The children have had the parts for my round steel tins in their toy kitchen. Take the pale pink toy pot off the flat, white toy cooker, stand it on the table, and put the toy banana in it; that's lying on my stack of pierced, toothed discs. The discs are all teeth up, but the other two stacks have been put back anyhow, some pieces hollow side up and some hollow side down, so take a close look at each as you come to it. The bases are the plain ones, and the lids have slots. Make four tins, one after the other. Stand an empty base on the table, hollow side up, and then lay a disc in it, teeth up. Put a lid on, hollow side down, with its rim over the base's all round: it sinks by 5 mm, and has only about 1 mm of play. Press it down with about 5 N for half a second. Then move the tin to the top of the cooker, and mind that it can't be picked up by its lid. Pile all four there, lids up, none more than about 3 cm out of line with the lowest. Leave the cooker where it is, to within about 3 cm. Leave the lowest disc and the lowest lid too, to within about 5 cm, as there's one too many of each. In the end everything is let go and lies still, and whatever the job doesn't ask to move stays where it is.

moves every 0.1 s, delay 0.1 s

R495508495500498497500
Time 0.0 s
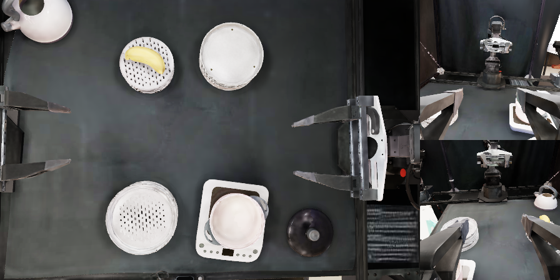C585 R539608251400501499499501600064 L461609255600499503497507600064

R491516489500496494500
R486524484501494488500
R484525482502494484500
R483523482504493481493
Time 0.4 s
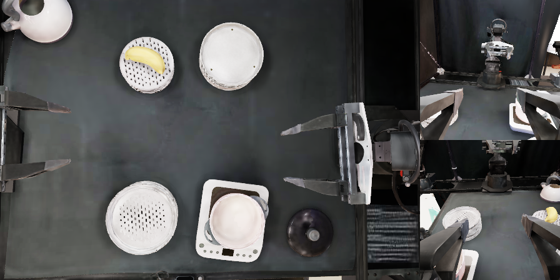C585 R537615247401512494494500600064 L461609255600499503497507600064

R483521482505493480493
R483520482505493480492
R483521483506493480495
R483519483506493481493
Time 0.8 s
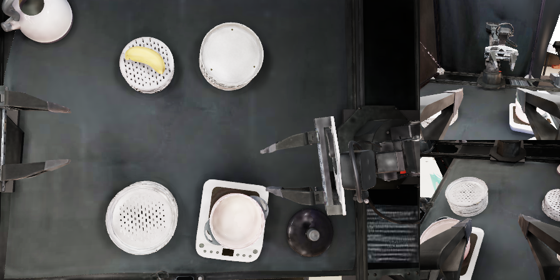C585 R532625241408537488486496599055 L461609255600499503497507600064

R484517484505493482495
R487512486504494483493
R490508489504495484495
R490504491505495485492
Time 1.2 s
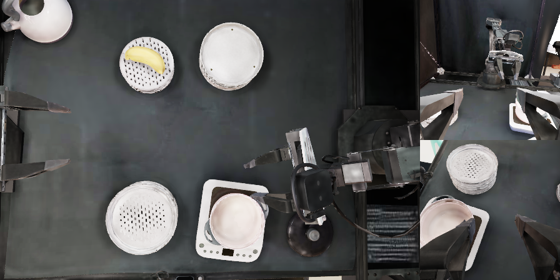C585 R528634236421560485476492597047 L461609255600499503497507600064

R491504492506495486494
R491504492505495486495
R492504492505494486500
R492503492505494485500
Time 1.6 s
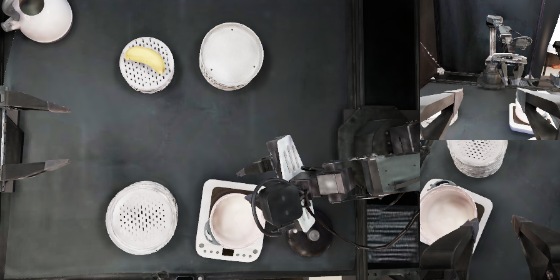C585 R526638234434574486470491595040 L461609255600499503497507600064

R492503492505495485500
R492503491505495485500
R491503491505494486500
R492502492506494486500
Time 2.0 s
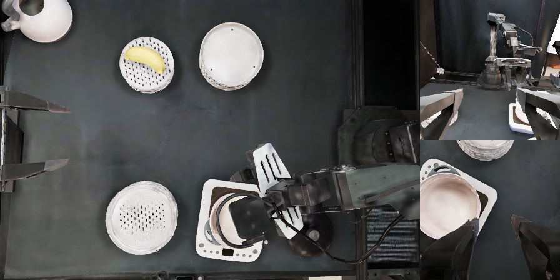C585 R525642232452587488461491592039 L461609255600499503497507600064

R492502492506494486500
R492503492505494485500
R492503492505494485500
R492502493505495485500
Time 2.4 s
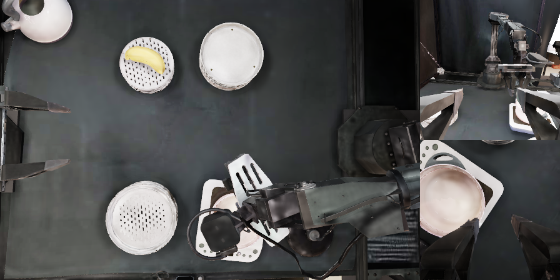C585 R523646229474596493452493587039 L461609255600499503497507600064

R492502494505495486500
R495498495503497492500
R495497496502497494500
R494496496502497494500
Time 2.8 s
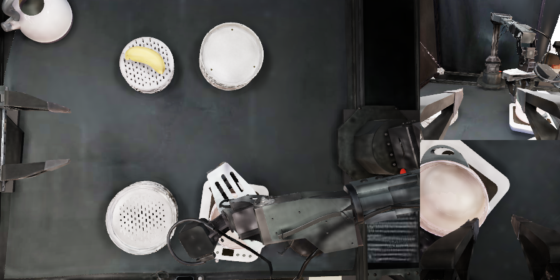C585 R522650228491600498447497585039 L461609255600499503497507600064

R494497495502497494500
R495497496501498496500
R496498496
R495498497500499500500
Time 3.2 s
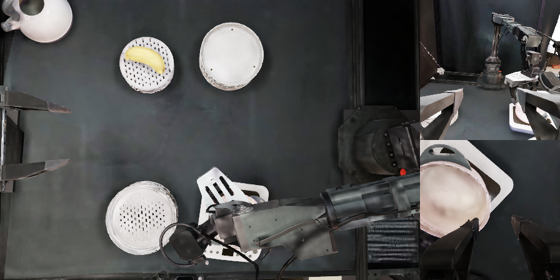C585 R521652227501600501444499583039 L461609255600499503497507600064

R495496497
R496493497
R497491498
R497490498
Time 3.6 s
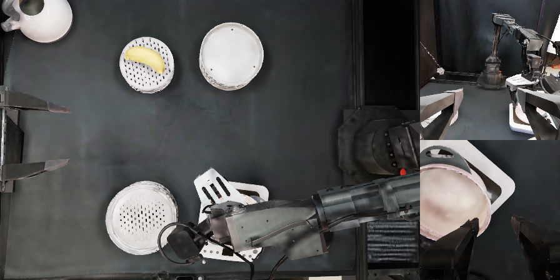C585 R521654227502600502444500583039 L461609255600499503497507600064

R496490498499500503500
R497490498
R498491498
R498492499
R498492499
R499495500
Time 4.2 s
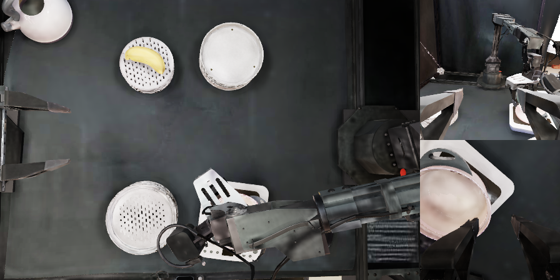C585 R520653227501600501444499583039 L461609255600499503497507600064

R500497500
hold
hold
hold
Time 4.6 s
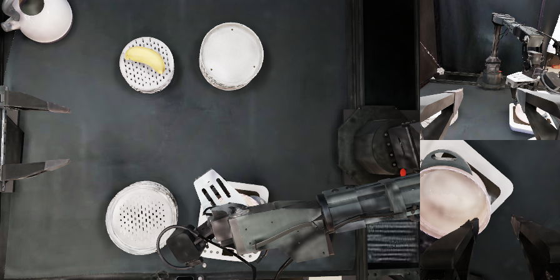C585 R520652226500600501444499583039 L461609255600499503497507600064

hold
R500508498
R499515495
R500523493
R502528493
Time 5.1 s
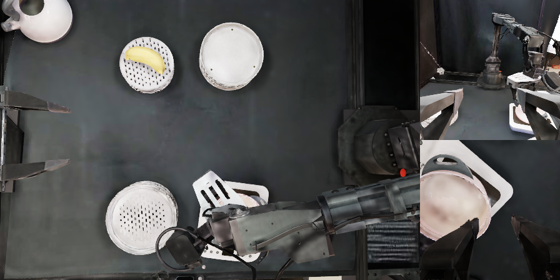C585 R519653225498600500443499582039 L461609255600499503497507600064

R503528496
R505525499501501497500
R504519501501501497461
R505515502501501497461
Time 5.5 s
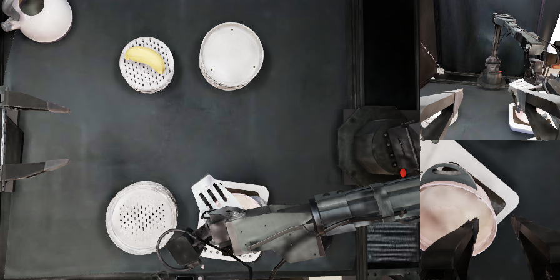C585 R519658224497600500443498582032 L461609255600499503497507600064

R504512502501501497475
R504511502501501497495
R505511502501501497495
R505510502501501497495
R505510502
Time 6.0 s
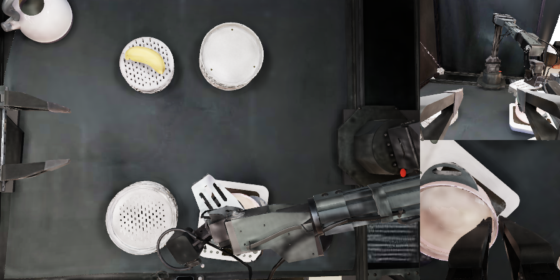C585 R519659224498600500443498582006 L461609255600499503497507600064

R504509501
R503509501
R503509501
R504505502
R504500502
R503491501
R503482501
R499484500
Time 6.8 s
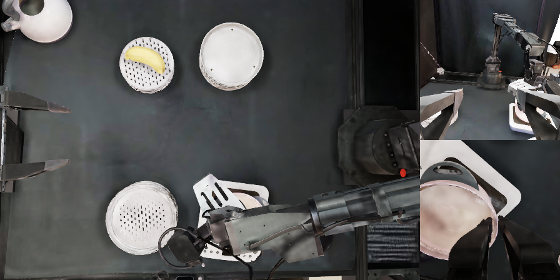C585 R520658224501600501444500583006 L461609255600499503497507600064

R497487500
R496491499
R496492499
R496491499
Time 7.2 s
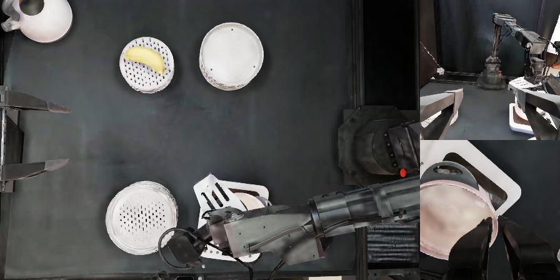C585 R521657224503600502444500583006 L461609255600499503497507600064

R496491499
R498493500
R498495500
R499497500
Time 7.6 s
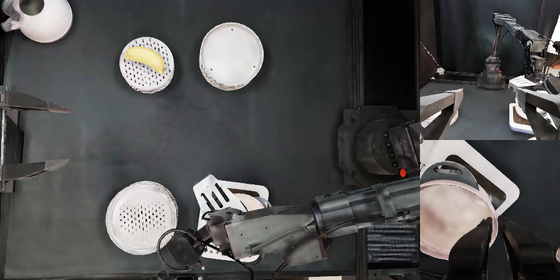C585 R520655224501600501444500583006 L461609255600499503497507600064

hold
hold
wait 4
R505501510
R509502521
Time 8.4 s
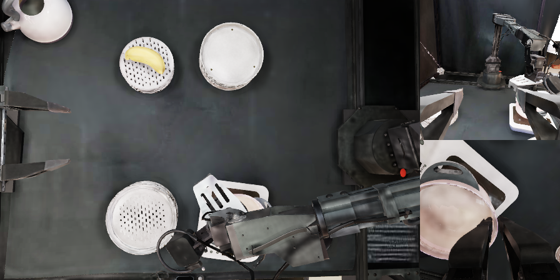C585 R520654224500600501444499583006 L461609255600499503497507600064

R515505532
R518507541
R518507537
R519507537
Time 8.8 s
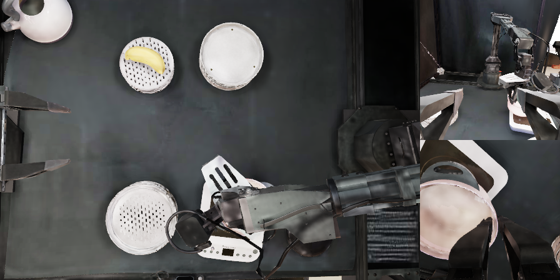C585 R523654232499600501443499582006 L461609255600499503497507600064

R520508537
R521508541
R516508530
R517508530
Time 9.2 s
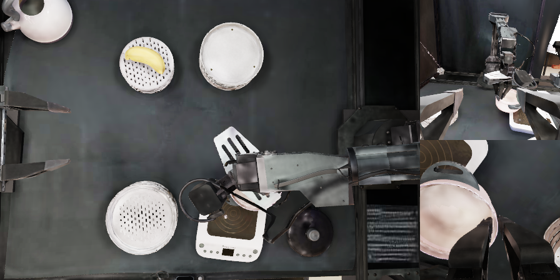C585 R528655245499600501443498582006 L461609255600499503497507600064

R519508532
R521509538
R517508529
R517509529
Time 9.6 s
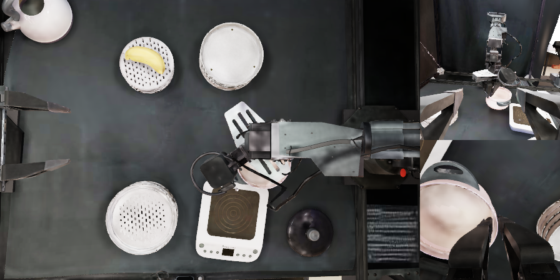C585 R533656255499600502443498582006 L461609255600499503497507600064

R519509531
R522510538
R518509528
R518509528
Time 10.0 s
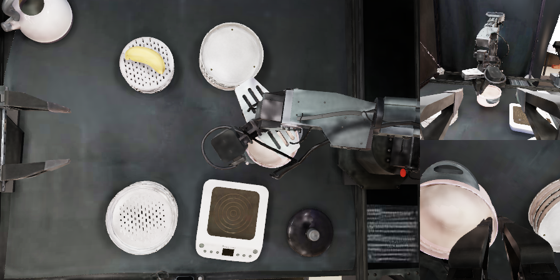C585 R538657268499600502443498582006 L461609255600499503497507600064

R519510530
R523510537
R518509527
R518509526
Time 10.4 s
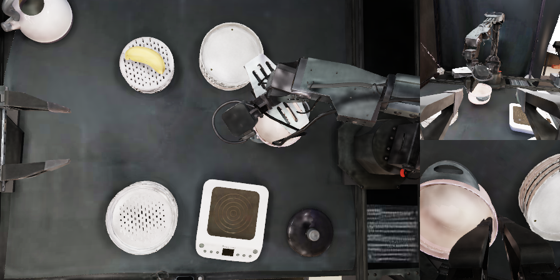C585 R543658279499600502443497582006 L461609255600499503497507600064

R519509529
R523510536
R519510527
R519510526
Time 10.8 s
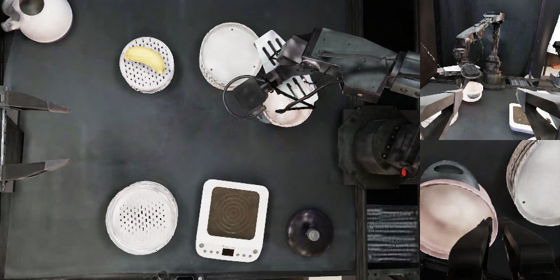C585 R548658290499600503443497582006 L461609255600499503497507600064

R520511528498500498495
R523513535498501498495
R518512526498501497495
R517513524497501497495
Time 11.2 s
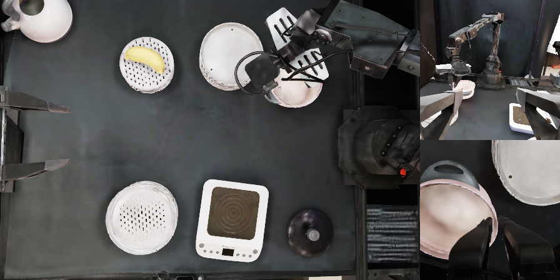C585 R554659300498600504443496582006 L461609255600499503497507600064

R516511528497500498495
R518511532498501498495
R520512535498502498495
R519513536
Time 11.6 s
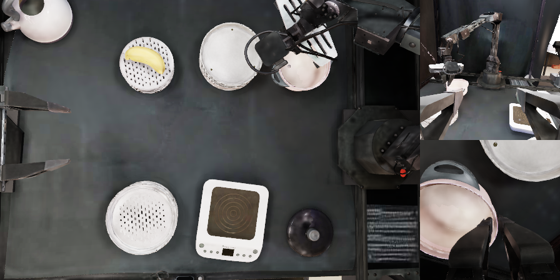C585 R558660310499600503443497582006 L461609255600499503497507600064

R517512531498501498495
R518516531498501498495
R517521531
R513519522497501499495
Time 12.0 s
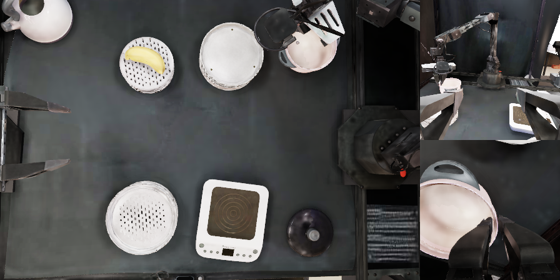C585 R563663322500600504443497582006 L461609255600499503497507600064

R510520514498502499495
R506522506
R504520502497499499495
R504515499497500498495
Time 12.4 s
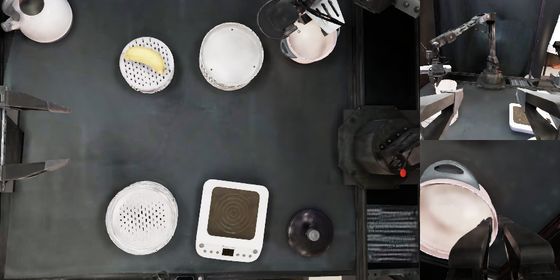C585 R565666328499600504443496582006 L461609255600499503497507600064

R505512497497500498533
R505511497497500498533
R505511497497500498525
R505511496496501498506
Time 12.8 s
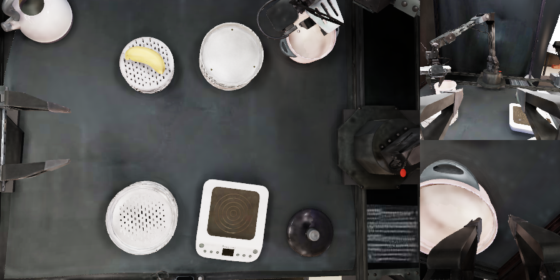C585 R565667328499600504443496582034 L461609255600499503497507600064

R504504497497501499500
R503497498
R502484498
R501472500
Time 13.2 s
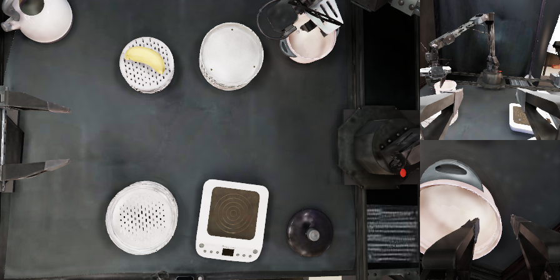C585 R567669327501600501444500583037 L461609255600499503497507600064

R499462503
R498459503
R499472502
R498483503
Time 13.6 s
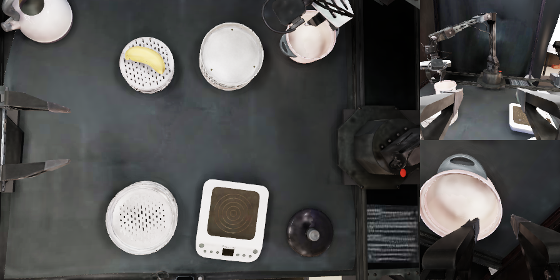C585 R567660326502600500444501583037 L461609255600499503497507600064

R499491502
R499493503
R499494503
R499494503
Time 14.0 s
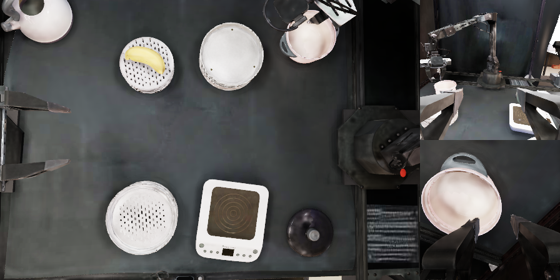C585 R567658326502600500444501583037 L461609255600499503497507600064

R498494502
R499497501
R500498501
hold
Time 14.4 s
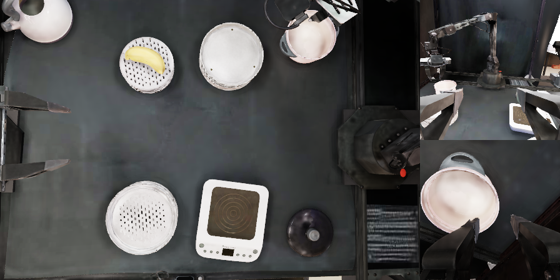C585 R567656327501600501444499583037 L461609255600499503497507600064

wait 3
R489499497501497500500
R478498494501494500500
R466498490501497500500
R458500487500502500500
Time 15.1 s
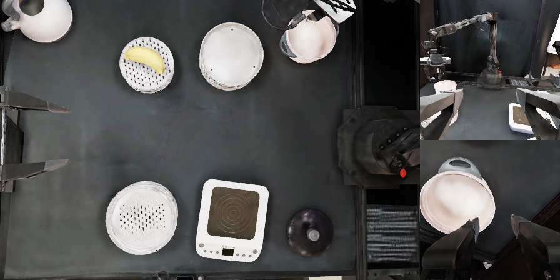C585 R564655327500600503442498581037 L461609255600499503497507600064

R463503488499505499500
R463502489499505499506
R462502488500505500506
R459502487500505500500
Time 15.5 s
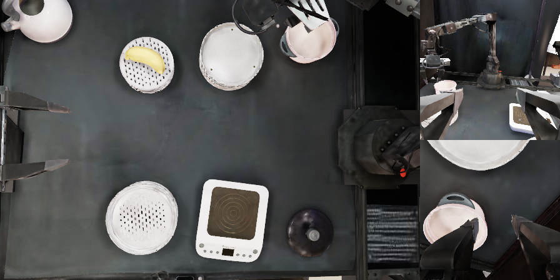C585 R550653323499600503447496585041 L461609255600499503497507600064

R470504489
R470503490500503500500
R466502490500505500500
R460502488500506500500
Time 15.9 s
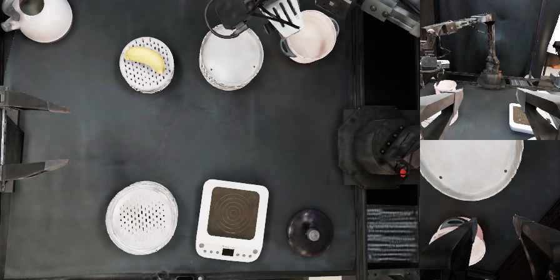C585 R540652320498600504451495587043 L461609255600499503497507600064

R470503489500504500500
R469503489500504501508
R466501490501506501508
R459502487500508502505
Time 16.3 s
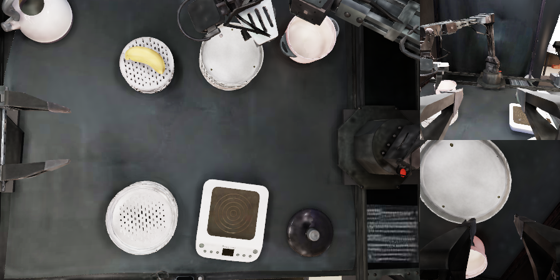C585 R529652317496600504457494590046 L461609255600499503497507600064

R469503488500504501500
R469502488500506501500
R465501489500509502500
R463501489500509503500
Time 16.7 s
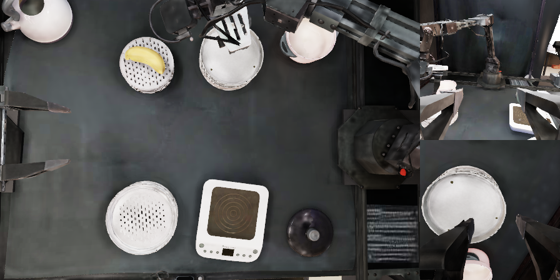C585 R518651313494600505465493594051 L461609255600499503497507600064

R464501487500512503500
R465501488500516503500
R467500489499519503500
R469501489499520502500
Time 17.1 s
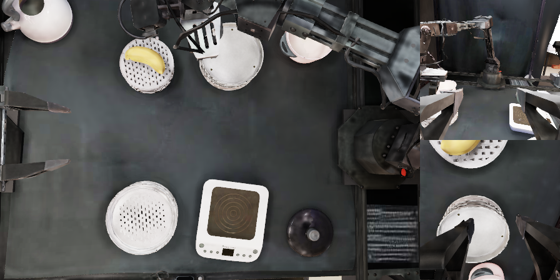C585 R505650310491599506485492599051 L461609255600499503497507600064

R470501490498520502500
R471501490498520503500
R471500489498520504500
R471501490499520504500
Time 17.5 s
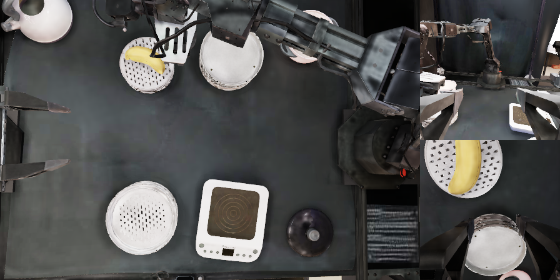C585 R496650307489599507512495599051 L461609255600499503497507600064

R480502491499513502500
R482502492499510502500
R483502493499511502500
R483502493499511502500
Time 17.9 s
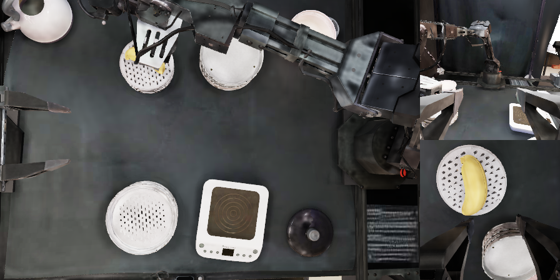C585 R489650304486599507530497595051 L461609255600499503497507600064

R485503493500508502500
R488504494500504501500
R490505494
R491506494
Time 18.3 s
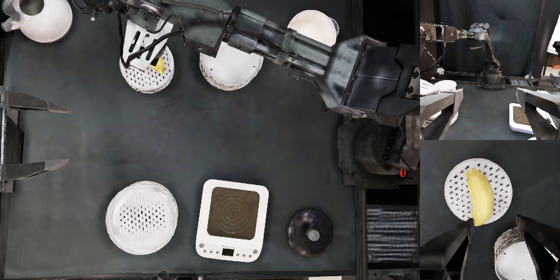C585 R485651303485599507539499592051 L461609255600499503497507600064

R491506495
R491507495
R493504494
R496501496
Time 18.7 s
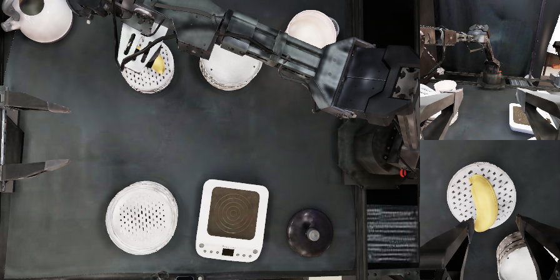C585 R483653302485599507539499592051 L461609255600499503497507600064

R497501496
R497501496
R497501497
R497501497
R497501496
R498500498
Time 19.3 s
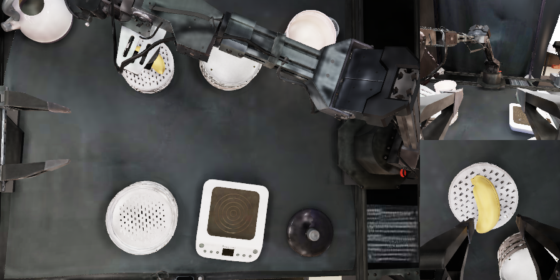C585 R483653302485599507539499592051 L461609255600499503497507600064

hold
hold
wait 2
R498509501
R497518501
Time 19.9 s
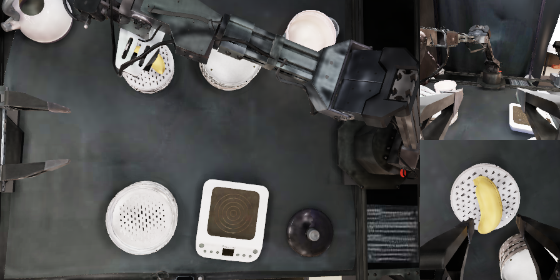C585 R482653301485599507539499592051 L461609255600499503497507600064

R498516500
R498518498
R499519498
R499521498
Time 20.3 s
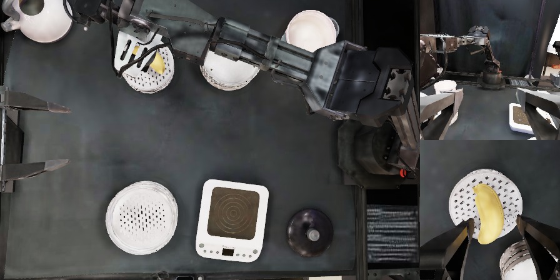C585 R480657302484598508539499592051 L461609255600499503497507600064

R501516497
R502513497
R502513497
R502513498
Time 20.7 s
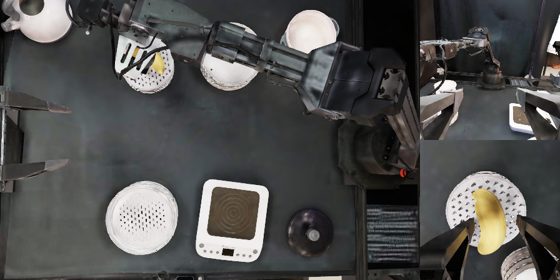C585 R479661302484598508539499592051 L461609255600499503497507600064

R502512497
R503513497
R503513496
R503510496
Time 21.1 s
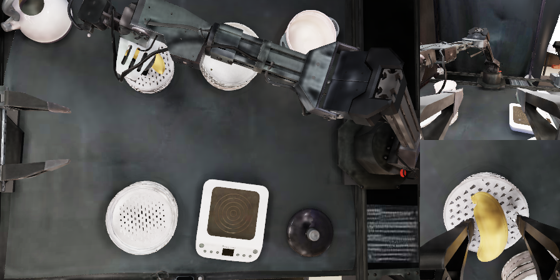C585 R479665302484598508539499592051 L461609255600499503497507600064

R503507497
R503505497
R503504497
R503504497
R503504497
R503504498
R502503498
R503503497
R503503498
R502503498
R502503498
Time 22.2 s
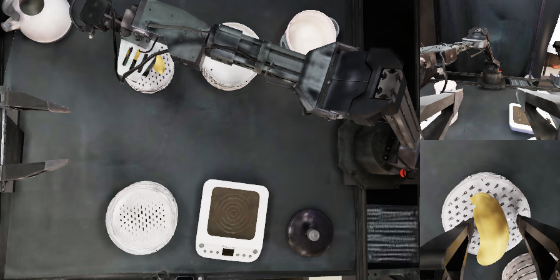C585 R479666302484598508539499592051 L461609255600499503497507600064

R502503498
R502501498
R502503497
R501502498
R501502498
R502503498
R502497498
R501490498
R502493498
R498495500
R497496501501500502465
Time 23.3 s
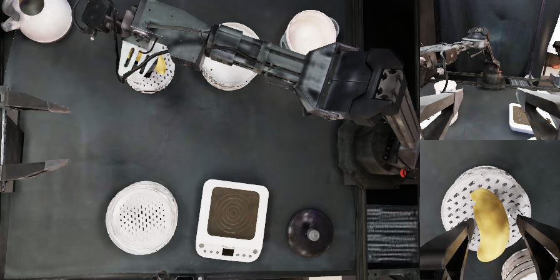C585 R481666301487599507539499592051 L461609255600499503497507600064

R497496501501500502465
R497497501501500502477
R498496500500500501487
R498491500500500501488
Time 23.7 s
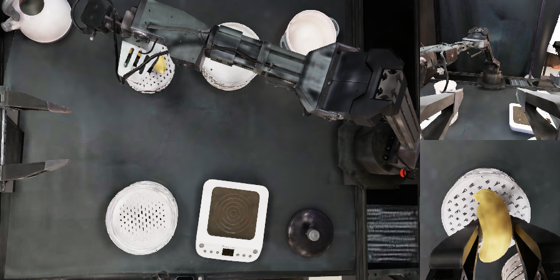C585 R480666301486599508539498592029 L461609255600499503497507600064

R499486500500500501488
R498477501
R496467502
R495470502501500503490
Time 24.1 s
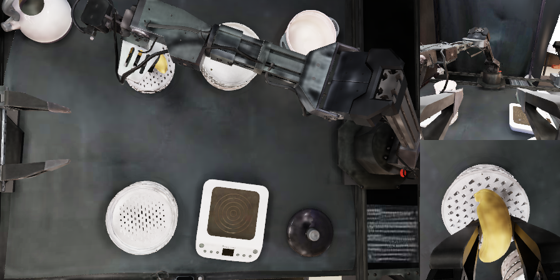C585 R481664301488599507539498592029 L461609255600499503497507600064

R495479501501500503490
R495485501501500503490
R495486501501500504490
R496488502501500503490
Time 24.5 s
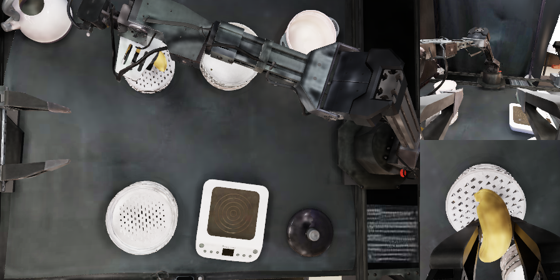C585 R481661301488599507539498592028 L461609255600499503497507600064

R496488502501500503490
R496488502501500503490
R497491501
R499492501
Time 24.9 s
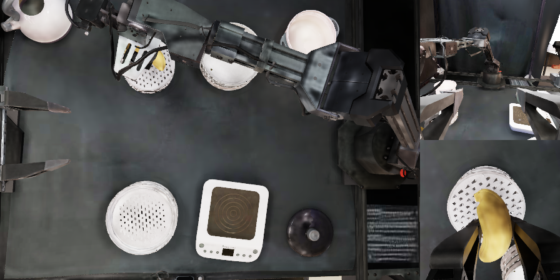C585 R481660301487599507539498592028 L461609255600499503497507600064

R499494501
R500497501
hold
hold
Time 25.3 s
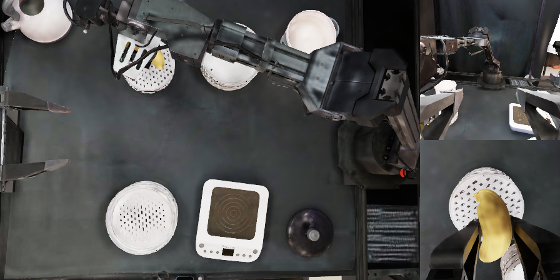C585 R480658301485599508539499592028 L461609255600499503497507600064

hold
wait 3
R512501501 L508507505500498504500
R523501504 L515513510500496507500
R533500506 L522516515502495511500
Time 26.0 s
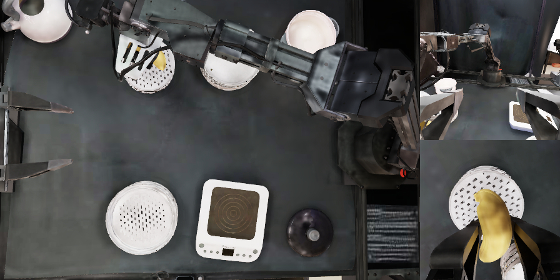C585 R482657301485599508539499592028 L463611255600502503496507600064

R540501510500502500490 L524517518503495513500
R533503509 L518512515503496510500
R533504509500503500490 L518511515504497511495
R538505507499504499490 L521513516506497514495
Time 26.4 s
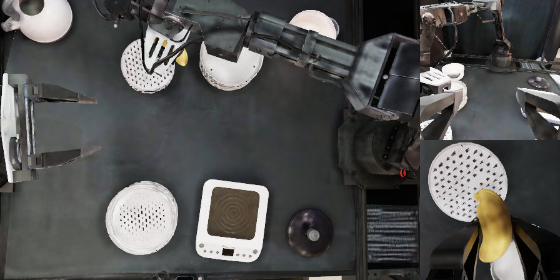C585 R493656303484598508540499592028 L470618260598516508491504600064

R532504506499503499490 L518511515506497513500
R534505507500503499490 L518511514506498512500
R538507507499504498490 L520512515506499513500
R532506506499503499490 L517509514505499511500
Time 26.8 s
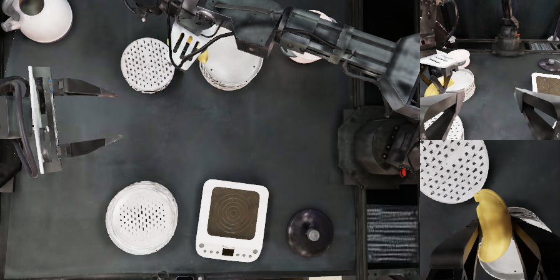C585 R505656305484598509544499590028 L476624264594532512489496599060

R535506508500504499490 L518510515505500513493
R539507507500504498490 L520512516505500515493
R533507506499504498490 L517510515504500513495
R534507507499504498490 L518509516503501512495
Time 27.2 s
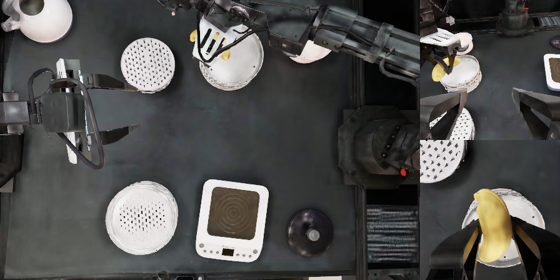C585 R516656307484598510548499588028 L482630269586548514491487599053

R538508507499504498490 L520512517502501513500
R533508506499503498490 L517508514501500510500
R535509506499503498490 L518509514501500510500
R538510506499504498490 L520509515503502512500
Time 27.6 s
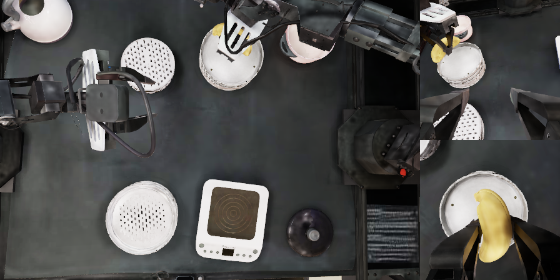C585 R527655310484598511551499586028 L488636274578561514496482598049

R533510505499504498490 L517506514503501510500
R535509506498504498490 L517507515504502510492
R538510505498504498490 L521509516504503511492
R533509506498504498490 L518506515503502509500
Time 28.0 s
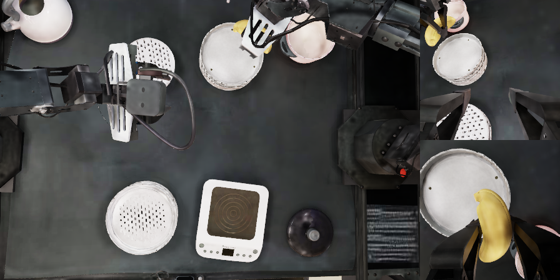C585 R539655312485598512555498584028 L494642278568572514502479598044

R530509505498505498490 L517505515503503510500
R529510503498505498490 L518506515503505511500
R527510502498505498490 L516504514503506512494
R522511503498505498490 L513500513503506512494
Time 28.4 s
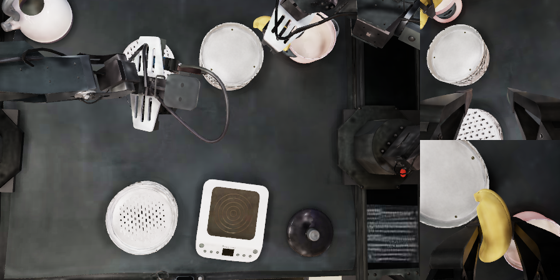C585 R549655314485598513559498581028 L500648282557581513511476597040

R518511502497505498490 L511499509503507512500
R517510502497506498490 L510498509503508511500
R517510502498506498490 L510497509502508511500
R518511501498506497490 L510496510502507510500
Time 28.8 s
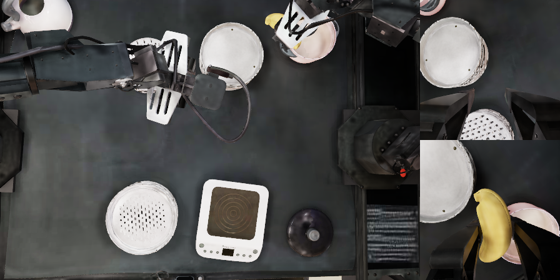C585 R554655315485598514564499577028 L504652284543590511525477594036

R518511502498506497490 L510496510501507510500
R518511502497506498490 L510495509501508510500
R518511502497506498490 L510495509501509510500
R518511501497506498490 L510495509501509510500
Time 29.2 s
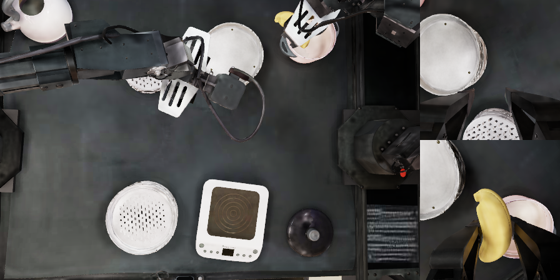C585 R559655316486598515568498573028 L507655287529595508538481590036

R517512501497506498490 L510495509500508510500
R517511501497507498490 L509494510500508509500
R518512501497507498490 L509494509500509509500
R517511501497506497490 L509494509500509508500
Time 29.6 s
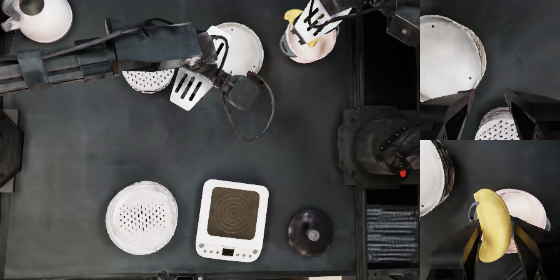C585 R564655316487598516572499569028 L510658289517598505549487586036

R517512501497506497490 L509494509499508508500
R518513502497507498490 L509494509499508507500
R518513501497506498490 L509493509499507505500
R518513502497505498490 L508493509499505503500
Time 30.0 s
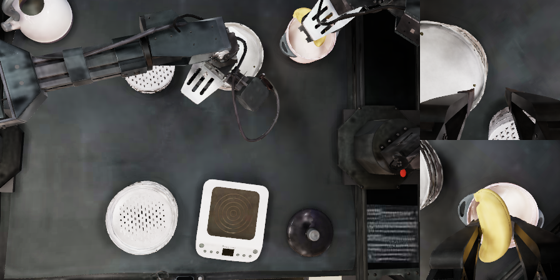C585 R569656317488598517577499563028 L513663291503600502561496579036

R515516500497503498490 L507495506
R513519500497501498490 L506495506500501499500
R508529499497500498490 L504491504
R506538499496500498490 L503486503
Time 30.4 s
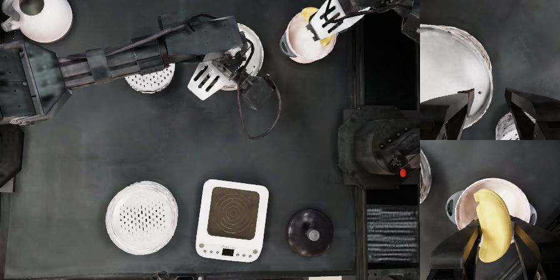C585 R573657318488598517579499561028 L514666292498600501564500577036

R504542498496500497490 L502483503
R504542497496501497490 L502482503
R504538497496501497490 L502483503
R503536496496500497490 L502482503
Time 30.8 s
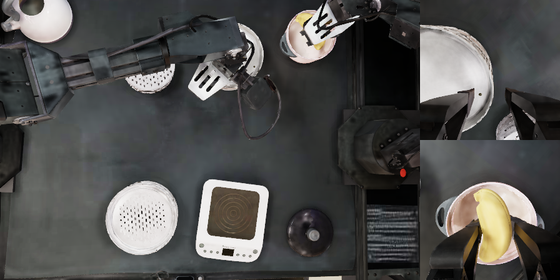C585 R573667319488598518579499561028 L515667293498600501564500577036

R504531495495500497490 L502484503
R505528494495500497490 L502485502
R504521495495500497514 L501488501
R504517494496500497514 L501492500
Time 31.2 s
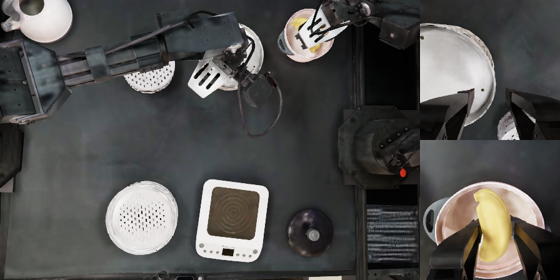C585 R573672319488598518579499561028 L515665293499600502564499577036

R504515495496500498511 L501497499
R504514495496500497500
R505511494495500497500
R504506494495500497500
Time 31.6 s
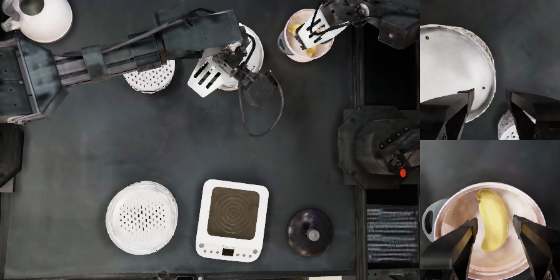C585 R573673319488598517579499561041 L515663293500600502564498577036

R503492496497500498500
R501483498
R500477501
R500485502
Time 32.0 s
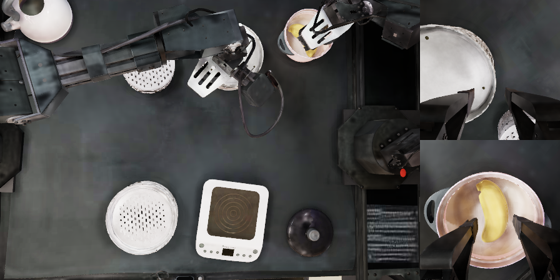C585 R575669317490598515579499561041 L515663293500600502564498577036

R500488502
R499489503
R499488503
R499490503
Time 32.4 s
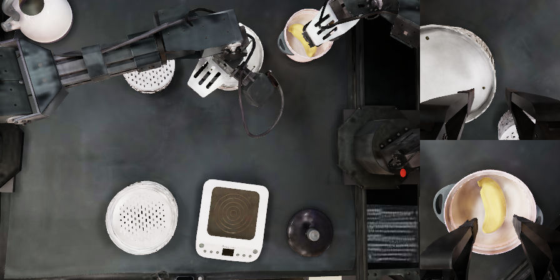C585 R575664317490598515579499561041 L515663293501600502564498577036

R500492502
R500492503
R500493503
R499493503
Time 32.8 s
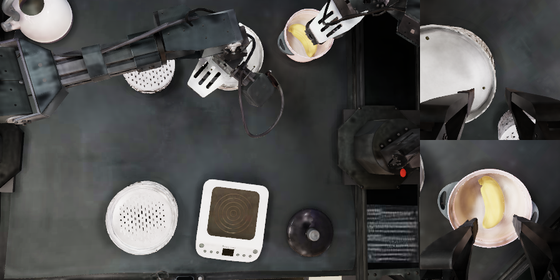C585 R575661317490598515579499562041 L515663293501600502564498577036

R499496503
R500498503
R500500502
R499500503
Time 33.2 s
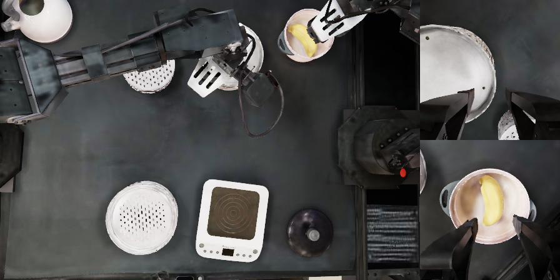C585 R575659317490598515579499562041 L515663293501600502564498577036

R499501503
R499502503
R500503502
R500503502
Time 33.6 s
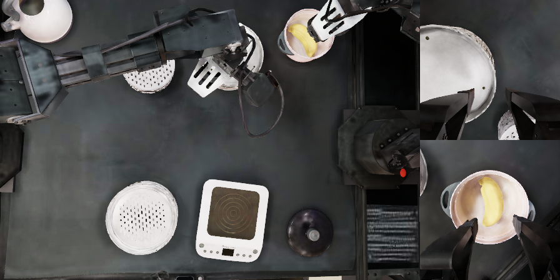C585 R574658318490598515579499562041 L515663293501600502564498577036

R500503500
R501502500
hold
hold
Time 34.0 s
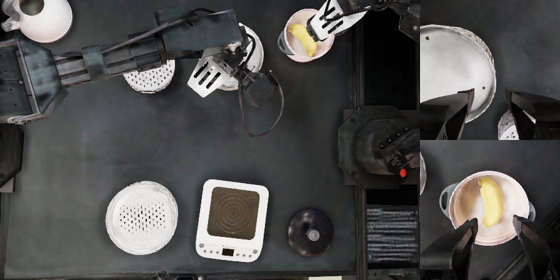C585 R574659318490598515579499561041 L515663293501600502564498577036

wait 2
L499506499
L499513499
L498516498
L498515498
L497514498
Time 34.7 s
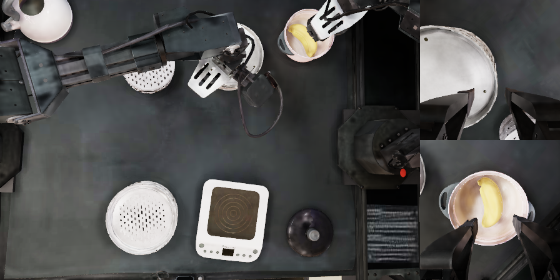C585 R575659318490598514579499561041 L516666294502600502564497577036

L497512498
L497512497
L497512497
L497515496
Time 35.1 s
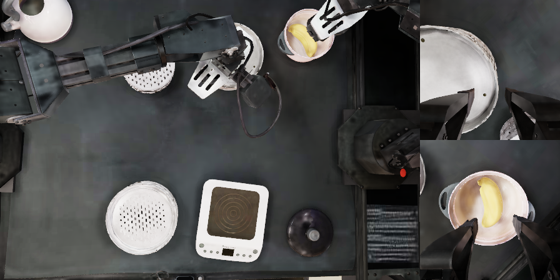C585 R575659318490598514579499561041 L516668294502600502564497577036

L496516498
L496514497
L496512496499500503500
L495512496499500503500
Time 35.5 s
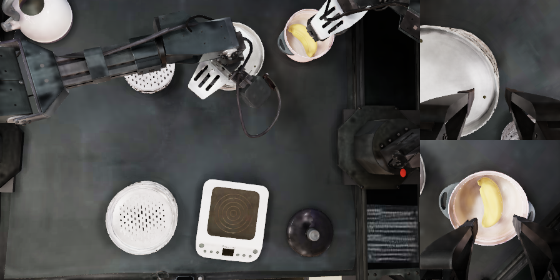C585 R575659318490598514579499561042 L516669294503600503564496577036

L495512496499500503500
L495512496498500503500
L494512497499500504500
L495511496499500503500
L496510497
L496510497499500503500
L496511497499500503500
L496510498499500503500
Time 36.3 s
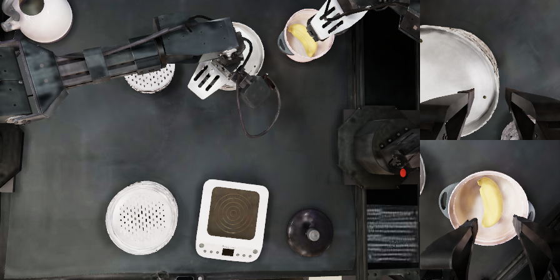C585 R575659318490598514579499561042 L516669294503600503564496577036

L496511498499500503500
L496509497499500503500
L496510498499500503500
L496510498499500503500
L496510498499500503500
L496510497499500503500
L496503497499500503500
L495496498499500503500
L496497498499500503464
L500498499499500501464
L502499500500500500478
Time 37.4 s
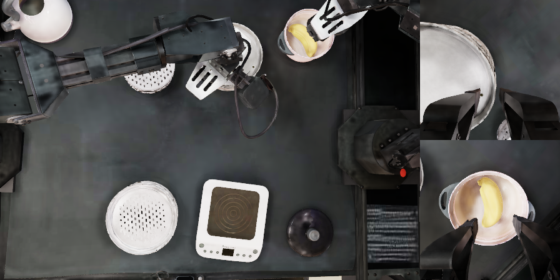C585 R575659318490598514579499561042 L514669293499600502564499577013

L503498500
L503498500
L503498500
L503493501
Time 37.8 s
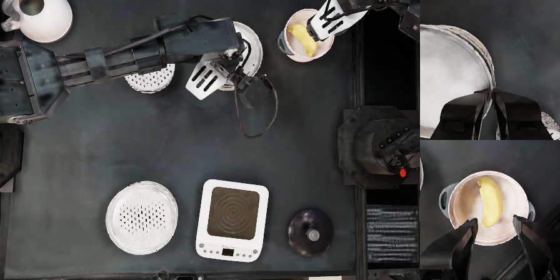C585 R575659318490598514579499561042 L514669293499600501564500577003

L503488500
L502481500
L502476499
L502480500
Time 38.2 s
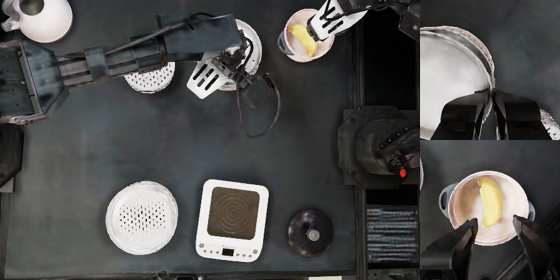C585 R575659318490598514579499561042 L514666293499600501564500577002

L502486501
L503490500
L503491500
L502492500
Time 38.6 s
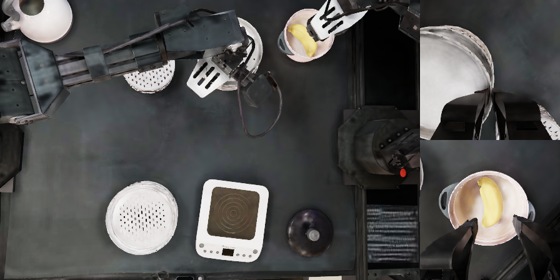C585 R575659318490598514579499561042 L514663293498600501564500577002

L503491500
L502493500
L502494500
L501494500
L501494500
L501496500
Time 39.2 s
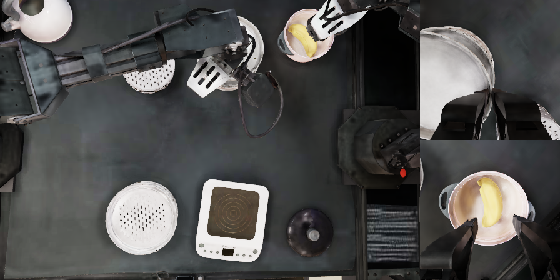C585 R575659318490598514579499561042 L514662293499600501564500577002

L501498500
hold
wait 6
L496494494500502500498
L492486489500503500498
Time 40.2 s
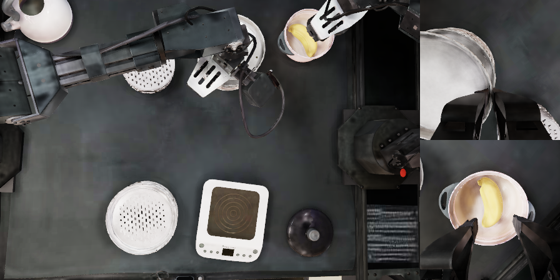C585 R575659318490598514579499561042 L515661293500600502564499577002

L484486478500506500498
L478491469500509500498
L478497468499509501498
L477500468499509501498
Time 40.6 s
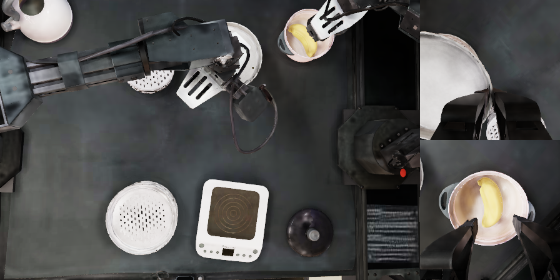C585 R575659318490598514579499561042 L511656287501600502568498573002

L474503467500508501498
L473503466500508501498
L480504476500506501498
L479508476500506502498
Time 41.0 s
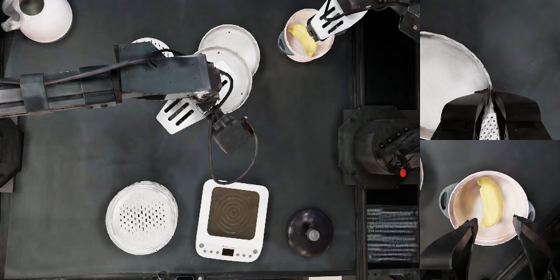C585 R575659318490598514579499561042 L504655274502600502575498566002

L476511474500507502498
L473513470500507502498
L480511475500506501498
L483522481500506501498
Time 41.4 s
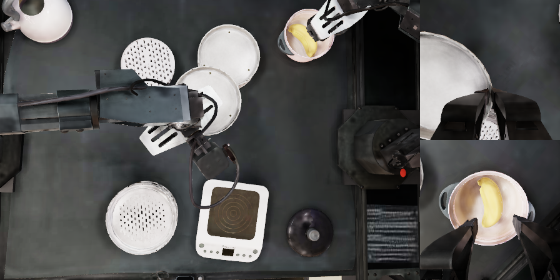C585 R575659318490598514579499561042 L497656264502600501580498560002

L483532484500507502498
L481539482500508502498
L485543485500510502498
L490545492500511502498
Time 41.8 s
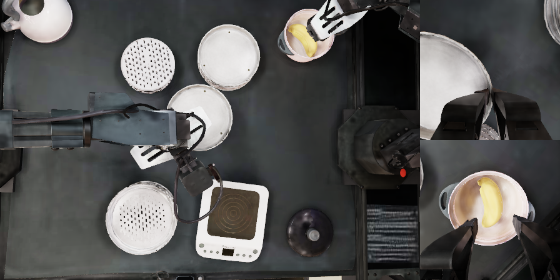C585 R575659318490598514579499561042 L493665257503600501585497553002

L492537498500508503498
L491536501500506504498
L491534501500505504498
L491528502500503504498
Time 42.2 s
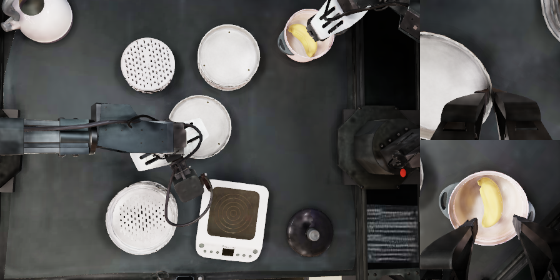C585 R575659318490598514579499561042 L494673256505600501589495545002

L491520502500502504498
L491516502500501505534
L491515502500501505534
L491514502500500504525
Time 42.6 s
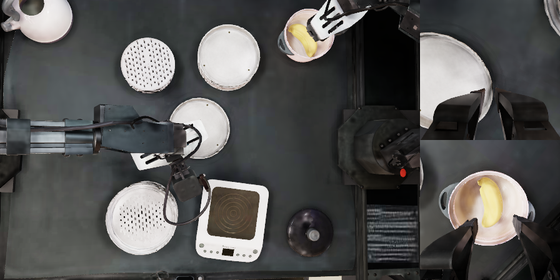C585 R575659318490598514579499561042 L493675256505600501590495543020

L492513502500500504505
L494507501500500503500
L495499501
L497484502
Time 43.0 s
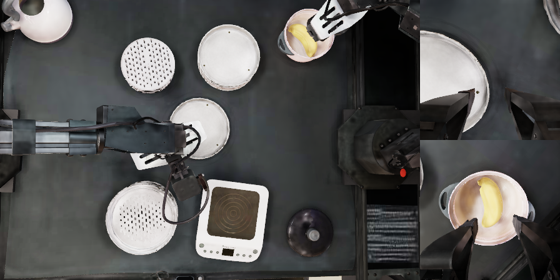C585 R575659318490598514579499561042 L492678255502600501590498543035

L498471501
L502472502
L504481501
L505489501
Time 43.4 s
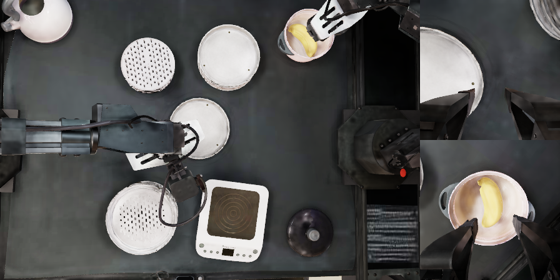C585 R575659318490598514579499561042 L490673256499600501590501543035

L505491501
L505492501
L505492501
L504494500
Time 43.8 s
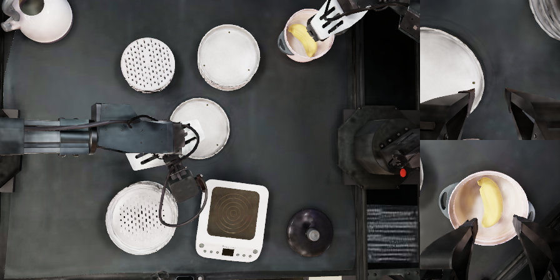C585 R575659318490598514579499561042 L490672256499600501590500543035

L503495501
L501497501
hold
hold
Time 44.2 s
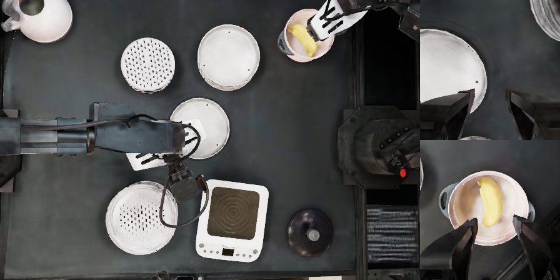C585 R575659318490598514579499561042 L491671256501600501590499543035

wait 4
R489500498500497500500 L493497508500498500500
R478499496500493500500 L486493517500496500500
R465499494499493502496 L479492525502496496500
R458498492499495503500 L475493528504497491500
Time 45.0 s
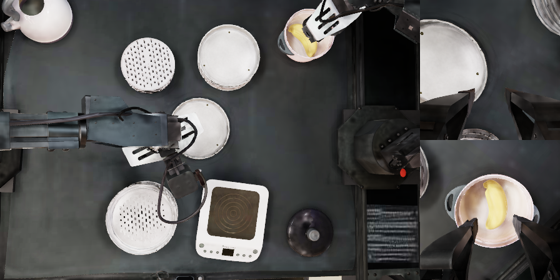C585 R571659317490598514577499564041 L489668259503600501589497545035

R463499493499497503500 L478494523504499490500
R463498493498498503492 L478495521505500489509
R460498494498499504492 L477496523506500488509
R458498493498498504495 L478495523506501488505
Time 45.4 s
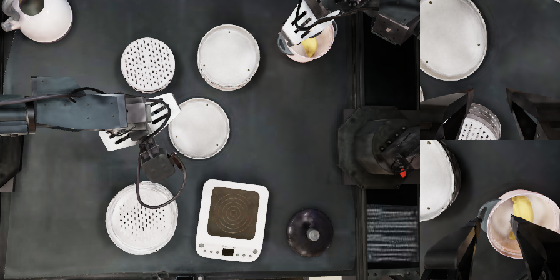C585 R558659315486598511574503567033 L483664268517598507586482547041

R457497493498499504491 L480497521506502488505
R457497492498499504492 L481500518506502488505
R458498491498499504495 L484501516506502488500
R457497492498500504492 L486503512506503489506
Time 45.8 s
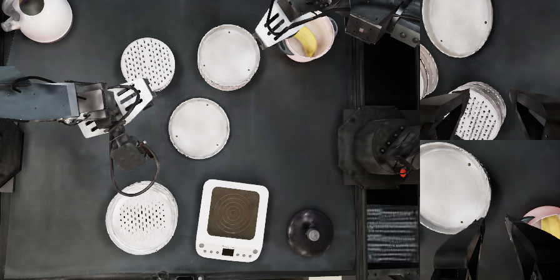C585 R544659312481598509574508567023 L477660275534593514582464544048

R456496492498500504492 L489504510506504489506
R457497492498500504495 L490505507506505490500
R457497491498501505493 L490506507506504490506
R457496492498501505493 L490506507506504489505
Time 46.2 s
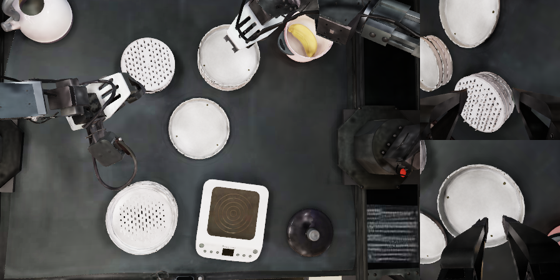C585 R529659309477597506574514566014 L474657279549585519577448536054

R461495492498501505500 L491506506505504491500
R463495493497503505491 L491505507505504490506
R465496493496506505492 L490505508506505488506
R468496493495507505500 L488506509506504487500
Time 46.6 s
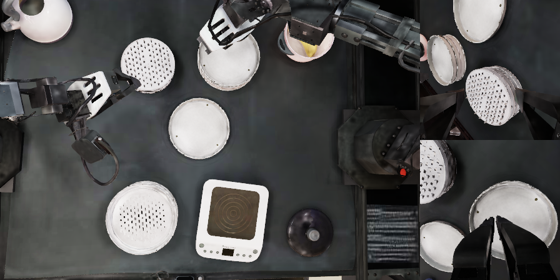C585 R516659307472596503576520562000 L473655282562575523570434527062

R472495494494508505500 L487506510506503487500
R475494495494509505500 L488506509505503487500
R476494495494509504500 L488506508505504488500
R476494494494508504500 L488507507504504489500
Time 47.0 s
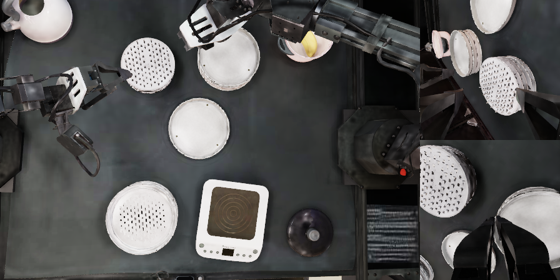C585 R507659305468595499581528551000 L470653286576559527556419518063

R477495494494508504500 L488506507504503489500
R476494494494508504500 L488507507503502490500
R476494493494509504500 L488509506502502491500
R477495493494508504500 L488510507500501491500
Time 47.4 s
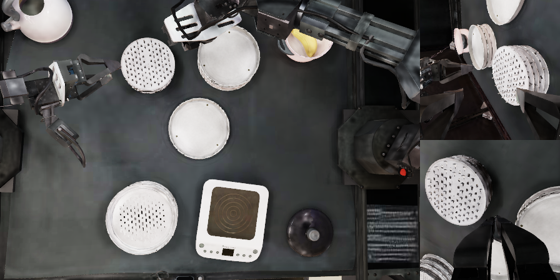C585 R500659304464593495585535539000 L467650291585543529543410509063

R477495494494508504500 L488510506499501491500
R483495495496505503500 L491512502498500495500
R485495496497504503500 L492512501498500497500
R486495495497503503500 L493513500497500497500
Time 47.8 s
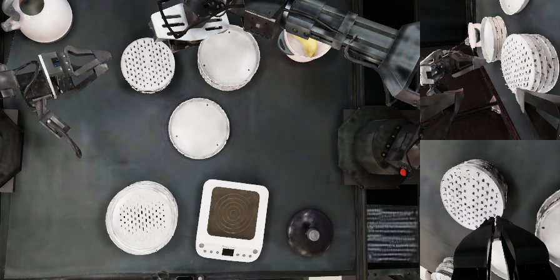C585 R494659302462592492587539529000 L464649294589532531532405505063

R486496496497503502500 L492513502496500497500
R488495496498502502500 L493514500496500499500
R491497496 L495515498496500501500
R491497497 L497517497495500503500
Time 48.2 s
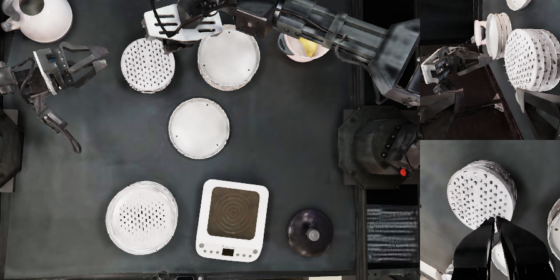C585 R491660302460591490588541523000 L463649297591526531526404504063

R491499497 L497518497495500504500
R491499497 L498518499495500504500
R493498497 L498515499495500503500
R494495497 L499513498496500502500
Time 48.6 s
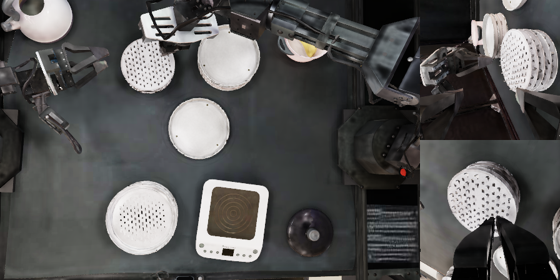C585 R489662301460591490588541522000 L463651297591528531528404506063

R496493498 L499510497496500501500
R496493498 L499510497496500501500
R496493499 L499510497496500502500
R496493498 L499510497496500502500
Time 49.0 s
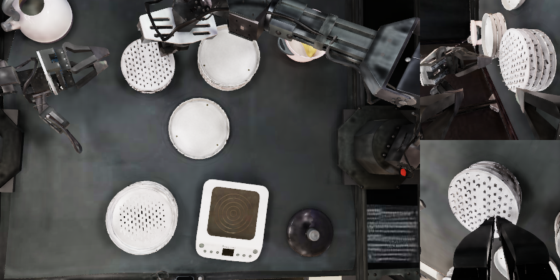C585 R488662301460591490588541523000 L463652297591529531528404507063

R498494499 L499508497497500501500
R499495499 L500505498
R500496501 L499503498
R500495501 L499501498
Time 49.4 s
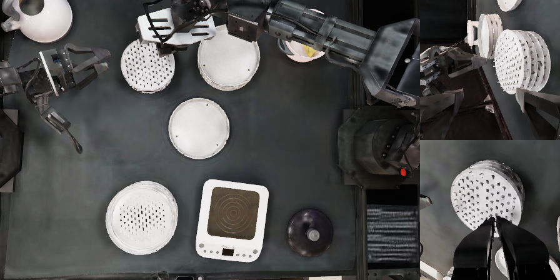C585 R488661300459591490588542523000 L463654297590530530529405509063

R500497500
R500497501 L499501498
R500497500 L499502499
R500497501
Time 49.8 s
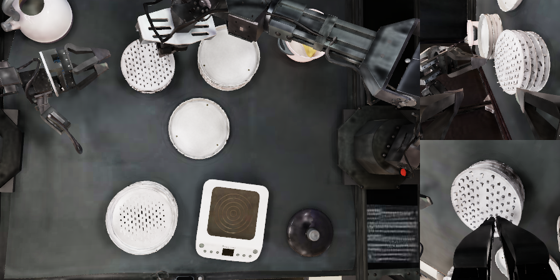C585 R488661301459591490588542523000 L463654297590530530529405509063

hold
hold
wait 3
R500505500500499500500 L503507500
R501511500 L505514500
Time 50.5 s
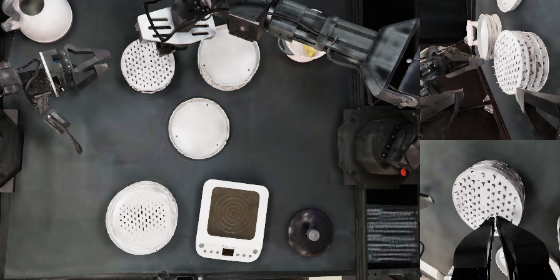C585 R488661301459591490588542523000 L463654296590530530529405510063

R501515499 L507518501
R503521499 L508519501
R505526498499499497500 L509511503
R505528497499499497500 L509503504
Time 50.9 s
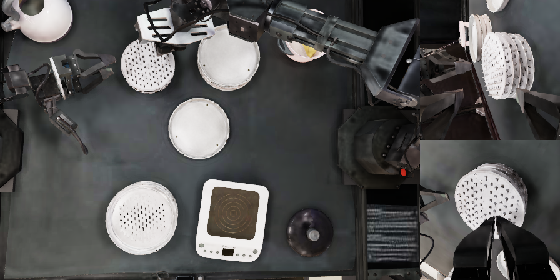C585 R486661301457590491586544524000 L464661296590532530530405511063

R500526494498499497500 L507498504
R494521491497499497500 L504498502
R489516489498499498500 L504497502
R486513489 L504496502
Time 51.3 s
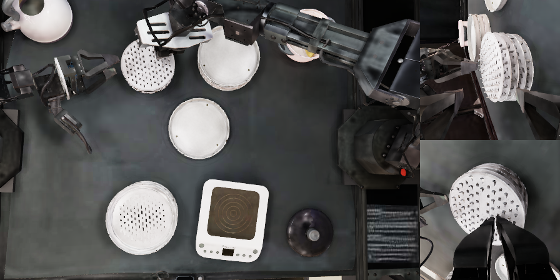C585 R485665300457590490587544524000 L465663297590532530530405511063

R486512490 L503497502
R486512490498499498500 L502497502
R487512490 L502498501
R486512490498499499500
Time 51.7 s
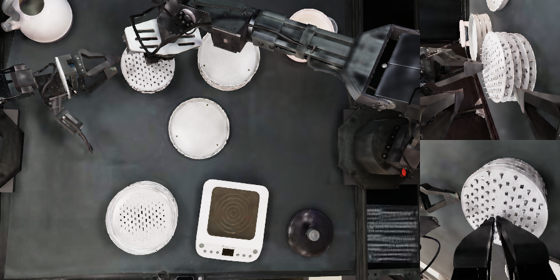C585 R480665297457590489586545524000 L466662297590531530529405510063

R491511493
R497512495
R508501503499500497500 L499498500501501501488
R516490511501500496500 L498498500501500500488
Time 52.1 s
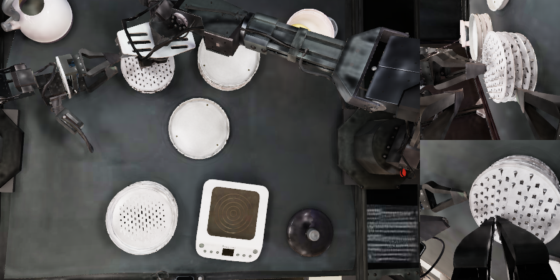C585 R477665295456589489586545524000 L466662297590531530529405510063

R515489511501501496500 L499498500500500500493
R516483512 L499497500500500500486
R517483509 L499496500500500500486
R520481508 L499494500499500500479
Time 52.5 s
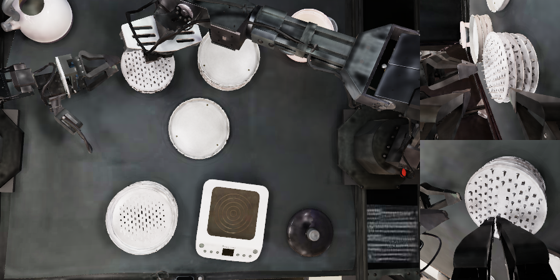C585 R481662297459591489587542525000 L466661297590531530530405508046

R522483507 L499494500499499500486
R522484507 L498493500499499500480
R522484507 L499492501499499500486
R522485506 L499491500499500500480
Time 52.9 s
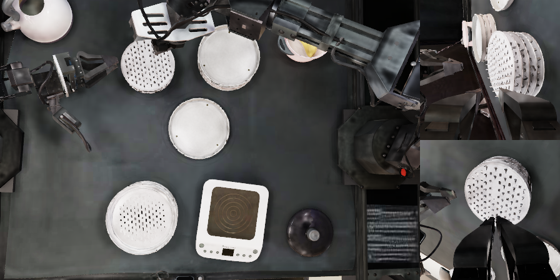C585 R487653300459591490587542524000 L466658297590531530530405508017

R522484506 L499490499499500500486
R522484506 L499486499
R522485506 L500484500
R516492504 L500482500
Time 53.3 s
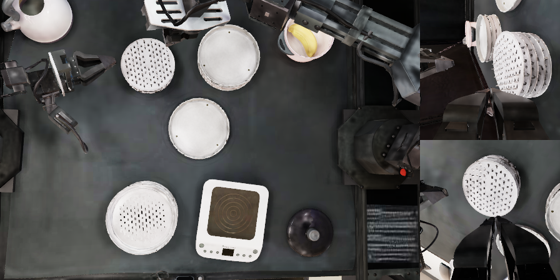C585 R493646302459591491587542524000 L466654297590531530530405509000

R510500502 L501481501
R505505499 L501483501
R504507500 L501485501
R503506499 L501489501
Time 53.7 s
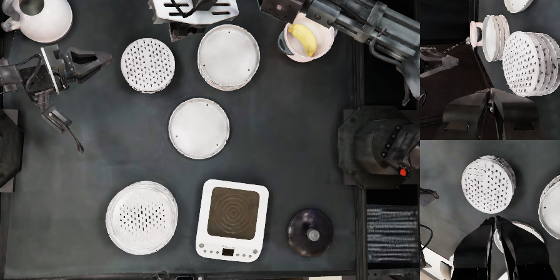C585 R495643303459591491587542524000 L465648297590531530530405509000

R503506500 L501489501
R502504501 L501490501
R501503501 L502490501
R501503501 L501491501
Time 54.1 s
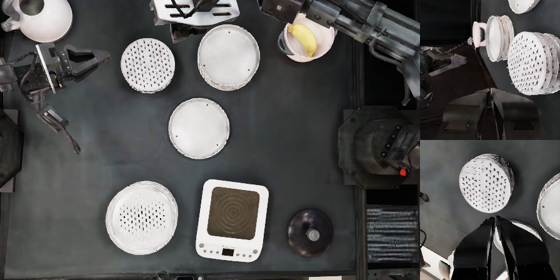C585 R496644302459591490588542524000 L465645296590531530530405509000

R501503500 L502493501
L502495501
L502497501
L502498502
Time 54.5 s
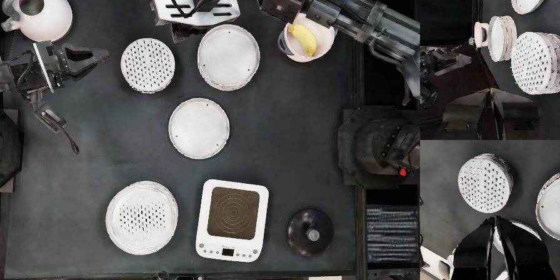C585 R496644302460591490588541524000 L465643296590531530530405509000

L501499502
L501499502
L501499502
hold
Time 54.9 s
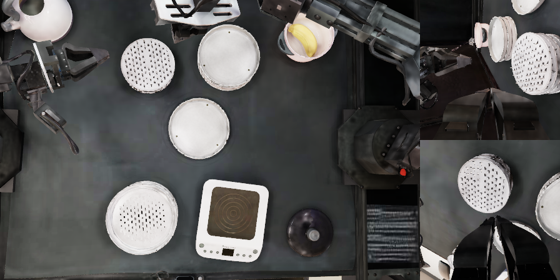C585 R496644302460591490588541524000 L466643296590531529530405509000

hold
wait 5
R493510499 L495507500500500500537
R487518497 L491514498500499500537
R483525494499499500500 L489518497500499500540
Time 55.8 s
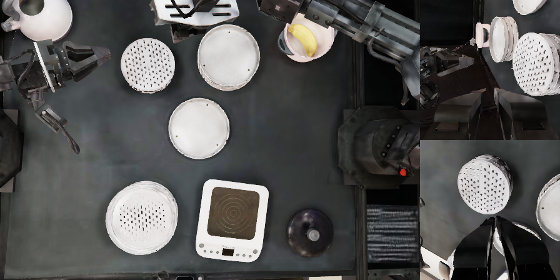C585 R496645303460591490588542524000 L466643296591531529529405509010

R483523493 L489519497500499501534
R483518492 L491516498500500501522
R485513493 L492514497499500501509
R488508495 L493511497
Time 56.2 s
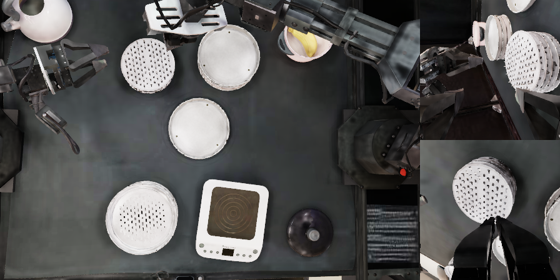C585 R492655302461591489588541523000 L464648296591530530528404509063

R490507496 L495512497
R491505497 L496512498
R492506496 L497512498
R493506496 L497511498
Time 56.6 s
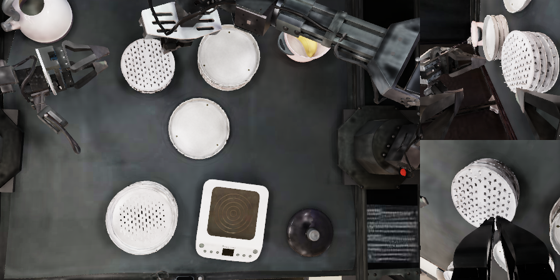C585 R490658301460591489588541523000 L463650296591529530528404509063

R493505496 L498512497
R494507495 L498511496500501502500
R495504495 L497508496
R496501496 L497506495
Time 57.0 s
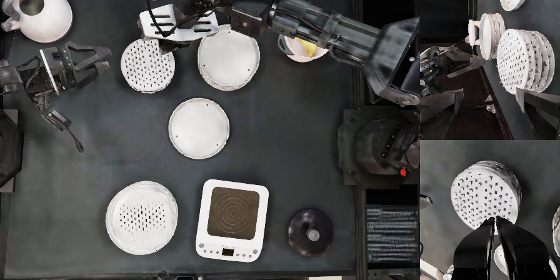C585 R489660301460591490588542523000 L464653297590530530528405509063

R496500495 L497504496
R496500495 L497504495
R498500496 L497503496
R497500496 L497503496
R497499496 L497503496
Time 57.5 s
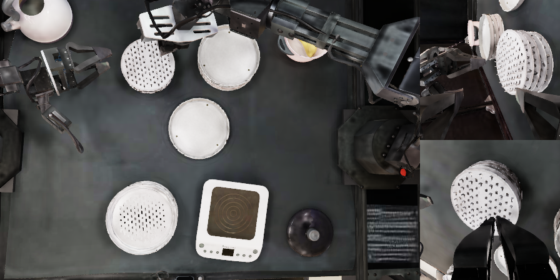C585 R488660301460591489588542524000 L464653297590530530529405509063

R498499498 L498502497
R499499499 L499501498
hold
R500499502
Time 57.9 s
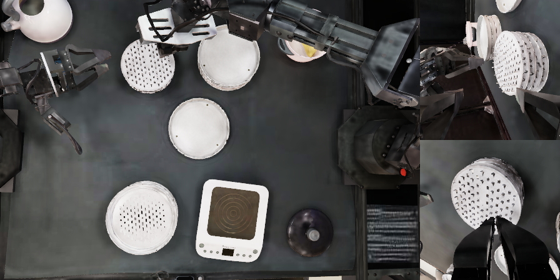C585 R488661300460591489588542524000 L463654296590531530530405509063

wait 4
R500505500 L501505501
R500510501 L503509501
R500514501 L504512501
R501514499 L504512501
R503514498 L504510501
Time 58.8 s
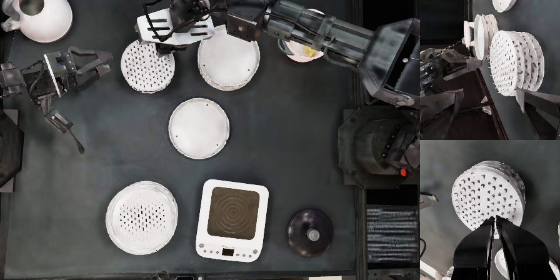C585 R487662301459590490587543525000 L463656296590531530530405509063

R503514498500501499500 L504508501
R503513498 L505507502
R503513498 L505507502
R502512497 L505506502
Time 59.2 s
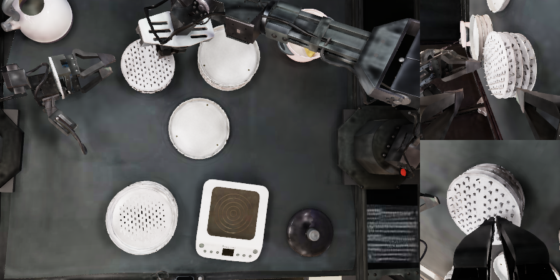C585 R487665301458590490587543524000 L464660296590532530531405509063

R503512496 L505502502
R504511496 L504500501
R505510495 L504499501
R505510496 L503499502
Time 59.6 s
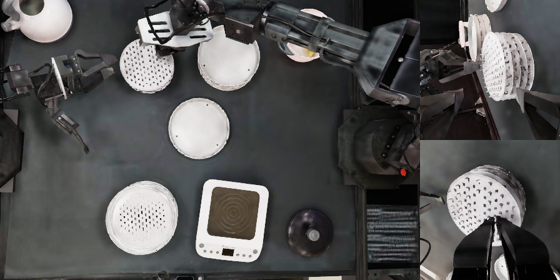C585 R486665301457590491587544524000 L464661296590532530530405509063

R505510495 L504498502
R504509497 L502499501
R504509496
R505509496
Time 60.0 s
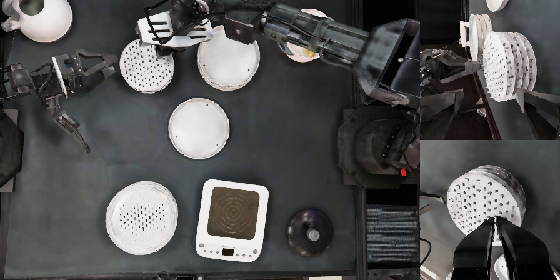C585 R486665301457590491587544524000 L465661297590531530530405509063

R505509495
R505510495
R504509497
R504509496
R505509496
R505509495
R505509495
R504509496
R505509496
R504509496
R504509496 L502501501
R505509495 L504502502
R500509494 L503502501
R494509490 L501502500
R489510488498499498500
R487510486
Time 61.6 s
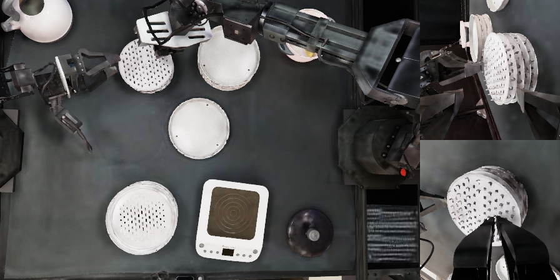C585 R485665301457590491587544524000 L466661297590531530530405509063

R487509485
R489509485
R490509485498499498500
R494510487
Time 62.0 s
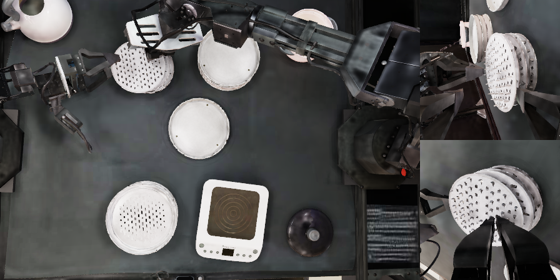C585 R481665300456589491586545523000 L466662297590531530530405509063

R495509488
R495510487
R493509487499498498500
R493510486
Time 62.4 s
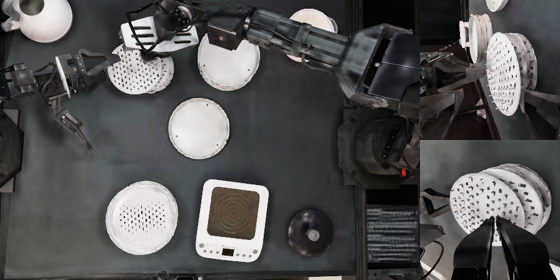C585 R478665298456589490586545523000 L466662297590531530530405509063

R495510487
R498509489
R500510490
R501510490
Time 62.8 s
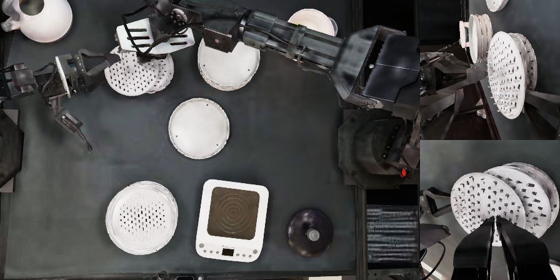C585 R476665298456589490586546523000 L466662297590531530530405509063

R501509490
R501510490
R501510490
R501509489
R501509490
R501509489
R501510490
R501509491
R501510490
R501509491
R501510490
R509498497499500497500 L500499500500500500488
R516487503500500496500 L499498500500501500488
R516486503500500496500 L499499500500500500492
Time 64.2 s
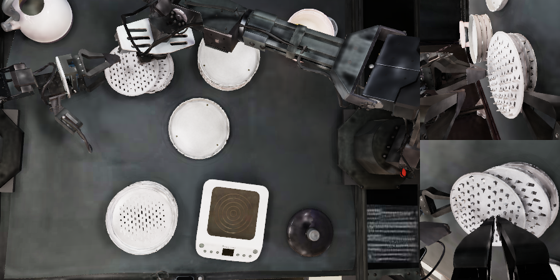C585 R477665297457590489586545524000 L466662297590531530530405509056

R517482506 L499496501500500499486
R517474508 L499494501500500499487
R519469510 L499492501500500499480
R519466510502501502500 L499491502500499499486
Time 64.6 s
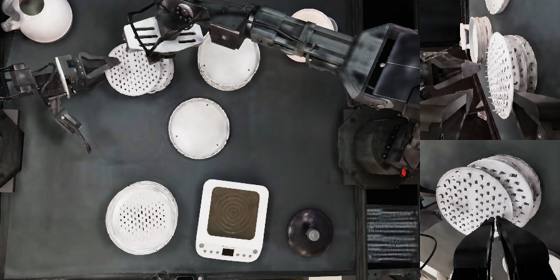C585 R483663297461591488588541524000 L466661296591531528530405508037

R519467507 L499491501500499500479
R519467507 L499490501500499500486
R520469507 L499488500500500500480
R520470508 L500488500499500500486
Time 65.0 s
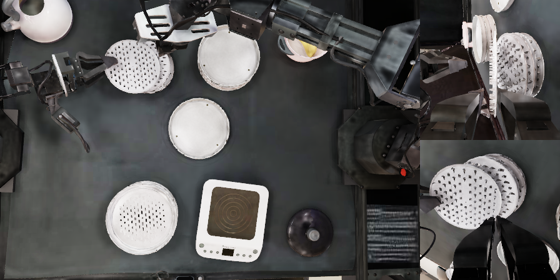C585 R489655299461591489588541524000 L466658297590531529530405508012

R520469509 L500485500499500499490
R520469508 L500483500500500499490
R514477505 L501479501501500499490
R507484502 L501479501
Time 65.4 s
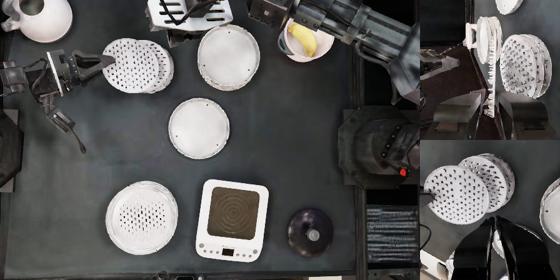C585 R494649302461591489588540525000 L465654296591531529530405509010

R504490501 L501481501
R503491501 L501484501
R502492502 L502485501
R501496502 L502487501
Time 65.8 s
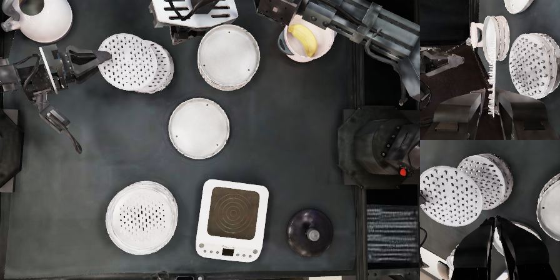C585 R496645302460591490588541524000 L465648297590531529530405509010

R500498501 L502488501
L502488501
L502488501
L503489501
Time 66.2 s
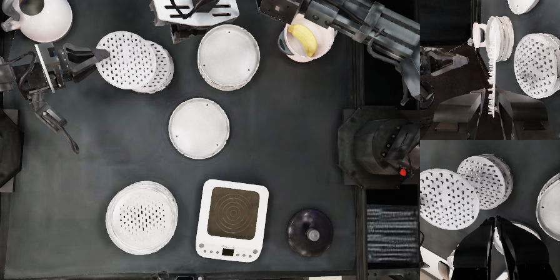C585 R496645302460591490588541524000 L465645296590531529530405509010

L502492501
L502494501
L503495502
L502496502
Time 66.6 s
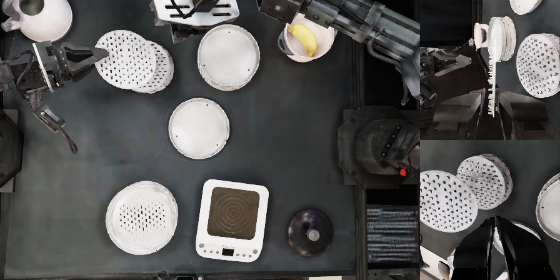C585 R496645302460591490588541524000 L465644296591531529530405508010

L502496502
L502496502
L502498501
hold
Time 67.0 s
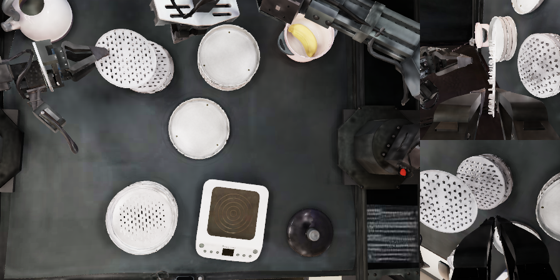C585 R496645302460591490588541524000 L465643297591531529530405508010

L501499501
hold
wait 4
R509502496499504499500 L505505490499504502490
R518505490499507498500 L510509481498507503490
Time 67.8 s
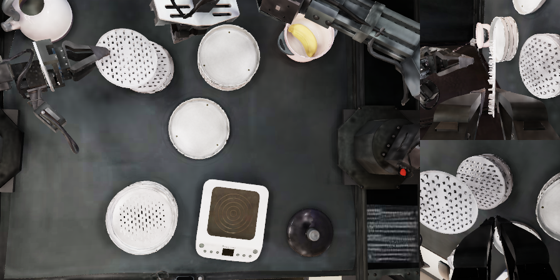C585 R496645302460591490588541524000 L466643296591531529529405508010

R525509481500510497500 L514512475499510503490
R525512472500510496500 L514513474499511503490
R521513469501508497500 L513511478500509502490
R519515465501505497500 L511509481500508502490
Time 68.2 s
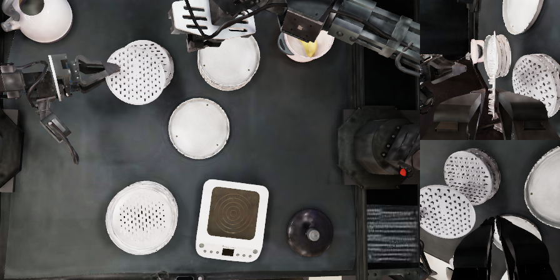C585 R504646297461592495591540511000 L470647289592534518533406507010

R521517464501505497500 L510509482500508502490
R522518462500505497500 L510509482500508502490
R516515473501503497500 L507506487501506502490
R516515472501502498500 L508506486501507502490
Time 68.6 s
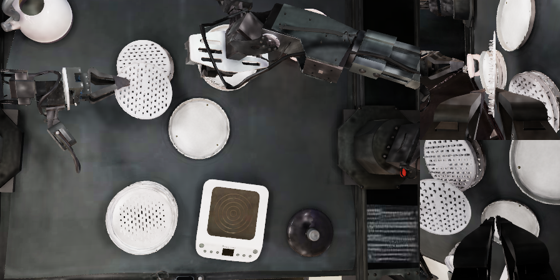C585 R509649287462592498592538505000 L474650283593536511536407505010

R519517470501504499500 L510508484501508502490
R518517469501504499500 L510509483501508502490
R518518466501503500500 L512509482501508501490
R520519466501503500500 L513509482501509501490
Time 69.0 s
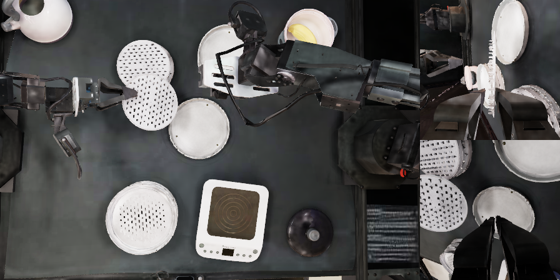C585 R515652277461592502592539499000 L478653278592538502538408501010

R518518471501502500500 L511508484501507501490
R515519473501501500500 L511507486501507501490
R513519477 L511507489501506501490
R511518478500500499500 L511506490501505500490
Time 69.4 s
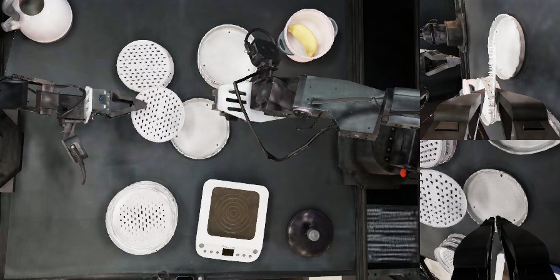C585 R519655269458591504591542495000 L482656273592540495540408498010

R511517481500500499500 L508505491501505500490
R509514486 L506503493501504500490
R506516490 L506503495501503500490
R502516493 L507503496
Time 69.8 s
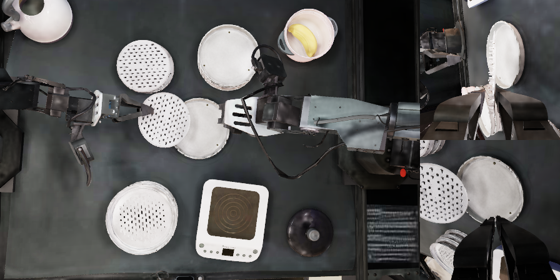C585 R522658262456590504589544493000 L485658270591540490540409496010

R501516494500500498500 L507503496501503500490
R501519494499500497500 L507502497
R502521494499500496500 L507502497
R501520494500500496500 L506502496500502500490
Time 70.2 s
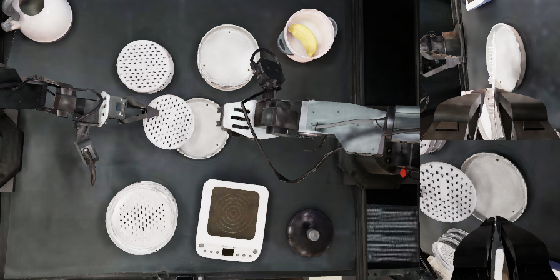C585 R520658261454589505588546492000 L487659269591541489540409495010

R503518494500499495500 L504501497
R504516495500498495500 L501500498
R505514497500499496500 L500498499
R504513497500499496500 L500499499
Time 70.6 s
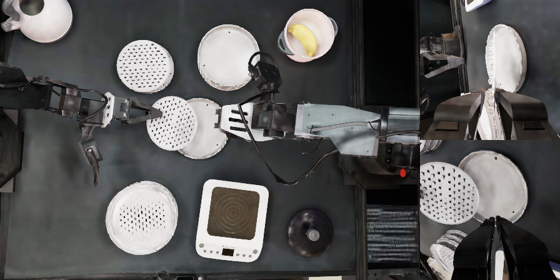C585 R520660261455589505589546491000 L489660269590541488540409494010

R504513497500499496500
R504513497500498496500
R504511497500499497500
R503507498
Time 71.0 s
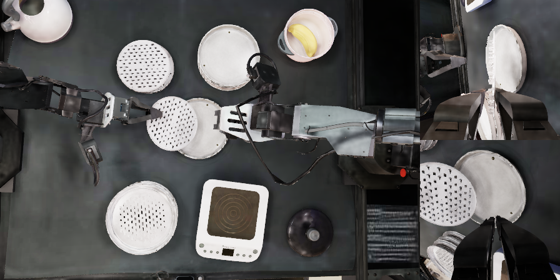C585 R520662260456590504589544492000 L489660268590541487540409494010

R502504499
hold
hold
hold
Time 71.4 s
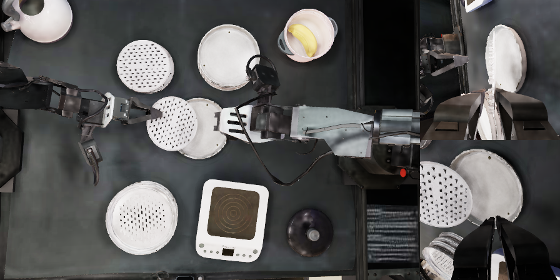C585 R521663260457590504590543492000 L489660268590541487540409494010

hold
L514501498
L528503496
L538506496
L540508495
R499506501 L530511498
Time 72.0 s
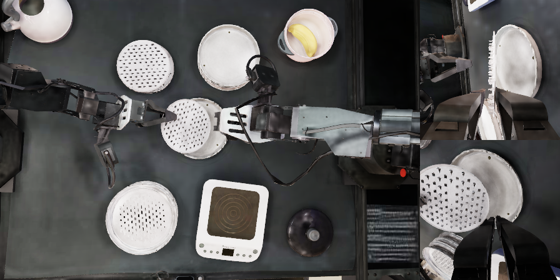C585 R521663260457590504590543492000 L497660267591540487540408494010

R498511500 L519514499
R498514500 L509516501
R498515501 L505516500
R497514501 L503510500501500499515
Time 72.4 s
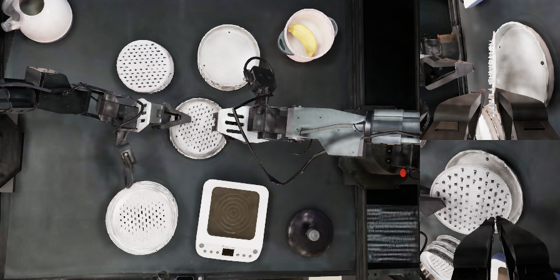C585 R520666260457590504590543492000 L504665266590541487540409494010

R497515501 L501505500501500499515
R496515501 L500501501500500500525
R496514500 L500501501500500500514
R497514500 L500502501500500500520
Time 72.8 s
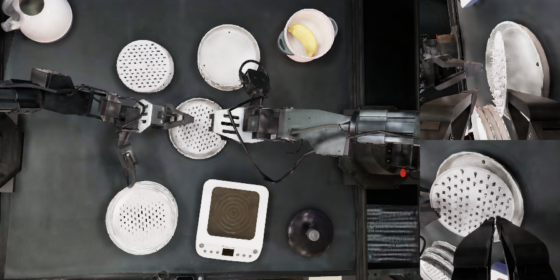C585 R519672260457590504590543492000 L505667266591540487540408493033

R497514500 L499502501500500500514
R498509501 L500501501500500500507
R500506500
R503506499 L492499502
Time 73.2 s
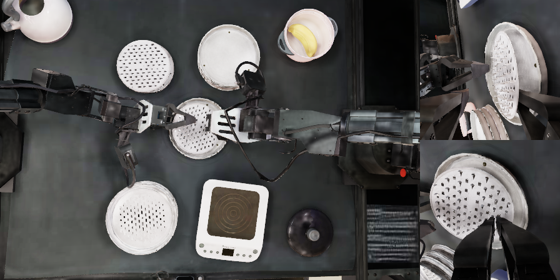C585 R517675260456589504589545492000 L505668266590540487540409493050

R502505499 L484499503
R503505500 L477499504
R503505500 L475496506
R503505500 L475495506
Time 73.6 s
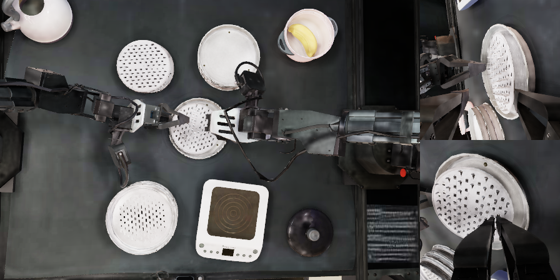C585 R517675260455589505589545492000 L501668266590541486540409493050

R503505499 L475495506
R503504499 L483496504
R503496499 L487493503
R502489499 L489491501
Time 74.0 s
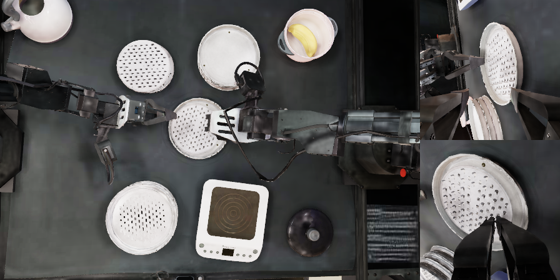C585 R517676260456590504589544492000 L495667268591540487539408493050

R502481499 L489485502
R498474501 L489481503
R494476501 L491488502
R493481501500499503500 L493496501
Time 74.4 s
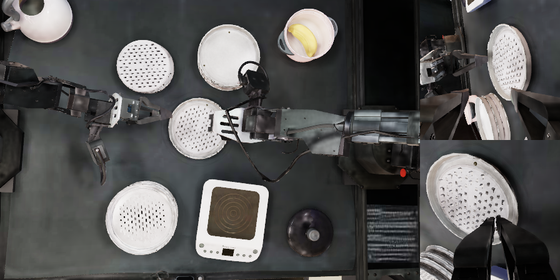C585 R520674260461592504591540492000 L493661268591539486539408493050

R492486501500500503500 L495502501
R492487502501500504500 L496502501
R492487502501500504500 L495502501
R492488501501500504500 L495502501
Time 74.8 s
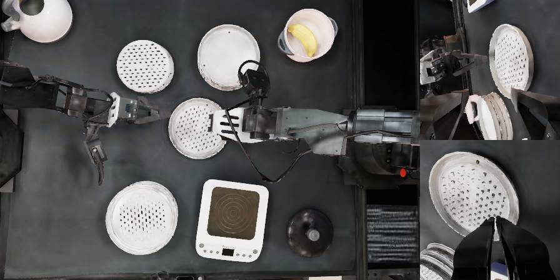C585 R520672260461592504592539492000 L492660268591539486539408492050

R494490501500500504500 L496501501
R496494501 L498501501
R498497501
hold
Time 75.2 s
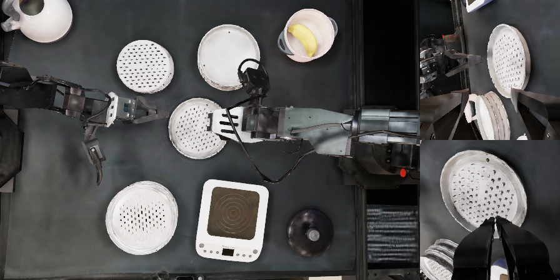C585 R518669260458591504590542492000 L491660268591540487539408493050

hold
R496497491500497500500 L500489500500498497500
R492494480500494501500 L500477500501496494500
R488493468501490501500 L497467493500493490505
R486492461501488501500 L492463485499492488500
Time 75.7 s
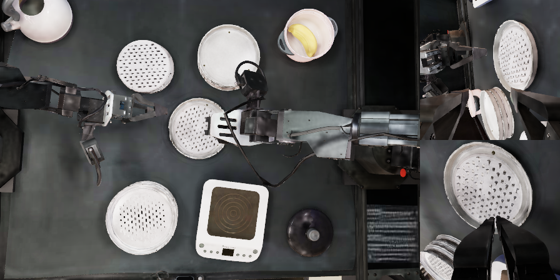C585 R516668257457590502590543495000 L490655270593536491536407495050

R487493466500490501500 L491469481498493489500
R489495468500492500500 L487478476497495492500
R490498469500492499500 L482486471496497494500
R490498466500491499500 L478489466496498495500
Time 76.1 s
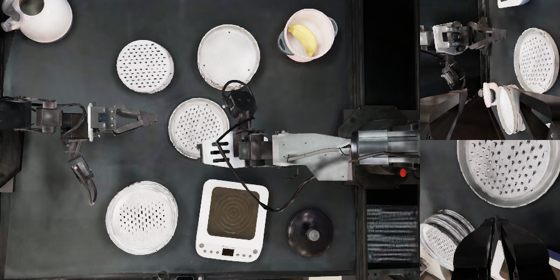C585 R512664246454589498589546505000 L487646265597526498526403499054

R493500476500494499500 L485493476498499497500
R495501481500496499500 L485497475498500498508
R495502482500496498500 L482499472498501499508
R493502479500495498500 L477501464498503499505
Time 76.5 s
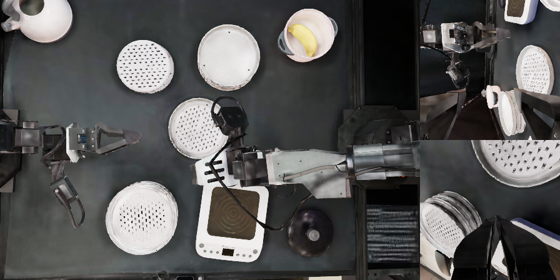C585 R509662238454589495588546512000 L481643256598521500521402503057

R496503484500496498500 L484501474
R496503485500497498500 L483502475499503500500
R496502484500496498500 L481501473499503500500
R495502482500496498500 L477502463499505500500
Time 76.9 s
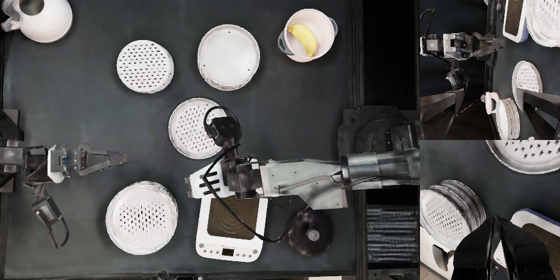C585 R507660232455589492587546516000 L473643245598520496520402505062

R497503486500497499500 L485501474499504500500
R497502485500497498500 L484502475499503501500
R495502481501496498500 L482502474500502502500
R495502483500496498500 L483502471500504502500
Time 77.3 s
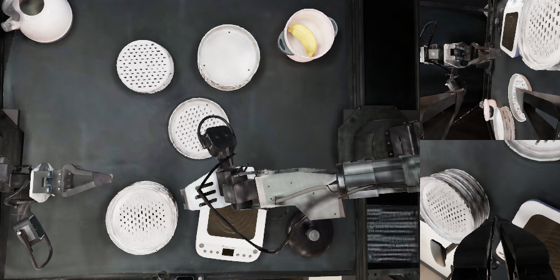C585 R505659227455589490587546519000 L467643235598520493520402506062

R495502480500495498500 L482503471500503503500
R494501480500496498500 L482505473500501504500
R495502482501496499500 L484504473500503503500
R496503482501496499500 L489507476502500504500
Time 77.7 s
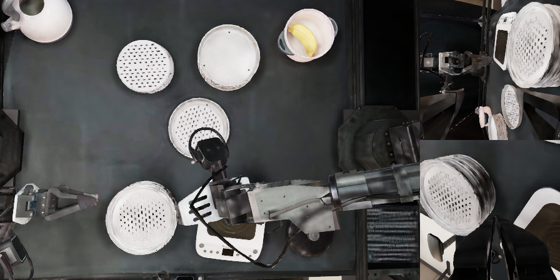C585 R503658221456589488586545524000 L460644225597524489525403506062

R496503484501497498500 L493508480503498505500
R496504485500497498500 L493509477503499505500
R496503487 L494507480503499504500
R498505491 L497504484503499503500
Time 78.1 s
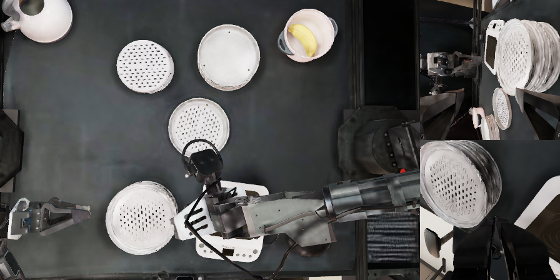C585 R502657216457589487585545527000 L457647220595529491530405505062

R499507492501498498500 L499506488503499502500
R499508492 L502507491503499502500
R499508492 L503507492504499502500
R500508492 L503507491504499502500
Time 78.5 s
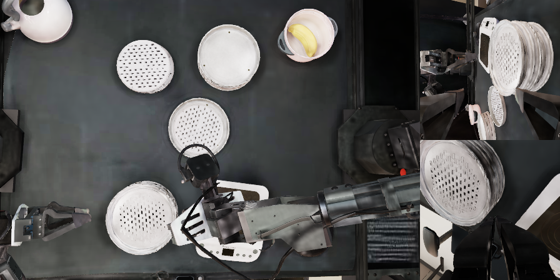C585 R501658214458590487585544528000 L456650219594534496534406503062

R499509492500499498500 L502508491504499502500
R499509493 L502507491504500501500
R500507495 L502504491
R501505496 L502501491
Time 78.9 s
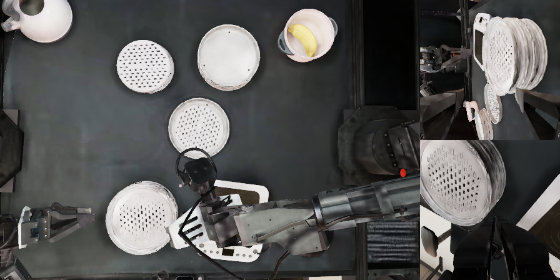C585 R500659212458590487585544529000 L456653218593536500536407501062

R501504497 L501499492
R501504497 L501499493
R501505497 L501499492
R501503498 L501499492
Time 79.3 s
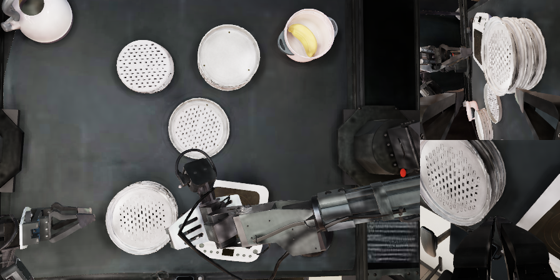C585 R500660212459590487585543529000 L457653218593537500537407500062

R500502499 L501499494
L501499496
hold
hold
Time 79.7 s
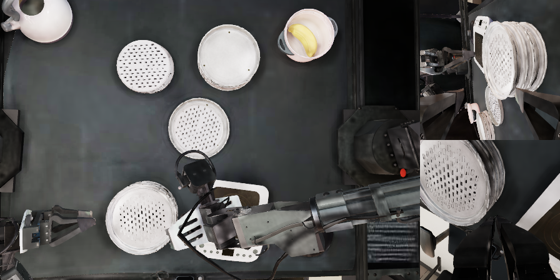C585 R500661212459590487585543529000 L457653217593536499536407499062

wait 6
R500504500 L502509500
R500508500 L505518500
R500511500 L507523502
R501514501501499499500 L508524504500498500500
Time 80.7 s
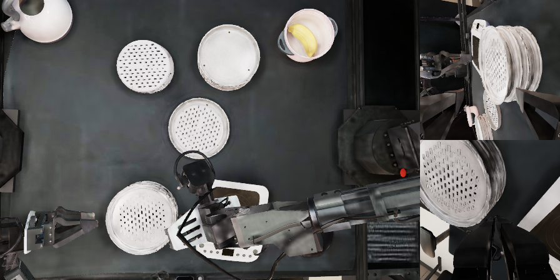C585 R500662211459590486585543529000 L458656215593536498536407499062

R503514500 L507516504
R504515501 L507508503
R498512501 L505503503
R493509502 L503501504
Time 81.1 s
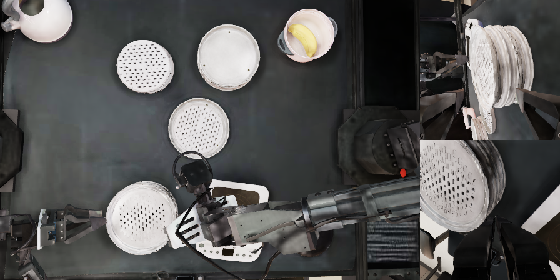C585 R499664211459590486585543529000 L460662215593536498536407498062

R488504502 L501500505
R485500502 L501499505
R484500504 L501499504
R483499506 L501500504
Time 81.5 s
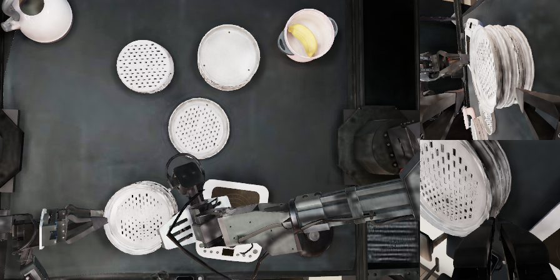C585 R496667210460591486585542530000 L460662215593536498536407498062

R484499505 L500500503
R484499506 L500500502
R489499505
R494499506
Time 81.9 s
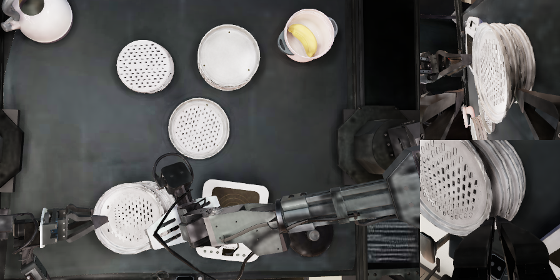C585 R491667210460591486585542530000 L460662216593536499536407499062

R498500504 L499499501500500500489
R499500505 L499499501500500500489
R499500504 L499497501500500500481
R499500504 L499496501500500501486
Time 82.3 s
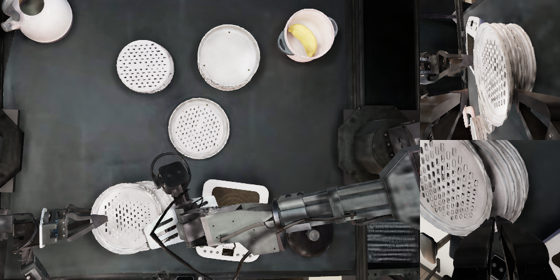C585 R490667211460591486585542530000 L460661216593536499536407500049

R505488503 L500494500500501500480
R510475501 L499494500500501500486
R515466499 L500493501501500500480
R519463498 L499492500501500501486
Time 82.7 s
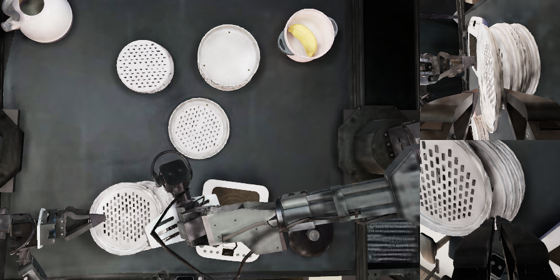C585 R491665212461591487586541530000 L460660216593536499536407500027

R521465498 L499491499500500501479
R522466495 L500490498499500500486
R522466494 L500486497499501500493
R523467494 L500484497500501500493
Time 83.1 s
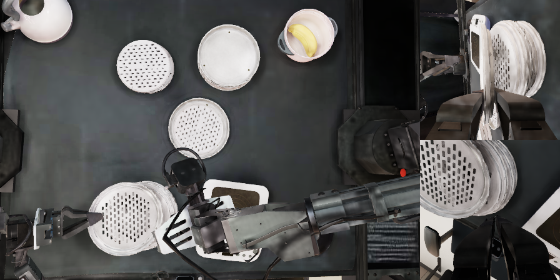C585 R497652213460591487586542530000 L460656217593536500536407500007

R517478495 L501480496500501500493
R510489496 L501480496
R506496496 L501481495
R505497496 L502484494
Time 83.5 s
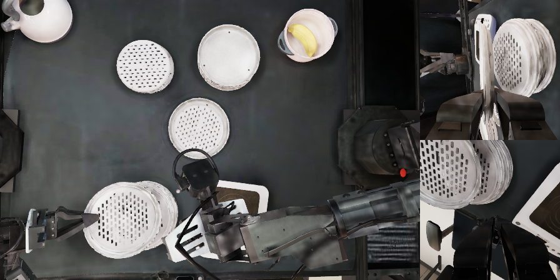C585 R501646212460591487586542530000 L460651218593537500537407498007

R504498496 L502486494
R502499498 L502487494
L502488494
L502488494
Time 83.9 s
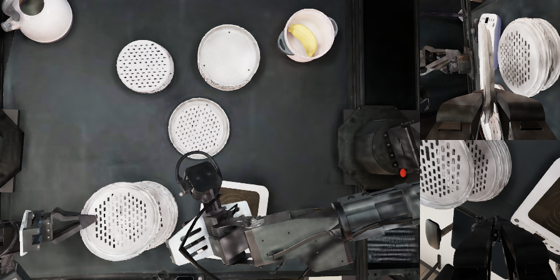C585 R502646211460591487585542530000 L460647218593537500537407499007

L501488493
L502489493
L502492493
L502495493
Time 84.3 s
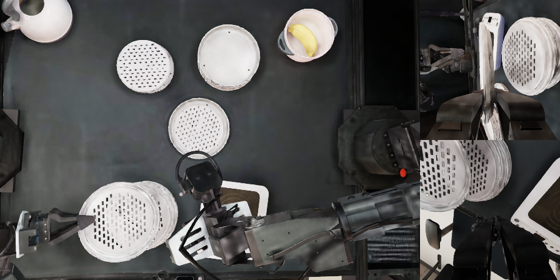C585 R502645211460591487585542530000 L460644218593537500537407499007

L501496492
L501496493
L502496493
L501498494
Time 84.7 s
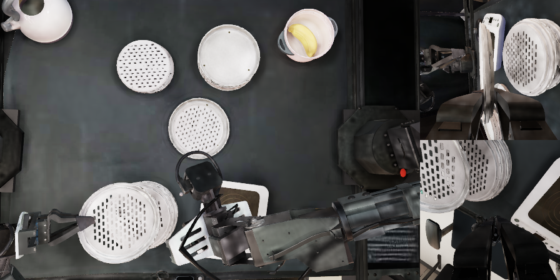C585 R502645211460591487585542530000 L460644218593537500537407499007

L500499496
L500499497
hold
hold
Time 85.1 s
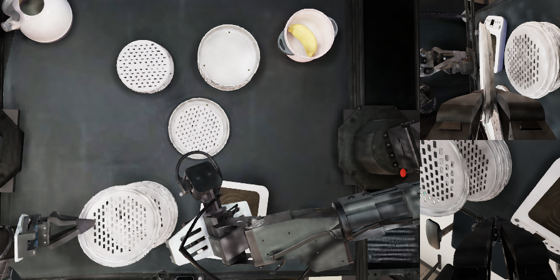C585 R502645211460591487585542530000 L460643217593537499537407500007

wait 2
R509502506500501498500 L500498500500500496493
R518504511501501497500 L500495500499500492493
R523508521501503497500 L500493501499499489493
R524510529501505497500 L499494504500499489493
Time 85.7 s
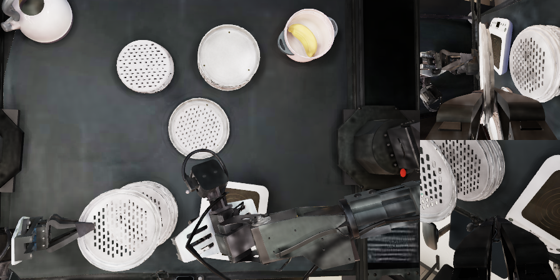C585 R506646213462591487586540530000 L461641215595531499531405501007

R522513537500508497500 L499495504501500489493
R521514538500509498500 L499495505501500489493
R520514538500508498500 L498498505479495494493
R519514538500509498500 L498500505457491499493
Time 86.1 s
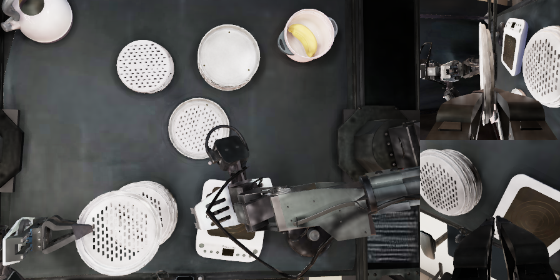C585 R513650224463593491590538523000 L461638215598518499518402506007

R520515538500509498500 L499502505445489502493
R520515538500509498500 L499502505442489503493
R521516537500510498500 L499501505442489503493
R521516537500510499500 L499500505441489503493
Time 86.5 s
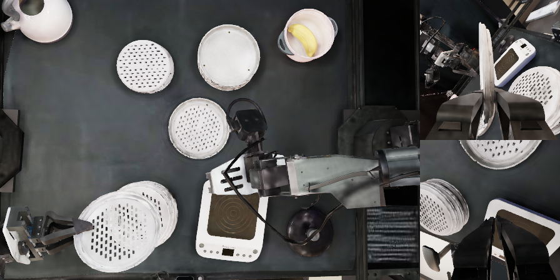C585 R520654237464593495592536514000 L460639215598518499514429569007

R521516536500510499500 L499501505441489503493
R521517537500511498500 L499501506441489503493
R518516533500510498500 L500502507442488503493
R515514528500509499500 L500502508443488504493
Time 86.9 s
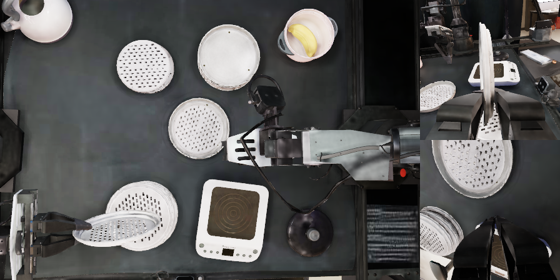C585 R527659249464593499593536502000 L460640214598518497503499600007

R512511521500506500500 L500502507443489503493
R511510516500505501500 L499502508443489504493
R509509514500504501500 L499502508443489503493
R508509514500504501500 L499502508444489503493
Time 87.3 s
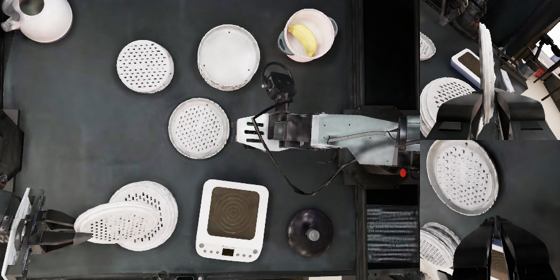C585 R530661255463593502593537496000 L460640213598518496492563578007

R508509514501504501500 L500503508444489504493
R508509514501505501500 L500503509445489504493
R508509514500505501500 L509507520467488503493
R508509514500505500500 L517511531490487502493
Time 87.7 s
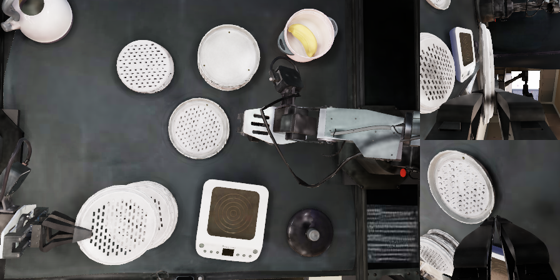C585 R532663259460591504591540492000 L460639212598518494483598510007

R506508510500504500500 L514510528501491502493
R505507508 L516509529503492502493
R506508509500503499500 L519509530502492503493
R506508510500504500500 L524511538502489503493
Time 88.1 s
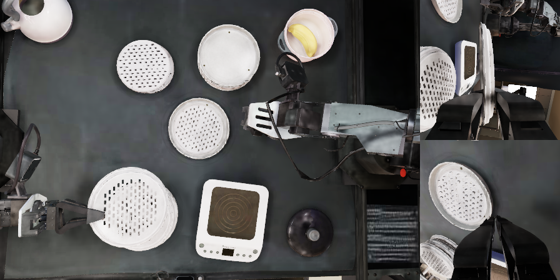C585 R533664262458591506590542489000 L465641219598519503481598497007

R506508511500504500500 L525511537502488503493
R506508510500503500500 L525511536502489504493
R506509510500504499500 L525511536501490504493
R505508508 L518507526501493502493
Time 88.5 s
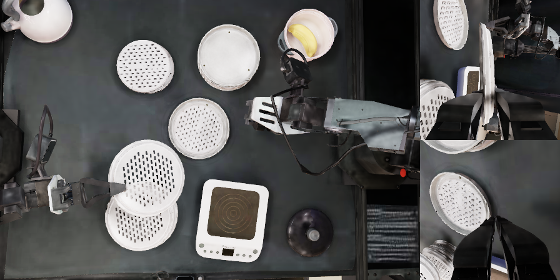C585 R535665265457590508589544485000 L475645233596524517477597495007

R505508508500503499500 L517507526501494502493
R506509510500503499500 L520508528501494503493
R505509510500503500500 L519508531500493503493
R506510511500504499500 L521509533500493503493
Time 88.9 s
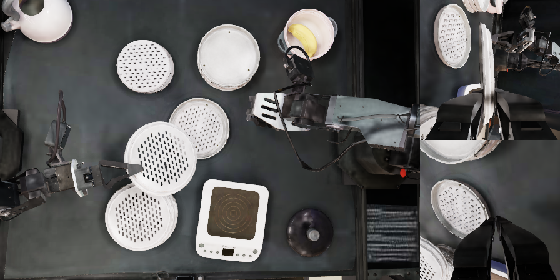C585 R536666268456589510588545483000 L482648242593527525475596492007

R506511510499504499500 L522510531500494503493
R506511509499503499500 L519509527500495503493
R505512508499503498500 L517507523500497502493
R504513507499503497500 L517507518500498502493
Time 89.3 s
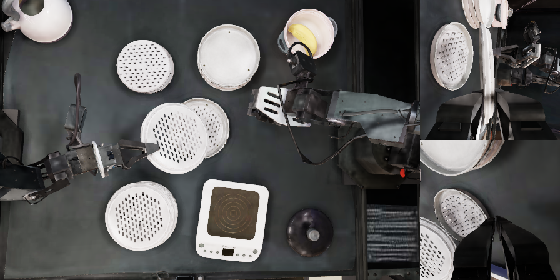C585 R537667270455588511586547480000 L489651251591530530472595489007

R503514506499502497500 L515506518
R503513506499502497500 L512505516501498501493
R503511505499502497500 L509503512
R502511503499501496500 L508502510501499501493
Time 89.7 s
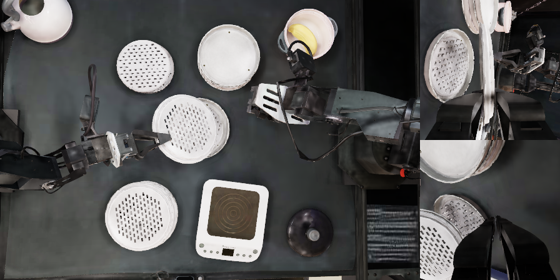C585 R536668272455589512586547478000 L494654256590531531471595488007

R501511502499500496500 L506502509
R499511502499500497500 L506501509
R497509502 L506501508
R495507502 L506501507500499501493
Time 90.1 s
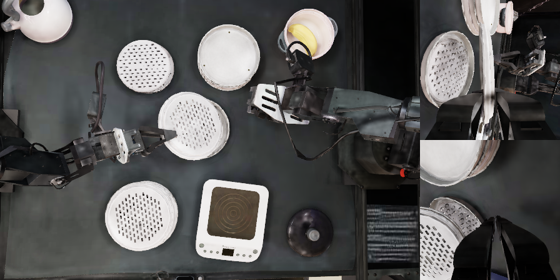C585 R537670272457590511587544478000 L497655258589532531470595487007

R495508501499500497500 L506501508
R496507501 L503500506
R497506501 L500500506
R498505500 L500498504
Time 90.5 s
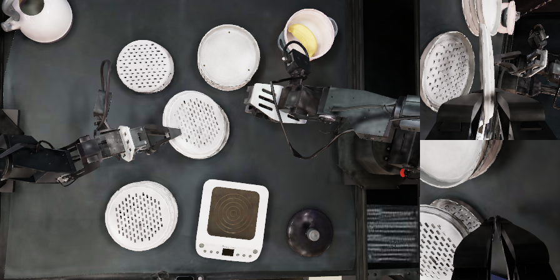C585 R536671272458590511587544478000 L499656259589534531469594487007

R499505501 L500498504
R499505501 L499497505
R499505500 L499497505
R499504500 L499498504
R499502501 L499498503
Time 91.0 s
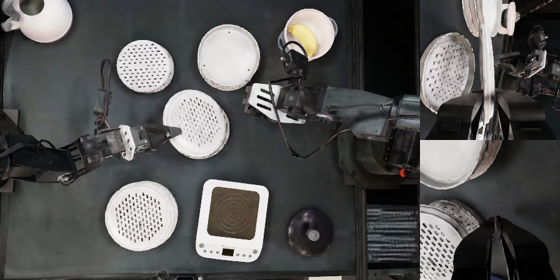C585 R536672272459591511588543478000 L499656259589534532469594487007

L499498501
L499498501
L499499501
hold
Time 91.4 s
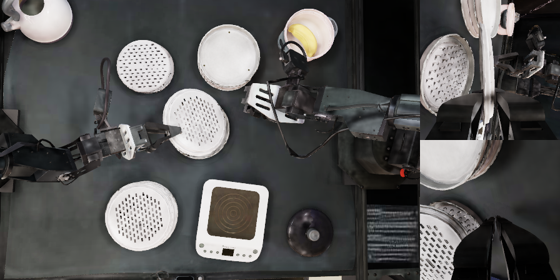C585 R536672273459591511588542477000 L499656260589533532469594487007

hold
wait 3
L510506496501500497493
L521513493502500495493
L520517493501500496493
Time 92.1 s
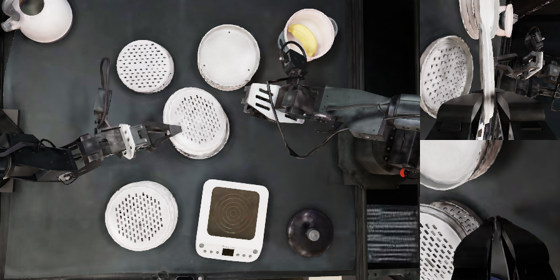C585 R535672273459591511588542477000 L500657260589531533471595488007

L512517493
L506516495
L505515497
L504512497499500500518
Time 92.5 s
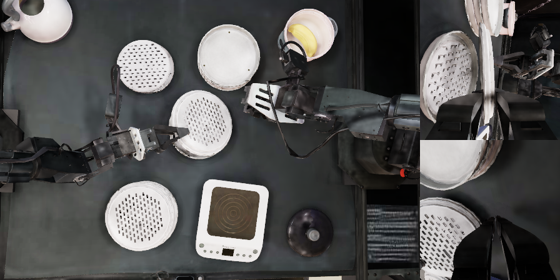C585 R535672273459591511588542477000 L503662259589529534473596489007

L503508496499500501518
L503505497498500501527
L503506496498501502515
L502506497498501502521
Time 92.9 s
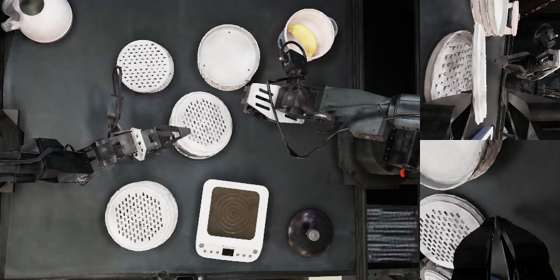C585 R535672273459591511588542477000 L503665259589530534472595489033

L502506497498500502514
L503504497498500502521
L503505498498500502514
L503504499499500501508
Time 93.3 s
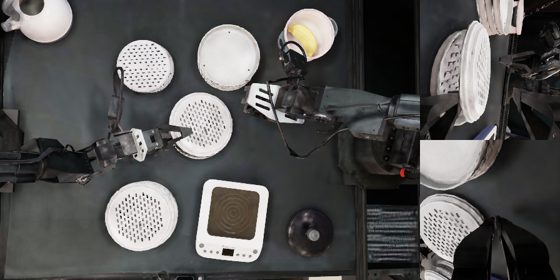C585 R535672273459591511588542477000 L503666259589533533469594488059

L503502498
L495501495
L489500493
L483500492
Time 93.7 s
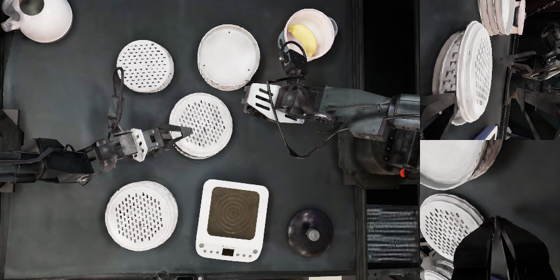C585 R535672273459591511588542477000 L502667258588534533469594487063

L484499491
L486499493
L491499495
L492500496
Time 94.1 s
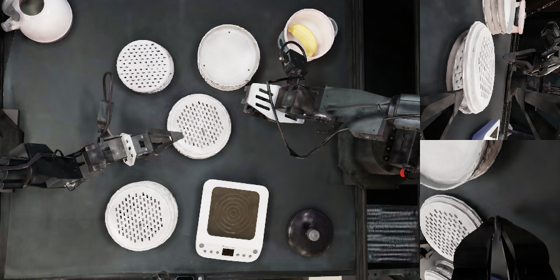C585 R535672273459591511588542477000 L497666256588534533469594488063

L493500496
L492500495
L491501495
L491501496
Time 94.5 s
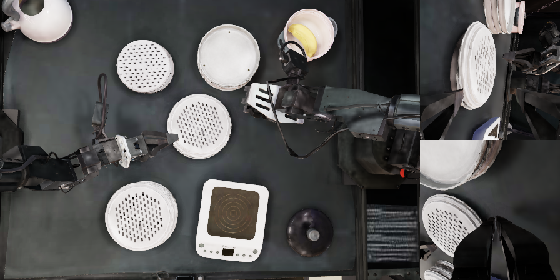C585 R535672273459591511588542477000 L495666255588533533469594488063

L493500497
L496501497
L498501498
L499501498
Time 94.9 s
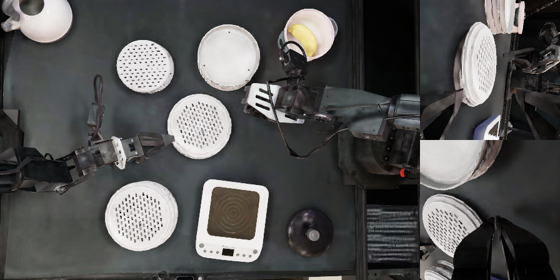C585 R535672273459591511588542477000 L493666255588533533469594488063

L499501498
L499501498
hold
hold
hold
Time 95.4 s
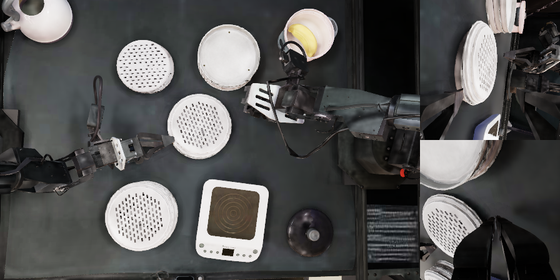C585 R535672273459591511588542477000 L493666254588534532469594487063

hold
R495506499500499500500
R489511499501498500500
R484514498
R483514497500498501500
R484509495500497501500
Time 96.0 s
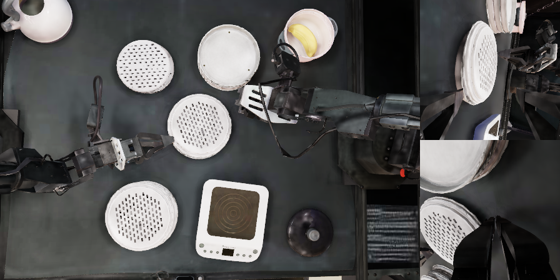C585 R532676272460591511588542479000 L493666254588534532469594487063

R486503496
R487500495500497501500
R488499495
R487498495500498501500
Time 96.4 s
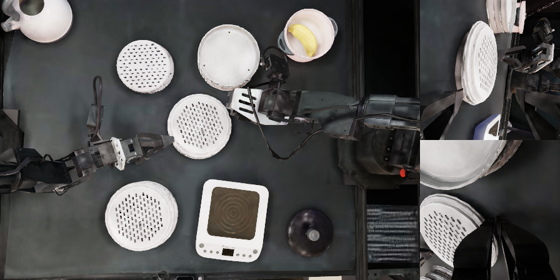C585 R528678271459591509589542481000 L493666254588534532469594487063

R487499494
R492499496
R495499497
R502489500
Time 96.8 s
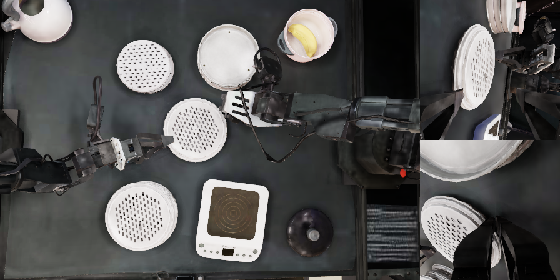C585 R525678270458591509589543483000 L493666254588534532469594487063

R507479502
R499472500
R491471498500499501500
R476479493500497501500
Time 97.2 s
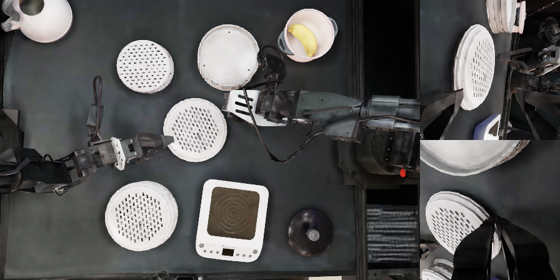C585 R526673270459591508589541483000 L493666254588534532469594487063

R465487488500494502500
R472494488500495501500
R473497488500495501500
R471498489500495501500
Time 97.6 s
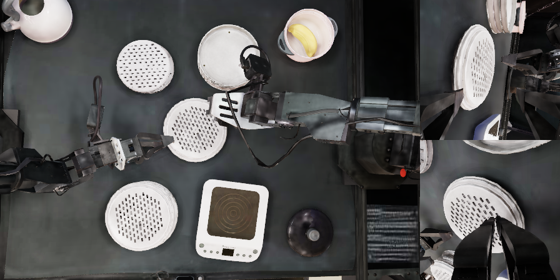C585 R517670267458591506590542487000 L493666254588534532469594487063

R473498489500495501500
R478503490500496500500
R482505492
R485506494
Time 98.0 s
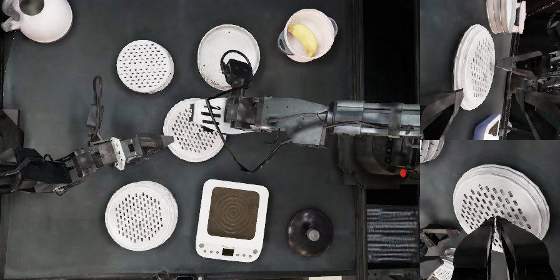C585 R509671264458591504590542491000 L493666254588534532469594487063

R489504495
R494503497
R498503498500500500500
R500503498
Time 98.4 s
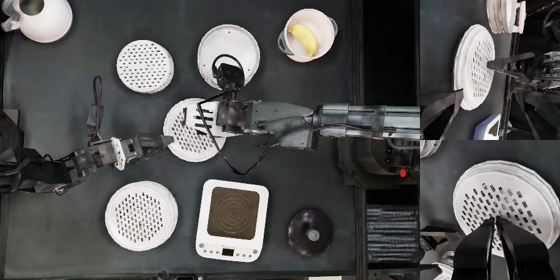C585 R507673263459591504591541492000 L493666254588534532469594487063

R501504498
R503506498500500499500
R505509497
R506509497
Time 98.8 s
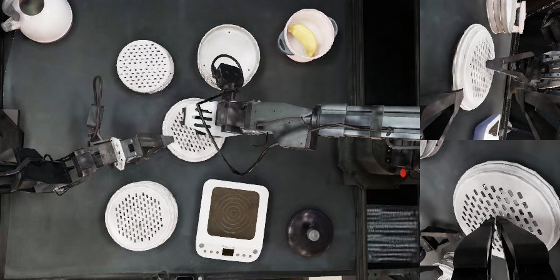C585 R506674263458591504590542492000 L493666254588534532469594487063

R506508496499500497500
R507508497499500496500
R507508497499500497500
R507507497
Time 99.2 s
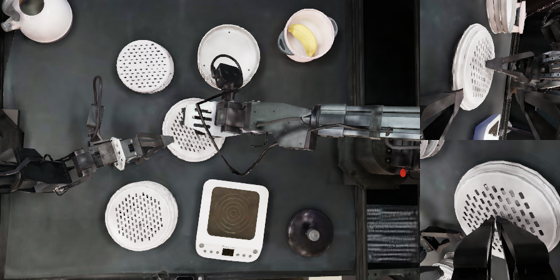C585 R505674263458590505590543492000 L493666254588534532469594487063

R507508497499500497500
R506508496
R507508497
R507508497500500497500
R507508497500500497500
R507508496500500497500
R507508497
R506507497
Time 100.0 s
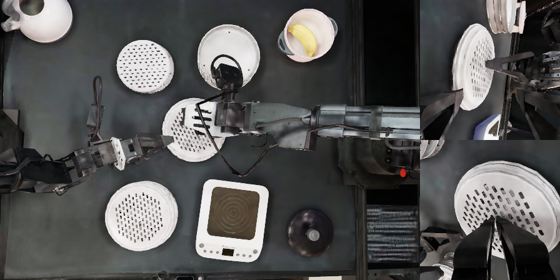C585 R505674263458590505590543492000 L493666254588534532469594487063

R507508497
R507507497
R506507497
R507508496499499497500
R503501496499500499500 L500488500
R500495498499500501500 L500478499
R499485498 L500468500
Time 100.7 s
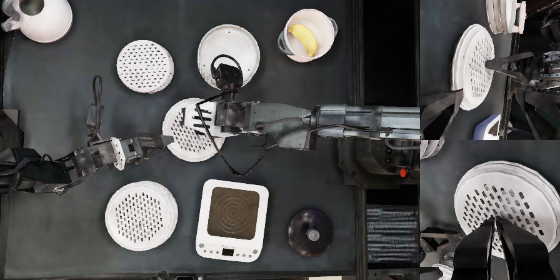C585 R505674263458590505590543492000 L493665254588534533468594487063

R500477498 L500466500
R499474499 L500477500519508507500
R498474499501500504500 L501488499539515514500
R500477499502500508514 L502494499550520517500
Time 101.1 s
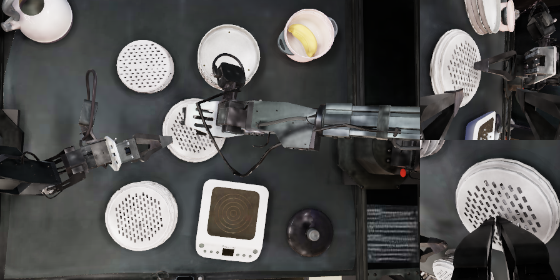C585 R507670263459591504591541491000 L492657254588535533462592504063

R503479499503500511509 L504494498552521518500
R507483498503499512518 L504493498552521517500
R510486497503499512511 L504493497552521517500
R511490496502499512520 L505493497552521517500
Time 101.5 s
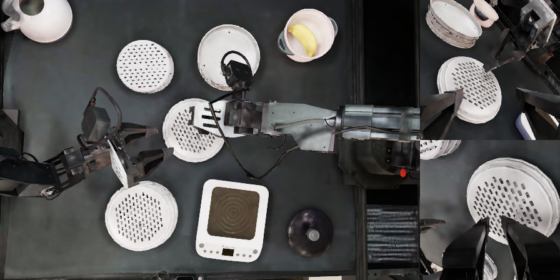C585 R507665263450586507586551493016 L491657255587537534451554568063

R511491496502499511514 L505493498552521517500
R513493497502499510520 L505493499552521517500
R512492497502499511514 L505494499552521517500
R513494497502499510520 L505495498552521517500
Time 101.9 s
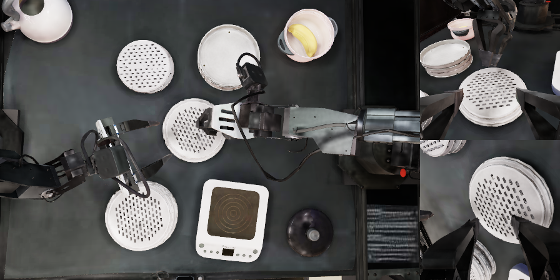C585 R511664263440579508579561495041 L491656256586536535469484594063

R513495497502499510514 L505495498552520517500
R514496497502499509514 L504496498552520518500
R513496498501499510507 L504496498551520517500
R514497499501500510500 L505496498551520517500
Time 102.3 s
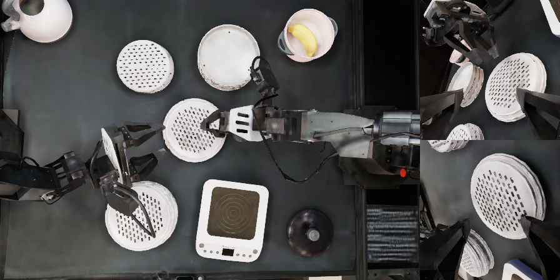C585 R514663262432573508573568497060 L491655257587535536500428569063

R514498500501500509500 L504497499551520517500
R514498500501500508500 L502503504531517511500
R514500500501500508500 L499508510510513506500
R514502500500500507500 L496513518499513505500
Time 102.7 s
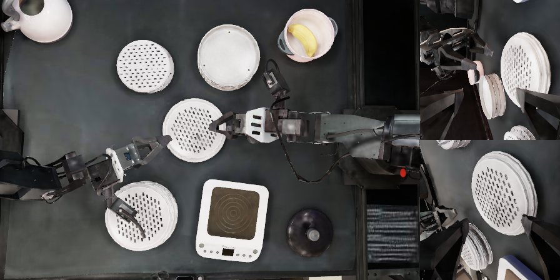C585 R519663261424565508565576498063 L492655256589534532532406512063

R513503500500500507500 L494513521496514505500
R511504501500500506500 L494512519496516506500
R510508500499500505500 L494513516496516508500
R507508500 L496508511498510505500
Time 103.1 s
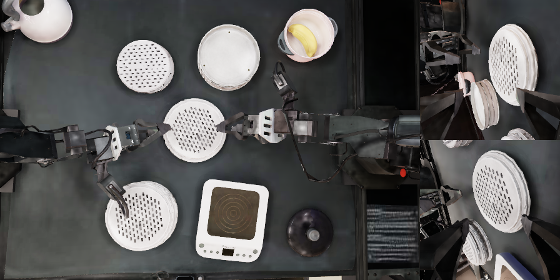C585 R522664261419558507558581499063 L491660262590541514540409508063

R506509500499500502500 L496507510500509505500
R505510500 L498506507500509506500
R505510501499501501500 L499507512499507506500
R505509501 L502503511500505504500
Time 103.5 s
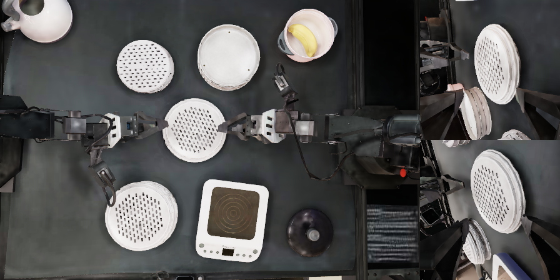C585 R522666260417555506555583498063 L489665264587549502549413502063

R505508501 L504501509500504502500
R505508501 L504503507500503503500
R504509501500500498500 L505505508500503503500
R503508501 L505506508501503504500
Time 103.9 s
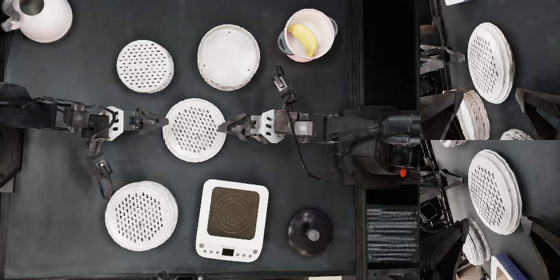C585 R522668260417555506555584497063 L489667265585553496553415497063

R503507501500500498500 L505505508500502503500
R502505500 L504502506
R502503501 L504499506
R502501502 L505497506
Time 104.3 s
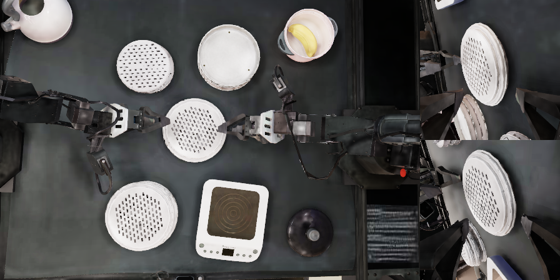C585 R523670260418556506556583497063 L489669266582556493556417493063

L504498506499497499500
R502501501 L504498506499497499500
R502501501 L505497506499497499500
R502501501 L503498504
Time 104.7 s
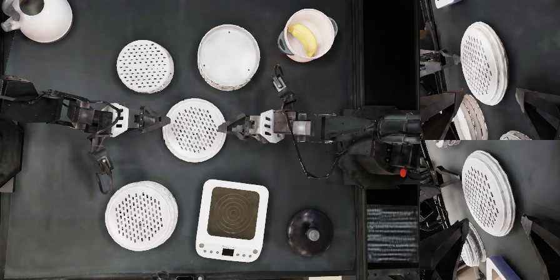C585 R523670260418557506557582498063 L489669266582556494556417494063

L502499503
hold
hold
hold
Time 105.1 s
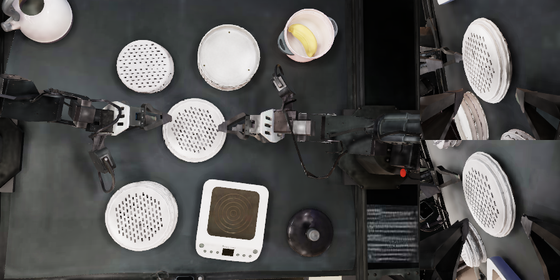C585 R523670261418556506556583497063 L490668267583556495556417495063

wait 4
R496503498 L502502497
R492505497 L505504496
R488505495 L505507493
R485503493 L507505491
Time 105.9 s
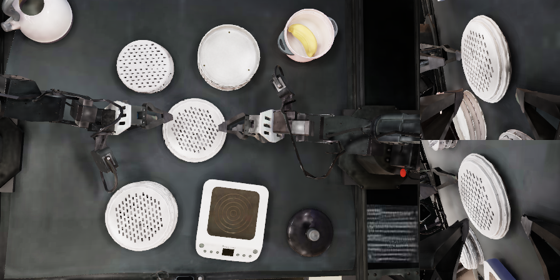C585 R523672261418557507557582497063 L490670268583556496556417497063

R488503494 L505504492
R490503495 L506501494
R491502497 L507500496
R490502497 L509499496
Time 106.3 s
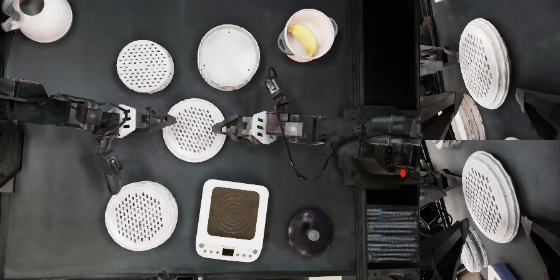C585 R519672260417556507555583497063 L492671266583556496556417497063

R491503496 L508500496
R491504497 L508501495
R489503497 L509501495
R490503497 L509500495
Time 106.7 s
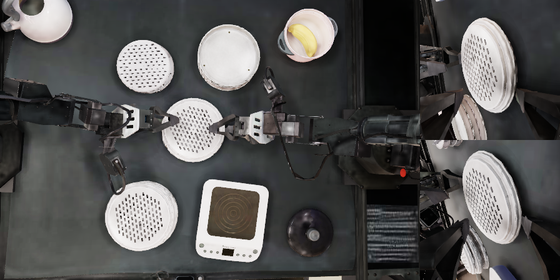C585 R518672260417556507556583497063 L494671266583556496556417497063

R490503497 L509499495
R490503497 L509500496
R490503497 L509500495
R491504497 L509500495
R490503497 L509499495
R490503497 L509500496
R490503497 L509500495
R491503497 L509500495
R490503497 L509500495
R490503497 L509500495
R491503497 L509500495
R491504497 L508500495
R490503497 L509500495
R491504497 L509500495
R492501497 L508498494500503498500
R492498497499500501500 L507497493500503498500
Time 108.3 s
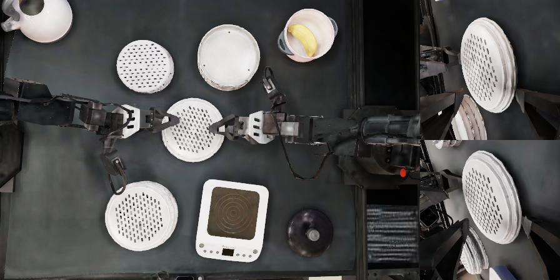C585 R518672260418556507556583497063 L494671266583556496556417497063

R493496497499500502500 L506496493500503497500
R493493496 L506493493500503496500
R493490497 L505490492500503496500
R493487497499499502500 L506486492500503497500
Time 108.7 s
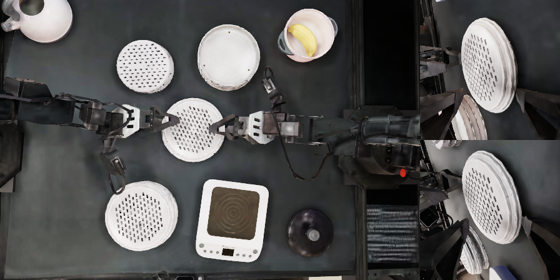C585 R518672260418557507556582497063 L494671266583556496556417497064

R493480496499499503500 L505480492500502497500
R492473497500499504500 L505474494500502497500
R493470498500500504500 L504471495500502497500
R492469499500500504500 L504471496501502497500
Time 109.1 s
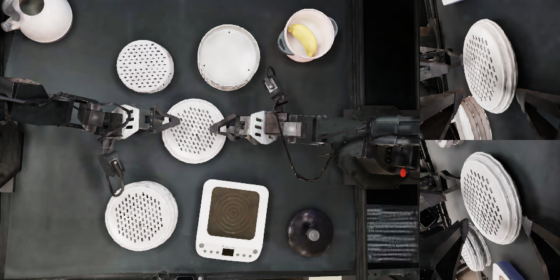C585 R518668260418557507557582497064 L494667265583555494555417498064

R492475498500500504500 L504479496502502498500
R491483497500499503500 L504485496501502498500
R491487497500499503500 L504490496501502498500
R492489498500499503500 L504492496501502498500
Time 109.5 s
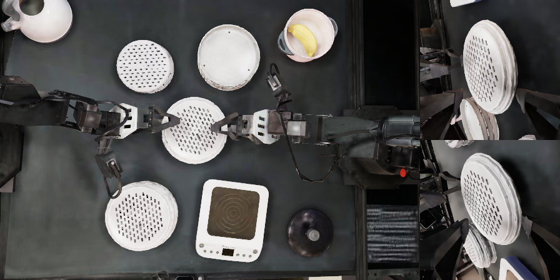C585 R518664260418557507557582497064 L494663265583556494556417498064

R492489498499499504500 L504491497501501497500
R492488497500499504500 L504491497501501497500
R493490499500500503500 L504493496501502497500
R493490500500500503500 L503493496
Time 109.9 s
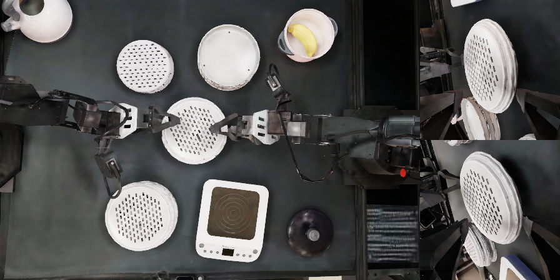C585 R518664260418557506557582496065 L494662265583555494555417497064

R492490500500500503500 L503494496
R493491500 L502495496
R493491500500500503500 L503494496
R493491500500500503500 L503495496
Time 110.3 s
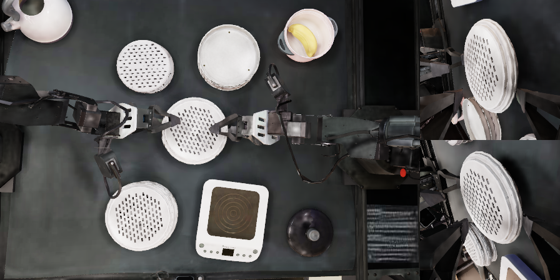C585 R518664259418557506557582497065 L494662265583555494555417496065

R493491500500500503500 L503495496
R493492500500500503500 L503495496
R493491501500500504500 L503494496
R493492500500500503500 L503495496
R493491501500500503500 L503494496
R493491501500500503500 L503495496
R493492501500500503500 L503495496
R493491501500500504500 L503494496
R494492501500501503500 L503495496
R493491502500501504500 L503495496
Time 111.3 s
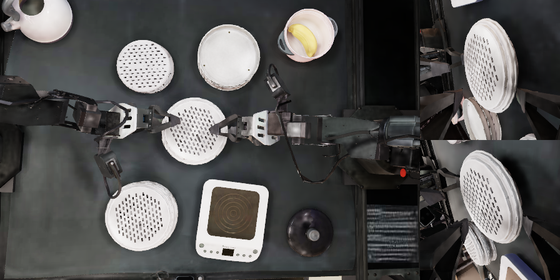C585 R518664259418557506557582497065 L494662265583555494555416496065

R493491502500500504500 L503495496
R493491502500500503500 L503495496
R493491502500501503500 L503495496
R494492503500501503500 L503495496
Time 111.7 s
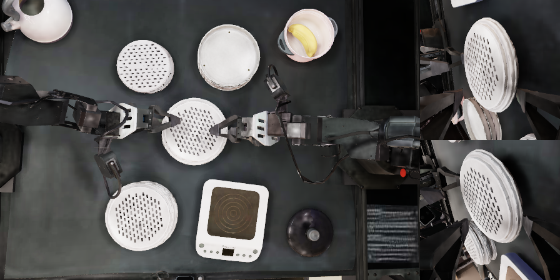C585 R518664259418557505557582497065 L494662265583555494555416496065

R493491502501500504500 L502496496
R496487498500500503500 L505491491
R499482493500500503500 L508485486499501498500
R503478485501500503500 L512481477499500498500
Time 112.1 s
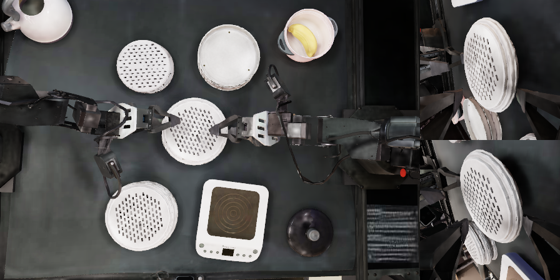C585 R518662258418557506557582497065 L494661265583555495555417496065

R509481478 L517479470
R514486471500500502500 L523479463500500496500
R519492468499500501500 L526482459500499495500
R514496477 L521486469499498495500
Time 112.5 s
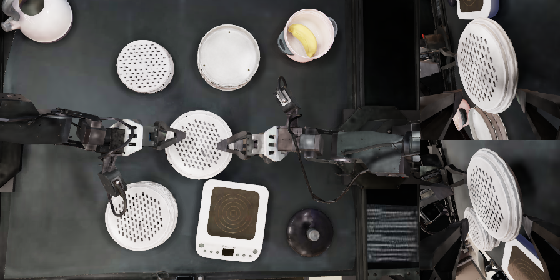C585 R521657251417555505555583500065 L497659257583556495556417496065

R514499478498501500500 L522490470498497497500
R517501477500501500500 L524493470499496499500
R514501479 L522494472499497499500
R514500479 L522495470498497499500
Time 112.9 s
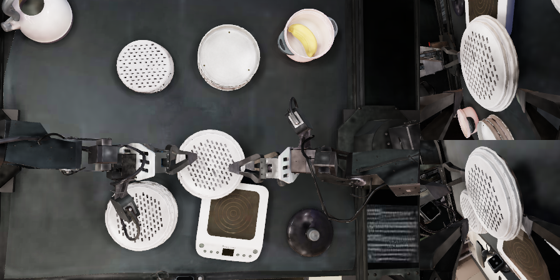C585 R526656240417555502555583500065 L503656247584555498555416495065

R515501479500501500500 L523495472499497499500
R517501475 L524495468498496498500
R517501473501500500500 L524495467498496498500
R516502475 L524496469499496498500
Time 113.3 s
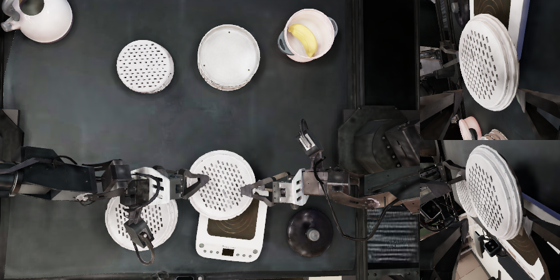C585 R532655229416555499555584501065 L509656236583556500556417496065

R514502479501500500500 L522495474499496499500
R509502485 L517497481499497499500
R507503489 L514498486499497499500
R506504490 L513499488
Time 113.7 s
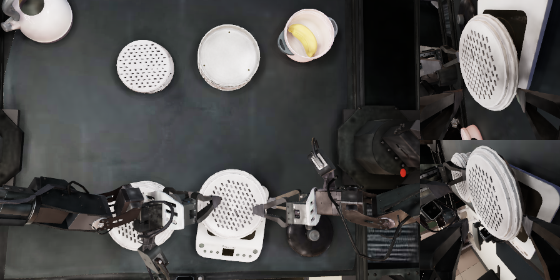C585 R538655219416555497555584501065 L514656225583555502556417498065

R505505491 L512499489
R503505493 L511499491
R502505496502500500500 L509499494
R501506497 L508500496
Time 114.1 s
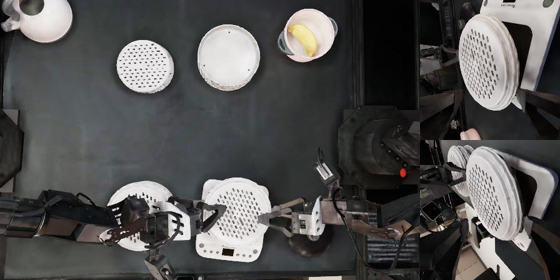C585 R541656214416555497555584501065 L517657221583556503556417500065

R501507498 L508501496
R501508498 L508503496
R500508498 L508503497
R500507500 L506501498
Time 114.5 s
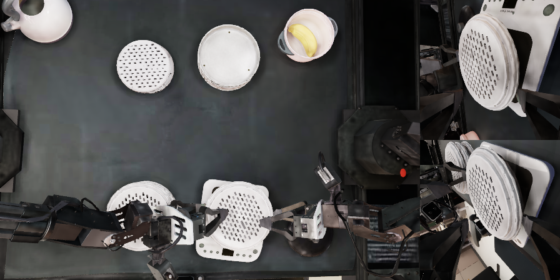C585 R542657212416555497555584500065 L518658219583556503556417499065

R499505502 L505499500
R498503503 L505498501
R498503504 L505498502
R498504504 L505497502
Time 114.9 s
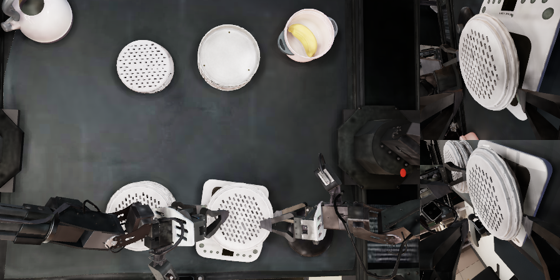C585 R542658212416555497555584501065 L519659218583556503556417499065

R498503504 L505497502
R498502504 L504497503
R498502504 L505496503
R498502504 L504497503
R498502504 L504497502
R498502504 L504497502
R498502503 L504496502
R498502504 L504497503
R498502504 L504496503
R497501503 L504496502
R498502504 L504497503
R498501504 L504496501
R498501504 L504496502
R498501504 L504497502
R498502504 L504496502
R497501504 L504496502
R498502504 L504497502
R498501504 L504496502
R498509504 L504500502
R498517504 L505504502
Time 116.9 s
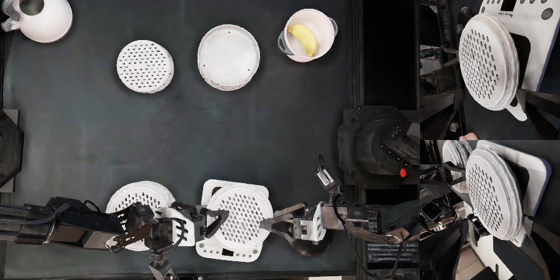C585 R542658211416555497555584501065 L519659218583556503556417499065

R498517505 L505506503
R499515508 L505505506
R499512510503501500500 L504503505501499499500
R499511509503501500500 L504503506
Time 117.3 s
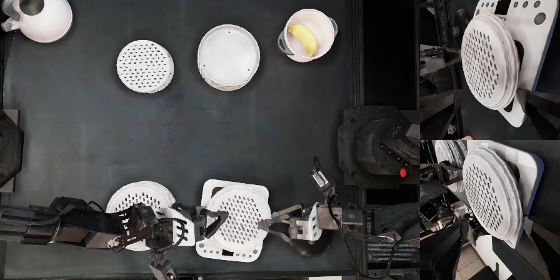C585 R542663210417555496555584500065 L519662217583556502556417500065

R499510510503502499500 L504504506
R499510511503502499500 L503506506
R500510512502503498500 L502507505500499500500
R501511512502503498500 L500507504
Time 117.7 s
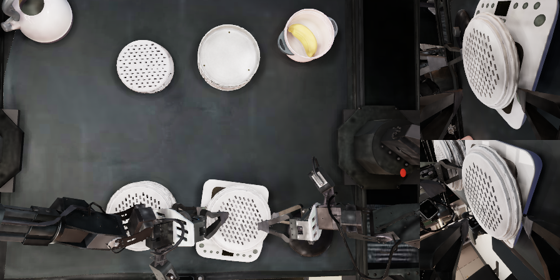C585 R543664209416554494554584500065 L519662216584555502555416500065

R505510512502503497500 L496508504500499502500
R509508512502503496500 L492509502
R513506511503502497500 L488508501
R517505507503500497500 L484508503
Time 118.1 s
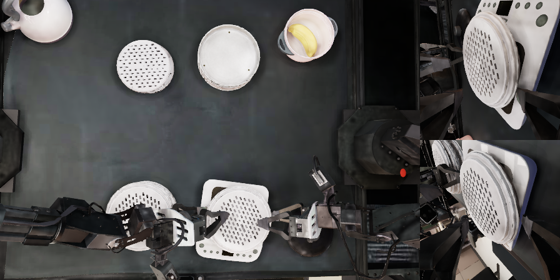C585 R543664211417555497555583499065 L519663217584555503555416501064

R516501504502499498500 L484502502
R514497504502499498500 L484498501
R512491505 L486490501
R511487504 L488483501
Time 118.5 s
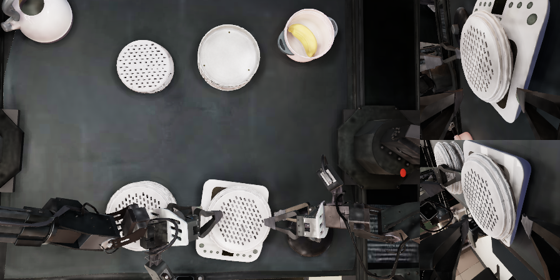C585 R546662211417556498556583499065 L516662217583555503555417501064

R512483503 L487480501
R513479501 L485477501
R510487500 L488486501
R506496499 L491496501
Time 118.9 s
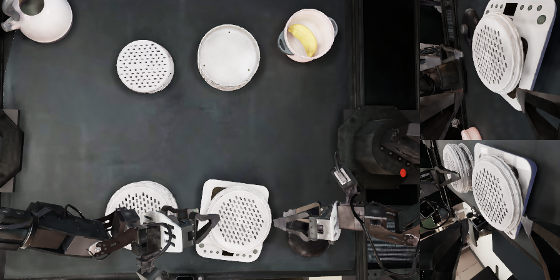C585 R549655212417556498556583500065 L513653217583555503555416501064

R504503500 L493503501
R503504499 L493504501
R502503499 L494504500
R502503498 L494503500
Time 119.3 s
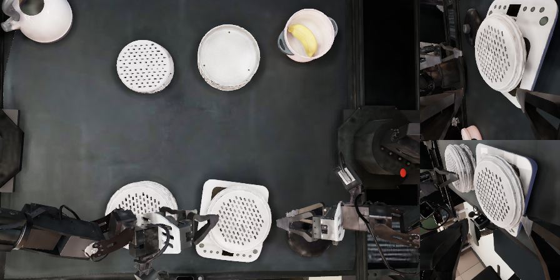C585 R550654213417556499556583499065 L513652217583555504555417502064

R502504498 L495504500
R502503499 L497503500
R501503500
R501502501
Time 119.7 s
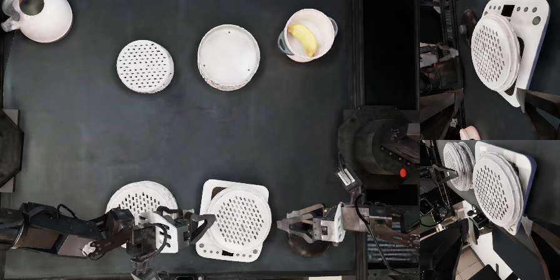C585 R550654212417556498556583500065 L511653217583556503556417501064

R501502501
hold
R501502502
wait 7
R498500511500504500500
R496501522500507500500
R495503535497509500500
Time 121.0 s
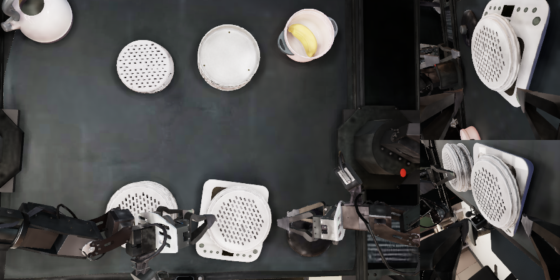C585 R550655214418557499557582500065 L511653217583556503556417501064

R493502541494510501500
R494502537494508501500
R494502537493509501494
R494503539493510501494
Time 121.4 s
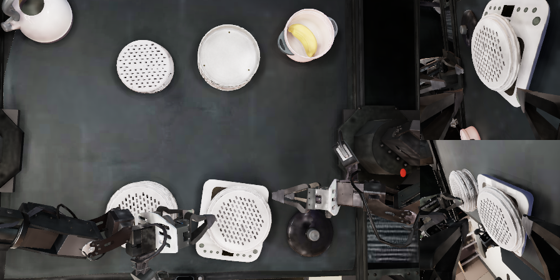C585 R548655226418556505556582489063 L511653217583556503556417501064

R494503540492511501500
R495504542493512500494
R495504542494512499495
R495503541494513499500
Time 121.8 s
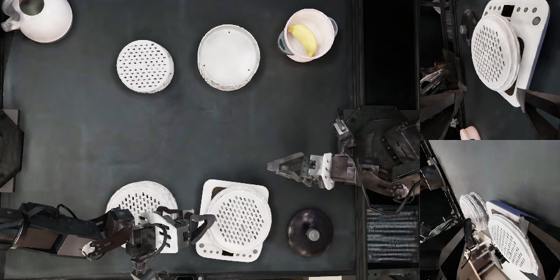C585 R545656241418557511553581475056 L511653217583556503556417501064

R494503541494513499495
R494504541494513498495
R494503541495513497500
R493502541493512497495
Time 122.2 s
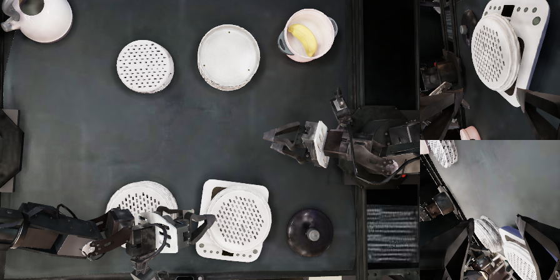C585 R544658256422560520550578461050 L511653217583556503556417501064

R491501541492511497495
R492499531494508498500
R493499525495505497495
R492498520493502497495
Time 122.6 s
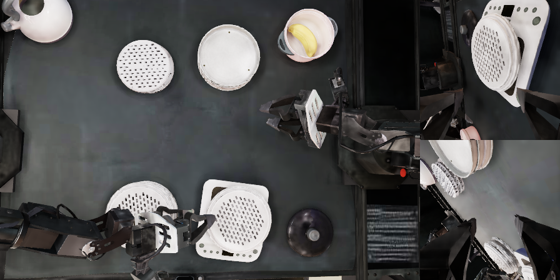C585 R542659268428565524548572450045 L511653217583556503556417501064

R493498521492502496492
R494498520491500495495
R494497517492498493500
R494497518492497491500
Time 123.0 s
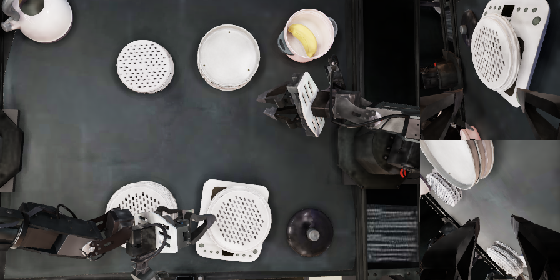C585 R541660274433572518552563442037 L511653217583556503556417501064

R495498518494495489500
R495498518494495489500
R496498518494495488500
R496497519495495487500
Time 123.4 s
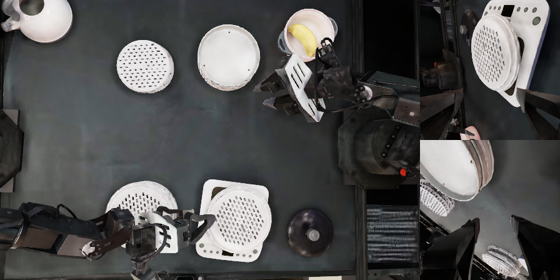C585 R541661279443582508563550441037 L511653217583556503556417501064

R497498519496495485500
R496498519496495484500
R496498520498494482500
R497498520499494481500
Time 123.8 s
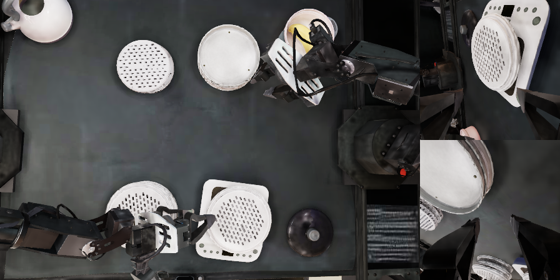C585 R540662284461592500576533444037 L511653217583556503556417501064

R497498520501494480500
R497498518502493480500
R495496513502495487500
R495496511502497490500
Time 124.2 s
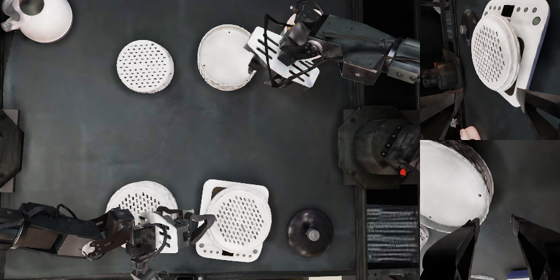C585 R541664289482598498585515449037 L511653217583556503556417501064

R495497511502499491500
R495497512502499491500
R495496508502499494500
R496497506501501497500
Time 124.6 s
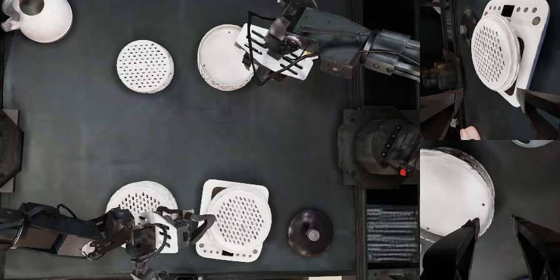C585 R541665293497600500588503453037 L511653217583556503556417501064

R495499506
R495500506500502500500
R495499506
R497497505
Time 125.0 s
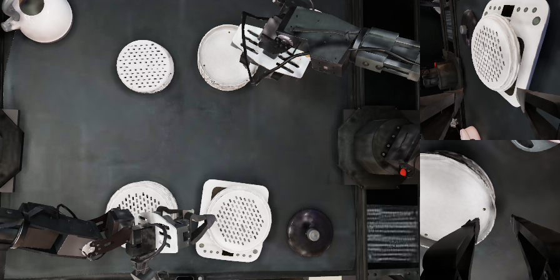C585 R541666294500600500588500453037 L511653217583556503556417501064

R496494505
R496493505
R497494505
R497494504
R498495504
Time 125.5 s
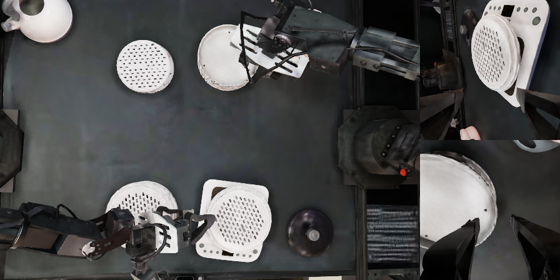C585 R540667294501600500588499453037 L511653217583556503556417501064

R498496503
R499497501
R499497501
R499498500
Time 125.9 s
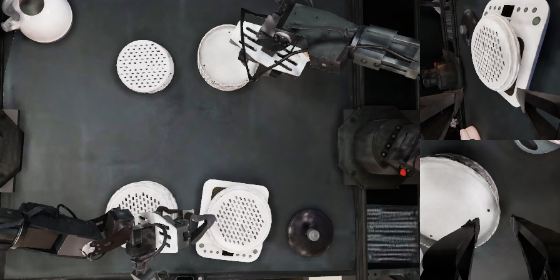C585 R540666295500600500588500452037 L511653217583556503556417501064

hold
R500498500
R499498501
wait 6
R500504499
R500509499
R501512499
R502515498
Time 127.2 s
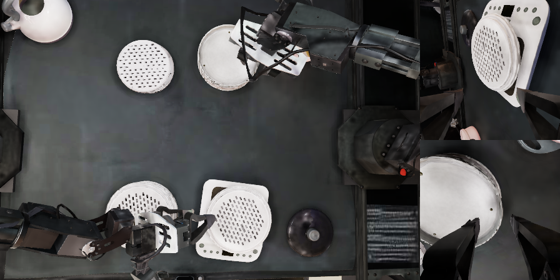C585 R539666295498600501588502452037 L511653217583556503556417501064

R504519496498500497500
R505521496498500497500
R505517496498500497463
R505513496498500498463
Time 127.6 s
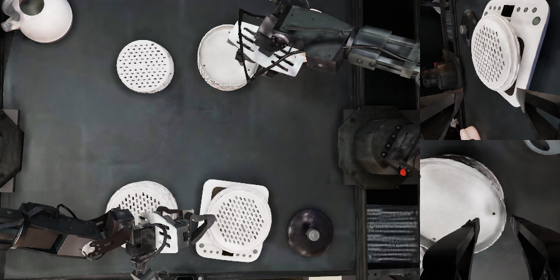C585 R538669296498600501588503452030 L511653217583556503556417501064

R505510496498500498477
R505509496
R505509497
R506509497499500497500
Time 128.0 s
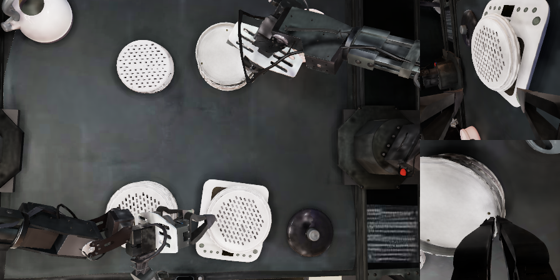C585 R538669296497600501587503452000 L511653217583556503556417501064

R504507498
R503504498
R502502499
hold
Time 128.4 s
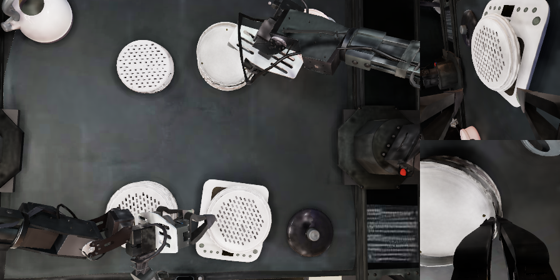C585 R539671295499600500588501452000 L511653217583556503556417501064

hold
R500495500
R500490500
R499482500
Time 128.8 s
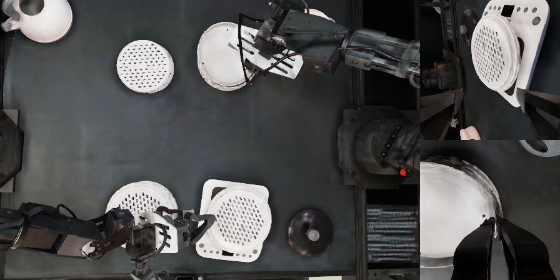C585 R540671295500600500587500452000 L511653217583556503556417501064

R497473501
R495476503
R494483503501500503500
R494489503501500503500
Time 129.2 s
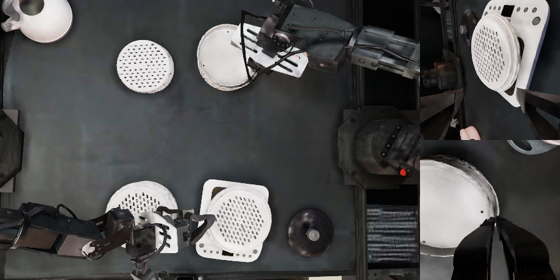C585 R541667294502600499587497451000 L511653217583556503556417501064

R494490503502500503500
R495490503502500503500
R495491503502500503500
R496493502
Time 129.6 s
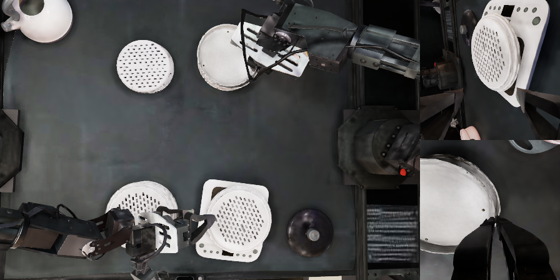C585 R540666294501600499587499451000 L511653217583556503556417501064

R497496502
R498498501
hold
hold
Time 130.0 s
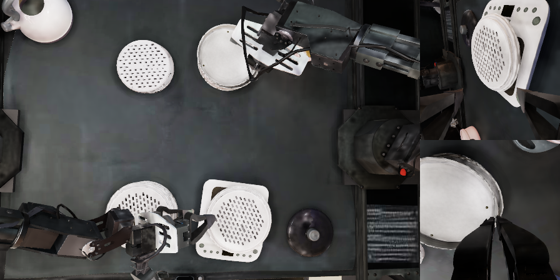C585 R540665295500600500587500451000 L511653217583556503556417501064

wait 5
R501501500500500499536
R501501500499500500536
R500500500500500500527
R499500500500500500508
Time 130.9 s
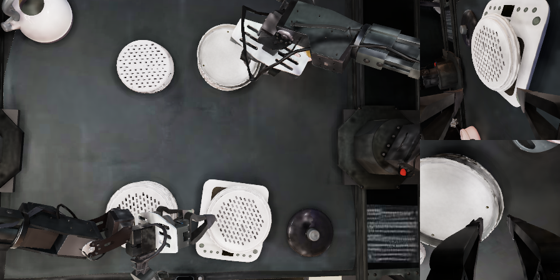C585 R540665295499600500587501451032 L511653217583556503556417501064

hold
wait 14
R501506500
R500510500
R501509500
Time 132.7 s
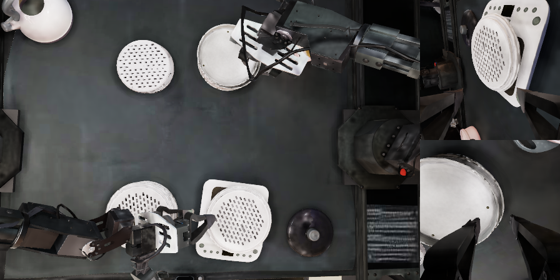C585 R539665295499600500587501451036 L511653217583556503556417501064

R503510499
R503511498
R504512498
R504509498
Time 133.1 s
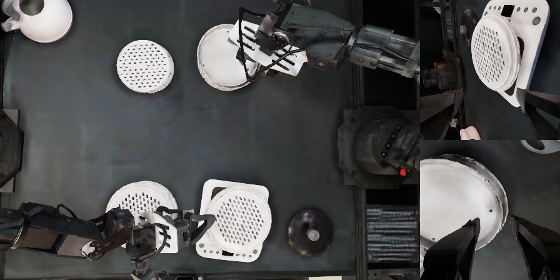C585 R539667296499600501587501451036 L511653217583556503556417501064

R504509497
R504510498
R504511497
R504509497
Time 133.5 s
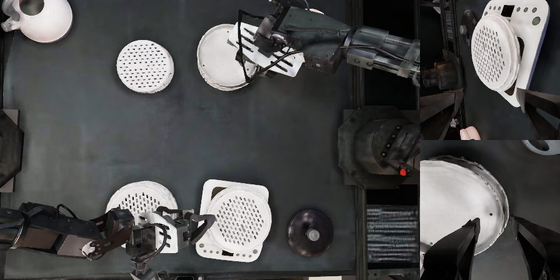C585 R539670296499600501587501451036 L511653217583556503556417501064

R504506498
R504504497
R504503498
R504503497
R504503498
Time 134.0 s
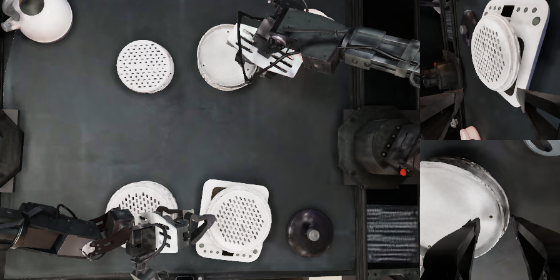C585 R539671296499600501587501451036 L511653217583556503556417501064

R503502498
R502501498
hold
hold
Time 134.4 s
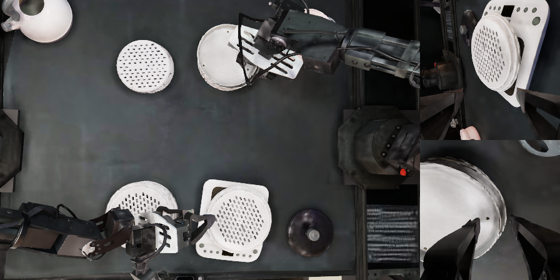C585 R540672295500600500587500451036 L511653217583556503556417501064

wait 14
R500500501500500500464
R499499500500500500464
R499500500500499500478
hold
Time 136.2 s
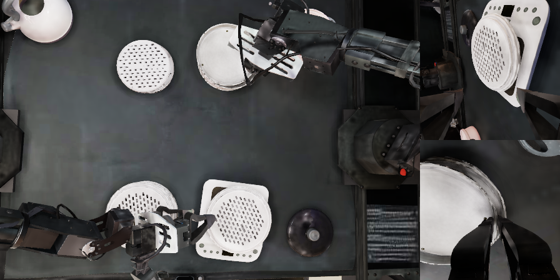C585 R540672295500600500587500451003 L511653217583556503556417501064

hold
hold
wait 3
R500494500
R499489501
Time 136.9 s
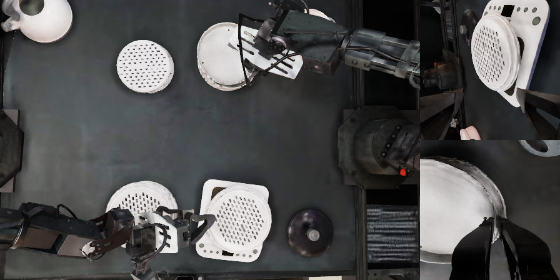C585 R540672295500600500587500451002 L511653217583556503556417501064

R499481501
R498473502
R497477502
R497486502
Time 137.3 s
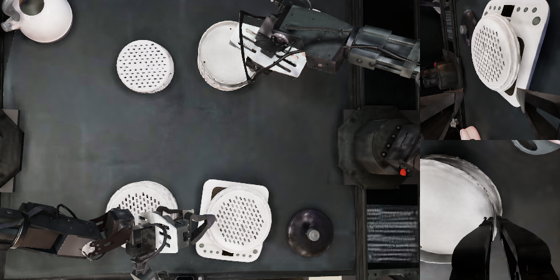C585 R540667294502600499587498452002 L511653217583556503556417501064

R497492502
R497493502
R497493502
R497493502
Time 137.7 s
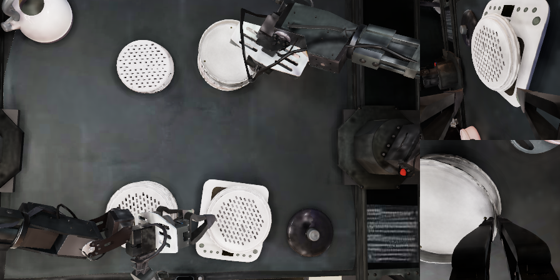C585 R540666294501600499587498452002 L511653217583556503556417501064

R497495502
R499498501
hold
hold
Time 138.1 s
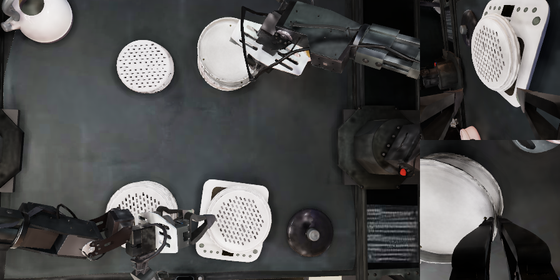C585 R540665295500600500587500452002 L511653217583556503556417501064

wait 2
R497492495500499500499
R495485488500497500499
R489485476500494500499
R484491466500491500499
R484495467500492500499
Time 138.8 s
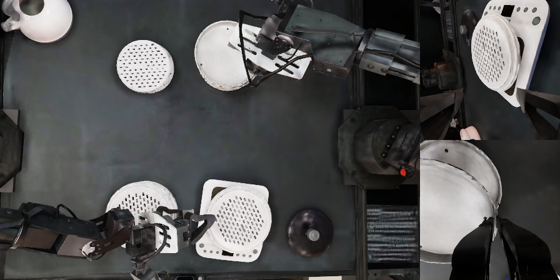C585 R538661290500600500590500456002 L511653217583556503556417501064

R484497466500492500499
R485499465500493500499
R483500463500492500499
R483504463500492500499
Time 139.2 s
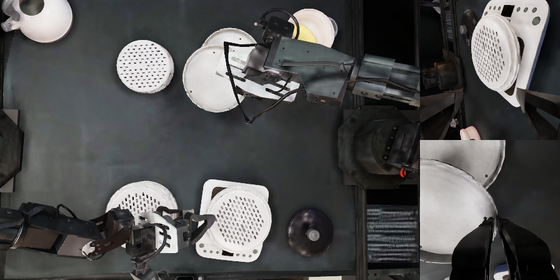C585 R532659278499600500594501465002 L511653217583556503556417501064

R483508463500491499499
R487511470500493498499
R489520474500492498499
R490529476500491499499
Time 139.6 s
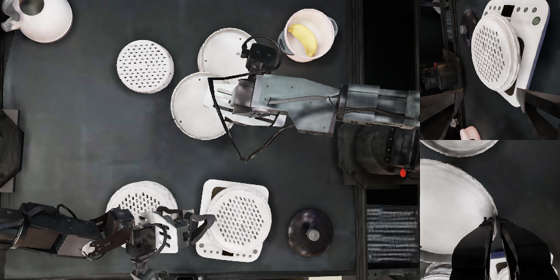C585 R527660267499600500597501474002 L511653217583556503556417501064

R492527481500493499499
R497534486500491498499
R502540492500490497499
R504535495500493497499
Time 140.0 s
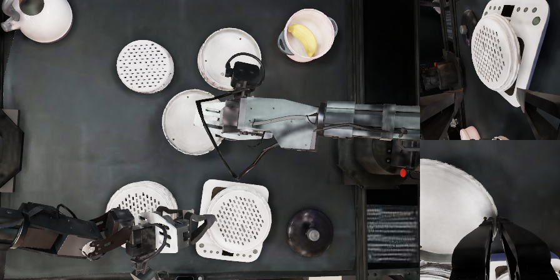C585 R523668260497600500599503485002 L511653217583556503556417501064

R506530496500495497499
R506527498500495497499
R507522498500496497499
R507515499500498497499
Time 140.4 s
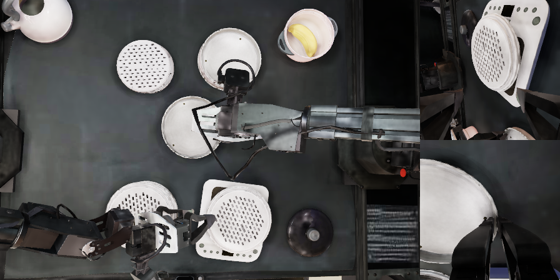C585 R522676259497600500600503491002 L511653217583556503556417501064

R508510498500499497535
R507508498500499497535
R507509498500499497525
R507508498500499497507
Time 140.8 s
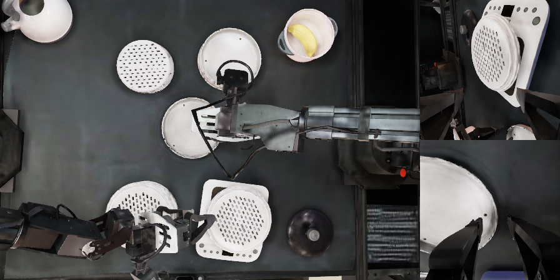C585 R522677259497600500600503492032 L511653217583556503556417501064

R506503498
R503496499
R502483499
R500470500
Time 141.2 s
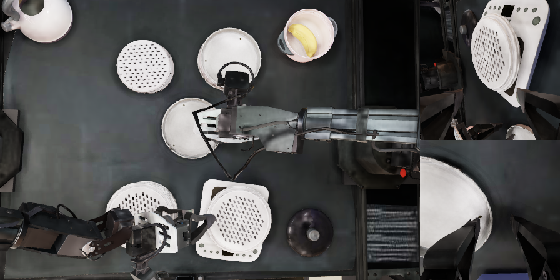C585 R524677259500600500600500492036 L511653217583556503556417501064

R497472500
R495481500
R496490500
R494491500
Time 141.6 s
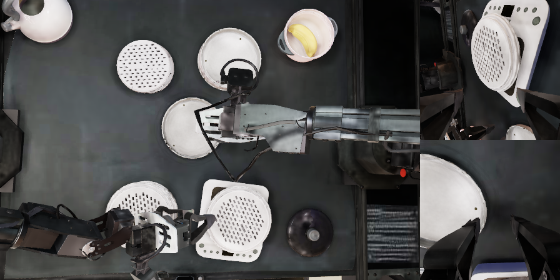C585 R525672259502600500600498493036 L511653217583556503556417501064

R495493501
R494492501
R496494500
R498496500
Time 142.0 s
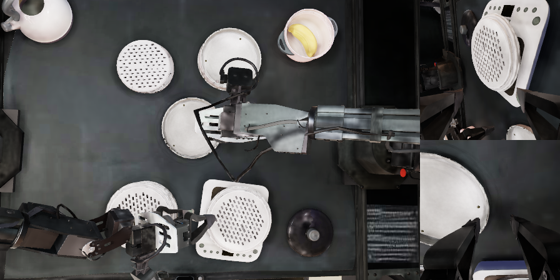C585 R525671259500600500600500493036 L511653217583556503556417501064

R499498500
hold
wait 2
R492498509500502502500 L494499509501500500500
R485496516500504504500 L487501519503499500500
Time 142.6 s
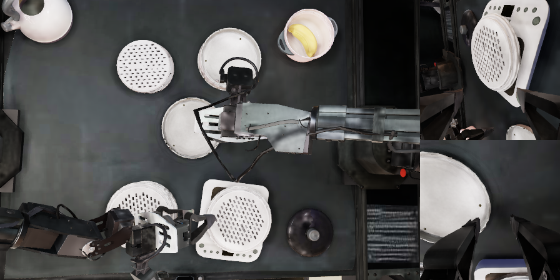C585 R524670259500600500600500493036 L511653217583556503556417501064

R479495524501506505491 L481498530505498497500
R477497530501508506491 L479497536508499495500
R480500527501507505494 L481496534510500495500
R481501526501506505490 L480497534509500495500
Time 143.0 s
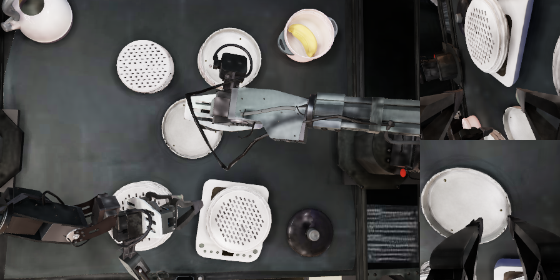C585 R516666265492600501599508487028 L505654226584554507555416495064

R481501525501506505491 L478497536508500494500
R480501526501506505494 L477498538508499494500
R486502519500504503500 L484498528506499496500
R486502519500504503491 L484498527505500496500
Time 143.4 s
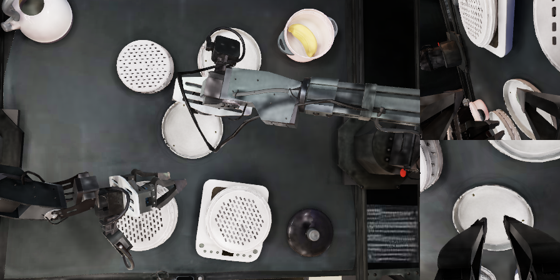C585 R510665272485599503597515482019 L498653236587549511550414488064

R485502520501505504491 L480499531504499496500
R482501523501505505495 L477499539505499495500
R488503518501504503500 L483500528504499496500
R490502516501503503491 L482501528503498496500
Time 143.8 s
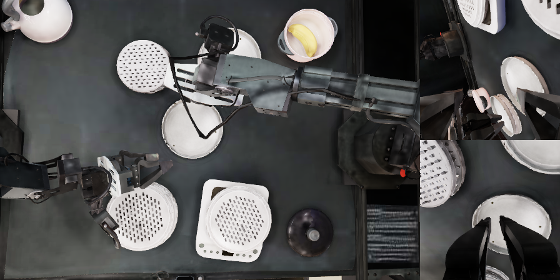C585 R504663278479598505595521479009 L492653245589544514546413483064

R490503515501503503491 L480501529502498496500
R489504517501503504500 L476501537502497496500
R493504514500503502500 L483501528502498497500
R493504513500503502500 L482502527501498498500
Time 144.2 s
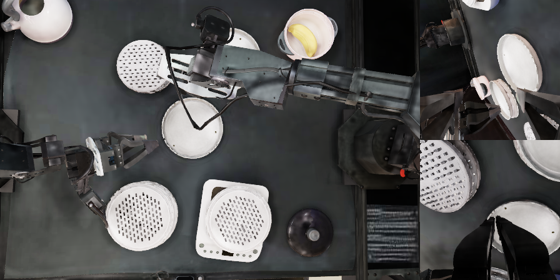C585 R500662282474596507594527477000 L485652256591538518541411482064

R491503514501503503500 L479503529499497497500
R490503515501503503500 L475502536499495496500
R494504513501503502500 L482502527500496497500
R493504515501503502500 L481503525499496498500
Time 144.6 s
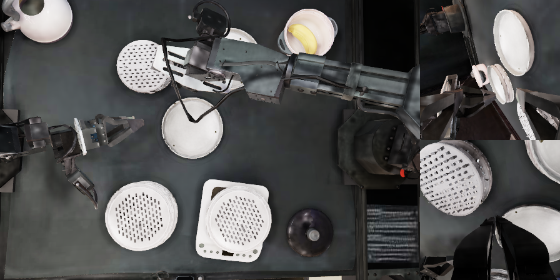C585 R496661285471595508592531475000 L478652266592534521538409483064

R491504516501503503500 L479502528497495497500
R490504517501503503500 L477502534496494497500
R489504518501503504500 L476503536495493497500
R488503519501503504500 L475504534493493496500
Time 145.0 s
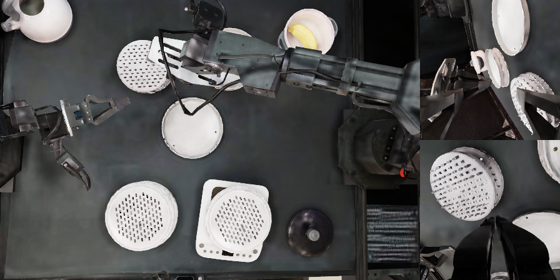C585 R493660289467594510590534474000 L472652275592531524535407487064

R489504517501503503500 L478504528494494497500
R490504516501503503500 L481506524493495498500
R491505514501503503500 L484508520493496499500
R492504514501503503500 L486508518493496498500
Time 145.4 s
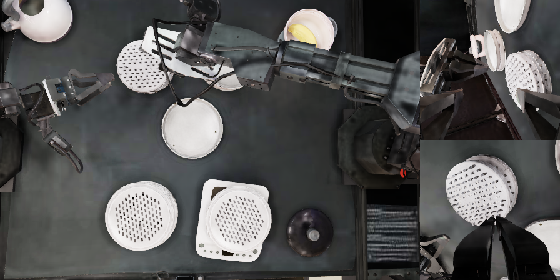C585 R489660293462592512588539472000 L465651287591528529530405497064

R494505513500503502500 L488508514493497499500
R495505512 L490507511494498499500
R497505509 L493507506496499500500
R498507508 L496507506496498500500
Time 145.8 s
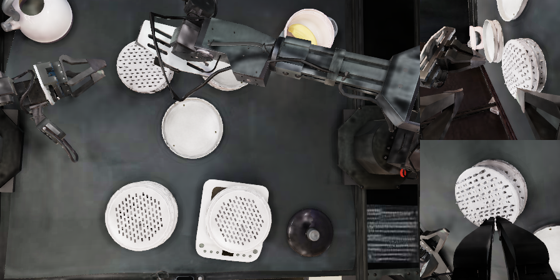C585 R486660296460591513586542471000 L461652292591528530528404503064

R498508509 L498509505496499501500
R497510509 L499509507496498501500
R497510510500502500500 L499509508496498501500
R498510509 L500508508496498500500
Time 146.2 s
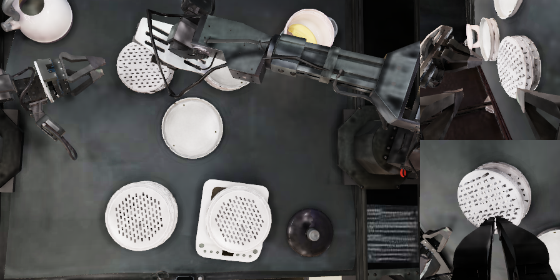C585 R485661297460591513586542471000 L460655293591530530529405506064

R498508509 L500506507497498500500
R500506508 L500504505
R501506507 L500503503
R500505506 L500502503
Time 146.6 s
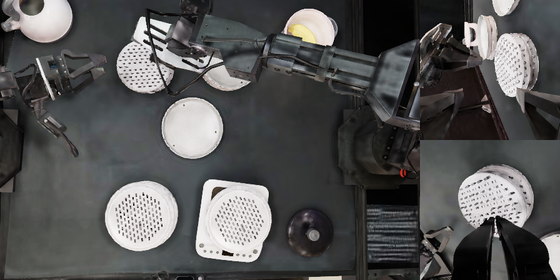C585 R484662298460591514586542470000 L460656295590531530530405508064

R501505505 L500502502
R501504505 L500502503
R501504504 L500501502
R501503503
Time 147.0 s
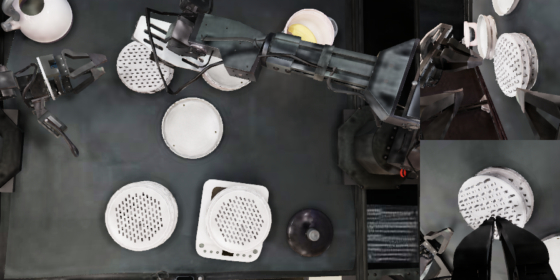C585 R484662299460591514586542470000 L460656295590531530530405509064

R500501502
hold
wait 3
R500505500 L501505500
R500511500 L503510501
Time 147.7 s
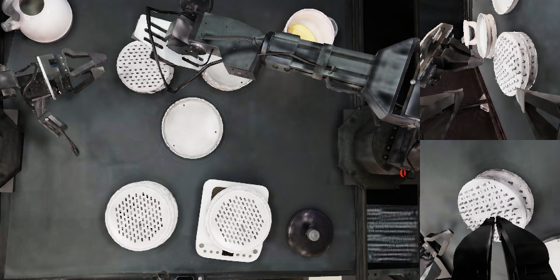C585 R484663299460591514585542470000 L460657296590531531529405510064

R501513500 L504512501
R502515498 L504510500
R503514498 L504509498
R504514497 L504508498
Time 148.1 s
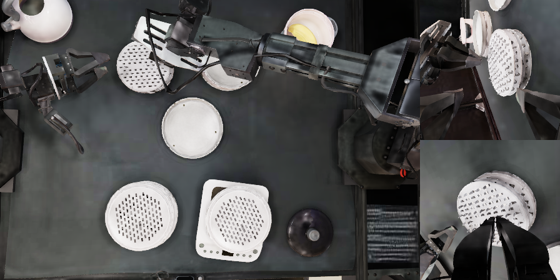C585 R483665300459590514585543470000 L461660297590531532529405511064

R504513497 L504508497
R504515498 L504508497
R503513497 L504506497
R504511497 L502504497
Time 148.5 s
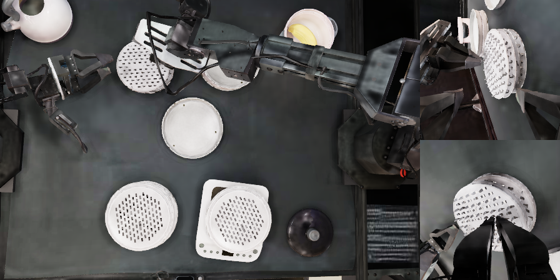C585 R483668300459590515585544470000 L462663297590531532529405511064

R506510497 L502501496
R506510496 L501500496
R506510496 L501500496
R506510497 L501500496
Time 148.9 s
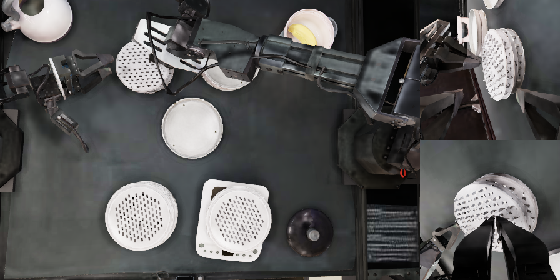C585 R483668300458590515584545470000 L462664297589531532529405511064

R505509497 L501500497
R505509496 L501500497
R505509496
R506509497
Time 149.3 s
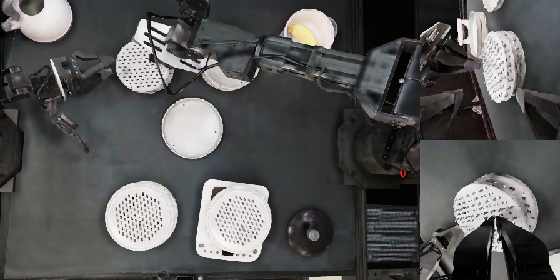C585 R483668300458589515584545470000 L462664297590531531529405510064

R505509496
R506510496
R506509496
R506510496
R505509497
R505509497
R506509497
R506509496
R506510496
R505509497
R506510497
R506509497
R505509496
R505509497
R506510497
R506510496
R506510496
R505509496
R505508497
R505509497
R505509496 L502501501
R506509496 L504502501
R501509494 L503502501
R496509491 L502502501
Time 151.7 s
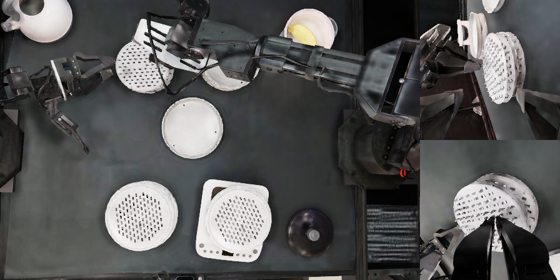C585 R483668300458589515584545470000 L463664296590531531529405510064

R491510489499499498500 L502502503
R487508487 L502502503
R487510484 L502501503
R487510483499498499500 L501502502
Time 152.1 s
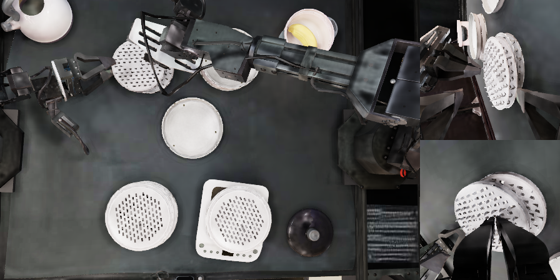C585 R479668300458589516584545469000 L463665296590531531530405510064

R486509481498498499500 L502500502
R485509480498498499500 L501500502
R490510482498498498500 L502500502
R495510483499497498500 L501499502
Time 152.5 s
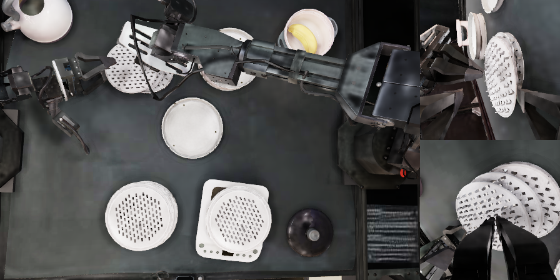C585 R475668299457589516583546469000 L463665296590531531530405510064

R506498492499498497500 L500499501501501499487
R514486499500499496500 L499498501500500500487
R514487499500499496500 L499498500500500500492
R515481501 L498497500500500500486
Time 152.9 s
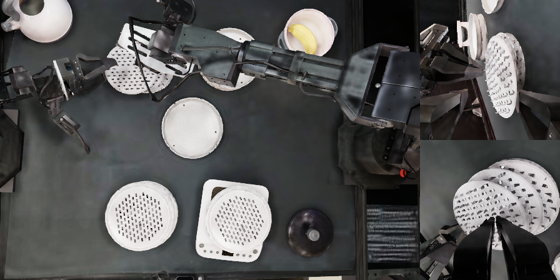C585 R477668297460590514585543469000 L464665296590531530530405509052

R514474503 L498494500500500499487
R516468506 L499492500499500499480
R516467505 L498492501499499500486
R517469504 L498492501499499500480
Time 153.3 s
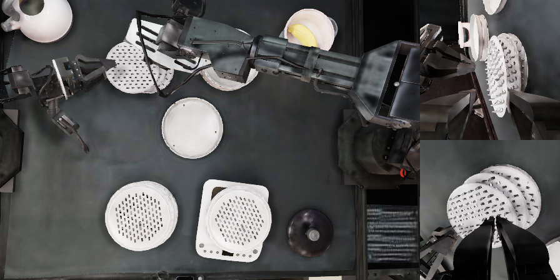C585 R482663299462591514586541469000 L464663296590531530530405509030

R517468504 L498490500500499500486
R517469504 L498489499500500500480
R517469504 L498489499499500500486
R518470503 L498487498499500500490
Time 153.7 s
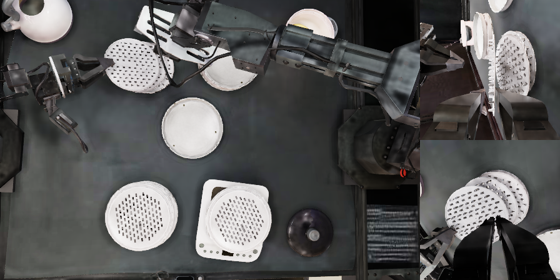C585 R487657300462591514586541469000 L464661297590531531530405509010

R518470504 L498484498499500500490
R512478502 L498481498500500500490
R506485500 L498481499
R502490498 L499483499
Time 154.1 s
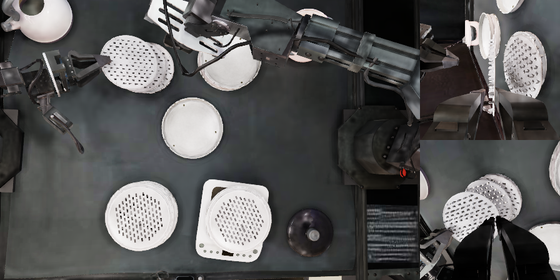C585 R492649302461591515586541469000 L463654297590531530530405509010

R501491498 L500486499
R501491498 L500488499
R501494498 L500489499
R501497499 L500491499
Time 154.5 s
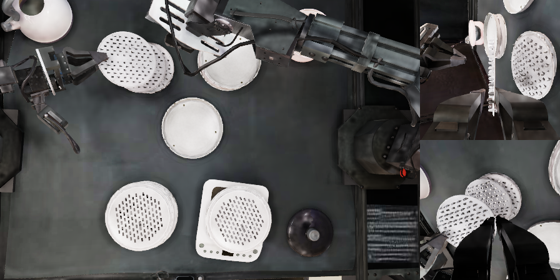C585 R493648302461591515586542469000 L463650297590531530530405509010

R500498499 L500491499
L500491499
L500492500
L501495500
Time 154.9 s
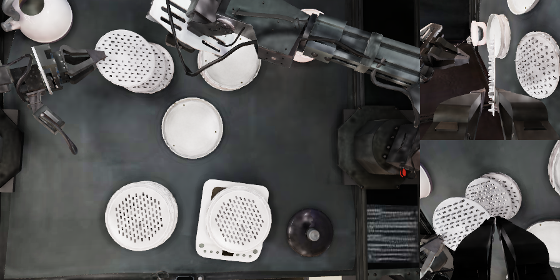C585 R493647302460591515585542470000 L463647296590531530530405509010

L501498500
hold
hold
hold
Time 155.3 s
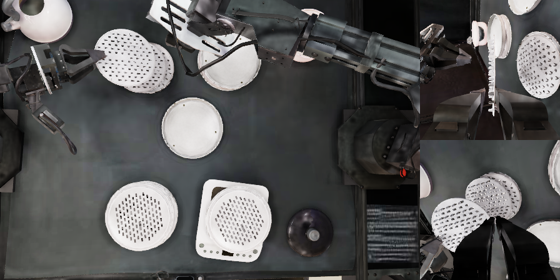C585 R493647302460591515585542470000 L463646296590531530530405509010

hold
hold
hold
R509503496 L505504490499504501490
R517504490499500499500 L509507481498507502490
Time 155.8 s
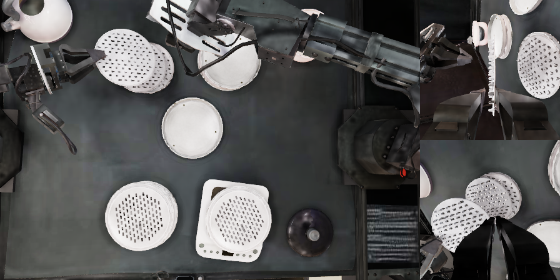C585 R493647302461591515586542470000 L463646296590531530530405509010

R522506481500499499500 L513510476499510503490
R523509472500497499500 L513511475499511503490
R519510470499497499500 L511510479499509502490
R517509467500496499500 L509509482499508502490
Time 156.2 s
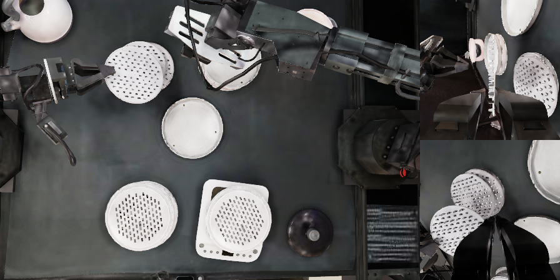C585 R501649296461591514587541471000 L468649288592534519533406507010

R518512465499495499500 L509508483500508502490
R519513464499494499500 L508509483500508502490
R513510475499496499500 L506505489500505501490
R513511475500496500500 L507507487501506502490
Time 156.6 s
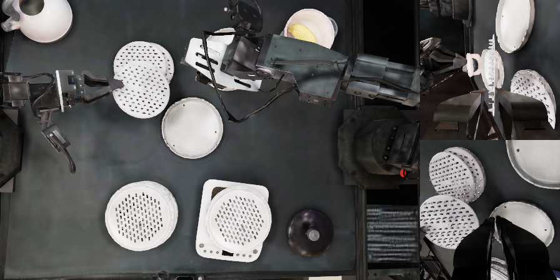C585 R507652285461591511588541476000 L471651282593536511535407505010

R516513470500495500500 L510508483501508502490
R514511473500496500500 L509508484501508502490
R514512471500495500500 L510509484501508502490
R515514470500495500500 L512509484501508502490
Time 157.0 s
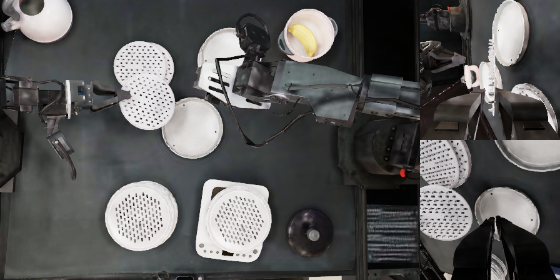C585 R512655276459591509589542482000 L474653277593538503538407502010

R513513474500495500500 L510509485500508501490
R510513476500495500500 L510508487500507501490
R509513480500496500500 L510507490501506501490
R507513480500496499500 L509508490501506501490
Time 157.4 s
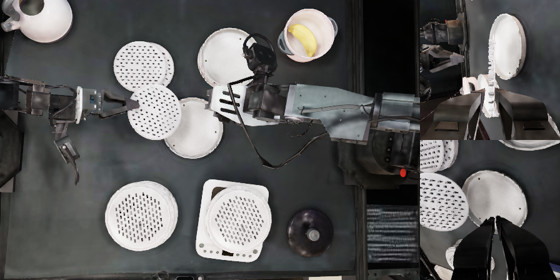C585 R516657268457590507589543487000 L478656273592539496539408499010

R507512483499496499500 L508506492501505501490
R505510487499497499500 L505505494501503501490
R501510492 L505504495501503501490
R498511493 L506505497
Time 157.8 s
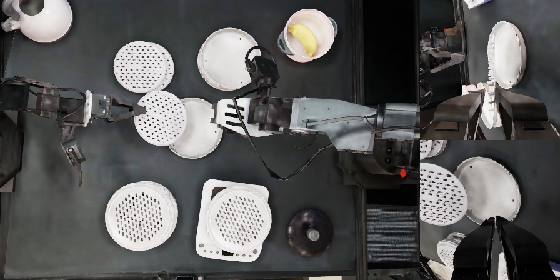C585 R518659263456590505589544491000 L481657270591540491540408496010

R497512494500499498500 L507505497500502500490
R497514495 L507505497500502500490
R497516494499499497500 L507504497500503500490
R497515495499499497500 L506504498
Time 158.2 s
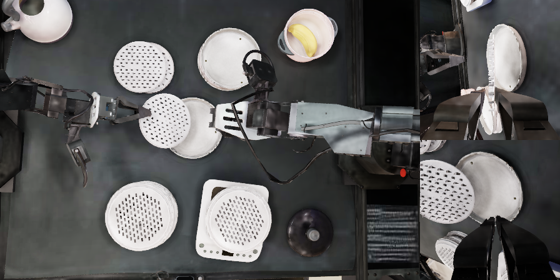C585 R518660261456589505589545492000 L484659269591540489540409495010

R497512497 L503503498
R498510498 L501502499
R498508498
R497507498
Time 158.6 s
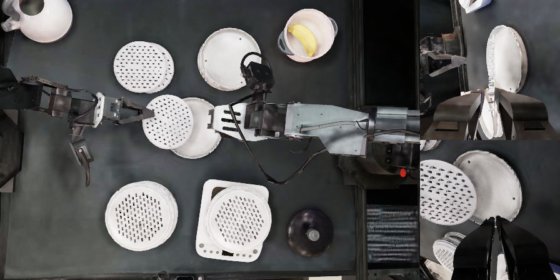C585 R517662261456590504590544492000 L485660269591541488540409495010

R498507498
R498504498
R498503499
R499502499
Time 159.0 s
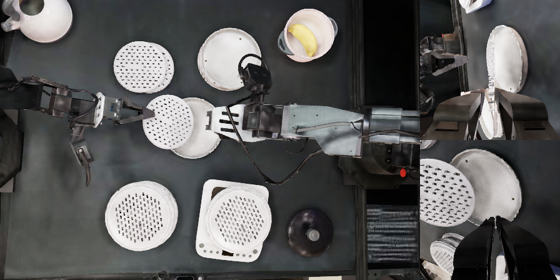C585 R517663260458590504590543492000 L485660269591540488540409495010

R500501500
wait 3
L512501498
L524502495
L534502493
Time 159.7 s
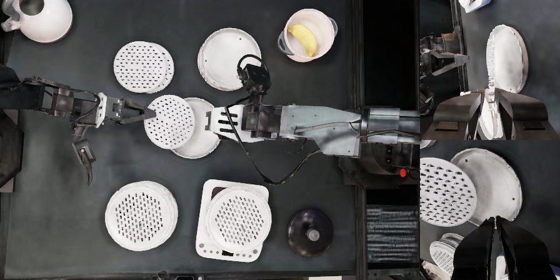C585 R517663260458591504590542492000 L487660268591541488540409495010

L536502492
R499505500 L528507495
R498510501 L519511497
R497514501 L511512499
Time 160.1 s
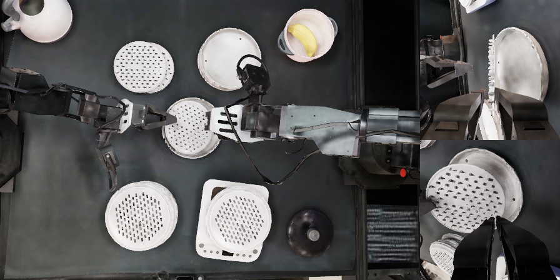C585 R516664260457590504590543492000 L497663266590541487541409494010

R498516501 L506511500
R498516501 L503506500501500499515
R499517501 L502502500501500499515
R500518500 L502501499500500499525
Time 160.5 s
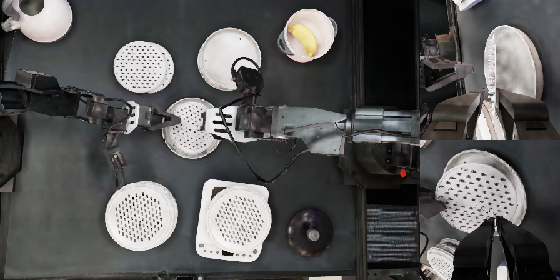C585 R514669260457590504590543492000 L499667266590541488541409494017

R500517501 L501500499500500499514
R501518501 L501500499500500499520
R501518501 L500500499500501500514
R503513500 L499500499500501500507
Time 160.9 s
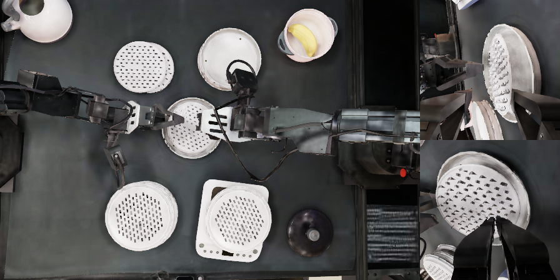C585 R513674260457590504590544492000 L499668266591541488540409494045

R505508499
R506507499 L494497501
R506507500 L487497502
R507507500 L482496503
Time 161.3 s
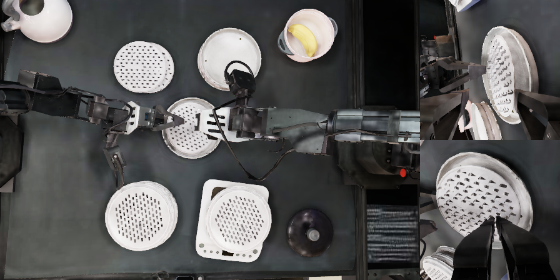C585 R512674260456590504589544492000 L499668266590541487541409494050

R508507500 L478496505
R507506500 L478496506
R505505500 L477496505
R503496500 L482491504
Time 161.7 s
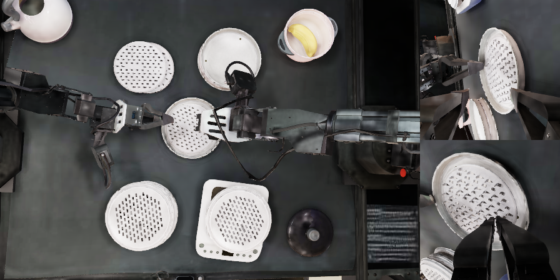C585 R512676260456590504590544492000 L492668266590541487540409494049

R503488500 L486487503
R503481500 L490481502
R498473500 L491478502
R495476501501500503500 L493485501
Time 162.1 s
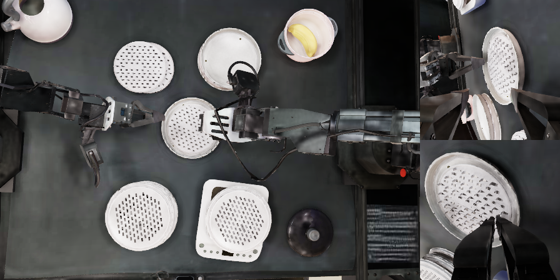C585 R515675260461592503592539492000 L488663267591540487540408494049

R491480501501500505500 L495493501
R492485501501500504500 L496499502
R492487501500501504500 L496499502
R491486502500501504500 L497499501
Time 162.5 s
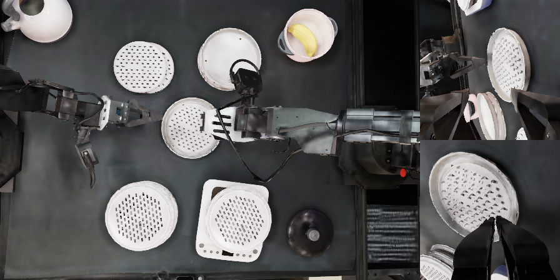C585 R516672260461592504592539493000 L487661267591540487540409493049

R491487501500500504500
R493489501500501504500
R496494500
R498497500
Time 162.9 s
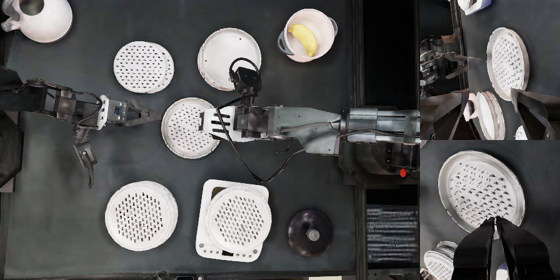C585 R514670260458591504590542492000 L487660267590541487540409494049

hold
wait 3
R496498490500497500500 L493498492500502500500
R492496479500494500500 L486496483500505499500
R489496467500491500500 L481494474500508498506
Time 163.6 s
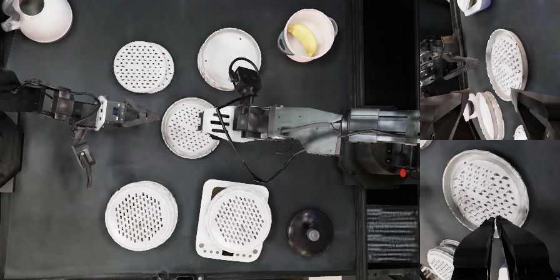C585 R513668259457590503590543493000 L485660266590541486540409493049

R487497460500489499500 L479492469501510497506
R489499464500490498500 L481493471501510498500
R489500464500490498500 L483495473501510498505
R489502463500490498500 L484496475501510498505
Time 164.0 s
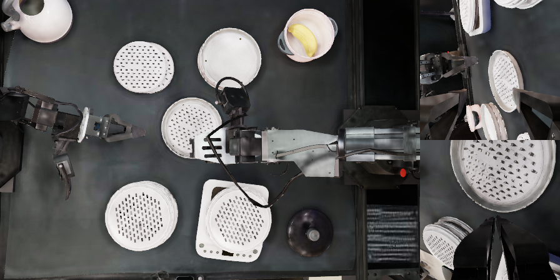C585 R509666248456590499590544502000 L479658259590539479537408490055

R488501459500489498500 L483495474500510498500
R492503470500492498500 L488497481500508498500
R492502470500493499500 L490497483500507498500
R490501467500492499500 L490498484500508498500
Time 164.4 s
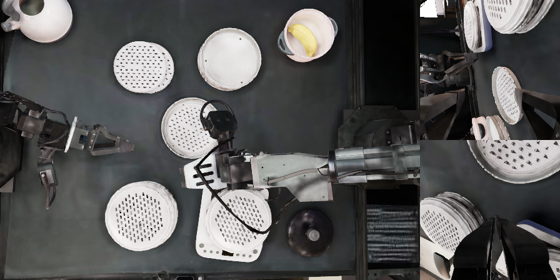C585 R505664235456590494589544512000 L474656251588537470534407485059

R488500460500491499500 L488498482500508498500
R492502469500493499500 L492499487500506499500
R492501470501493499500 L490498485500507499500
R490501468501493499500 L488498483500509498500
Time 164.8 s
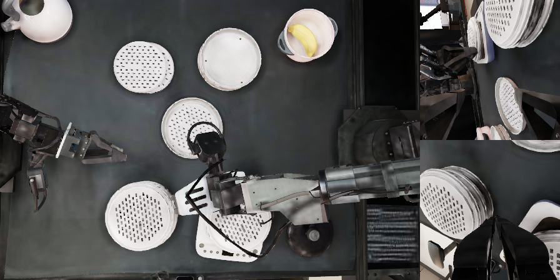C585 R502662224457590490587544520000 L471655246586535464530406483059

R491502468501493499500 L488498483499508498500
R490501464500492499500 L487498482499509498500
R489501464500493499500 L486498481499510498500
R491501469500494499500 L488499484500509499500
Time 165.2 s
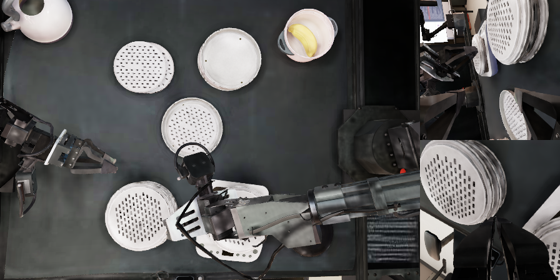C585 R498661214457589487585545527000 L467654240583532455526405481059

R493502471500494499500 L490500485499508499500
R493503475500495499500 L491501486499507500500
R494504478501495499500 L491502487499507500500
R495504480501496499500 L492503488499506501500
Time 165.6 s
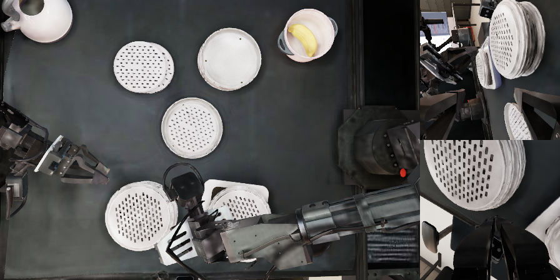C585 R495660205458589484584545532000 L463653235579530447522405479059

R496504483501496499500 L493502489499505500500
R498504489 L495503492499504501500
R499505492 L496505492499504501500
R499507492 L497507491498504502500
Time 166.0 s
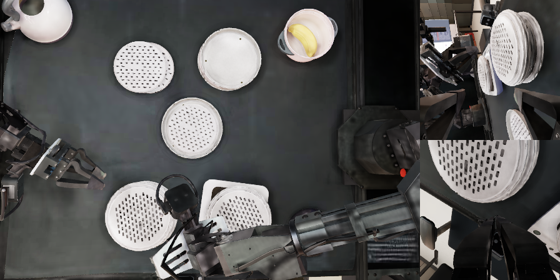C585 R494660200458589483583545534000 L462652233577530444521405478059

R499509491501498498500 L498507489498505503500
R500510490501498498500 L498507490499505503500
R499510490501498498500 L500507490499505502500
R500508493 L501505493499504501500
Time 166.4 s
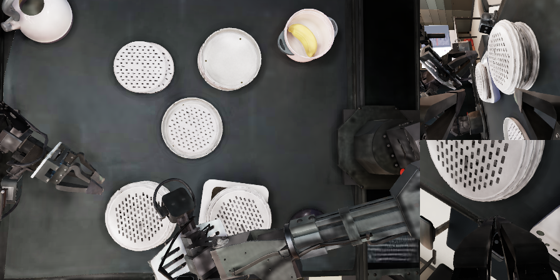C585 R493662199459590483583544535000 L461654230574531441522405479059

R501506495 L502503496
R501505497 L503501498
R501504498 L502501498
R501504498 L502501498
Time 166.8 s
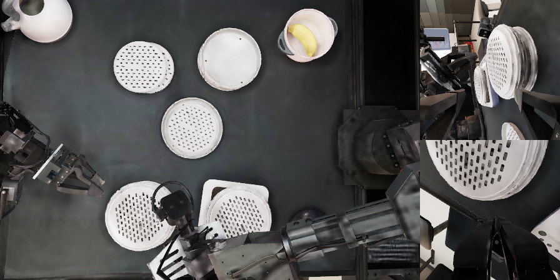C585 R493662197460590483583543536000 L460655229573531438523405480059

R501503498 L503500499
R501503498 L502501499
R501502498
hold
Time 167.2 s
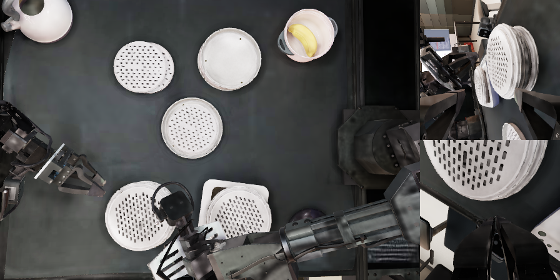C585 R493663197461590483583543536000 L461655229572531438523405479059

hold
hold
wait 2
R499504501 L502509498
R500509501 L503518497
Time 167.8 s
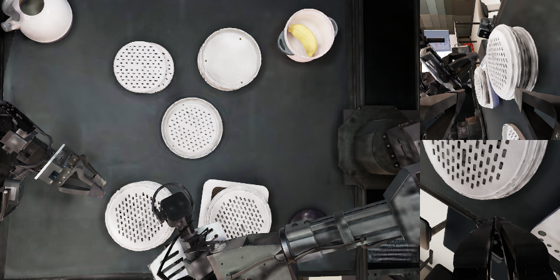C585 R493664197461590483583543537000 L461656229572531438522405479059

R500511501 L504524496
R501513501 L505526496
R503515502 L505517496
R503514502 L504508496
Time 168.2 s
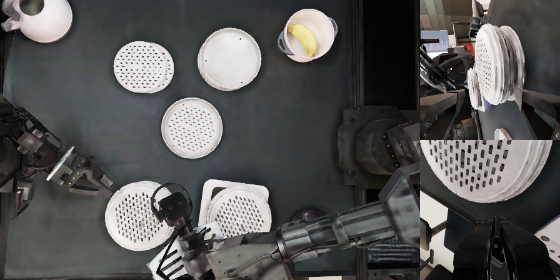C585 R492666196460590483582544537000 L463664227572531438522405478059

R499511506 L502502497
R494507511
R490504514
R487500517
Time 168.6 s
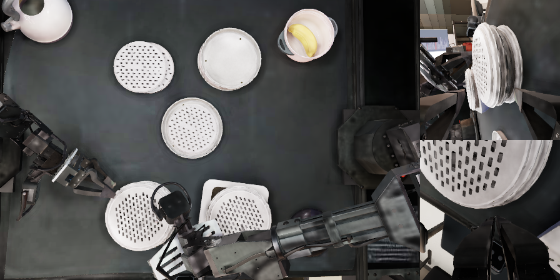C585 R492670197461590483582543538000 L464665227572531438523405479059

R486499517
R486499517
R486499517
R486499517
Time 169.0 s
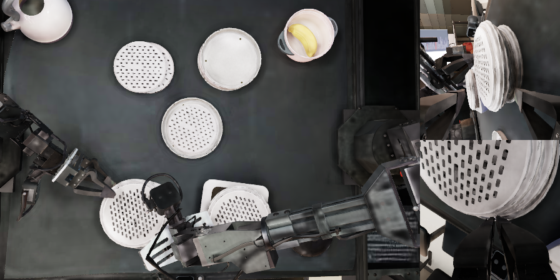C585 R487670201461590483582543538000 L464665227572531438523405479059

R490499513
R494498509
R497498505 L500499500500500500492
R498499505 L499499500500500501492
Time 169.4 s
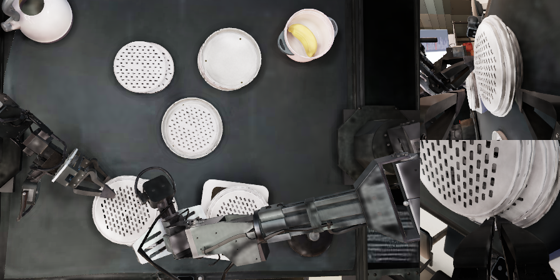C585 R485670204461591483583543537000 L464665227572531438523405479058

R498498505 L499497500500500501482
R498499505 L500496500500500500486
R502487500 L500494500500500500479
R507475494 L500493500500500500486
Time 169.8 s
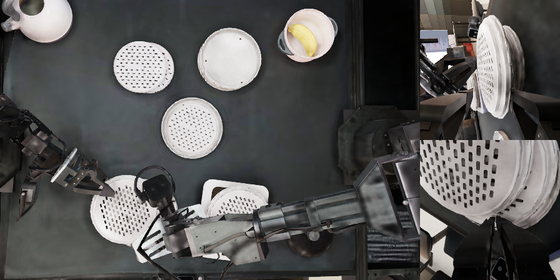C585 R485670204461591483583542537000 L464664227572531438522405479036

R511466488 L499492500500500501480
R513458483 L499492500499499501486
R514458480 L499491500500499501480
R515459481 L499490500500500501486
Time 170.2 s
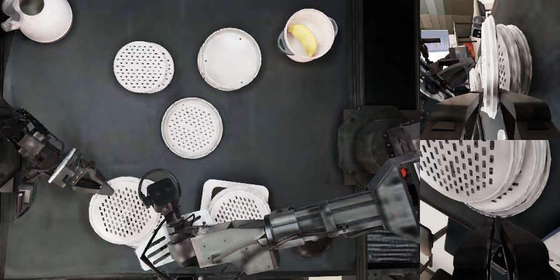C585 R488662202462591484584541536000 L464661227572530438522405479012

R514460482 L499488500500500501489
R514462483 L499488501500500501490
R510470487 L499491501500499501491
R506480491 L499488501
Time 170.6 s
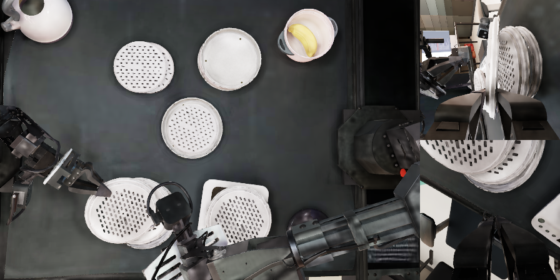C585 R493654198462591484584541537000 L464657226572530437522405479009

R502487495 L500486501
R501490496 L499487500
R501490497 L500488500
R501490496 L501489501
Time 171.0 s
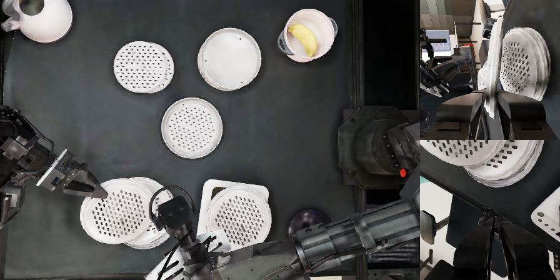C585 R494651197462591484583541537000 L463652226572531438523405479008

R501490496 L502490501
R501492496 L503490502
R501496497 L504490502
R500497499 L505489503
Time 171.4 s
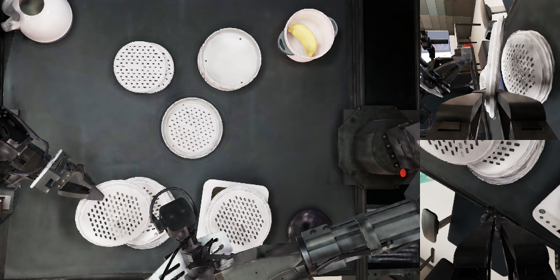C585 R494649196461591484583542537000 L462649226571532437524405479008

L506490502
L506493503
L505496502
L506497503
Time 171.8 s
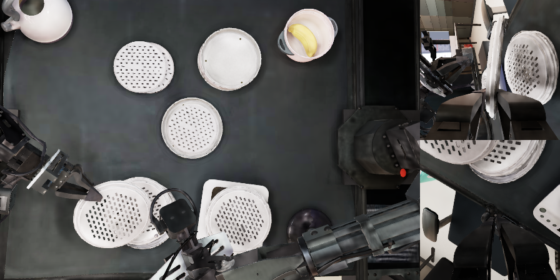C585 R494649196461591483583542537000 L462647226571532437524405479008

L506497503
L505497502
L504498502
L503499502
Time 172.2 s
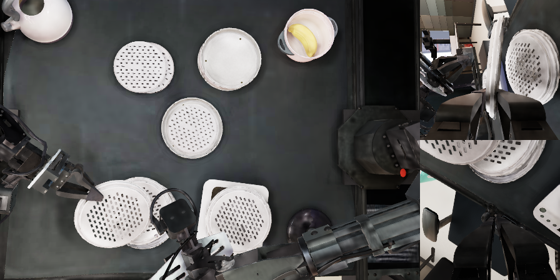C585 R494648196461591483583542537000 L463647226571531437523405479008

L502499501
hold
hold
hold
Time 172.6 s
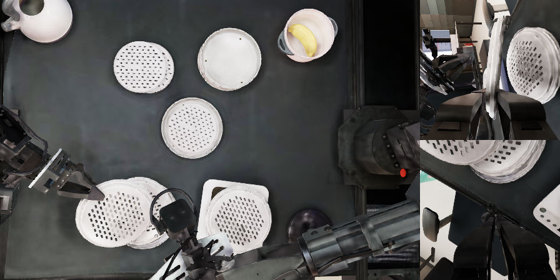C585 R494648196461591483583542537000 L463646226572531438523405479008

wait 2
R510503502500500499500 L507501510500497500493
R519505505500499498500 L514503519499493500493
R525509516500501498500 L521503528498488500493
R528514526500503498500 L525503534498485499493
R524515528501503498500 L523503531499487499493
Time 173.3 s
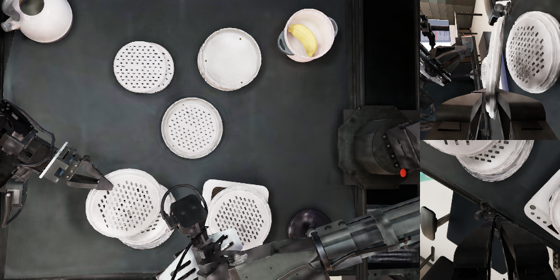C585 R499649199461591483583542536000 L468647232577531444526405483008

R523515532501504498500 L522502531499487498493
R525517533501505498500 L522502531500487498493
R526518535501505498500 L523503532499487498493
R519516526501504498500 L516501523500491499493
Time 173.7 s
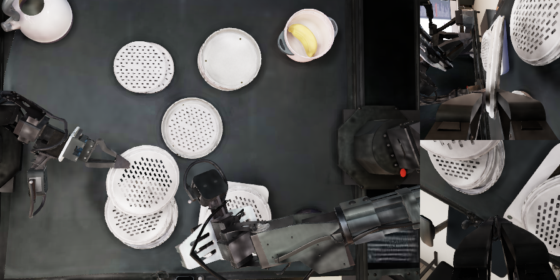C585 R506651207461591485585542532000 L475649242584529454527404489008

R519516527500505497500 L513501519500492499493
R523518530501505497500 L512500518501492498493
R526519535500506498500 L514500521501491498493
R520516526501504498500 L510500515500494498493
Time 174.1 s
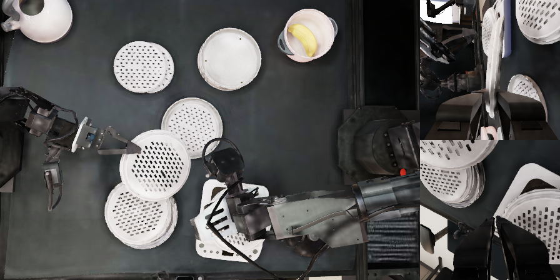C585 R512654218460591488587542526000 L481650250589528465527404493008

R519516525500505498500 L509500514501494498493
R523519529501506498500 L509500514501493498493
R527521535501508498500 L511499516501492498493
R521518527501506497500 L508499511501495498493
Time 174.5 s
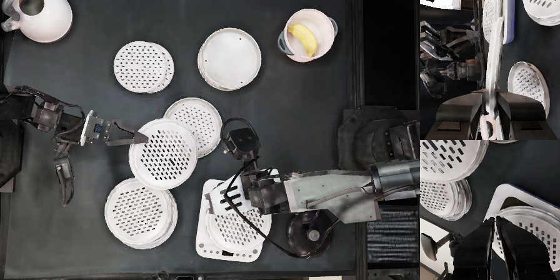C585 R518657228458590490588543520000 L484650255592527472527404496008

R521517526500507497500 L509499510501495498493
R524519529500508498500 L510500510501494498493
R527521534500509498500 L512500513501493498493
R528522536500510498500 L514500513502493498493
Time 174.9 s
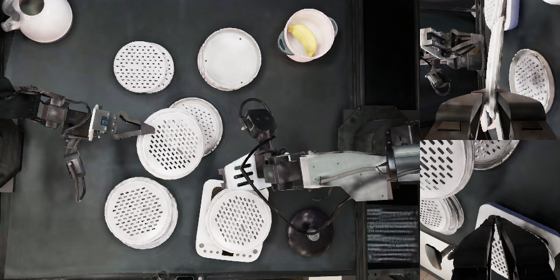C585 R524660238457590494589544512000 L487651260595526480526403498008

R529523535500510498500 L515501514502493498493
R526521532500510499500 L514501511502494498493
R523521528500509498500 L513501510502494499493
R519520524500508498500 L513500508502495499493
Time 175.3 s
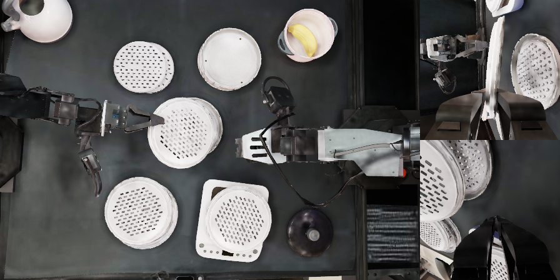C585 R530663249454589499589546501000 L492652265596525489525403499008

R517520520500507497500 L511501505502496499493
R515518516500505497500 L509500504501497498493
R514517512500504497500 L508499503
R511515508500502497500 L505497502
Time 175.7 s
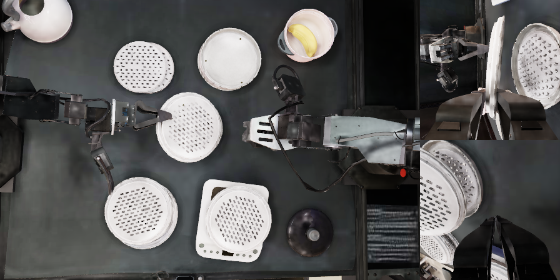C585 R533666256453588503588547494000 L495654267597525494525403500008

R507516505500502496500 L506497501
R505516504499501495500 L507497500502500499493
R504518504499501494500 L508498499
R502518505499502495500 L509499498
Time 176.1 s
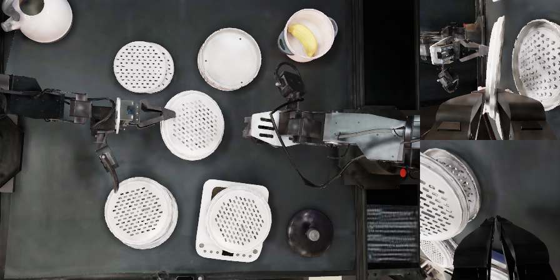C585 R534667258453588504588547493000 L497655268597525495525403500008

R500517505499502495500 L508500499
R501516504500501496500 L507499499
R502513503500501496500 L504496499
R504512502500501496500 L502496499
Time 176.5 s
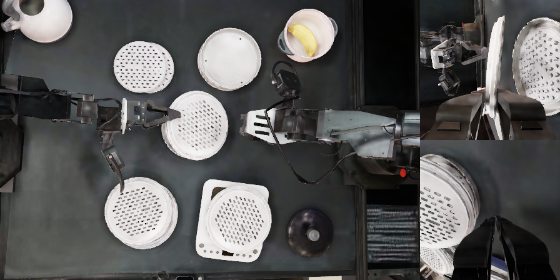C585 R533669260455589505589546492000 L499656268597525495525403500008

R504511501499500496500 L501496498
R504511501499500496500 L501496498
R505512500499500496500 L501495498
R504508500 L501495499
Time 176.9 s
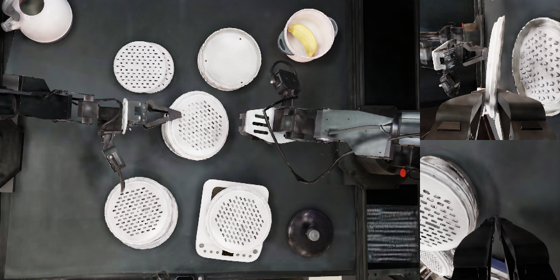C585 R533671260456590505589544491000 L500656268597525495525403500008

R502505500 L501496500
R502503500 L501496500
L500498500
R502502500 L500497500
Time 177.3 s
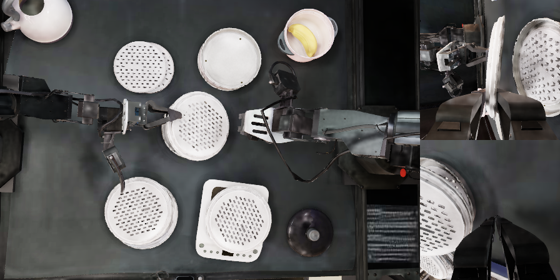C585 R533672260457590504590543491000 L500656268597525495525403499008

R502502499 L500498500
R501501500
hold
hold
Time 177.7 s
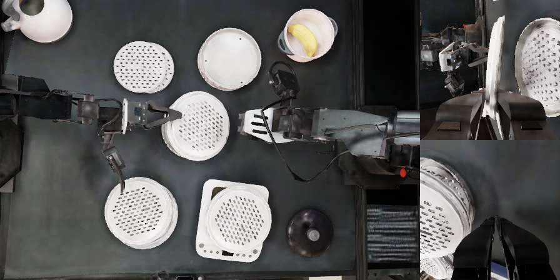C585 R533672260458590504590543491000 L500655268597524495524403499008

hold
L499504500
L498508499
L498515499
L497521499
L497523499
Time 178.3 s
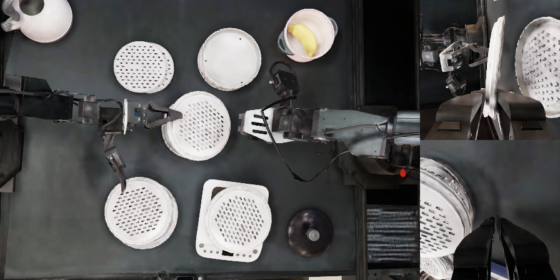C585 R533672260458591504590542491000 L500656268597523495523403498008

L497522499
L497519500499499503518
L496515500499498504518
L496512499500499505527
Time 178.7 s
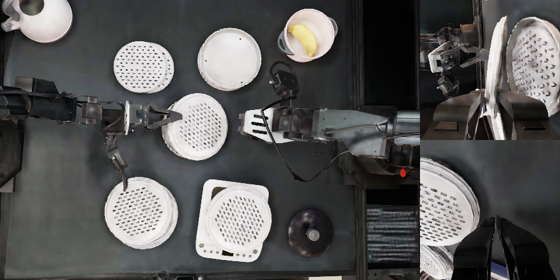C585 R533672260458591504590542491000 L500660268597523495523403498017

L496513499500500506514
L496512499500500506520
L496510499500500505514
L497508499499500505521
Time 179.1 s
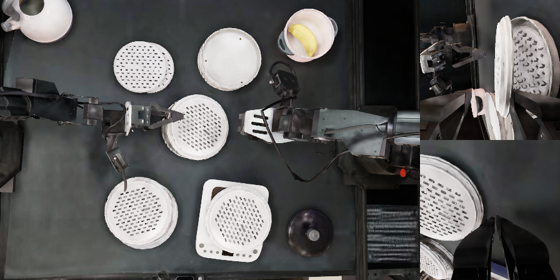C585 R533672260458591504590542491000 L500663268596527496527404498043

L497507499499500505514
L498504499499500503508
L499502499
L492501499
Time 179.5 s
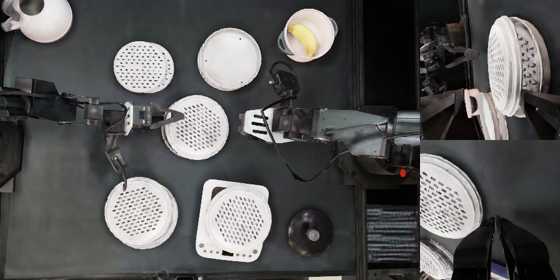C585 R534672260458591504590542491000 L499665268595532496532405497063

L484500500
L479501501
L479502503
L481503503
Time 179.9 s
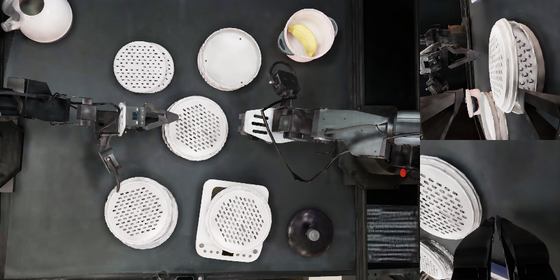C585 R534672260458591504590542491000 L495664267595531495531405497063

L486504502
L488504502
L487504502
L486504501
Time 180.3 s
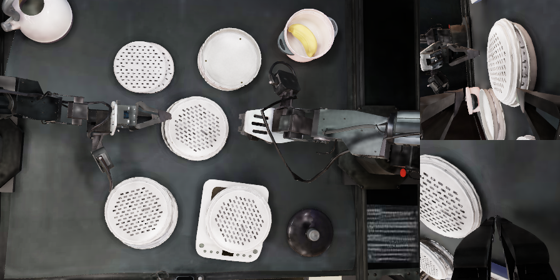C585 R534672260458591504590542491000 L492664268595531495531405498063

L486505502
L486505501
L488505501
L492505501
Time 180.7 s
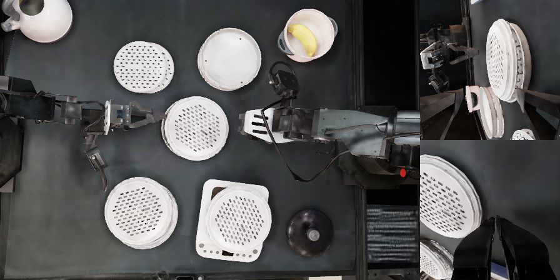C585 R534672260458591504590542491000 L489663268595531495531405497063

L494505500
L494506501
L494506501
L494506501
L496505501
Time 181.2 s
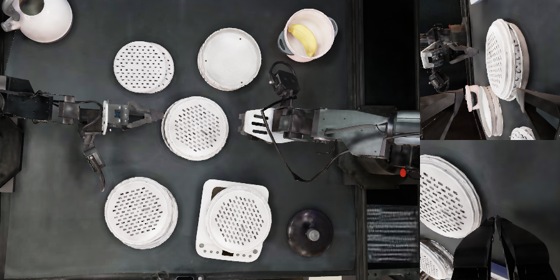C585 R534672260458591504590542491000 L488664268595531496531405498063

L497504500
L498503500
L499502500
hold
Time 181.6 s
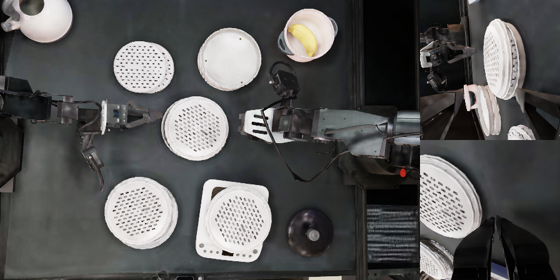C585 R534672260458591504590542491000 L487664268595532496532405498063

L500502499
hold
R496506500
R492511500
R489515501
R487515500
R485508500
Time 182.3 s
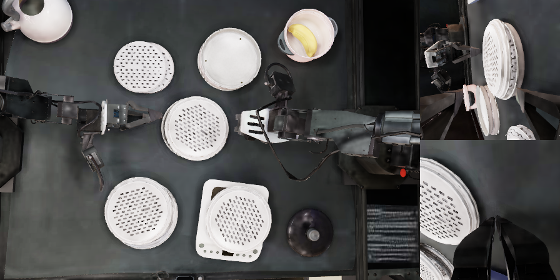C585 R533676260459591504591541491000 L487665268595532496532405498063

R485502500
R485499501
R484498501
R484497500
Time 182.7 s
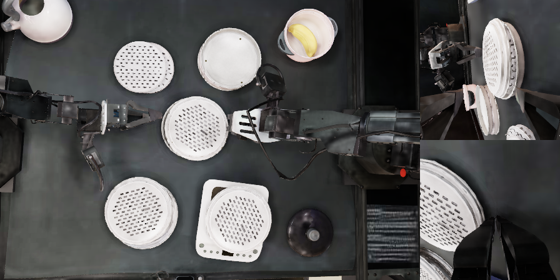C585 R528679260459591504590542491000 L487665268595532496532405498063

R485498500
R484497500
R484498500
R488497500
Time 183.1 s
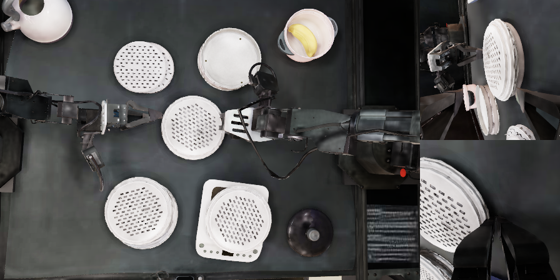C585 R525679261459591504590542491000 L487665268595532496532405498063

R492497499
R499487498
R505477498
R496470499
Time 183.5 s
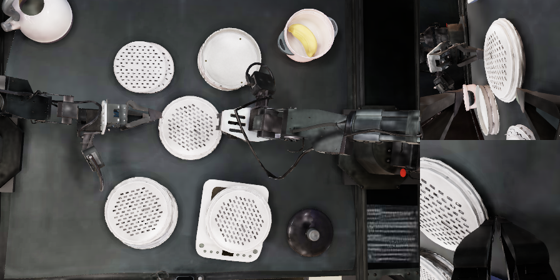C585 R524679261459591504591541491000 L487665268595532496532405498063

R488470500
R472479501
R460486503
R469494501500499502500
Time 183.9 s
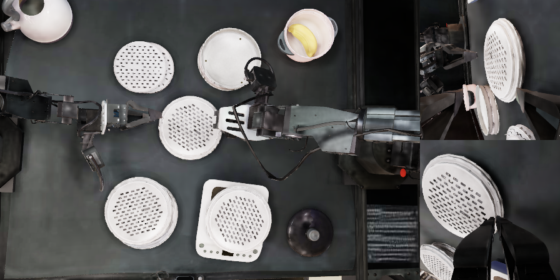C585 R522671261459591504591541491000 L487665268595532496532405498063

R469496502
R467496502
R468496501
R473499500
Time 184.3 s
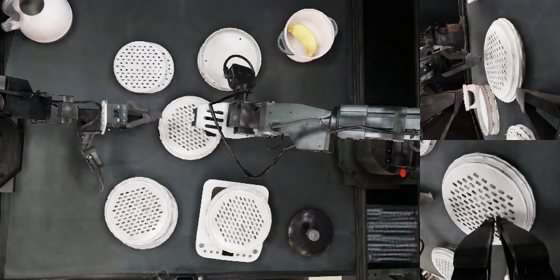C585 R510670262459591504590542490000 L487665268595532496532405498063

R478503500
R481505500
R485502500
R491501499501499501500
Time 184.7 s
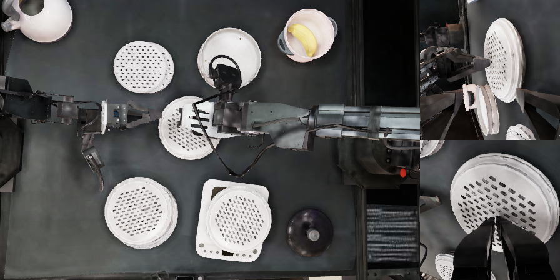C585 R505673262459591504591541491000 L487665268595532496532405498063

R495501499
R497502498
R499504498500499499500
R502507498
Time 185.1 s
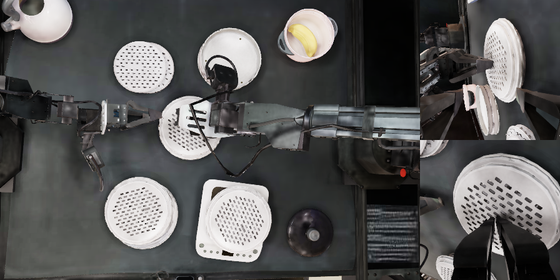C585 R503674263458591504590542491000 L487665268595532496532405498063

R504509497
R503509498
R503508498
R505508497500499497500
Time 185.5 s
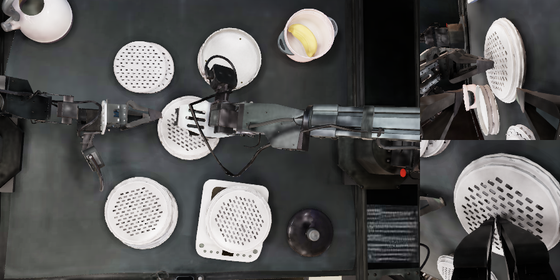C585 R502674263457590504590543491000 L487665268595532496532405498063

R505508497500499496500
R505508497500499497500
R505507498499500497500
R504506498
R505508498500499497500
R505508498500499497500
R505508497500499497500
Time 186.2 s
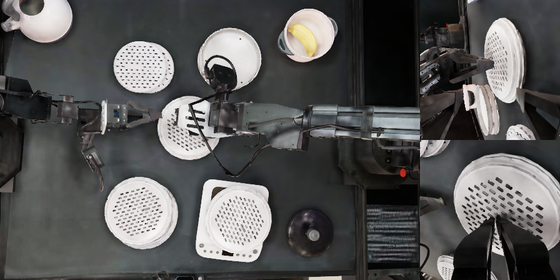C585 R502674263457590504590543491000 L487665268595532496532405498063

R504507498
R505507497
R505507498
R505507497
R505508497500499497500
R501501498500500499500 L498500500500500501500
R497494499500500501500 L497500500500500502500
R498486499 L496501499500501504500
R498477498 L496499499500501506500
R503469498501499508516 L496500499501501507500
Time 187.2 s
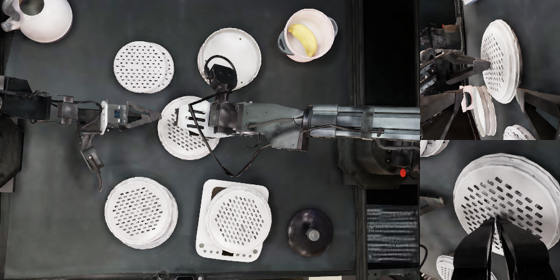C585 R503673263459591504591541492000 L486666268593536495536407499063

R505462498503499517516 L498499499501501506500
R515468498505499523540 L499500499501500506500
R524478497505499524534 L501499499502501506500
R528486495504498524538 L502500498502501506500
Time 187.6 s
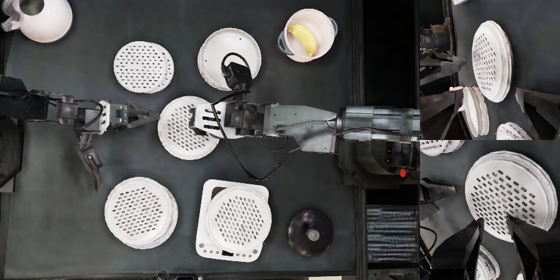C585 R507665262444583507582556493034 L485667268589545495545411499063

R529491495504498523522 L502499499502501505500
R519493496502499516510 L502498499501501503500
R516499498501499512500 L503498500501501503500
R515504499501499510500 L503498500502501503500
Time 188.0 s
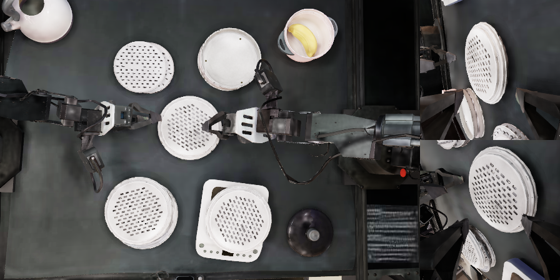C585 R516664260427568507568574496063 L485669267586551494551414498063

R513504500501499510500 L504496500502501502500
R510503501501500508500 L503496500
R506506500500500505500 L503496500501500501500
R503509501 L503497500
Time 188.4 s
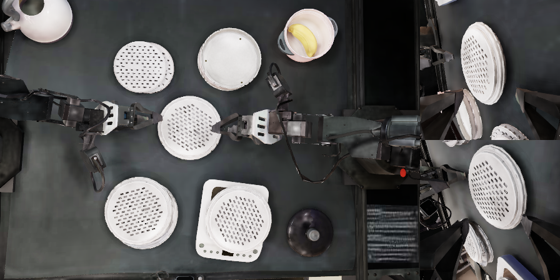C585 R519665260420560507560580497063 L485670267584554494554416497063

R501509502500500502500 L504496499
R501510502 L503497499501501500500
R501510501499500501500 L502499500
R501509501 L502498500
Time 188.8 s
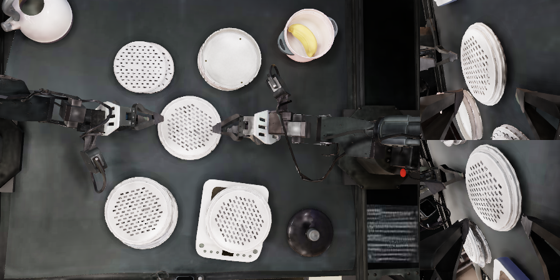C585 R520668260418558506557582497063 L485669267583555494555417496063

R501506501 L502498501
R501504501 L502498500
R502503501 L502498501
R502502501
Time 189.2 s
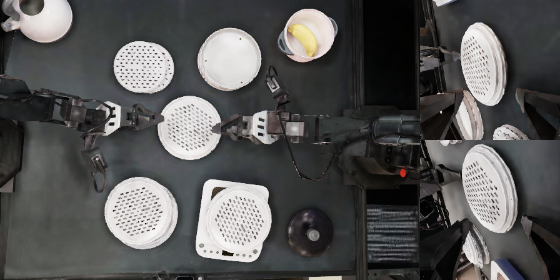C585 R519669260418557506557582497063 L486669267583555494555417496063

R501501502
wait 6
R497503500 L503502499500500501500
R494505500500500501500 L506504499
R490505501 L508508498
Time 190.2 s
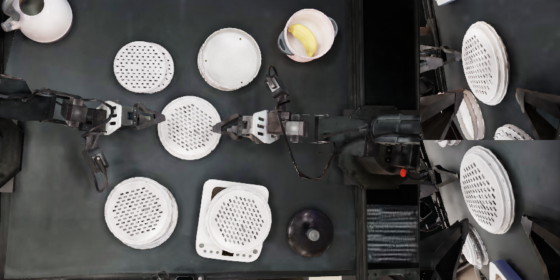C585 R520671260419558506558582496063 L487669267583555495555417496063

R488503501 L508510498
R487501501 L508508498
R489501501 L507506498
R490501500 L508503498
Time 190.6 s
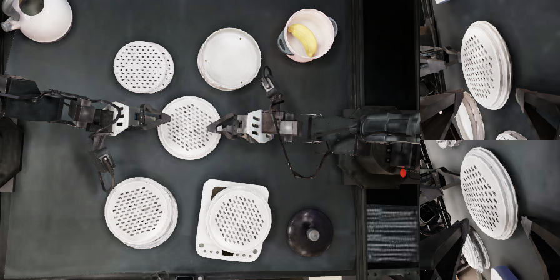C585 R517672261418556506556583496063 L490670267583555495555417496063

R490501500 L507504497
R492498499501499501500 L506501496501500500500
R493494500501500503500 L505497495500501498500
R493490499 L505493495
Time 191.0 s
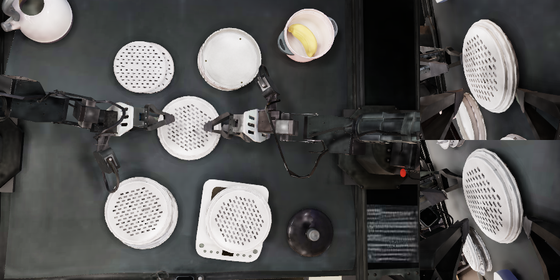C585 R515672261417556506556583496063 L491670267583555495555417496063

R493486499 L505488495500502497500
R493480500 L504483495
R493474499 L504477495
R492468499501499504500 L503476496
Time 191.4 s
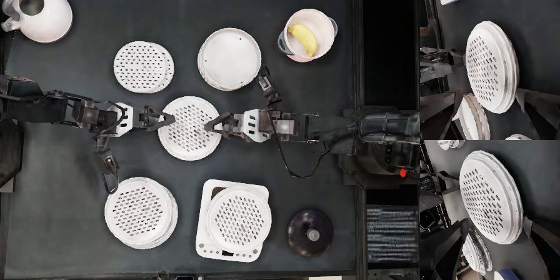C585 R515671261418557507557582496064 L492668266584555494554416496064

R492468498500499504500 L503476497
R492475498500499504500 L503484497
R492481499501499504500 L503491499
R492486499501499503500 L503495498
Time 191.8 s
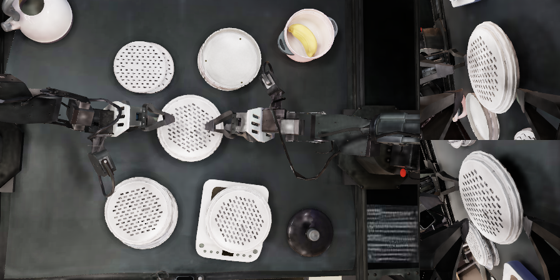C585 R515665261418557506557582495064 L492662266584554494554416496064

R491487499501499503500 L502498498
R492487500501499504500 L503497498
R491487499501500504500 L502497498
R492488500501500504500 L502497499
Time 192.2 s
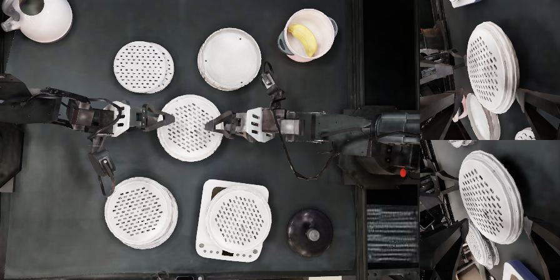C585 R515665261418557506557582496064 L492661266584554494554416496064

R493489500501499503500 L503497498
R493491500500499503500 L503497498
R494492501 L503497498
R494491501500500503500 L503497498
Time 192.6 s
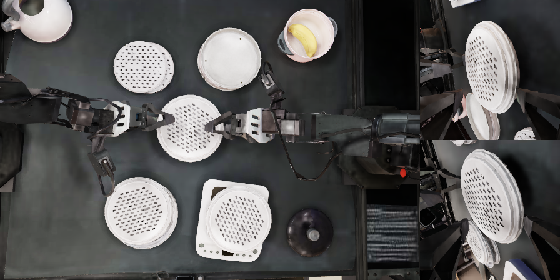C585 R515664260418557505557582497065 L492662266584555494554416496065

R493491502501501503500 L503497498
R494492503500501503500 L503497498
R494493502 L503497498
R494491502500500503500 L502497498
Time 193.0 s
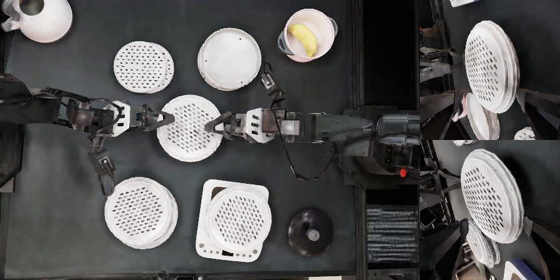C585 R515664260418557506557582496065 L492662266584555494554416496065

R494492502501500503500 L503497498
R494492503501501503500 L503497498
R494492502501501503500 L503497498
R494492502500501503500 L503497498
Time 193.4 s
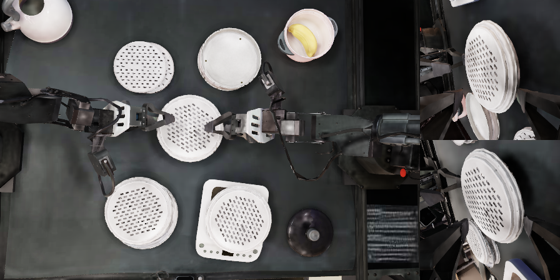C585 R515664260418557506557582497065 L492662266584555494554416496065

R494492502 L503496498
R494492502500500503500 L503497497
R495485498500500503500 L505490494
R497479495500499503500 L506483490499500499500
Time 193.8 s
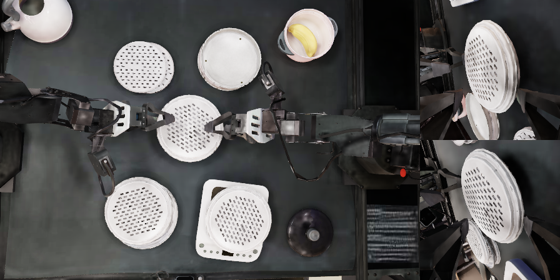C585 R515663260418557506556582496065 L492662266583555495555416496065

R502473489501499504500 L509475483
R505471484501498505500 L512472478500500499500
R511474476501498505500 L517471470501499495500
R516479471500498504500 L522470464501498492500
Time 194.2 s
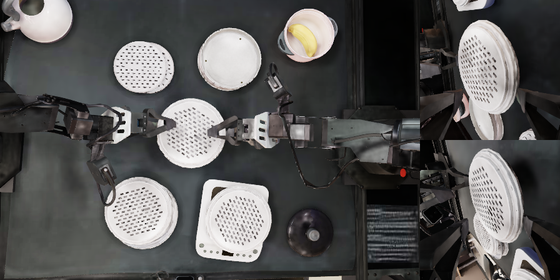C585 R516656257416554505554584498065 L492657263582556495556417498065

R513488477 L519477472499498492500
R514496475499498499500 L521482471497496495500
R516501473500498496500 L523486473498495496500
R513504478500498496500 L520489476498496497500
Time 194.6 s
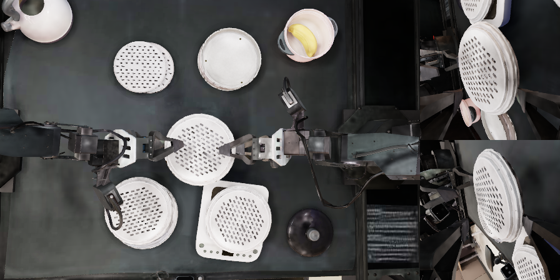C585 R521649248414551503551586501065 L497652252585553499553415495065

R509505485498500496500 L516491484497496497500
R512505484499500497500 L518493486498495499500
R510505487 L517494488499496500500
R513505477500498498500 L520494480499495501500
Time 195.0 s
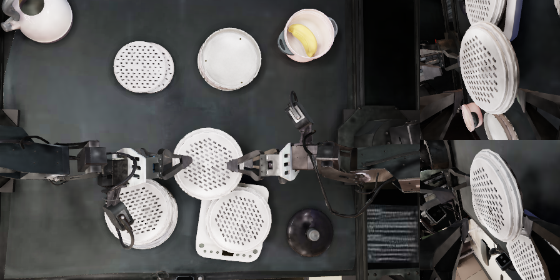C585 R525649240415553500553585501065 L501651244585553501553415497065

R510505487 L516495487499496501500
R508505489 L514496490498495500500
R511505485501499498500 L517497486499495500500
R515505476501497499500 L521497478500495499500
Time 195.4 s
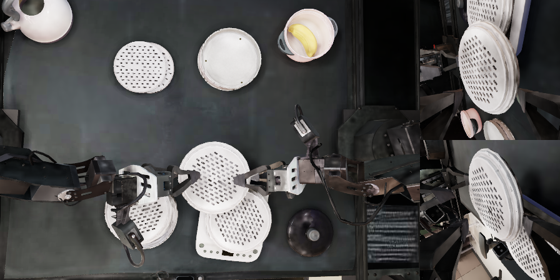C585 R528649234416554498554584501065 L504651238583556502556417498065

R517504470501496499500 L524496472500495498500
R517504469502496499500 L524495472500494498500
R518505472502497499500 L524495474500494498500
R516506475502498499500 L522495478500495498500
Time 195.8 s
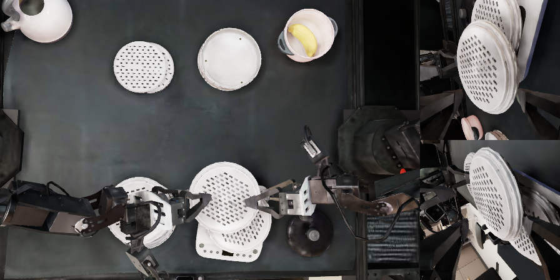C585 R534649223416554494554584503065 L510651226583556506556417500065

R512505482502498499500 L518496486500496499500
R509507486503498499500 L515498490500496499500
R508508488503498498500 L514499492500497499500
R507508489503498498500 L513499493
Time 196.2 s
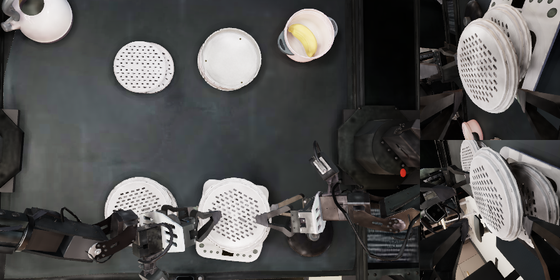C585 R538649216416553492553584504065 L514651218583556509556417503065

R505508491 L512499495500498499500
R503507492 L510498496
R502508493 L508500497
R502509494 L508502499
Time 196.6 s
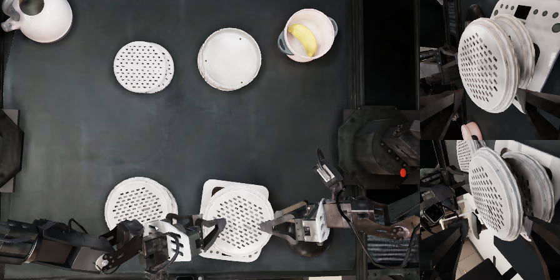C585 R540650212416554491554584505065 L516652215582556509556417505065

R502510495 L508502498
R502511495502498500500 L508502499
R501509498 L507501501
R501507501503499499500 L507499504
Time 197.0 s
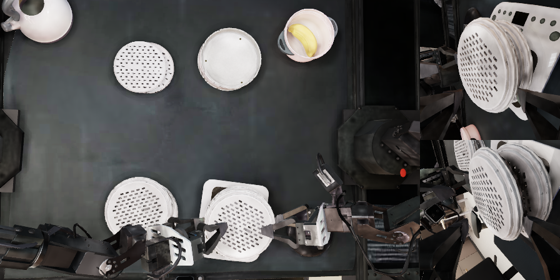C585 R541651210416554490554584504065 L517654213582556509556417504065

R501508503503499499500 L507498507
R501508503504499499500 L507496507
R501508504504500499500 L506496507
R501508504504499499500 L506496507
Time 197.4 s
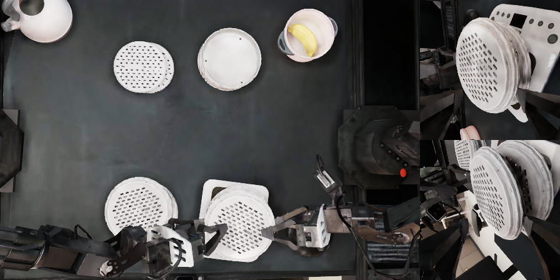C585 R541651209416553490553584504065 L517654212582556509556417504065

R501508504503499498500 L506496508
R500506504 L506496507
R500506505503500499500 L505497507
R500505505 L505498508
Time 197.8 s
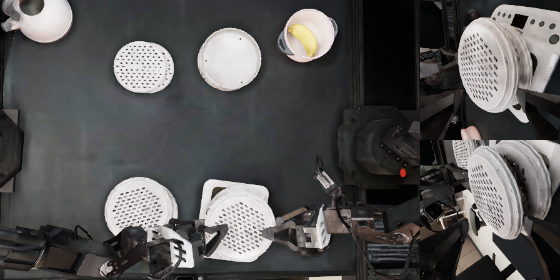C585 R542652209417554489554584505065 L518654212583556509556417504065

R499505506 L505497508
R499505506 L505498507
R499505505 L505497507
R499505505 L505497507
R500505505 L505497507
R499504505 L505498507
R499504505 L505497507
R499504505 L504498507
R499505505 L505498507
R499504505 L505497508
R500505506 L505497508
R499504505 L504498507
R499504505 L505497508
R499504505 L505497507
R499504505 L505497507
R499504505 L505498508
R500504505 L505497507
R499504505 L505497508
R499512505 L505501508
R499521505 L505505507
R499520505 L505507507
R499515506503500500500 L504506508
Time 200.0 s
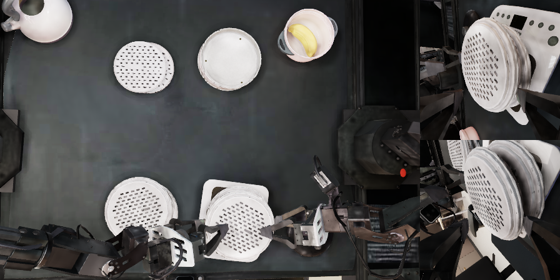C585 R542656209417555489555583504065 L518655212583556509555417505065

R498511506 L503507508
R498510506 L502508509501498500500
R498510507503501500500 L502510511
R498512508503502499500 L503509513502498501500
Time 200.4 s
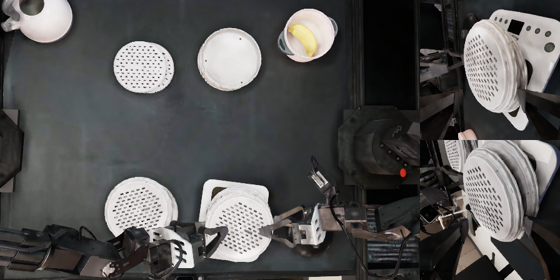C585 R542658208417554488554584505065 L518656210583555508555416505065

R500513508503502498500 L502509514502498502500
R501513508503502498500 L501509513502498502500
R505511508503502497500 L497510511501498502500
R509511508503501495500 L493512509500498503500
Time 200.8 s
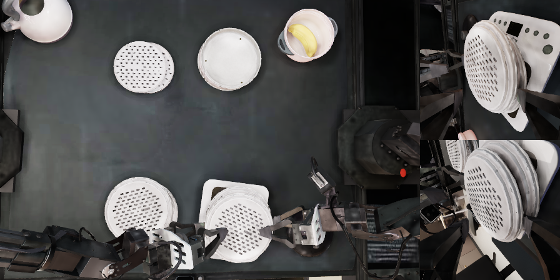C585 R542658208416553488553585504064 L518657209583555508555416505065

R513510508503501495500 L489511509501498503500
R516509507502501496500 L484509507501499503500
R517505506502500497500 L483503503
R515500504502499497500 L484495499
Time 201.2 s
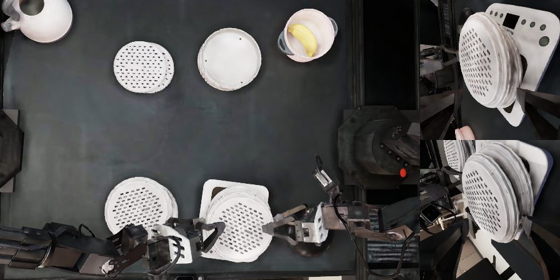C585 R543658209417554491554584503063 L517658212582556510555417506064

R512493504502499498500 L486487499
R510488503 L487483497
R511483502 L485479496
R512478500 L483476495
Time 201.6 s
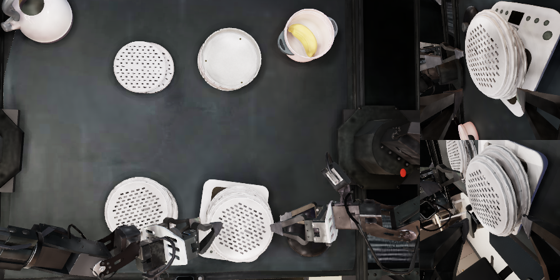C585 R547655211417555491555583505063 L515654213582556510555417506064

R508485499 L485485495
R505496498 L488496496
R503503498 L491504498
R502504497 L492504497
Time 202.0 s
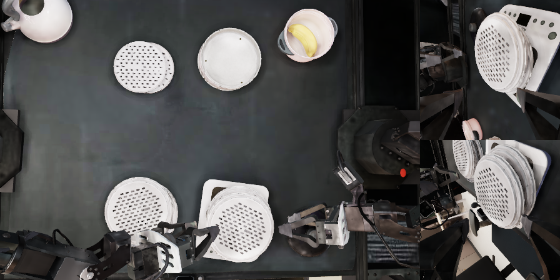C585 R549648211417555492555583504063 L512647213582556510555417507064

R502504497 L492504497
R502503497 L492504497
R502503498 L494503497
R501503498 L496502497
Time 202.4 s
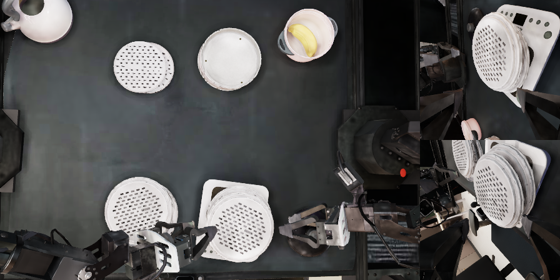C585 R550648211417556491556583504063 L511648212582556510556417506064

R500502499 L498501499
hold
hold
hold
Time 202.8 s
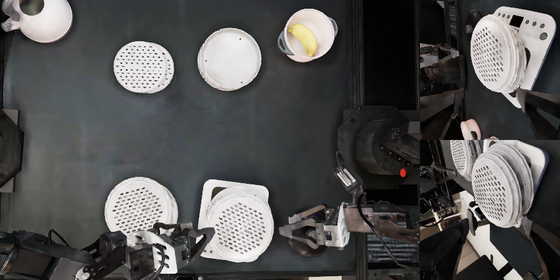C585 R550649211418556491556583505063 L510648212582557510557418506064

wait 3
R499502512500503500500
R498503522500506500500
R497507536498509500500
R496509544496510500500
R497509541496508501500
R498510541495509501494
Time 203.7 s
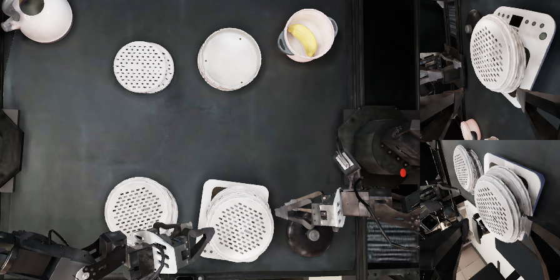C585 R548650221417556496556583498063 L510648212582557510557418506064

R498511542495509500494
R498511544495510499500
R498511545495512498494
R499512544495513498495
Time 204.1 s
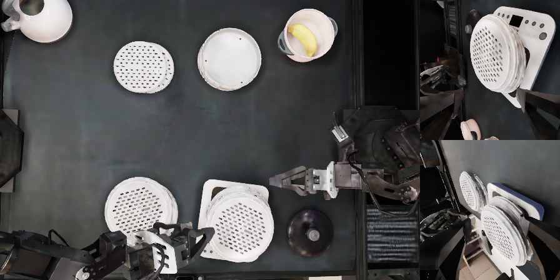C585 R545652234416555501554583487057 L510648212582557510557418506064

R500511543495513498500
R500512543496513496494
R500513543495514495494
R500513542495514494500
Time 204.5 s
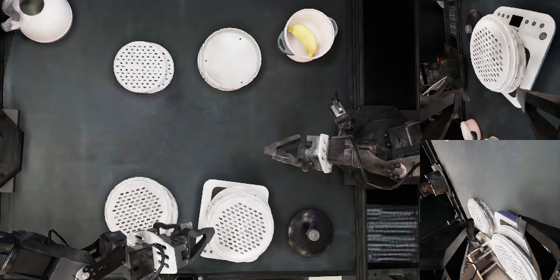C585 R543655249419557511553580473050 L510648212582557510557418506064

R499511542494513494495
R497509542493513494495
R497506535494511495500
R498506531493508494494
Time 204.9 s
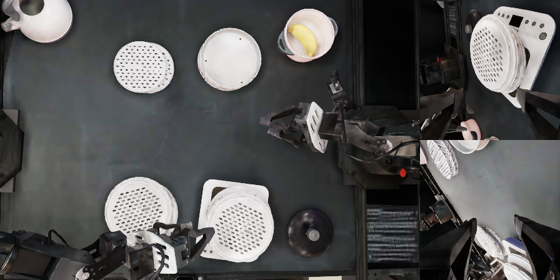C585 R542659264426564519554574460044 L510648212582557510557418506064

R498505528491506494495
R499505527490504493495
R499504523490502492500
R499504519490500490500
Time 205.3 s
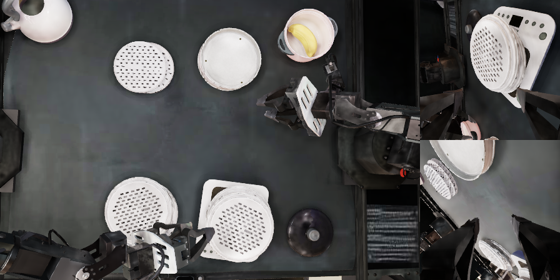C585 R541661273433572516557565450038 L510648212582557510557418506064

R500503518491499488500
R500503519493498487500
R500503519493497486500
R500503519494497485500
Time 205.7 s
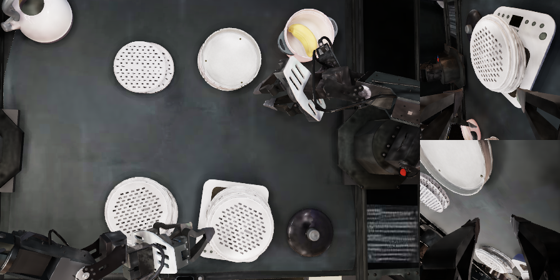C585 R541662278444583507567550445037 L510648212582557510557418506064

R501503519495497483500
R501503519496496482500
R501503519497496481500
R501503520499496479500
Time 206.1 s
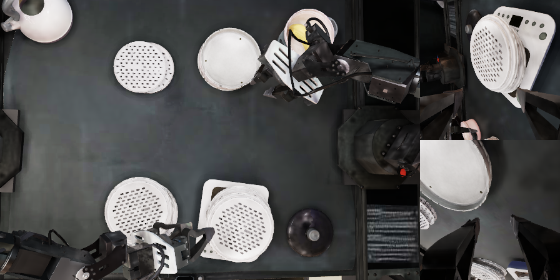C585 R541664284463593499579531448037 L510648212582557510557418506064

R501503520501496478500
R501501513501498486500
R500500510502499488500
R500501510502500489500
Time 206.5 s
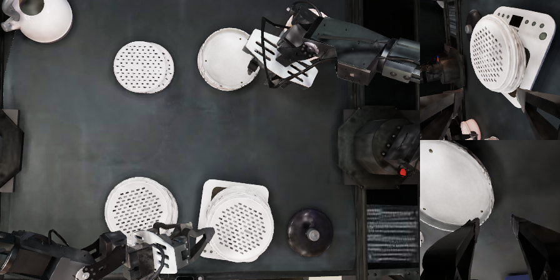C585 R542666290485599499587512452037 L510648212582557510557418506064

R500501509502499489500
R499499506502500493500
R499500505501501496500
R499502504
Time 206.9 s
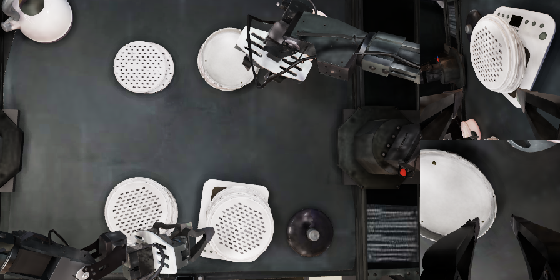C585 R542668293497600501589503454037 L510648212582557510557418506064

R499503505499503499500
R500503505499503499500
R499500504500503500500
R500497503500503501500
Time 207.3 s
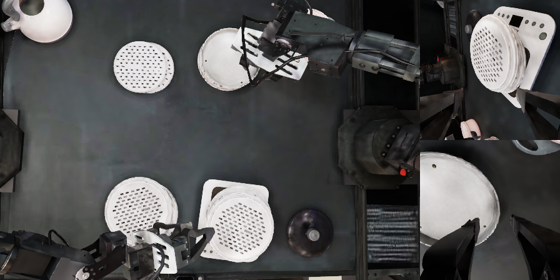C585 R541670294500600500589500454037 L510648212582557510557418506064

R501496503500503501500
R501496503500503501500
R501496502500503501500
R501496502500503501500
R501496502
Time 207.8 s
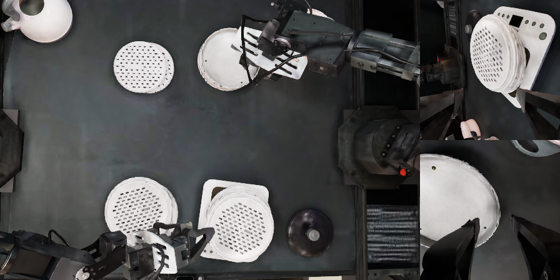C585 R541670294500600500588500453037 L510648212582557510557418506064

R499496501
R500496501
R499497500
R499497501
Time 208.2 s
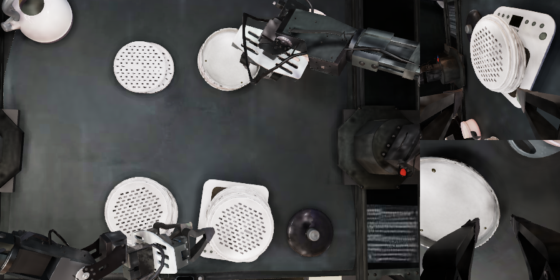C585 R541670294500600500588500452037 L510648212582557510557418506064

hold
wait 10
R500504500
R500508500
R500511499
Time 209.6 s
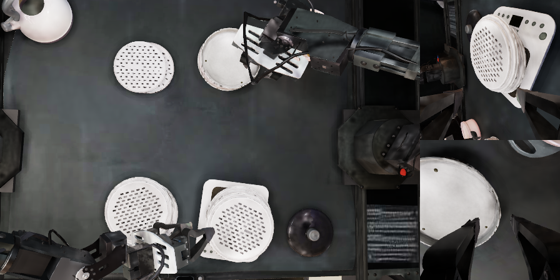C585 R541669295499600500587501451037 L510648212582557510557418506064

R501513499
R504515497
R505516497499499497500
R505516496499499497500
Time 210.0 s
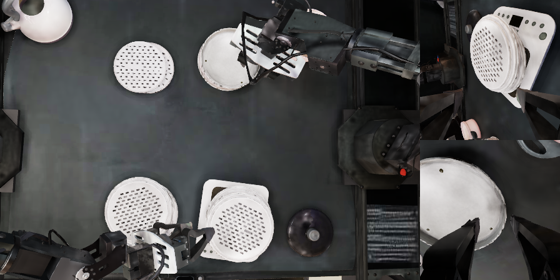C585 R540671295497600501587503451037 L510648212582557510557418506064

R506517495499499497500
R505514495
R505512495498500497500
R506510495498500497500
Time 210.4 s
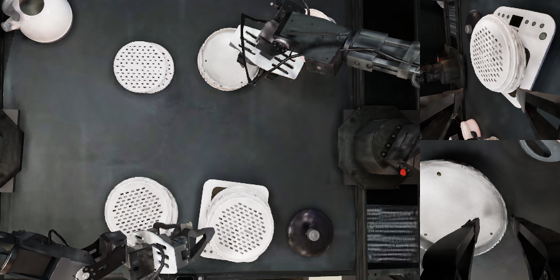C585 R540673296497600502587503451037 L510648212582557510557418506064

R506509495
R505508495
R505508495
R504506496
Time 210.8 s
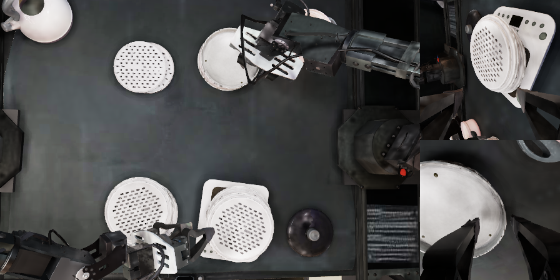C585 R540674295498600501587502451037 L510648212582557510557418506064

R502504497
R501502498
R501501498
hold
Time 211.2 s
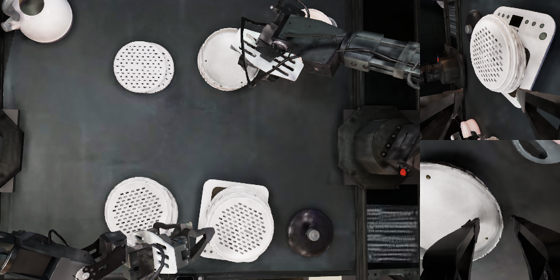C585 R541675295499600500587501451037 L510648212582557510557418506064

hold
hold
R499500500500500500463
R500500500500500500463
R500500500500500500477
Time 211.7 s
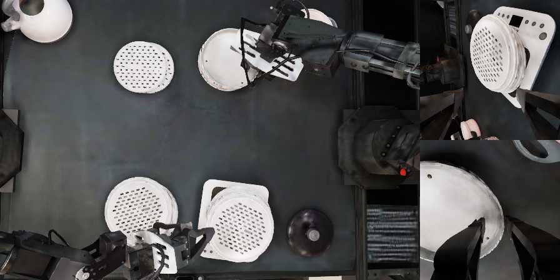C585 R541675295499600500587501451023 L510648212582557510557418506064

hold
hold
hold
hold
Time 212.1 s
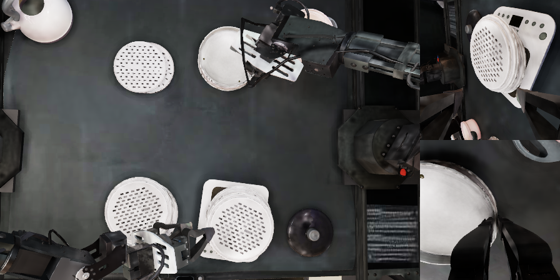C585 R541675295499600500587501451003 L510648212582557510557418506064

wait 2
R500495500
R500490500
R499481501
R497473502
R495475504502500503498
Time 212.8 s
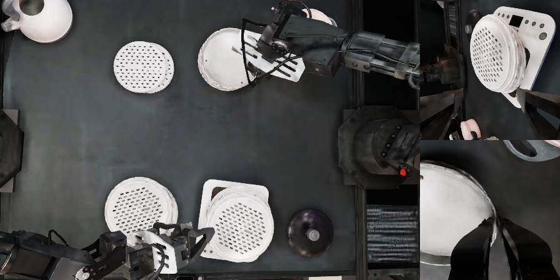C585 R543673294502600499587498451003 L510648212582557510557418506064

R494483504502500503498
R494489504502500503498
R494491504502500503498
R494491504502500503498
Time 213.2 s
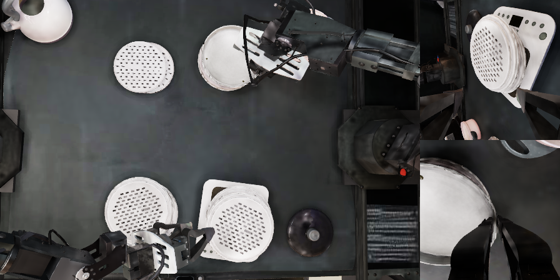C585 R543670294502600499587498451003 L510648212582557510557418506064

R494491504502500503498
R496494503
R497496502
R499498501
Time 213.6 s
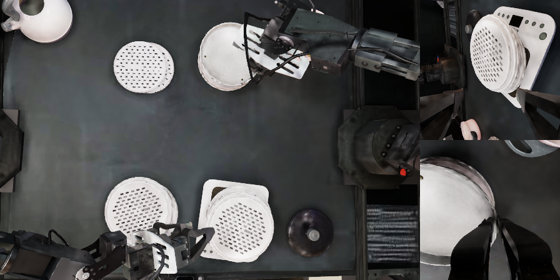C585 R542669294500600500587500451003 L510648212582557510557418506064

hold
hold
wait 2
R497492495500498500498
R494486488500496499498
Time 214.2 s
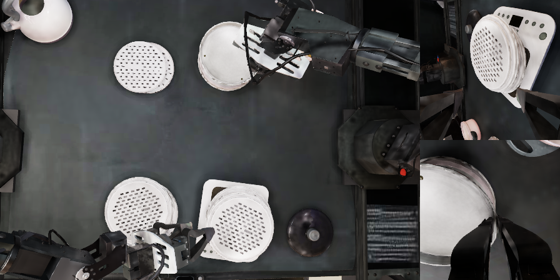C585 R541668294499600500587501451003 L510648212582557510557418506064

R487485476500493500498
R483490467500491500498
R484494469500491500498
R484497468500492500498
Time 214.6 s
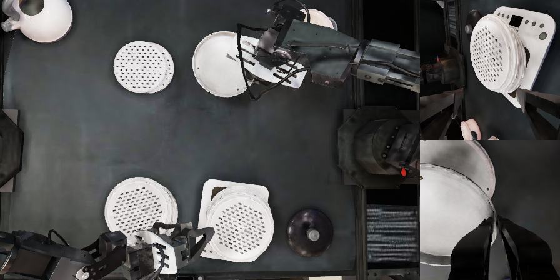C585 R538664288499600501590501457003 L510648212582557510557418506064

R483499466500492499498
R483499467500492500498
R483503465500491499498
R483506465499490499498
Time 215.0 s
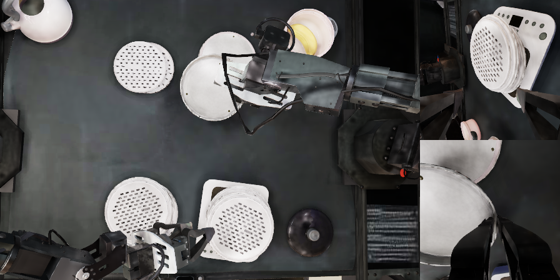C585 R531662275498600501594502467003 L510648212582557510557418506064

R488508473500492498498
R489515474500492498498
R488522473500491498498
R490519479500492498498
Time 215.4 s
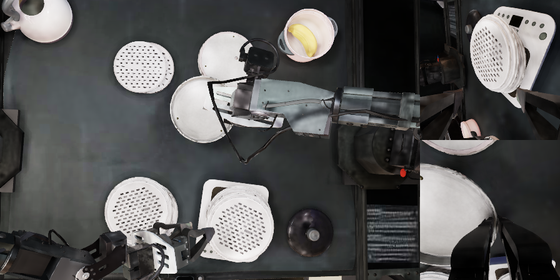C585 R527663266498600500597502476003 L510648212582557510557418506064

R493526484500491498498
R496533490500490498498
R498528493500492499498
R502526495500494498498
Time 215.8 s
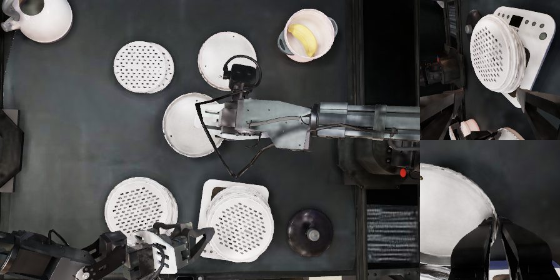C585 R523671260497600500599503487003 L510648212582557510557418506064

R505526497500495497498
R507521498500496497498
R507514498500497497498
R507509498500498497534
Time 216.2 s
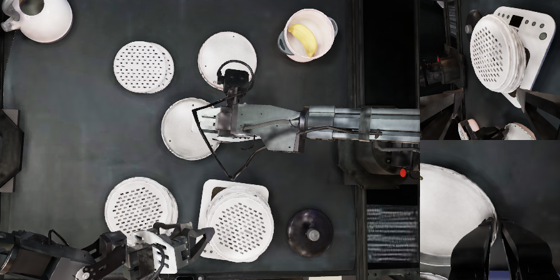C585 R522676259497600500600503491003 L510648212582557510557418506064

R507508498500499497534
R507508498500499497525
R507508498499499497506
R505502498
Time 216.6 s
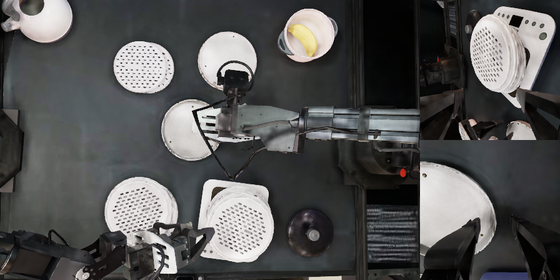C585 R523677259498600500600502492035 L510648212582557510557418506064

R503496499
R502482500
R501470500
R497472501
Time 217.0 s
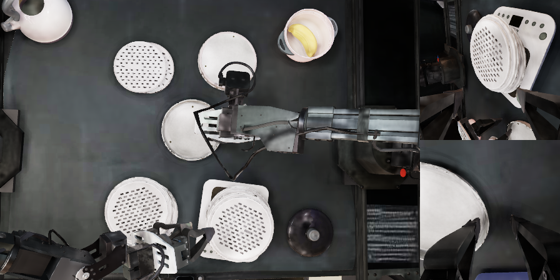C585 R525676259501600500600499493036 L510648212582557510557418506064

R495482501
R494490501
R495492501
R494492501
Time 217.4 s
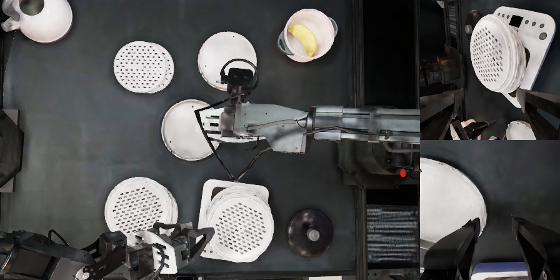C585 R525672259502600500600498493036 L510648212582557510557418506064

R494492501
R496494501
R497496501
hold
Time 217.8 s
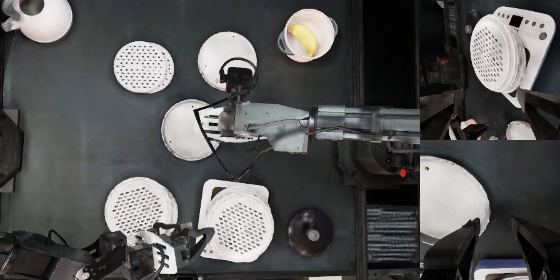C585 R524671259500600500600500493036 L510648212582557510557418506064

hold
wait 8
R492499507501502502500 L495501509501499500500
R485497516501504503500 L488503518502498501500
R478496525501506505493 L481503529507499498500
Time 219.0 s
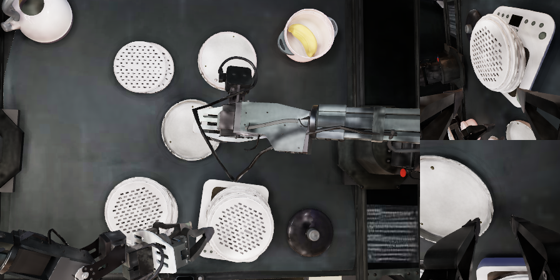C585 R522669260498600500600502492036 L509648213582557510557418505064

R476500529501507506493 L478503537510500496500
R479502525501506505495 L481503535511501495500
R480502522501505505491 L480504536510501496500
R479502522501505504491 L478505538510501496500
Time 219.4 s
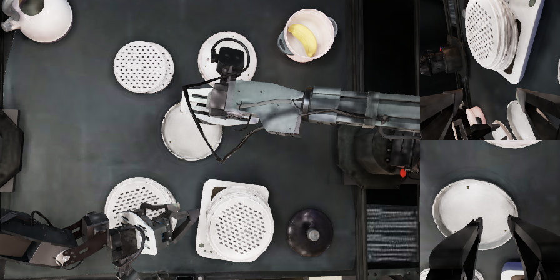C585 R515667267490600501598510486029 L504648221584553514553415499064

R479502524501505504495 L476506541510501496500
R485502517501504503500 L483505530508501497500
R486503516501504503492 L483504530507501497500
R484503518501504504492 L479506533506501497500
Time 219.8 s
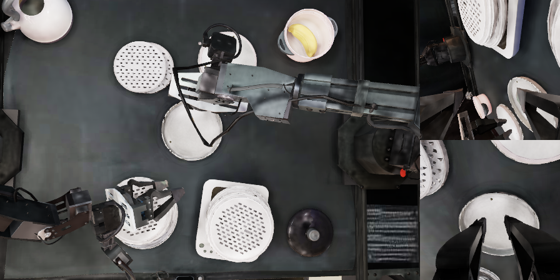C585 R508665274484599503597516481021 L497649232587547518549413489064

R481502522501504505495 L476507539507500497500
R487503517501503503500 L483507530506500498500
R489504514501503503494 L483506528504500498500
R489503512501502503494 L479507532504500498500
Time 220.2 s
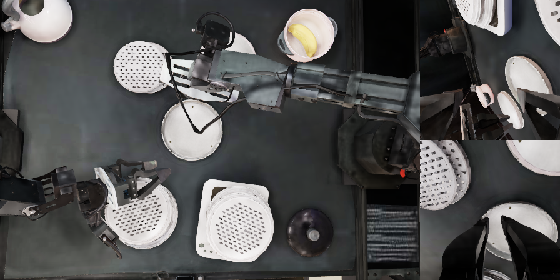C585 R502664280478597505595522478012 L491649242589541519544412483064

R488503513501503503500 L475508539504499498500
R492504511501502502500 L481507529504499499500
R492504510501502502495 L481508529502498500500
R492504511501502502495 L478509531501498499500
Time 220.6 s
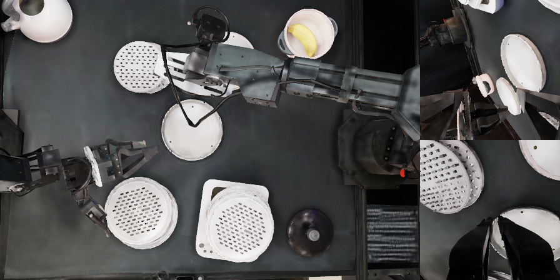C585 R498664283474596507593527476003 L484650252590537520541411481064

R491503513501503503500 L475509539501497499500
R494505509 L481509528
R493504509500502502500 L480508527500497500500
R491504510501501502500 L477509529499496500500
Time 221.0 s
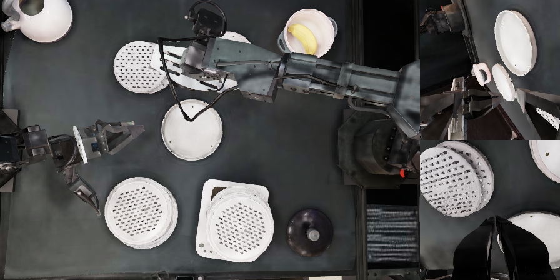C585 R495663286471595508592530475000 L479650262591535523539410482064

R490503512501502503500 L473510537498494499500
R488503514501502504500 L473510539496494499500
R487503515501502504500 L473510537495494499500
R490504513501502503500 L478510527496496500500
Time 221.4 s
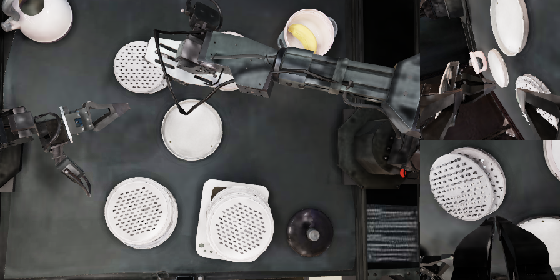C585 R491662290467594510590535473000 L471651274591533527537408488064

R489504513502502503500 L478511525494496500500
R488504514502502503500 L478510526492495499500
R490504512501502503500 L480510524493495500500
R492505512501502502500 L482512520493496501500
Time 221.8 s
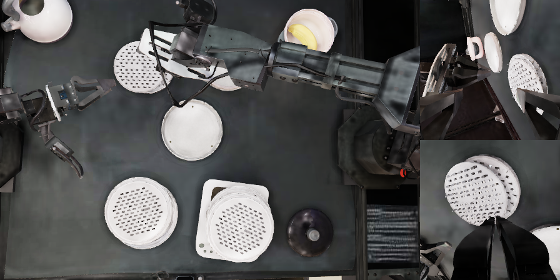C585 R488662293463592512588538473000 L465652283590531529534406495064

R492504511501502503500 L485514516492497501500
R492505510 L485514516492496501500
R494505509 L488512513493497501500
R494505507500501501500 L491510509494498501500
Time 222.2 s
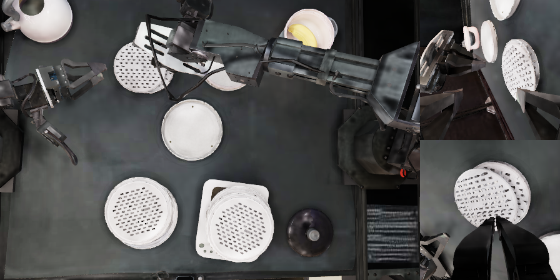C585 R484662297460591514586542472000 L460654291589533531533406504064

R496507506 L494511507495498501500
R497509506 L497511507496498501500
R496508506 L499512506496498502500
R497509506500501500500 L499512506496498502500
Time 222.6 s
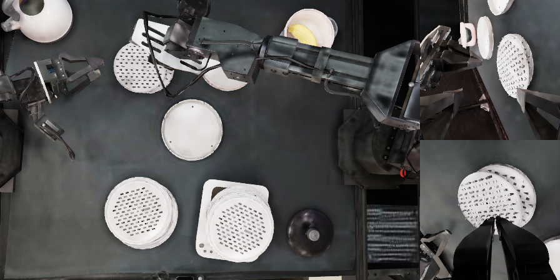C585 R483663298460590514586543471000 L459656294589534531534406507064

R497509506 L498512507496498502500
R497507505 L498510505496498502500
R498506504 L497507503497498501500
R499505503 L498507501
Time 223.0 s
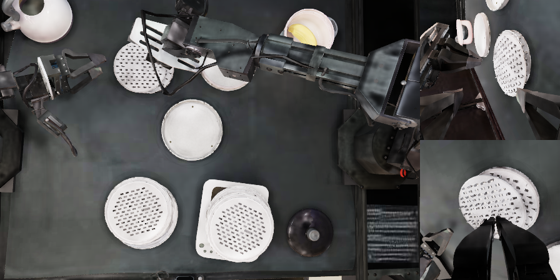C585 R482664299460590514585543471000 L459658295588536531535407510064

R500505502 L498506500
R500504503 L498506501
R500503502 L498505501
R500503502 L498504501
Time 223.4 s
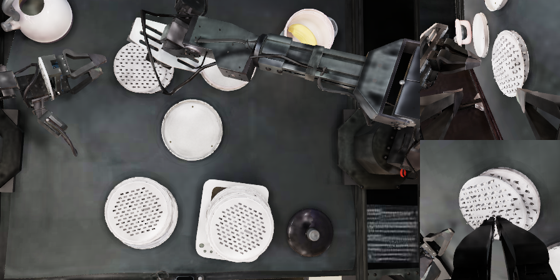C585 R482665299460590514585543471000 L459659295588537531535407511064

R500503501 L499502501
hold
hold
hold
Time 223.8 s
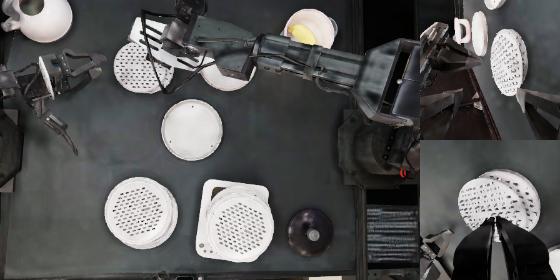C585 R482666300460590514585543470000 L459659296587537531535407511064

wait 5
R500505500 L500506500
R500509500 L502511500
R501514499 L503512500
R502515499 L504510501
R504515498 L504509500
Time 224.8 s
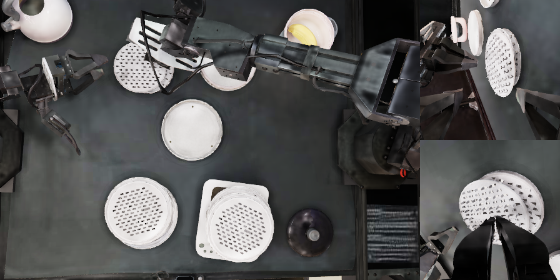C585 R481667300458590515585544471000 L459663296587537532535407513064

R504514498 L505507500
R505515498 L505506499
R505514499 L505506499
R505513498 L505505498
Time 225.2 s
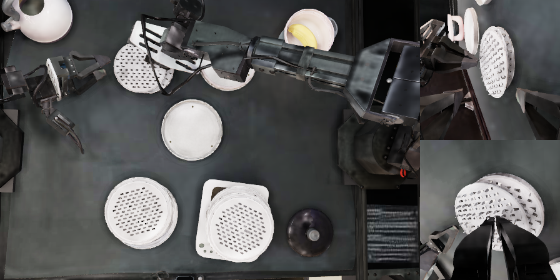C585 R480670300458590515585544471000 L459666297587538533535407513064

R505511498 L505502499
R507510497 L504500498
R507511497499500497500 L503499498
R507511497499500497500 L502499497
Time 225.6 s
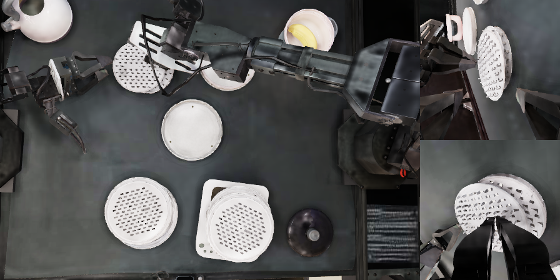C585 R480671300457589515584545471000 L460668297587538533535407514064

R507510497499500497500 L503499498
R507509497 L503499498
R506509497 L503498498
R506509497
R505508498
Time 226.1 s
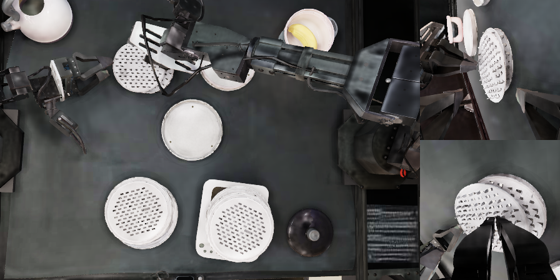C585 R480671300457589515584545471000 L460668297587537532535407512064

R506508498
R506508498
R505509498
R506509497
R505507499
R505508498
R505507498
R505508498
R505508498
R505507499
R506509497
R506508497
R506509497
R506508497 L502501501
R506508498 L503502502
R500508495 L503503501
R496509492 L500504500
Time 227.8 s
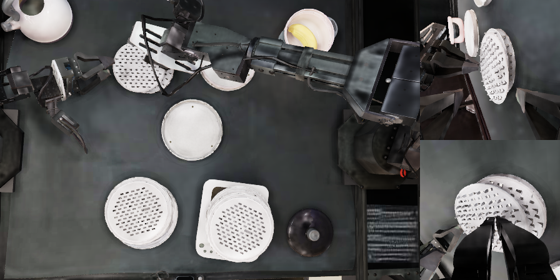C585 R480671300457589515584546471000 L461667297587537532535407511064

R492509490 L500502500
R488509487499500499500 L499502499
R486509484 L499502499
R485508482498498499500 L499502499
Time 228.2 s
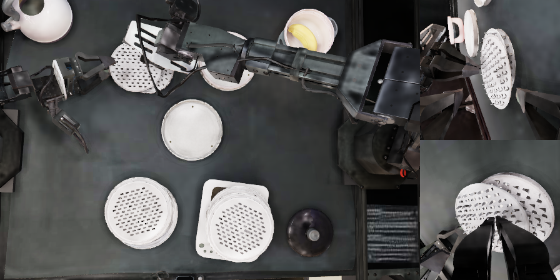C585 R478671301458589516584545470000 L462667297587537532535407511064

R485508481498498499500 L500502500
R485509480498498499500 L499502500
R489509482498498498500
R494508483498498498500
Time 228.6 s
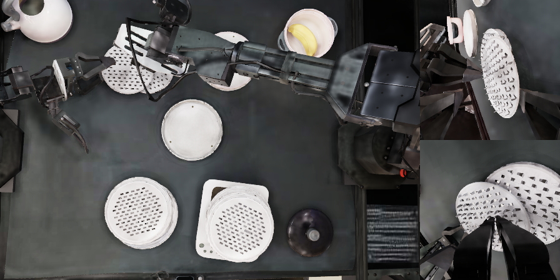C585 R473671299456589516583546470000 L461668297587537532535407512064

R506497492499499497500 L499500499500501500487
R514486499500500496500 L498499499500501500487
R513485499500500497500 L499499500500500500492
R514481502 L498498501499500500486
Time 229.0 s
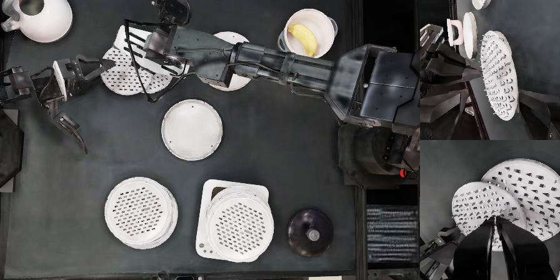C585 R474671298460590515585543470000 L462668296588537531535407511052

R514474503 L499495501499499500487
R516468506 L499492502500499500480
R514463507 L499491501500499500486
R514464506 L499491500500500500479
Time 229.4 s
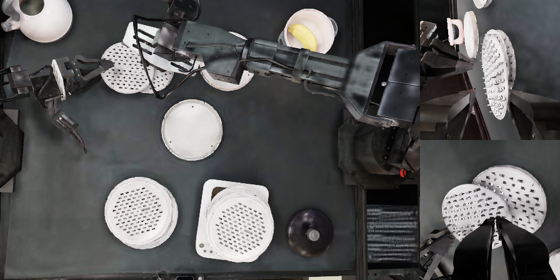C585 R480667299462591514586541470000 L461666297587537531536407511030

R515465505 L499491500500500499486
R515465505 L499490499500500500480
R515465506 L499488500499500500486
R516466506 L499486499499500500490
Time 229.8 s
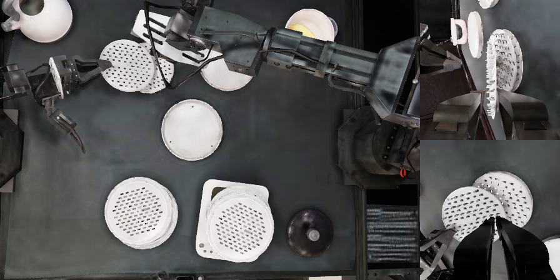C585 R485659301462591514586541470000 L462663297588537531535407511011

R516466505 L499484500500500500490
R510473502 L499480501500499500490
R504481501 L500480500
R500486500 L500482501
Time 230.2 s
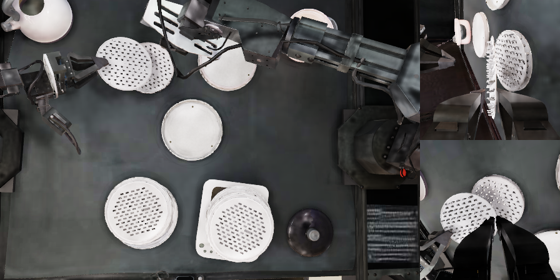C585 R490653303461591515586541470000 L461658296587538531536407512010

R500488499 L502485501
R500489500 L502486501
R500489499 L502486502
R500491500 L503487502
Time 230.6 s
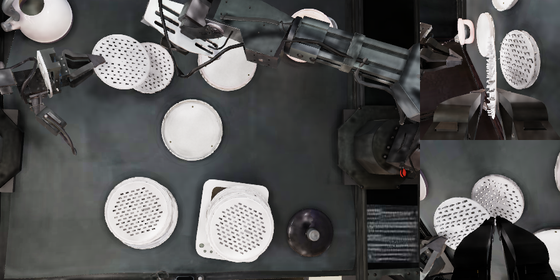C585 R490652302461591515586542470000 L460654296587538531536408512010

R499494500 L503488502
R499497500 L503487502
L502489502
R499498500 L502492502
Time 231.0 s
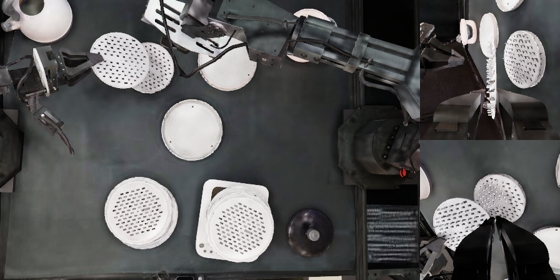C585 R490650302460590515585543470000 L460651296587538530536408512010

L502495502
L502496503
L503495503
L503496503
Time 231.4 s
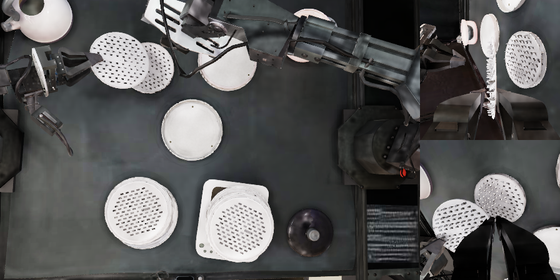C585 R490650302460590515585543470000 L461650296587538530536408512010

L502497502
L501498501
hold
hold
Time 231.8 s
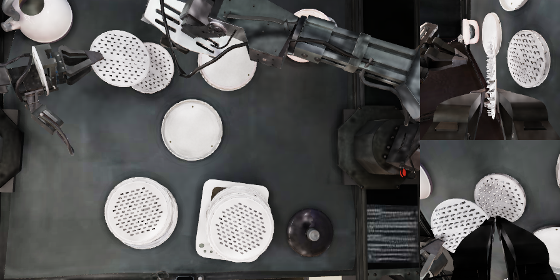C585 R490650302460590515585543470000 L461649296587538531536407512010

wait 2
R509501496499500499500 L506502491500504500490
R518502492 L511505481499508501490
R524505480499499499500 L515508473499512501490
R526508472500497499500 L516509471500513502490
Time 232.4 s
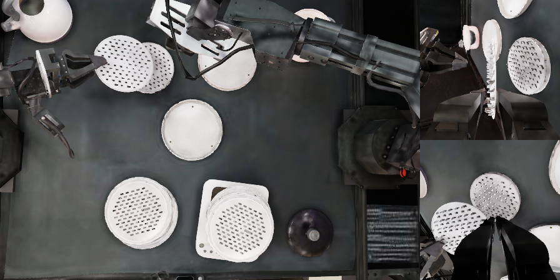C585 R494650301461591515586542470000 L463650293589538526536407511010

R522509470500497499500 L513509474500511502490
R520509466499495499500 L511507479500509501490
R521511464499495498500 L510507482500508501490
R522512461499494498500 L510506483501509501490
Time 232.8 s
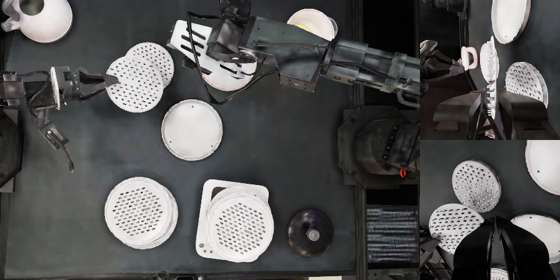C585 R502652291460591513587542473000 L468652284591539515538408507010

R516511472499496498500 L506506487501507501490
R516511472500495499500 L507506486501507501490
R519513470500495499500 L510507483501508501490
R518511469500495500500 L510507482501508501490
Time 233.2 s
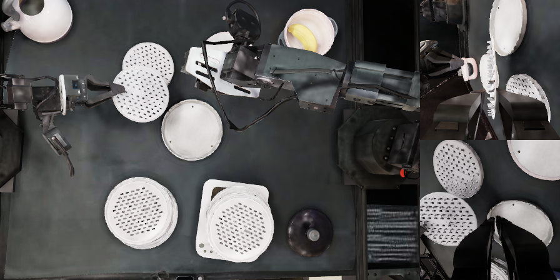C585 R508654282460591511588541479000 L472653280592540507539408503010

R518512466499494500500 L511507482501509501490
R520514466500494500500 L513507482500509500490
R518513471499495500500 L511507485501508500490
R515514473500495499500 L511507486501507500490
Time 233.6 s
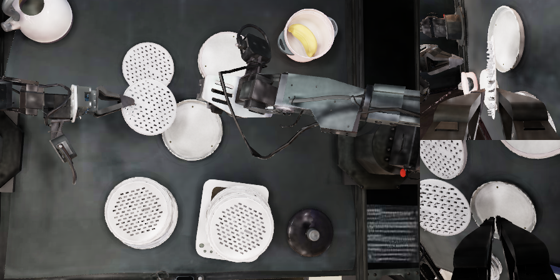C585 R513656272458590508589543484000 L475655275592540500540408500010

R512514476500495499500 L510507488501506501490
R511515477500495499500 L509506489500506501490
R510513481499496499500 L508505491500505500490
R508512486499497498500 L506505494500504500490
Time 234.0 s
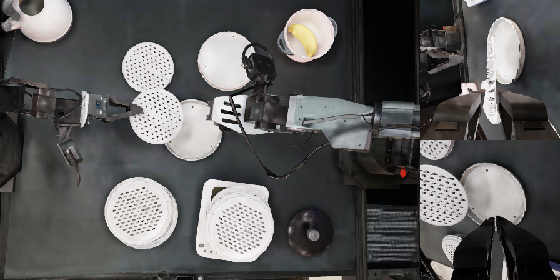C585 R516658264456590506589545490000 L480657270591540493540409496010

R505512490499498498500 L506505494500504500490
R502513492 L506505496501503500490
R500514493 L506505495501503500490
R500515493500498497500 L507505496
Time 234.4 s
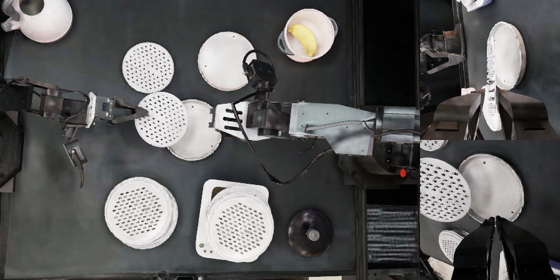C585 R517659261454589505589546492000 L482658269591540490540408495010

R500517494500498496500 L507504496500503500490
R500517494499499496500 L506503497
R500514496499500497500 L503502497
R500511498 L500502497
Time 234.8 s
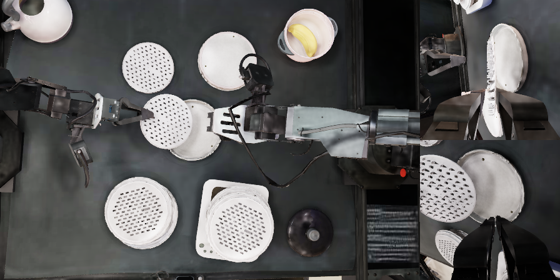C585 R517661259455589504589545494000 L485660268591540488540408494010

R500510497 L499502498
R500510497 L499502498
R500510497 L499501499
R501507498 L499501498
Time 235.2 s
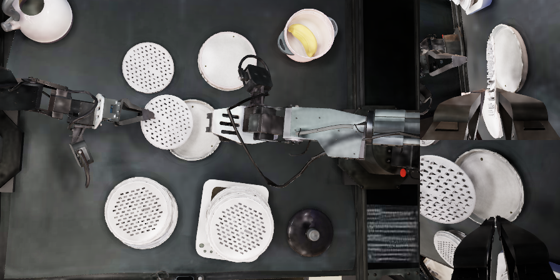C585 R517662259456590504590544493000 L485660268591540487540408494010

R500504500
R500502500
hold
hold
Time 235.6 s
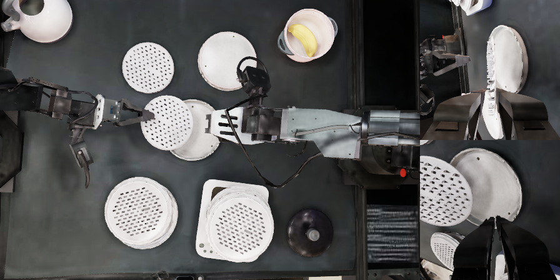C585 R517663259457590504590543493000 L485660267591540487540408494010

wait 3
L511504497
L523507493
L535506492
L538506492
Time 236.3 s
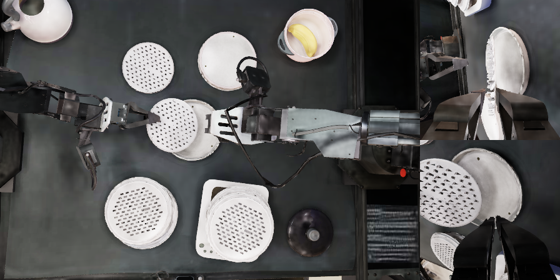C585 R517663259457590504590543493000 L489662266590541487540409494010

R499505500 L529508496
R498511500 L520511498
R497514500 L512511501
R498516501 L508510502
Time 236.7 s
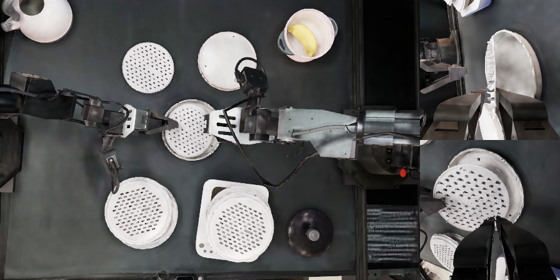C585 R516665259457590504590543493000 L498666264590541487541409494010

R498516501 L505504501501500499515
R500517501 L503501501501500500515
R501518500 L502499501501500500524
R501518500 L503497502501500500514
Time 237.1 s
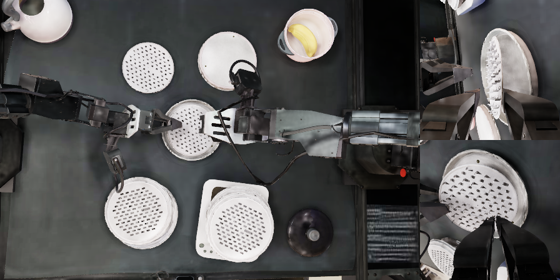C585 R514670259456590504590544493000 L499669264590541487541409494026

R502519500 L503496501500500499520
R502519501 L503496501500500499514
R503514500 L502496501500500499507
R505508500 L501497501
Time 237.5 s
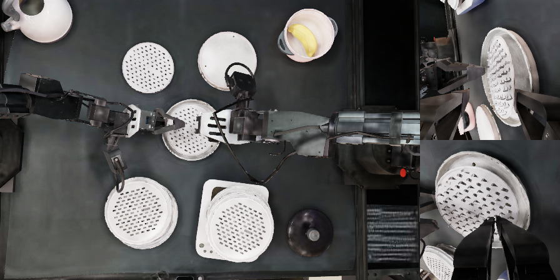C585 R512674259456590504589544493000 L499669264590541487541409494048

R506507500 L494497502
R507507500 L486497504
R507507500 L480497504
R508508500500500497500 L477497505
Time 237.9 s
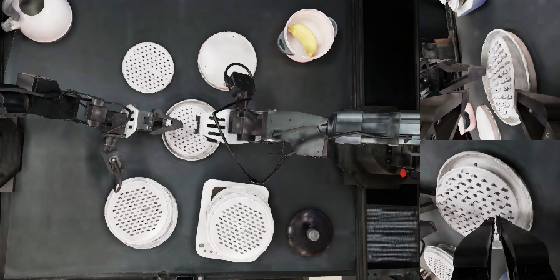C585 R512675259455589504589545493000 L497668264590541486541409493049

R506506500 L476497505
R506506500 L476498505
R506498500 L481493504
R504489500 L484491503
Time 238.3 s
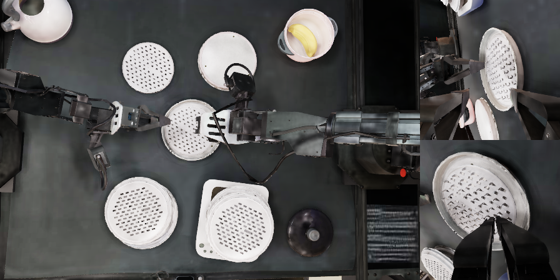C585 R512676259456590504590544493000 L491667265590540487540409494049

R504481500 L488485502
R500473500 L489482501
R496476501 L492488502
R493482501500500503500 L493497501
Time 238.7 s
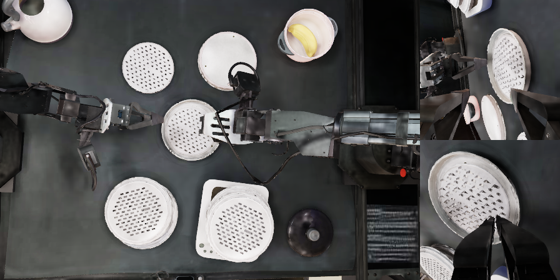C585 R515674259460592503591540493000 L488661266591540486539408493049

R493487501500500503500 L494503501
R493488501500500504500 L495505501
R493488502501499504500 L495504501
R493489502501499504500 L495503501
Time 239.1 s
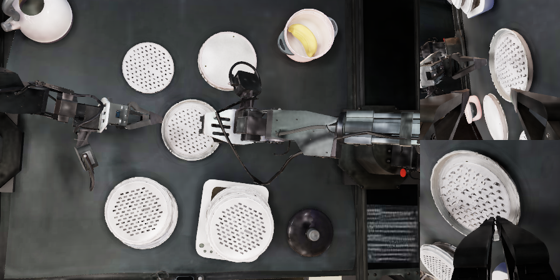C585 R515672259460592503591540493000 L488660266591540486539408493049

R494491501501499503500 L497502501
R496494501 L498503501
R498497501
hold
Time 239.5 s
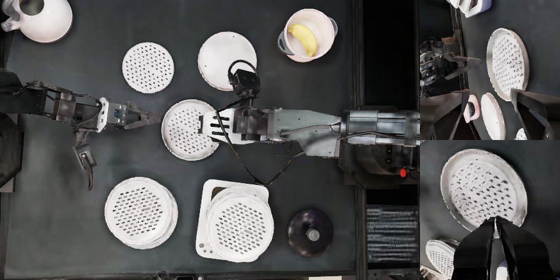C585 R514669259458591503590542494000 L487660266590541487540409493049

hold
hold
R496499489500497499500 L492499492500502500500
R493498479500495498500 L484498483500505500500
R490498467499491495500 L481495477501508499506
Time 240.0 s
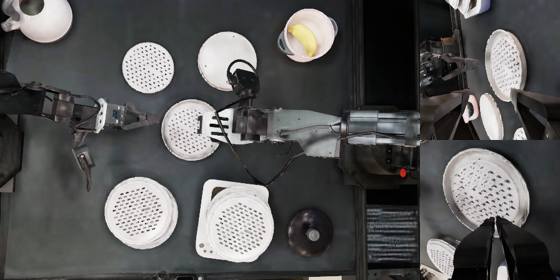C585 R513668258457590503590543495000 L485661265590541486541409493049

R488500459499490493500 L480494474501510499506
R490503463499491492500 L483496476501509499500
R491503462500491493500 L484495477501509499505
R490503462500491493500 L484497478501509500505
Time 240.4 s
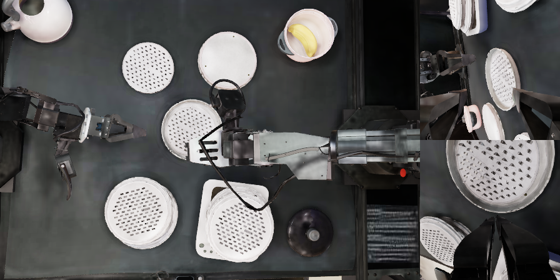C585 R509666246462593498592538506000 L479659258589540479539409489055

R489503458500490493500 L483497477500509499500
R492503470500493495500 L489498483500507499500
R492503471500494495500 L489499484500507499505
R490502467500493494500 L488498483501508499505
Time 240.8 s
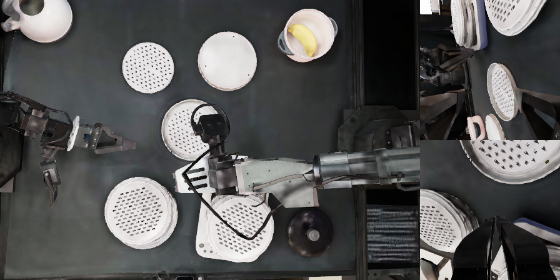C585 R505665234468595495593533516000 L474658252587540472537408486060

R489502459500492493500 L486498482501509499500
R489502455501491493500 L485498480500510499500
R490502456502491492500 L483498478500510499500
R493502469501494494500 L486498483500508500500
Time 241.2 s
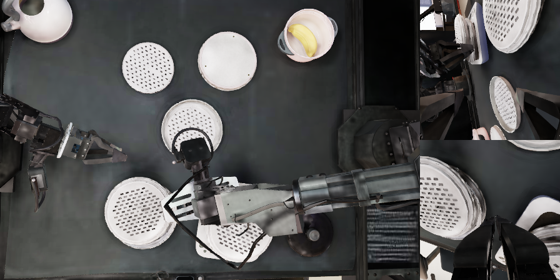C585 R502664223473596493593527524000 L470657247585539465534408481063

R492502469502494494500 L485499482500509500500
R491502468502494494500 L485500480500510500500
R494503472502495494500 L487500483500509500500
R495503473501496495500 L488501484500508500500
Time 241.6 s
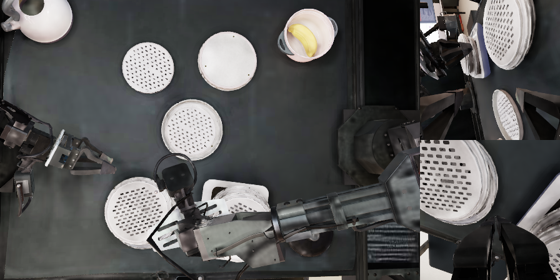C585 R498663212480598494592521532000 L465656241582538457531408478063

R494504477501497495500 L489502485500508500500
R495504478501497496500 L490502485499508500500
R497504481501497496500 L491502486499507501500
R498503484501498497500 L492503488500506501500
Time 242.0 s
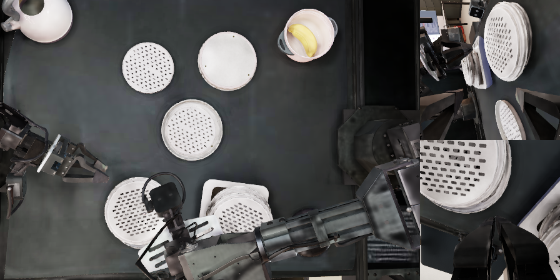C585 R496664204485599494591516538000 L462656236578537449528407476063

R498504487501499497500 L494505489500505502500
R499506489 L496505490499505502500
R500508491501499498500 L497507490499505503500
R500508491 L497507490499505503500
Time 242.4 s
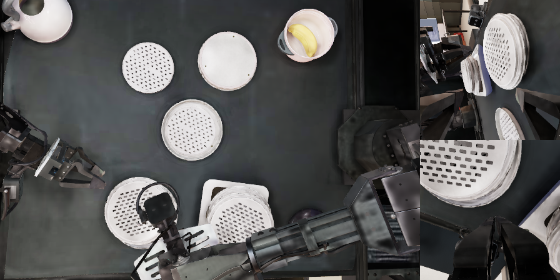C585 R495664200487599495591514539000 L461657233575538446528408475063

R500508491501499497500 L498507491499505502500
R500506493 L500504493499504502500
R501504494 L501502495500503501500
R501503496 L502501497
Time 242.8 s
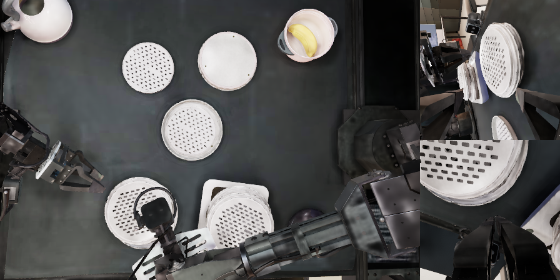C585 R494666198489599496591512541000 L459659231572539443530408475063

R502502497 L502501498
R503503496 L502501498
R502503497 L502501499
R502503497 L502501499
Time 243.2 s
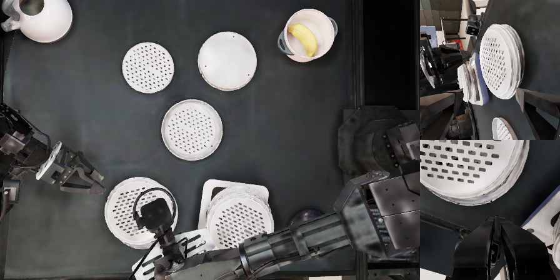C585 R494666198489599496591511541000 L460659231571539442530408474063

R501501499
hold
hold
hold
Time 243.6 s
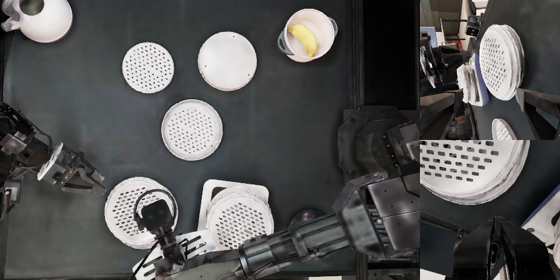C585 R495667197490599496591511541000 L460659230571540441530408474063

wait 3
R500504500 L502509499
R500508500 L504518497
R501511501 L505524496
R502514501 L505525496
R503516501 L505516496
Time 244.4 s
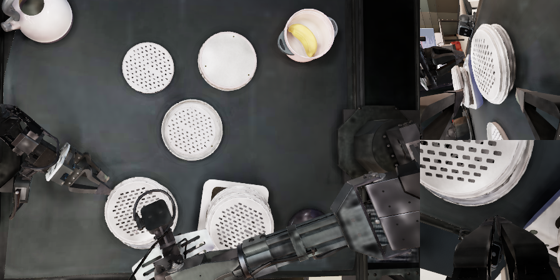C585 R494668197489599495591512541000 L461666229571540442529408473063

R503516502 L504507496
R498511506 L502501496
R493507512
R488504517
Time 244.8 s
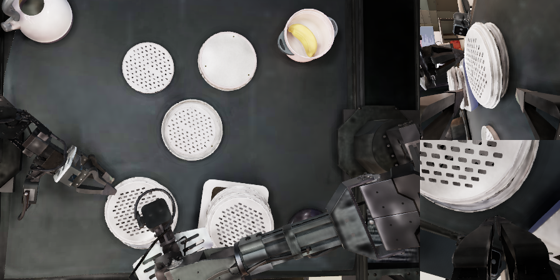C585 R494672197490599495591511541000 L463669228571540442530408474063

R483500520
R483500520
R483500519
R483500518
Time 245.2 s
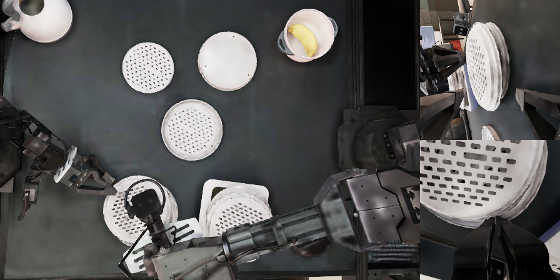C585 R489673202490599496591511541000 L463669228571540442530408474063

R484499518
R488499514 L498500499
R494499509 L498500499
R498500505 L499500500499500500488
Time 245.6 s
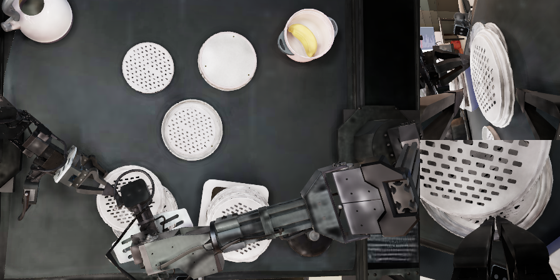C585 R484673206490599496591511540000 L463669228571540442530408474063

R499498502 L499499500499500500488
R500499503 L499498500499500500480
R499500503 L499497500500500500486
R504487499 L500494501500500500479
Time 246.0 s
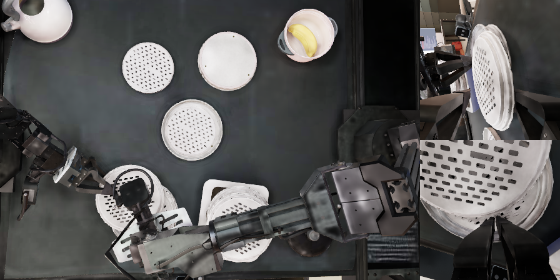C585 R484673207490599496591511540000 L463668228571539441529408474043

R508475493 L499493501500500500486
R514467487 L500492502500499500480
R515458482 L500492502500499500486
R519459478 L500491501500500500479
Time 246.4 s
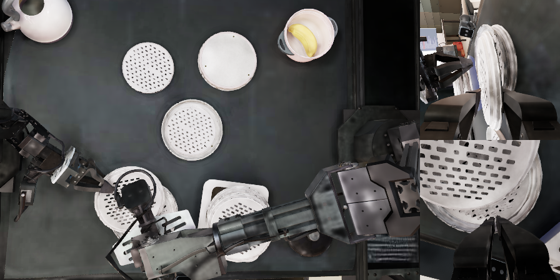C585 R486668206492600496591509540000 L463665228571538441529408475017

R522463478 L500490501501500500486
R522463481 L499489502501500501488
R520465483 L499488502501499501489
R515474487 L500491502501499500490
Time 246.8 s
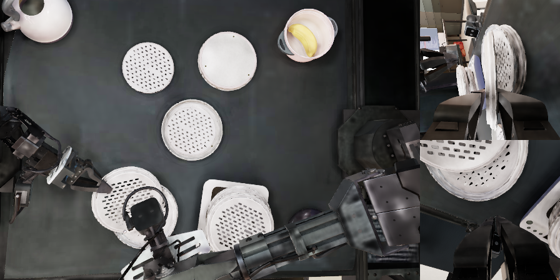C585 R493657199491599496591510540000 L463661228571538441529408475010

R510484493 L500488501
R506491497 L500486500
R503492499 L500486501
R503493499 L501488501
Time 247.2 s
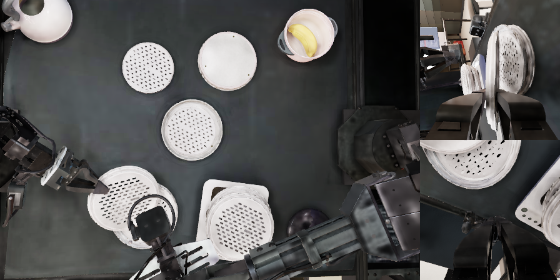C585 R495653197491600496591510541000 L462657228571539441529408475008

R504494499 L502488501
R503493499 L503488501
R503495499 L504488501
R502497498 L506488502
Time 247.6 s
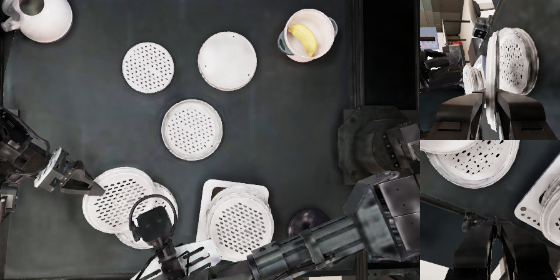C585 R495652197490599496591510540000 L461653228570539441530408475008

L506489503
L506490503
L506492502
L506495502
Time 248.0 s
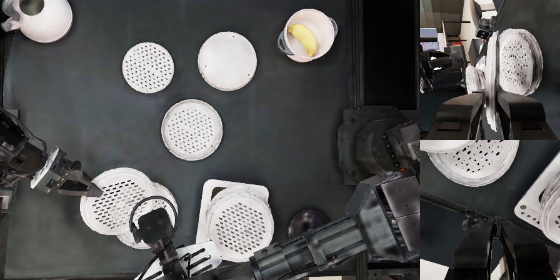C585 R496652197490599496591511541000 L461651227570540441530408475008

L506496502
L506497503
L506496502
L506496502
L505498502
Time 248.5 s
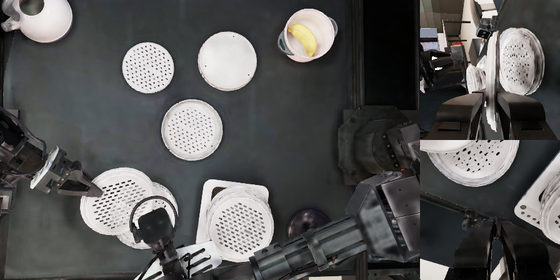C585 R496652197490599496591511541000 L461650227570539441530408474008

L503499502
L502499501
hold
hold
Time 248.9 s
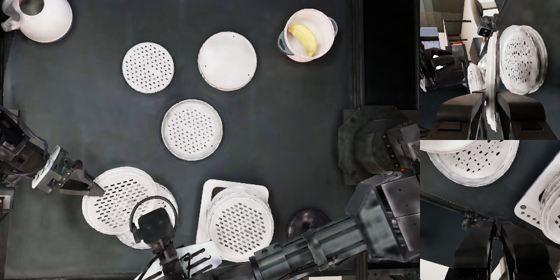C585 R496652197490599496591511540000 L462650228571539441529408474008

hold
R507493501500500501500 L507502509499497501493
R514485503499500502500 L514502518499494501493
R521485513498501504500 L521501527498489500493
R525490523498502505500 L524500531498487498493
R522496526498503504500 L522501528498488498493
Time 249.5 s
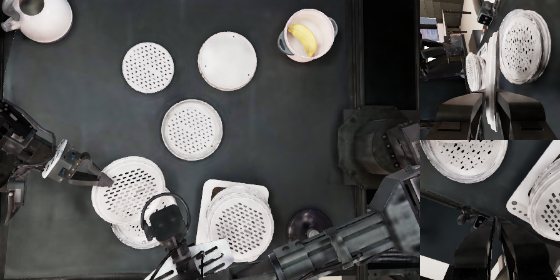C585 R501647199487599495591514540000 L467650234575539446532408478008

R520500532498505503500 L521500526498489498493
R521503536498506503500 L520500525498489498493
R522503538498507504500 L519499525499489497493
R515504528499504502500 L514499518499492498493
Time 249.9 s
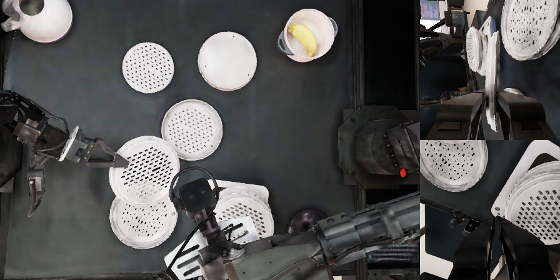C585 R509645209481598493592520535000 L474651243582536456533407485008

R516506527499505503500 L511499515499493498493
R519508531499505503500 L510499514500493498493
R521505536499507505500 L511499516500492497493
R515506528499506503500 L508499512500494498493
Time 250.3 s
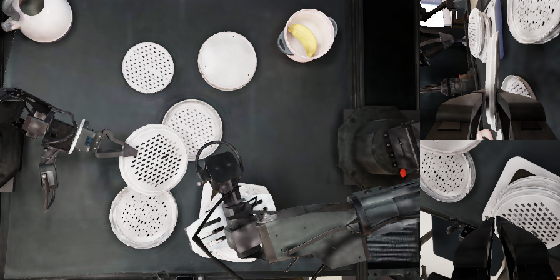C585 R514645217476597492592525530000 L478651248586534462533406489007

R515507527499506504500 L508499511500495498493
R518508531499507505500 L509498511501495498493
R522507537499508506500 L509498513501493497493
R515508528499506504500 L506499509500495498493
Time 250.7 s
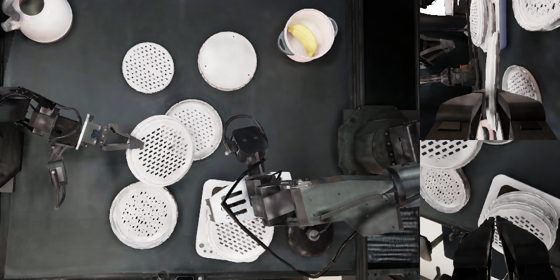C585 R521644228467594493592533521000 L481651252590532469532405493007

R516509527500507504500 L507499507500496498493
R518510530500508505500 L508498509501495498493
R522508536499510507500 L510498509501495497493
R516509529500508504500 L507498506501496498493
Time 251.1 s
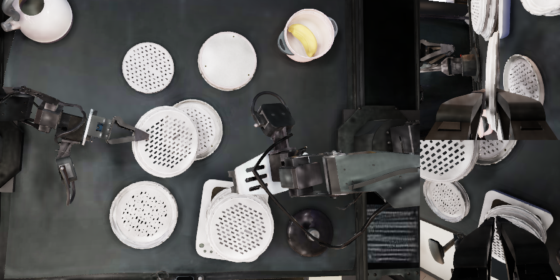C585 R527644238459591494590542512000 L484652257592531476531405495007

R515513528500508504500 L507498506501496498493
R517519529501509503500 L509499507501496498493
R520521536500511504500 L511499509501495498493
R514517527500508502500 L507499505501497498493
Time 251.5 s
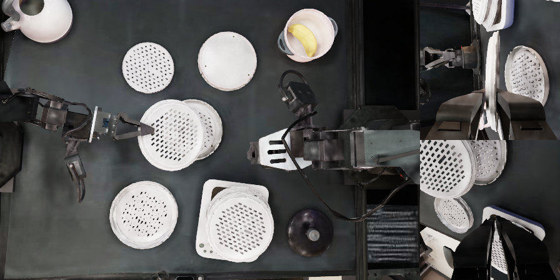C585 R532646248450587499587550502000 L487652260594530482530405497007

R509528521500506498500 L508498504501497498493
R506539517500505495500 L510498506502496498493
R506546519500506494500 L512499507502495498493
R503545514500504494500 L512499506502495498493
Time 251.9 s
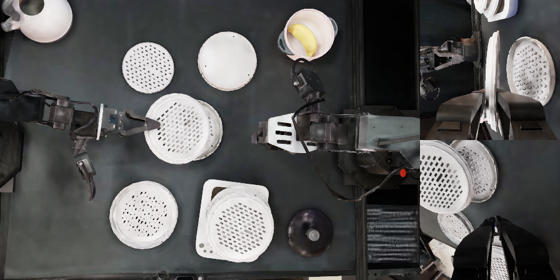C585 R535652255448586503585552495000 L490653262595529488529404498007

R501542508500502494500 L511500504501496498493
R500538504500501494500 L510500502501497498493
R500533503500501495500 L509499502501498498493
R501528503499500495500 L507498501501498498493
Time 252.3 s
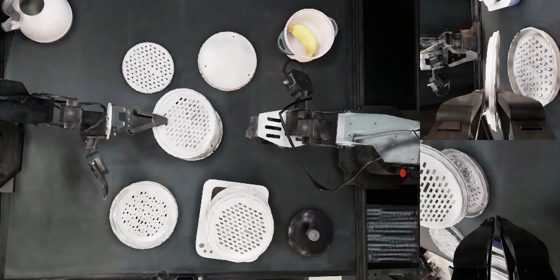C585 R534661258450587505586550493000 L493654265596528493528404499007

R502525502499500494500 L507498500
R503523502499500494500 L507497499
R502522502499500494500 L507498498
R501521502500500495500 L507498498
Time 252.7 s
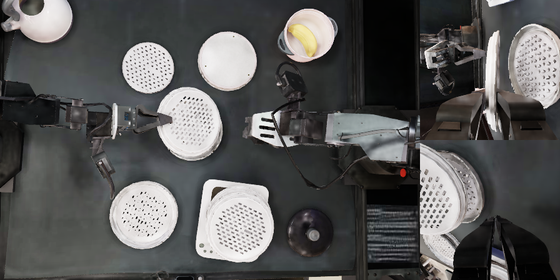C585 R533665258452588504587548493000 L495655265596528495528404500007

R502521503500501495500 L507498497
R501520502499501495500 L507498497
R501516502499500495500 L505496498
R501513502500500496500 L503496498
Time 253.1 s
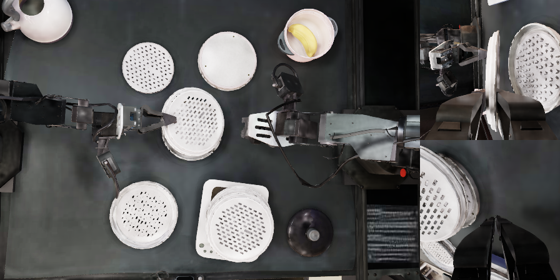C585 R533669258455589504589546492000 L497656265596528495528404500007

R501510502500500497500 L501496498
R501510503500500497500 L501495498
R501510502 L501494498
R501510502 L501495498
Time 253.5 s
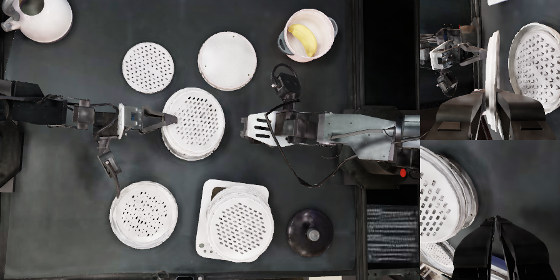C585 R533670258455589504589545493000 L498656265596528495528404500007

R500507502 L501495498
R500504502 L501495498
L500496499
L500496499
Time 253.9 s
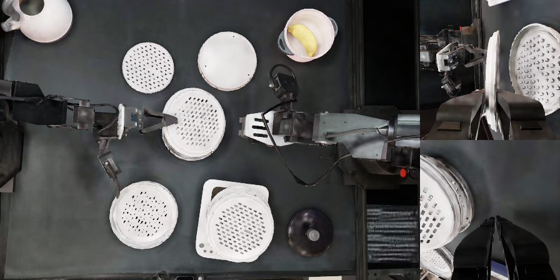C585 R534672258457590504590543493000 L498656265596527495527404499007

L500498499
hold
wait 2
L503507494501500501493
L507513488
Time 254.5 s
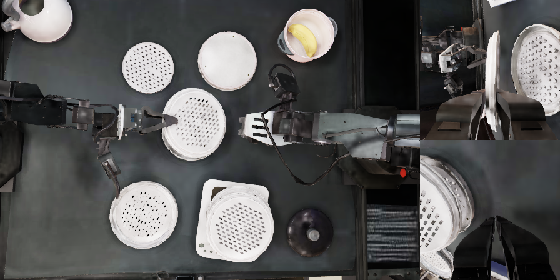C585 R534672258457590504590543492000 L498655265596527495527404498007

L506519490
L503521495
L500521501
L500520503
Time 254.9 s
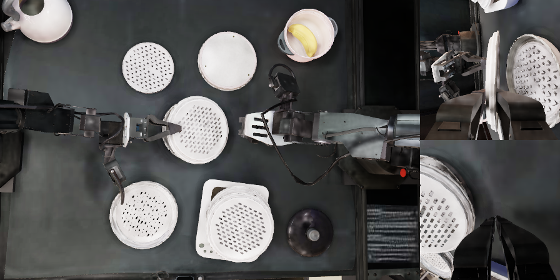C585 R534672258457590504590543492000 L500659261596527494527404497007

L500514503499499502518
L499511502500499503518
L499508503500499503527
L498508503500500504515
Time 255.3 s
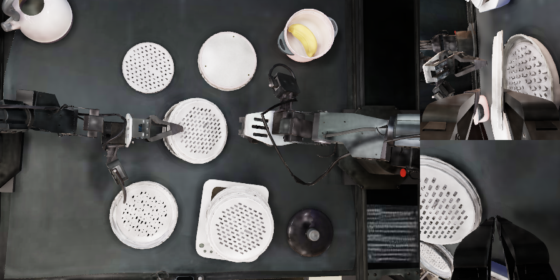C585 R534672258457590504590543493000 L500662261596527494527404497023

L498508502500500504521
L498507503499499504514
L498506503499499503520
L498505503499499503514
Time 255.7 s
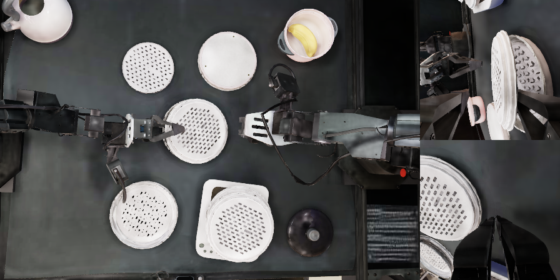C585 R534672258457590504590543493000 L500664261595531494531405497053

L499503503499499502508
L499503504
L491501503
L483500504
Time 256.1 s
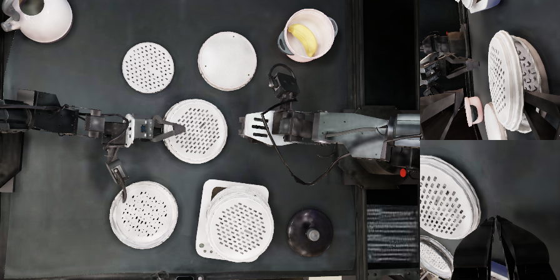C585 R534672258457590504590543493000 L499665261594532494532405497063

L477500505
L477502506
L479503505
L485504504
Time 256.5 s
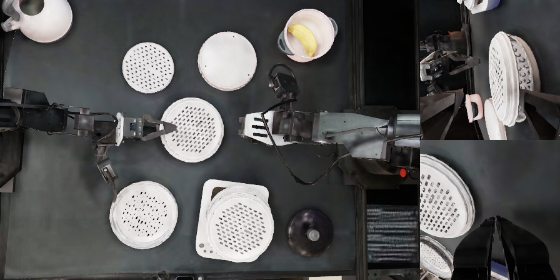C585 R534672258457590504590543493000 L494664262595532494531405497063

L487504503
L487504503
L486503503
L486504504
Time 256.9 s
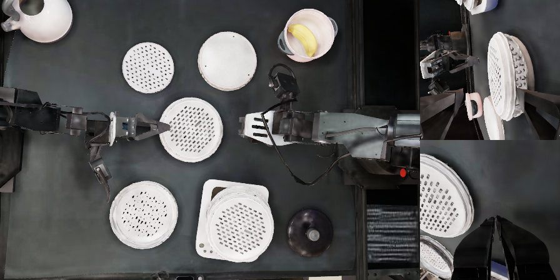C585 R534672258457590504590543493000 L491664262595531494531405497063

L485504504
L487504504
L490504503
L493505502
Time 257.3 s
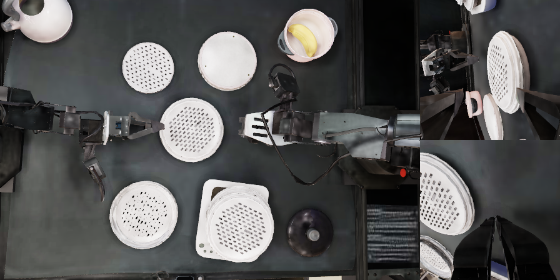C585 R534672258457590504590543493000 L488664262595531494531405497063

L494505502
L493506502
L493506502
L496504502
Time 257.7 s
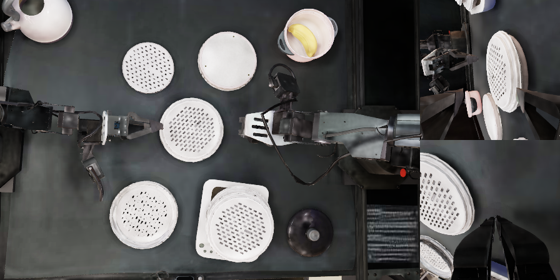C585 R534672258457590504590543493000 L488664262595532494532405497063

L497503501
L499502500
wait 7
R493506500
R486512501
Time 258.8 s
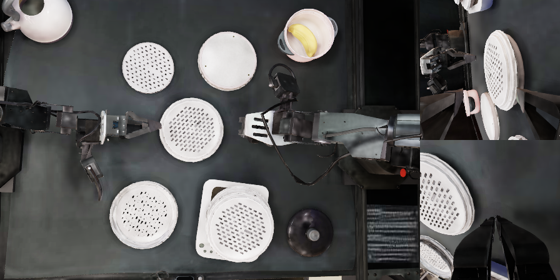C585 R533673259457590504590543493000 L487665263594533495532405498063

R481515501
R480515501
R483509501
R487504500
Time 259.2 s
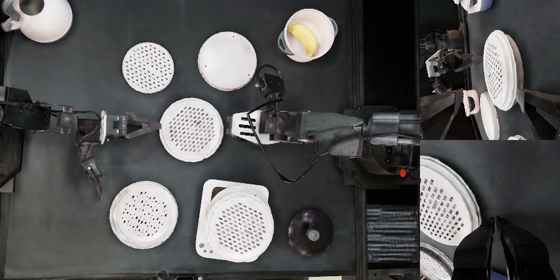C585 R528677259458591504590543493000 L487665263594533495533405498063

R489501499
R489500499
R490500499
R491500498
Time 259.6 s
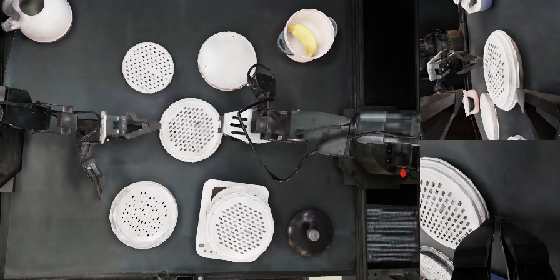C585 R524678260457590504590543492000 L487665263594533495533406498063

R494500498
R497500497
R503490497
R509481497
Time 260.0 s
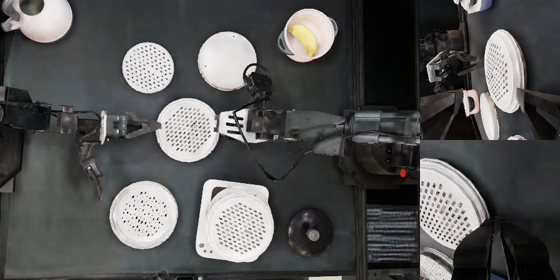C585 R522678260458590504590543492000 L487665263594533495533406498063

R500473497
R492473498
R476481499
R464488500
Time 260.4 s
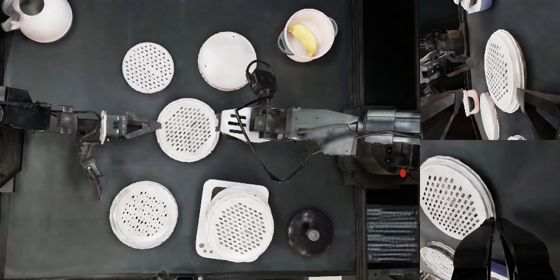C585 R521671260458591504590542492000 L487665263594533495533406498063

R472495499
R472499499
R471499499
R472498499
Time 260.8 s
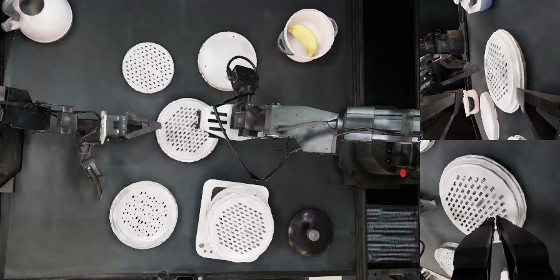C585 R511669261458591504590542492000 L487665263594533495533406498063

R478504498
R482507498
R485508498
R488505497
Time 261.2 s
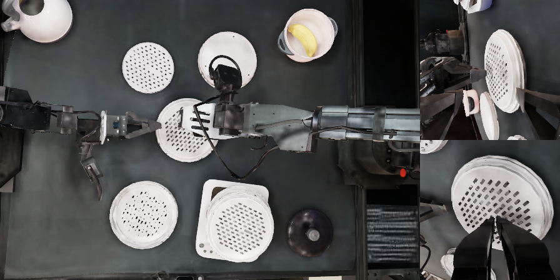C585 R505671262458591504590542492000 L487665263594533495533406498063

R493504497
R498504496500499500500
R501504496
R502505496500499499500
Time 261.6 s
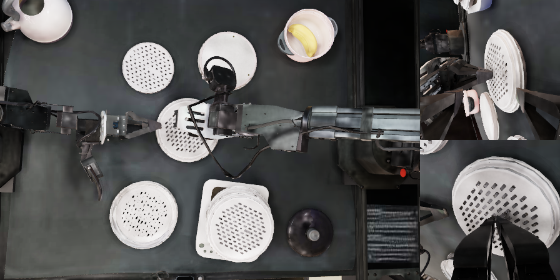C585 R502674262458591504590542492000 L487665263594533495533406498063

R503507496499499498500
R505509495499499497500
R505508496
R505508496
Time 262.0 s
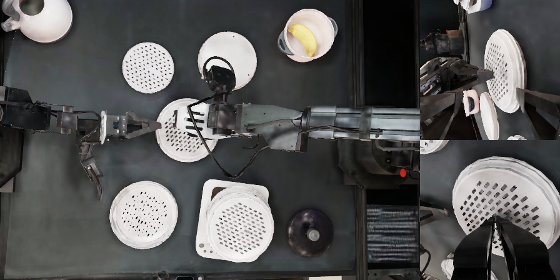C585 R502674262458591504590542492000 L487665263594533495533406498063

R505508496
R505508496
R505508496
R505508496
R506508496
R505508496
R506508496
R506508495
R505508496
R505508496
R506508496
R506508496
R506508496
R502501497500499499500 L499500501
R499495497500499501500 L497501502501499502500
R498486497 L496501502501498504500
R499477497 L496500503501498505500
R502470497502499507514 L496500502501498505500
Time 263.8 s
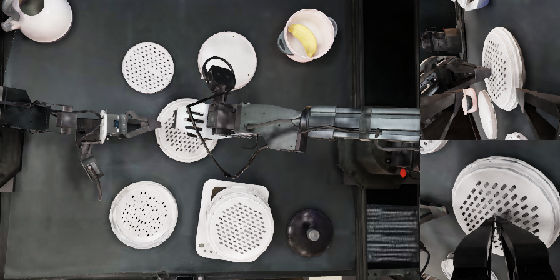C585 R502673262459591504591541492000 L486665264593535496535407497063

R503464498504498513511 L495501502500498506500
R513472497506497518535 L497501501500498506500
R521481496507496520527 L498502501500498506500
R525487495506495522540 L499502500500498506500
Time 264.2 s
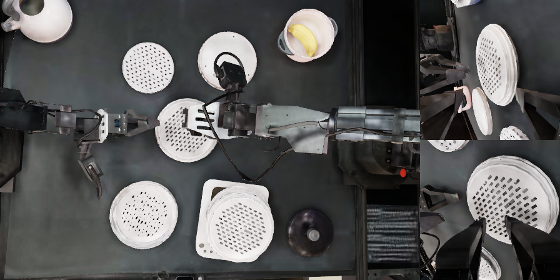C585 R504665262447584507584554496028 L485666264590543498543410497063

R527491494505494522529 L501501501500497506500
R528495496503495519517 L502500501500498505500
R529499498502496516500 L503500501499498505500
R520499499501497511500 L504499501499499503500
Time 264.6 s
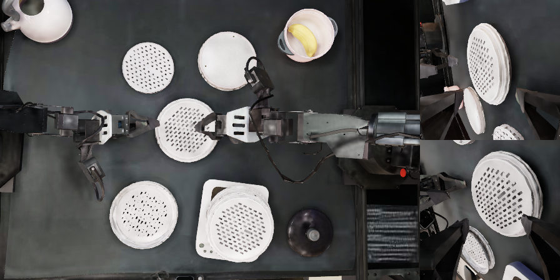C585 R513663261428569507569572503064 L484668264587550500550413499063

R516503499499497509500 L505497500500499502500
R515508498498497507500 L505498500500499502500
R515510499498497506500 L504498499500499502500
R512509499498498504500 L503498500
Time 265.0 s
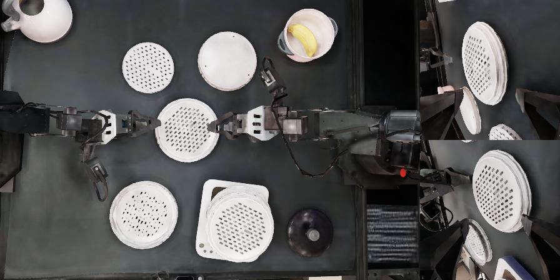C585 R517663261420560504560580504064 L484669265584554501554416499063

R508511498498499502500 L503497500
R506512499498500500500 L504497500500499500500
R505513498497499499500 L504497500
R504513499 L504497500
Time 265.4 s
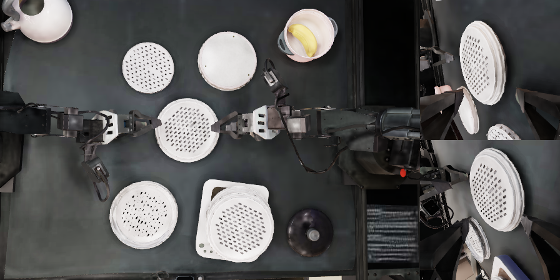C585 R519666261418557501557582503064 L484670265583556502556417500063

R504513500498499500500 L503498500500500500500
R504511499 L503499500
R505508498
R505505498
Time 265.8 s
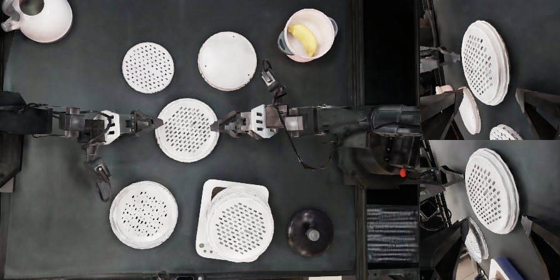C585 R518668261417556499556583502064 L485669265583555502555417500063

R505505498
R505504498
R505504498
R504502499
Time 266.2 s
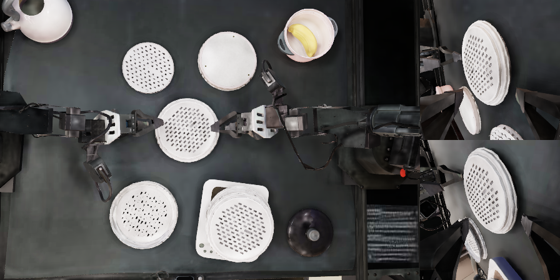C585 R519669261417556499556583502064 L485669265583555502555417500063

R502502499
hold
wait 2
R495502500 L501503499
R491504500 L503505499
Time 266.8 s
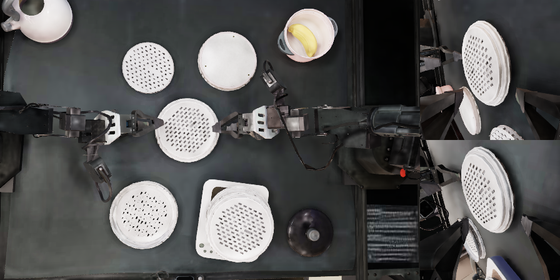C585 R520670261418557499557582502064 L485669265583555502555417500063

R487506499 L505508499
R484504498499500501500 L506508499
R484501498 L507506500
R487500499 L507503501
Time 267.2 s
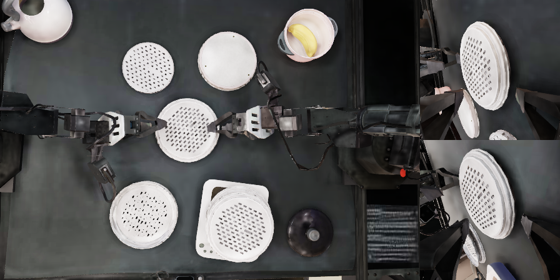C585 R517672261418557499557582502064 L487671264583556502556417501063

R490501499 L507502500
R490501499 L507502500
R491497498499500501500 L507498499
R492494497499500503500 L505495499500500498500
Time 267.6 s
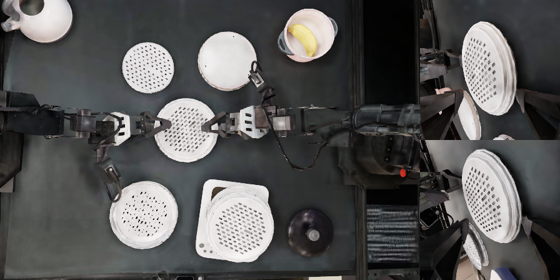C585 R514672261417556499556583502063 L489671264583555502555417501063

R492490498 L505491499
R493487498 L505487499500501497500
R493479497 L506479500500500497500
R493473497 L505475500501500497500
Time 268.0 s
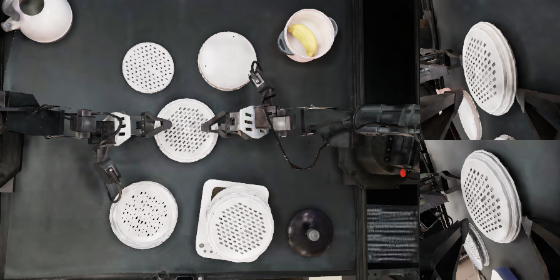C585 R514672261418557499557582500064 L490671264583556502556417501064

R492468498500499504500 L504473500
R491468499500499504500 L503474499
R492475500501499503500 L503481500
R492482501501500503500 L504488500
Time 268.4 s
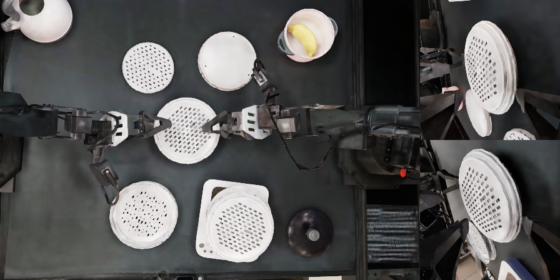C585 R514665260418557498557582500064 L490663264584555502555416501064

R492486501501500504500 L504492500
R492487500500500504500 L503494500
R492487500500500504500 L504494499
R492488500500500504500 L503494500
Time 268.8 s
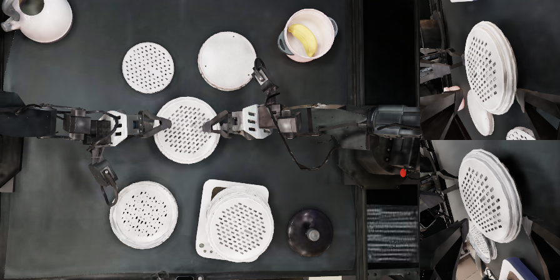C585 R514664260418557499557582500064 L490662264583555502555416500064

R492488500500500504500 L504494500
R493490500500500503500 L503495500
R493491500 L504495500
R494492499 L504495500
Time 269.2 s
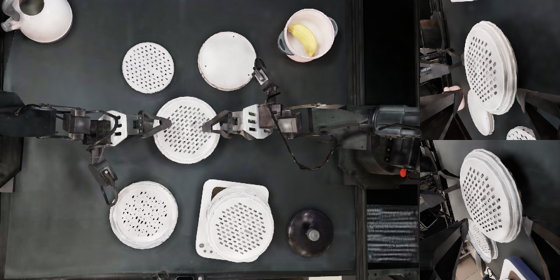C585 R514664260418557499557582501065 L490662264583555502555416500065

R494492499 L504495500
R493491500500500503500 L504495500
R493491500500500503500 L504495500
R493491500500500503500 L504495500
R494492500 L504495500
R494492500 L503495499
R493492500500500503500 L503496500
R494492500500500503500 L504495500
R493491500500500503500 L504495499
R493491500500499503500 L504495500
R493491500500500503500 L504495500
R494491500500500503500 L504495500
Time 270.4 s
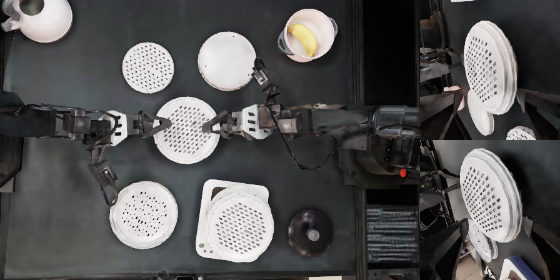C585 R514664260418557498557582501065 L490662264583555502555417500065

R494492500 L504495500
R494492501500500503500 L504495500
R495485499500500503500 L505488498
R496478497500500503500 L506481495
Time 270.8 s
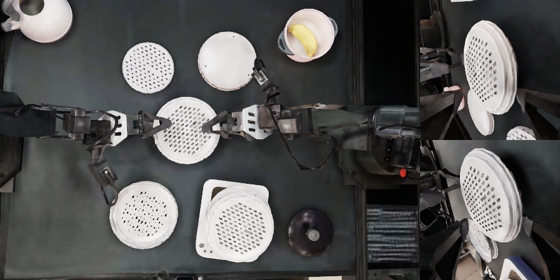C585 R514663260418557498557582501065 L490662264583555502555417500065

R499469492 L508471491
R501465489 L509466488499501497500
R507463482501499506500 L512463481500501492500
R513462478501500510500 L515461476500501488500
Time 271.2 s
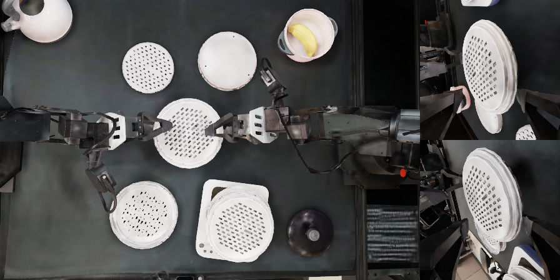C585 R515654257417555499555583500065 L491654261584554502554416501065

R518472470501500510500 L521468468500500491500
R520484468499501506500 L526475465499499495500
R515496477498502502500 L520484476498498497500
R510501487497503501500 L516489487497498498500
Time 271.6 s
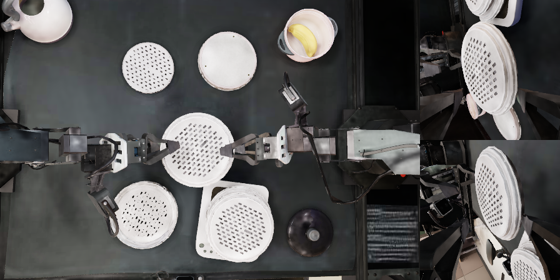C585 R520644249411546499546588505065 L495647252587549502549413497065

R510504490498503498500 L519493487499497500500
R510506488499502496500 L517494489
R511505482499501495500 L521496478498498501500
R510507485499502495500 L517495486
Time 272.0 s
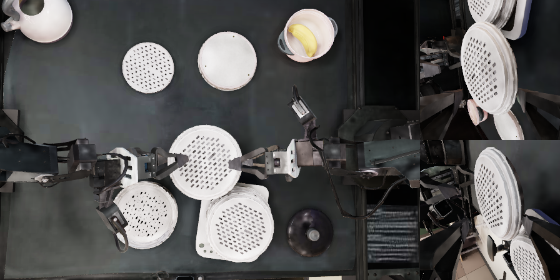C585 R524643242412547499547588503065 L499646245586551502551414498065

R509507488499502495500 L514495491
R512506482499502494500 L518495486500498499500
R516506474500502493500 L523498477501499501500
R513505477499501495500 L519498479
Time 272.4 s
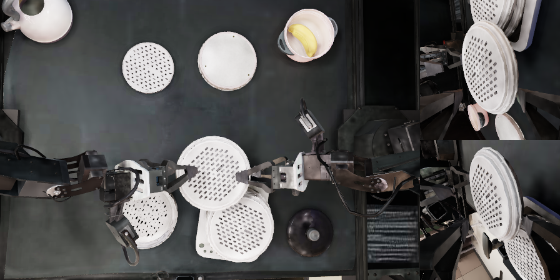C585 R528644235414551499551586504065 L504645239586552503552414498065

R512503476499501497500 L519499479
R513503477500502497500 L520501478
R515501470 L523500473
R513501471501499500500 L521500474
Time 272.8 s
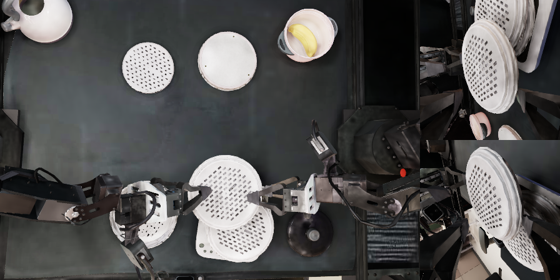C585 R534645225416554498554584501065 L510645230585552503552415499065

R509502480 L517499482
R507503484 L515500487
R505503487 L514501490
R504504488 L512501492
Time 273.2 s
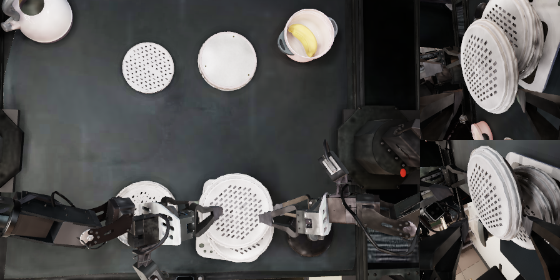C585 R539644217416554497554584501065 L515645222585553503553415499065

R502505491 L511500494
R501505493 L509500496
R500506495 L509501498501499501500
R500508496 L508503499
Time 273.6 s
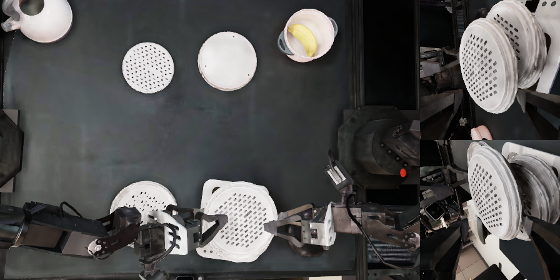C585 R541644214416554497554584501065 L517646218585553503553415500065

R500509496 L508504499
R500509496 L508504499
R499507499503500500500 L506501501
R498506501504500500500 L505499503
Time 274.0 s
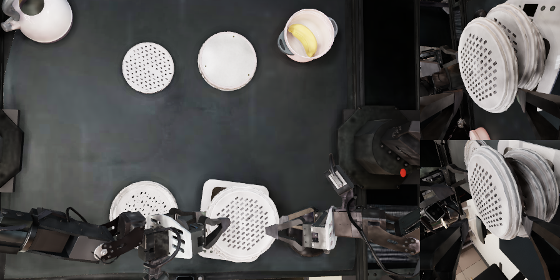C585 R542646211416554497554584500065 L518648216584554503554416500065

R497505502504500500500 L505498503
R497505502 L505498503
R497504502 L504499504
R496504502 L504498504
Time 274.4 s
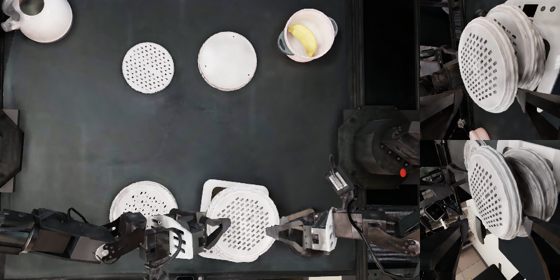C585 R542646211416554497554584500065 L518648216584554503554416500065

R497504503 L504497505
R496503503 L504497503
R496503503 L504498505
R496503502 L504498503
R496503503 L504497504
R496503503 L504497504
R497504503 L504497504
R496503502 L504497504
R496512503 L504501504500500500500
R496522503 L504506504
R497523504503499500500 L504507504500500501500
R498520506504499500500 L504507506
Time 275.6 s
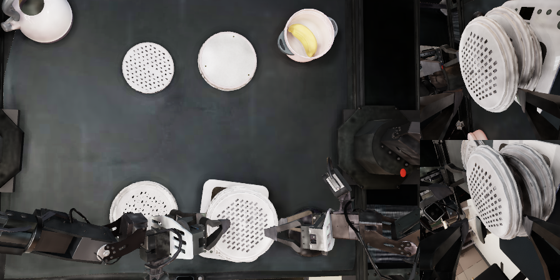C585 R542649209416554496554584498065 L518650215584555503555416500065

R497516509505500499500 L505505508
R498516509505501499500 L505505508
R499515510504501499500 L504505509
R498514510504501499500 L503508508500499501500
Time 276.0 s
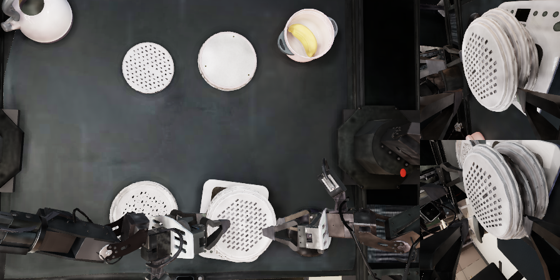C585 R542652209416554495554584499065 L518652215584555502555416500065

R499514510504501498500 L502507508
R500514511504501497500 L500509507
R504512510504502497500 L496509505500499502500
R508510509504502496500 L492510503500499503500
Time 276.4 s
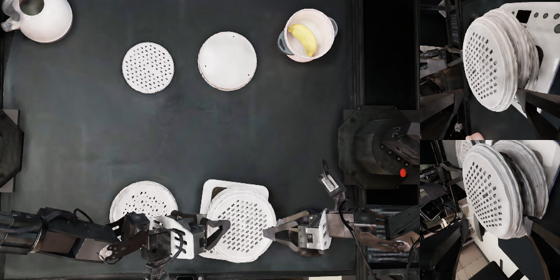C585 R542653208416554494554584498064 L519652214584555502555416500065

R512510510504501496500 L488509504500499503500
R515508507503500497500 L484507504
R514504505503499498500 L484501503
R512501504504499498500 L486494501
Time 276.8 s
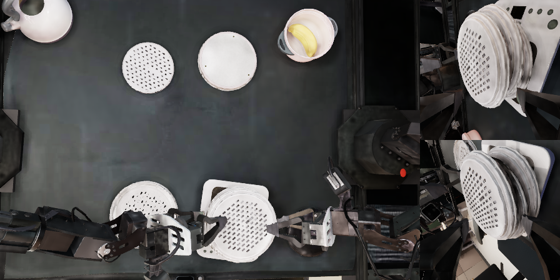C585 R545652210417555497555583497064 L517653216583556503556417501064

R509495505504499498500 L488486500
R508490504503499498500 L489483501
R509483502 L487478500500501499500
R510480501 L485476499499501497500
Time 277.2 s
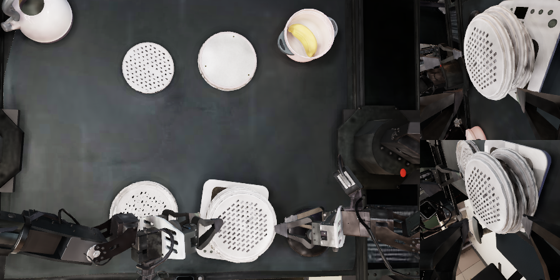C585 R547649211417556497556583499064 L514649216583556503556417501064

R507488500 L487485499
R504498499 L490495500
R501504500 L494503501
R500505499503499499500 L494504501
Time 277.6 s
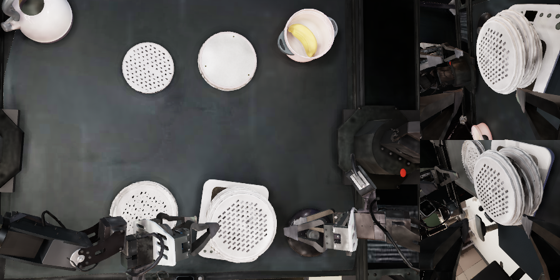C585 R550642211417556497556583497064 L512642216585553503553415502064

R500505499503499499500 L495504501
R501506499503499499500 L495504501
R501505500503499499500 L496503500
R500504500 L497502499
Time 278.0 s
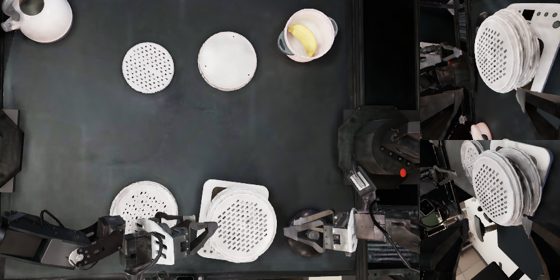C585 R550643211418557498557582498064 L511642216585553503553415501064

R500503501 L498501499
hold
hold
hold
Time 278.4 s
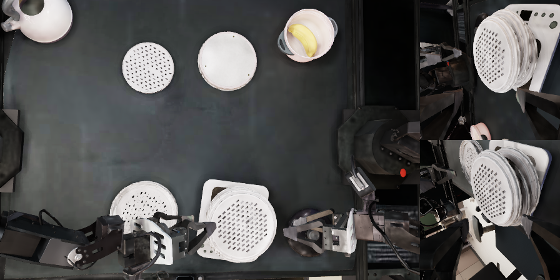C585 R550644211418557498557582500064 L511643216584554502554416501064

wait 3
R498502512500503500500
R497504523501506500500
R495506535500508501500
R495507540497508502500
R495507537496506502500
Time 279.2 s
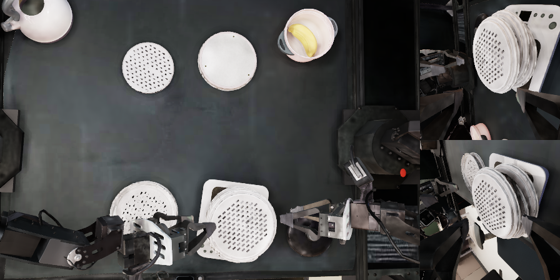C585 R549645217418557502557582498064 L511643216584554502554416501064

R495507538497507503500
R495508539496507503500
R496509540497507503500
R496509541497509501493
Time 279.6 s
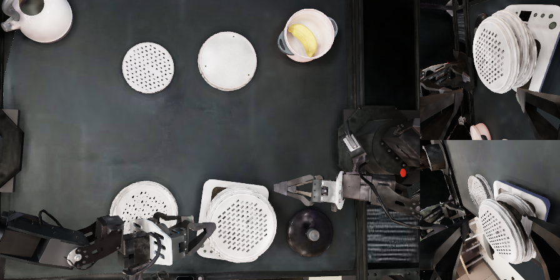C585 R546647232416554507553584489064 L511643216584554502554416501064

R496509541497510500493
R496509540497510500500
R495509541497511499500
R496510541497511498500
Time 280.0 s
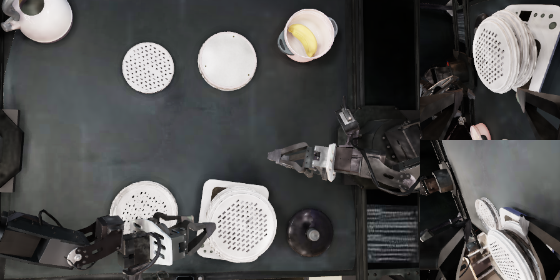C585 R544649245417553514550584481058 L511643216584554502554416501064

R496510541497511497500
R497511541497511495494
R496510541496511495494
R493506540495510496500
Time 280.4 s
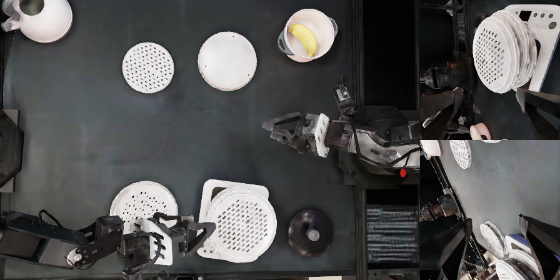C585 R542653261422558525550581470054 L511643216584554502554416501064

R492505541495510496500
R492506541494509496500
R492504540494508496500
R492505541494507496493
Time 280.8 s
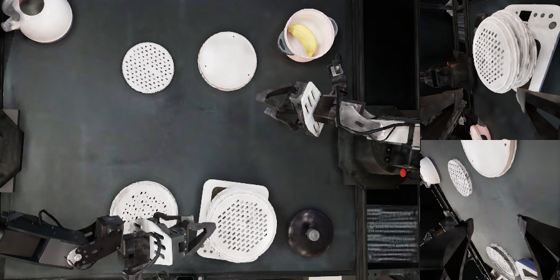C585 R540657275429564530552575460052 L511643216584554502554416501064

R492504541493506496493
R492504540493506496500
R492503541493504496500
R492504542492502495500
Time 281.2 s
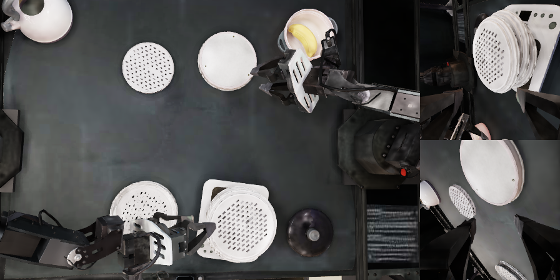C585 R538660289436571529554568450046 L511643216584554502554416501064

R494501532494501496500
R495500526494499496500
R494500522493495495500
R494499523492494493500
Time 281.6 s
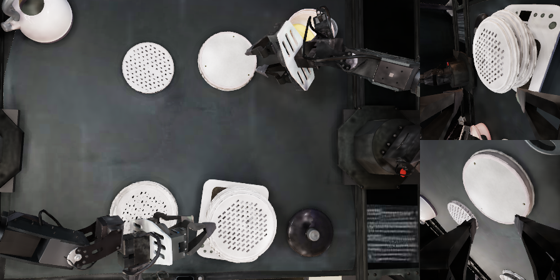C585 R536663299442578522559559445046 L511643216584554502554416501064

R496498524492494491500
R495498521494492489500
R496498521494491488500
R496498521495491487500
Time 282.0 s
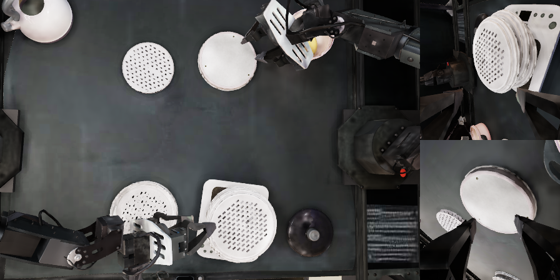C585 R536664306452587509572545447046 L511643216584554502554416501064

R497497522496491486500
R497497523498492484500
R497497523499492483500
R496496522500492482500
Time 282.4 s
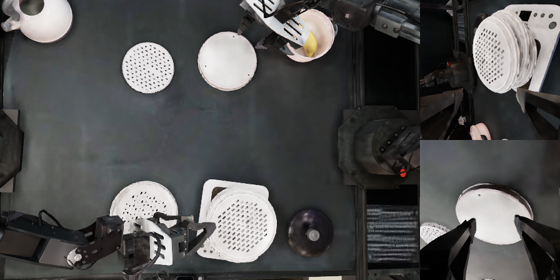C585 R536666313471596499585526454046 L511643216584554502554416501064

R495496520501492481500
R493496519502494482500
R493496519503496485500
R493497518503499492500
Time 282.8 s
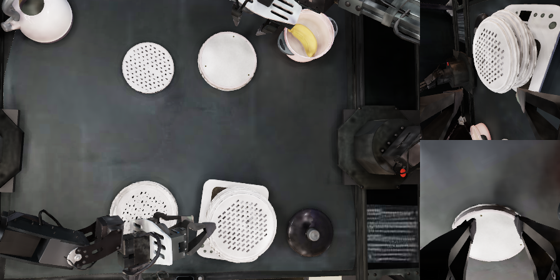C585 R536669320495600498592504462046 L511643216584554502554416501064

R494499516502502497500
R493503510502502501500
R494506505502502502500
R495509503502502502500
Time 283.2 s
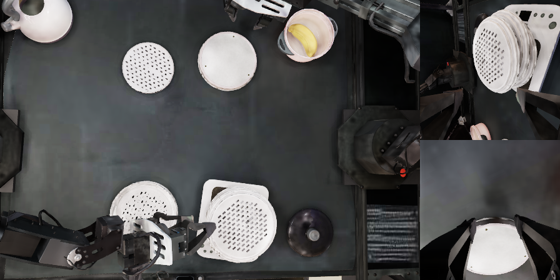C585 R536672323502600499593497463046 L511643216584554502554416501064

R497511502501502502500
R498513499
R498512499
R496506496
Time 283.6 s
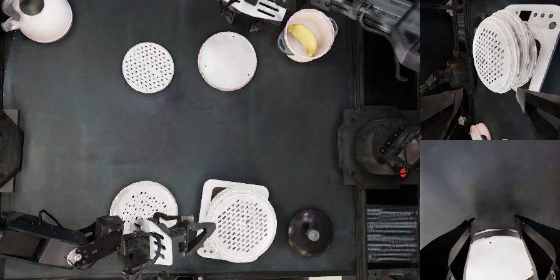C585 R535677324502600500593498463046 L511643216584554502554416501064

R494499492
R493497489
R492497486
R488497478
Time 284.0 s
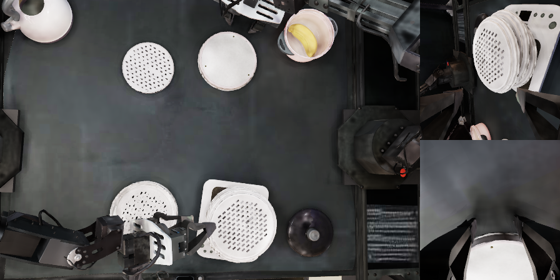C585 R534679324501600501592499461045 L511643216584554502554416501064

R485497470
R482497464
R482497463
R483497464
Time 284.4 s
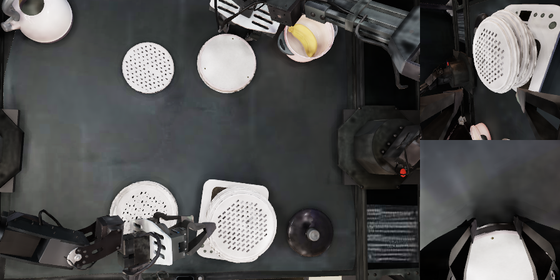C585 R532679318501600502592500461045 L511643216584554502554416501064

R483497464
R484497464
R483497464
R484497463
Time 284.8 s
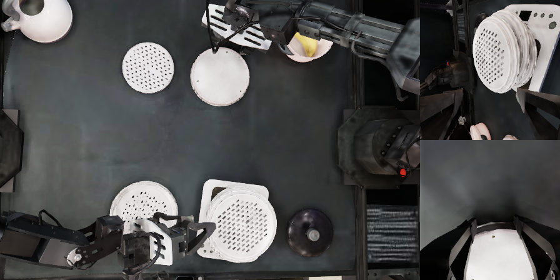C585 R527679310501600502592500461045 L511643216584554502554416501064

R484497464
R485498463
R485497465
R486498465
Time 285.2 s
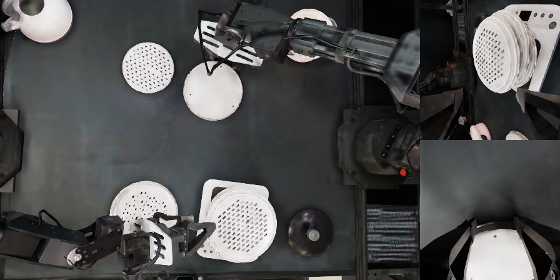C585 R523679301501600502592500461045 L511643216584554502554416501064

R488497468
R490497472
R493498480
R494497482
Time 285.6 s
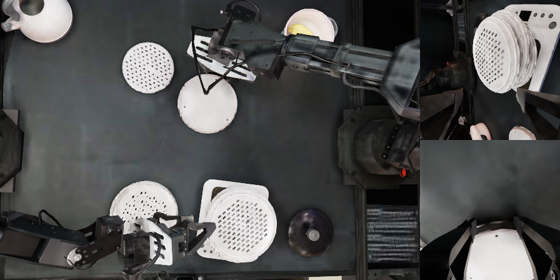C585 R520679294500600501592500462045 L511643216584554502554416501064

R494498483
R494498481
R493497480
R493498481
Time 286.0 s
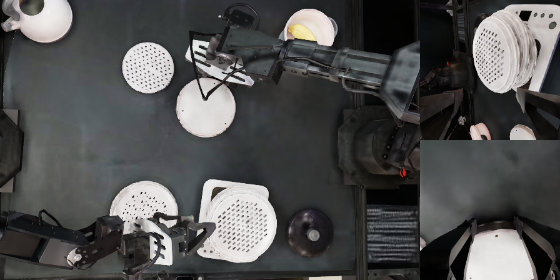C585 R519679291500600501592500462045 L511643216584554502554416501064

R494499481
R495498484
R496498485
R496498487
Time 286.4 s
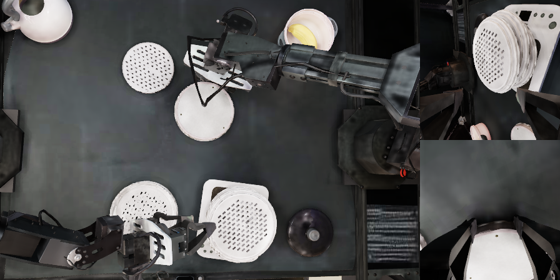C585 R518679289500600501592500462045 L511643216584554502554416501064

R497499488
R497498488
R496498488
R496498488
R496498489
R497498488
R497498488
R497498488
R497498489
R497498488
R497498489
R497498489
R497498488
R497498488
R497498488
R496498489
R497498489
R499494493
R501490496
R501474498
R501457501
R497458503500501503500
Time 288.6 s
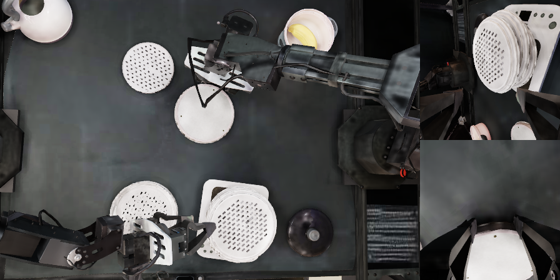C585 R520678288503600499593497462045 L511643216584554502554416501064

R494469504501502505500
R494480503501502505500
R495483502501502504500
R494483503501502504500
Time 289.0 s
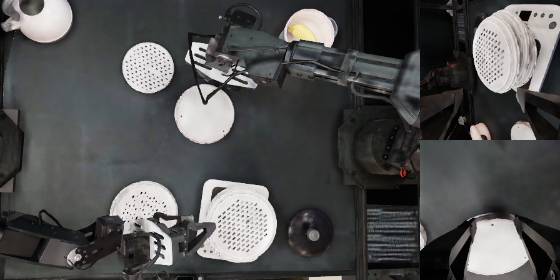C585 R520673288504600499593496462045 L511643216584554502554416501064

R494484502501502504500
R496487502501501504500
R498492501
R499496501
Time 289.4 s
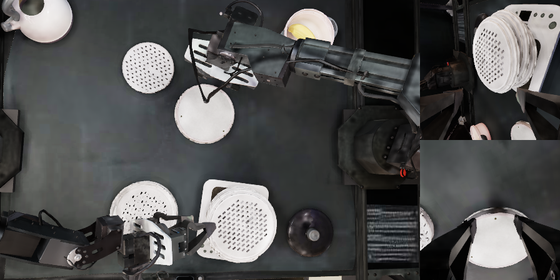C585 R519669288500600500592500462045 L511643216584554502554416501064

hold
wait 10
R503501497 L497505511501498502500
R505501494499499499500 L495508521502496503500
R506501493504497502500 L491513532503495503500
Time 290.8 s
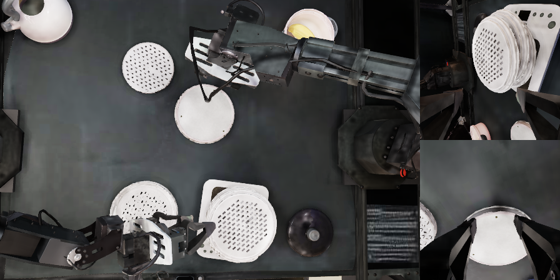C585 R519668289499600500592501461045 L511643216584554502554416501064

R505501493509494505500 L489515540504495501500
R503501492510494506500 L490515537504495500500
R502501492510492507506 L489515536505496501500
R504502493510492508506 L488515537505496501500
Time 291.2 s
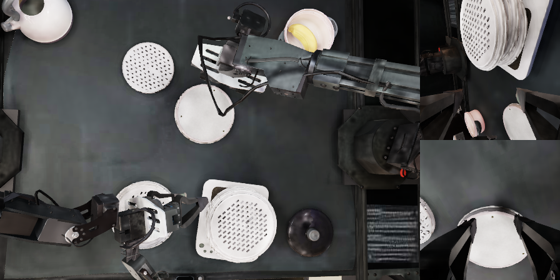C585 R521668287493599509593510466046 L507648228583555509556417501064

R504502494510492509500 L488516539504496501500
R503502493510491509500 L488517542504495501500
R503502492510490510500 L487518542504496501500
R503503493508491508500 L488515535504496501500
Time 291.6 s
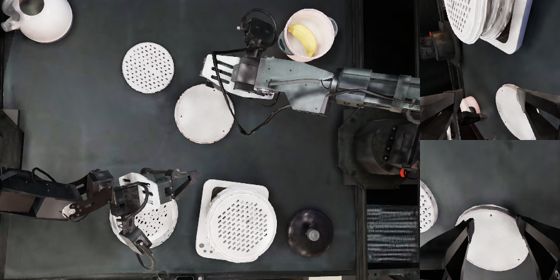C585 R522668286482597518594523474050 L504652239582555515556417500064

R504503492508490510508 L490514532504497501500
R505503491508489511508 L490514530503498500500
R505503489508487513509 L491513528502499499500
R505504489507487513505 L492512523502501499500
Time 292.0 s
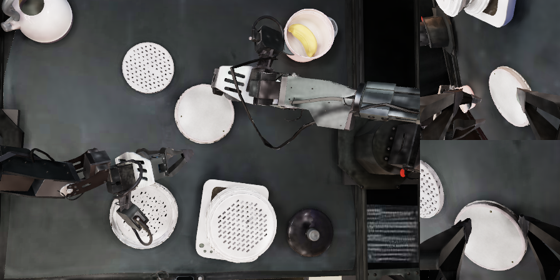C585 R523667285466591525592538486057 L501656249582555519556417499064

R505505488505487513505 L493511520
R505505488504487513500 L492512518501502500500
R506505489502488512500 L492513519
R507505491501488512500 L492513519500502500500
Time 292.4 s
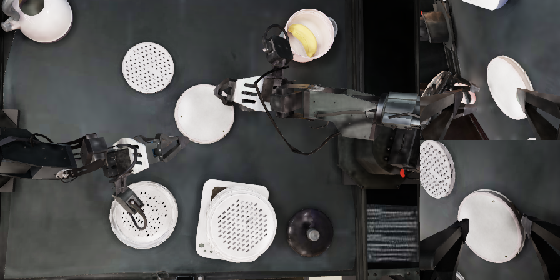C585 R524667281445580525583556503064 L499658256584552518553415498064

R507505491499489512500 L492513519499502501500
R508506491498490511500 L492515519498501501500
R508506490496491510500 L492516518498501502500
R507507490494491510500 L492517518497501502500
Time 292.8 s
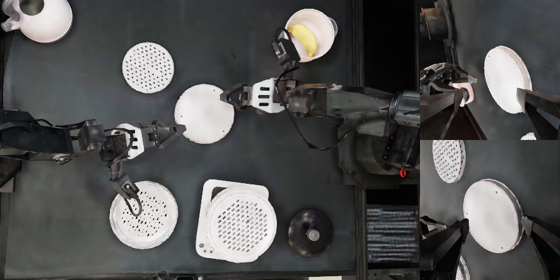C585 R526666278430570516572569511064 L497660262585551515552414499064

R507508489492491510500 L492516517497502503500
R508509489491491509500 L492516518497501503500
R507511491493494504500 L493514511498501503500
R507512491493495503500 L493514509498501503500
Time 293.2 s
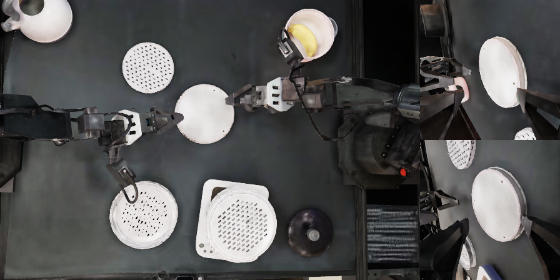C585 R527665276421561505561578512064 L496662267585552511552415501064

R506512491492495502500 L493514508497501503500
R506512492491496503500 L494514510497500502500
R505511494493497501500 L495512508497500502500
R504512494496498499500 L497512505
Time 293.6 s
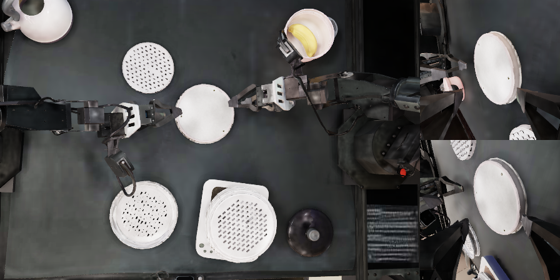C585 R528666274417555496555583509064 L495664270584553509553415503064

R503514495497499497500 L497513505499499503500
R503514495498499497500 L498514505499498503500
R502514494498498497500 L499513507499498503500
R502512494498498497500 L501509506
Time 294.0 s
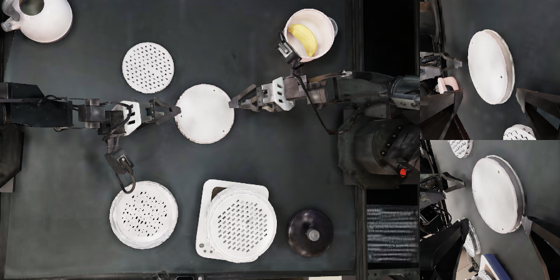C585 R528667274417555494555583507064 L494667271583555508555417504064

R503511495498499497500 L501506504
R502509496 L501504503
R502510496 L500504503
R501509496 L500504502
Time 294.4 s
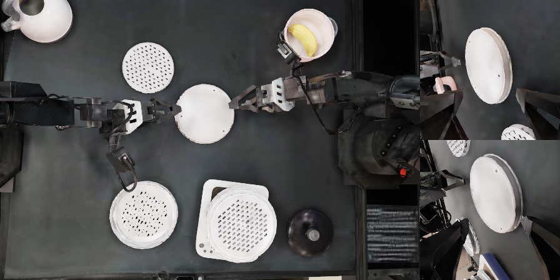C585 R528668273417556494555583507064 L495668272582556508556417504064

R502510496 L500504503
R501507496 L500503502
R501504497 L500502501
R500502498
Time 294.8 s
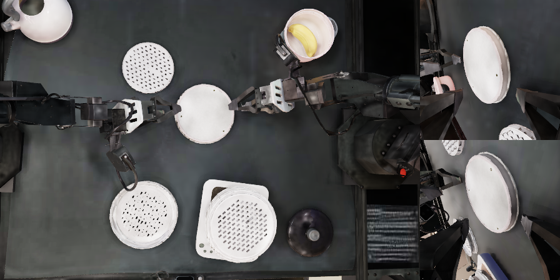C585 R529669273418557493557582506064 L495669272582557509556418505064

hold
hold
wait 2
R498502500 L503502501
R494504499 L507503501
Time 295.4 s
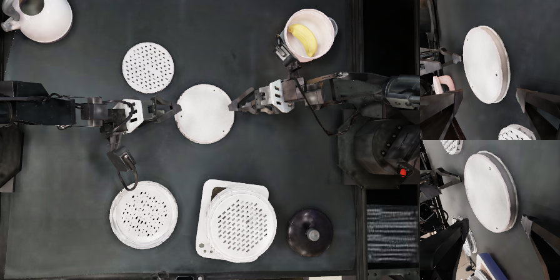C585 R529670272419557492557582506064 L495669272582556509556417505064

R492505499501499500500 L508504501
R490503501 L509504500
R488500503 L508503500
R488499501 L508501500
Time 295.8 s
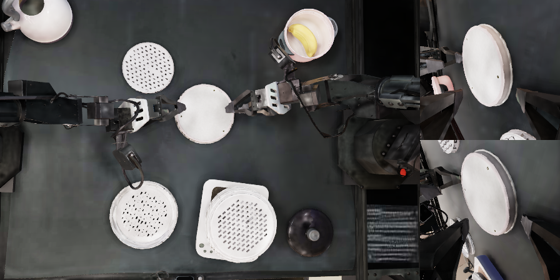C585 R527672272419558492558581507064 L497671273582556509556417506064

R490500500 L508501499
R490499501 L508500498
R491497500500500502500 L507497497501501498500
R492493499499500504500 L506492496501501496500
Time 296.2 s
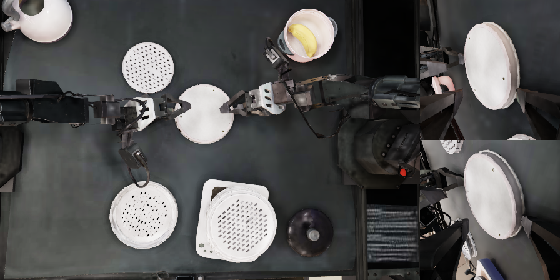C585 R524672272419557492557582507064 L500671274582556509556417506064

R493490499499500503500 L505489496501501496500
R493486499 L504486496500501497500
R494480499 L504479495500502497500
R493474500501499503500 L504474495500502497500
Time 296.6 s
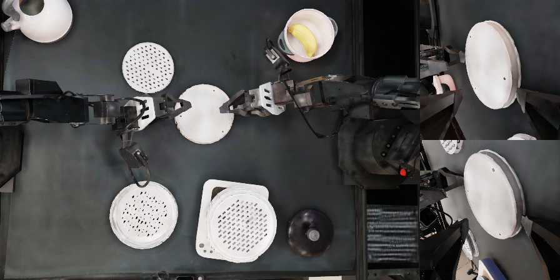C585 R524672271419557492557582505064 L500670274583556510555417506065

R494471501501500503500 L504471496
R493470502501500503500 L504471496
R493477502501499503500 L504477496
R493484502502499503500 L504485496
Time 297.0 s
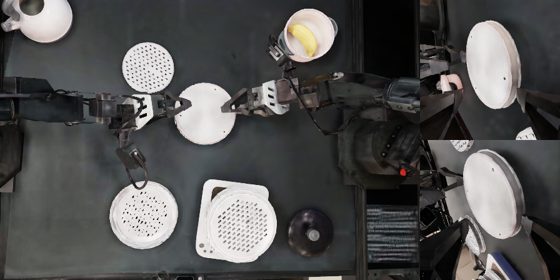C585 R524665271419557491557582504064 L500663274583555509555417507065

R493488503502500503500 L504489496
R493489503501500503500 L504491496
R493489503501500503500 L504490496
R493489503501500504500 L504490496
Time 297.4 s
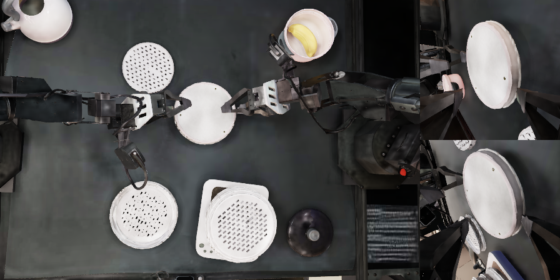C585 R524664271419558491557582505064 L500662274583555509555417506065

R494490503501500503500 L504491496
R494491503501500503500 L504493496
R494491502 L504493496
R494492502 L504493496
R495492503 L504494497
R494491502500500503500 L504494496
R495492503 L504493496
R495492502 L504494496
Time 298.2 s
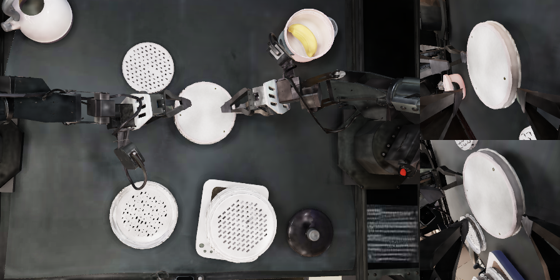C585 R524664271419557491557582506065 L500662274583555509555417506065

R494492502 L505493496
R494492502 L504494496
R494492502 L504494496
R494492502 L504494497
R494492502 L504494496
R494492502 L504494497
R494492502 L504494496
R489489507 L499491500500500498500
R483487511500499503500 L494489504501499498500
R475487518500497503500 L485489510501498498500
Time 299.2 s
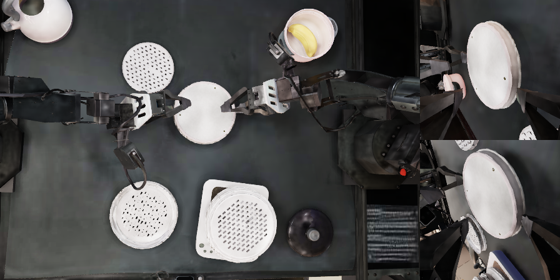C585 R523663271419557491557582506065 L499661274583555509555416506065

R469488522501496502500 L479490516500497499500
R465490525501495502500 L474492520500497499500
R462492526500494502500 L471495521500496499500
R471493517500495502500 L480496514
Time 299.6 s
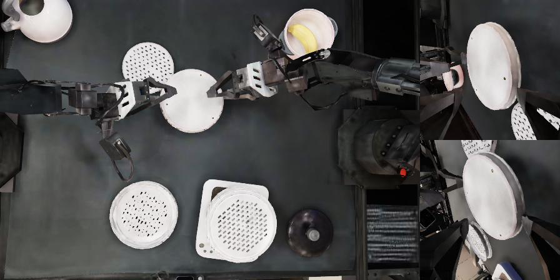C585 R517661278419558489557582508065 L492659279582555513555417508065

R471494516500495502500 L479498514500498499500
R467495519500495502500 L476498516500497498500
R473495515500496502500 L481497513
R472495515500496502500 L480498514500498499500
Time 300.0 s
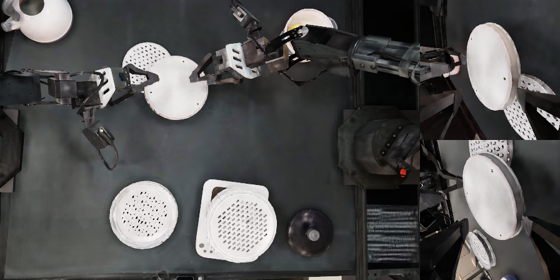C585 R507661287420558485557582511065 L483659287581555517554417511065

R468495517500495502500 L477499515500498499500
R463497522500494502500 L471503519500497499500
R462500523500494502500 L470505520500496499500
R467507517500495502500 L475513515499497500500
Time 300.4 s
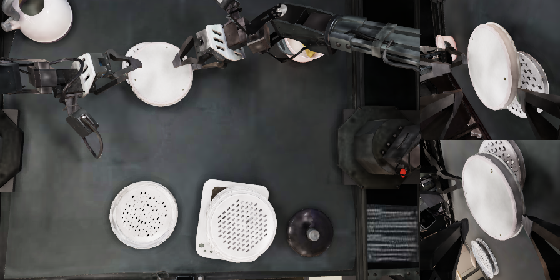C585 R499661294420557482556582513065 L475659293581555521554417513065

R473513511500495501500 L481519512499498499500
R481515503500497501500 L489523504
R487513497 L494524499
R490505494 L497517496
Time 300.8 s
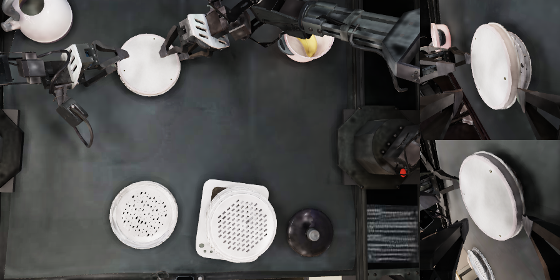C585 R492668301421558479556581516065 L468664299581554524552416514065

R491498494 L498511496
R494496496 L497507496499500501500
R495496497501499501500 L495507495
R498497498 L494507495499500502500
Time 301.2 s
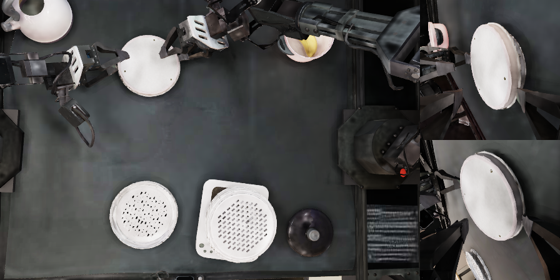C585 R492670301421558479556582516065 L467666299581554524552416514065

R500498500 L492508495499500503500
R503498501 L489508494499500503500
R507498502 L486508493499501503500
R507488504 L486507493499501501500
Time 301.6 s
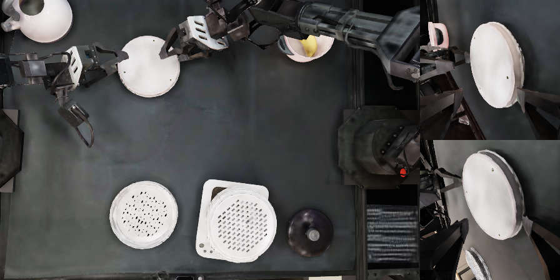C585 R492669301421557477555582517065 L467666299581554524552416514064

R507479504 L487506494499500498500
R498478503 L488506495500499498494
R489483502 L488507496500499498494
R485489500 L489509495
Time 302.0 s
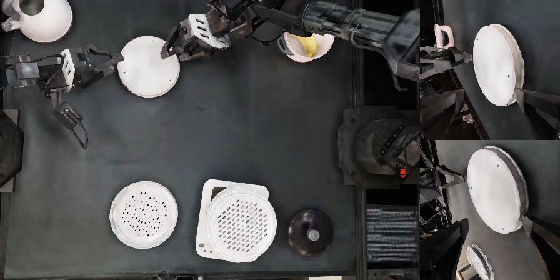C585 R492666301422558477556582516065 L465664298583549524548413511061

R488494500 L488509496498499499500
R494502501 L488509495499499498500
R498507503 L487509496499499498494
R500508504 L488509495499499498494
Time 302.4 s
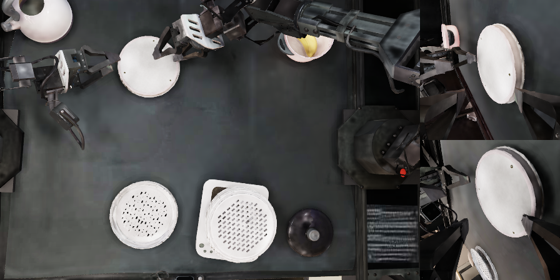C585 R489665299421557477555582517065 L464664298586545525544411510059

R500507504 L488509495
R501509504 L488509495498499500500
R502510504 L489510495498500499500
R502510503 L489510494
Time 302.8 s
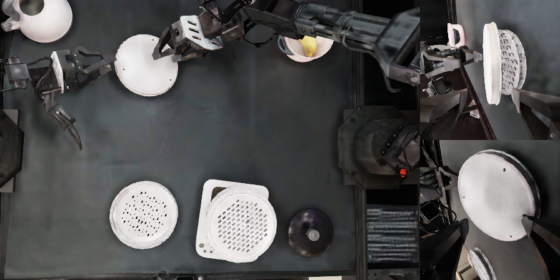C585 R488667300421557477554582517064 L463663298588540526539408509053

R502507502 L490510494
R502506503 L491510494498500502500
R503506502 L492510494498500503500
R503506502 L492511495498499503500
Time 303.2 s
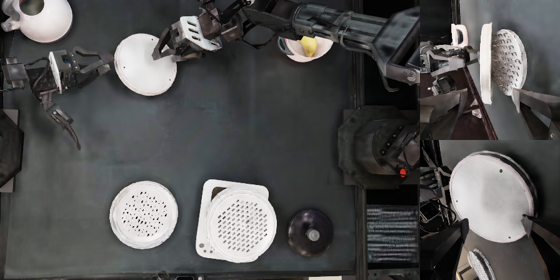C585 R488667300420556477554583517064 L462663298589538526537407509053

R503506502 L492512494498499503500
R503506502 L492511494498500503500
R503506502 L495507495498500502500
R503506502 L496505498
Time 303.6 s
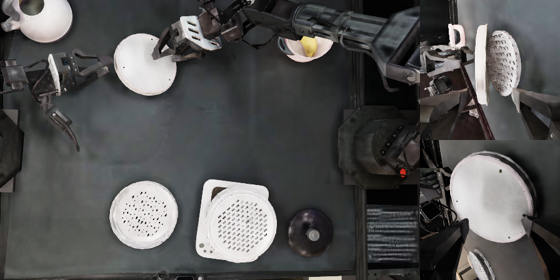C585 R488668300420556478554583517064 L461664297588539526538408509053

R502504501 L497504498
R502505500
R502505500
R502505500
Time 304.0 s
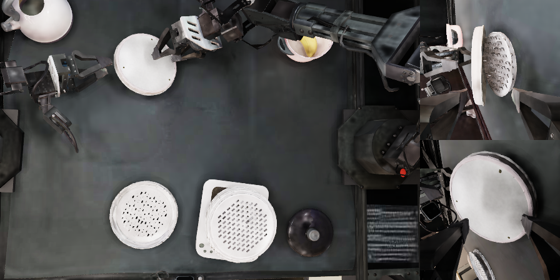C585 R488668300420556478554583517064 L460665296588540526539408510053

R502505500
R502505500
R502505500
R502505500
R502504500
R502503500
R502504501
R503505501
R503504500
R502505500
R502505500 L508499502
R503505501 L516499505
R502504501 L524498506
R503505501 L527497507
R502504500 L519497505500500499460
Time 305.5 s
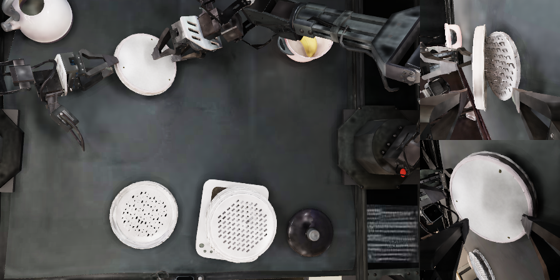C585 R488668300420556478554583517064 L464666298587541526540409511053

R502505500 L511497504500500499460
R502504500 L505497503500500499460
R502505500 L504497502500500499480
R502504499 L504498502500500500487
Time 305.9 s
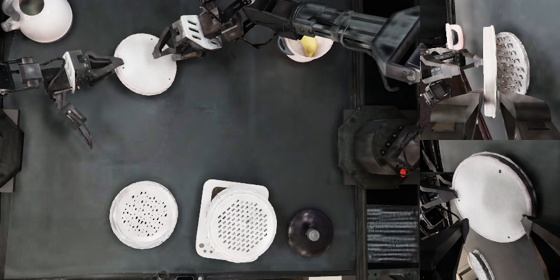C585 R488668301420556478554583516063 L467665298588541526539409510014

R502503499 L504498501500500500487
R502504499 L504498501500500500487
R501503499 L503498501
R501503499 L503497501
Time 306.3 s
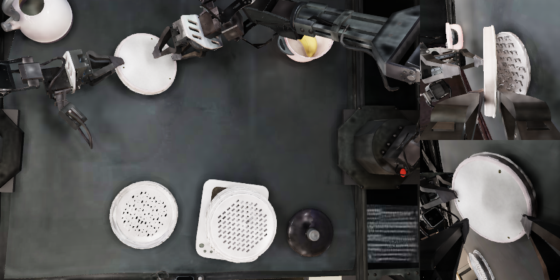C585 R488668301420556478554583516063 L467665299587541526540409511014

R502504498 L503498501
R502504498 L503498501
R507496500 L503499501
R513489501 L502499500
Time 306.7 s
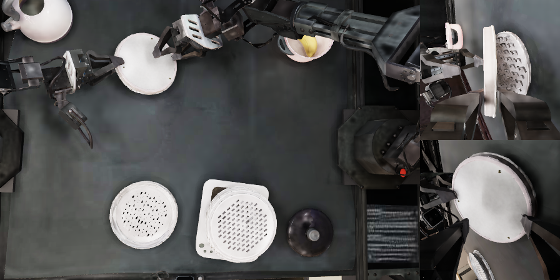C585 R488668301420556478554583516063 L468665299587541526540409511014

R521477504 L502495500
R525465506 L501491501
R517466507 L500492501
R518464508 L501486500
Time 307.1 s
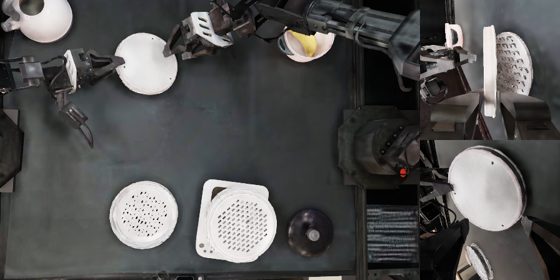C585 R495665302422559477556581517064 L468664299587542526540409511014

R521461507 L501479500
R525455508 L501469501
R527454509 L501463501
R519467505 L501472502
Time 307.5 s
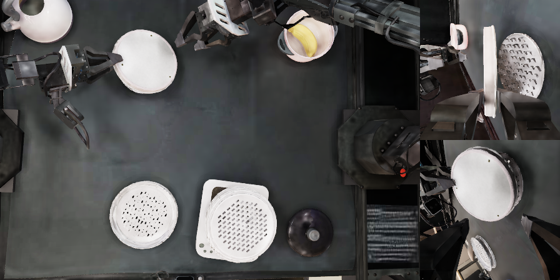C585 R502655304422559477556581517064 L468658298587542525540409513014

R509479503 L501486501
R503487500 L501494501
R501489500 L501496501
R500488499 L501496501
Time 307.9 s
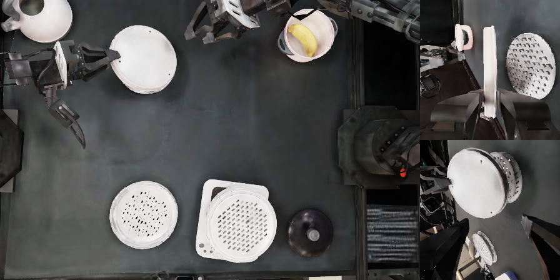C585 R505651305422559478556581517064 L468654298587542525541409511014

R500488500 L501496501
R500491500 L501496502
R500495500 L501497501
R500497500 L500498501
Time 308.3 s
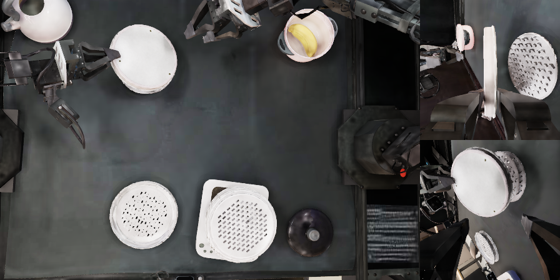C585 R505649305422558478555582517064 L468653298587542525540409511013

hold
hold
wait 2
R508503495500502499500 L505489497501500495490
R516505490499503498500 L508480493502500490490
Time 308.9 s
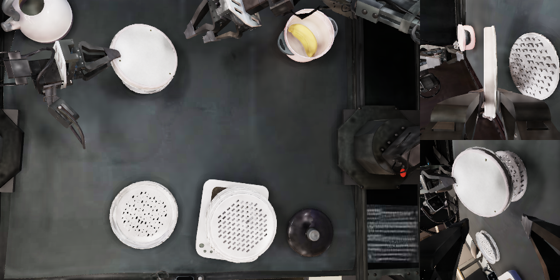C585 R506648304421558478555582516064 L468652298588540526539408511013

R518508479500507500487 L511474491503500488490
R517513472501511502487 L509476489503500488490
R511512474501509502492 L505485490502500492490
R508514469501508500484 L505485490502500492490
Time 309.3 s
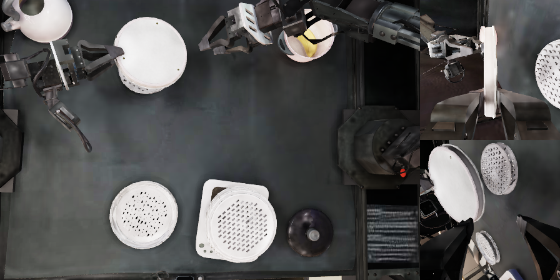C585 R511650300419557484556582512052 L472643297592527527526404507013

R509515465503509499485 L505483490502500491490
R507513472503507499491 L504487491501500492490
R506512476504507497484 L500496495479496491490
R506512480506509496485 L498503498457492489490
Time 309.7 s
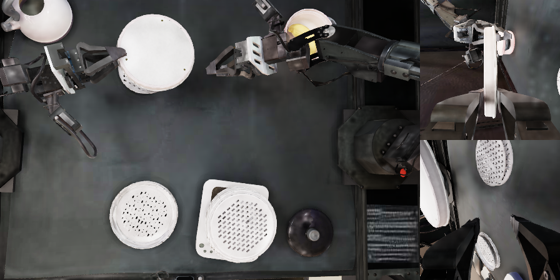C585 R514654289417556496556583509034 L475635294595515527513401508013

R507512479507509495478 L497505498444490488490
R506512477506508493486 L497505498442490487490
R506513479505508491484 L498504498443490487490
R506513480504507490491 L498504498443490487490
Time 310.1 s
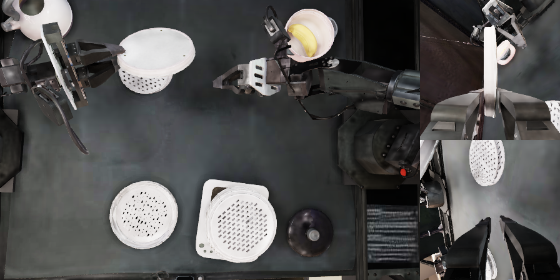C585 R516656283420560510560579509005 L475636294595516528492429569013

R506514479502506488500 L498503499443490487490
R507514480501507486500 L499502499444490487490
R506515479499505485500 L499502500444490487490
R502511480497504486500 L499501501444490487490
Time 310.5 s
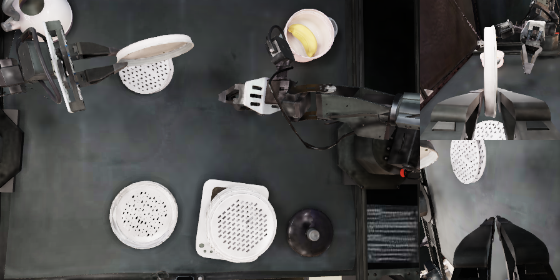C585 R519660277431570519571570504000 L475638292595518526474499597013

R500510481494503485500 L499501502445490487490
R500511480490504484500 L499501503445489487490
R498514479486505483500 L499501502445489486490
R497516478484504483500 L499501502445490487490
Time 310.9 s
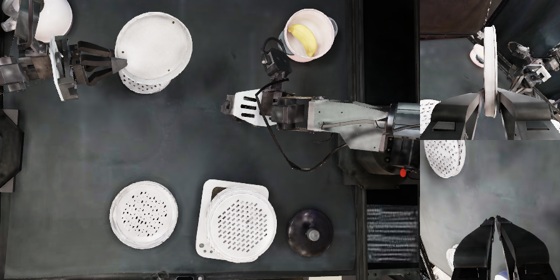C585 R521662271445582517582557496000 L475638291595518524470569566013

R492516482488501487500 L499501502445490487490
R488515485492498492500 L499504503445490488490
R490512490497498496500 L504495493468495490490
R493508495499498497500 L508487483491500493490
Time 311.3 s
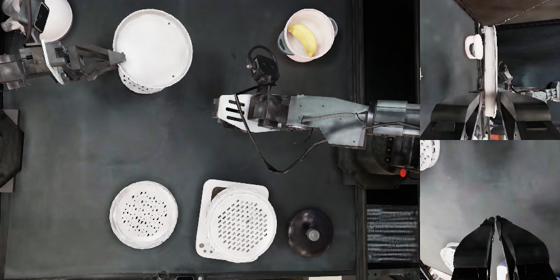C585 R519665265456590507589544487000 L475636291596516524484599501013

R495506497 L514488469501504496490
R497506498 L516493462502505498490
R497505498 L516498460501505500490
R497505498 L515503461501505502490
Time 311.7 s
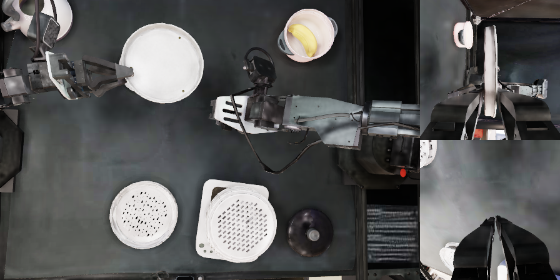C585 R518666265457590506589543487000 L480632281597510520490599496013

R497504499 L516504462500505502490
R499503499 L518505462500504502490
L513505474501503502490
R498499500 L516512473501503505490
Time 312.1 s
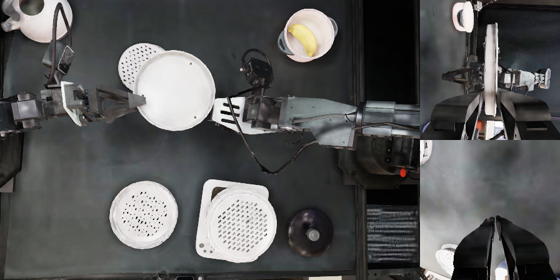C585 R518667264459591505590541488000 L485632270598511517490599493013

R497499500 L519517472501502507490
L518519472501502507490
L516528479501498510490
L515536488501495513490
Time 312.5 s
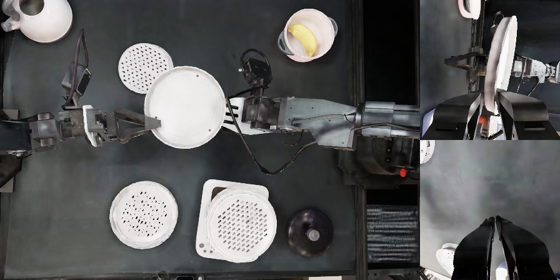C585 R518667264458591505590542489000 L492636260597517515484598491011

L511534491501496512490
L508535495501495512491
L504540498501495514491
R499497500 L501543501501495515490
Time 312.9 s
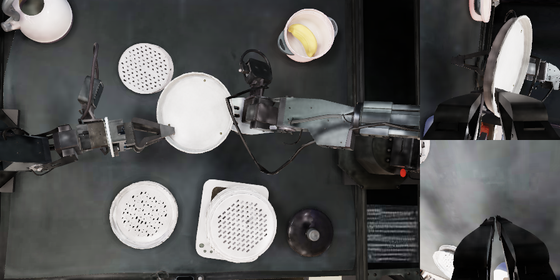C585 R519668264460592505591540489000 L497641258595523522479597488011

R497495500 L498543500501496515489
R495493499500500503500 L496540501501497514488
R494492499500500503500 L495539502501497514486
R495493499501500503500 L494538502501498513485
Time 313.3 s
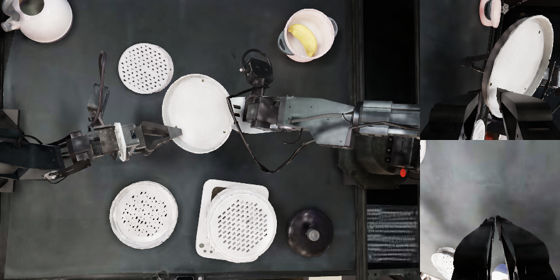C585 R519669265461592505591540488000 L500645257592528526475596486015

R494493499501500503500 L493537503501498513484
R495493499500500503500 L492538503501499513483
R495493498500499503500 L492537503501499513483
R497495499 L494530503502499510485
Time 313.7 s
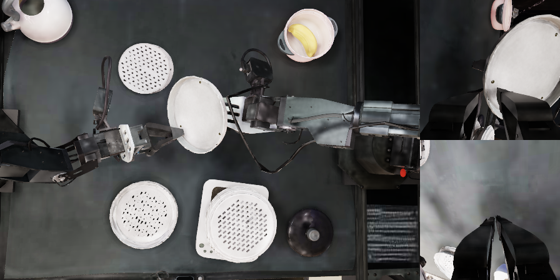C585 R518667265458591506590542488000 L500653258589536529468593483009

R505504500 L497514502503500505500
R506506502 L498507501503501503500
R505505502 L499503500503502502500
R505505501 L500502499503502502498
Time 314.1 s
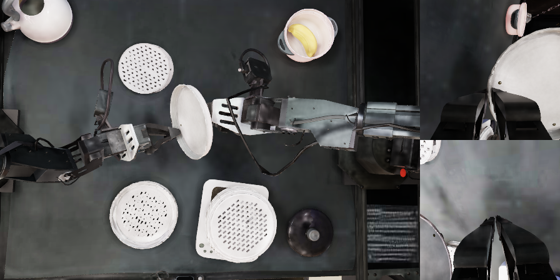C585 R517666264456590506589544489000 L499658259586541531463591481002

R504505501 L500502499503502502498
R504505500 L499502499503502502498
R503504501
R503504500 L499502499
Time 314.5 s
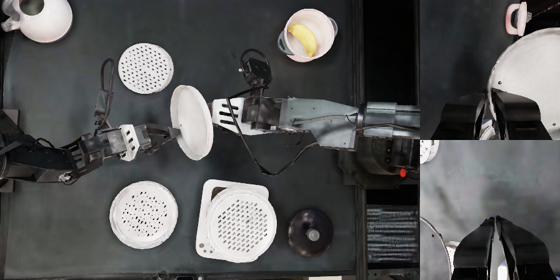C585 R517666264457590506589543489000 L499658259586542530462591483002

R502502501
R502502501
R501502501
hold
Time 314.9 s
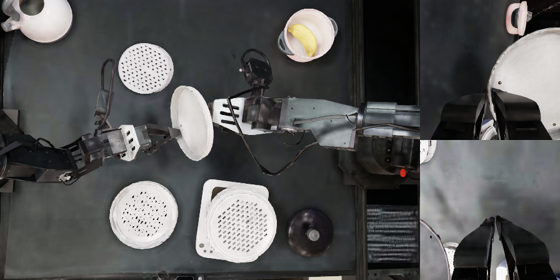C585 R518666264458590506590543489000 L498659259586542530461591484002

hold
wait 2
R509498505500503499500 L499499500
R519498510499505498500 L497498500
R520491523499508499500 L496497501
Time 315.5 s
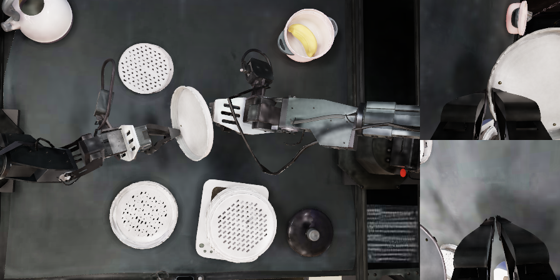C585 R520668265459591506590541488000 L498659258585542530461591484002

R515484533500511501500 L495497501
R509485530501509501500 L495496501
R504484530500510502500 L494497501
R498480533501510503500 L494497501
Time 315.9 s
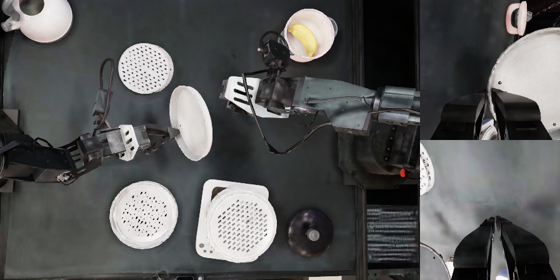C585 R525665275462592510589540478000 L498658259585542530461591484002

R495480529501508503500 L495497500500500499498
R493480526501507503500 L494499499
R492481523501506503500 L493499499
R493486517501505503500 L494500499500501500498
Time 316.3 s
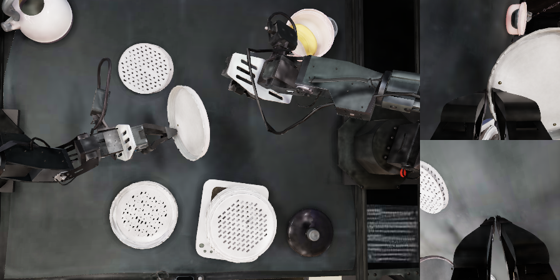C585 R525661284462591514587540471000 L497658259585542530461591485002

R495491509500503502500 L495501498
R495493503 L495502499495502503498
R495494502 L494504498490504506498
R495495502 L495503500487504508498
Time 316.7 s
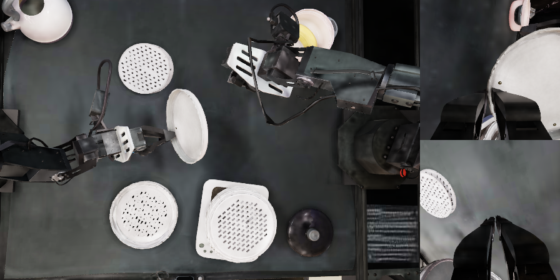C585 R524659287462591515585541468000 L496660257585545526458589484002

R495495503 L496503502487504509498
R497496502 L499501501488504510498
R498498501 L500500500489505510498
L500499500490505511498
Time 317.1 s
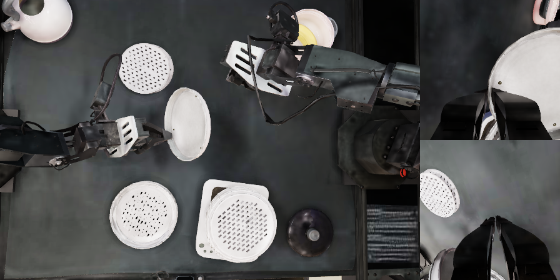C585 R523658287461591515585542468000 L494663256580559513446580473002

L500500501491505512498
L500500502493504513498
L500499502495505513498
L501500502495504514498
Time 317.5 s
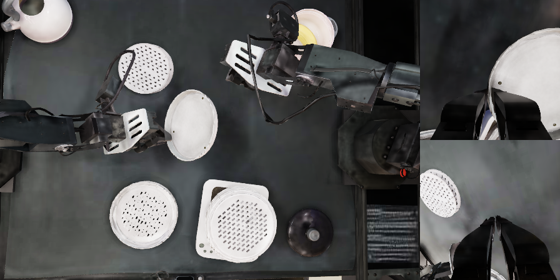C585 R523658287460591515585542468000 L493664255571570503434568469002

L501501500493502514498
L500503500495503516498
L500503501497503517498
L500503503500503518498
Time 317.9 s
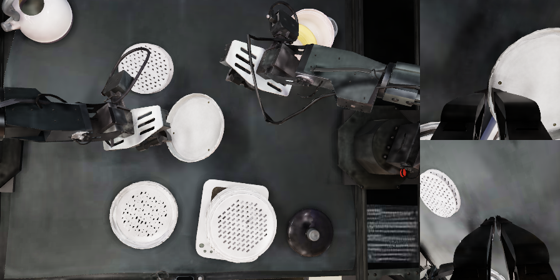C585 R523658287461591515585542468000 L492666254555583494419551472002

L500503503501503518498
L500502503503503518498
L500502502504502519498
L500502501506502519498
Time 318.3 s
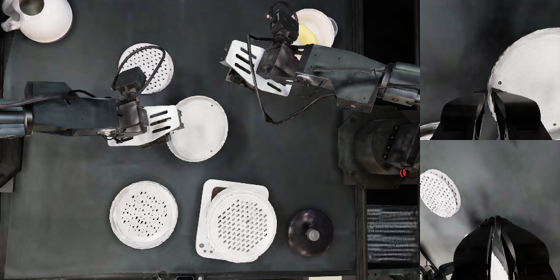C585 R523658287461591515585542468000 L491668255534594493408532477002

L500502498507502519498
L500502499509502519498
L500501500510501519498
L501500500508500514498
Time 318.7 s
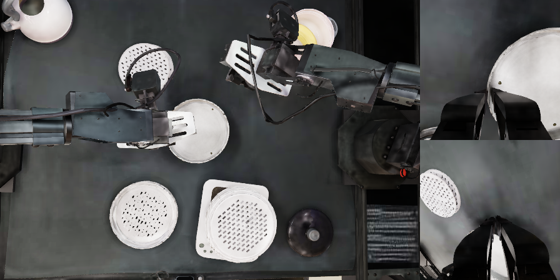C585 R523658287461591515585542468000 L490671255510599501402510482002

L501501500505499508498
L501499500502499503498
L502497499
L502496499
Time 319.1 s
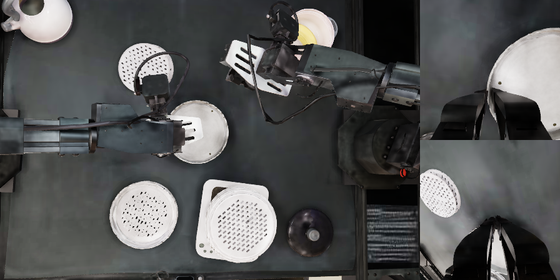C585 R523658287461591515585542468000 L490672255500600506401501483002

L502495499
L501496499
L502496499
L501496499
L501497500
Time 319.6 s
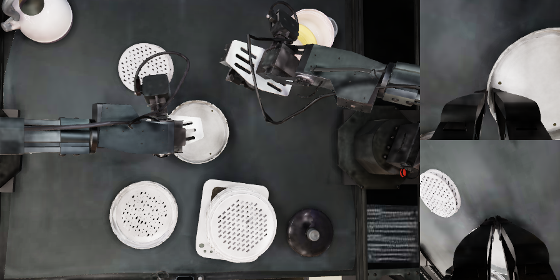C585 R523658287461591515585542468000 L490672255499600506402500483002

L501497499
L501497499
L501498500
hold
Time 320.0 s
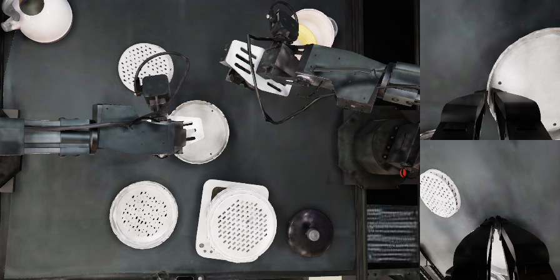C585 R523658287461591515585542468000 L490672255499600506402500482002

hold
L501498501
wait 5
L500509500
L500519500
L498525500
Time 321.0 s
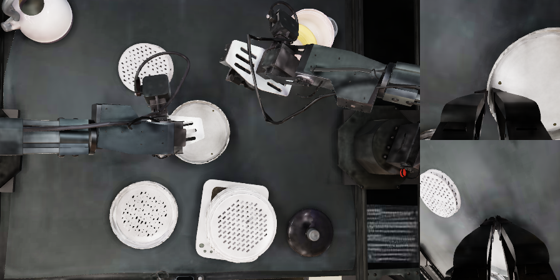C585 R523658287460591515585542468000 L491671255501600506402502482002

L494529500
L494525500501500503498
L492523500501500504498
L493517501500500503498
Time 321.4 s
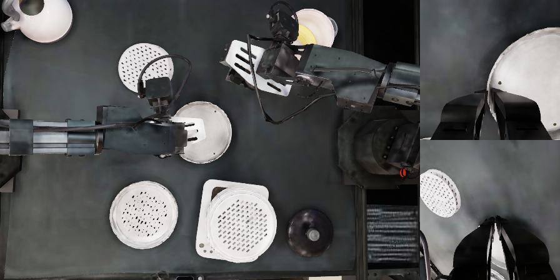C585 R523658287460591515585542468000 L492676255503600506402504482002

L492514501500500503498
L492512500500500503532
L492511500500500504532
L492512500500500504523
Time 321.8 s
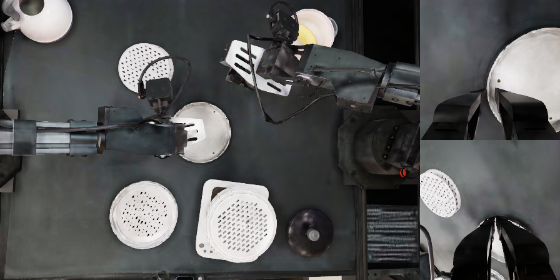C585 R523658287460591515585542468000 L492677255503600506402504482011

L492512500500500504505
L494508500
L496505500
L497504500
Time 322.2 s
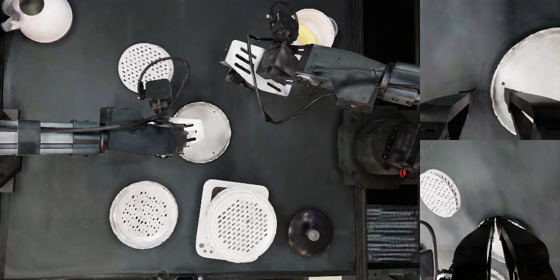C585 R523658287460591515585542468000 L491679255501600506402502482033

L497503500
L498503500
L498499500
L499495500
L498482500
L499470500
L503471500
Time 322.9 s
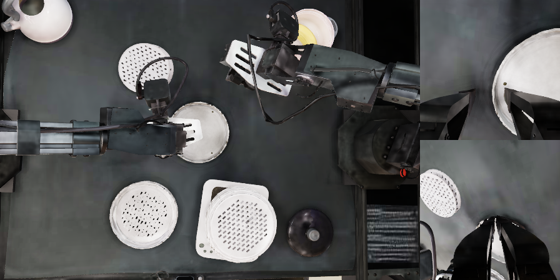C585 R523658287460591515585542468000 L489679255497600506402498481034

L508476500500501496500
L509484500500501495500
L509487500500501496500
L510486500500501495500
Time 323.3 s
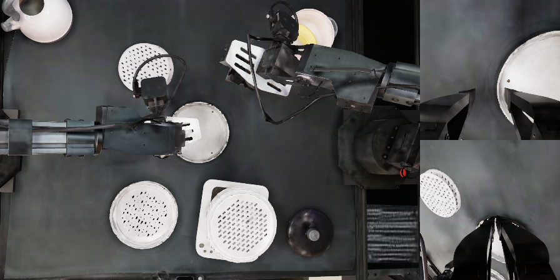C585 R523658287460591515585542468000 L488675255496600506402497481034

L509487500500501496500
L507489500500500496500
L504493499
L503496500
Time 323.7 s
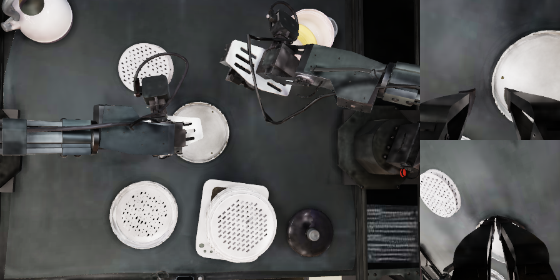C585 R523658287460591515585542468000 L489673255499600506402500482034

hold
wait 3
R497501501 L500500500500522502500
R492501503 L501500500499545504500
R489502504 L500500499499558505500
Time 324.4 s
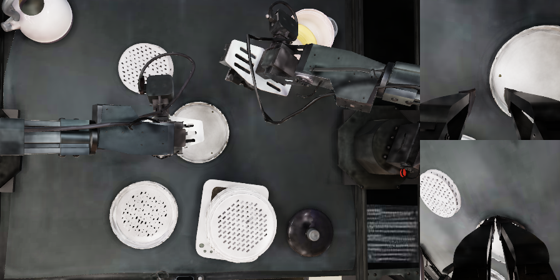C585 R523658288460591515585542468000 L490672255500600506400500499034

R488503504 L499502499499559506500
R488503503 L499503500500559506500
R488502503500499500500 L500503499500560506500
R487501503 L499504499500560506500
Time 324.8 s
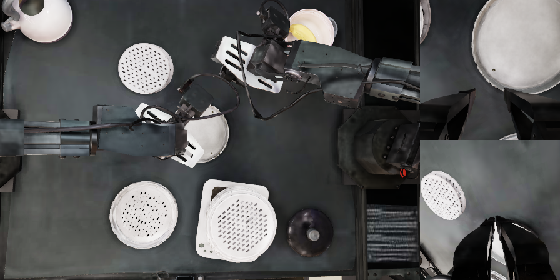C585 R519659289461591515584542467000 L489671256499600507421495561034

R487501503 L500504500500560506500
R487502502 L499505500500560507500
R487501502 L499505500500560507500
R487501501 L499505499500560506500
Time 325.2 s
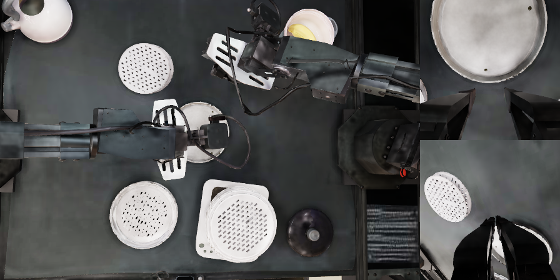C585 R515660291461591515584542467000 L489671257499600508488492599034

R487501501 L499505500500560506500
R486501501500498500500 L498506500500560507500
R487501502 L496506500500559507500
R487501502 L496505499499559507500
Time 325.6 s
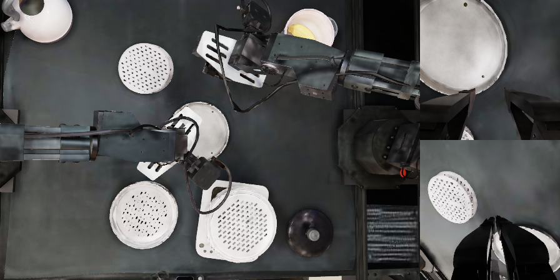C585 R511660292461591515585542467000 L491670258501599510570492571034

R487501501 L495505499499559507500
R487500502 L488502507499535505500
R487501502 L480499516500510503500
R486500501 L474497524501499494505
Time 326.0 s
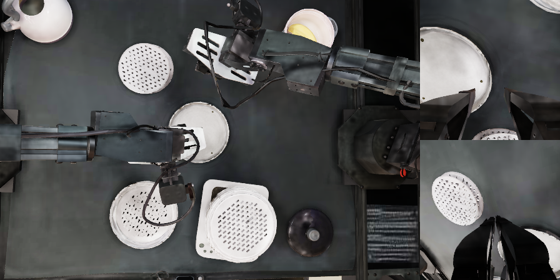C585 R507661293461591515585542468000 L491671258501599511598497520034

R487499502 L470496532502499487505
R490499500 L478499523502500489500
R490499501 L478499523502499487507
R489499501 L474500525503499485506
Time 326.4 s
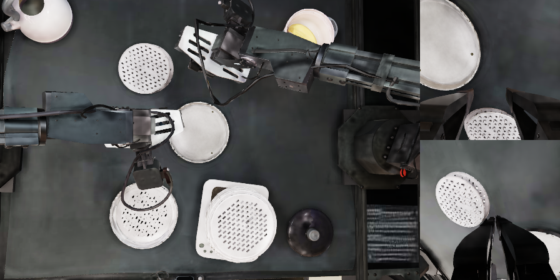C585 R504662294461591514585542468000 L484667266513598513597485520038

R492499500 L479501520502499489500
R491499500 L479502522502499488507
R489499501 L477503521503500485507
R487499502501499501500 L478502521504501482510
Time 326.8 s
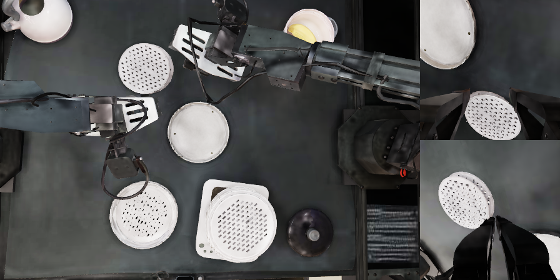C585 R500663295461591514585541468000 L478665274532593517592465518049

R487500502 L481504518504502482507
R486499502 L483505515503502482510
R486499502 L483505515503502482507
R486499501 L483505514502500483500
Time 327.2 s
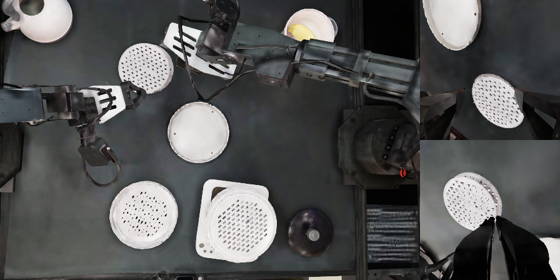C585 R497663296461591515585542469000 L474662279552583521582445512059

R487499502 L483505514501499484500
R486499501 L483506514500498485500
R487499501501498501500 L483506513500499485500
R486499501 L482507513500499486500
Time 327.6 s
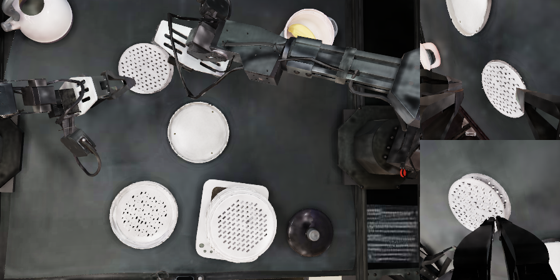C585 R492665298461591515585542469000 L470660285572565524566425508063

R486499502 L482508512500498487500
R486499502 L482509512498497488500
R487499501 L483510512497497489500
R491499500 L486511508496497493500
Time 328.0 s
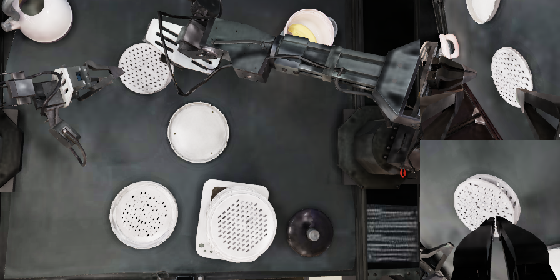C585 R488666299461591515585542469000 L466658290583549527550414505063

R492498500 L487512506496497495500
R492499500 L488514504495497495500
R492498500 L487514507495496495500
R493497499 L489513504495496497500
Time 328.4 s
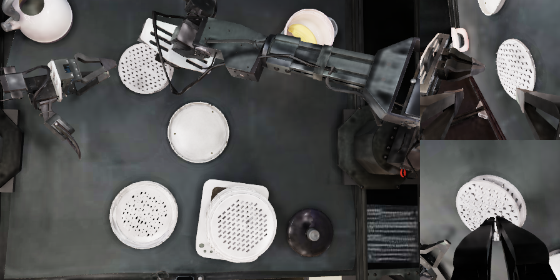C585 R486667300461591515585542469000 L464657293587540528540409506063

R495498498 L491515503495497500500
R495500498 L492518501494498503500
R495500499 L493519503495497504500
R495499499 L494517503495497503500
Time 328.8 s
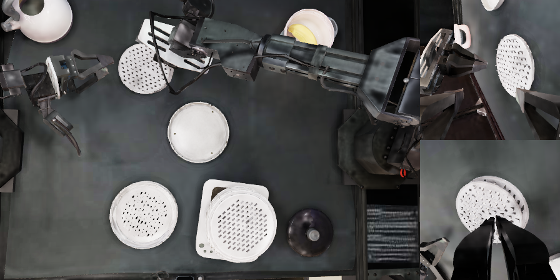C585 R485669300461591515586542469000 L462659295588539529538408508063

R496498499 L496513503496497502500
R496495498 L496511503496498502500
R497495498 L496510502496498501500
R497494498 L495509501496498501500
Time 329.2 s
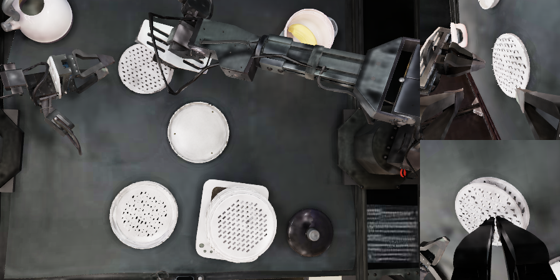C585 R485670300461591515586542469000 L462660296587540529539408509063

R497494498 L495510501496498502500
R497494498 L495510500496498502500
R497494498 L496508500497498501500
R498495499 L498505500
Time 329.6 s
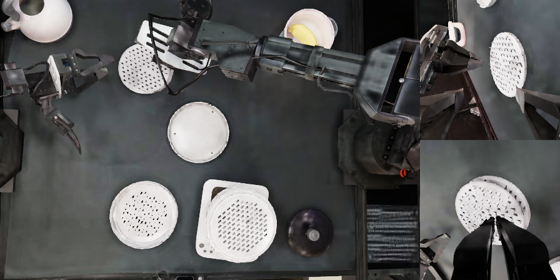C585 R485670300461591515586542470000 L462662296587541529539409511063

R499495500 L498503500
R500496501 L498502499
R499497501 L498501499
R500496501 L499501499
R500497500 L499501498
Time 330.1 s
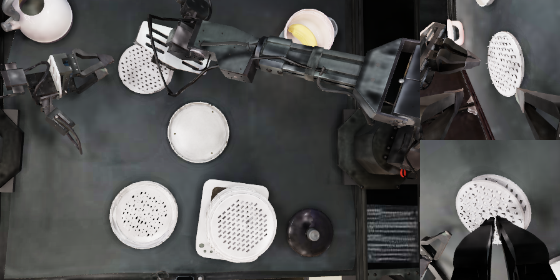C585 R484670300461591515586542470000 L461663296586541529539409513063

R500497500
hold
hold
hold
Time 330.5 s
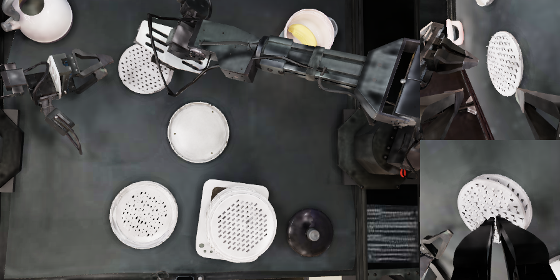C585 R484669300460590515585543470000 L461663296586541529539409513063

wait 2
R501506500 L502504500
R501512500 L503509501
R501515500 L504510501
R502518500 L505508501
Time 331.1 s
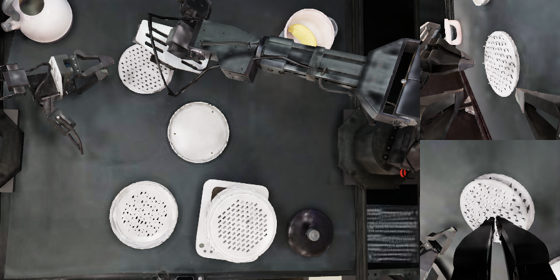C585 R483668300459590515585544470000 L461664296586542530540409513063

R503520499 L506506502
R504523499498500497500 L506505503
R504524499498500497500 L506505503
R505523499498500497500 L506505503
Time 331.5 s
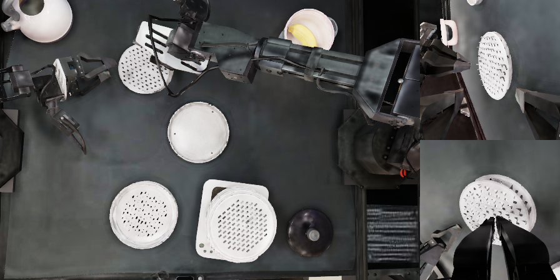C585 R483670300458589516584545471000 L461668296586543529540410514063

R505522500499501497500 L506503502
R505519499499501497500 L506500502
R505517500499501497500 L505498502
R504515499498501497500 L504498502
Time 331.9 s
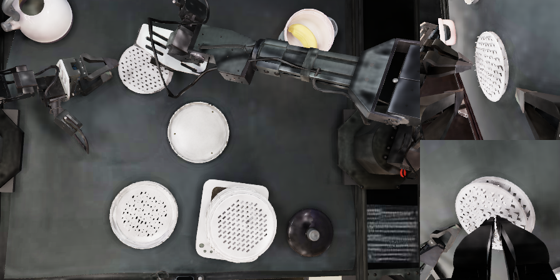C585 R483672300458589515585545471000 L462670296586543530540410514063

R504515499498501497500 L504498502
R505515499498501497500 L503497502
R504513500 L503498500
R504511500 L502499500
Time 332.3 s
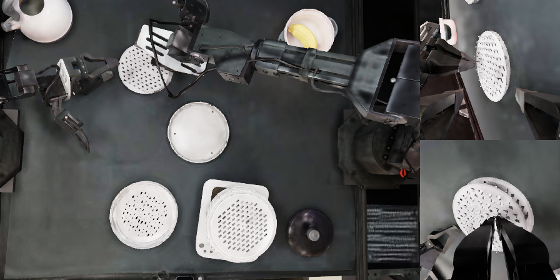C585 R483674300459590515585544471000 L463670297586542530540409514063

R503510499
R503509499
R503510499
R503509499
R503509500
R503509499
R503509499
R503509499
R503509499
R503509500
R503509499
R503509500
R503509499
R503509499 L502501501
R503510499 L504503502
R498509497 L503503501
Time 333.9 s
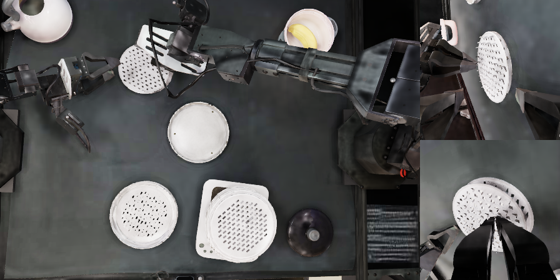C585 R483674300459590515585544471000 L463670297586542530539409513063

R495510496 L503501500
R492509493499500499500
R490509490
R489510488
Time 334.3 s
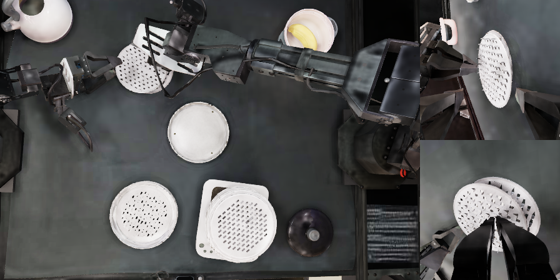C585 R481674300458589515584545469000 L464670298586541530539409513063

R489509487499498499500
R488510484499497499500
R488509485
R492509486
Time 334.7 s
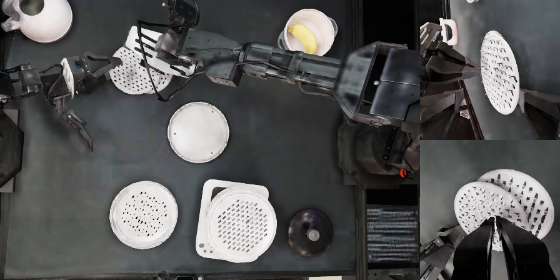C585 R477673299457589515584546470000 L464670298586541530539409513063

R497510488498498498500
R499509488498498498500 L499497499
R500508489 L499493499
R500507489 L499487499500500501491
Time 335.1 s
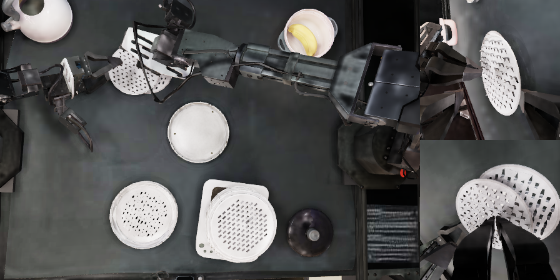C585 R475673298456589515583546469000 L464670297586541530539409513063

R500505490 L500482500500500500491
R501506490499498497500 L502480501501500499481
R501506491 L504479502501500498485
R501508490500498498500 L505481501501500497479
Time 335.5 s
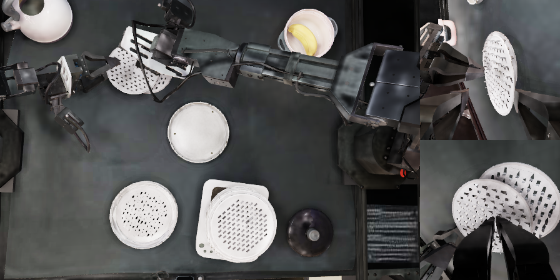C585 R475672298456589515583546469000 L464667297585545529543411514047

R502511490499498497500 L507482503502500496485
R502512490499498497500 L507483503502500496478
R502513489499499497500 L508483502502500496485
R508501494499499496500 L508484502502500496475
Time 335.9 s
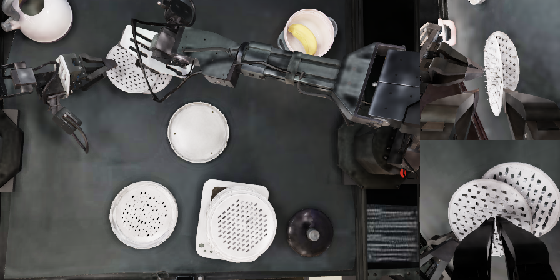C585 R475671298456589515583546469000 L463666297584546529544411514025

R515490499500499496500 L509484503502501495481
R516490501500499496500 L507485503501500495489
R519480504 L505485504501500496490
R521470507 L504484505501499497490
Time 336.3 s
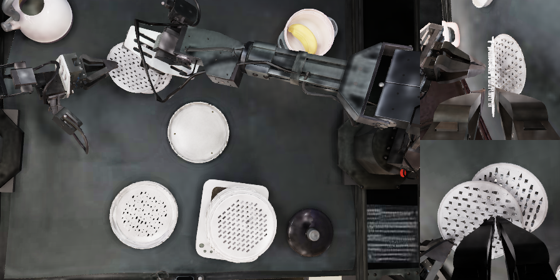C585 R479670297460591514585542469000 L465663296585544528542410513010

R524463510 L502482504
R525461511 L500479502
R526461511 L500475501
R526461510 L500474501
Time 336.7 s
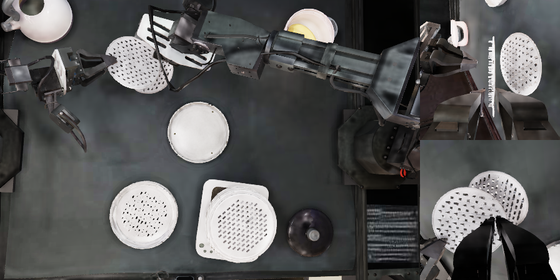C585 R486662300461591514586541470000 L465658297586542529540409513010

R517472507 L500483501
R508483504 L500492502
R503491502 L500498501
R501492501 L500498502
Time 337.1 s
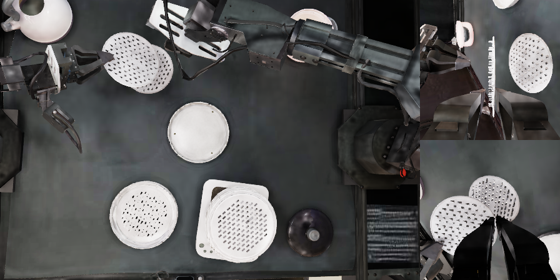C585 R492655302461591514586542469000 L465651297586542529540409513010

R501492501 L500498502
R502491502 L500499502
R501493502 L500499502
R501497501 L500500502
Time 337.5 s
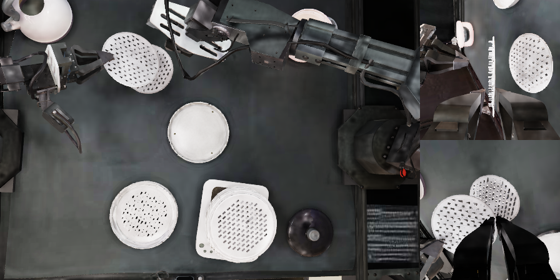C585 R492654302460591514586542470000 L465651297586542529540409513010

R500498501
hold
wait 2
R509501496 L504502490500502500490
R519502491499500499500 L509504480499505500490
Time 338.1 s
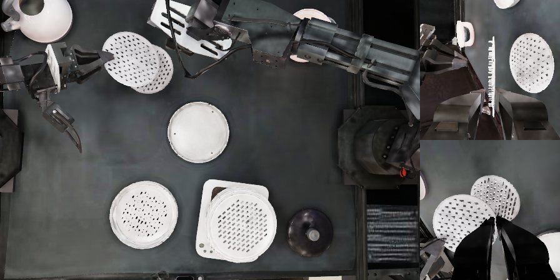C585 R493653302460591515585543470000 L466651297586542529540409513010

R525504482499499498500 L513506469499508499490
R526505473499498498500 L513508466498508499490
R522506472500497499500 L509508469498507500490
R519507467500496499500 L507510471498506501490
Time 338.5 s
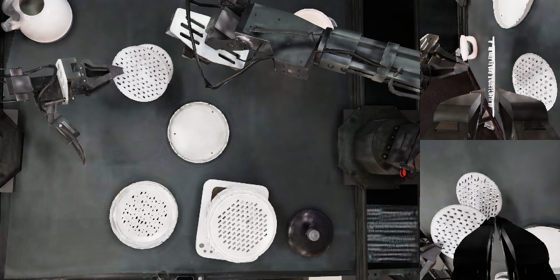C585 R501653298461591514586541470000 L470651290589540523539408511010

R520509464500495499500 L507509472499505501490
R522509461499494499500 L508510470499505501490
R514508473499496499500 L504509479499504501490
R515509473499496499500 L504509479499504501490
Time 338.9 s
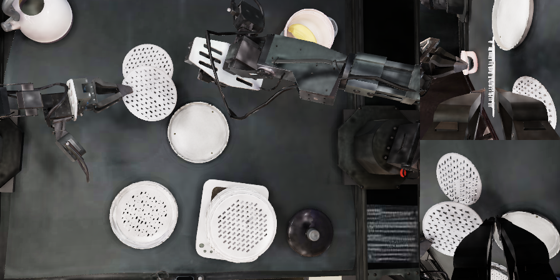C585 R509655286461591512588541475000 L475653279590540516539408509010

R518509469500495500500 L505509477500504501490
R516509471500495500500 L505508475500505501490
R516510469500495500500 L508508474500505501490
R517511468500495500500 L510510475500504501490
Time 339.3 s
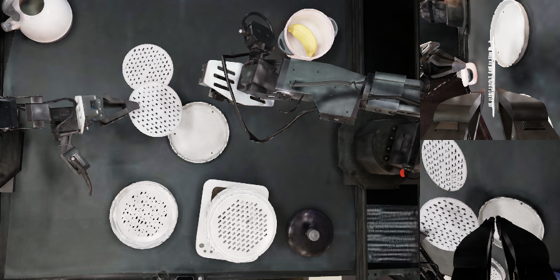C585 R514656278459591510588542480000 L478654273591540512539408507010

R514510474500495500500 L510507479501503500490
R512511474500494500500 L512506482
R510512477499495499500 L512505487501501500490
R509512477499495499500 L512505488
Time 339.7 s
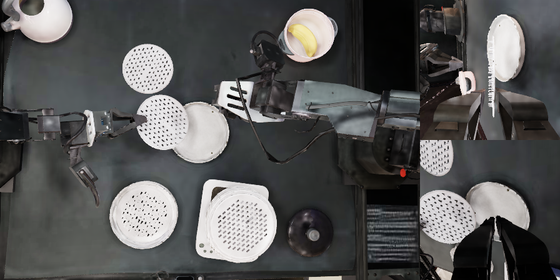C585 R519658270457590508589544485000 L481657266591540510540409506010

R508511480499496499500 L510504489501502500490
R506510485500497499500 L507503492
R502510489500497498500 L508502495
R499511491499498498500 L508503497
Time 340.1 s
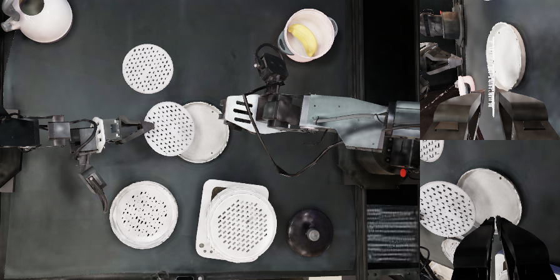C585 R522659264456589506589545489000 L485659263591541509540409505010

R498512492499498497500 L508503497502500500490
R497514492499498497500 L508502497
R497515491499498497500 L507503496
R496514492499498497500 L507503497
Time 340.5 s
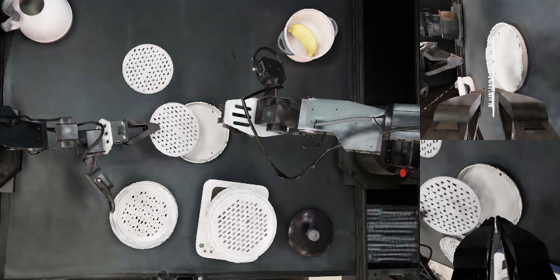C585 R521660263455589505589545490000 L488660262591541510541409505010

R497512494500498497500 L504501498
R497510495 L502500498
R497509496 L501499498
R497508496 L500500498
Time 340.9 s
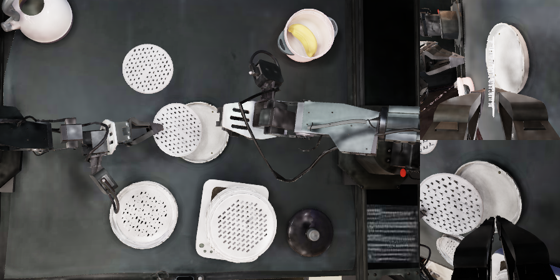C585 R521661262456590505589544492000 L490661262591541510541409505010

R497507496 L500499498
R498505497 L500499498
R499503499 L499500498
L500499498
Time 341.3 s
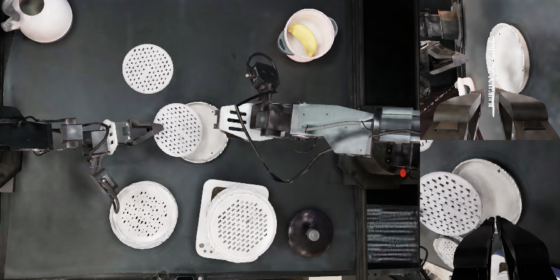C585 R521663261457590504590543492000 L490661262591541510540409504010

hold
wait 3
L511500499
L522500499
L529501499
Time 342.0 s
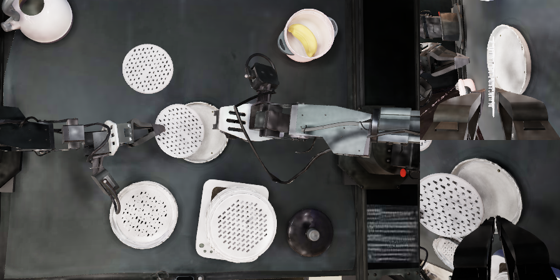C585 R520663261458590504590543492000 L492660261591541509540409503010

L531501499
R499506500 L524506499
R498510500 L518511501
R498514500 L510513501
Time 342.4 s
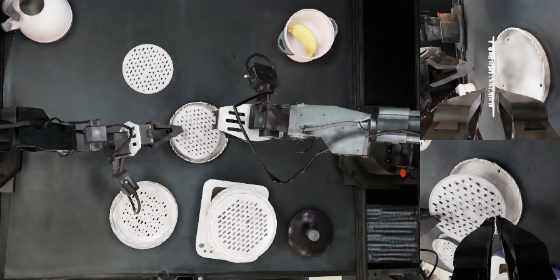C585 R520664261458591504590542492000 L500661261591541509541409503010

R498516500 L506513501
R499517499 L504508502500499499515
R500518499 L502504501500499499515
R502519499 L501501501500499499525
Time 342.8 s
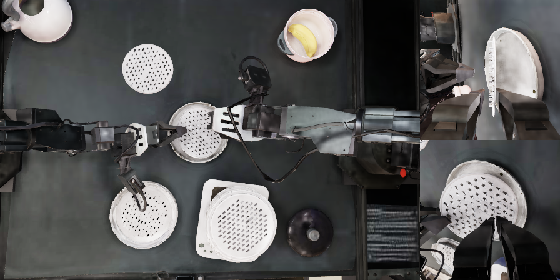C585 R518669261457590504590544493000 L502666261591541509541409503017

R502519499 L501502501500500500514
R502519499 L499503501500500500520
R501518499 L500503501499500500514
R503513500 L499503501499499500507
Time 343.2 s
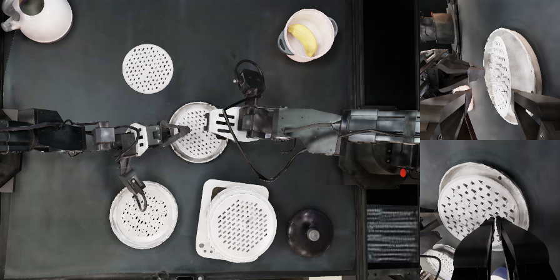C585 R516674261457590504590544493000 L502667261591541509541409503045

R504507499 L500501502
R506507498 L493500502
R507507499 L487499501
R507507499 L482497501
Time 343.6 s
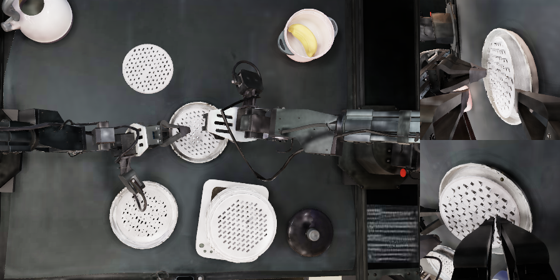C585 R515675261456589504589545493000 L502668261591541509541409503050

R507507499 L479497500
R507506499 L479496500
R506505499 L479496500
R504496500 L483492500
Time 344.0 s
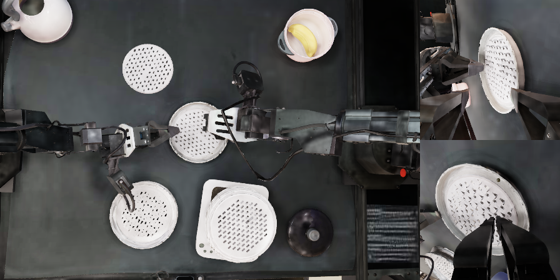C585 R516676261456590504589544492000 L495668261591541510541409503050

R503488499 L487489499
R502481500 L490482500
R499474500 L490480501
R494475501500500503500 L492486501
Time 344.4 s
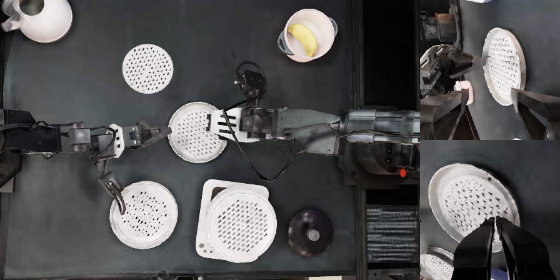C585 R519675260461592504591540492000 L492663260591540510540409504050

R492481501500500504500 L495494501
R491486501500500504500 L496500500
R492487502501500504500 L497501500
R492487502501499504500 L497501500
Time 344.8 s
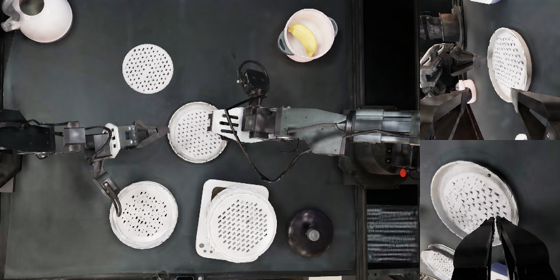C585 R520672260461592503592539491000 L491660260591540510540409504050

R491487503501499505500 L497500501
R493491502500500503500 L498500500
R496494501
R498496501
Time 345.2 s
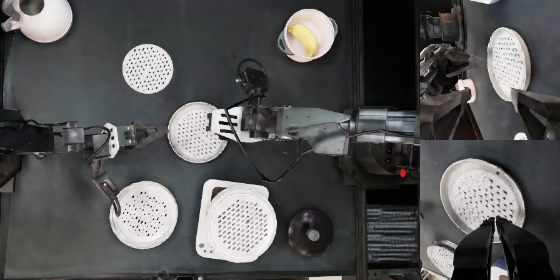C585 R518670260458591503591542492000 L490660260591541510540409504050

hold
hold
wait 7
R494500491501497501500 L494499490500503500500
R488499481501494502500 L488500480500506501500
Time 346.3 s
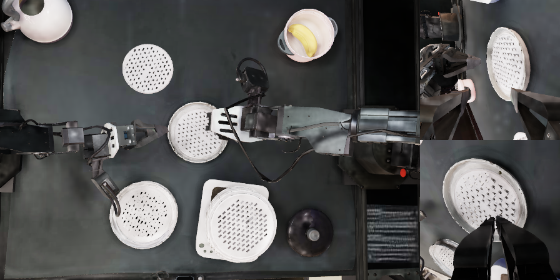C585 R518669260458591503590542492000 L490660260591541510541409504050

R484499473501490501500 L483499470500506500500
R484501468500487499500 L480499465499505499500
R488504473500488498500 L482499470499503499500
R489504476500489498500 L482499470499503499505
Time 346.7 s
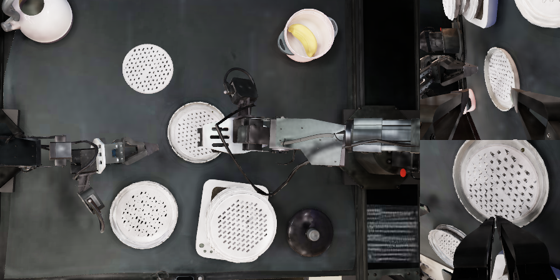C585 R512667252455590500590545503000 L485660250591541503541409502050

R490505478501489498500 L481499470499503499505
R492505479501490498500 L481500469499503499500
R494505482500490498500 L480500468500504499500
R494505485500490497500 L480499468500504499500
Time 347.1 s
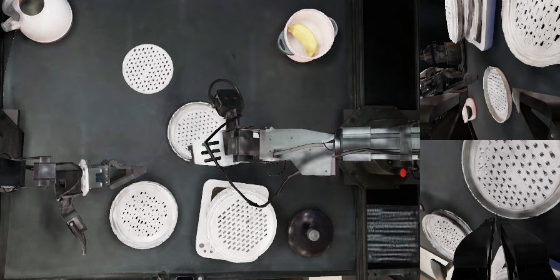C585 R509666246456590495589544515000 L478659238592539499539408501054

R495504488500492498500 L482499472500504499500
R496505487500491497500 L484500475500502499506
R495505485500490498500 L484500477501500499506
R495505483500488498500 L486501479502497499506
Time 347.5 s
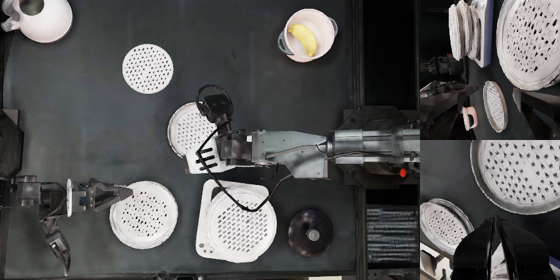C585 R507666243458590491587543525000 L472659228592538495538407499058

R494504483500488498500 L488502483502495499500
R494505482500488497500 L491502486502493499500
R493504483500488498500 L493500485502492498500
R494504483500488498500 L493500484501492498500
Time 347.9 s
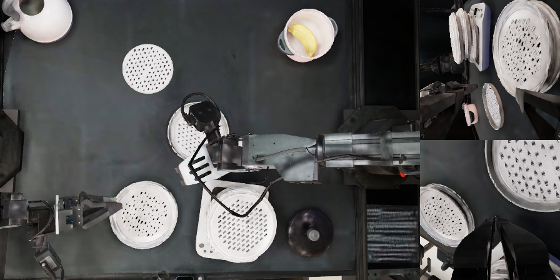C585 R505666239461591486583541537000 L467659222593537501537407499062

R494504483499488499500 L494500484501491498500
R494504482499488499500 L493501484501489499500
R493504482499488499500 L493501484501488500500
R494504482499487499500 L492501484500487500500
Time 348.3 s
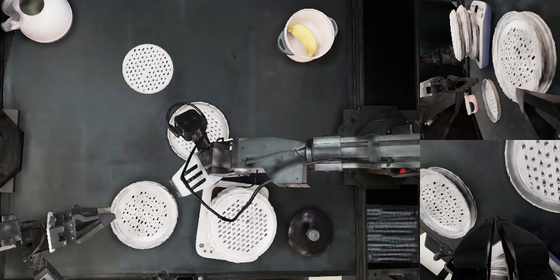C585 R502666234464591481577541549000 L464659217593536512536407501062

R494504482499487499500 L493501484498485500500
R494505482498488499500 L493501484497483501500
R494505482498488499500 L493502484497482502500
R497505487499492499500 L495502488497488502500
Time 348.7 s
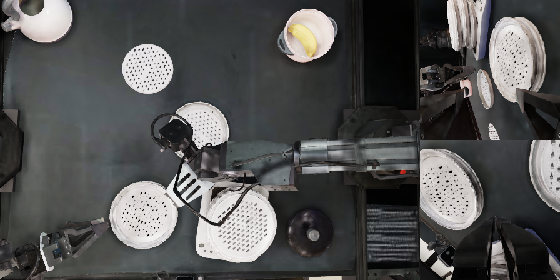C585 R500666230467591475568542560000 L461659213588537529536407510062

R497505488499493500500 L496502489497489502500
R497504489498493500500 L497503490497489502500
R497506489498493499500 L497502489496489502500
R498505490499495499500 L498502490497491502500
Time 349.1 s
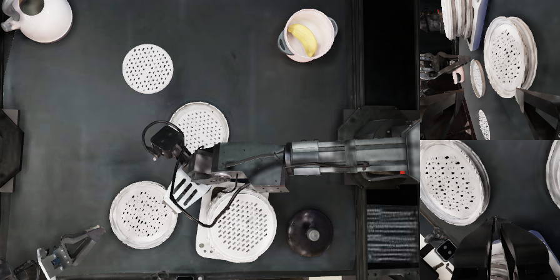C585 R499667228469590471563543565000 L459660210583541539537409517062

R499507491499497499500 L501503491499495501500
R499509491 L502505492
R499510491500498498500 L504507493501500500500
R499508492 L504506494
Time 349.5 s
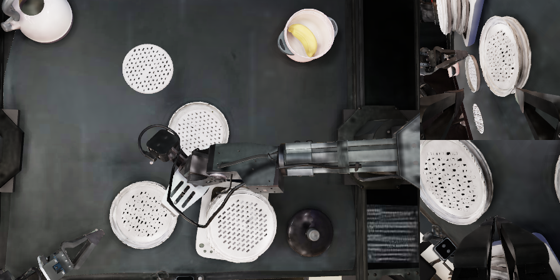C585 R498668226470590469560543567000 L458661209578544545538410522062

R500505494 L504503494
R501504495 L503501495
R501504495 L503500495
R501504495 L503500495
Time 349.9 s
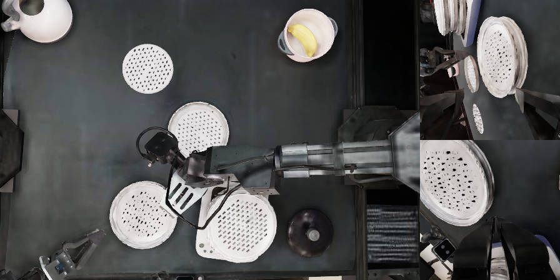C585 R498669225471591469560542568000 L458662208578543545538410521062

R501503495 L502500497
R501502496 L502500497
R500501498
hold
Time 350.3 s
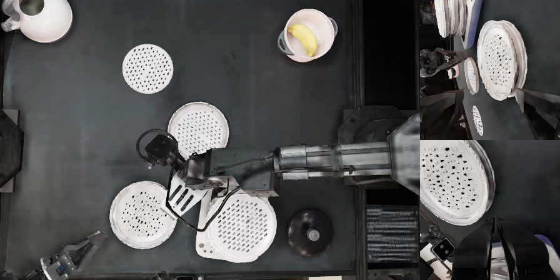C585 R498670224472591469560542568000 L458662207578543545538410521062

hold
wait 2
R500504500 L502508502
R500508500 L504515502
R500512501 L505521504
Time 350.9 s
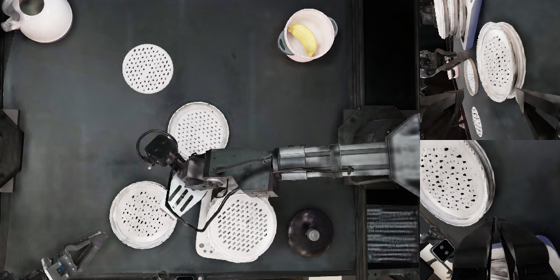C585 R498670224472591469560542568000 L459664206579543544537410521062

R501512500 L506522506
R502513501 L506515506
R504515501 L506509506
R499511498 L504504505
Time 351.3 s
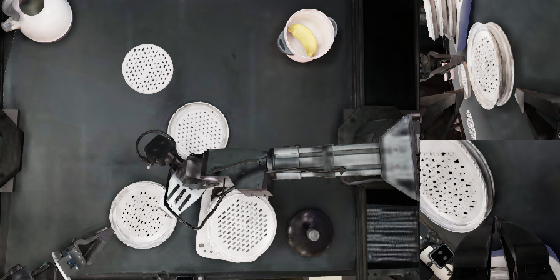C585 R497673224471590469560543568000 L461670207579543544537410522062

R495507495 L502502504
R490503493 L500501504
R487500493 L500501503
R487500493 L500501504
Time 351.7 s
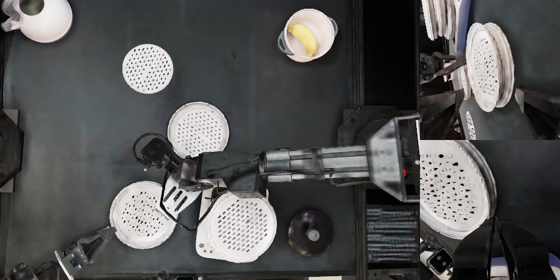C585 R495676223472591469560542568000 L461671207579543544537410521062

R487499492 L500501503
R487499492 L500500503
R487499493 L500500503
R492500495 L499500502
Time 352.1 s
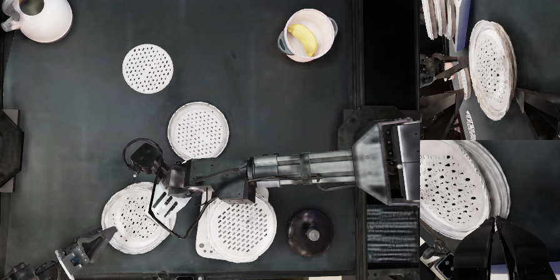C585 R490676220472591469560542568000 L462671208579543544537410522062

R496499498 L499500502
L499499501501500500489
L499497501501500500489
L500495500501500500480
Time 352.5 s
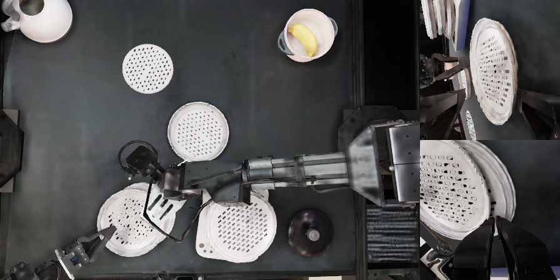C585 R488676219472591469560542568000 L462671208579543544537410521058

L500494500501500500486
R505487502 L500492499500500500480
R511477505 L500490498500500500486
R514467508 L500488498500500500480
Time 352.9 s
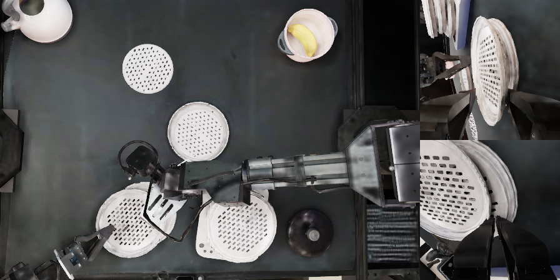C585 R489675219473591469560541568000 L461670209578543545538410520030

R516462511 L501487498499500499486
R517463512 L501486498499501499480
R517464514 L501486497499501499486
R517464514 L500483497499501500493
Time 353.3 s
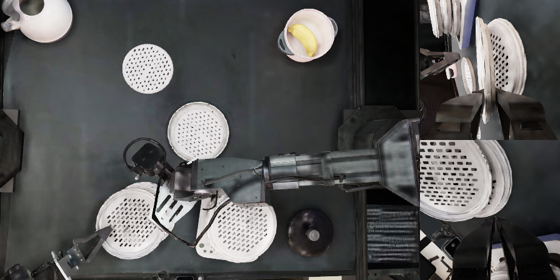C585 R494665221473591469559541569000 L461667209578543545538410520007

R518465513 L500481498499500500493
R512476510 L501477498499500500493
R506487508 L501477498
R503494505 L501480497
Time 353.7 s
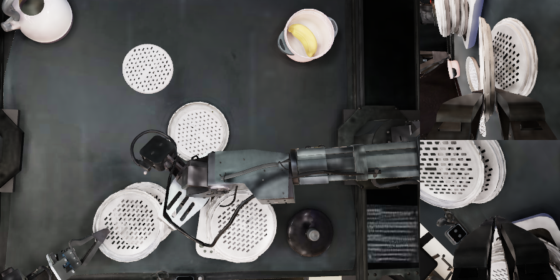C585 R498656223473591469559542569000 L461662209578543545538410520007

R503496505 L501482496
R503495505 L502484496
R501496504 L502485495
R501498502 L502486494
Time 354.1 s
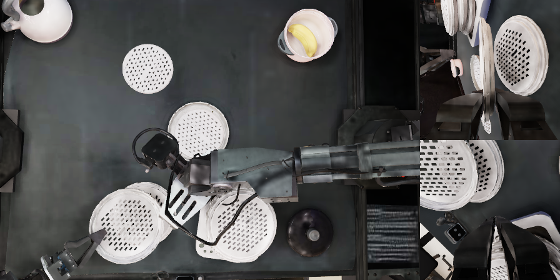C585 R499655224472591469559542569000 L461657210578543546539410519007

R501499500 L502486494
L502485494
L502487494
L502490493
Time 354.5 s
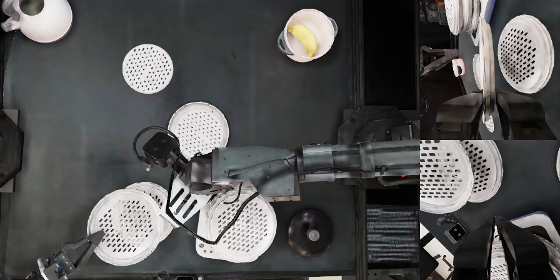C585 R499655224472591469560542569000 L461654210577543546539410520007

L502492493
L502493493
L502494494
L502494494
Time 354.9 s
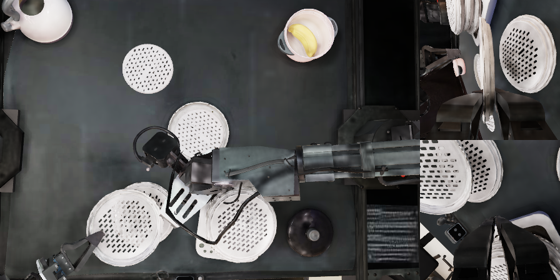C585 R499655224472591469560542569000 L461653210577543546539410520007

L502496495
L501497497
L501498497
hold
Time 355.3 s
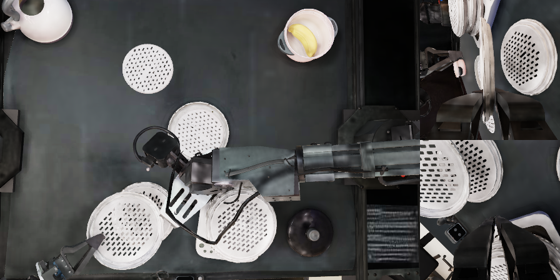C585 R499655224472591469560542569000 L461652209578544545538410521007

hold
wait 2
R506501504500501499500 L500500500503500495493
R513502508500502498500 L500500501505500490493
R517503512500504498500 L499500500507500487493
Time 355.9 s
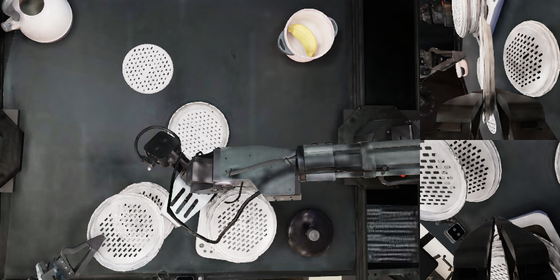C585 R501655225473591469560541568000 L462651209579540546535408520007

R517504513500506497500 L499502500508501487493
R517505513501508498500 L498503503509500488493
R518506512501509498500 L498503504509500488493
R517505512502509499500 L498504504487495482493
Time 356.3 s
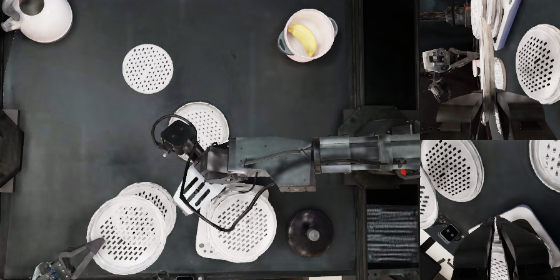C585 R506656229473592472567539563000 L462650208584524548520403513007

R518506513502509499500 L498503504465491476493
R518507513501510499500 L498503505453489473493
R517508513501510499500 L498504504450490473494
R517508513501510499500 L499503504450489473494
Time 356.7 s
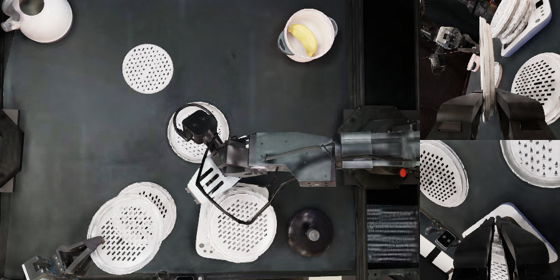C585 R511657233471592476573538556000 L462650208585518549491413548007

R517508514502509499500 L498503504450490474494
R518509514501509499500 L498502504449490474494
R518509514501510499500 L498502505449489474494
R518509514501510499500 L498501505449489474494
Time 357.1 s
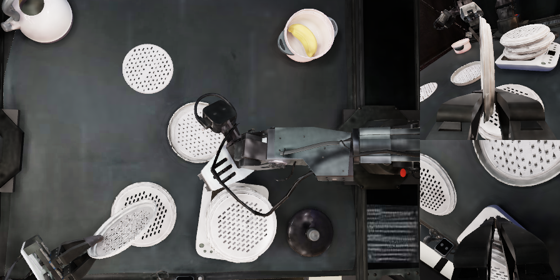C585 R517659238468593480580537548000 L462652207586519548459470586007

R518509514501510499500 L498501506449489474494
R517509514501509499500 L498501506449489474494
R517510513501509499500 L498502506450489474494
R515510511501509500500 L498502506450490474494
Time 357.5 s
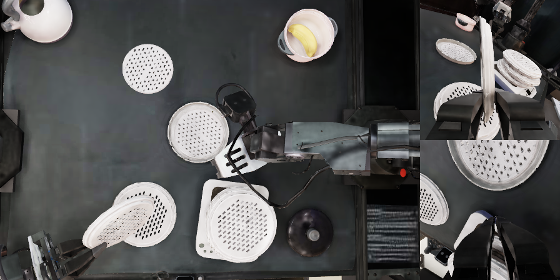C585 R523661243465593486585537536000 L463652206586519546451555568007

R514509510501508500500 L498503506450490474494
R513508510501508500500 L497502506451490475494
R513509509501508500500 L497502505451490475494
R512509509501508500500 L505503518472496485494
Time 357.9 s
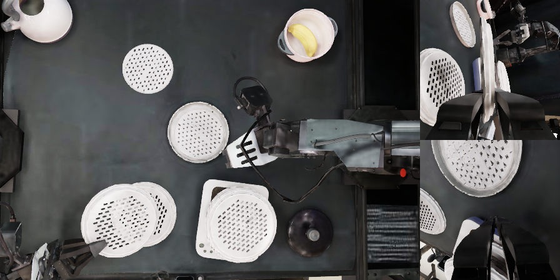C585 R527662246463592490588539528000 L463651206587518545471594517007

R513509509501508500500 L512504531494501494494
R512509508500507500500 L518504541504507500494
R510509507500506500500 L520504544505511502494
R509508506500505500500 L519505543505513502494
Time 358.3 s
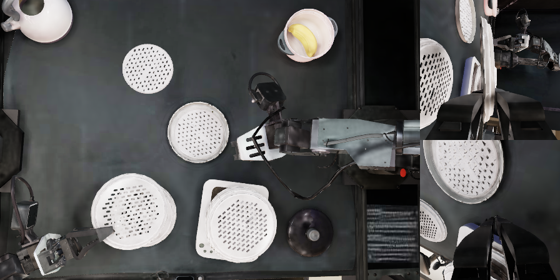C585 R530664249459591494589541518000 L468651213591515539486599493007

R508508506500505500500 L518505542503511503494
R509508506500505500500 L518506542501509504494
R509508506500505499500 L518506543500507504494
R507508504500503499500 L510506531501504503494
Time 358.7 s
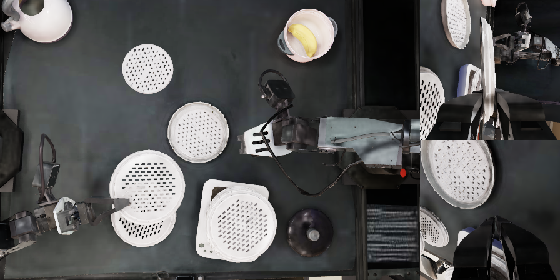C585 R533665251457590497590543511000 L476651226595516527485599493007

R507509504500503499500 L509507531500503503494
R508509505500504499500 L511508531499504504494
R509509506500505499500 L516507541498502504494
R509509507500506499500 L516509544498503505494
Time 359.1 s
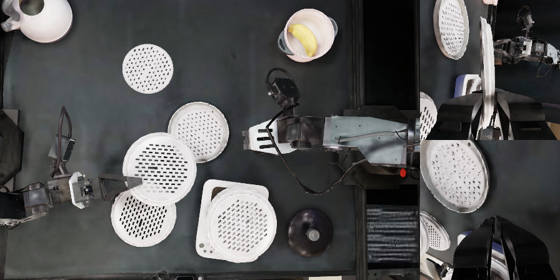C585 R534665253456590498589544507000 L481651234596517521484598491007

R510510508500507499500 L515509541498506506494
R508509506500505499500 L509509531500505505494
R509510507500505499500 L511509530502506505494
R510511507499505499500 L514508526501508506494
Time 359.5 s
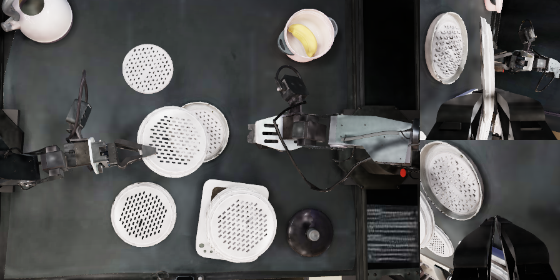C585 R536666255454589501589546500000 L487651249596521517481597487007

R509511506499505499500 L513507525501505505494
R506511506499504498500 L514507521503506505494
R505511504500503498500 L515507514504508505494
R505512504500503497500 L515509515504507505494
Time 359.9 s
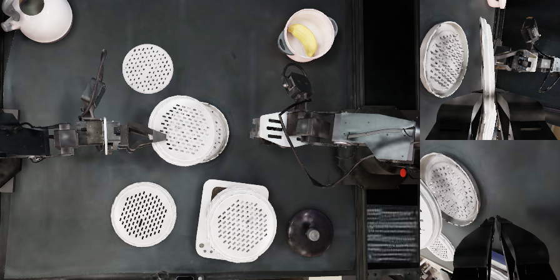C585 R538668258453588503588547494000 L493652256596526507475596490007

R506513504500502496500 L512510515504505505494
R506512503500501496500 L508509510503504504494
R504512502500501496500 L507509506502503503494
R502513501499500495500 L507509504502502503494
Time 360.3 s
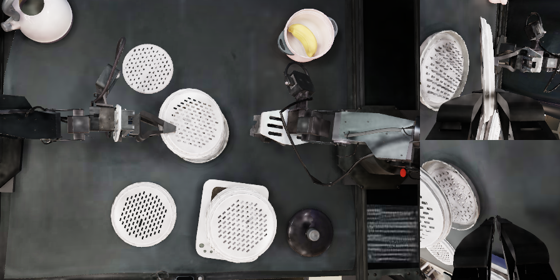C585 R538668259453588505588547491000 L497654259596529502471596495007

R501513500499499495500 L507510504502502503494
R498511501500499496500 L507509504502502503494
R497510501500500497500 L507509504502502502494
R496508501 L507508504501501502494
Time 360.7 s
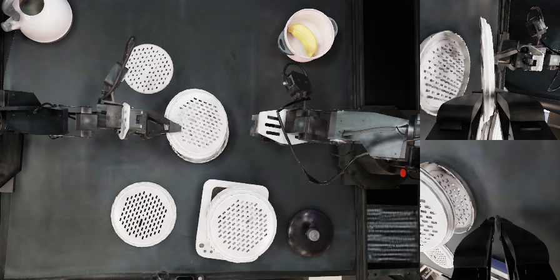C585 R538670259455589504589545491000 L499655260595531499469595498007

R497507500 L504507504
R498507499 L501506504
R499507499500499497500 L500506504
R498506499 L499505503
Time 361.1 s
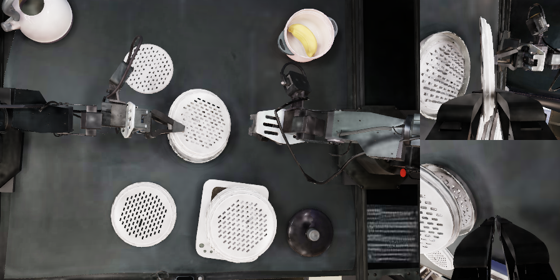C585 R538671259456589505589545490000 L501656260595531497469595499007

R499504500 L499505503
R500502500 L500504503
L499503503
L500501502
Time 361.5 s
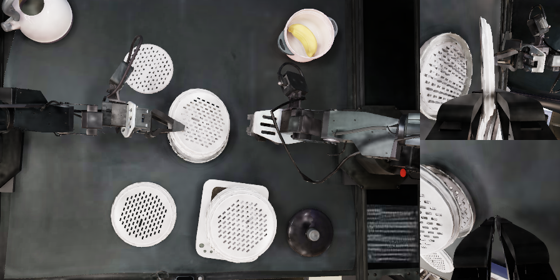C585 R537672260457590505590543491000 L501657260595532498468595499007

hold
hold
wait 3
L505505491500501499494
L511511482500501497494
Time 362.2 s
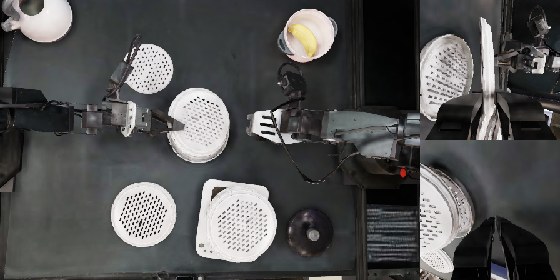C585 R538672259458590505590543491000 L501657261595533498467595499007

L509514482500501497494
L505515486
L501514496
L500514498
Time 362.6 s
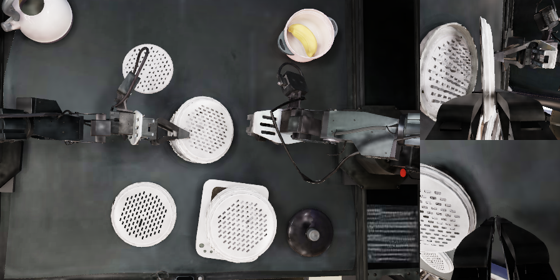C585 R538672259458590505590543491000 L503662257595531498469595500007

L500509498500500500519
L500504498500500501519
L500501498500501501527
L499502497500501502514
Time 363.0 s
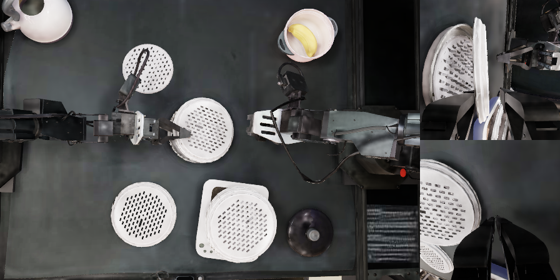C585 R538672259458590505590543491000 L503666257595531499469595500027

L499501497500501501521
L499501498500500501514
L499501499500500501521
L499501499500500502514
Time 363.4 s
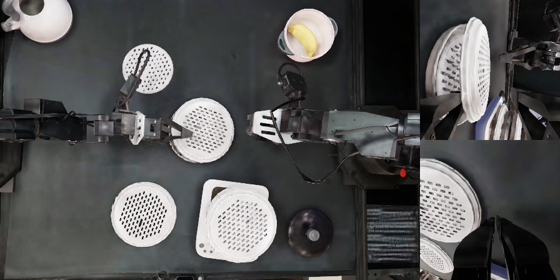C585 R538672259458590505590543491000 L503666257595532499468595500053

L499501498500501501508
L500499498
L491498498
L483497498
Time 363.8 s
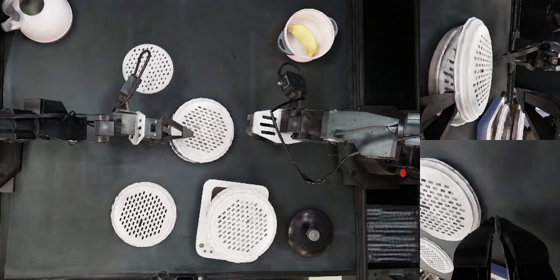C585 R538672259458590505590543491000 L503667257594533499467594500063

L477497498
L477498500
L480498500
L486498501
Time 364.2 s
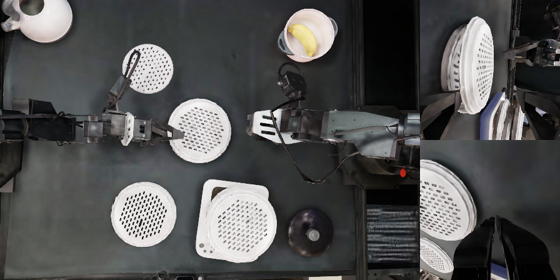C585 R538672259458590505590543491000 L498667256594533498467594500063

L488498500
L488498500
L487499500
L487499500
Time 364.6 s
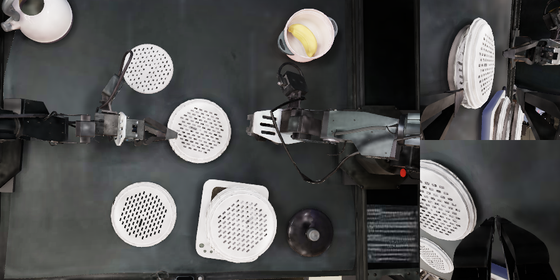C585 R538672259458590505590543491000 L494666256594533498467594500063

L487499500
L488499501
L490500500
L493500500
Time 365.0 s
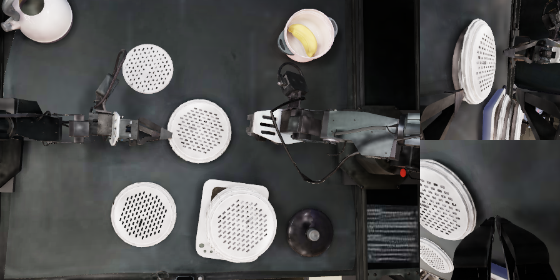C585 R538672259458590505590543491000 L492666256594533498467594500063

L495499500
L495500499
L495500500
L494501500
L497500500
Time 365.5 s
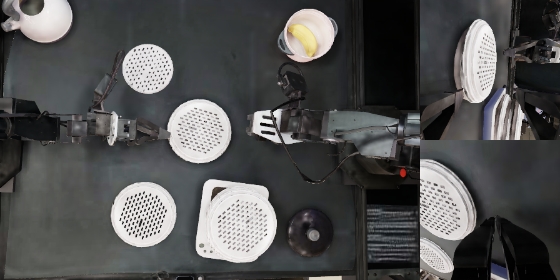C585 R538672259458590505590543491000 L491666256594533498467594500063

L498500500
hold
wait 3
R494507500
R488512501
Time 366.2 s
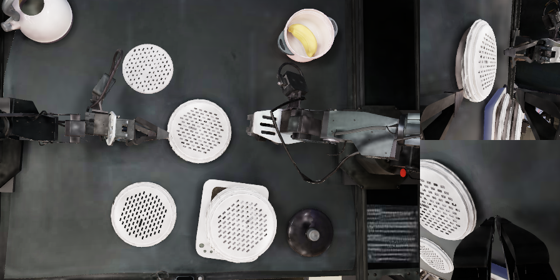C585 R538672259458590505590543491000 L490666257594533498467594500063

R483515502
R482516502
R484510501
R486505500
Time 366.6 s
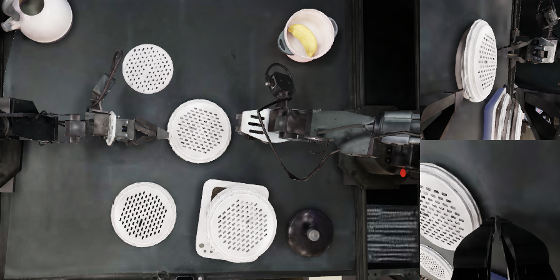C585 R532677260458590505590543491000 L490666257594533498467594500063

R488501499
R488500499
R489500498
R489501499
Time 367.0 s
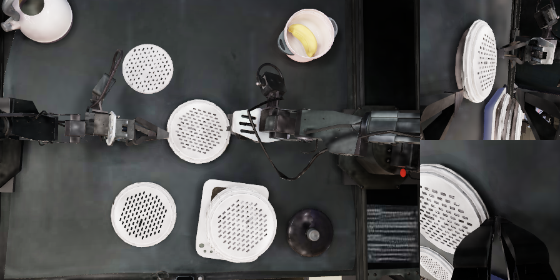C585 R528678261457590505590543491000 L490666257594533498467594500063

R493501499
R496500499
R504490499
R509481498
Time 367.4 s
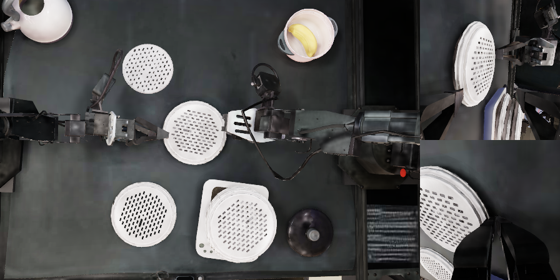C585 R526678260458591505590542491000 L490666257594533498467594500063

R501474499
R492474499
R475482500500499501500
R464489500
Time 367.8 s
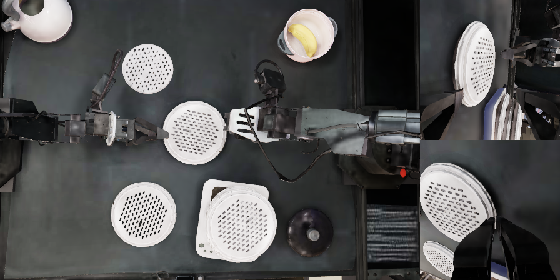C585 R525671260458591505590542491000 L490666257594533498467594500063

R472496499
R473499499500498500500
R471500499
R472499499
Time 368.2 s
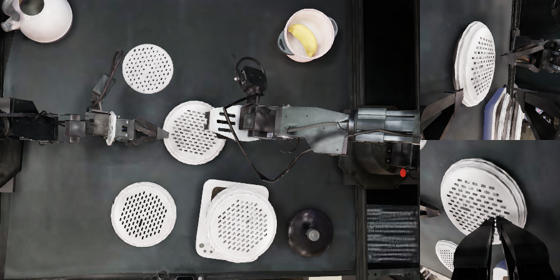C585 R515669261457590504590543492000 L490666257594533498467594500063

R478503498
R483507499
R485509499
R488506499
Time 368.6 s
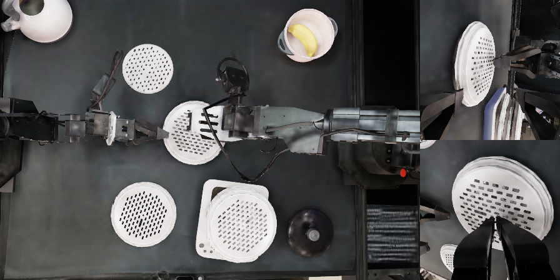C585 R509671261458591504590542493000 L490666257594533498467594500063

R494505498500500500500
R499504498
R500505498499500499500
R502506498
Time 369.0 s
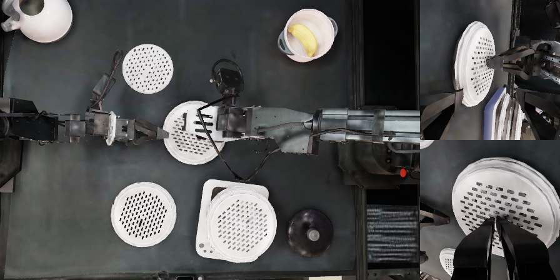C585 R506674261458591504591542493000 L490666257594533498467594500063

R504508499499500498500
R506510498500499497500
R506509499500500497500
R505508499
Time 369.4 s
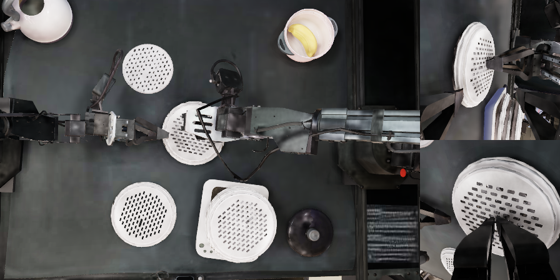C585 R506674260458591503590542493000 L490666257594533498467594500063

R506508499
R506508500
R506508499
R506508499
R506509499499500497500
R506508499
R505508499
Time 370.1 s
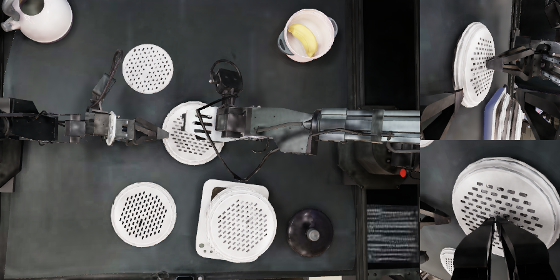C585 R506674260458591503590542494000 L490666257594533498467594500063

R506508499
R506508499
R506508500
R506508499
R505508499
R506508499
R502502499500501499500 L499500501500499501500
R498495500500501501500 L498500503499499502500
R499487499 L498500504499500503500
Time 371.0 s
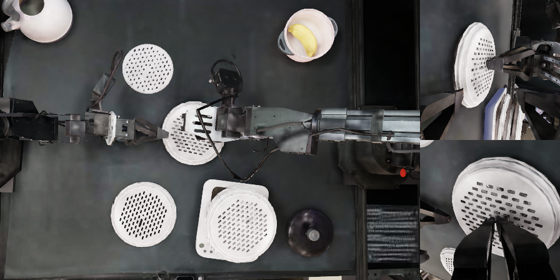C585 R506674260458591503590542494000 L490666257594534498466594500063

R499477500 L498500506499499505500
R502471500502499507514 L498500506500499505500
R504466499504498513511 L499499505500500505500
R514474500506498518535 L501499506500500505500
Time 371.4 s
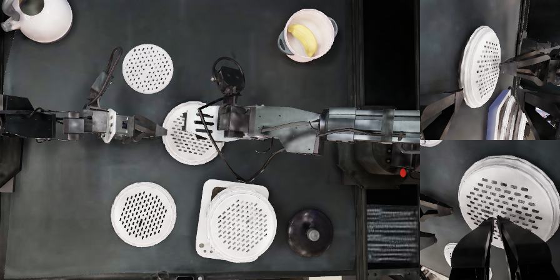C585 R506670260457590504590543494003 L489667258592539498461592498063

R521482499507497520527 L501499506501500505500
R526488498506495521540 L501501506501500506500
R528493497505494520529 L502500506501500506500
R528496498503495519517 L502501506501500506500
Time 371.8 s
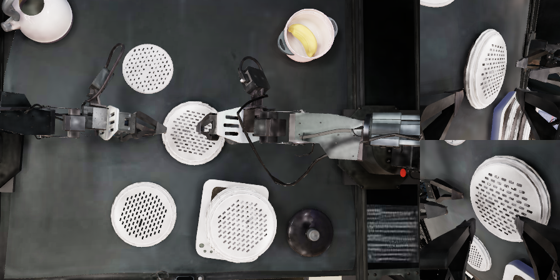C585 R512663260435576507576565501054 L488668259588547498453588498063

R528499501501497517500 L502501505501500505500
R520501501500497511500 L503500504501500503500
R516504500499498508500 L504500503501500503500
R515508500498498507500 L504500502501500503500
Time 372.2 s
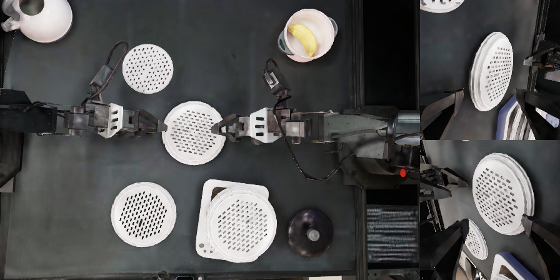C585 R520663260423563505563577505064 L487669260585552498448585499063

R514510500497499507500 L504500503500500503500
R512510501498499504500 L505498502
R508511500498499501500 L504498502501500501500
R506512499 L504499502
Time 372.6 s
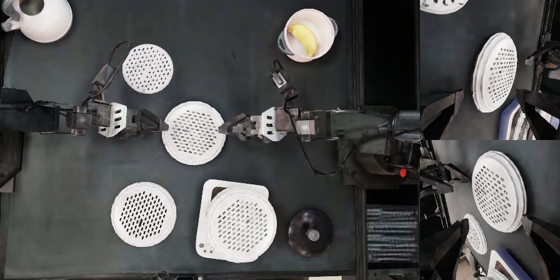C585 R522664260418557502557582505064 L487670261583556498444583498063

R504513500497500499500 L504499501
R505513500497500499500 L505498501501501500500
R505514500497500499500 L505499501
R505512500 L504500500
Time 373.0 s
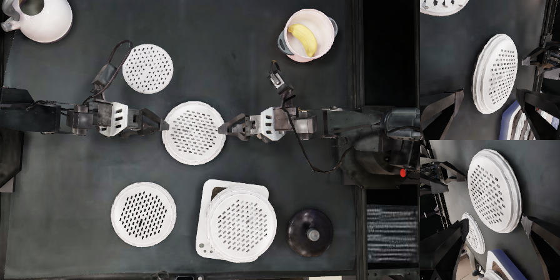C585 R522667260417556499556583504064 L488670261583556498444583499063

R504508501 L503501501
R505506500 L504500501
R505505501 L503500500
R505505501 L502500500
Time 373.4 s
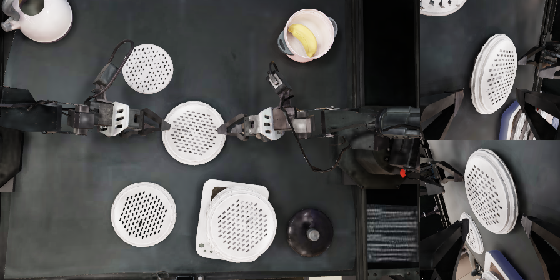C585 R522669260417556499556583503064 L488670261583556498444583499063

R505505501
R504504501
R503502500
hold
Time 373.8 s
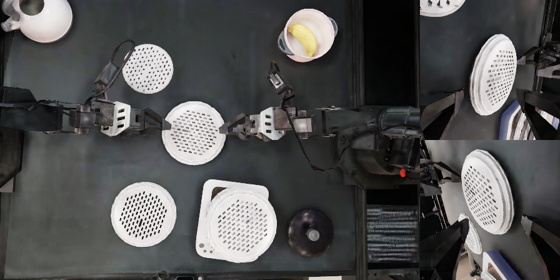C585 R523670260418557499557582503064 L489670261583556498444583499063

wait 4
R495502499 L502502500
R491504497 L503505498
R487505497 L505507497500500501500
R483503495 L506506495
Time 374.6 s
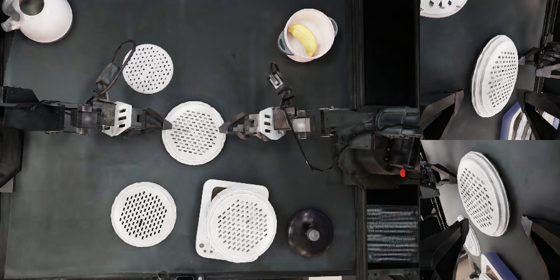C585 R523672260419558499558581501064 L489671261582557499443582499063

R483501496 L507504496
R487501497 L508501498
R489501497 L507501499
R489501498 L507502499
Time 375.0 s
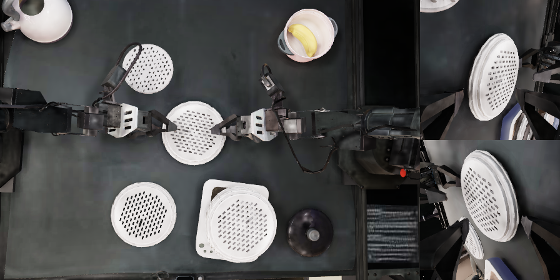C585 R519672260418557499557582501063 L492672261582557499443582499063

R490498497500499502500 L505499498500500499500
R492494497500499503500 L504495497499500497500
R492490498500499503500 L504490497
R492486497500499503500 L504487496
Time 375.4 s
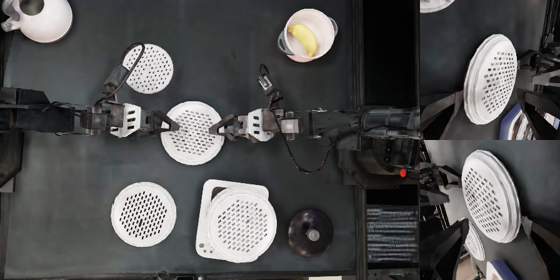C585 R518672259418557499557582501064 L493672261582557499443582499063

R492480497500499503500 L505480497
R492474497501499503500 L504474497
R492471498501499503500 L504472498
R492469498501499504500 L504471498500501497500
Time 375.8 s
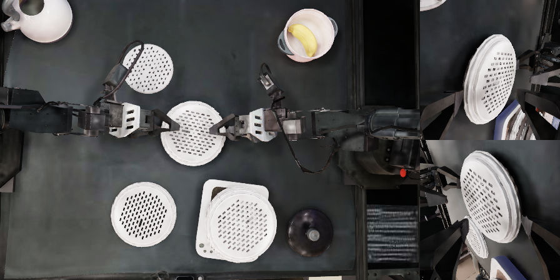C585 R518669259418557499557582500064 L493669261582557499443582498064

R492476498501499504500 L504478497500501497500
R491483499501499503500 L504486498
R492488499501499503500 L504490498
R491488499501499503500 L503492498
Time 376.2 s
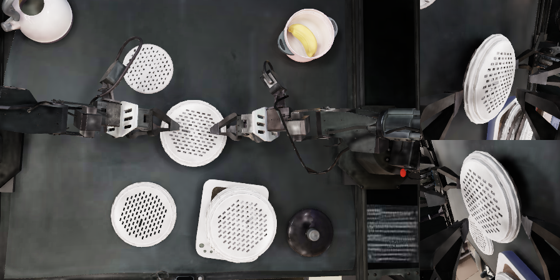C585 R518664259418557499557582500064 L493664260583556498444583499064

R491488499501499504500 L504491498
R492489498501499504500 L504491498
R492489498501499503500 L504492498
R493490499501499503500 L503493499
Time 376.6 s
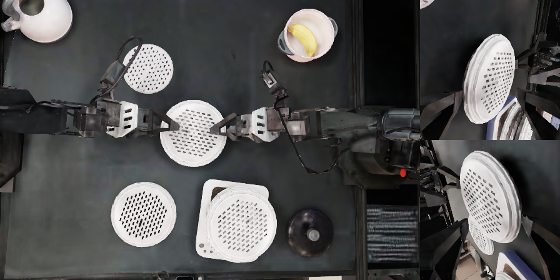C585 R518664259418557499557582500065 L493663260583556498444583499064

R493490499501499503500 L504493499
R493491499500499503500 L504494499
R493491500500499503500 L504494499
R493491500500500503500 L504494499
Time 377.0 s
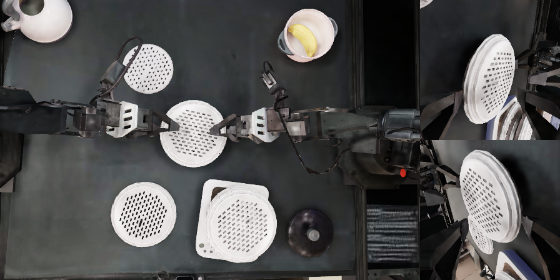C585 R518664259418557499557582501065 L493663260583556498444583499064

R494492501500500503500 L503495499
R494492501500500503500 L503495499
R494492502500500503500 L503495499
R493491501500500503500 L503495499
R493492502500500503500 L504494500
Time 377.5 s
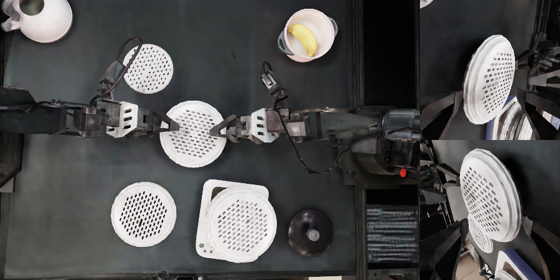C585 R518664258418557498557582501065 L493663260583556498444583499065

R493492502500501503500 L503495499
R493491502500501503500 L504494499
R494484500500500503500 L504486497
R495477499500500503500 L505479495
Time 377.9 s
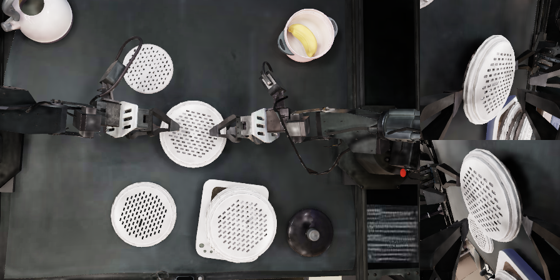C585 R518663258418557498557582501065 L493663260583556498444583499065

R498469496 L506471493500500497500
R499464493 L507464491500500495500
R503457490501499507500 L507457487500500491500
R506453487502499511500 L508452485500500487500
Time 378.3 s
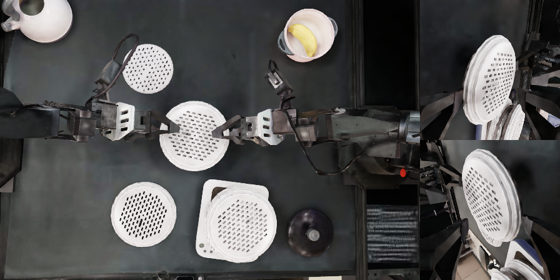C585 R518654256417555498555583500065 L494654258584554499446584498065

R512459480501499514500 L512457477500499488500
R516468474500499514500 L516464470500499490500
R515481477499499511500 L515475473498498493500
R515493477498500504500 L518484474498497498500
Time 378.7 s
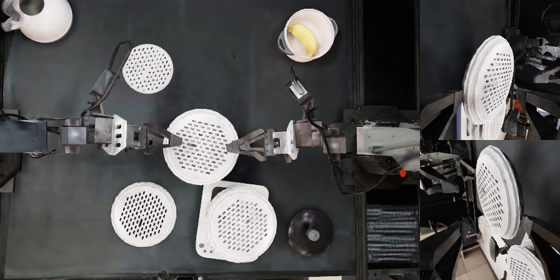C585 R523640249409541496541591505065 L496643251589545500455589501065

R510500488 L515490484498497499500
R511505485498502497500 L518494479498497502500
R510507489499502496500 L515498485499497502500
R508506489499502496500 L514497485499498502500
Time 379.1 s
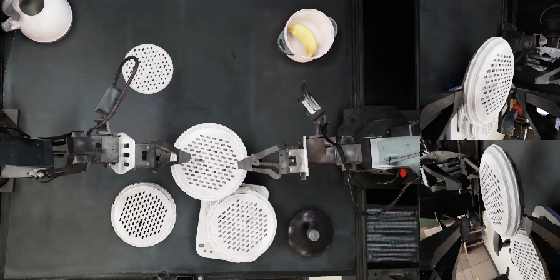C585 R526637242408539495539592505065 L500641245589546502454589500065

R509508487498501495500 L517498478498498502500
R509508488499501495500 L514498485
R511508483499501494500 L517498478499497502500
R509508487499501494500 L514497487
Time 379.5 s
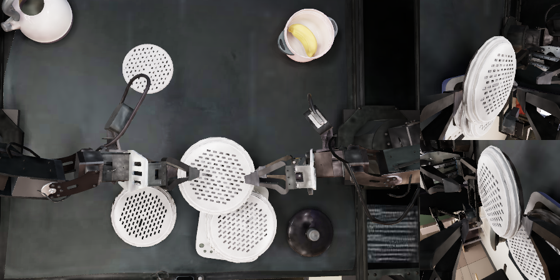C585 R530638236409542494542591506065 L504641238587549503451587499065

R507507490499501495500 L512499489
R509505484499501495500 L514502484
R512504473500500494500 L519503475501498502500
R509502476500499496500 L516501479
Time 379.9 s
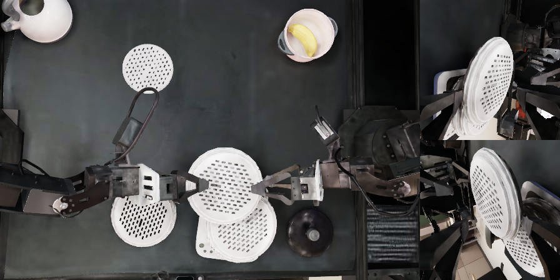C585 R534639230412547494546588505065 L508640232586550505450586497065

R508502478500499496500 L515501478
R508503481501500496500 L515504481500498502500
R508502479502499496500 L516503480
R507503481502499497500 L514503482
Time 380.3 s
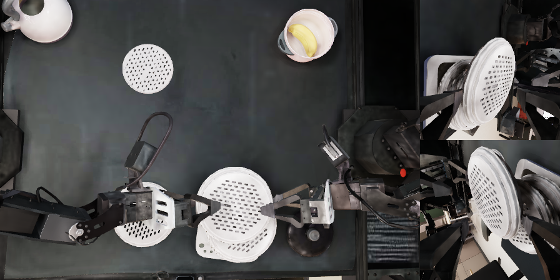C585 R537639222414550492549587505065 L512640224586551506449586497065

R505505486502500497500 L512504486500498501500
R504506489502500497500 L510504490
R502506491503500498500 L509502491
R501505493503499498500 L507503494
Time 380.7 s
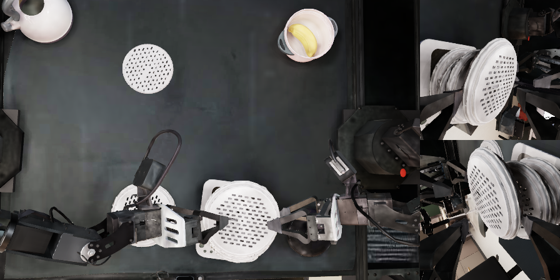C585 R541639216415552490552585505065 L516641217585552506448585495065

R501507494502499498500 L507503496
R500509495 L507506497
R500510496 L506507498
R500510496503500499500 L507506497501500501500
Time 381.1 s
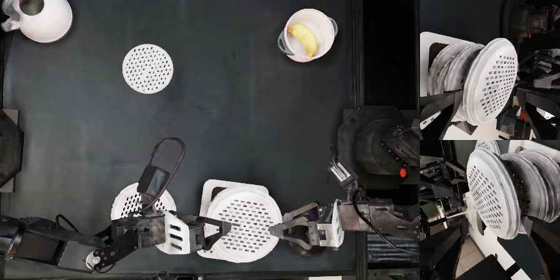C585 R542640213416553490553585505065 L517642214585553507447585495065

R500509498504499499500 L506504500
R499507500503500499500 L504503501
R498505502 L503500503
R498505502 L503501503
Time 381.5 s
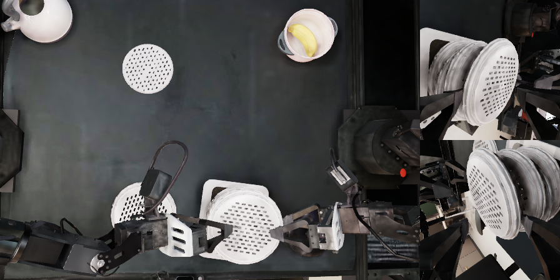C585 R543641212416554490554584505065 L518643213584554507447584495065

R497505502 L503501503
R497505502 L503501503
R498504502 L503500502
R498502502 L503500504
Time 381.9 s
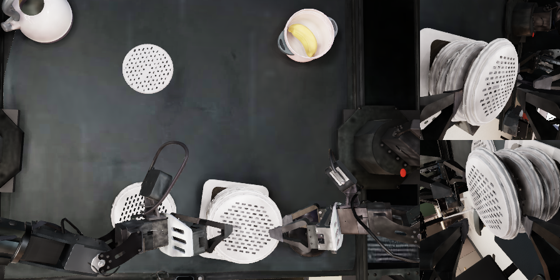C585 R543642212417555490554584506065 L518644213584554507446584495065

R498500502 L503498503
R498500503 L503498504
R498500502 L503498503
R498500502 L503498504
R498500502 L503497504
R498500502 L503496503
R498500502 L503498504
R498500503 L503497504
R498499503 L503497504
R498506502 L503500503
R498512502 L503506504500499500500
R498514503 L503508504
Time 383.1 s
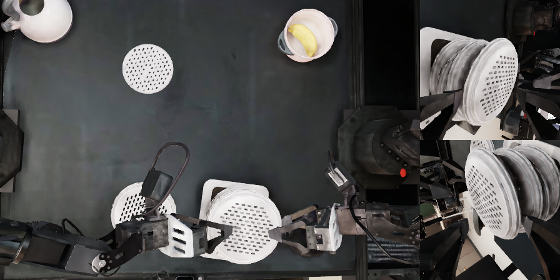C585 R542643211417555490554584506065 L518645212584554506446584496065

R498512505 L504507507500499501500
R498510506 L504505507
R499510507 L503507508
R499508507 L503506510
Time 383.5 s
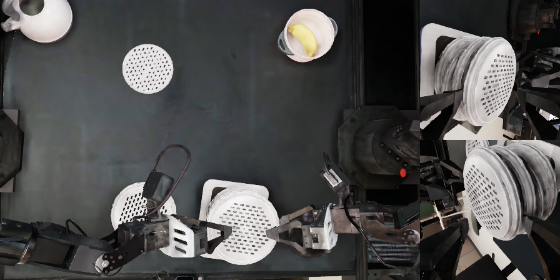C585 R542647210417555489554584506065 L518647211583555506445583496065

R499508507 L503507510500498501500
R499508507 L502508509
R500508508502502498500 L501508508
R505508509502502497500 L496509507499498503500
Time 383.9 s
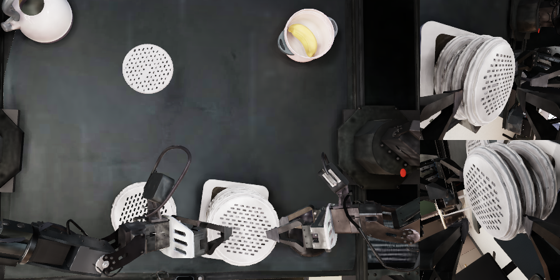C585 R543647210416554488553584506065 L518647211583555505445584496065

R509507508501502497500 L493509503499499504500
R508507508501502497500 L493509503499499503500
R511506505 L490507503
R512505503 L488506502
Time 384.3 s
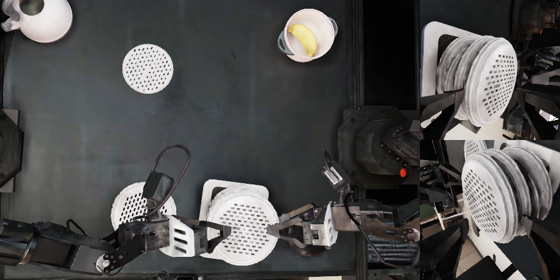C585 R543648211417555490555584505064 L518648211583556505444583494064

R513504502 L486505502
R513501501 L486499501
R512497501 L486493501
R509499501 L488496499
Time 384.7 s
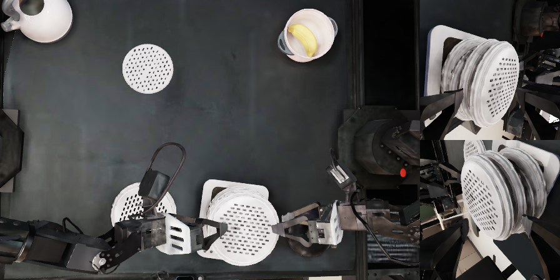C585 R546647212417555491555583505064 L516648212582556506444583493064

R507502500 L490500499
R505503499 L492504499
R504503499 L492504498
R504503499 L492503498
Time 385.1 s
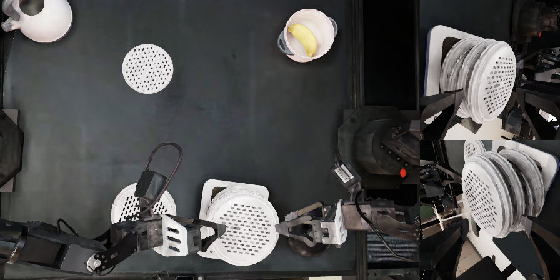C585 R547646213417556491555583504064 L515646212582556506444583493064

R504503499 L492504499
R504504499 L494502499
R503503500 L497502500
R502503501
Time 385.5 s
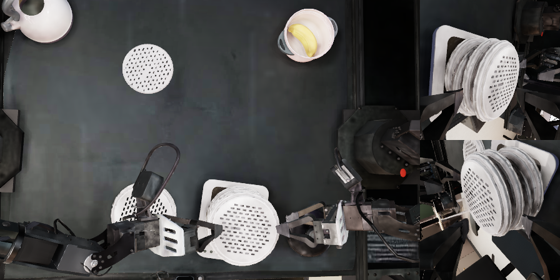C585 R547646212418556491556583505064 L513647212582557506443582493064

hold
hold
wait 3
R502492500 L498492500500500498500
R503484500 L496484500501500497500
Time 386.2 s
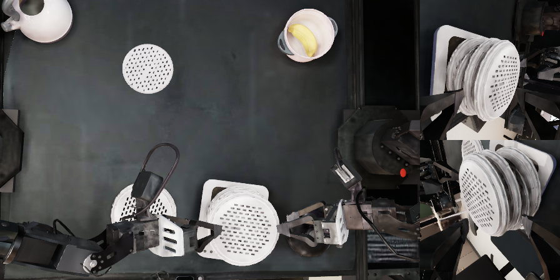C585 R548646212418557490556582506064 L513647212582557506443582494064

R506475499499501503500 L493475499500500496500
R507469498498501506500 L491473499500500496500
R517470501500498509500 L482475501500502494500
R524473504501496510500 L474478503501505492500
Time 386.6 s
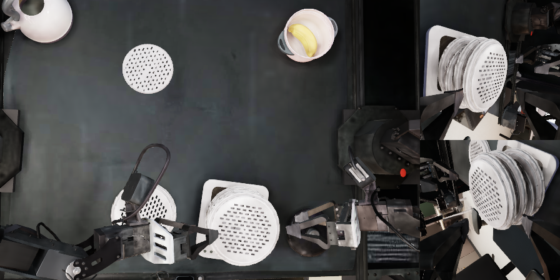C585 R551639213416553491553585506064 L510639212584553506447585494064

R519484504502497507500 L480487502501504494500
R517489505502497507500 L482489502501505494500
R516489507502497507500 L482491502501505493500
R518489505501495508500 L482490502501506493500
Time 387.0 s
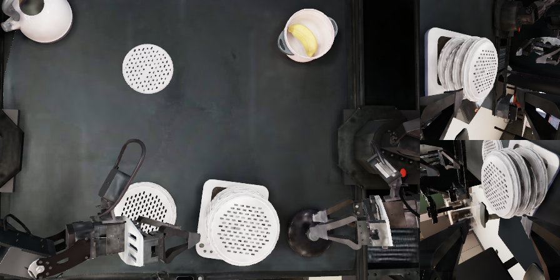C585 R558633215412545487544589509064 L503633212589546502454589497064

R515490504501496507500 L485492501501505494500
R511492503499496505500 L488494501501504496500
R509493503498497504500 L490497500500504497500
R507495502497497503500 L492498500500503497500
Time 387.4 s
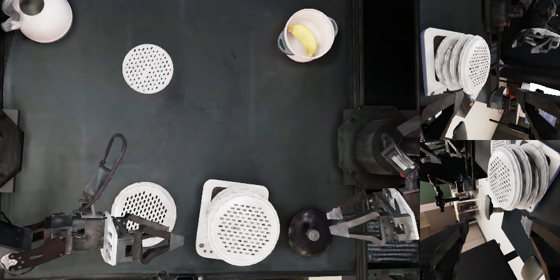C585 R564630216410539482538592510064 L497629213592539497461592500064

R507495501498496503500 L493500501500503498500
R506495501498497503500 L494499501500502498500
R506495502498497503500 L494499500500502498500
R506496501498497503500 L494500501500502499500
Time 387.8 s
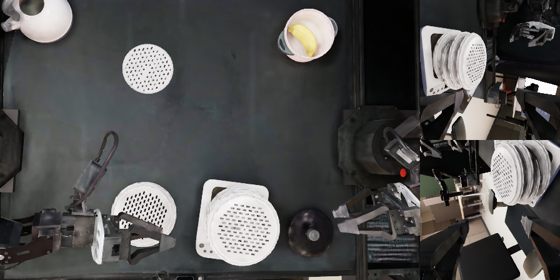C585 R566628217410536477535593508064 L494627213593535494465594500064

R503497501499498503500 L497501500
R501498500 L499503500
L501505500
L501504500
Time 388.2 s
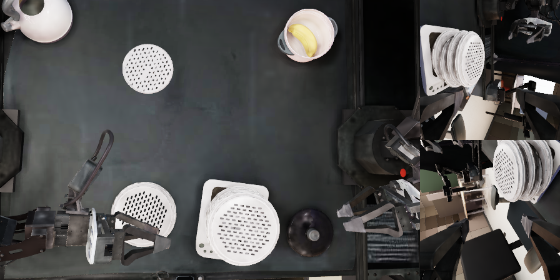C585 R568627218410534473533594508064 L493626213594534492466594501064

L501505500
L502504501
L501505500
L501505500
L501504500
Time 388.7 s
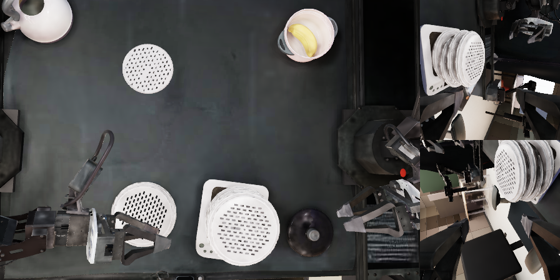C585 R567627218409533474532594508064 L493626213594534492466594501064

L501502500
hold
hold
hold
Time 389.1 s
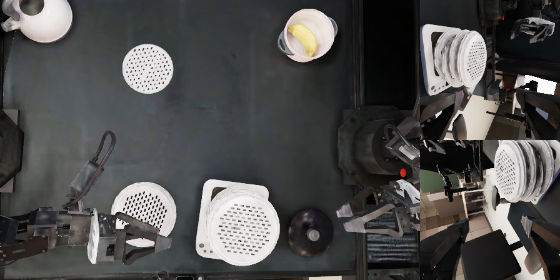C585 R567627218409533474532594508064 L493627213593535492465594501064

hold
hold
hold
hold
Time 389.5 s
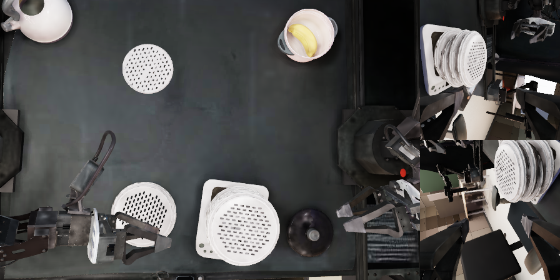C585 R567627218409533474532594508064 L493627213593535492465594501064

hold
hold
hold
hold
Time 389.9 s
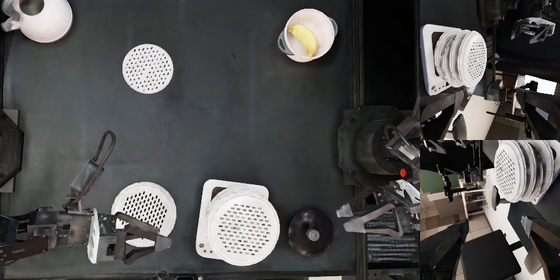C585 R567627218409533474532594508064 L493627213593535492465594501064

hold
hold
hold
hold
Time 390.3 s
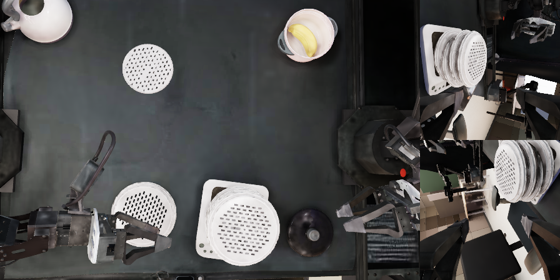C585 R567627218409533474532594508064 L493627213593535492465594501064

done
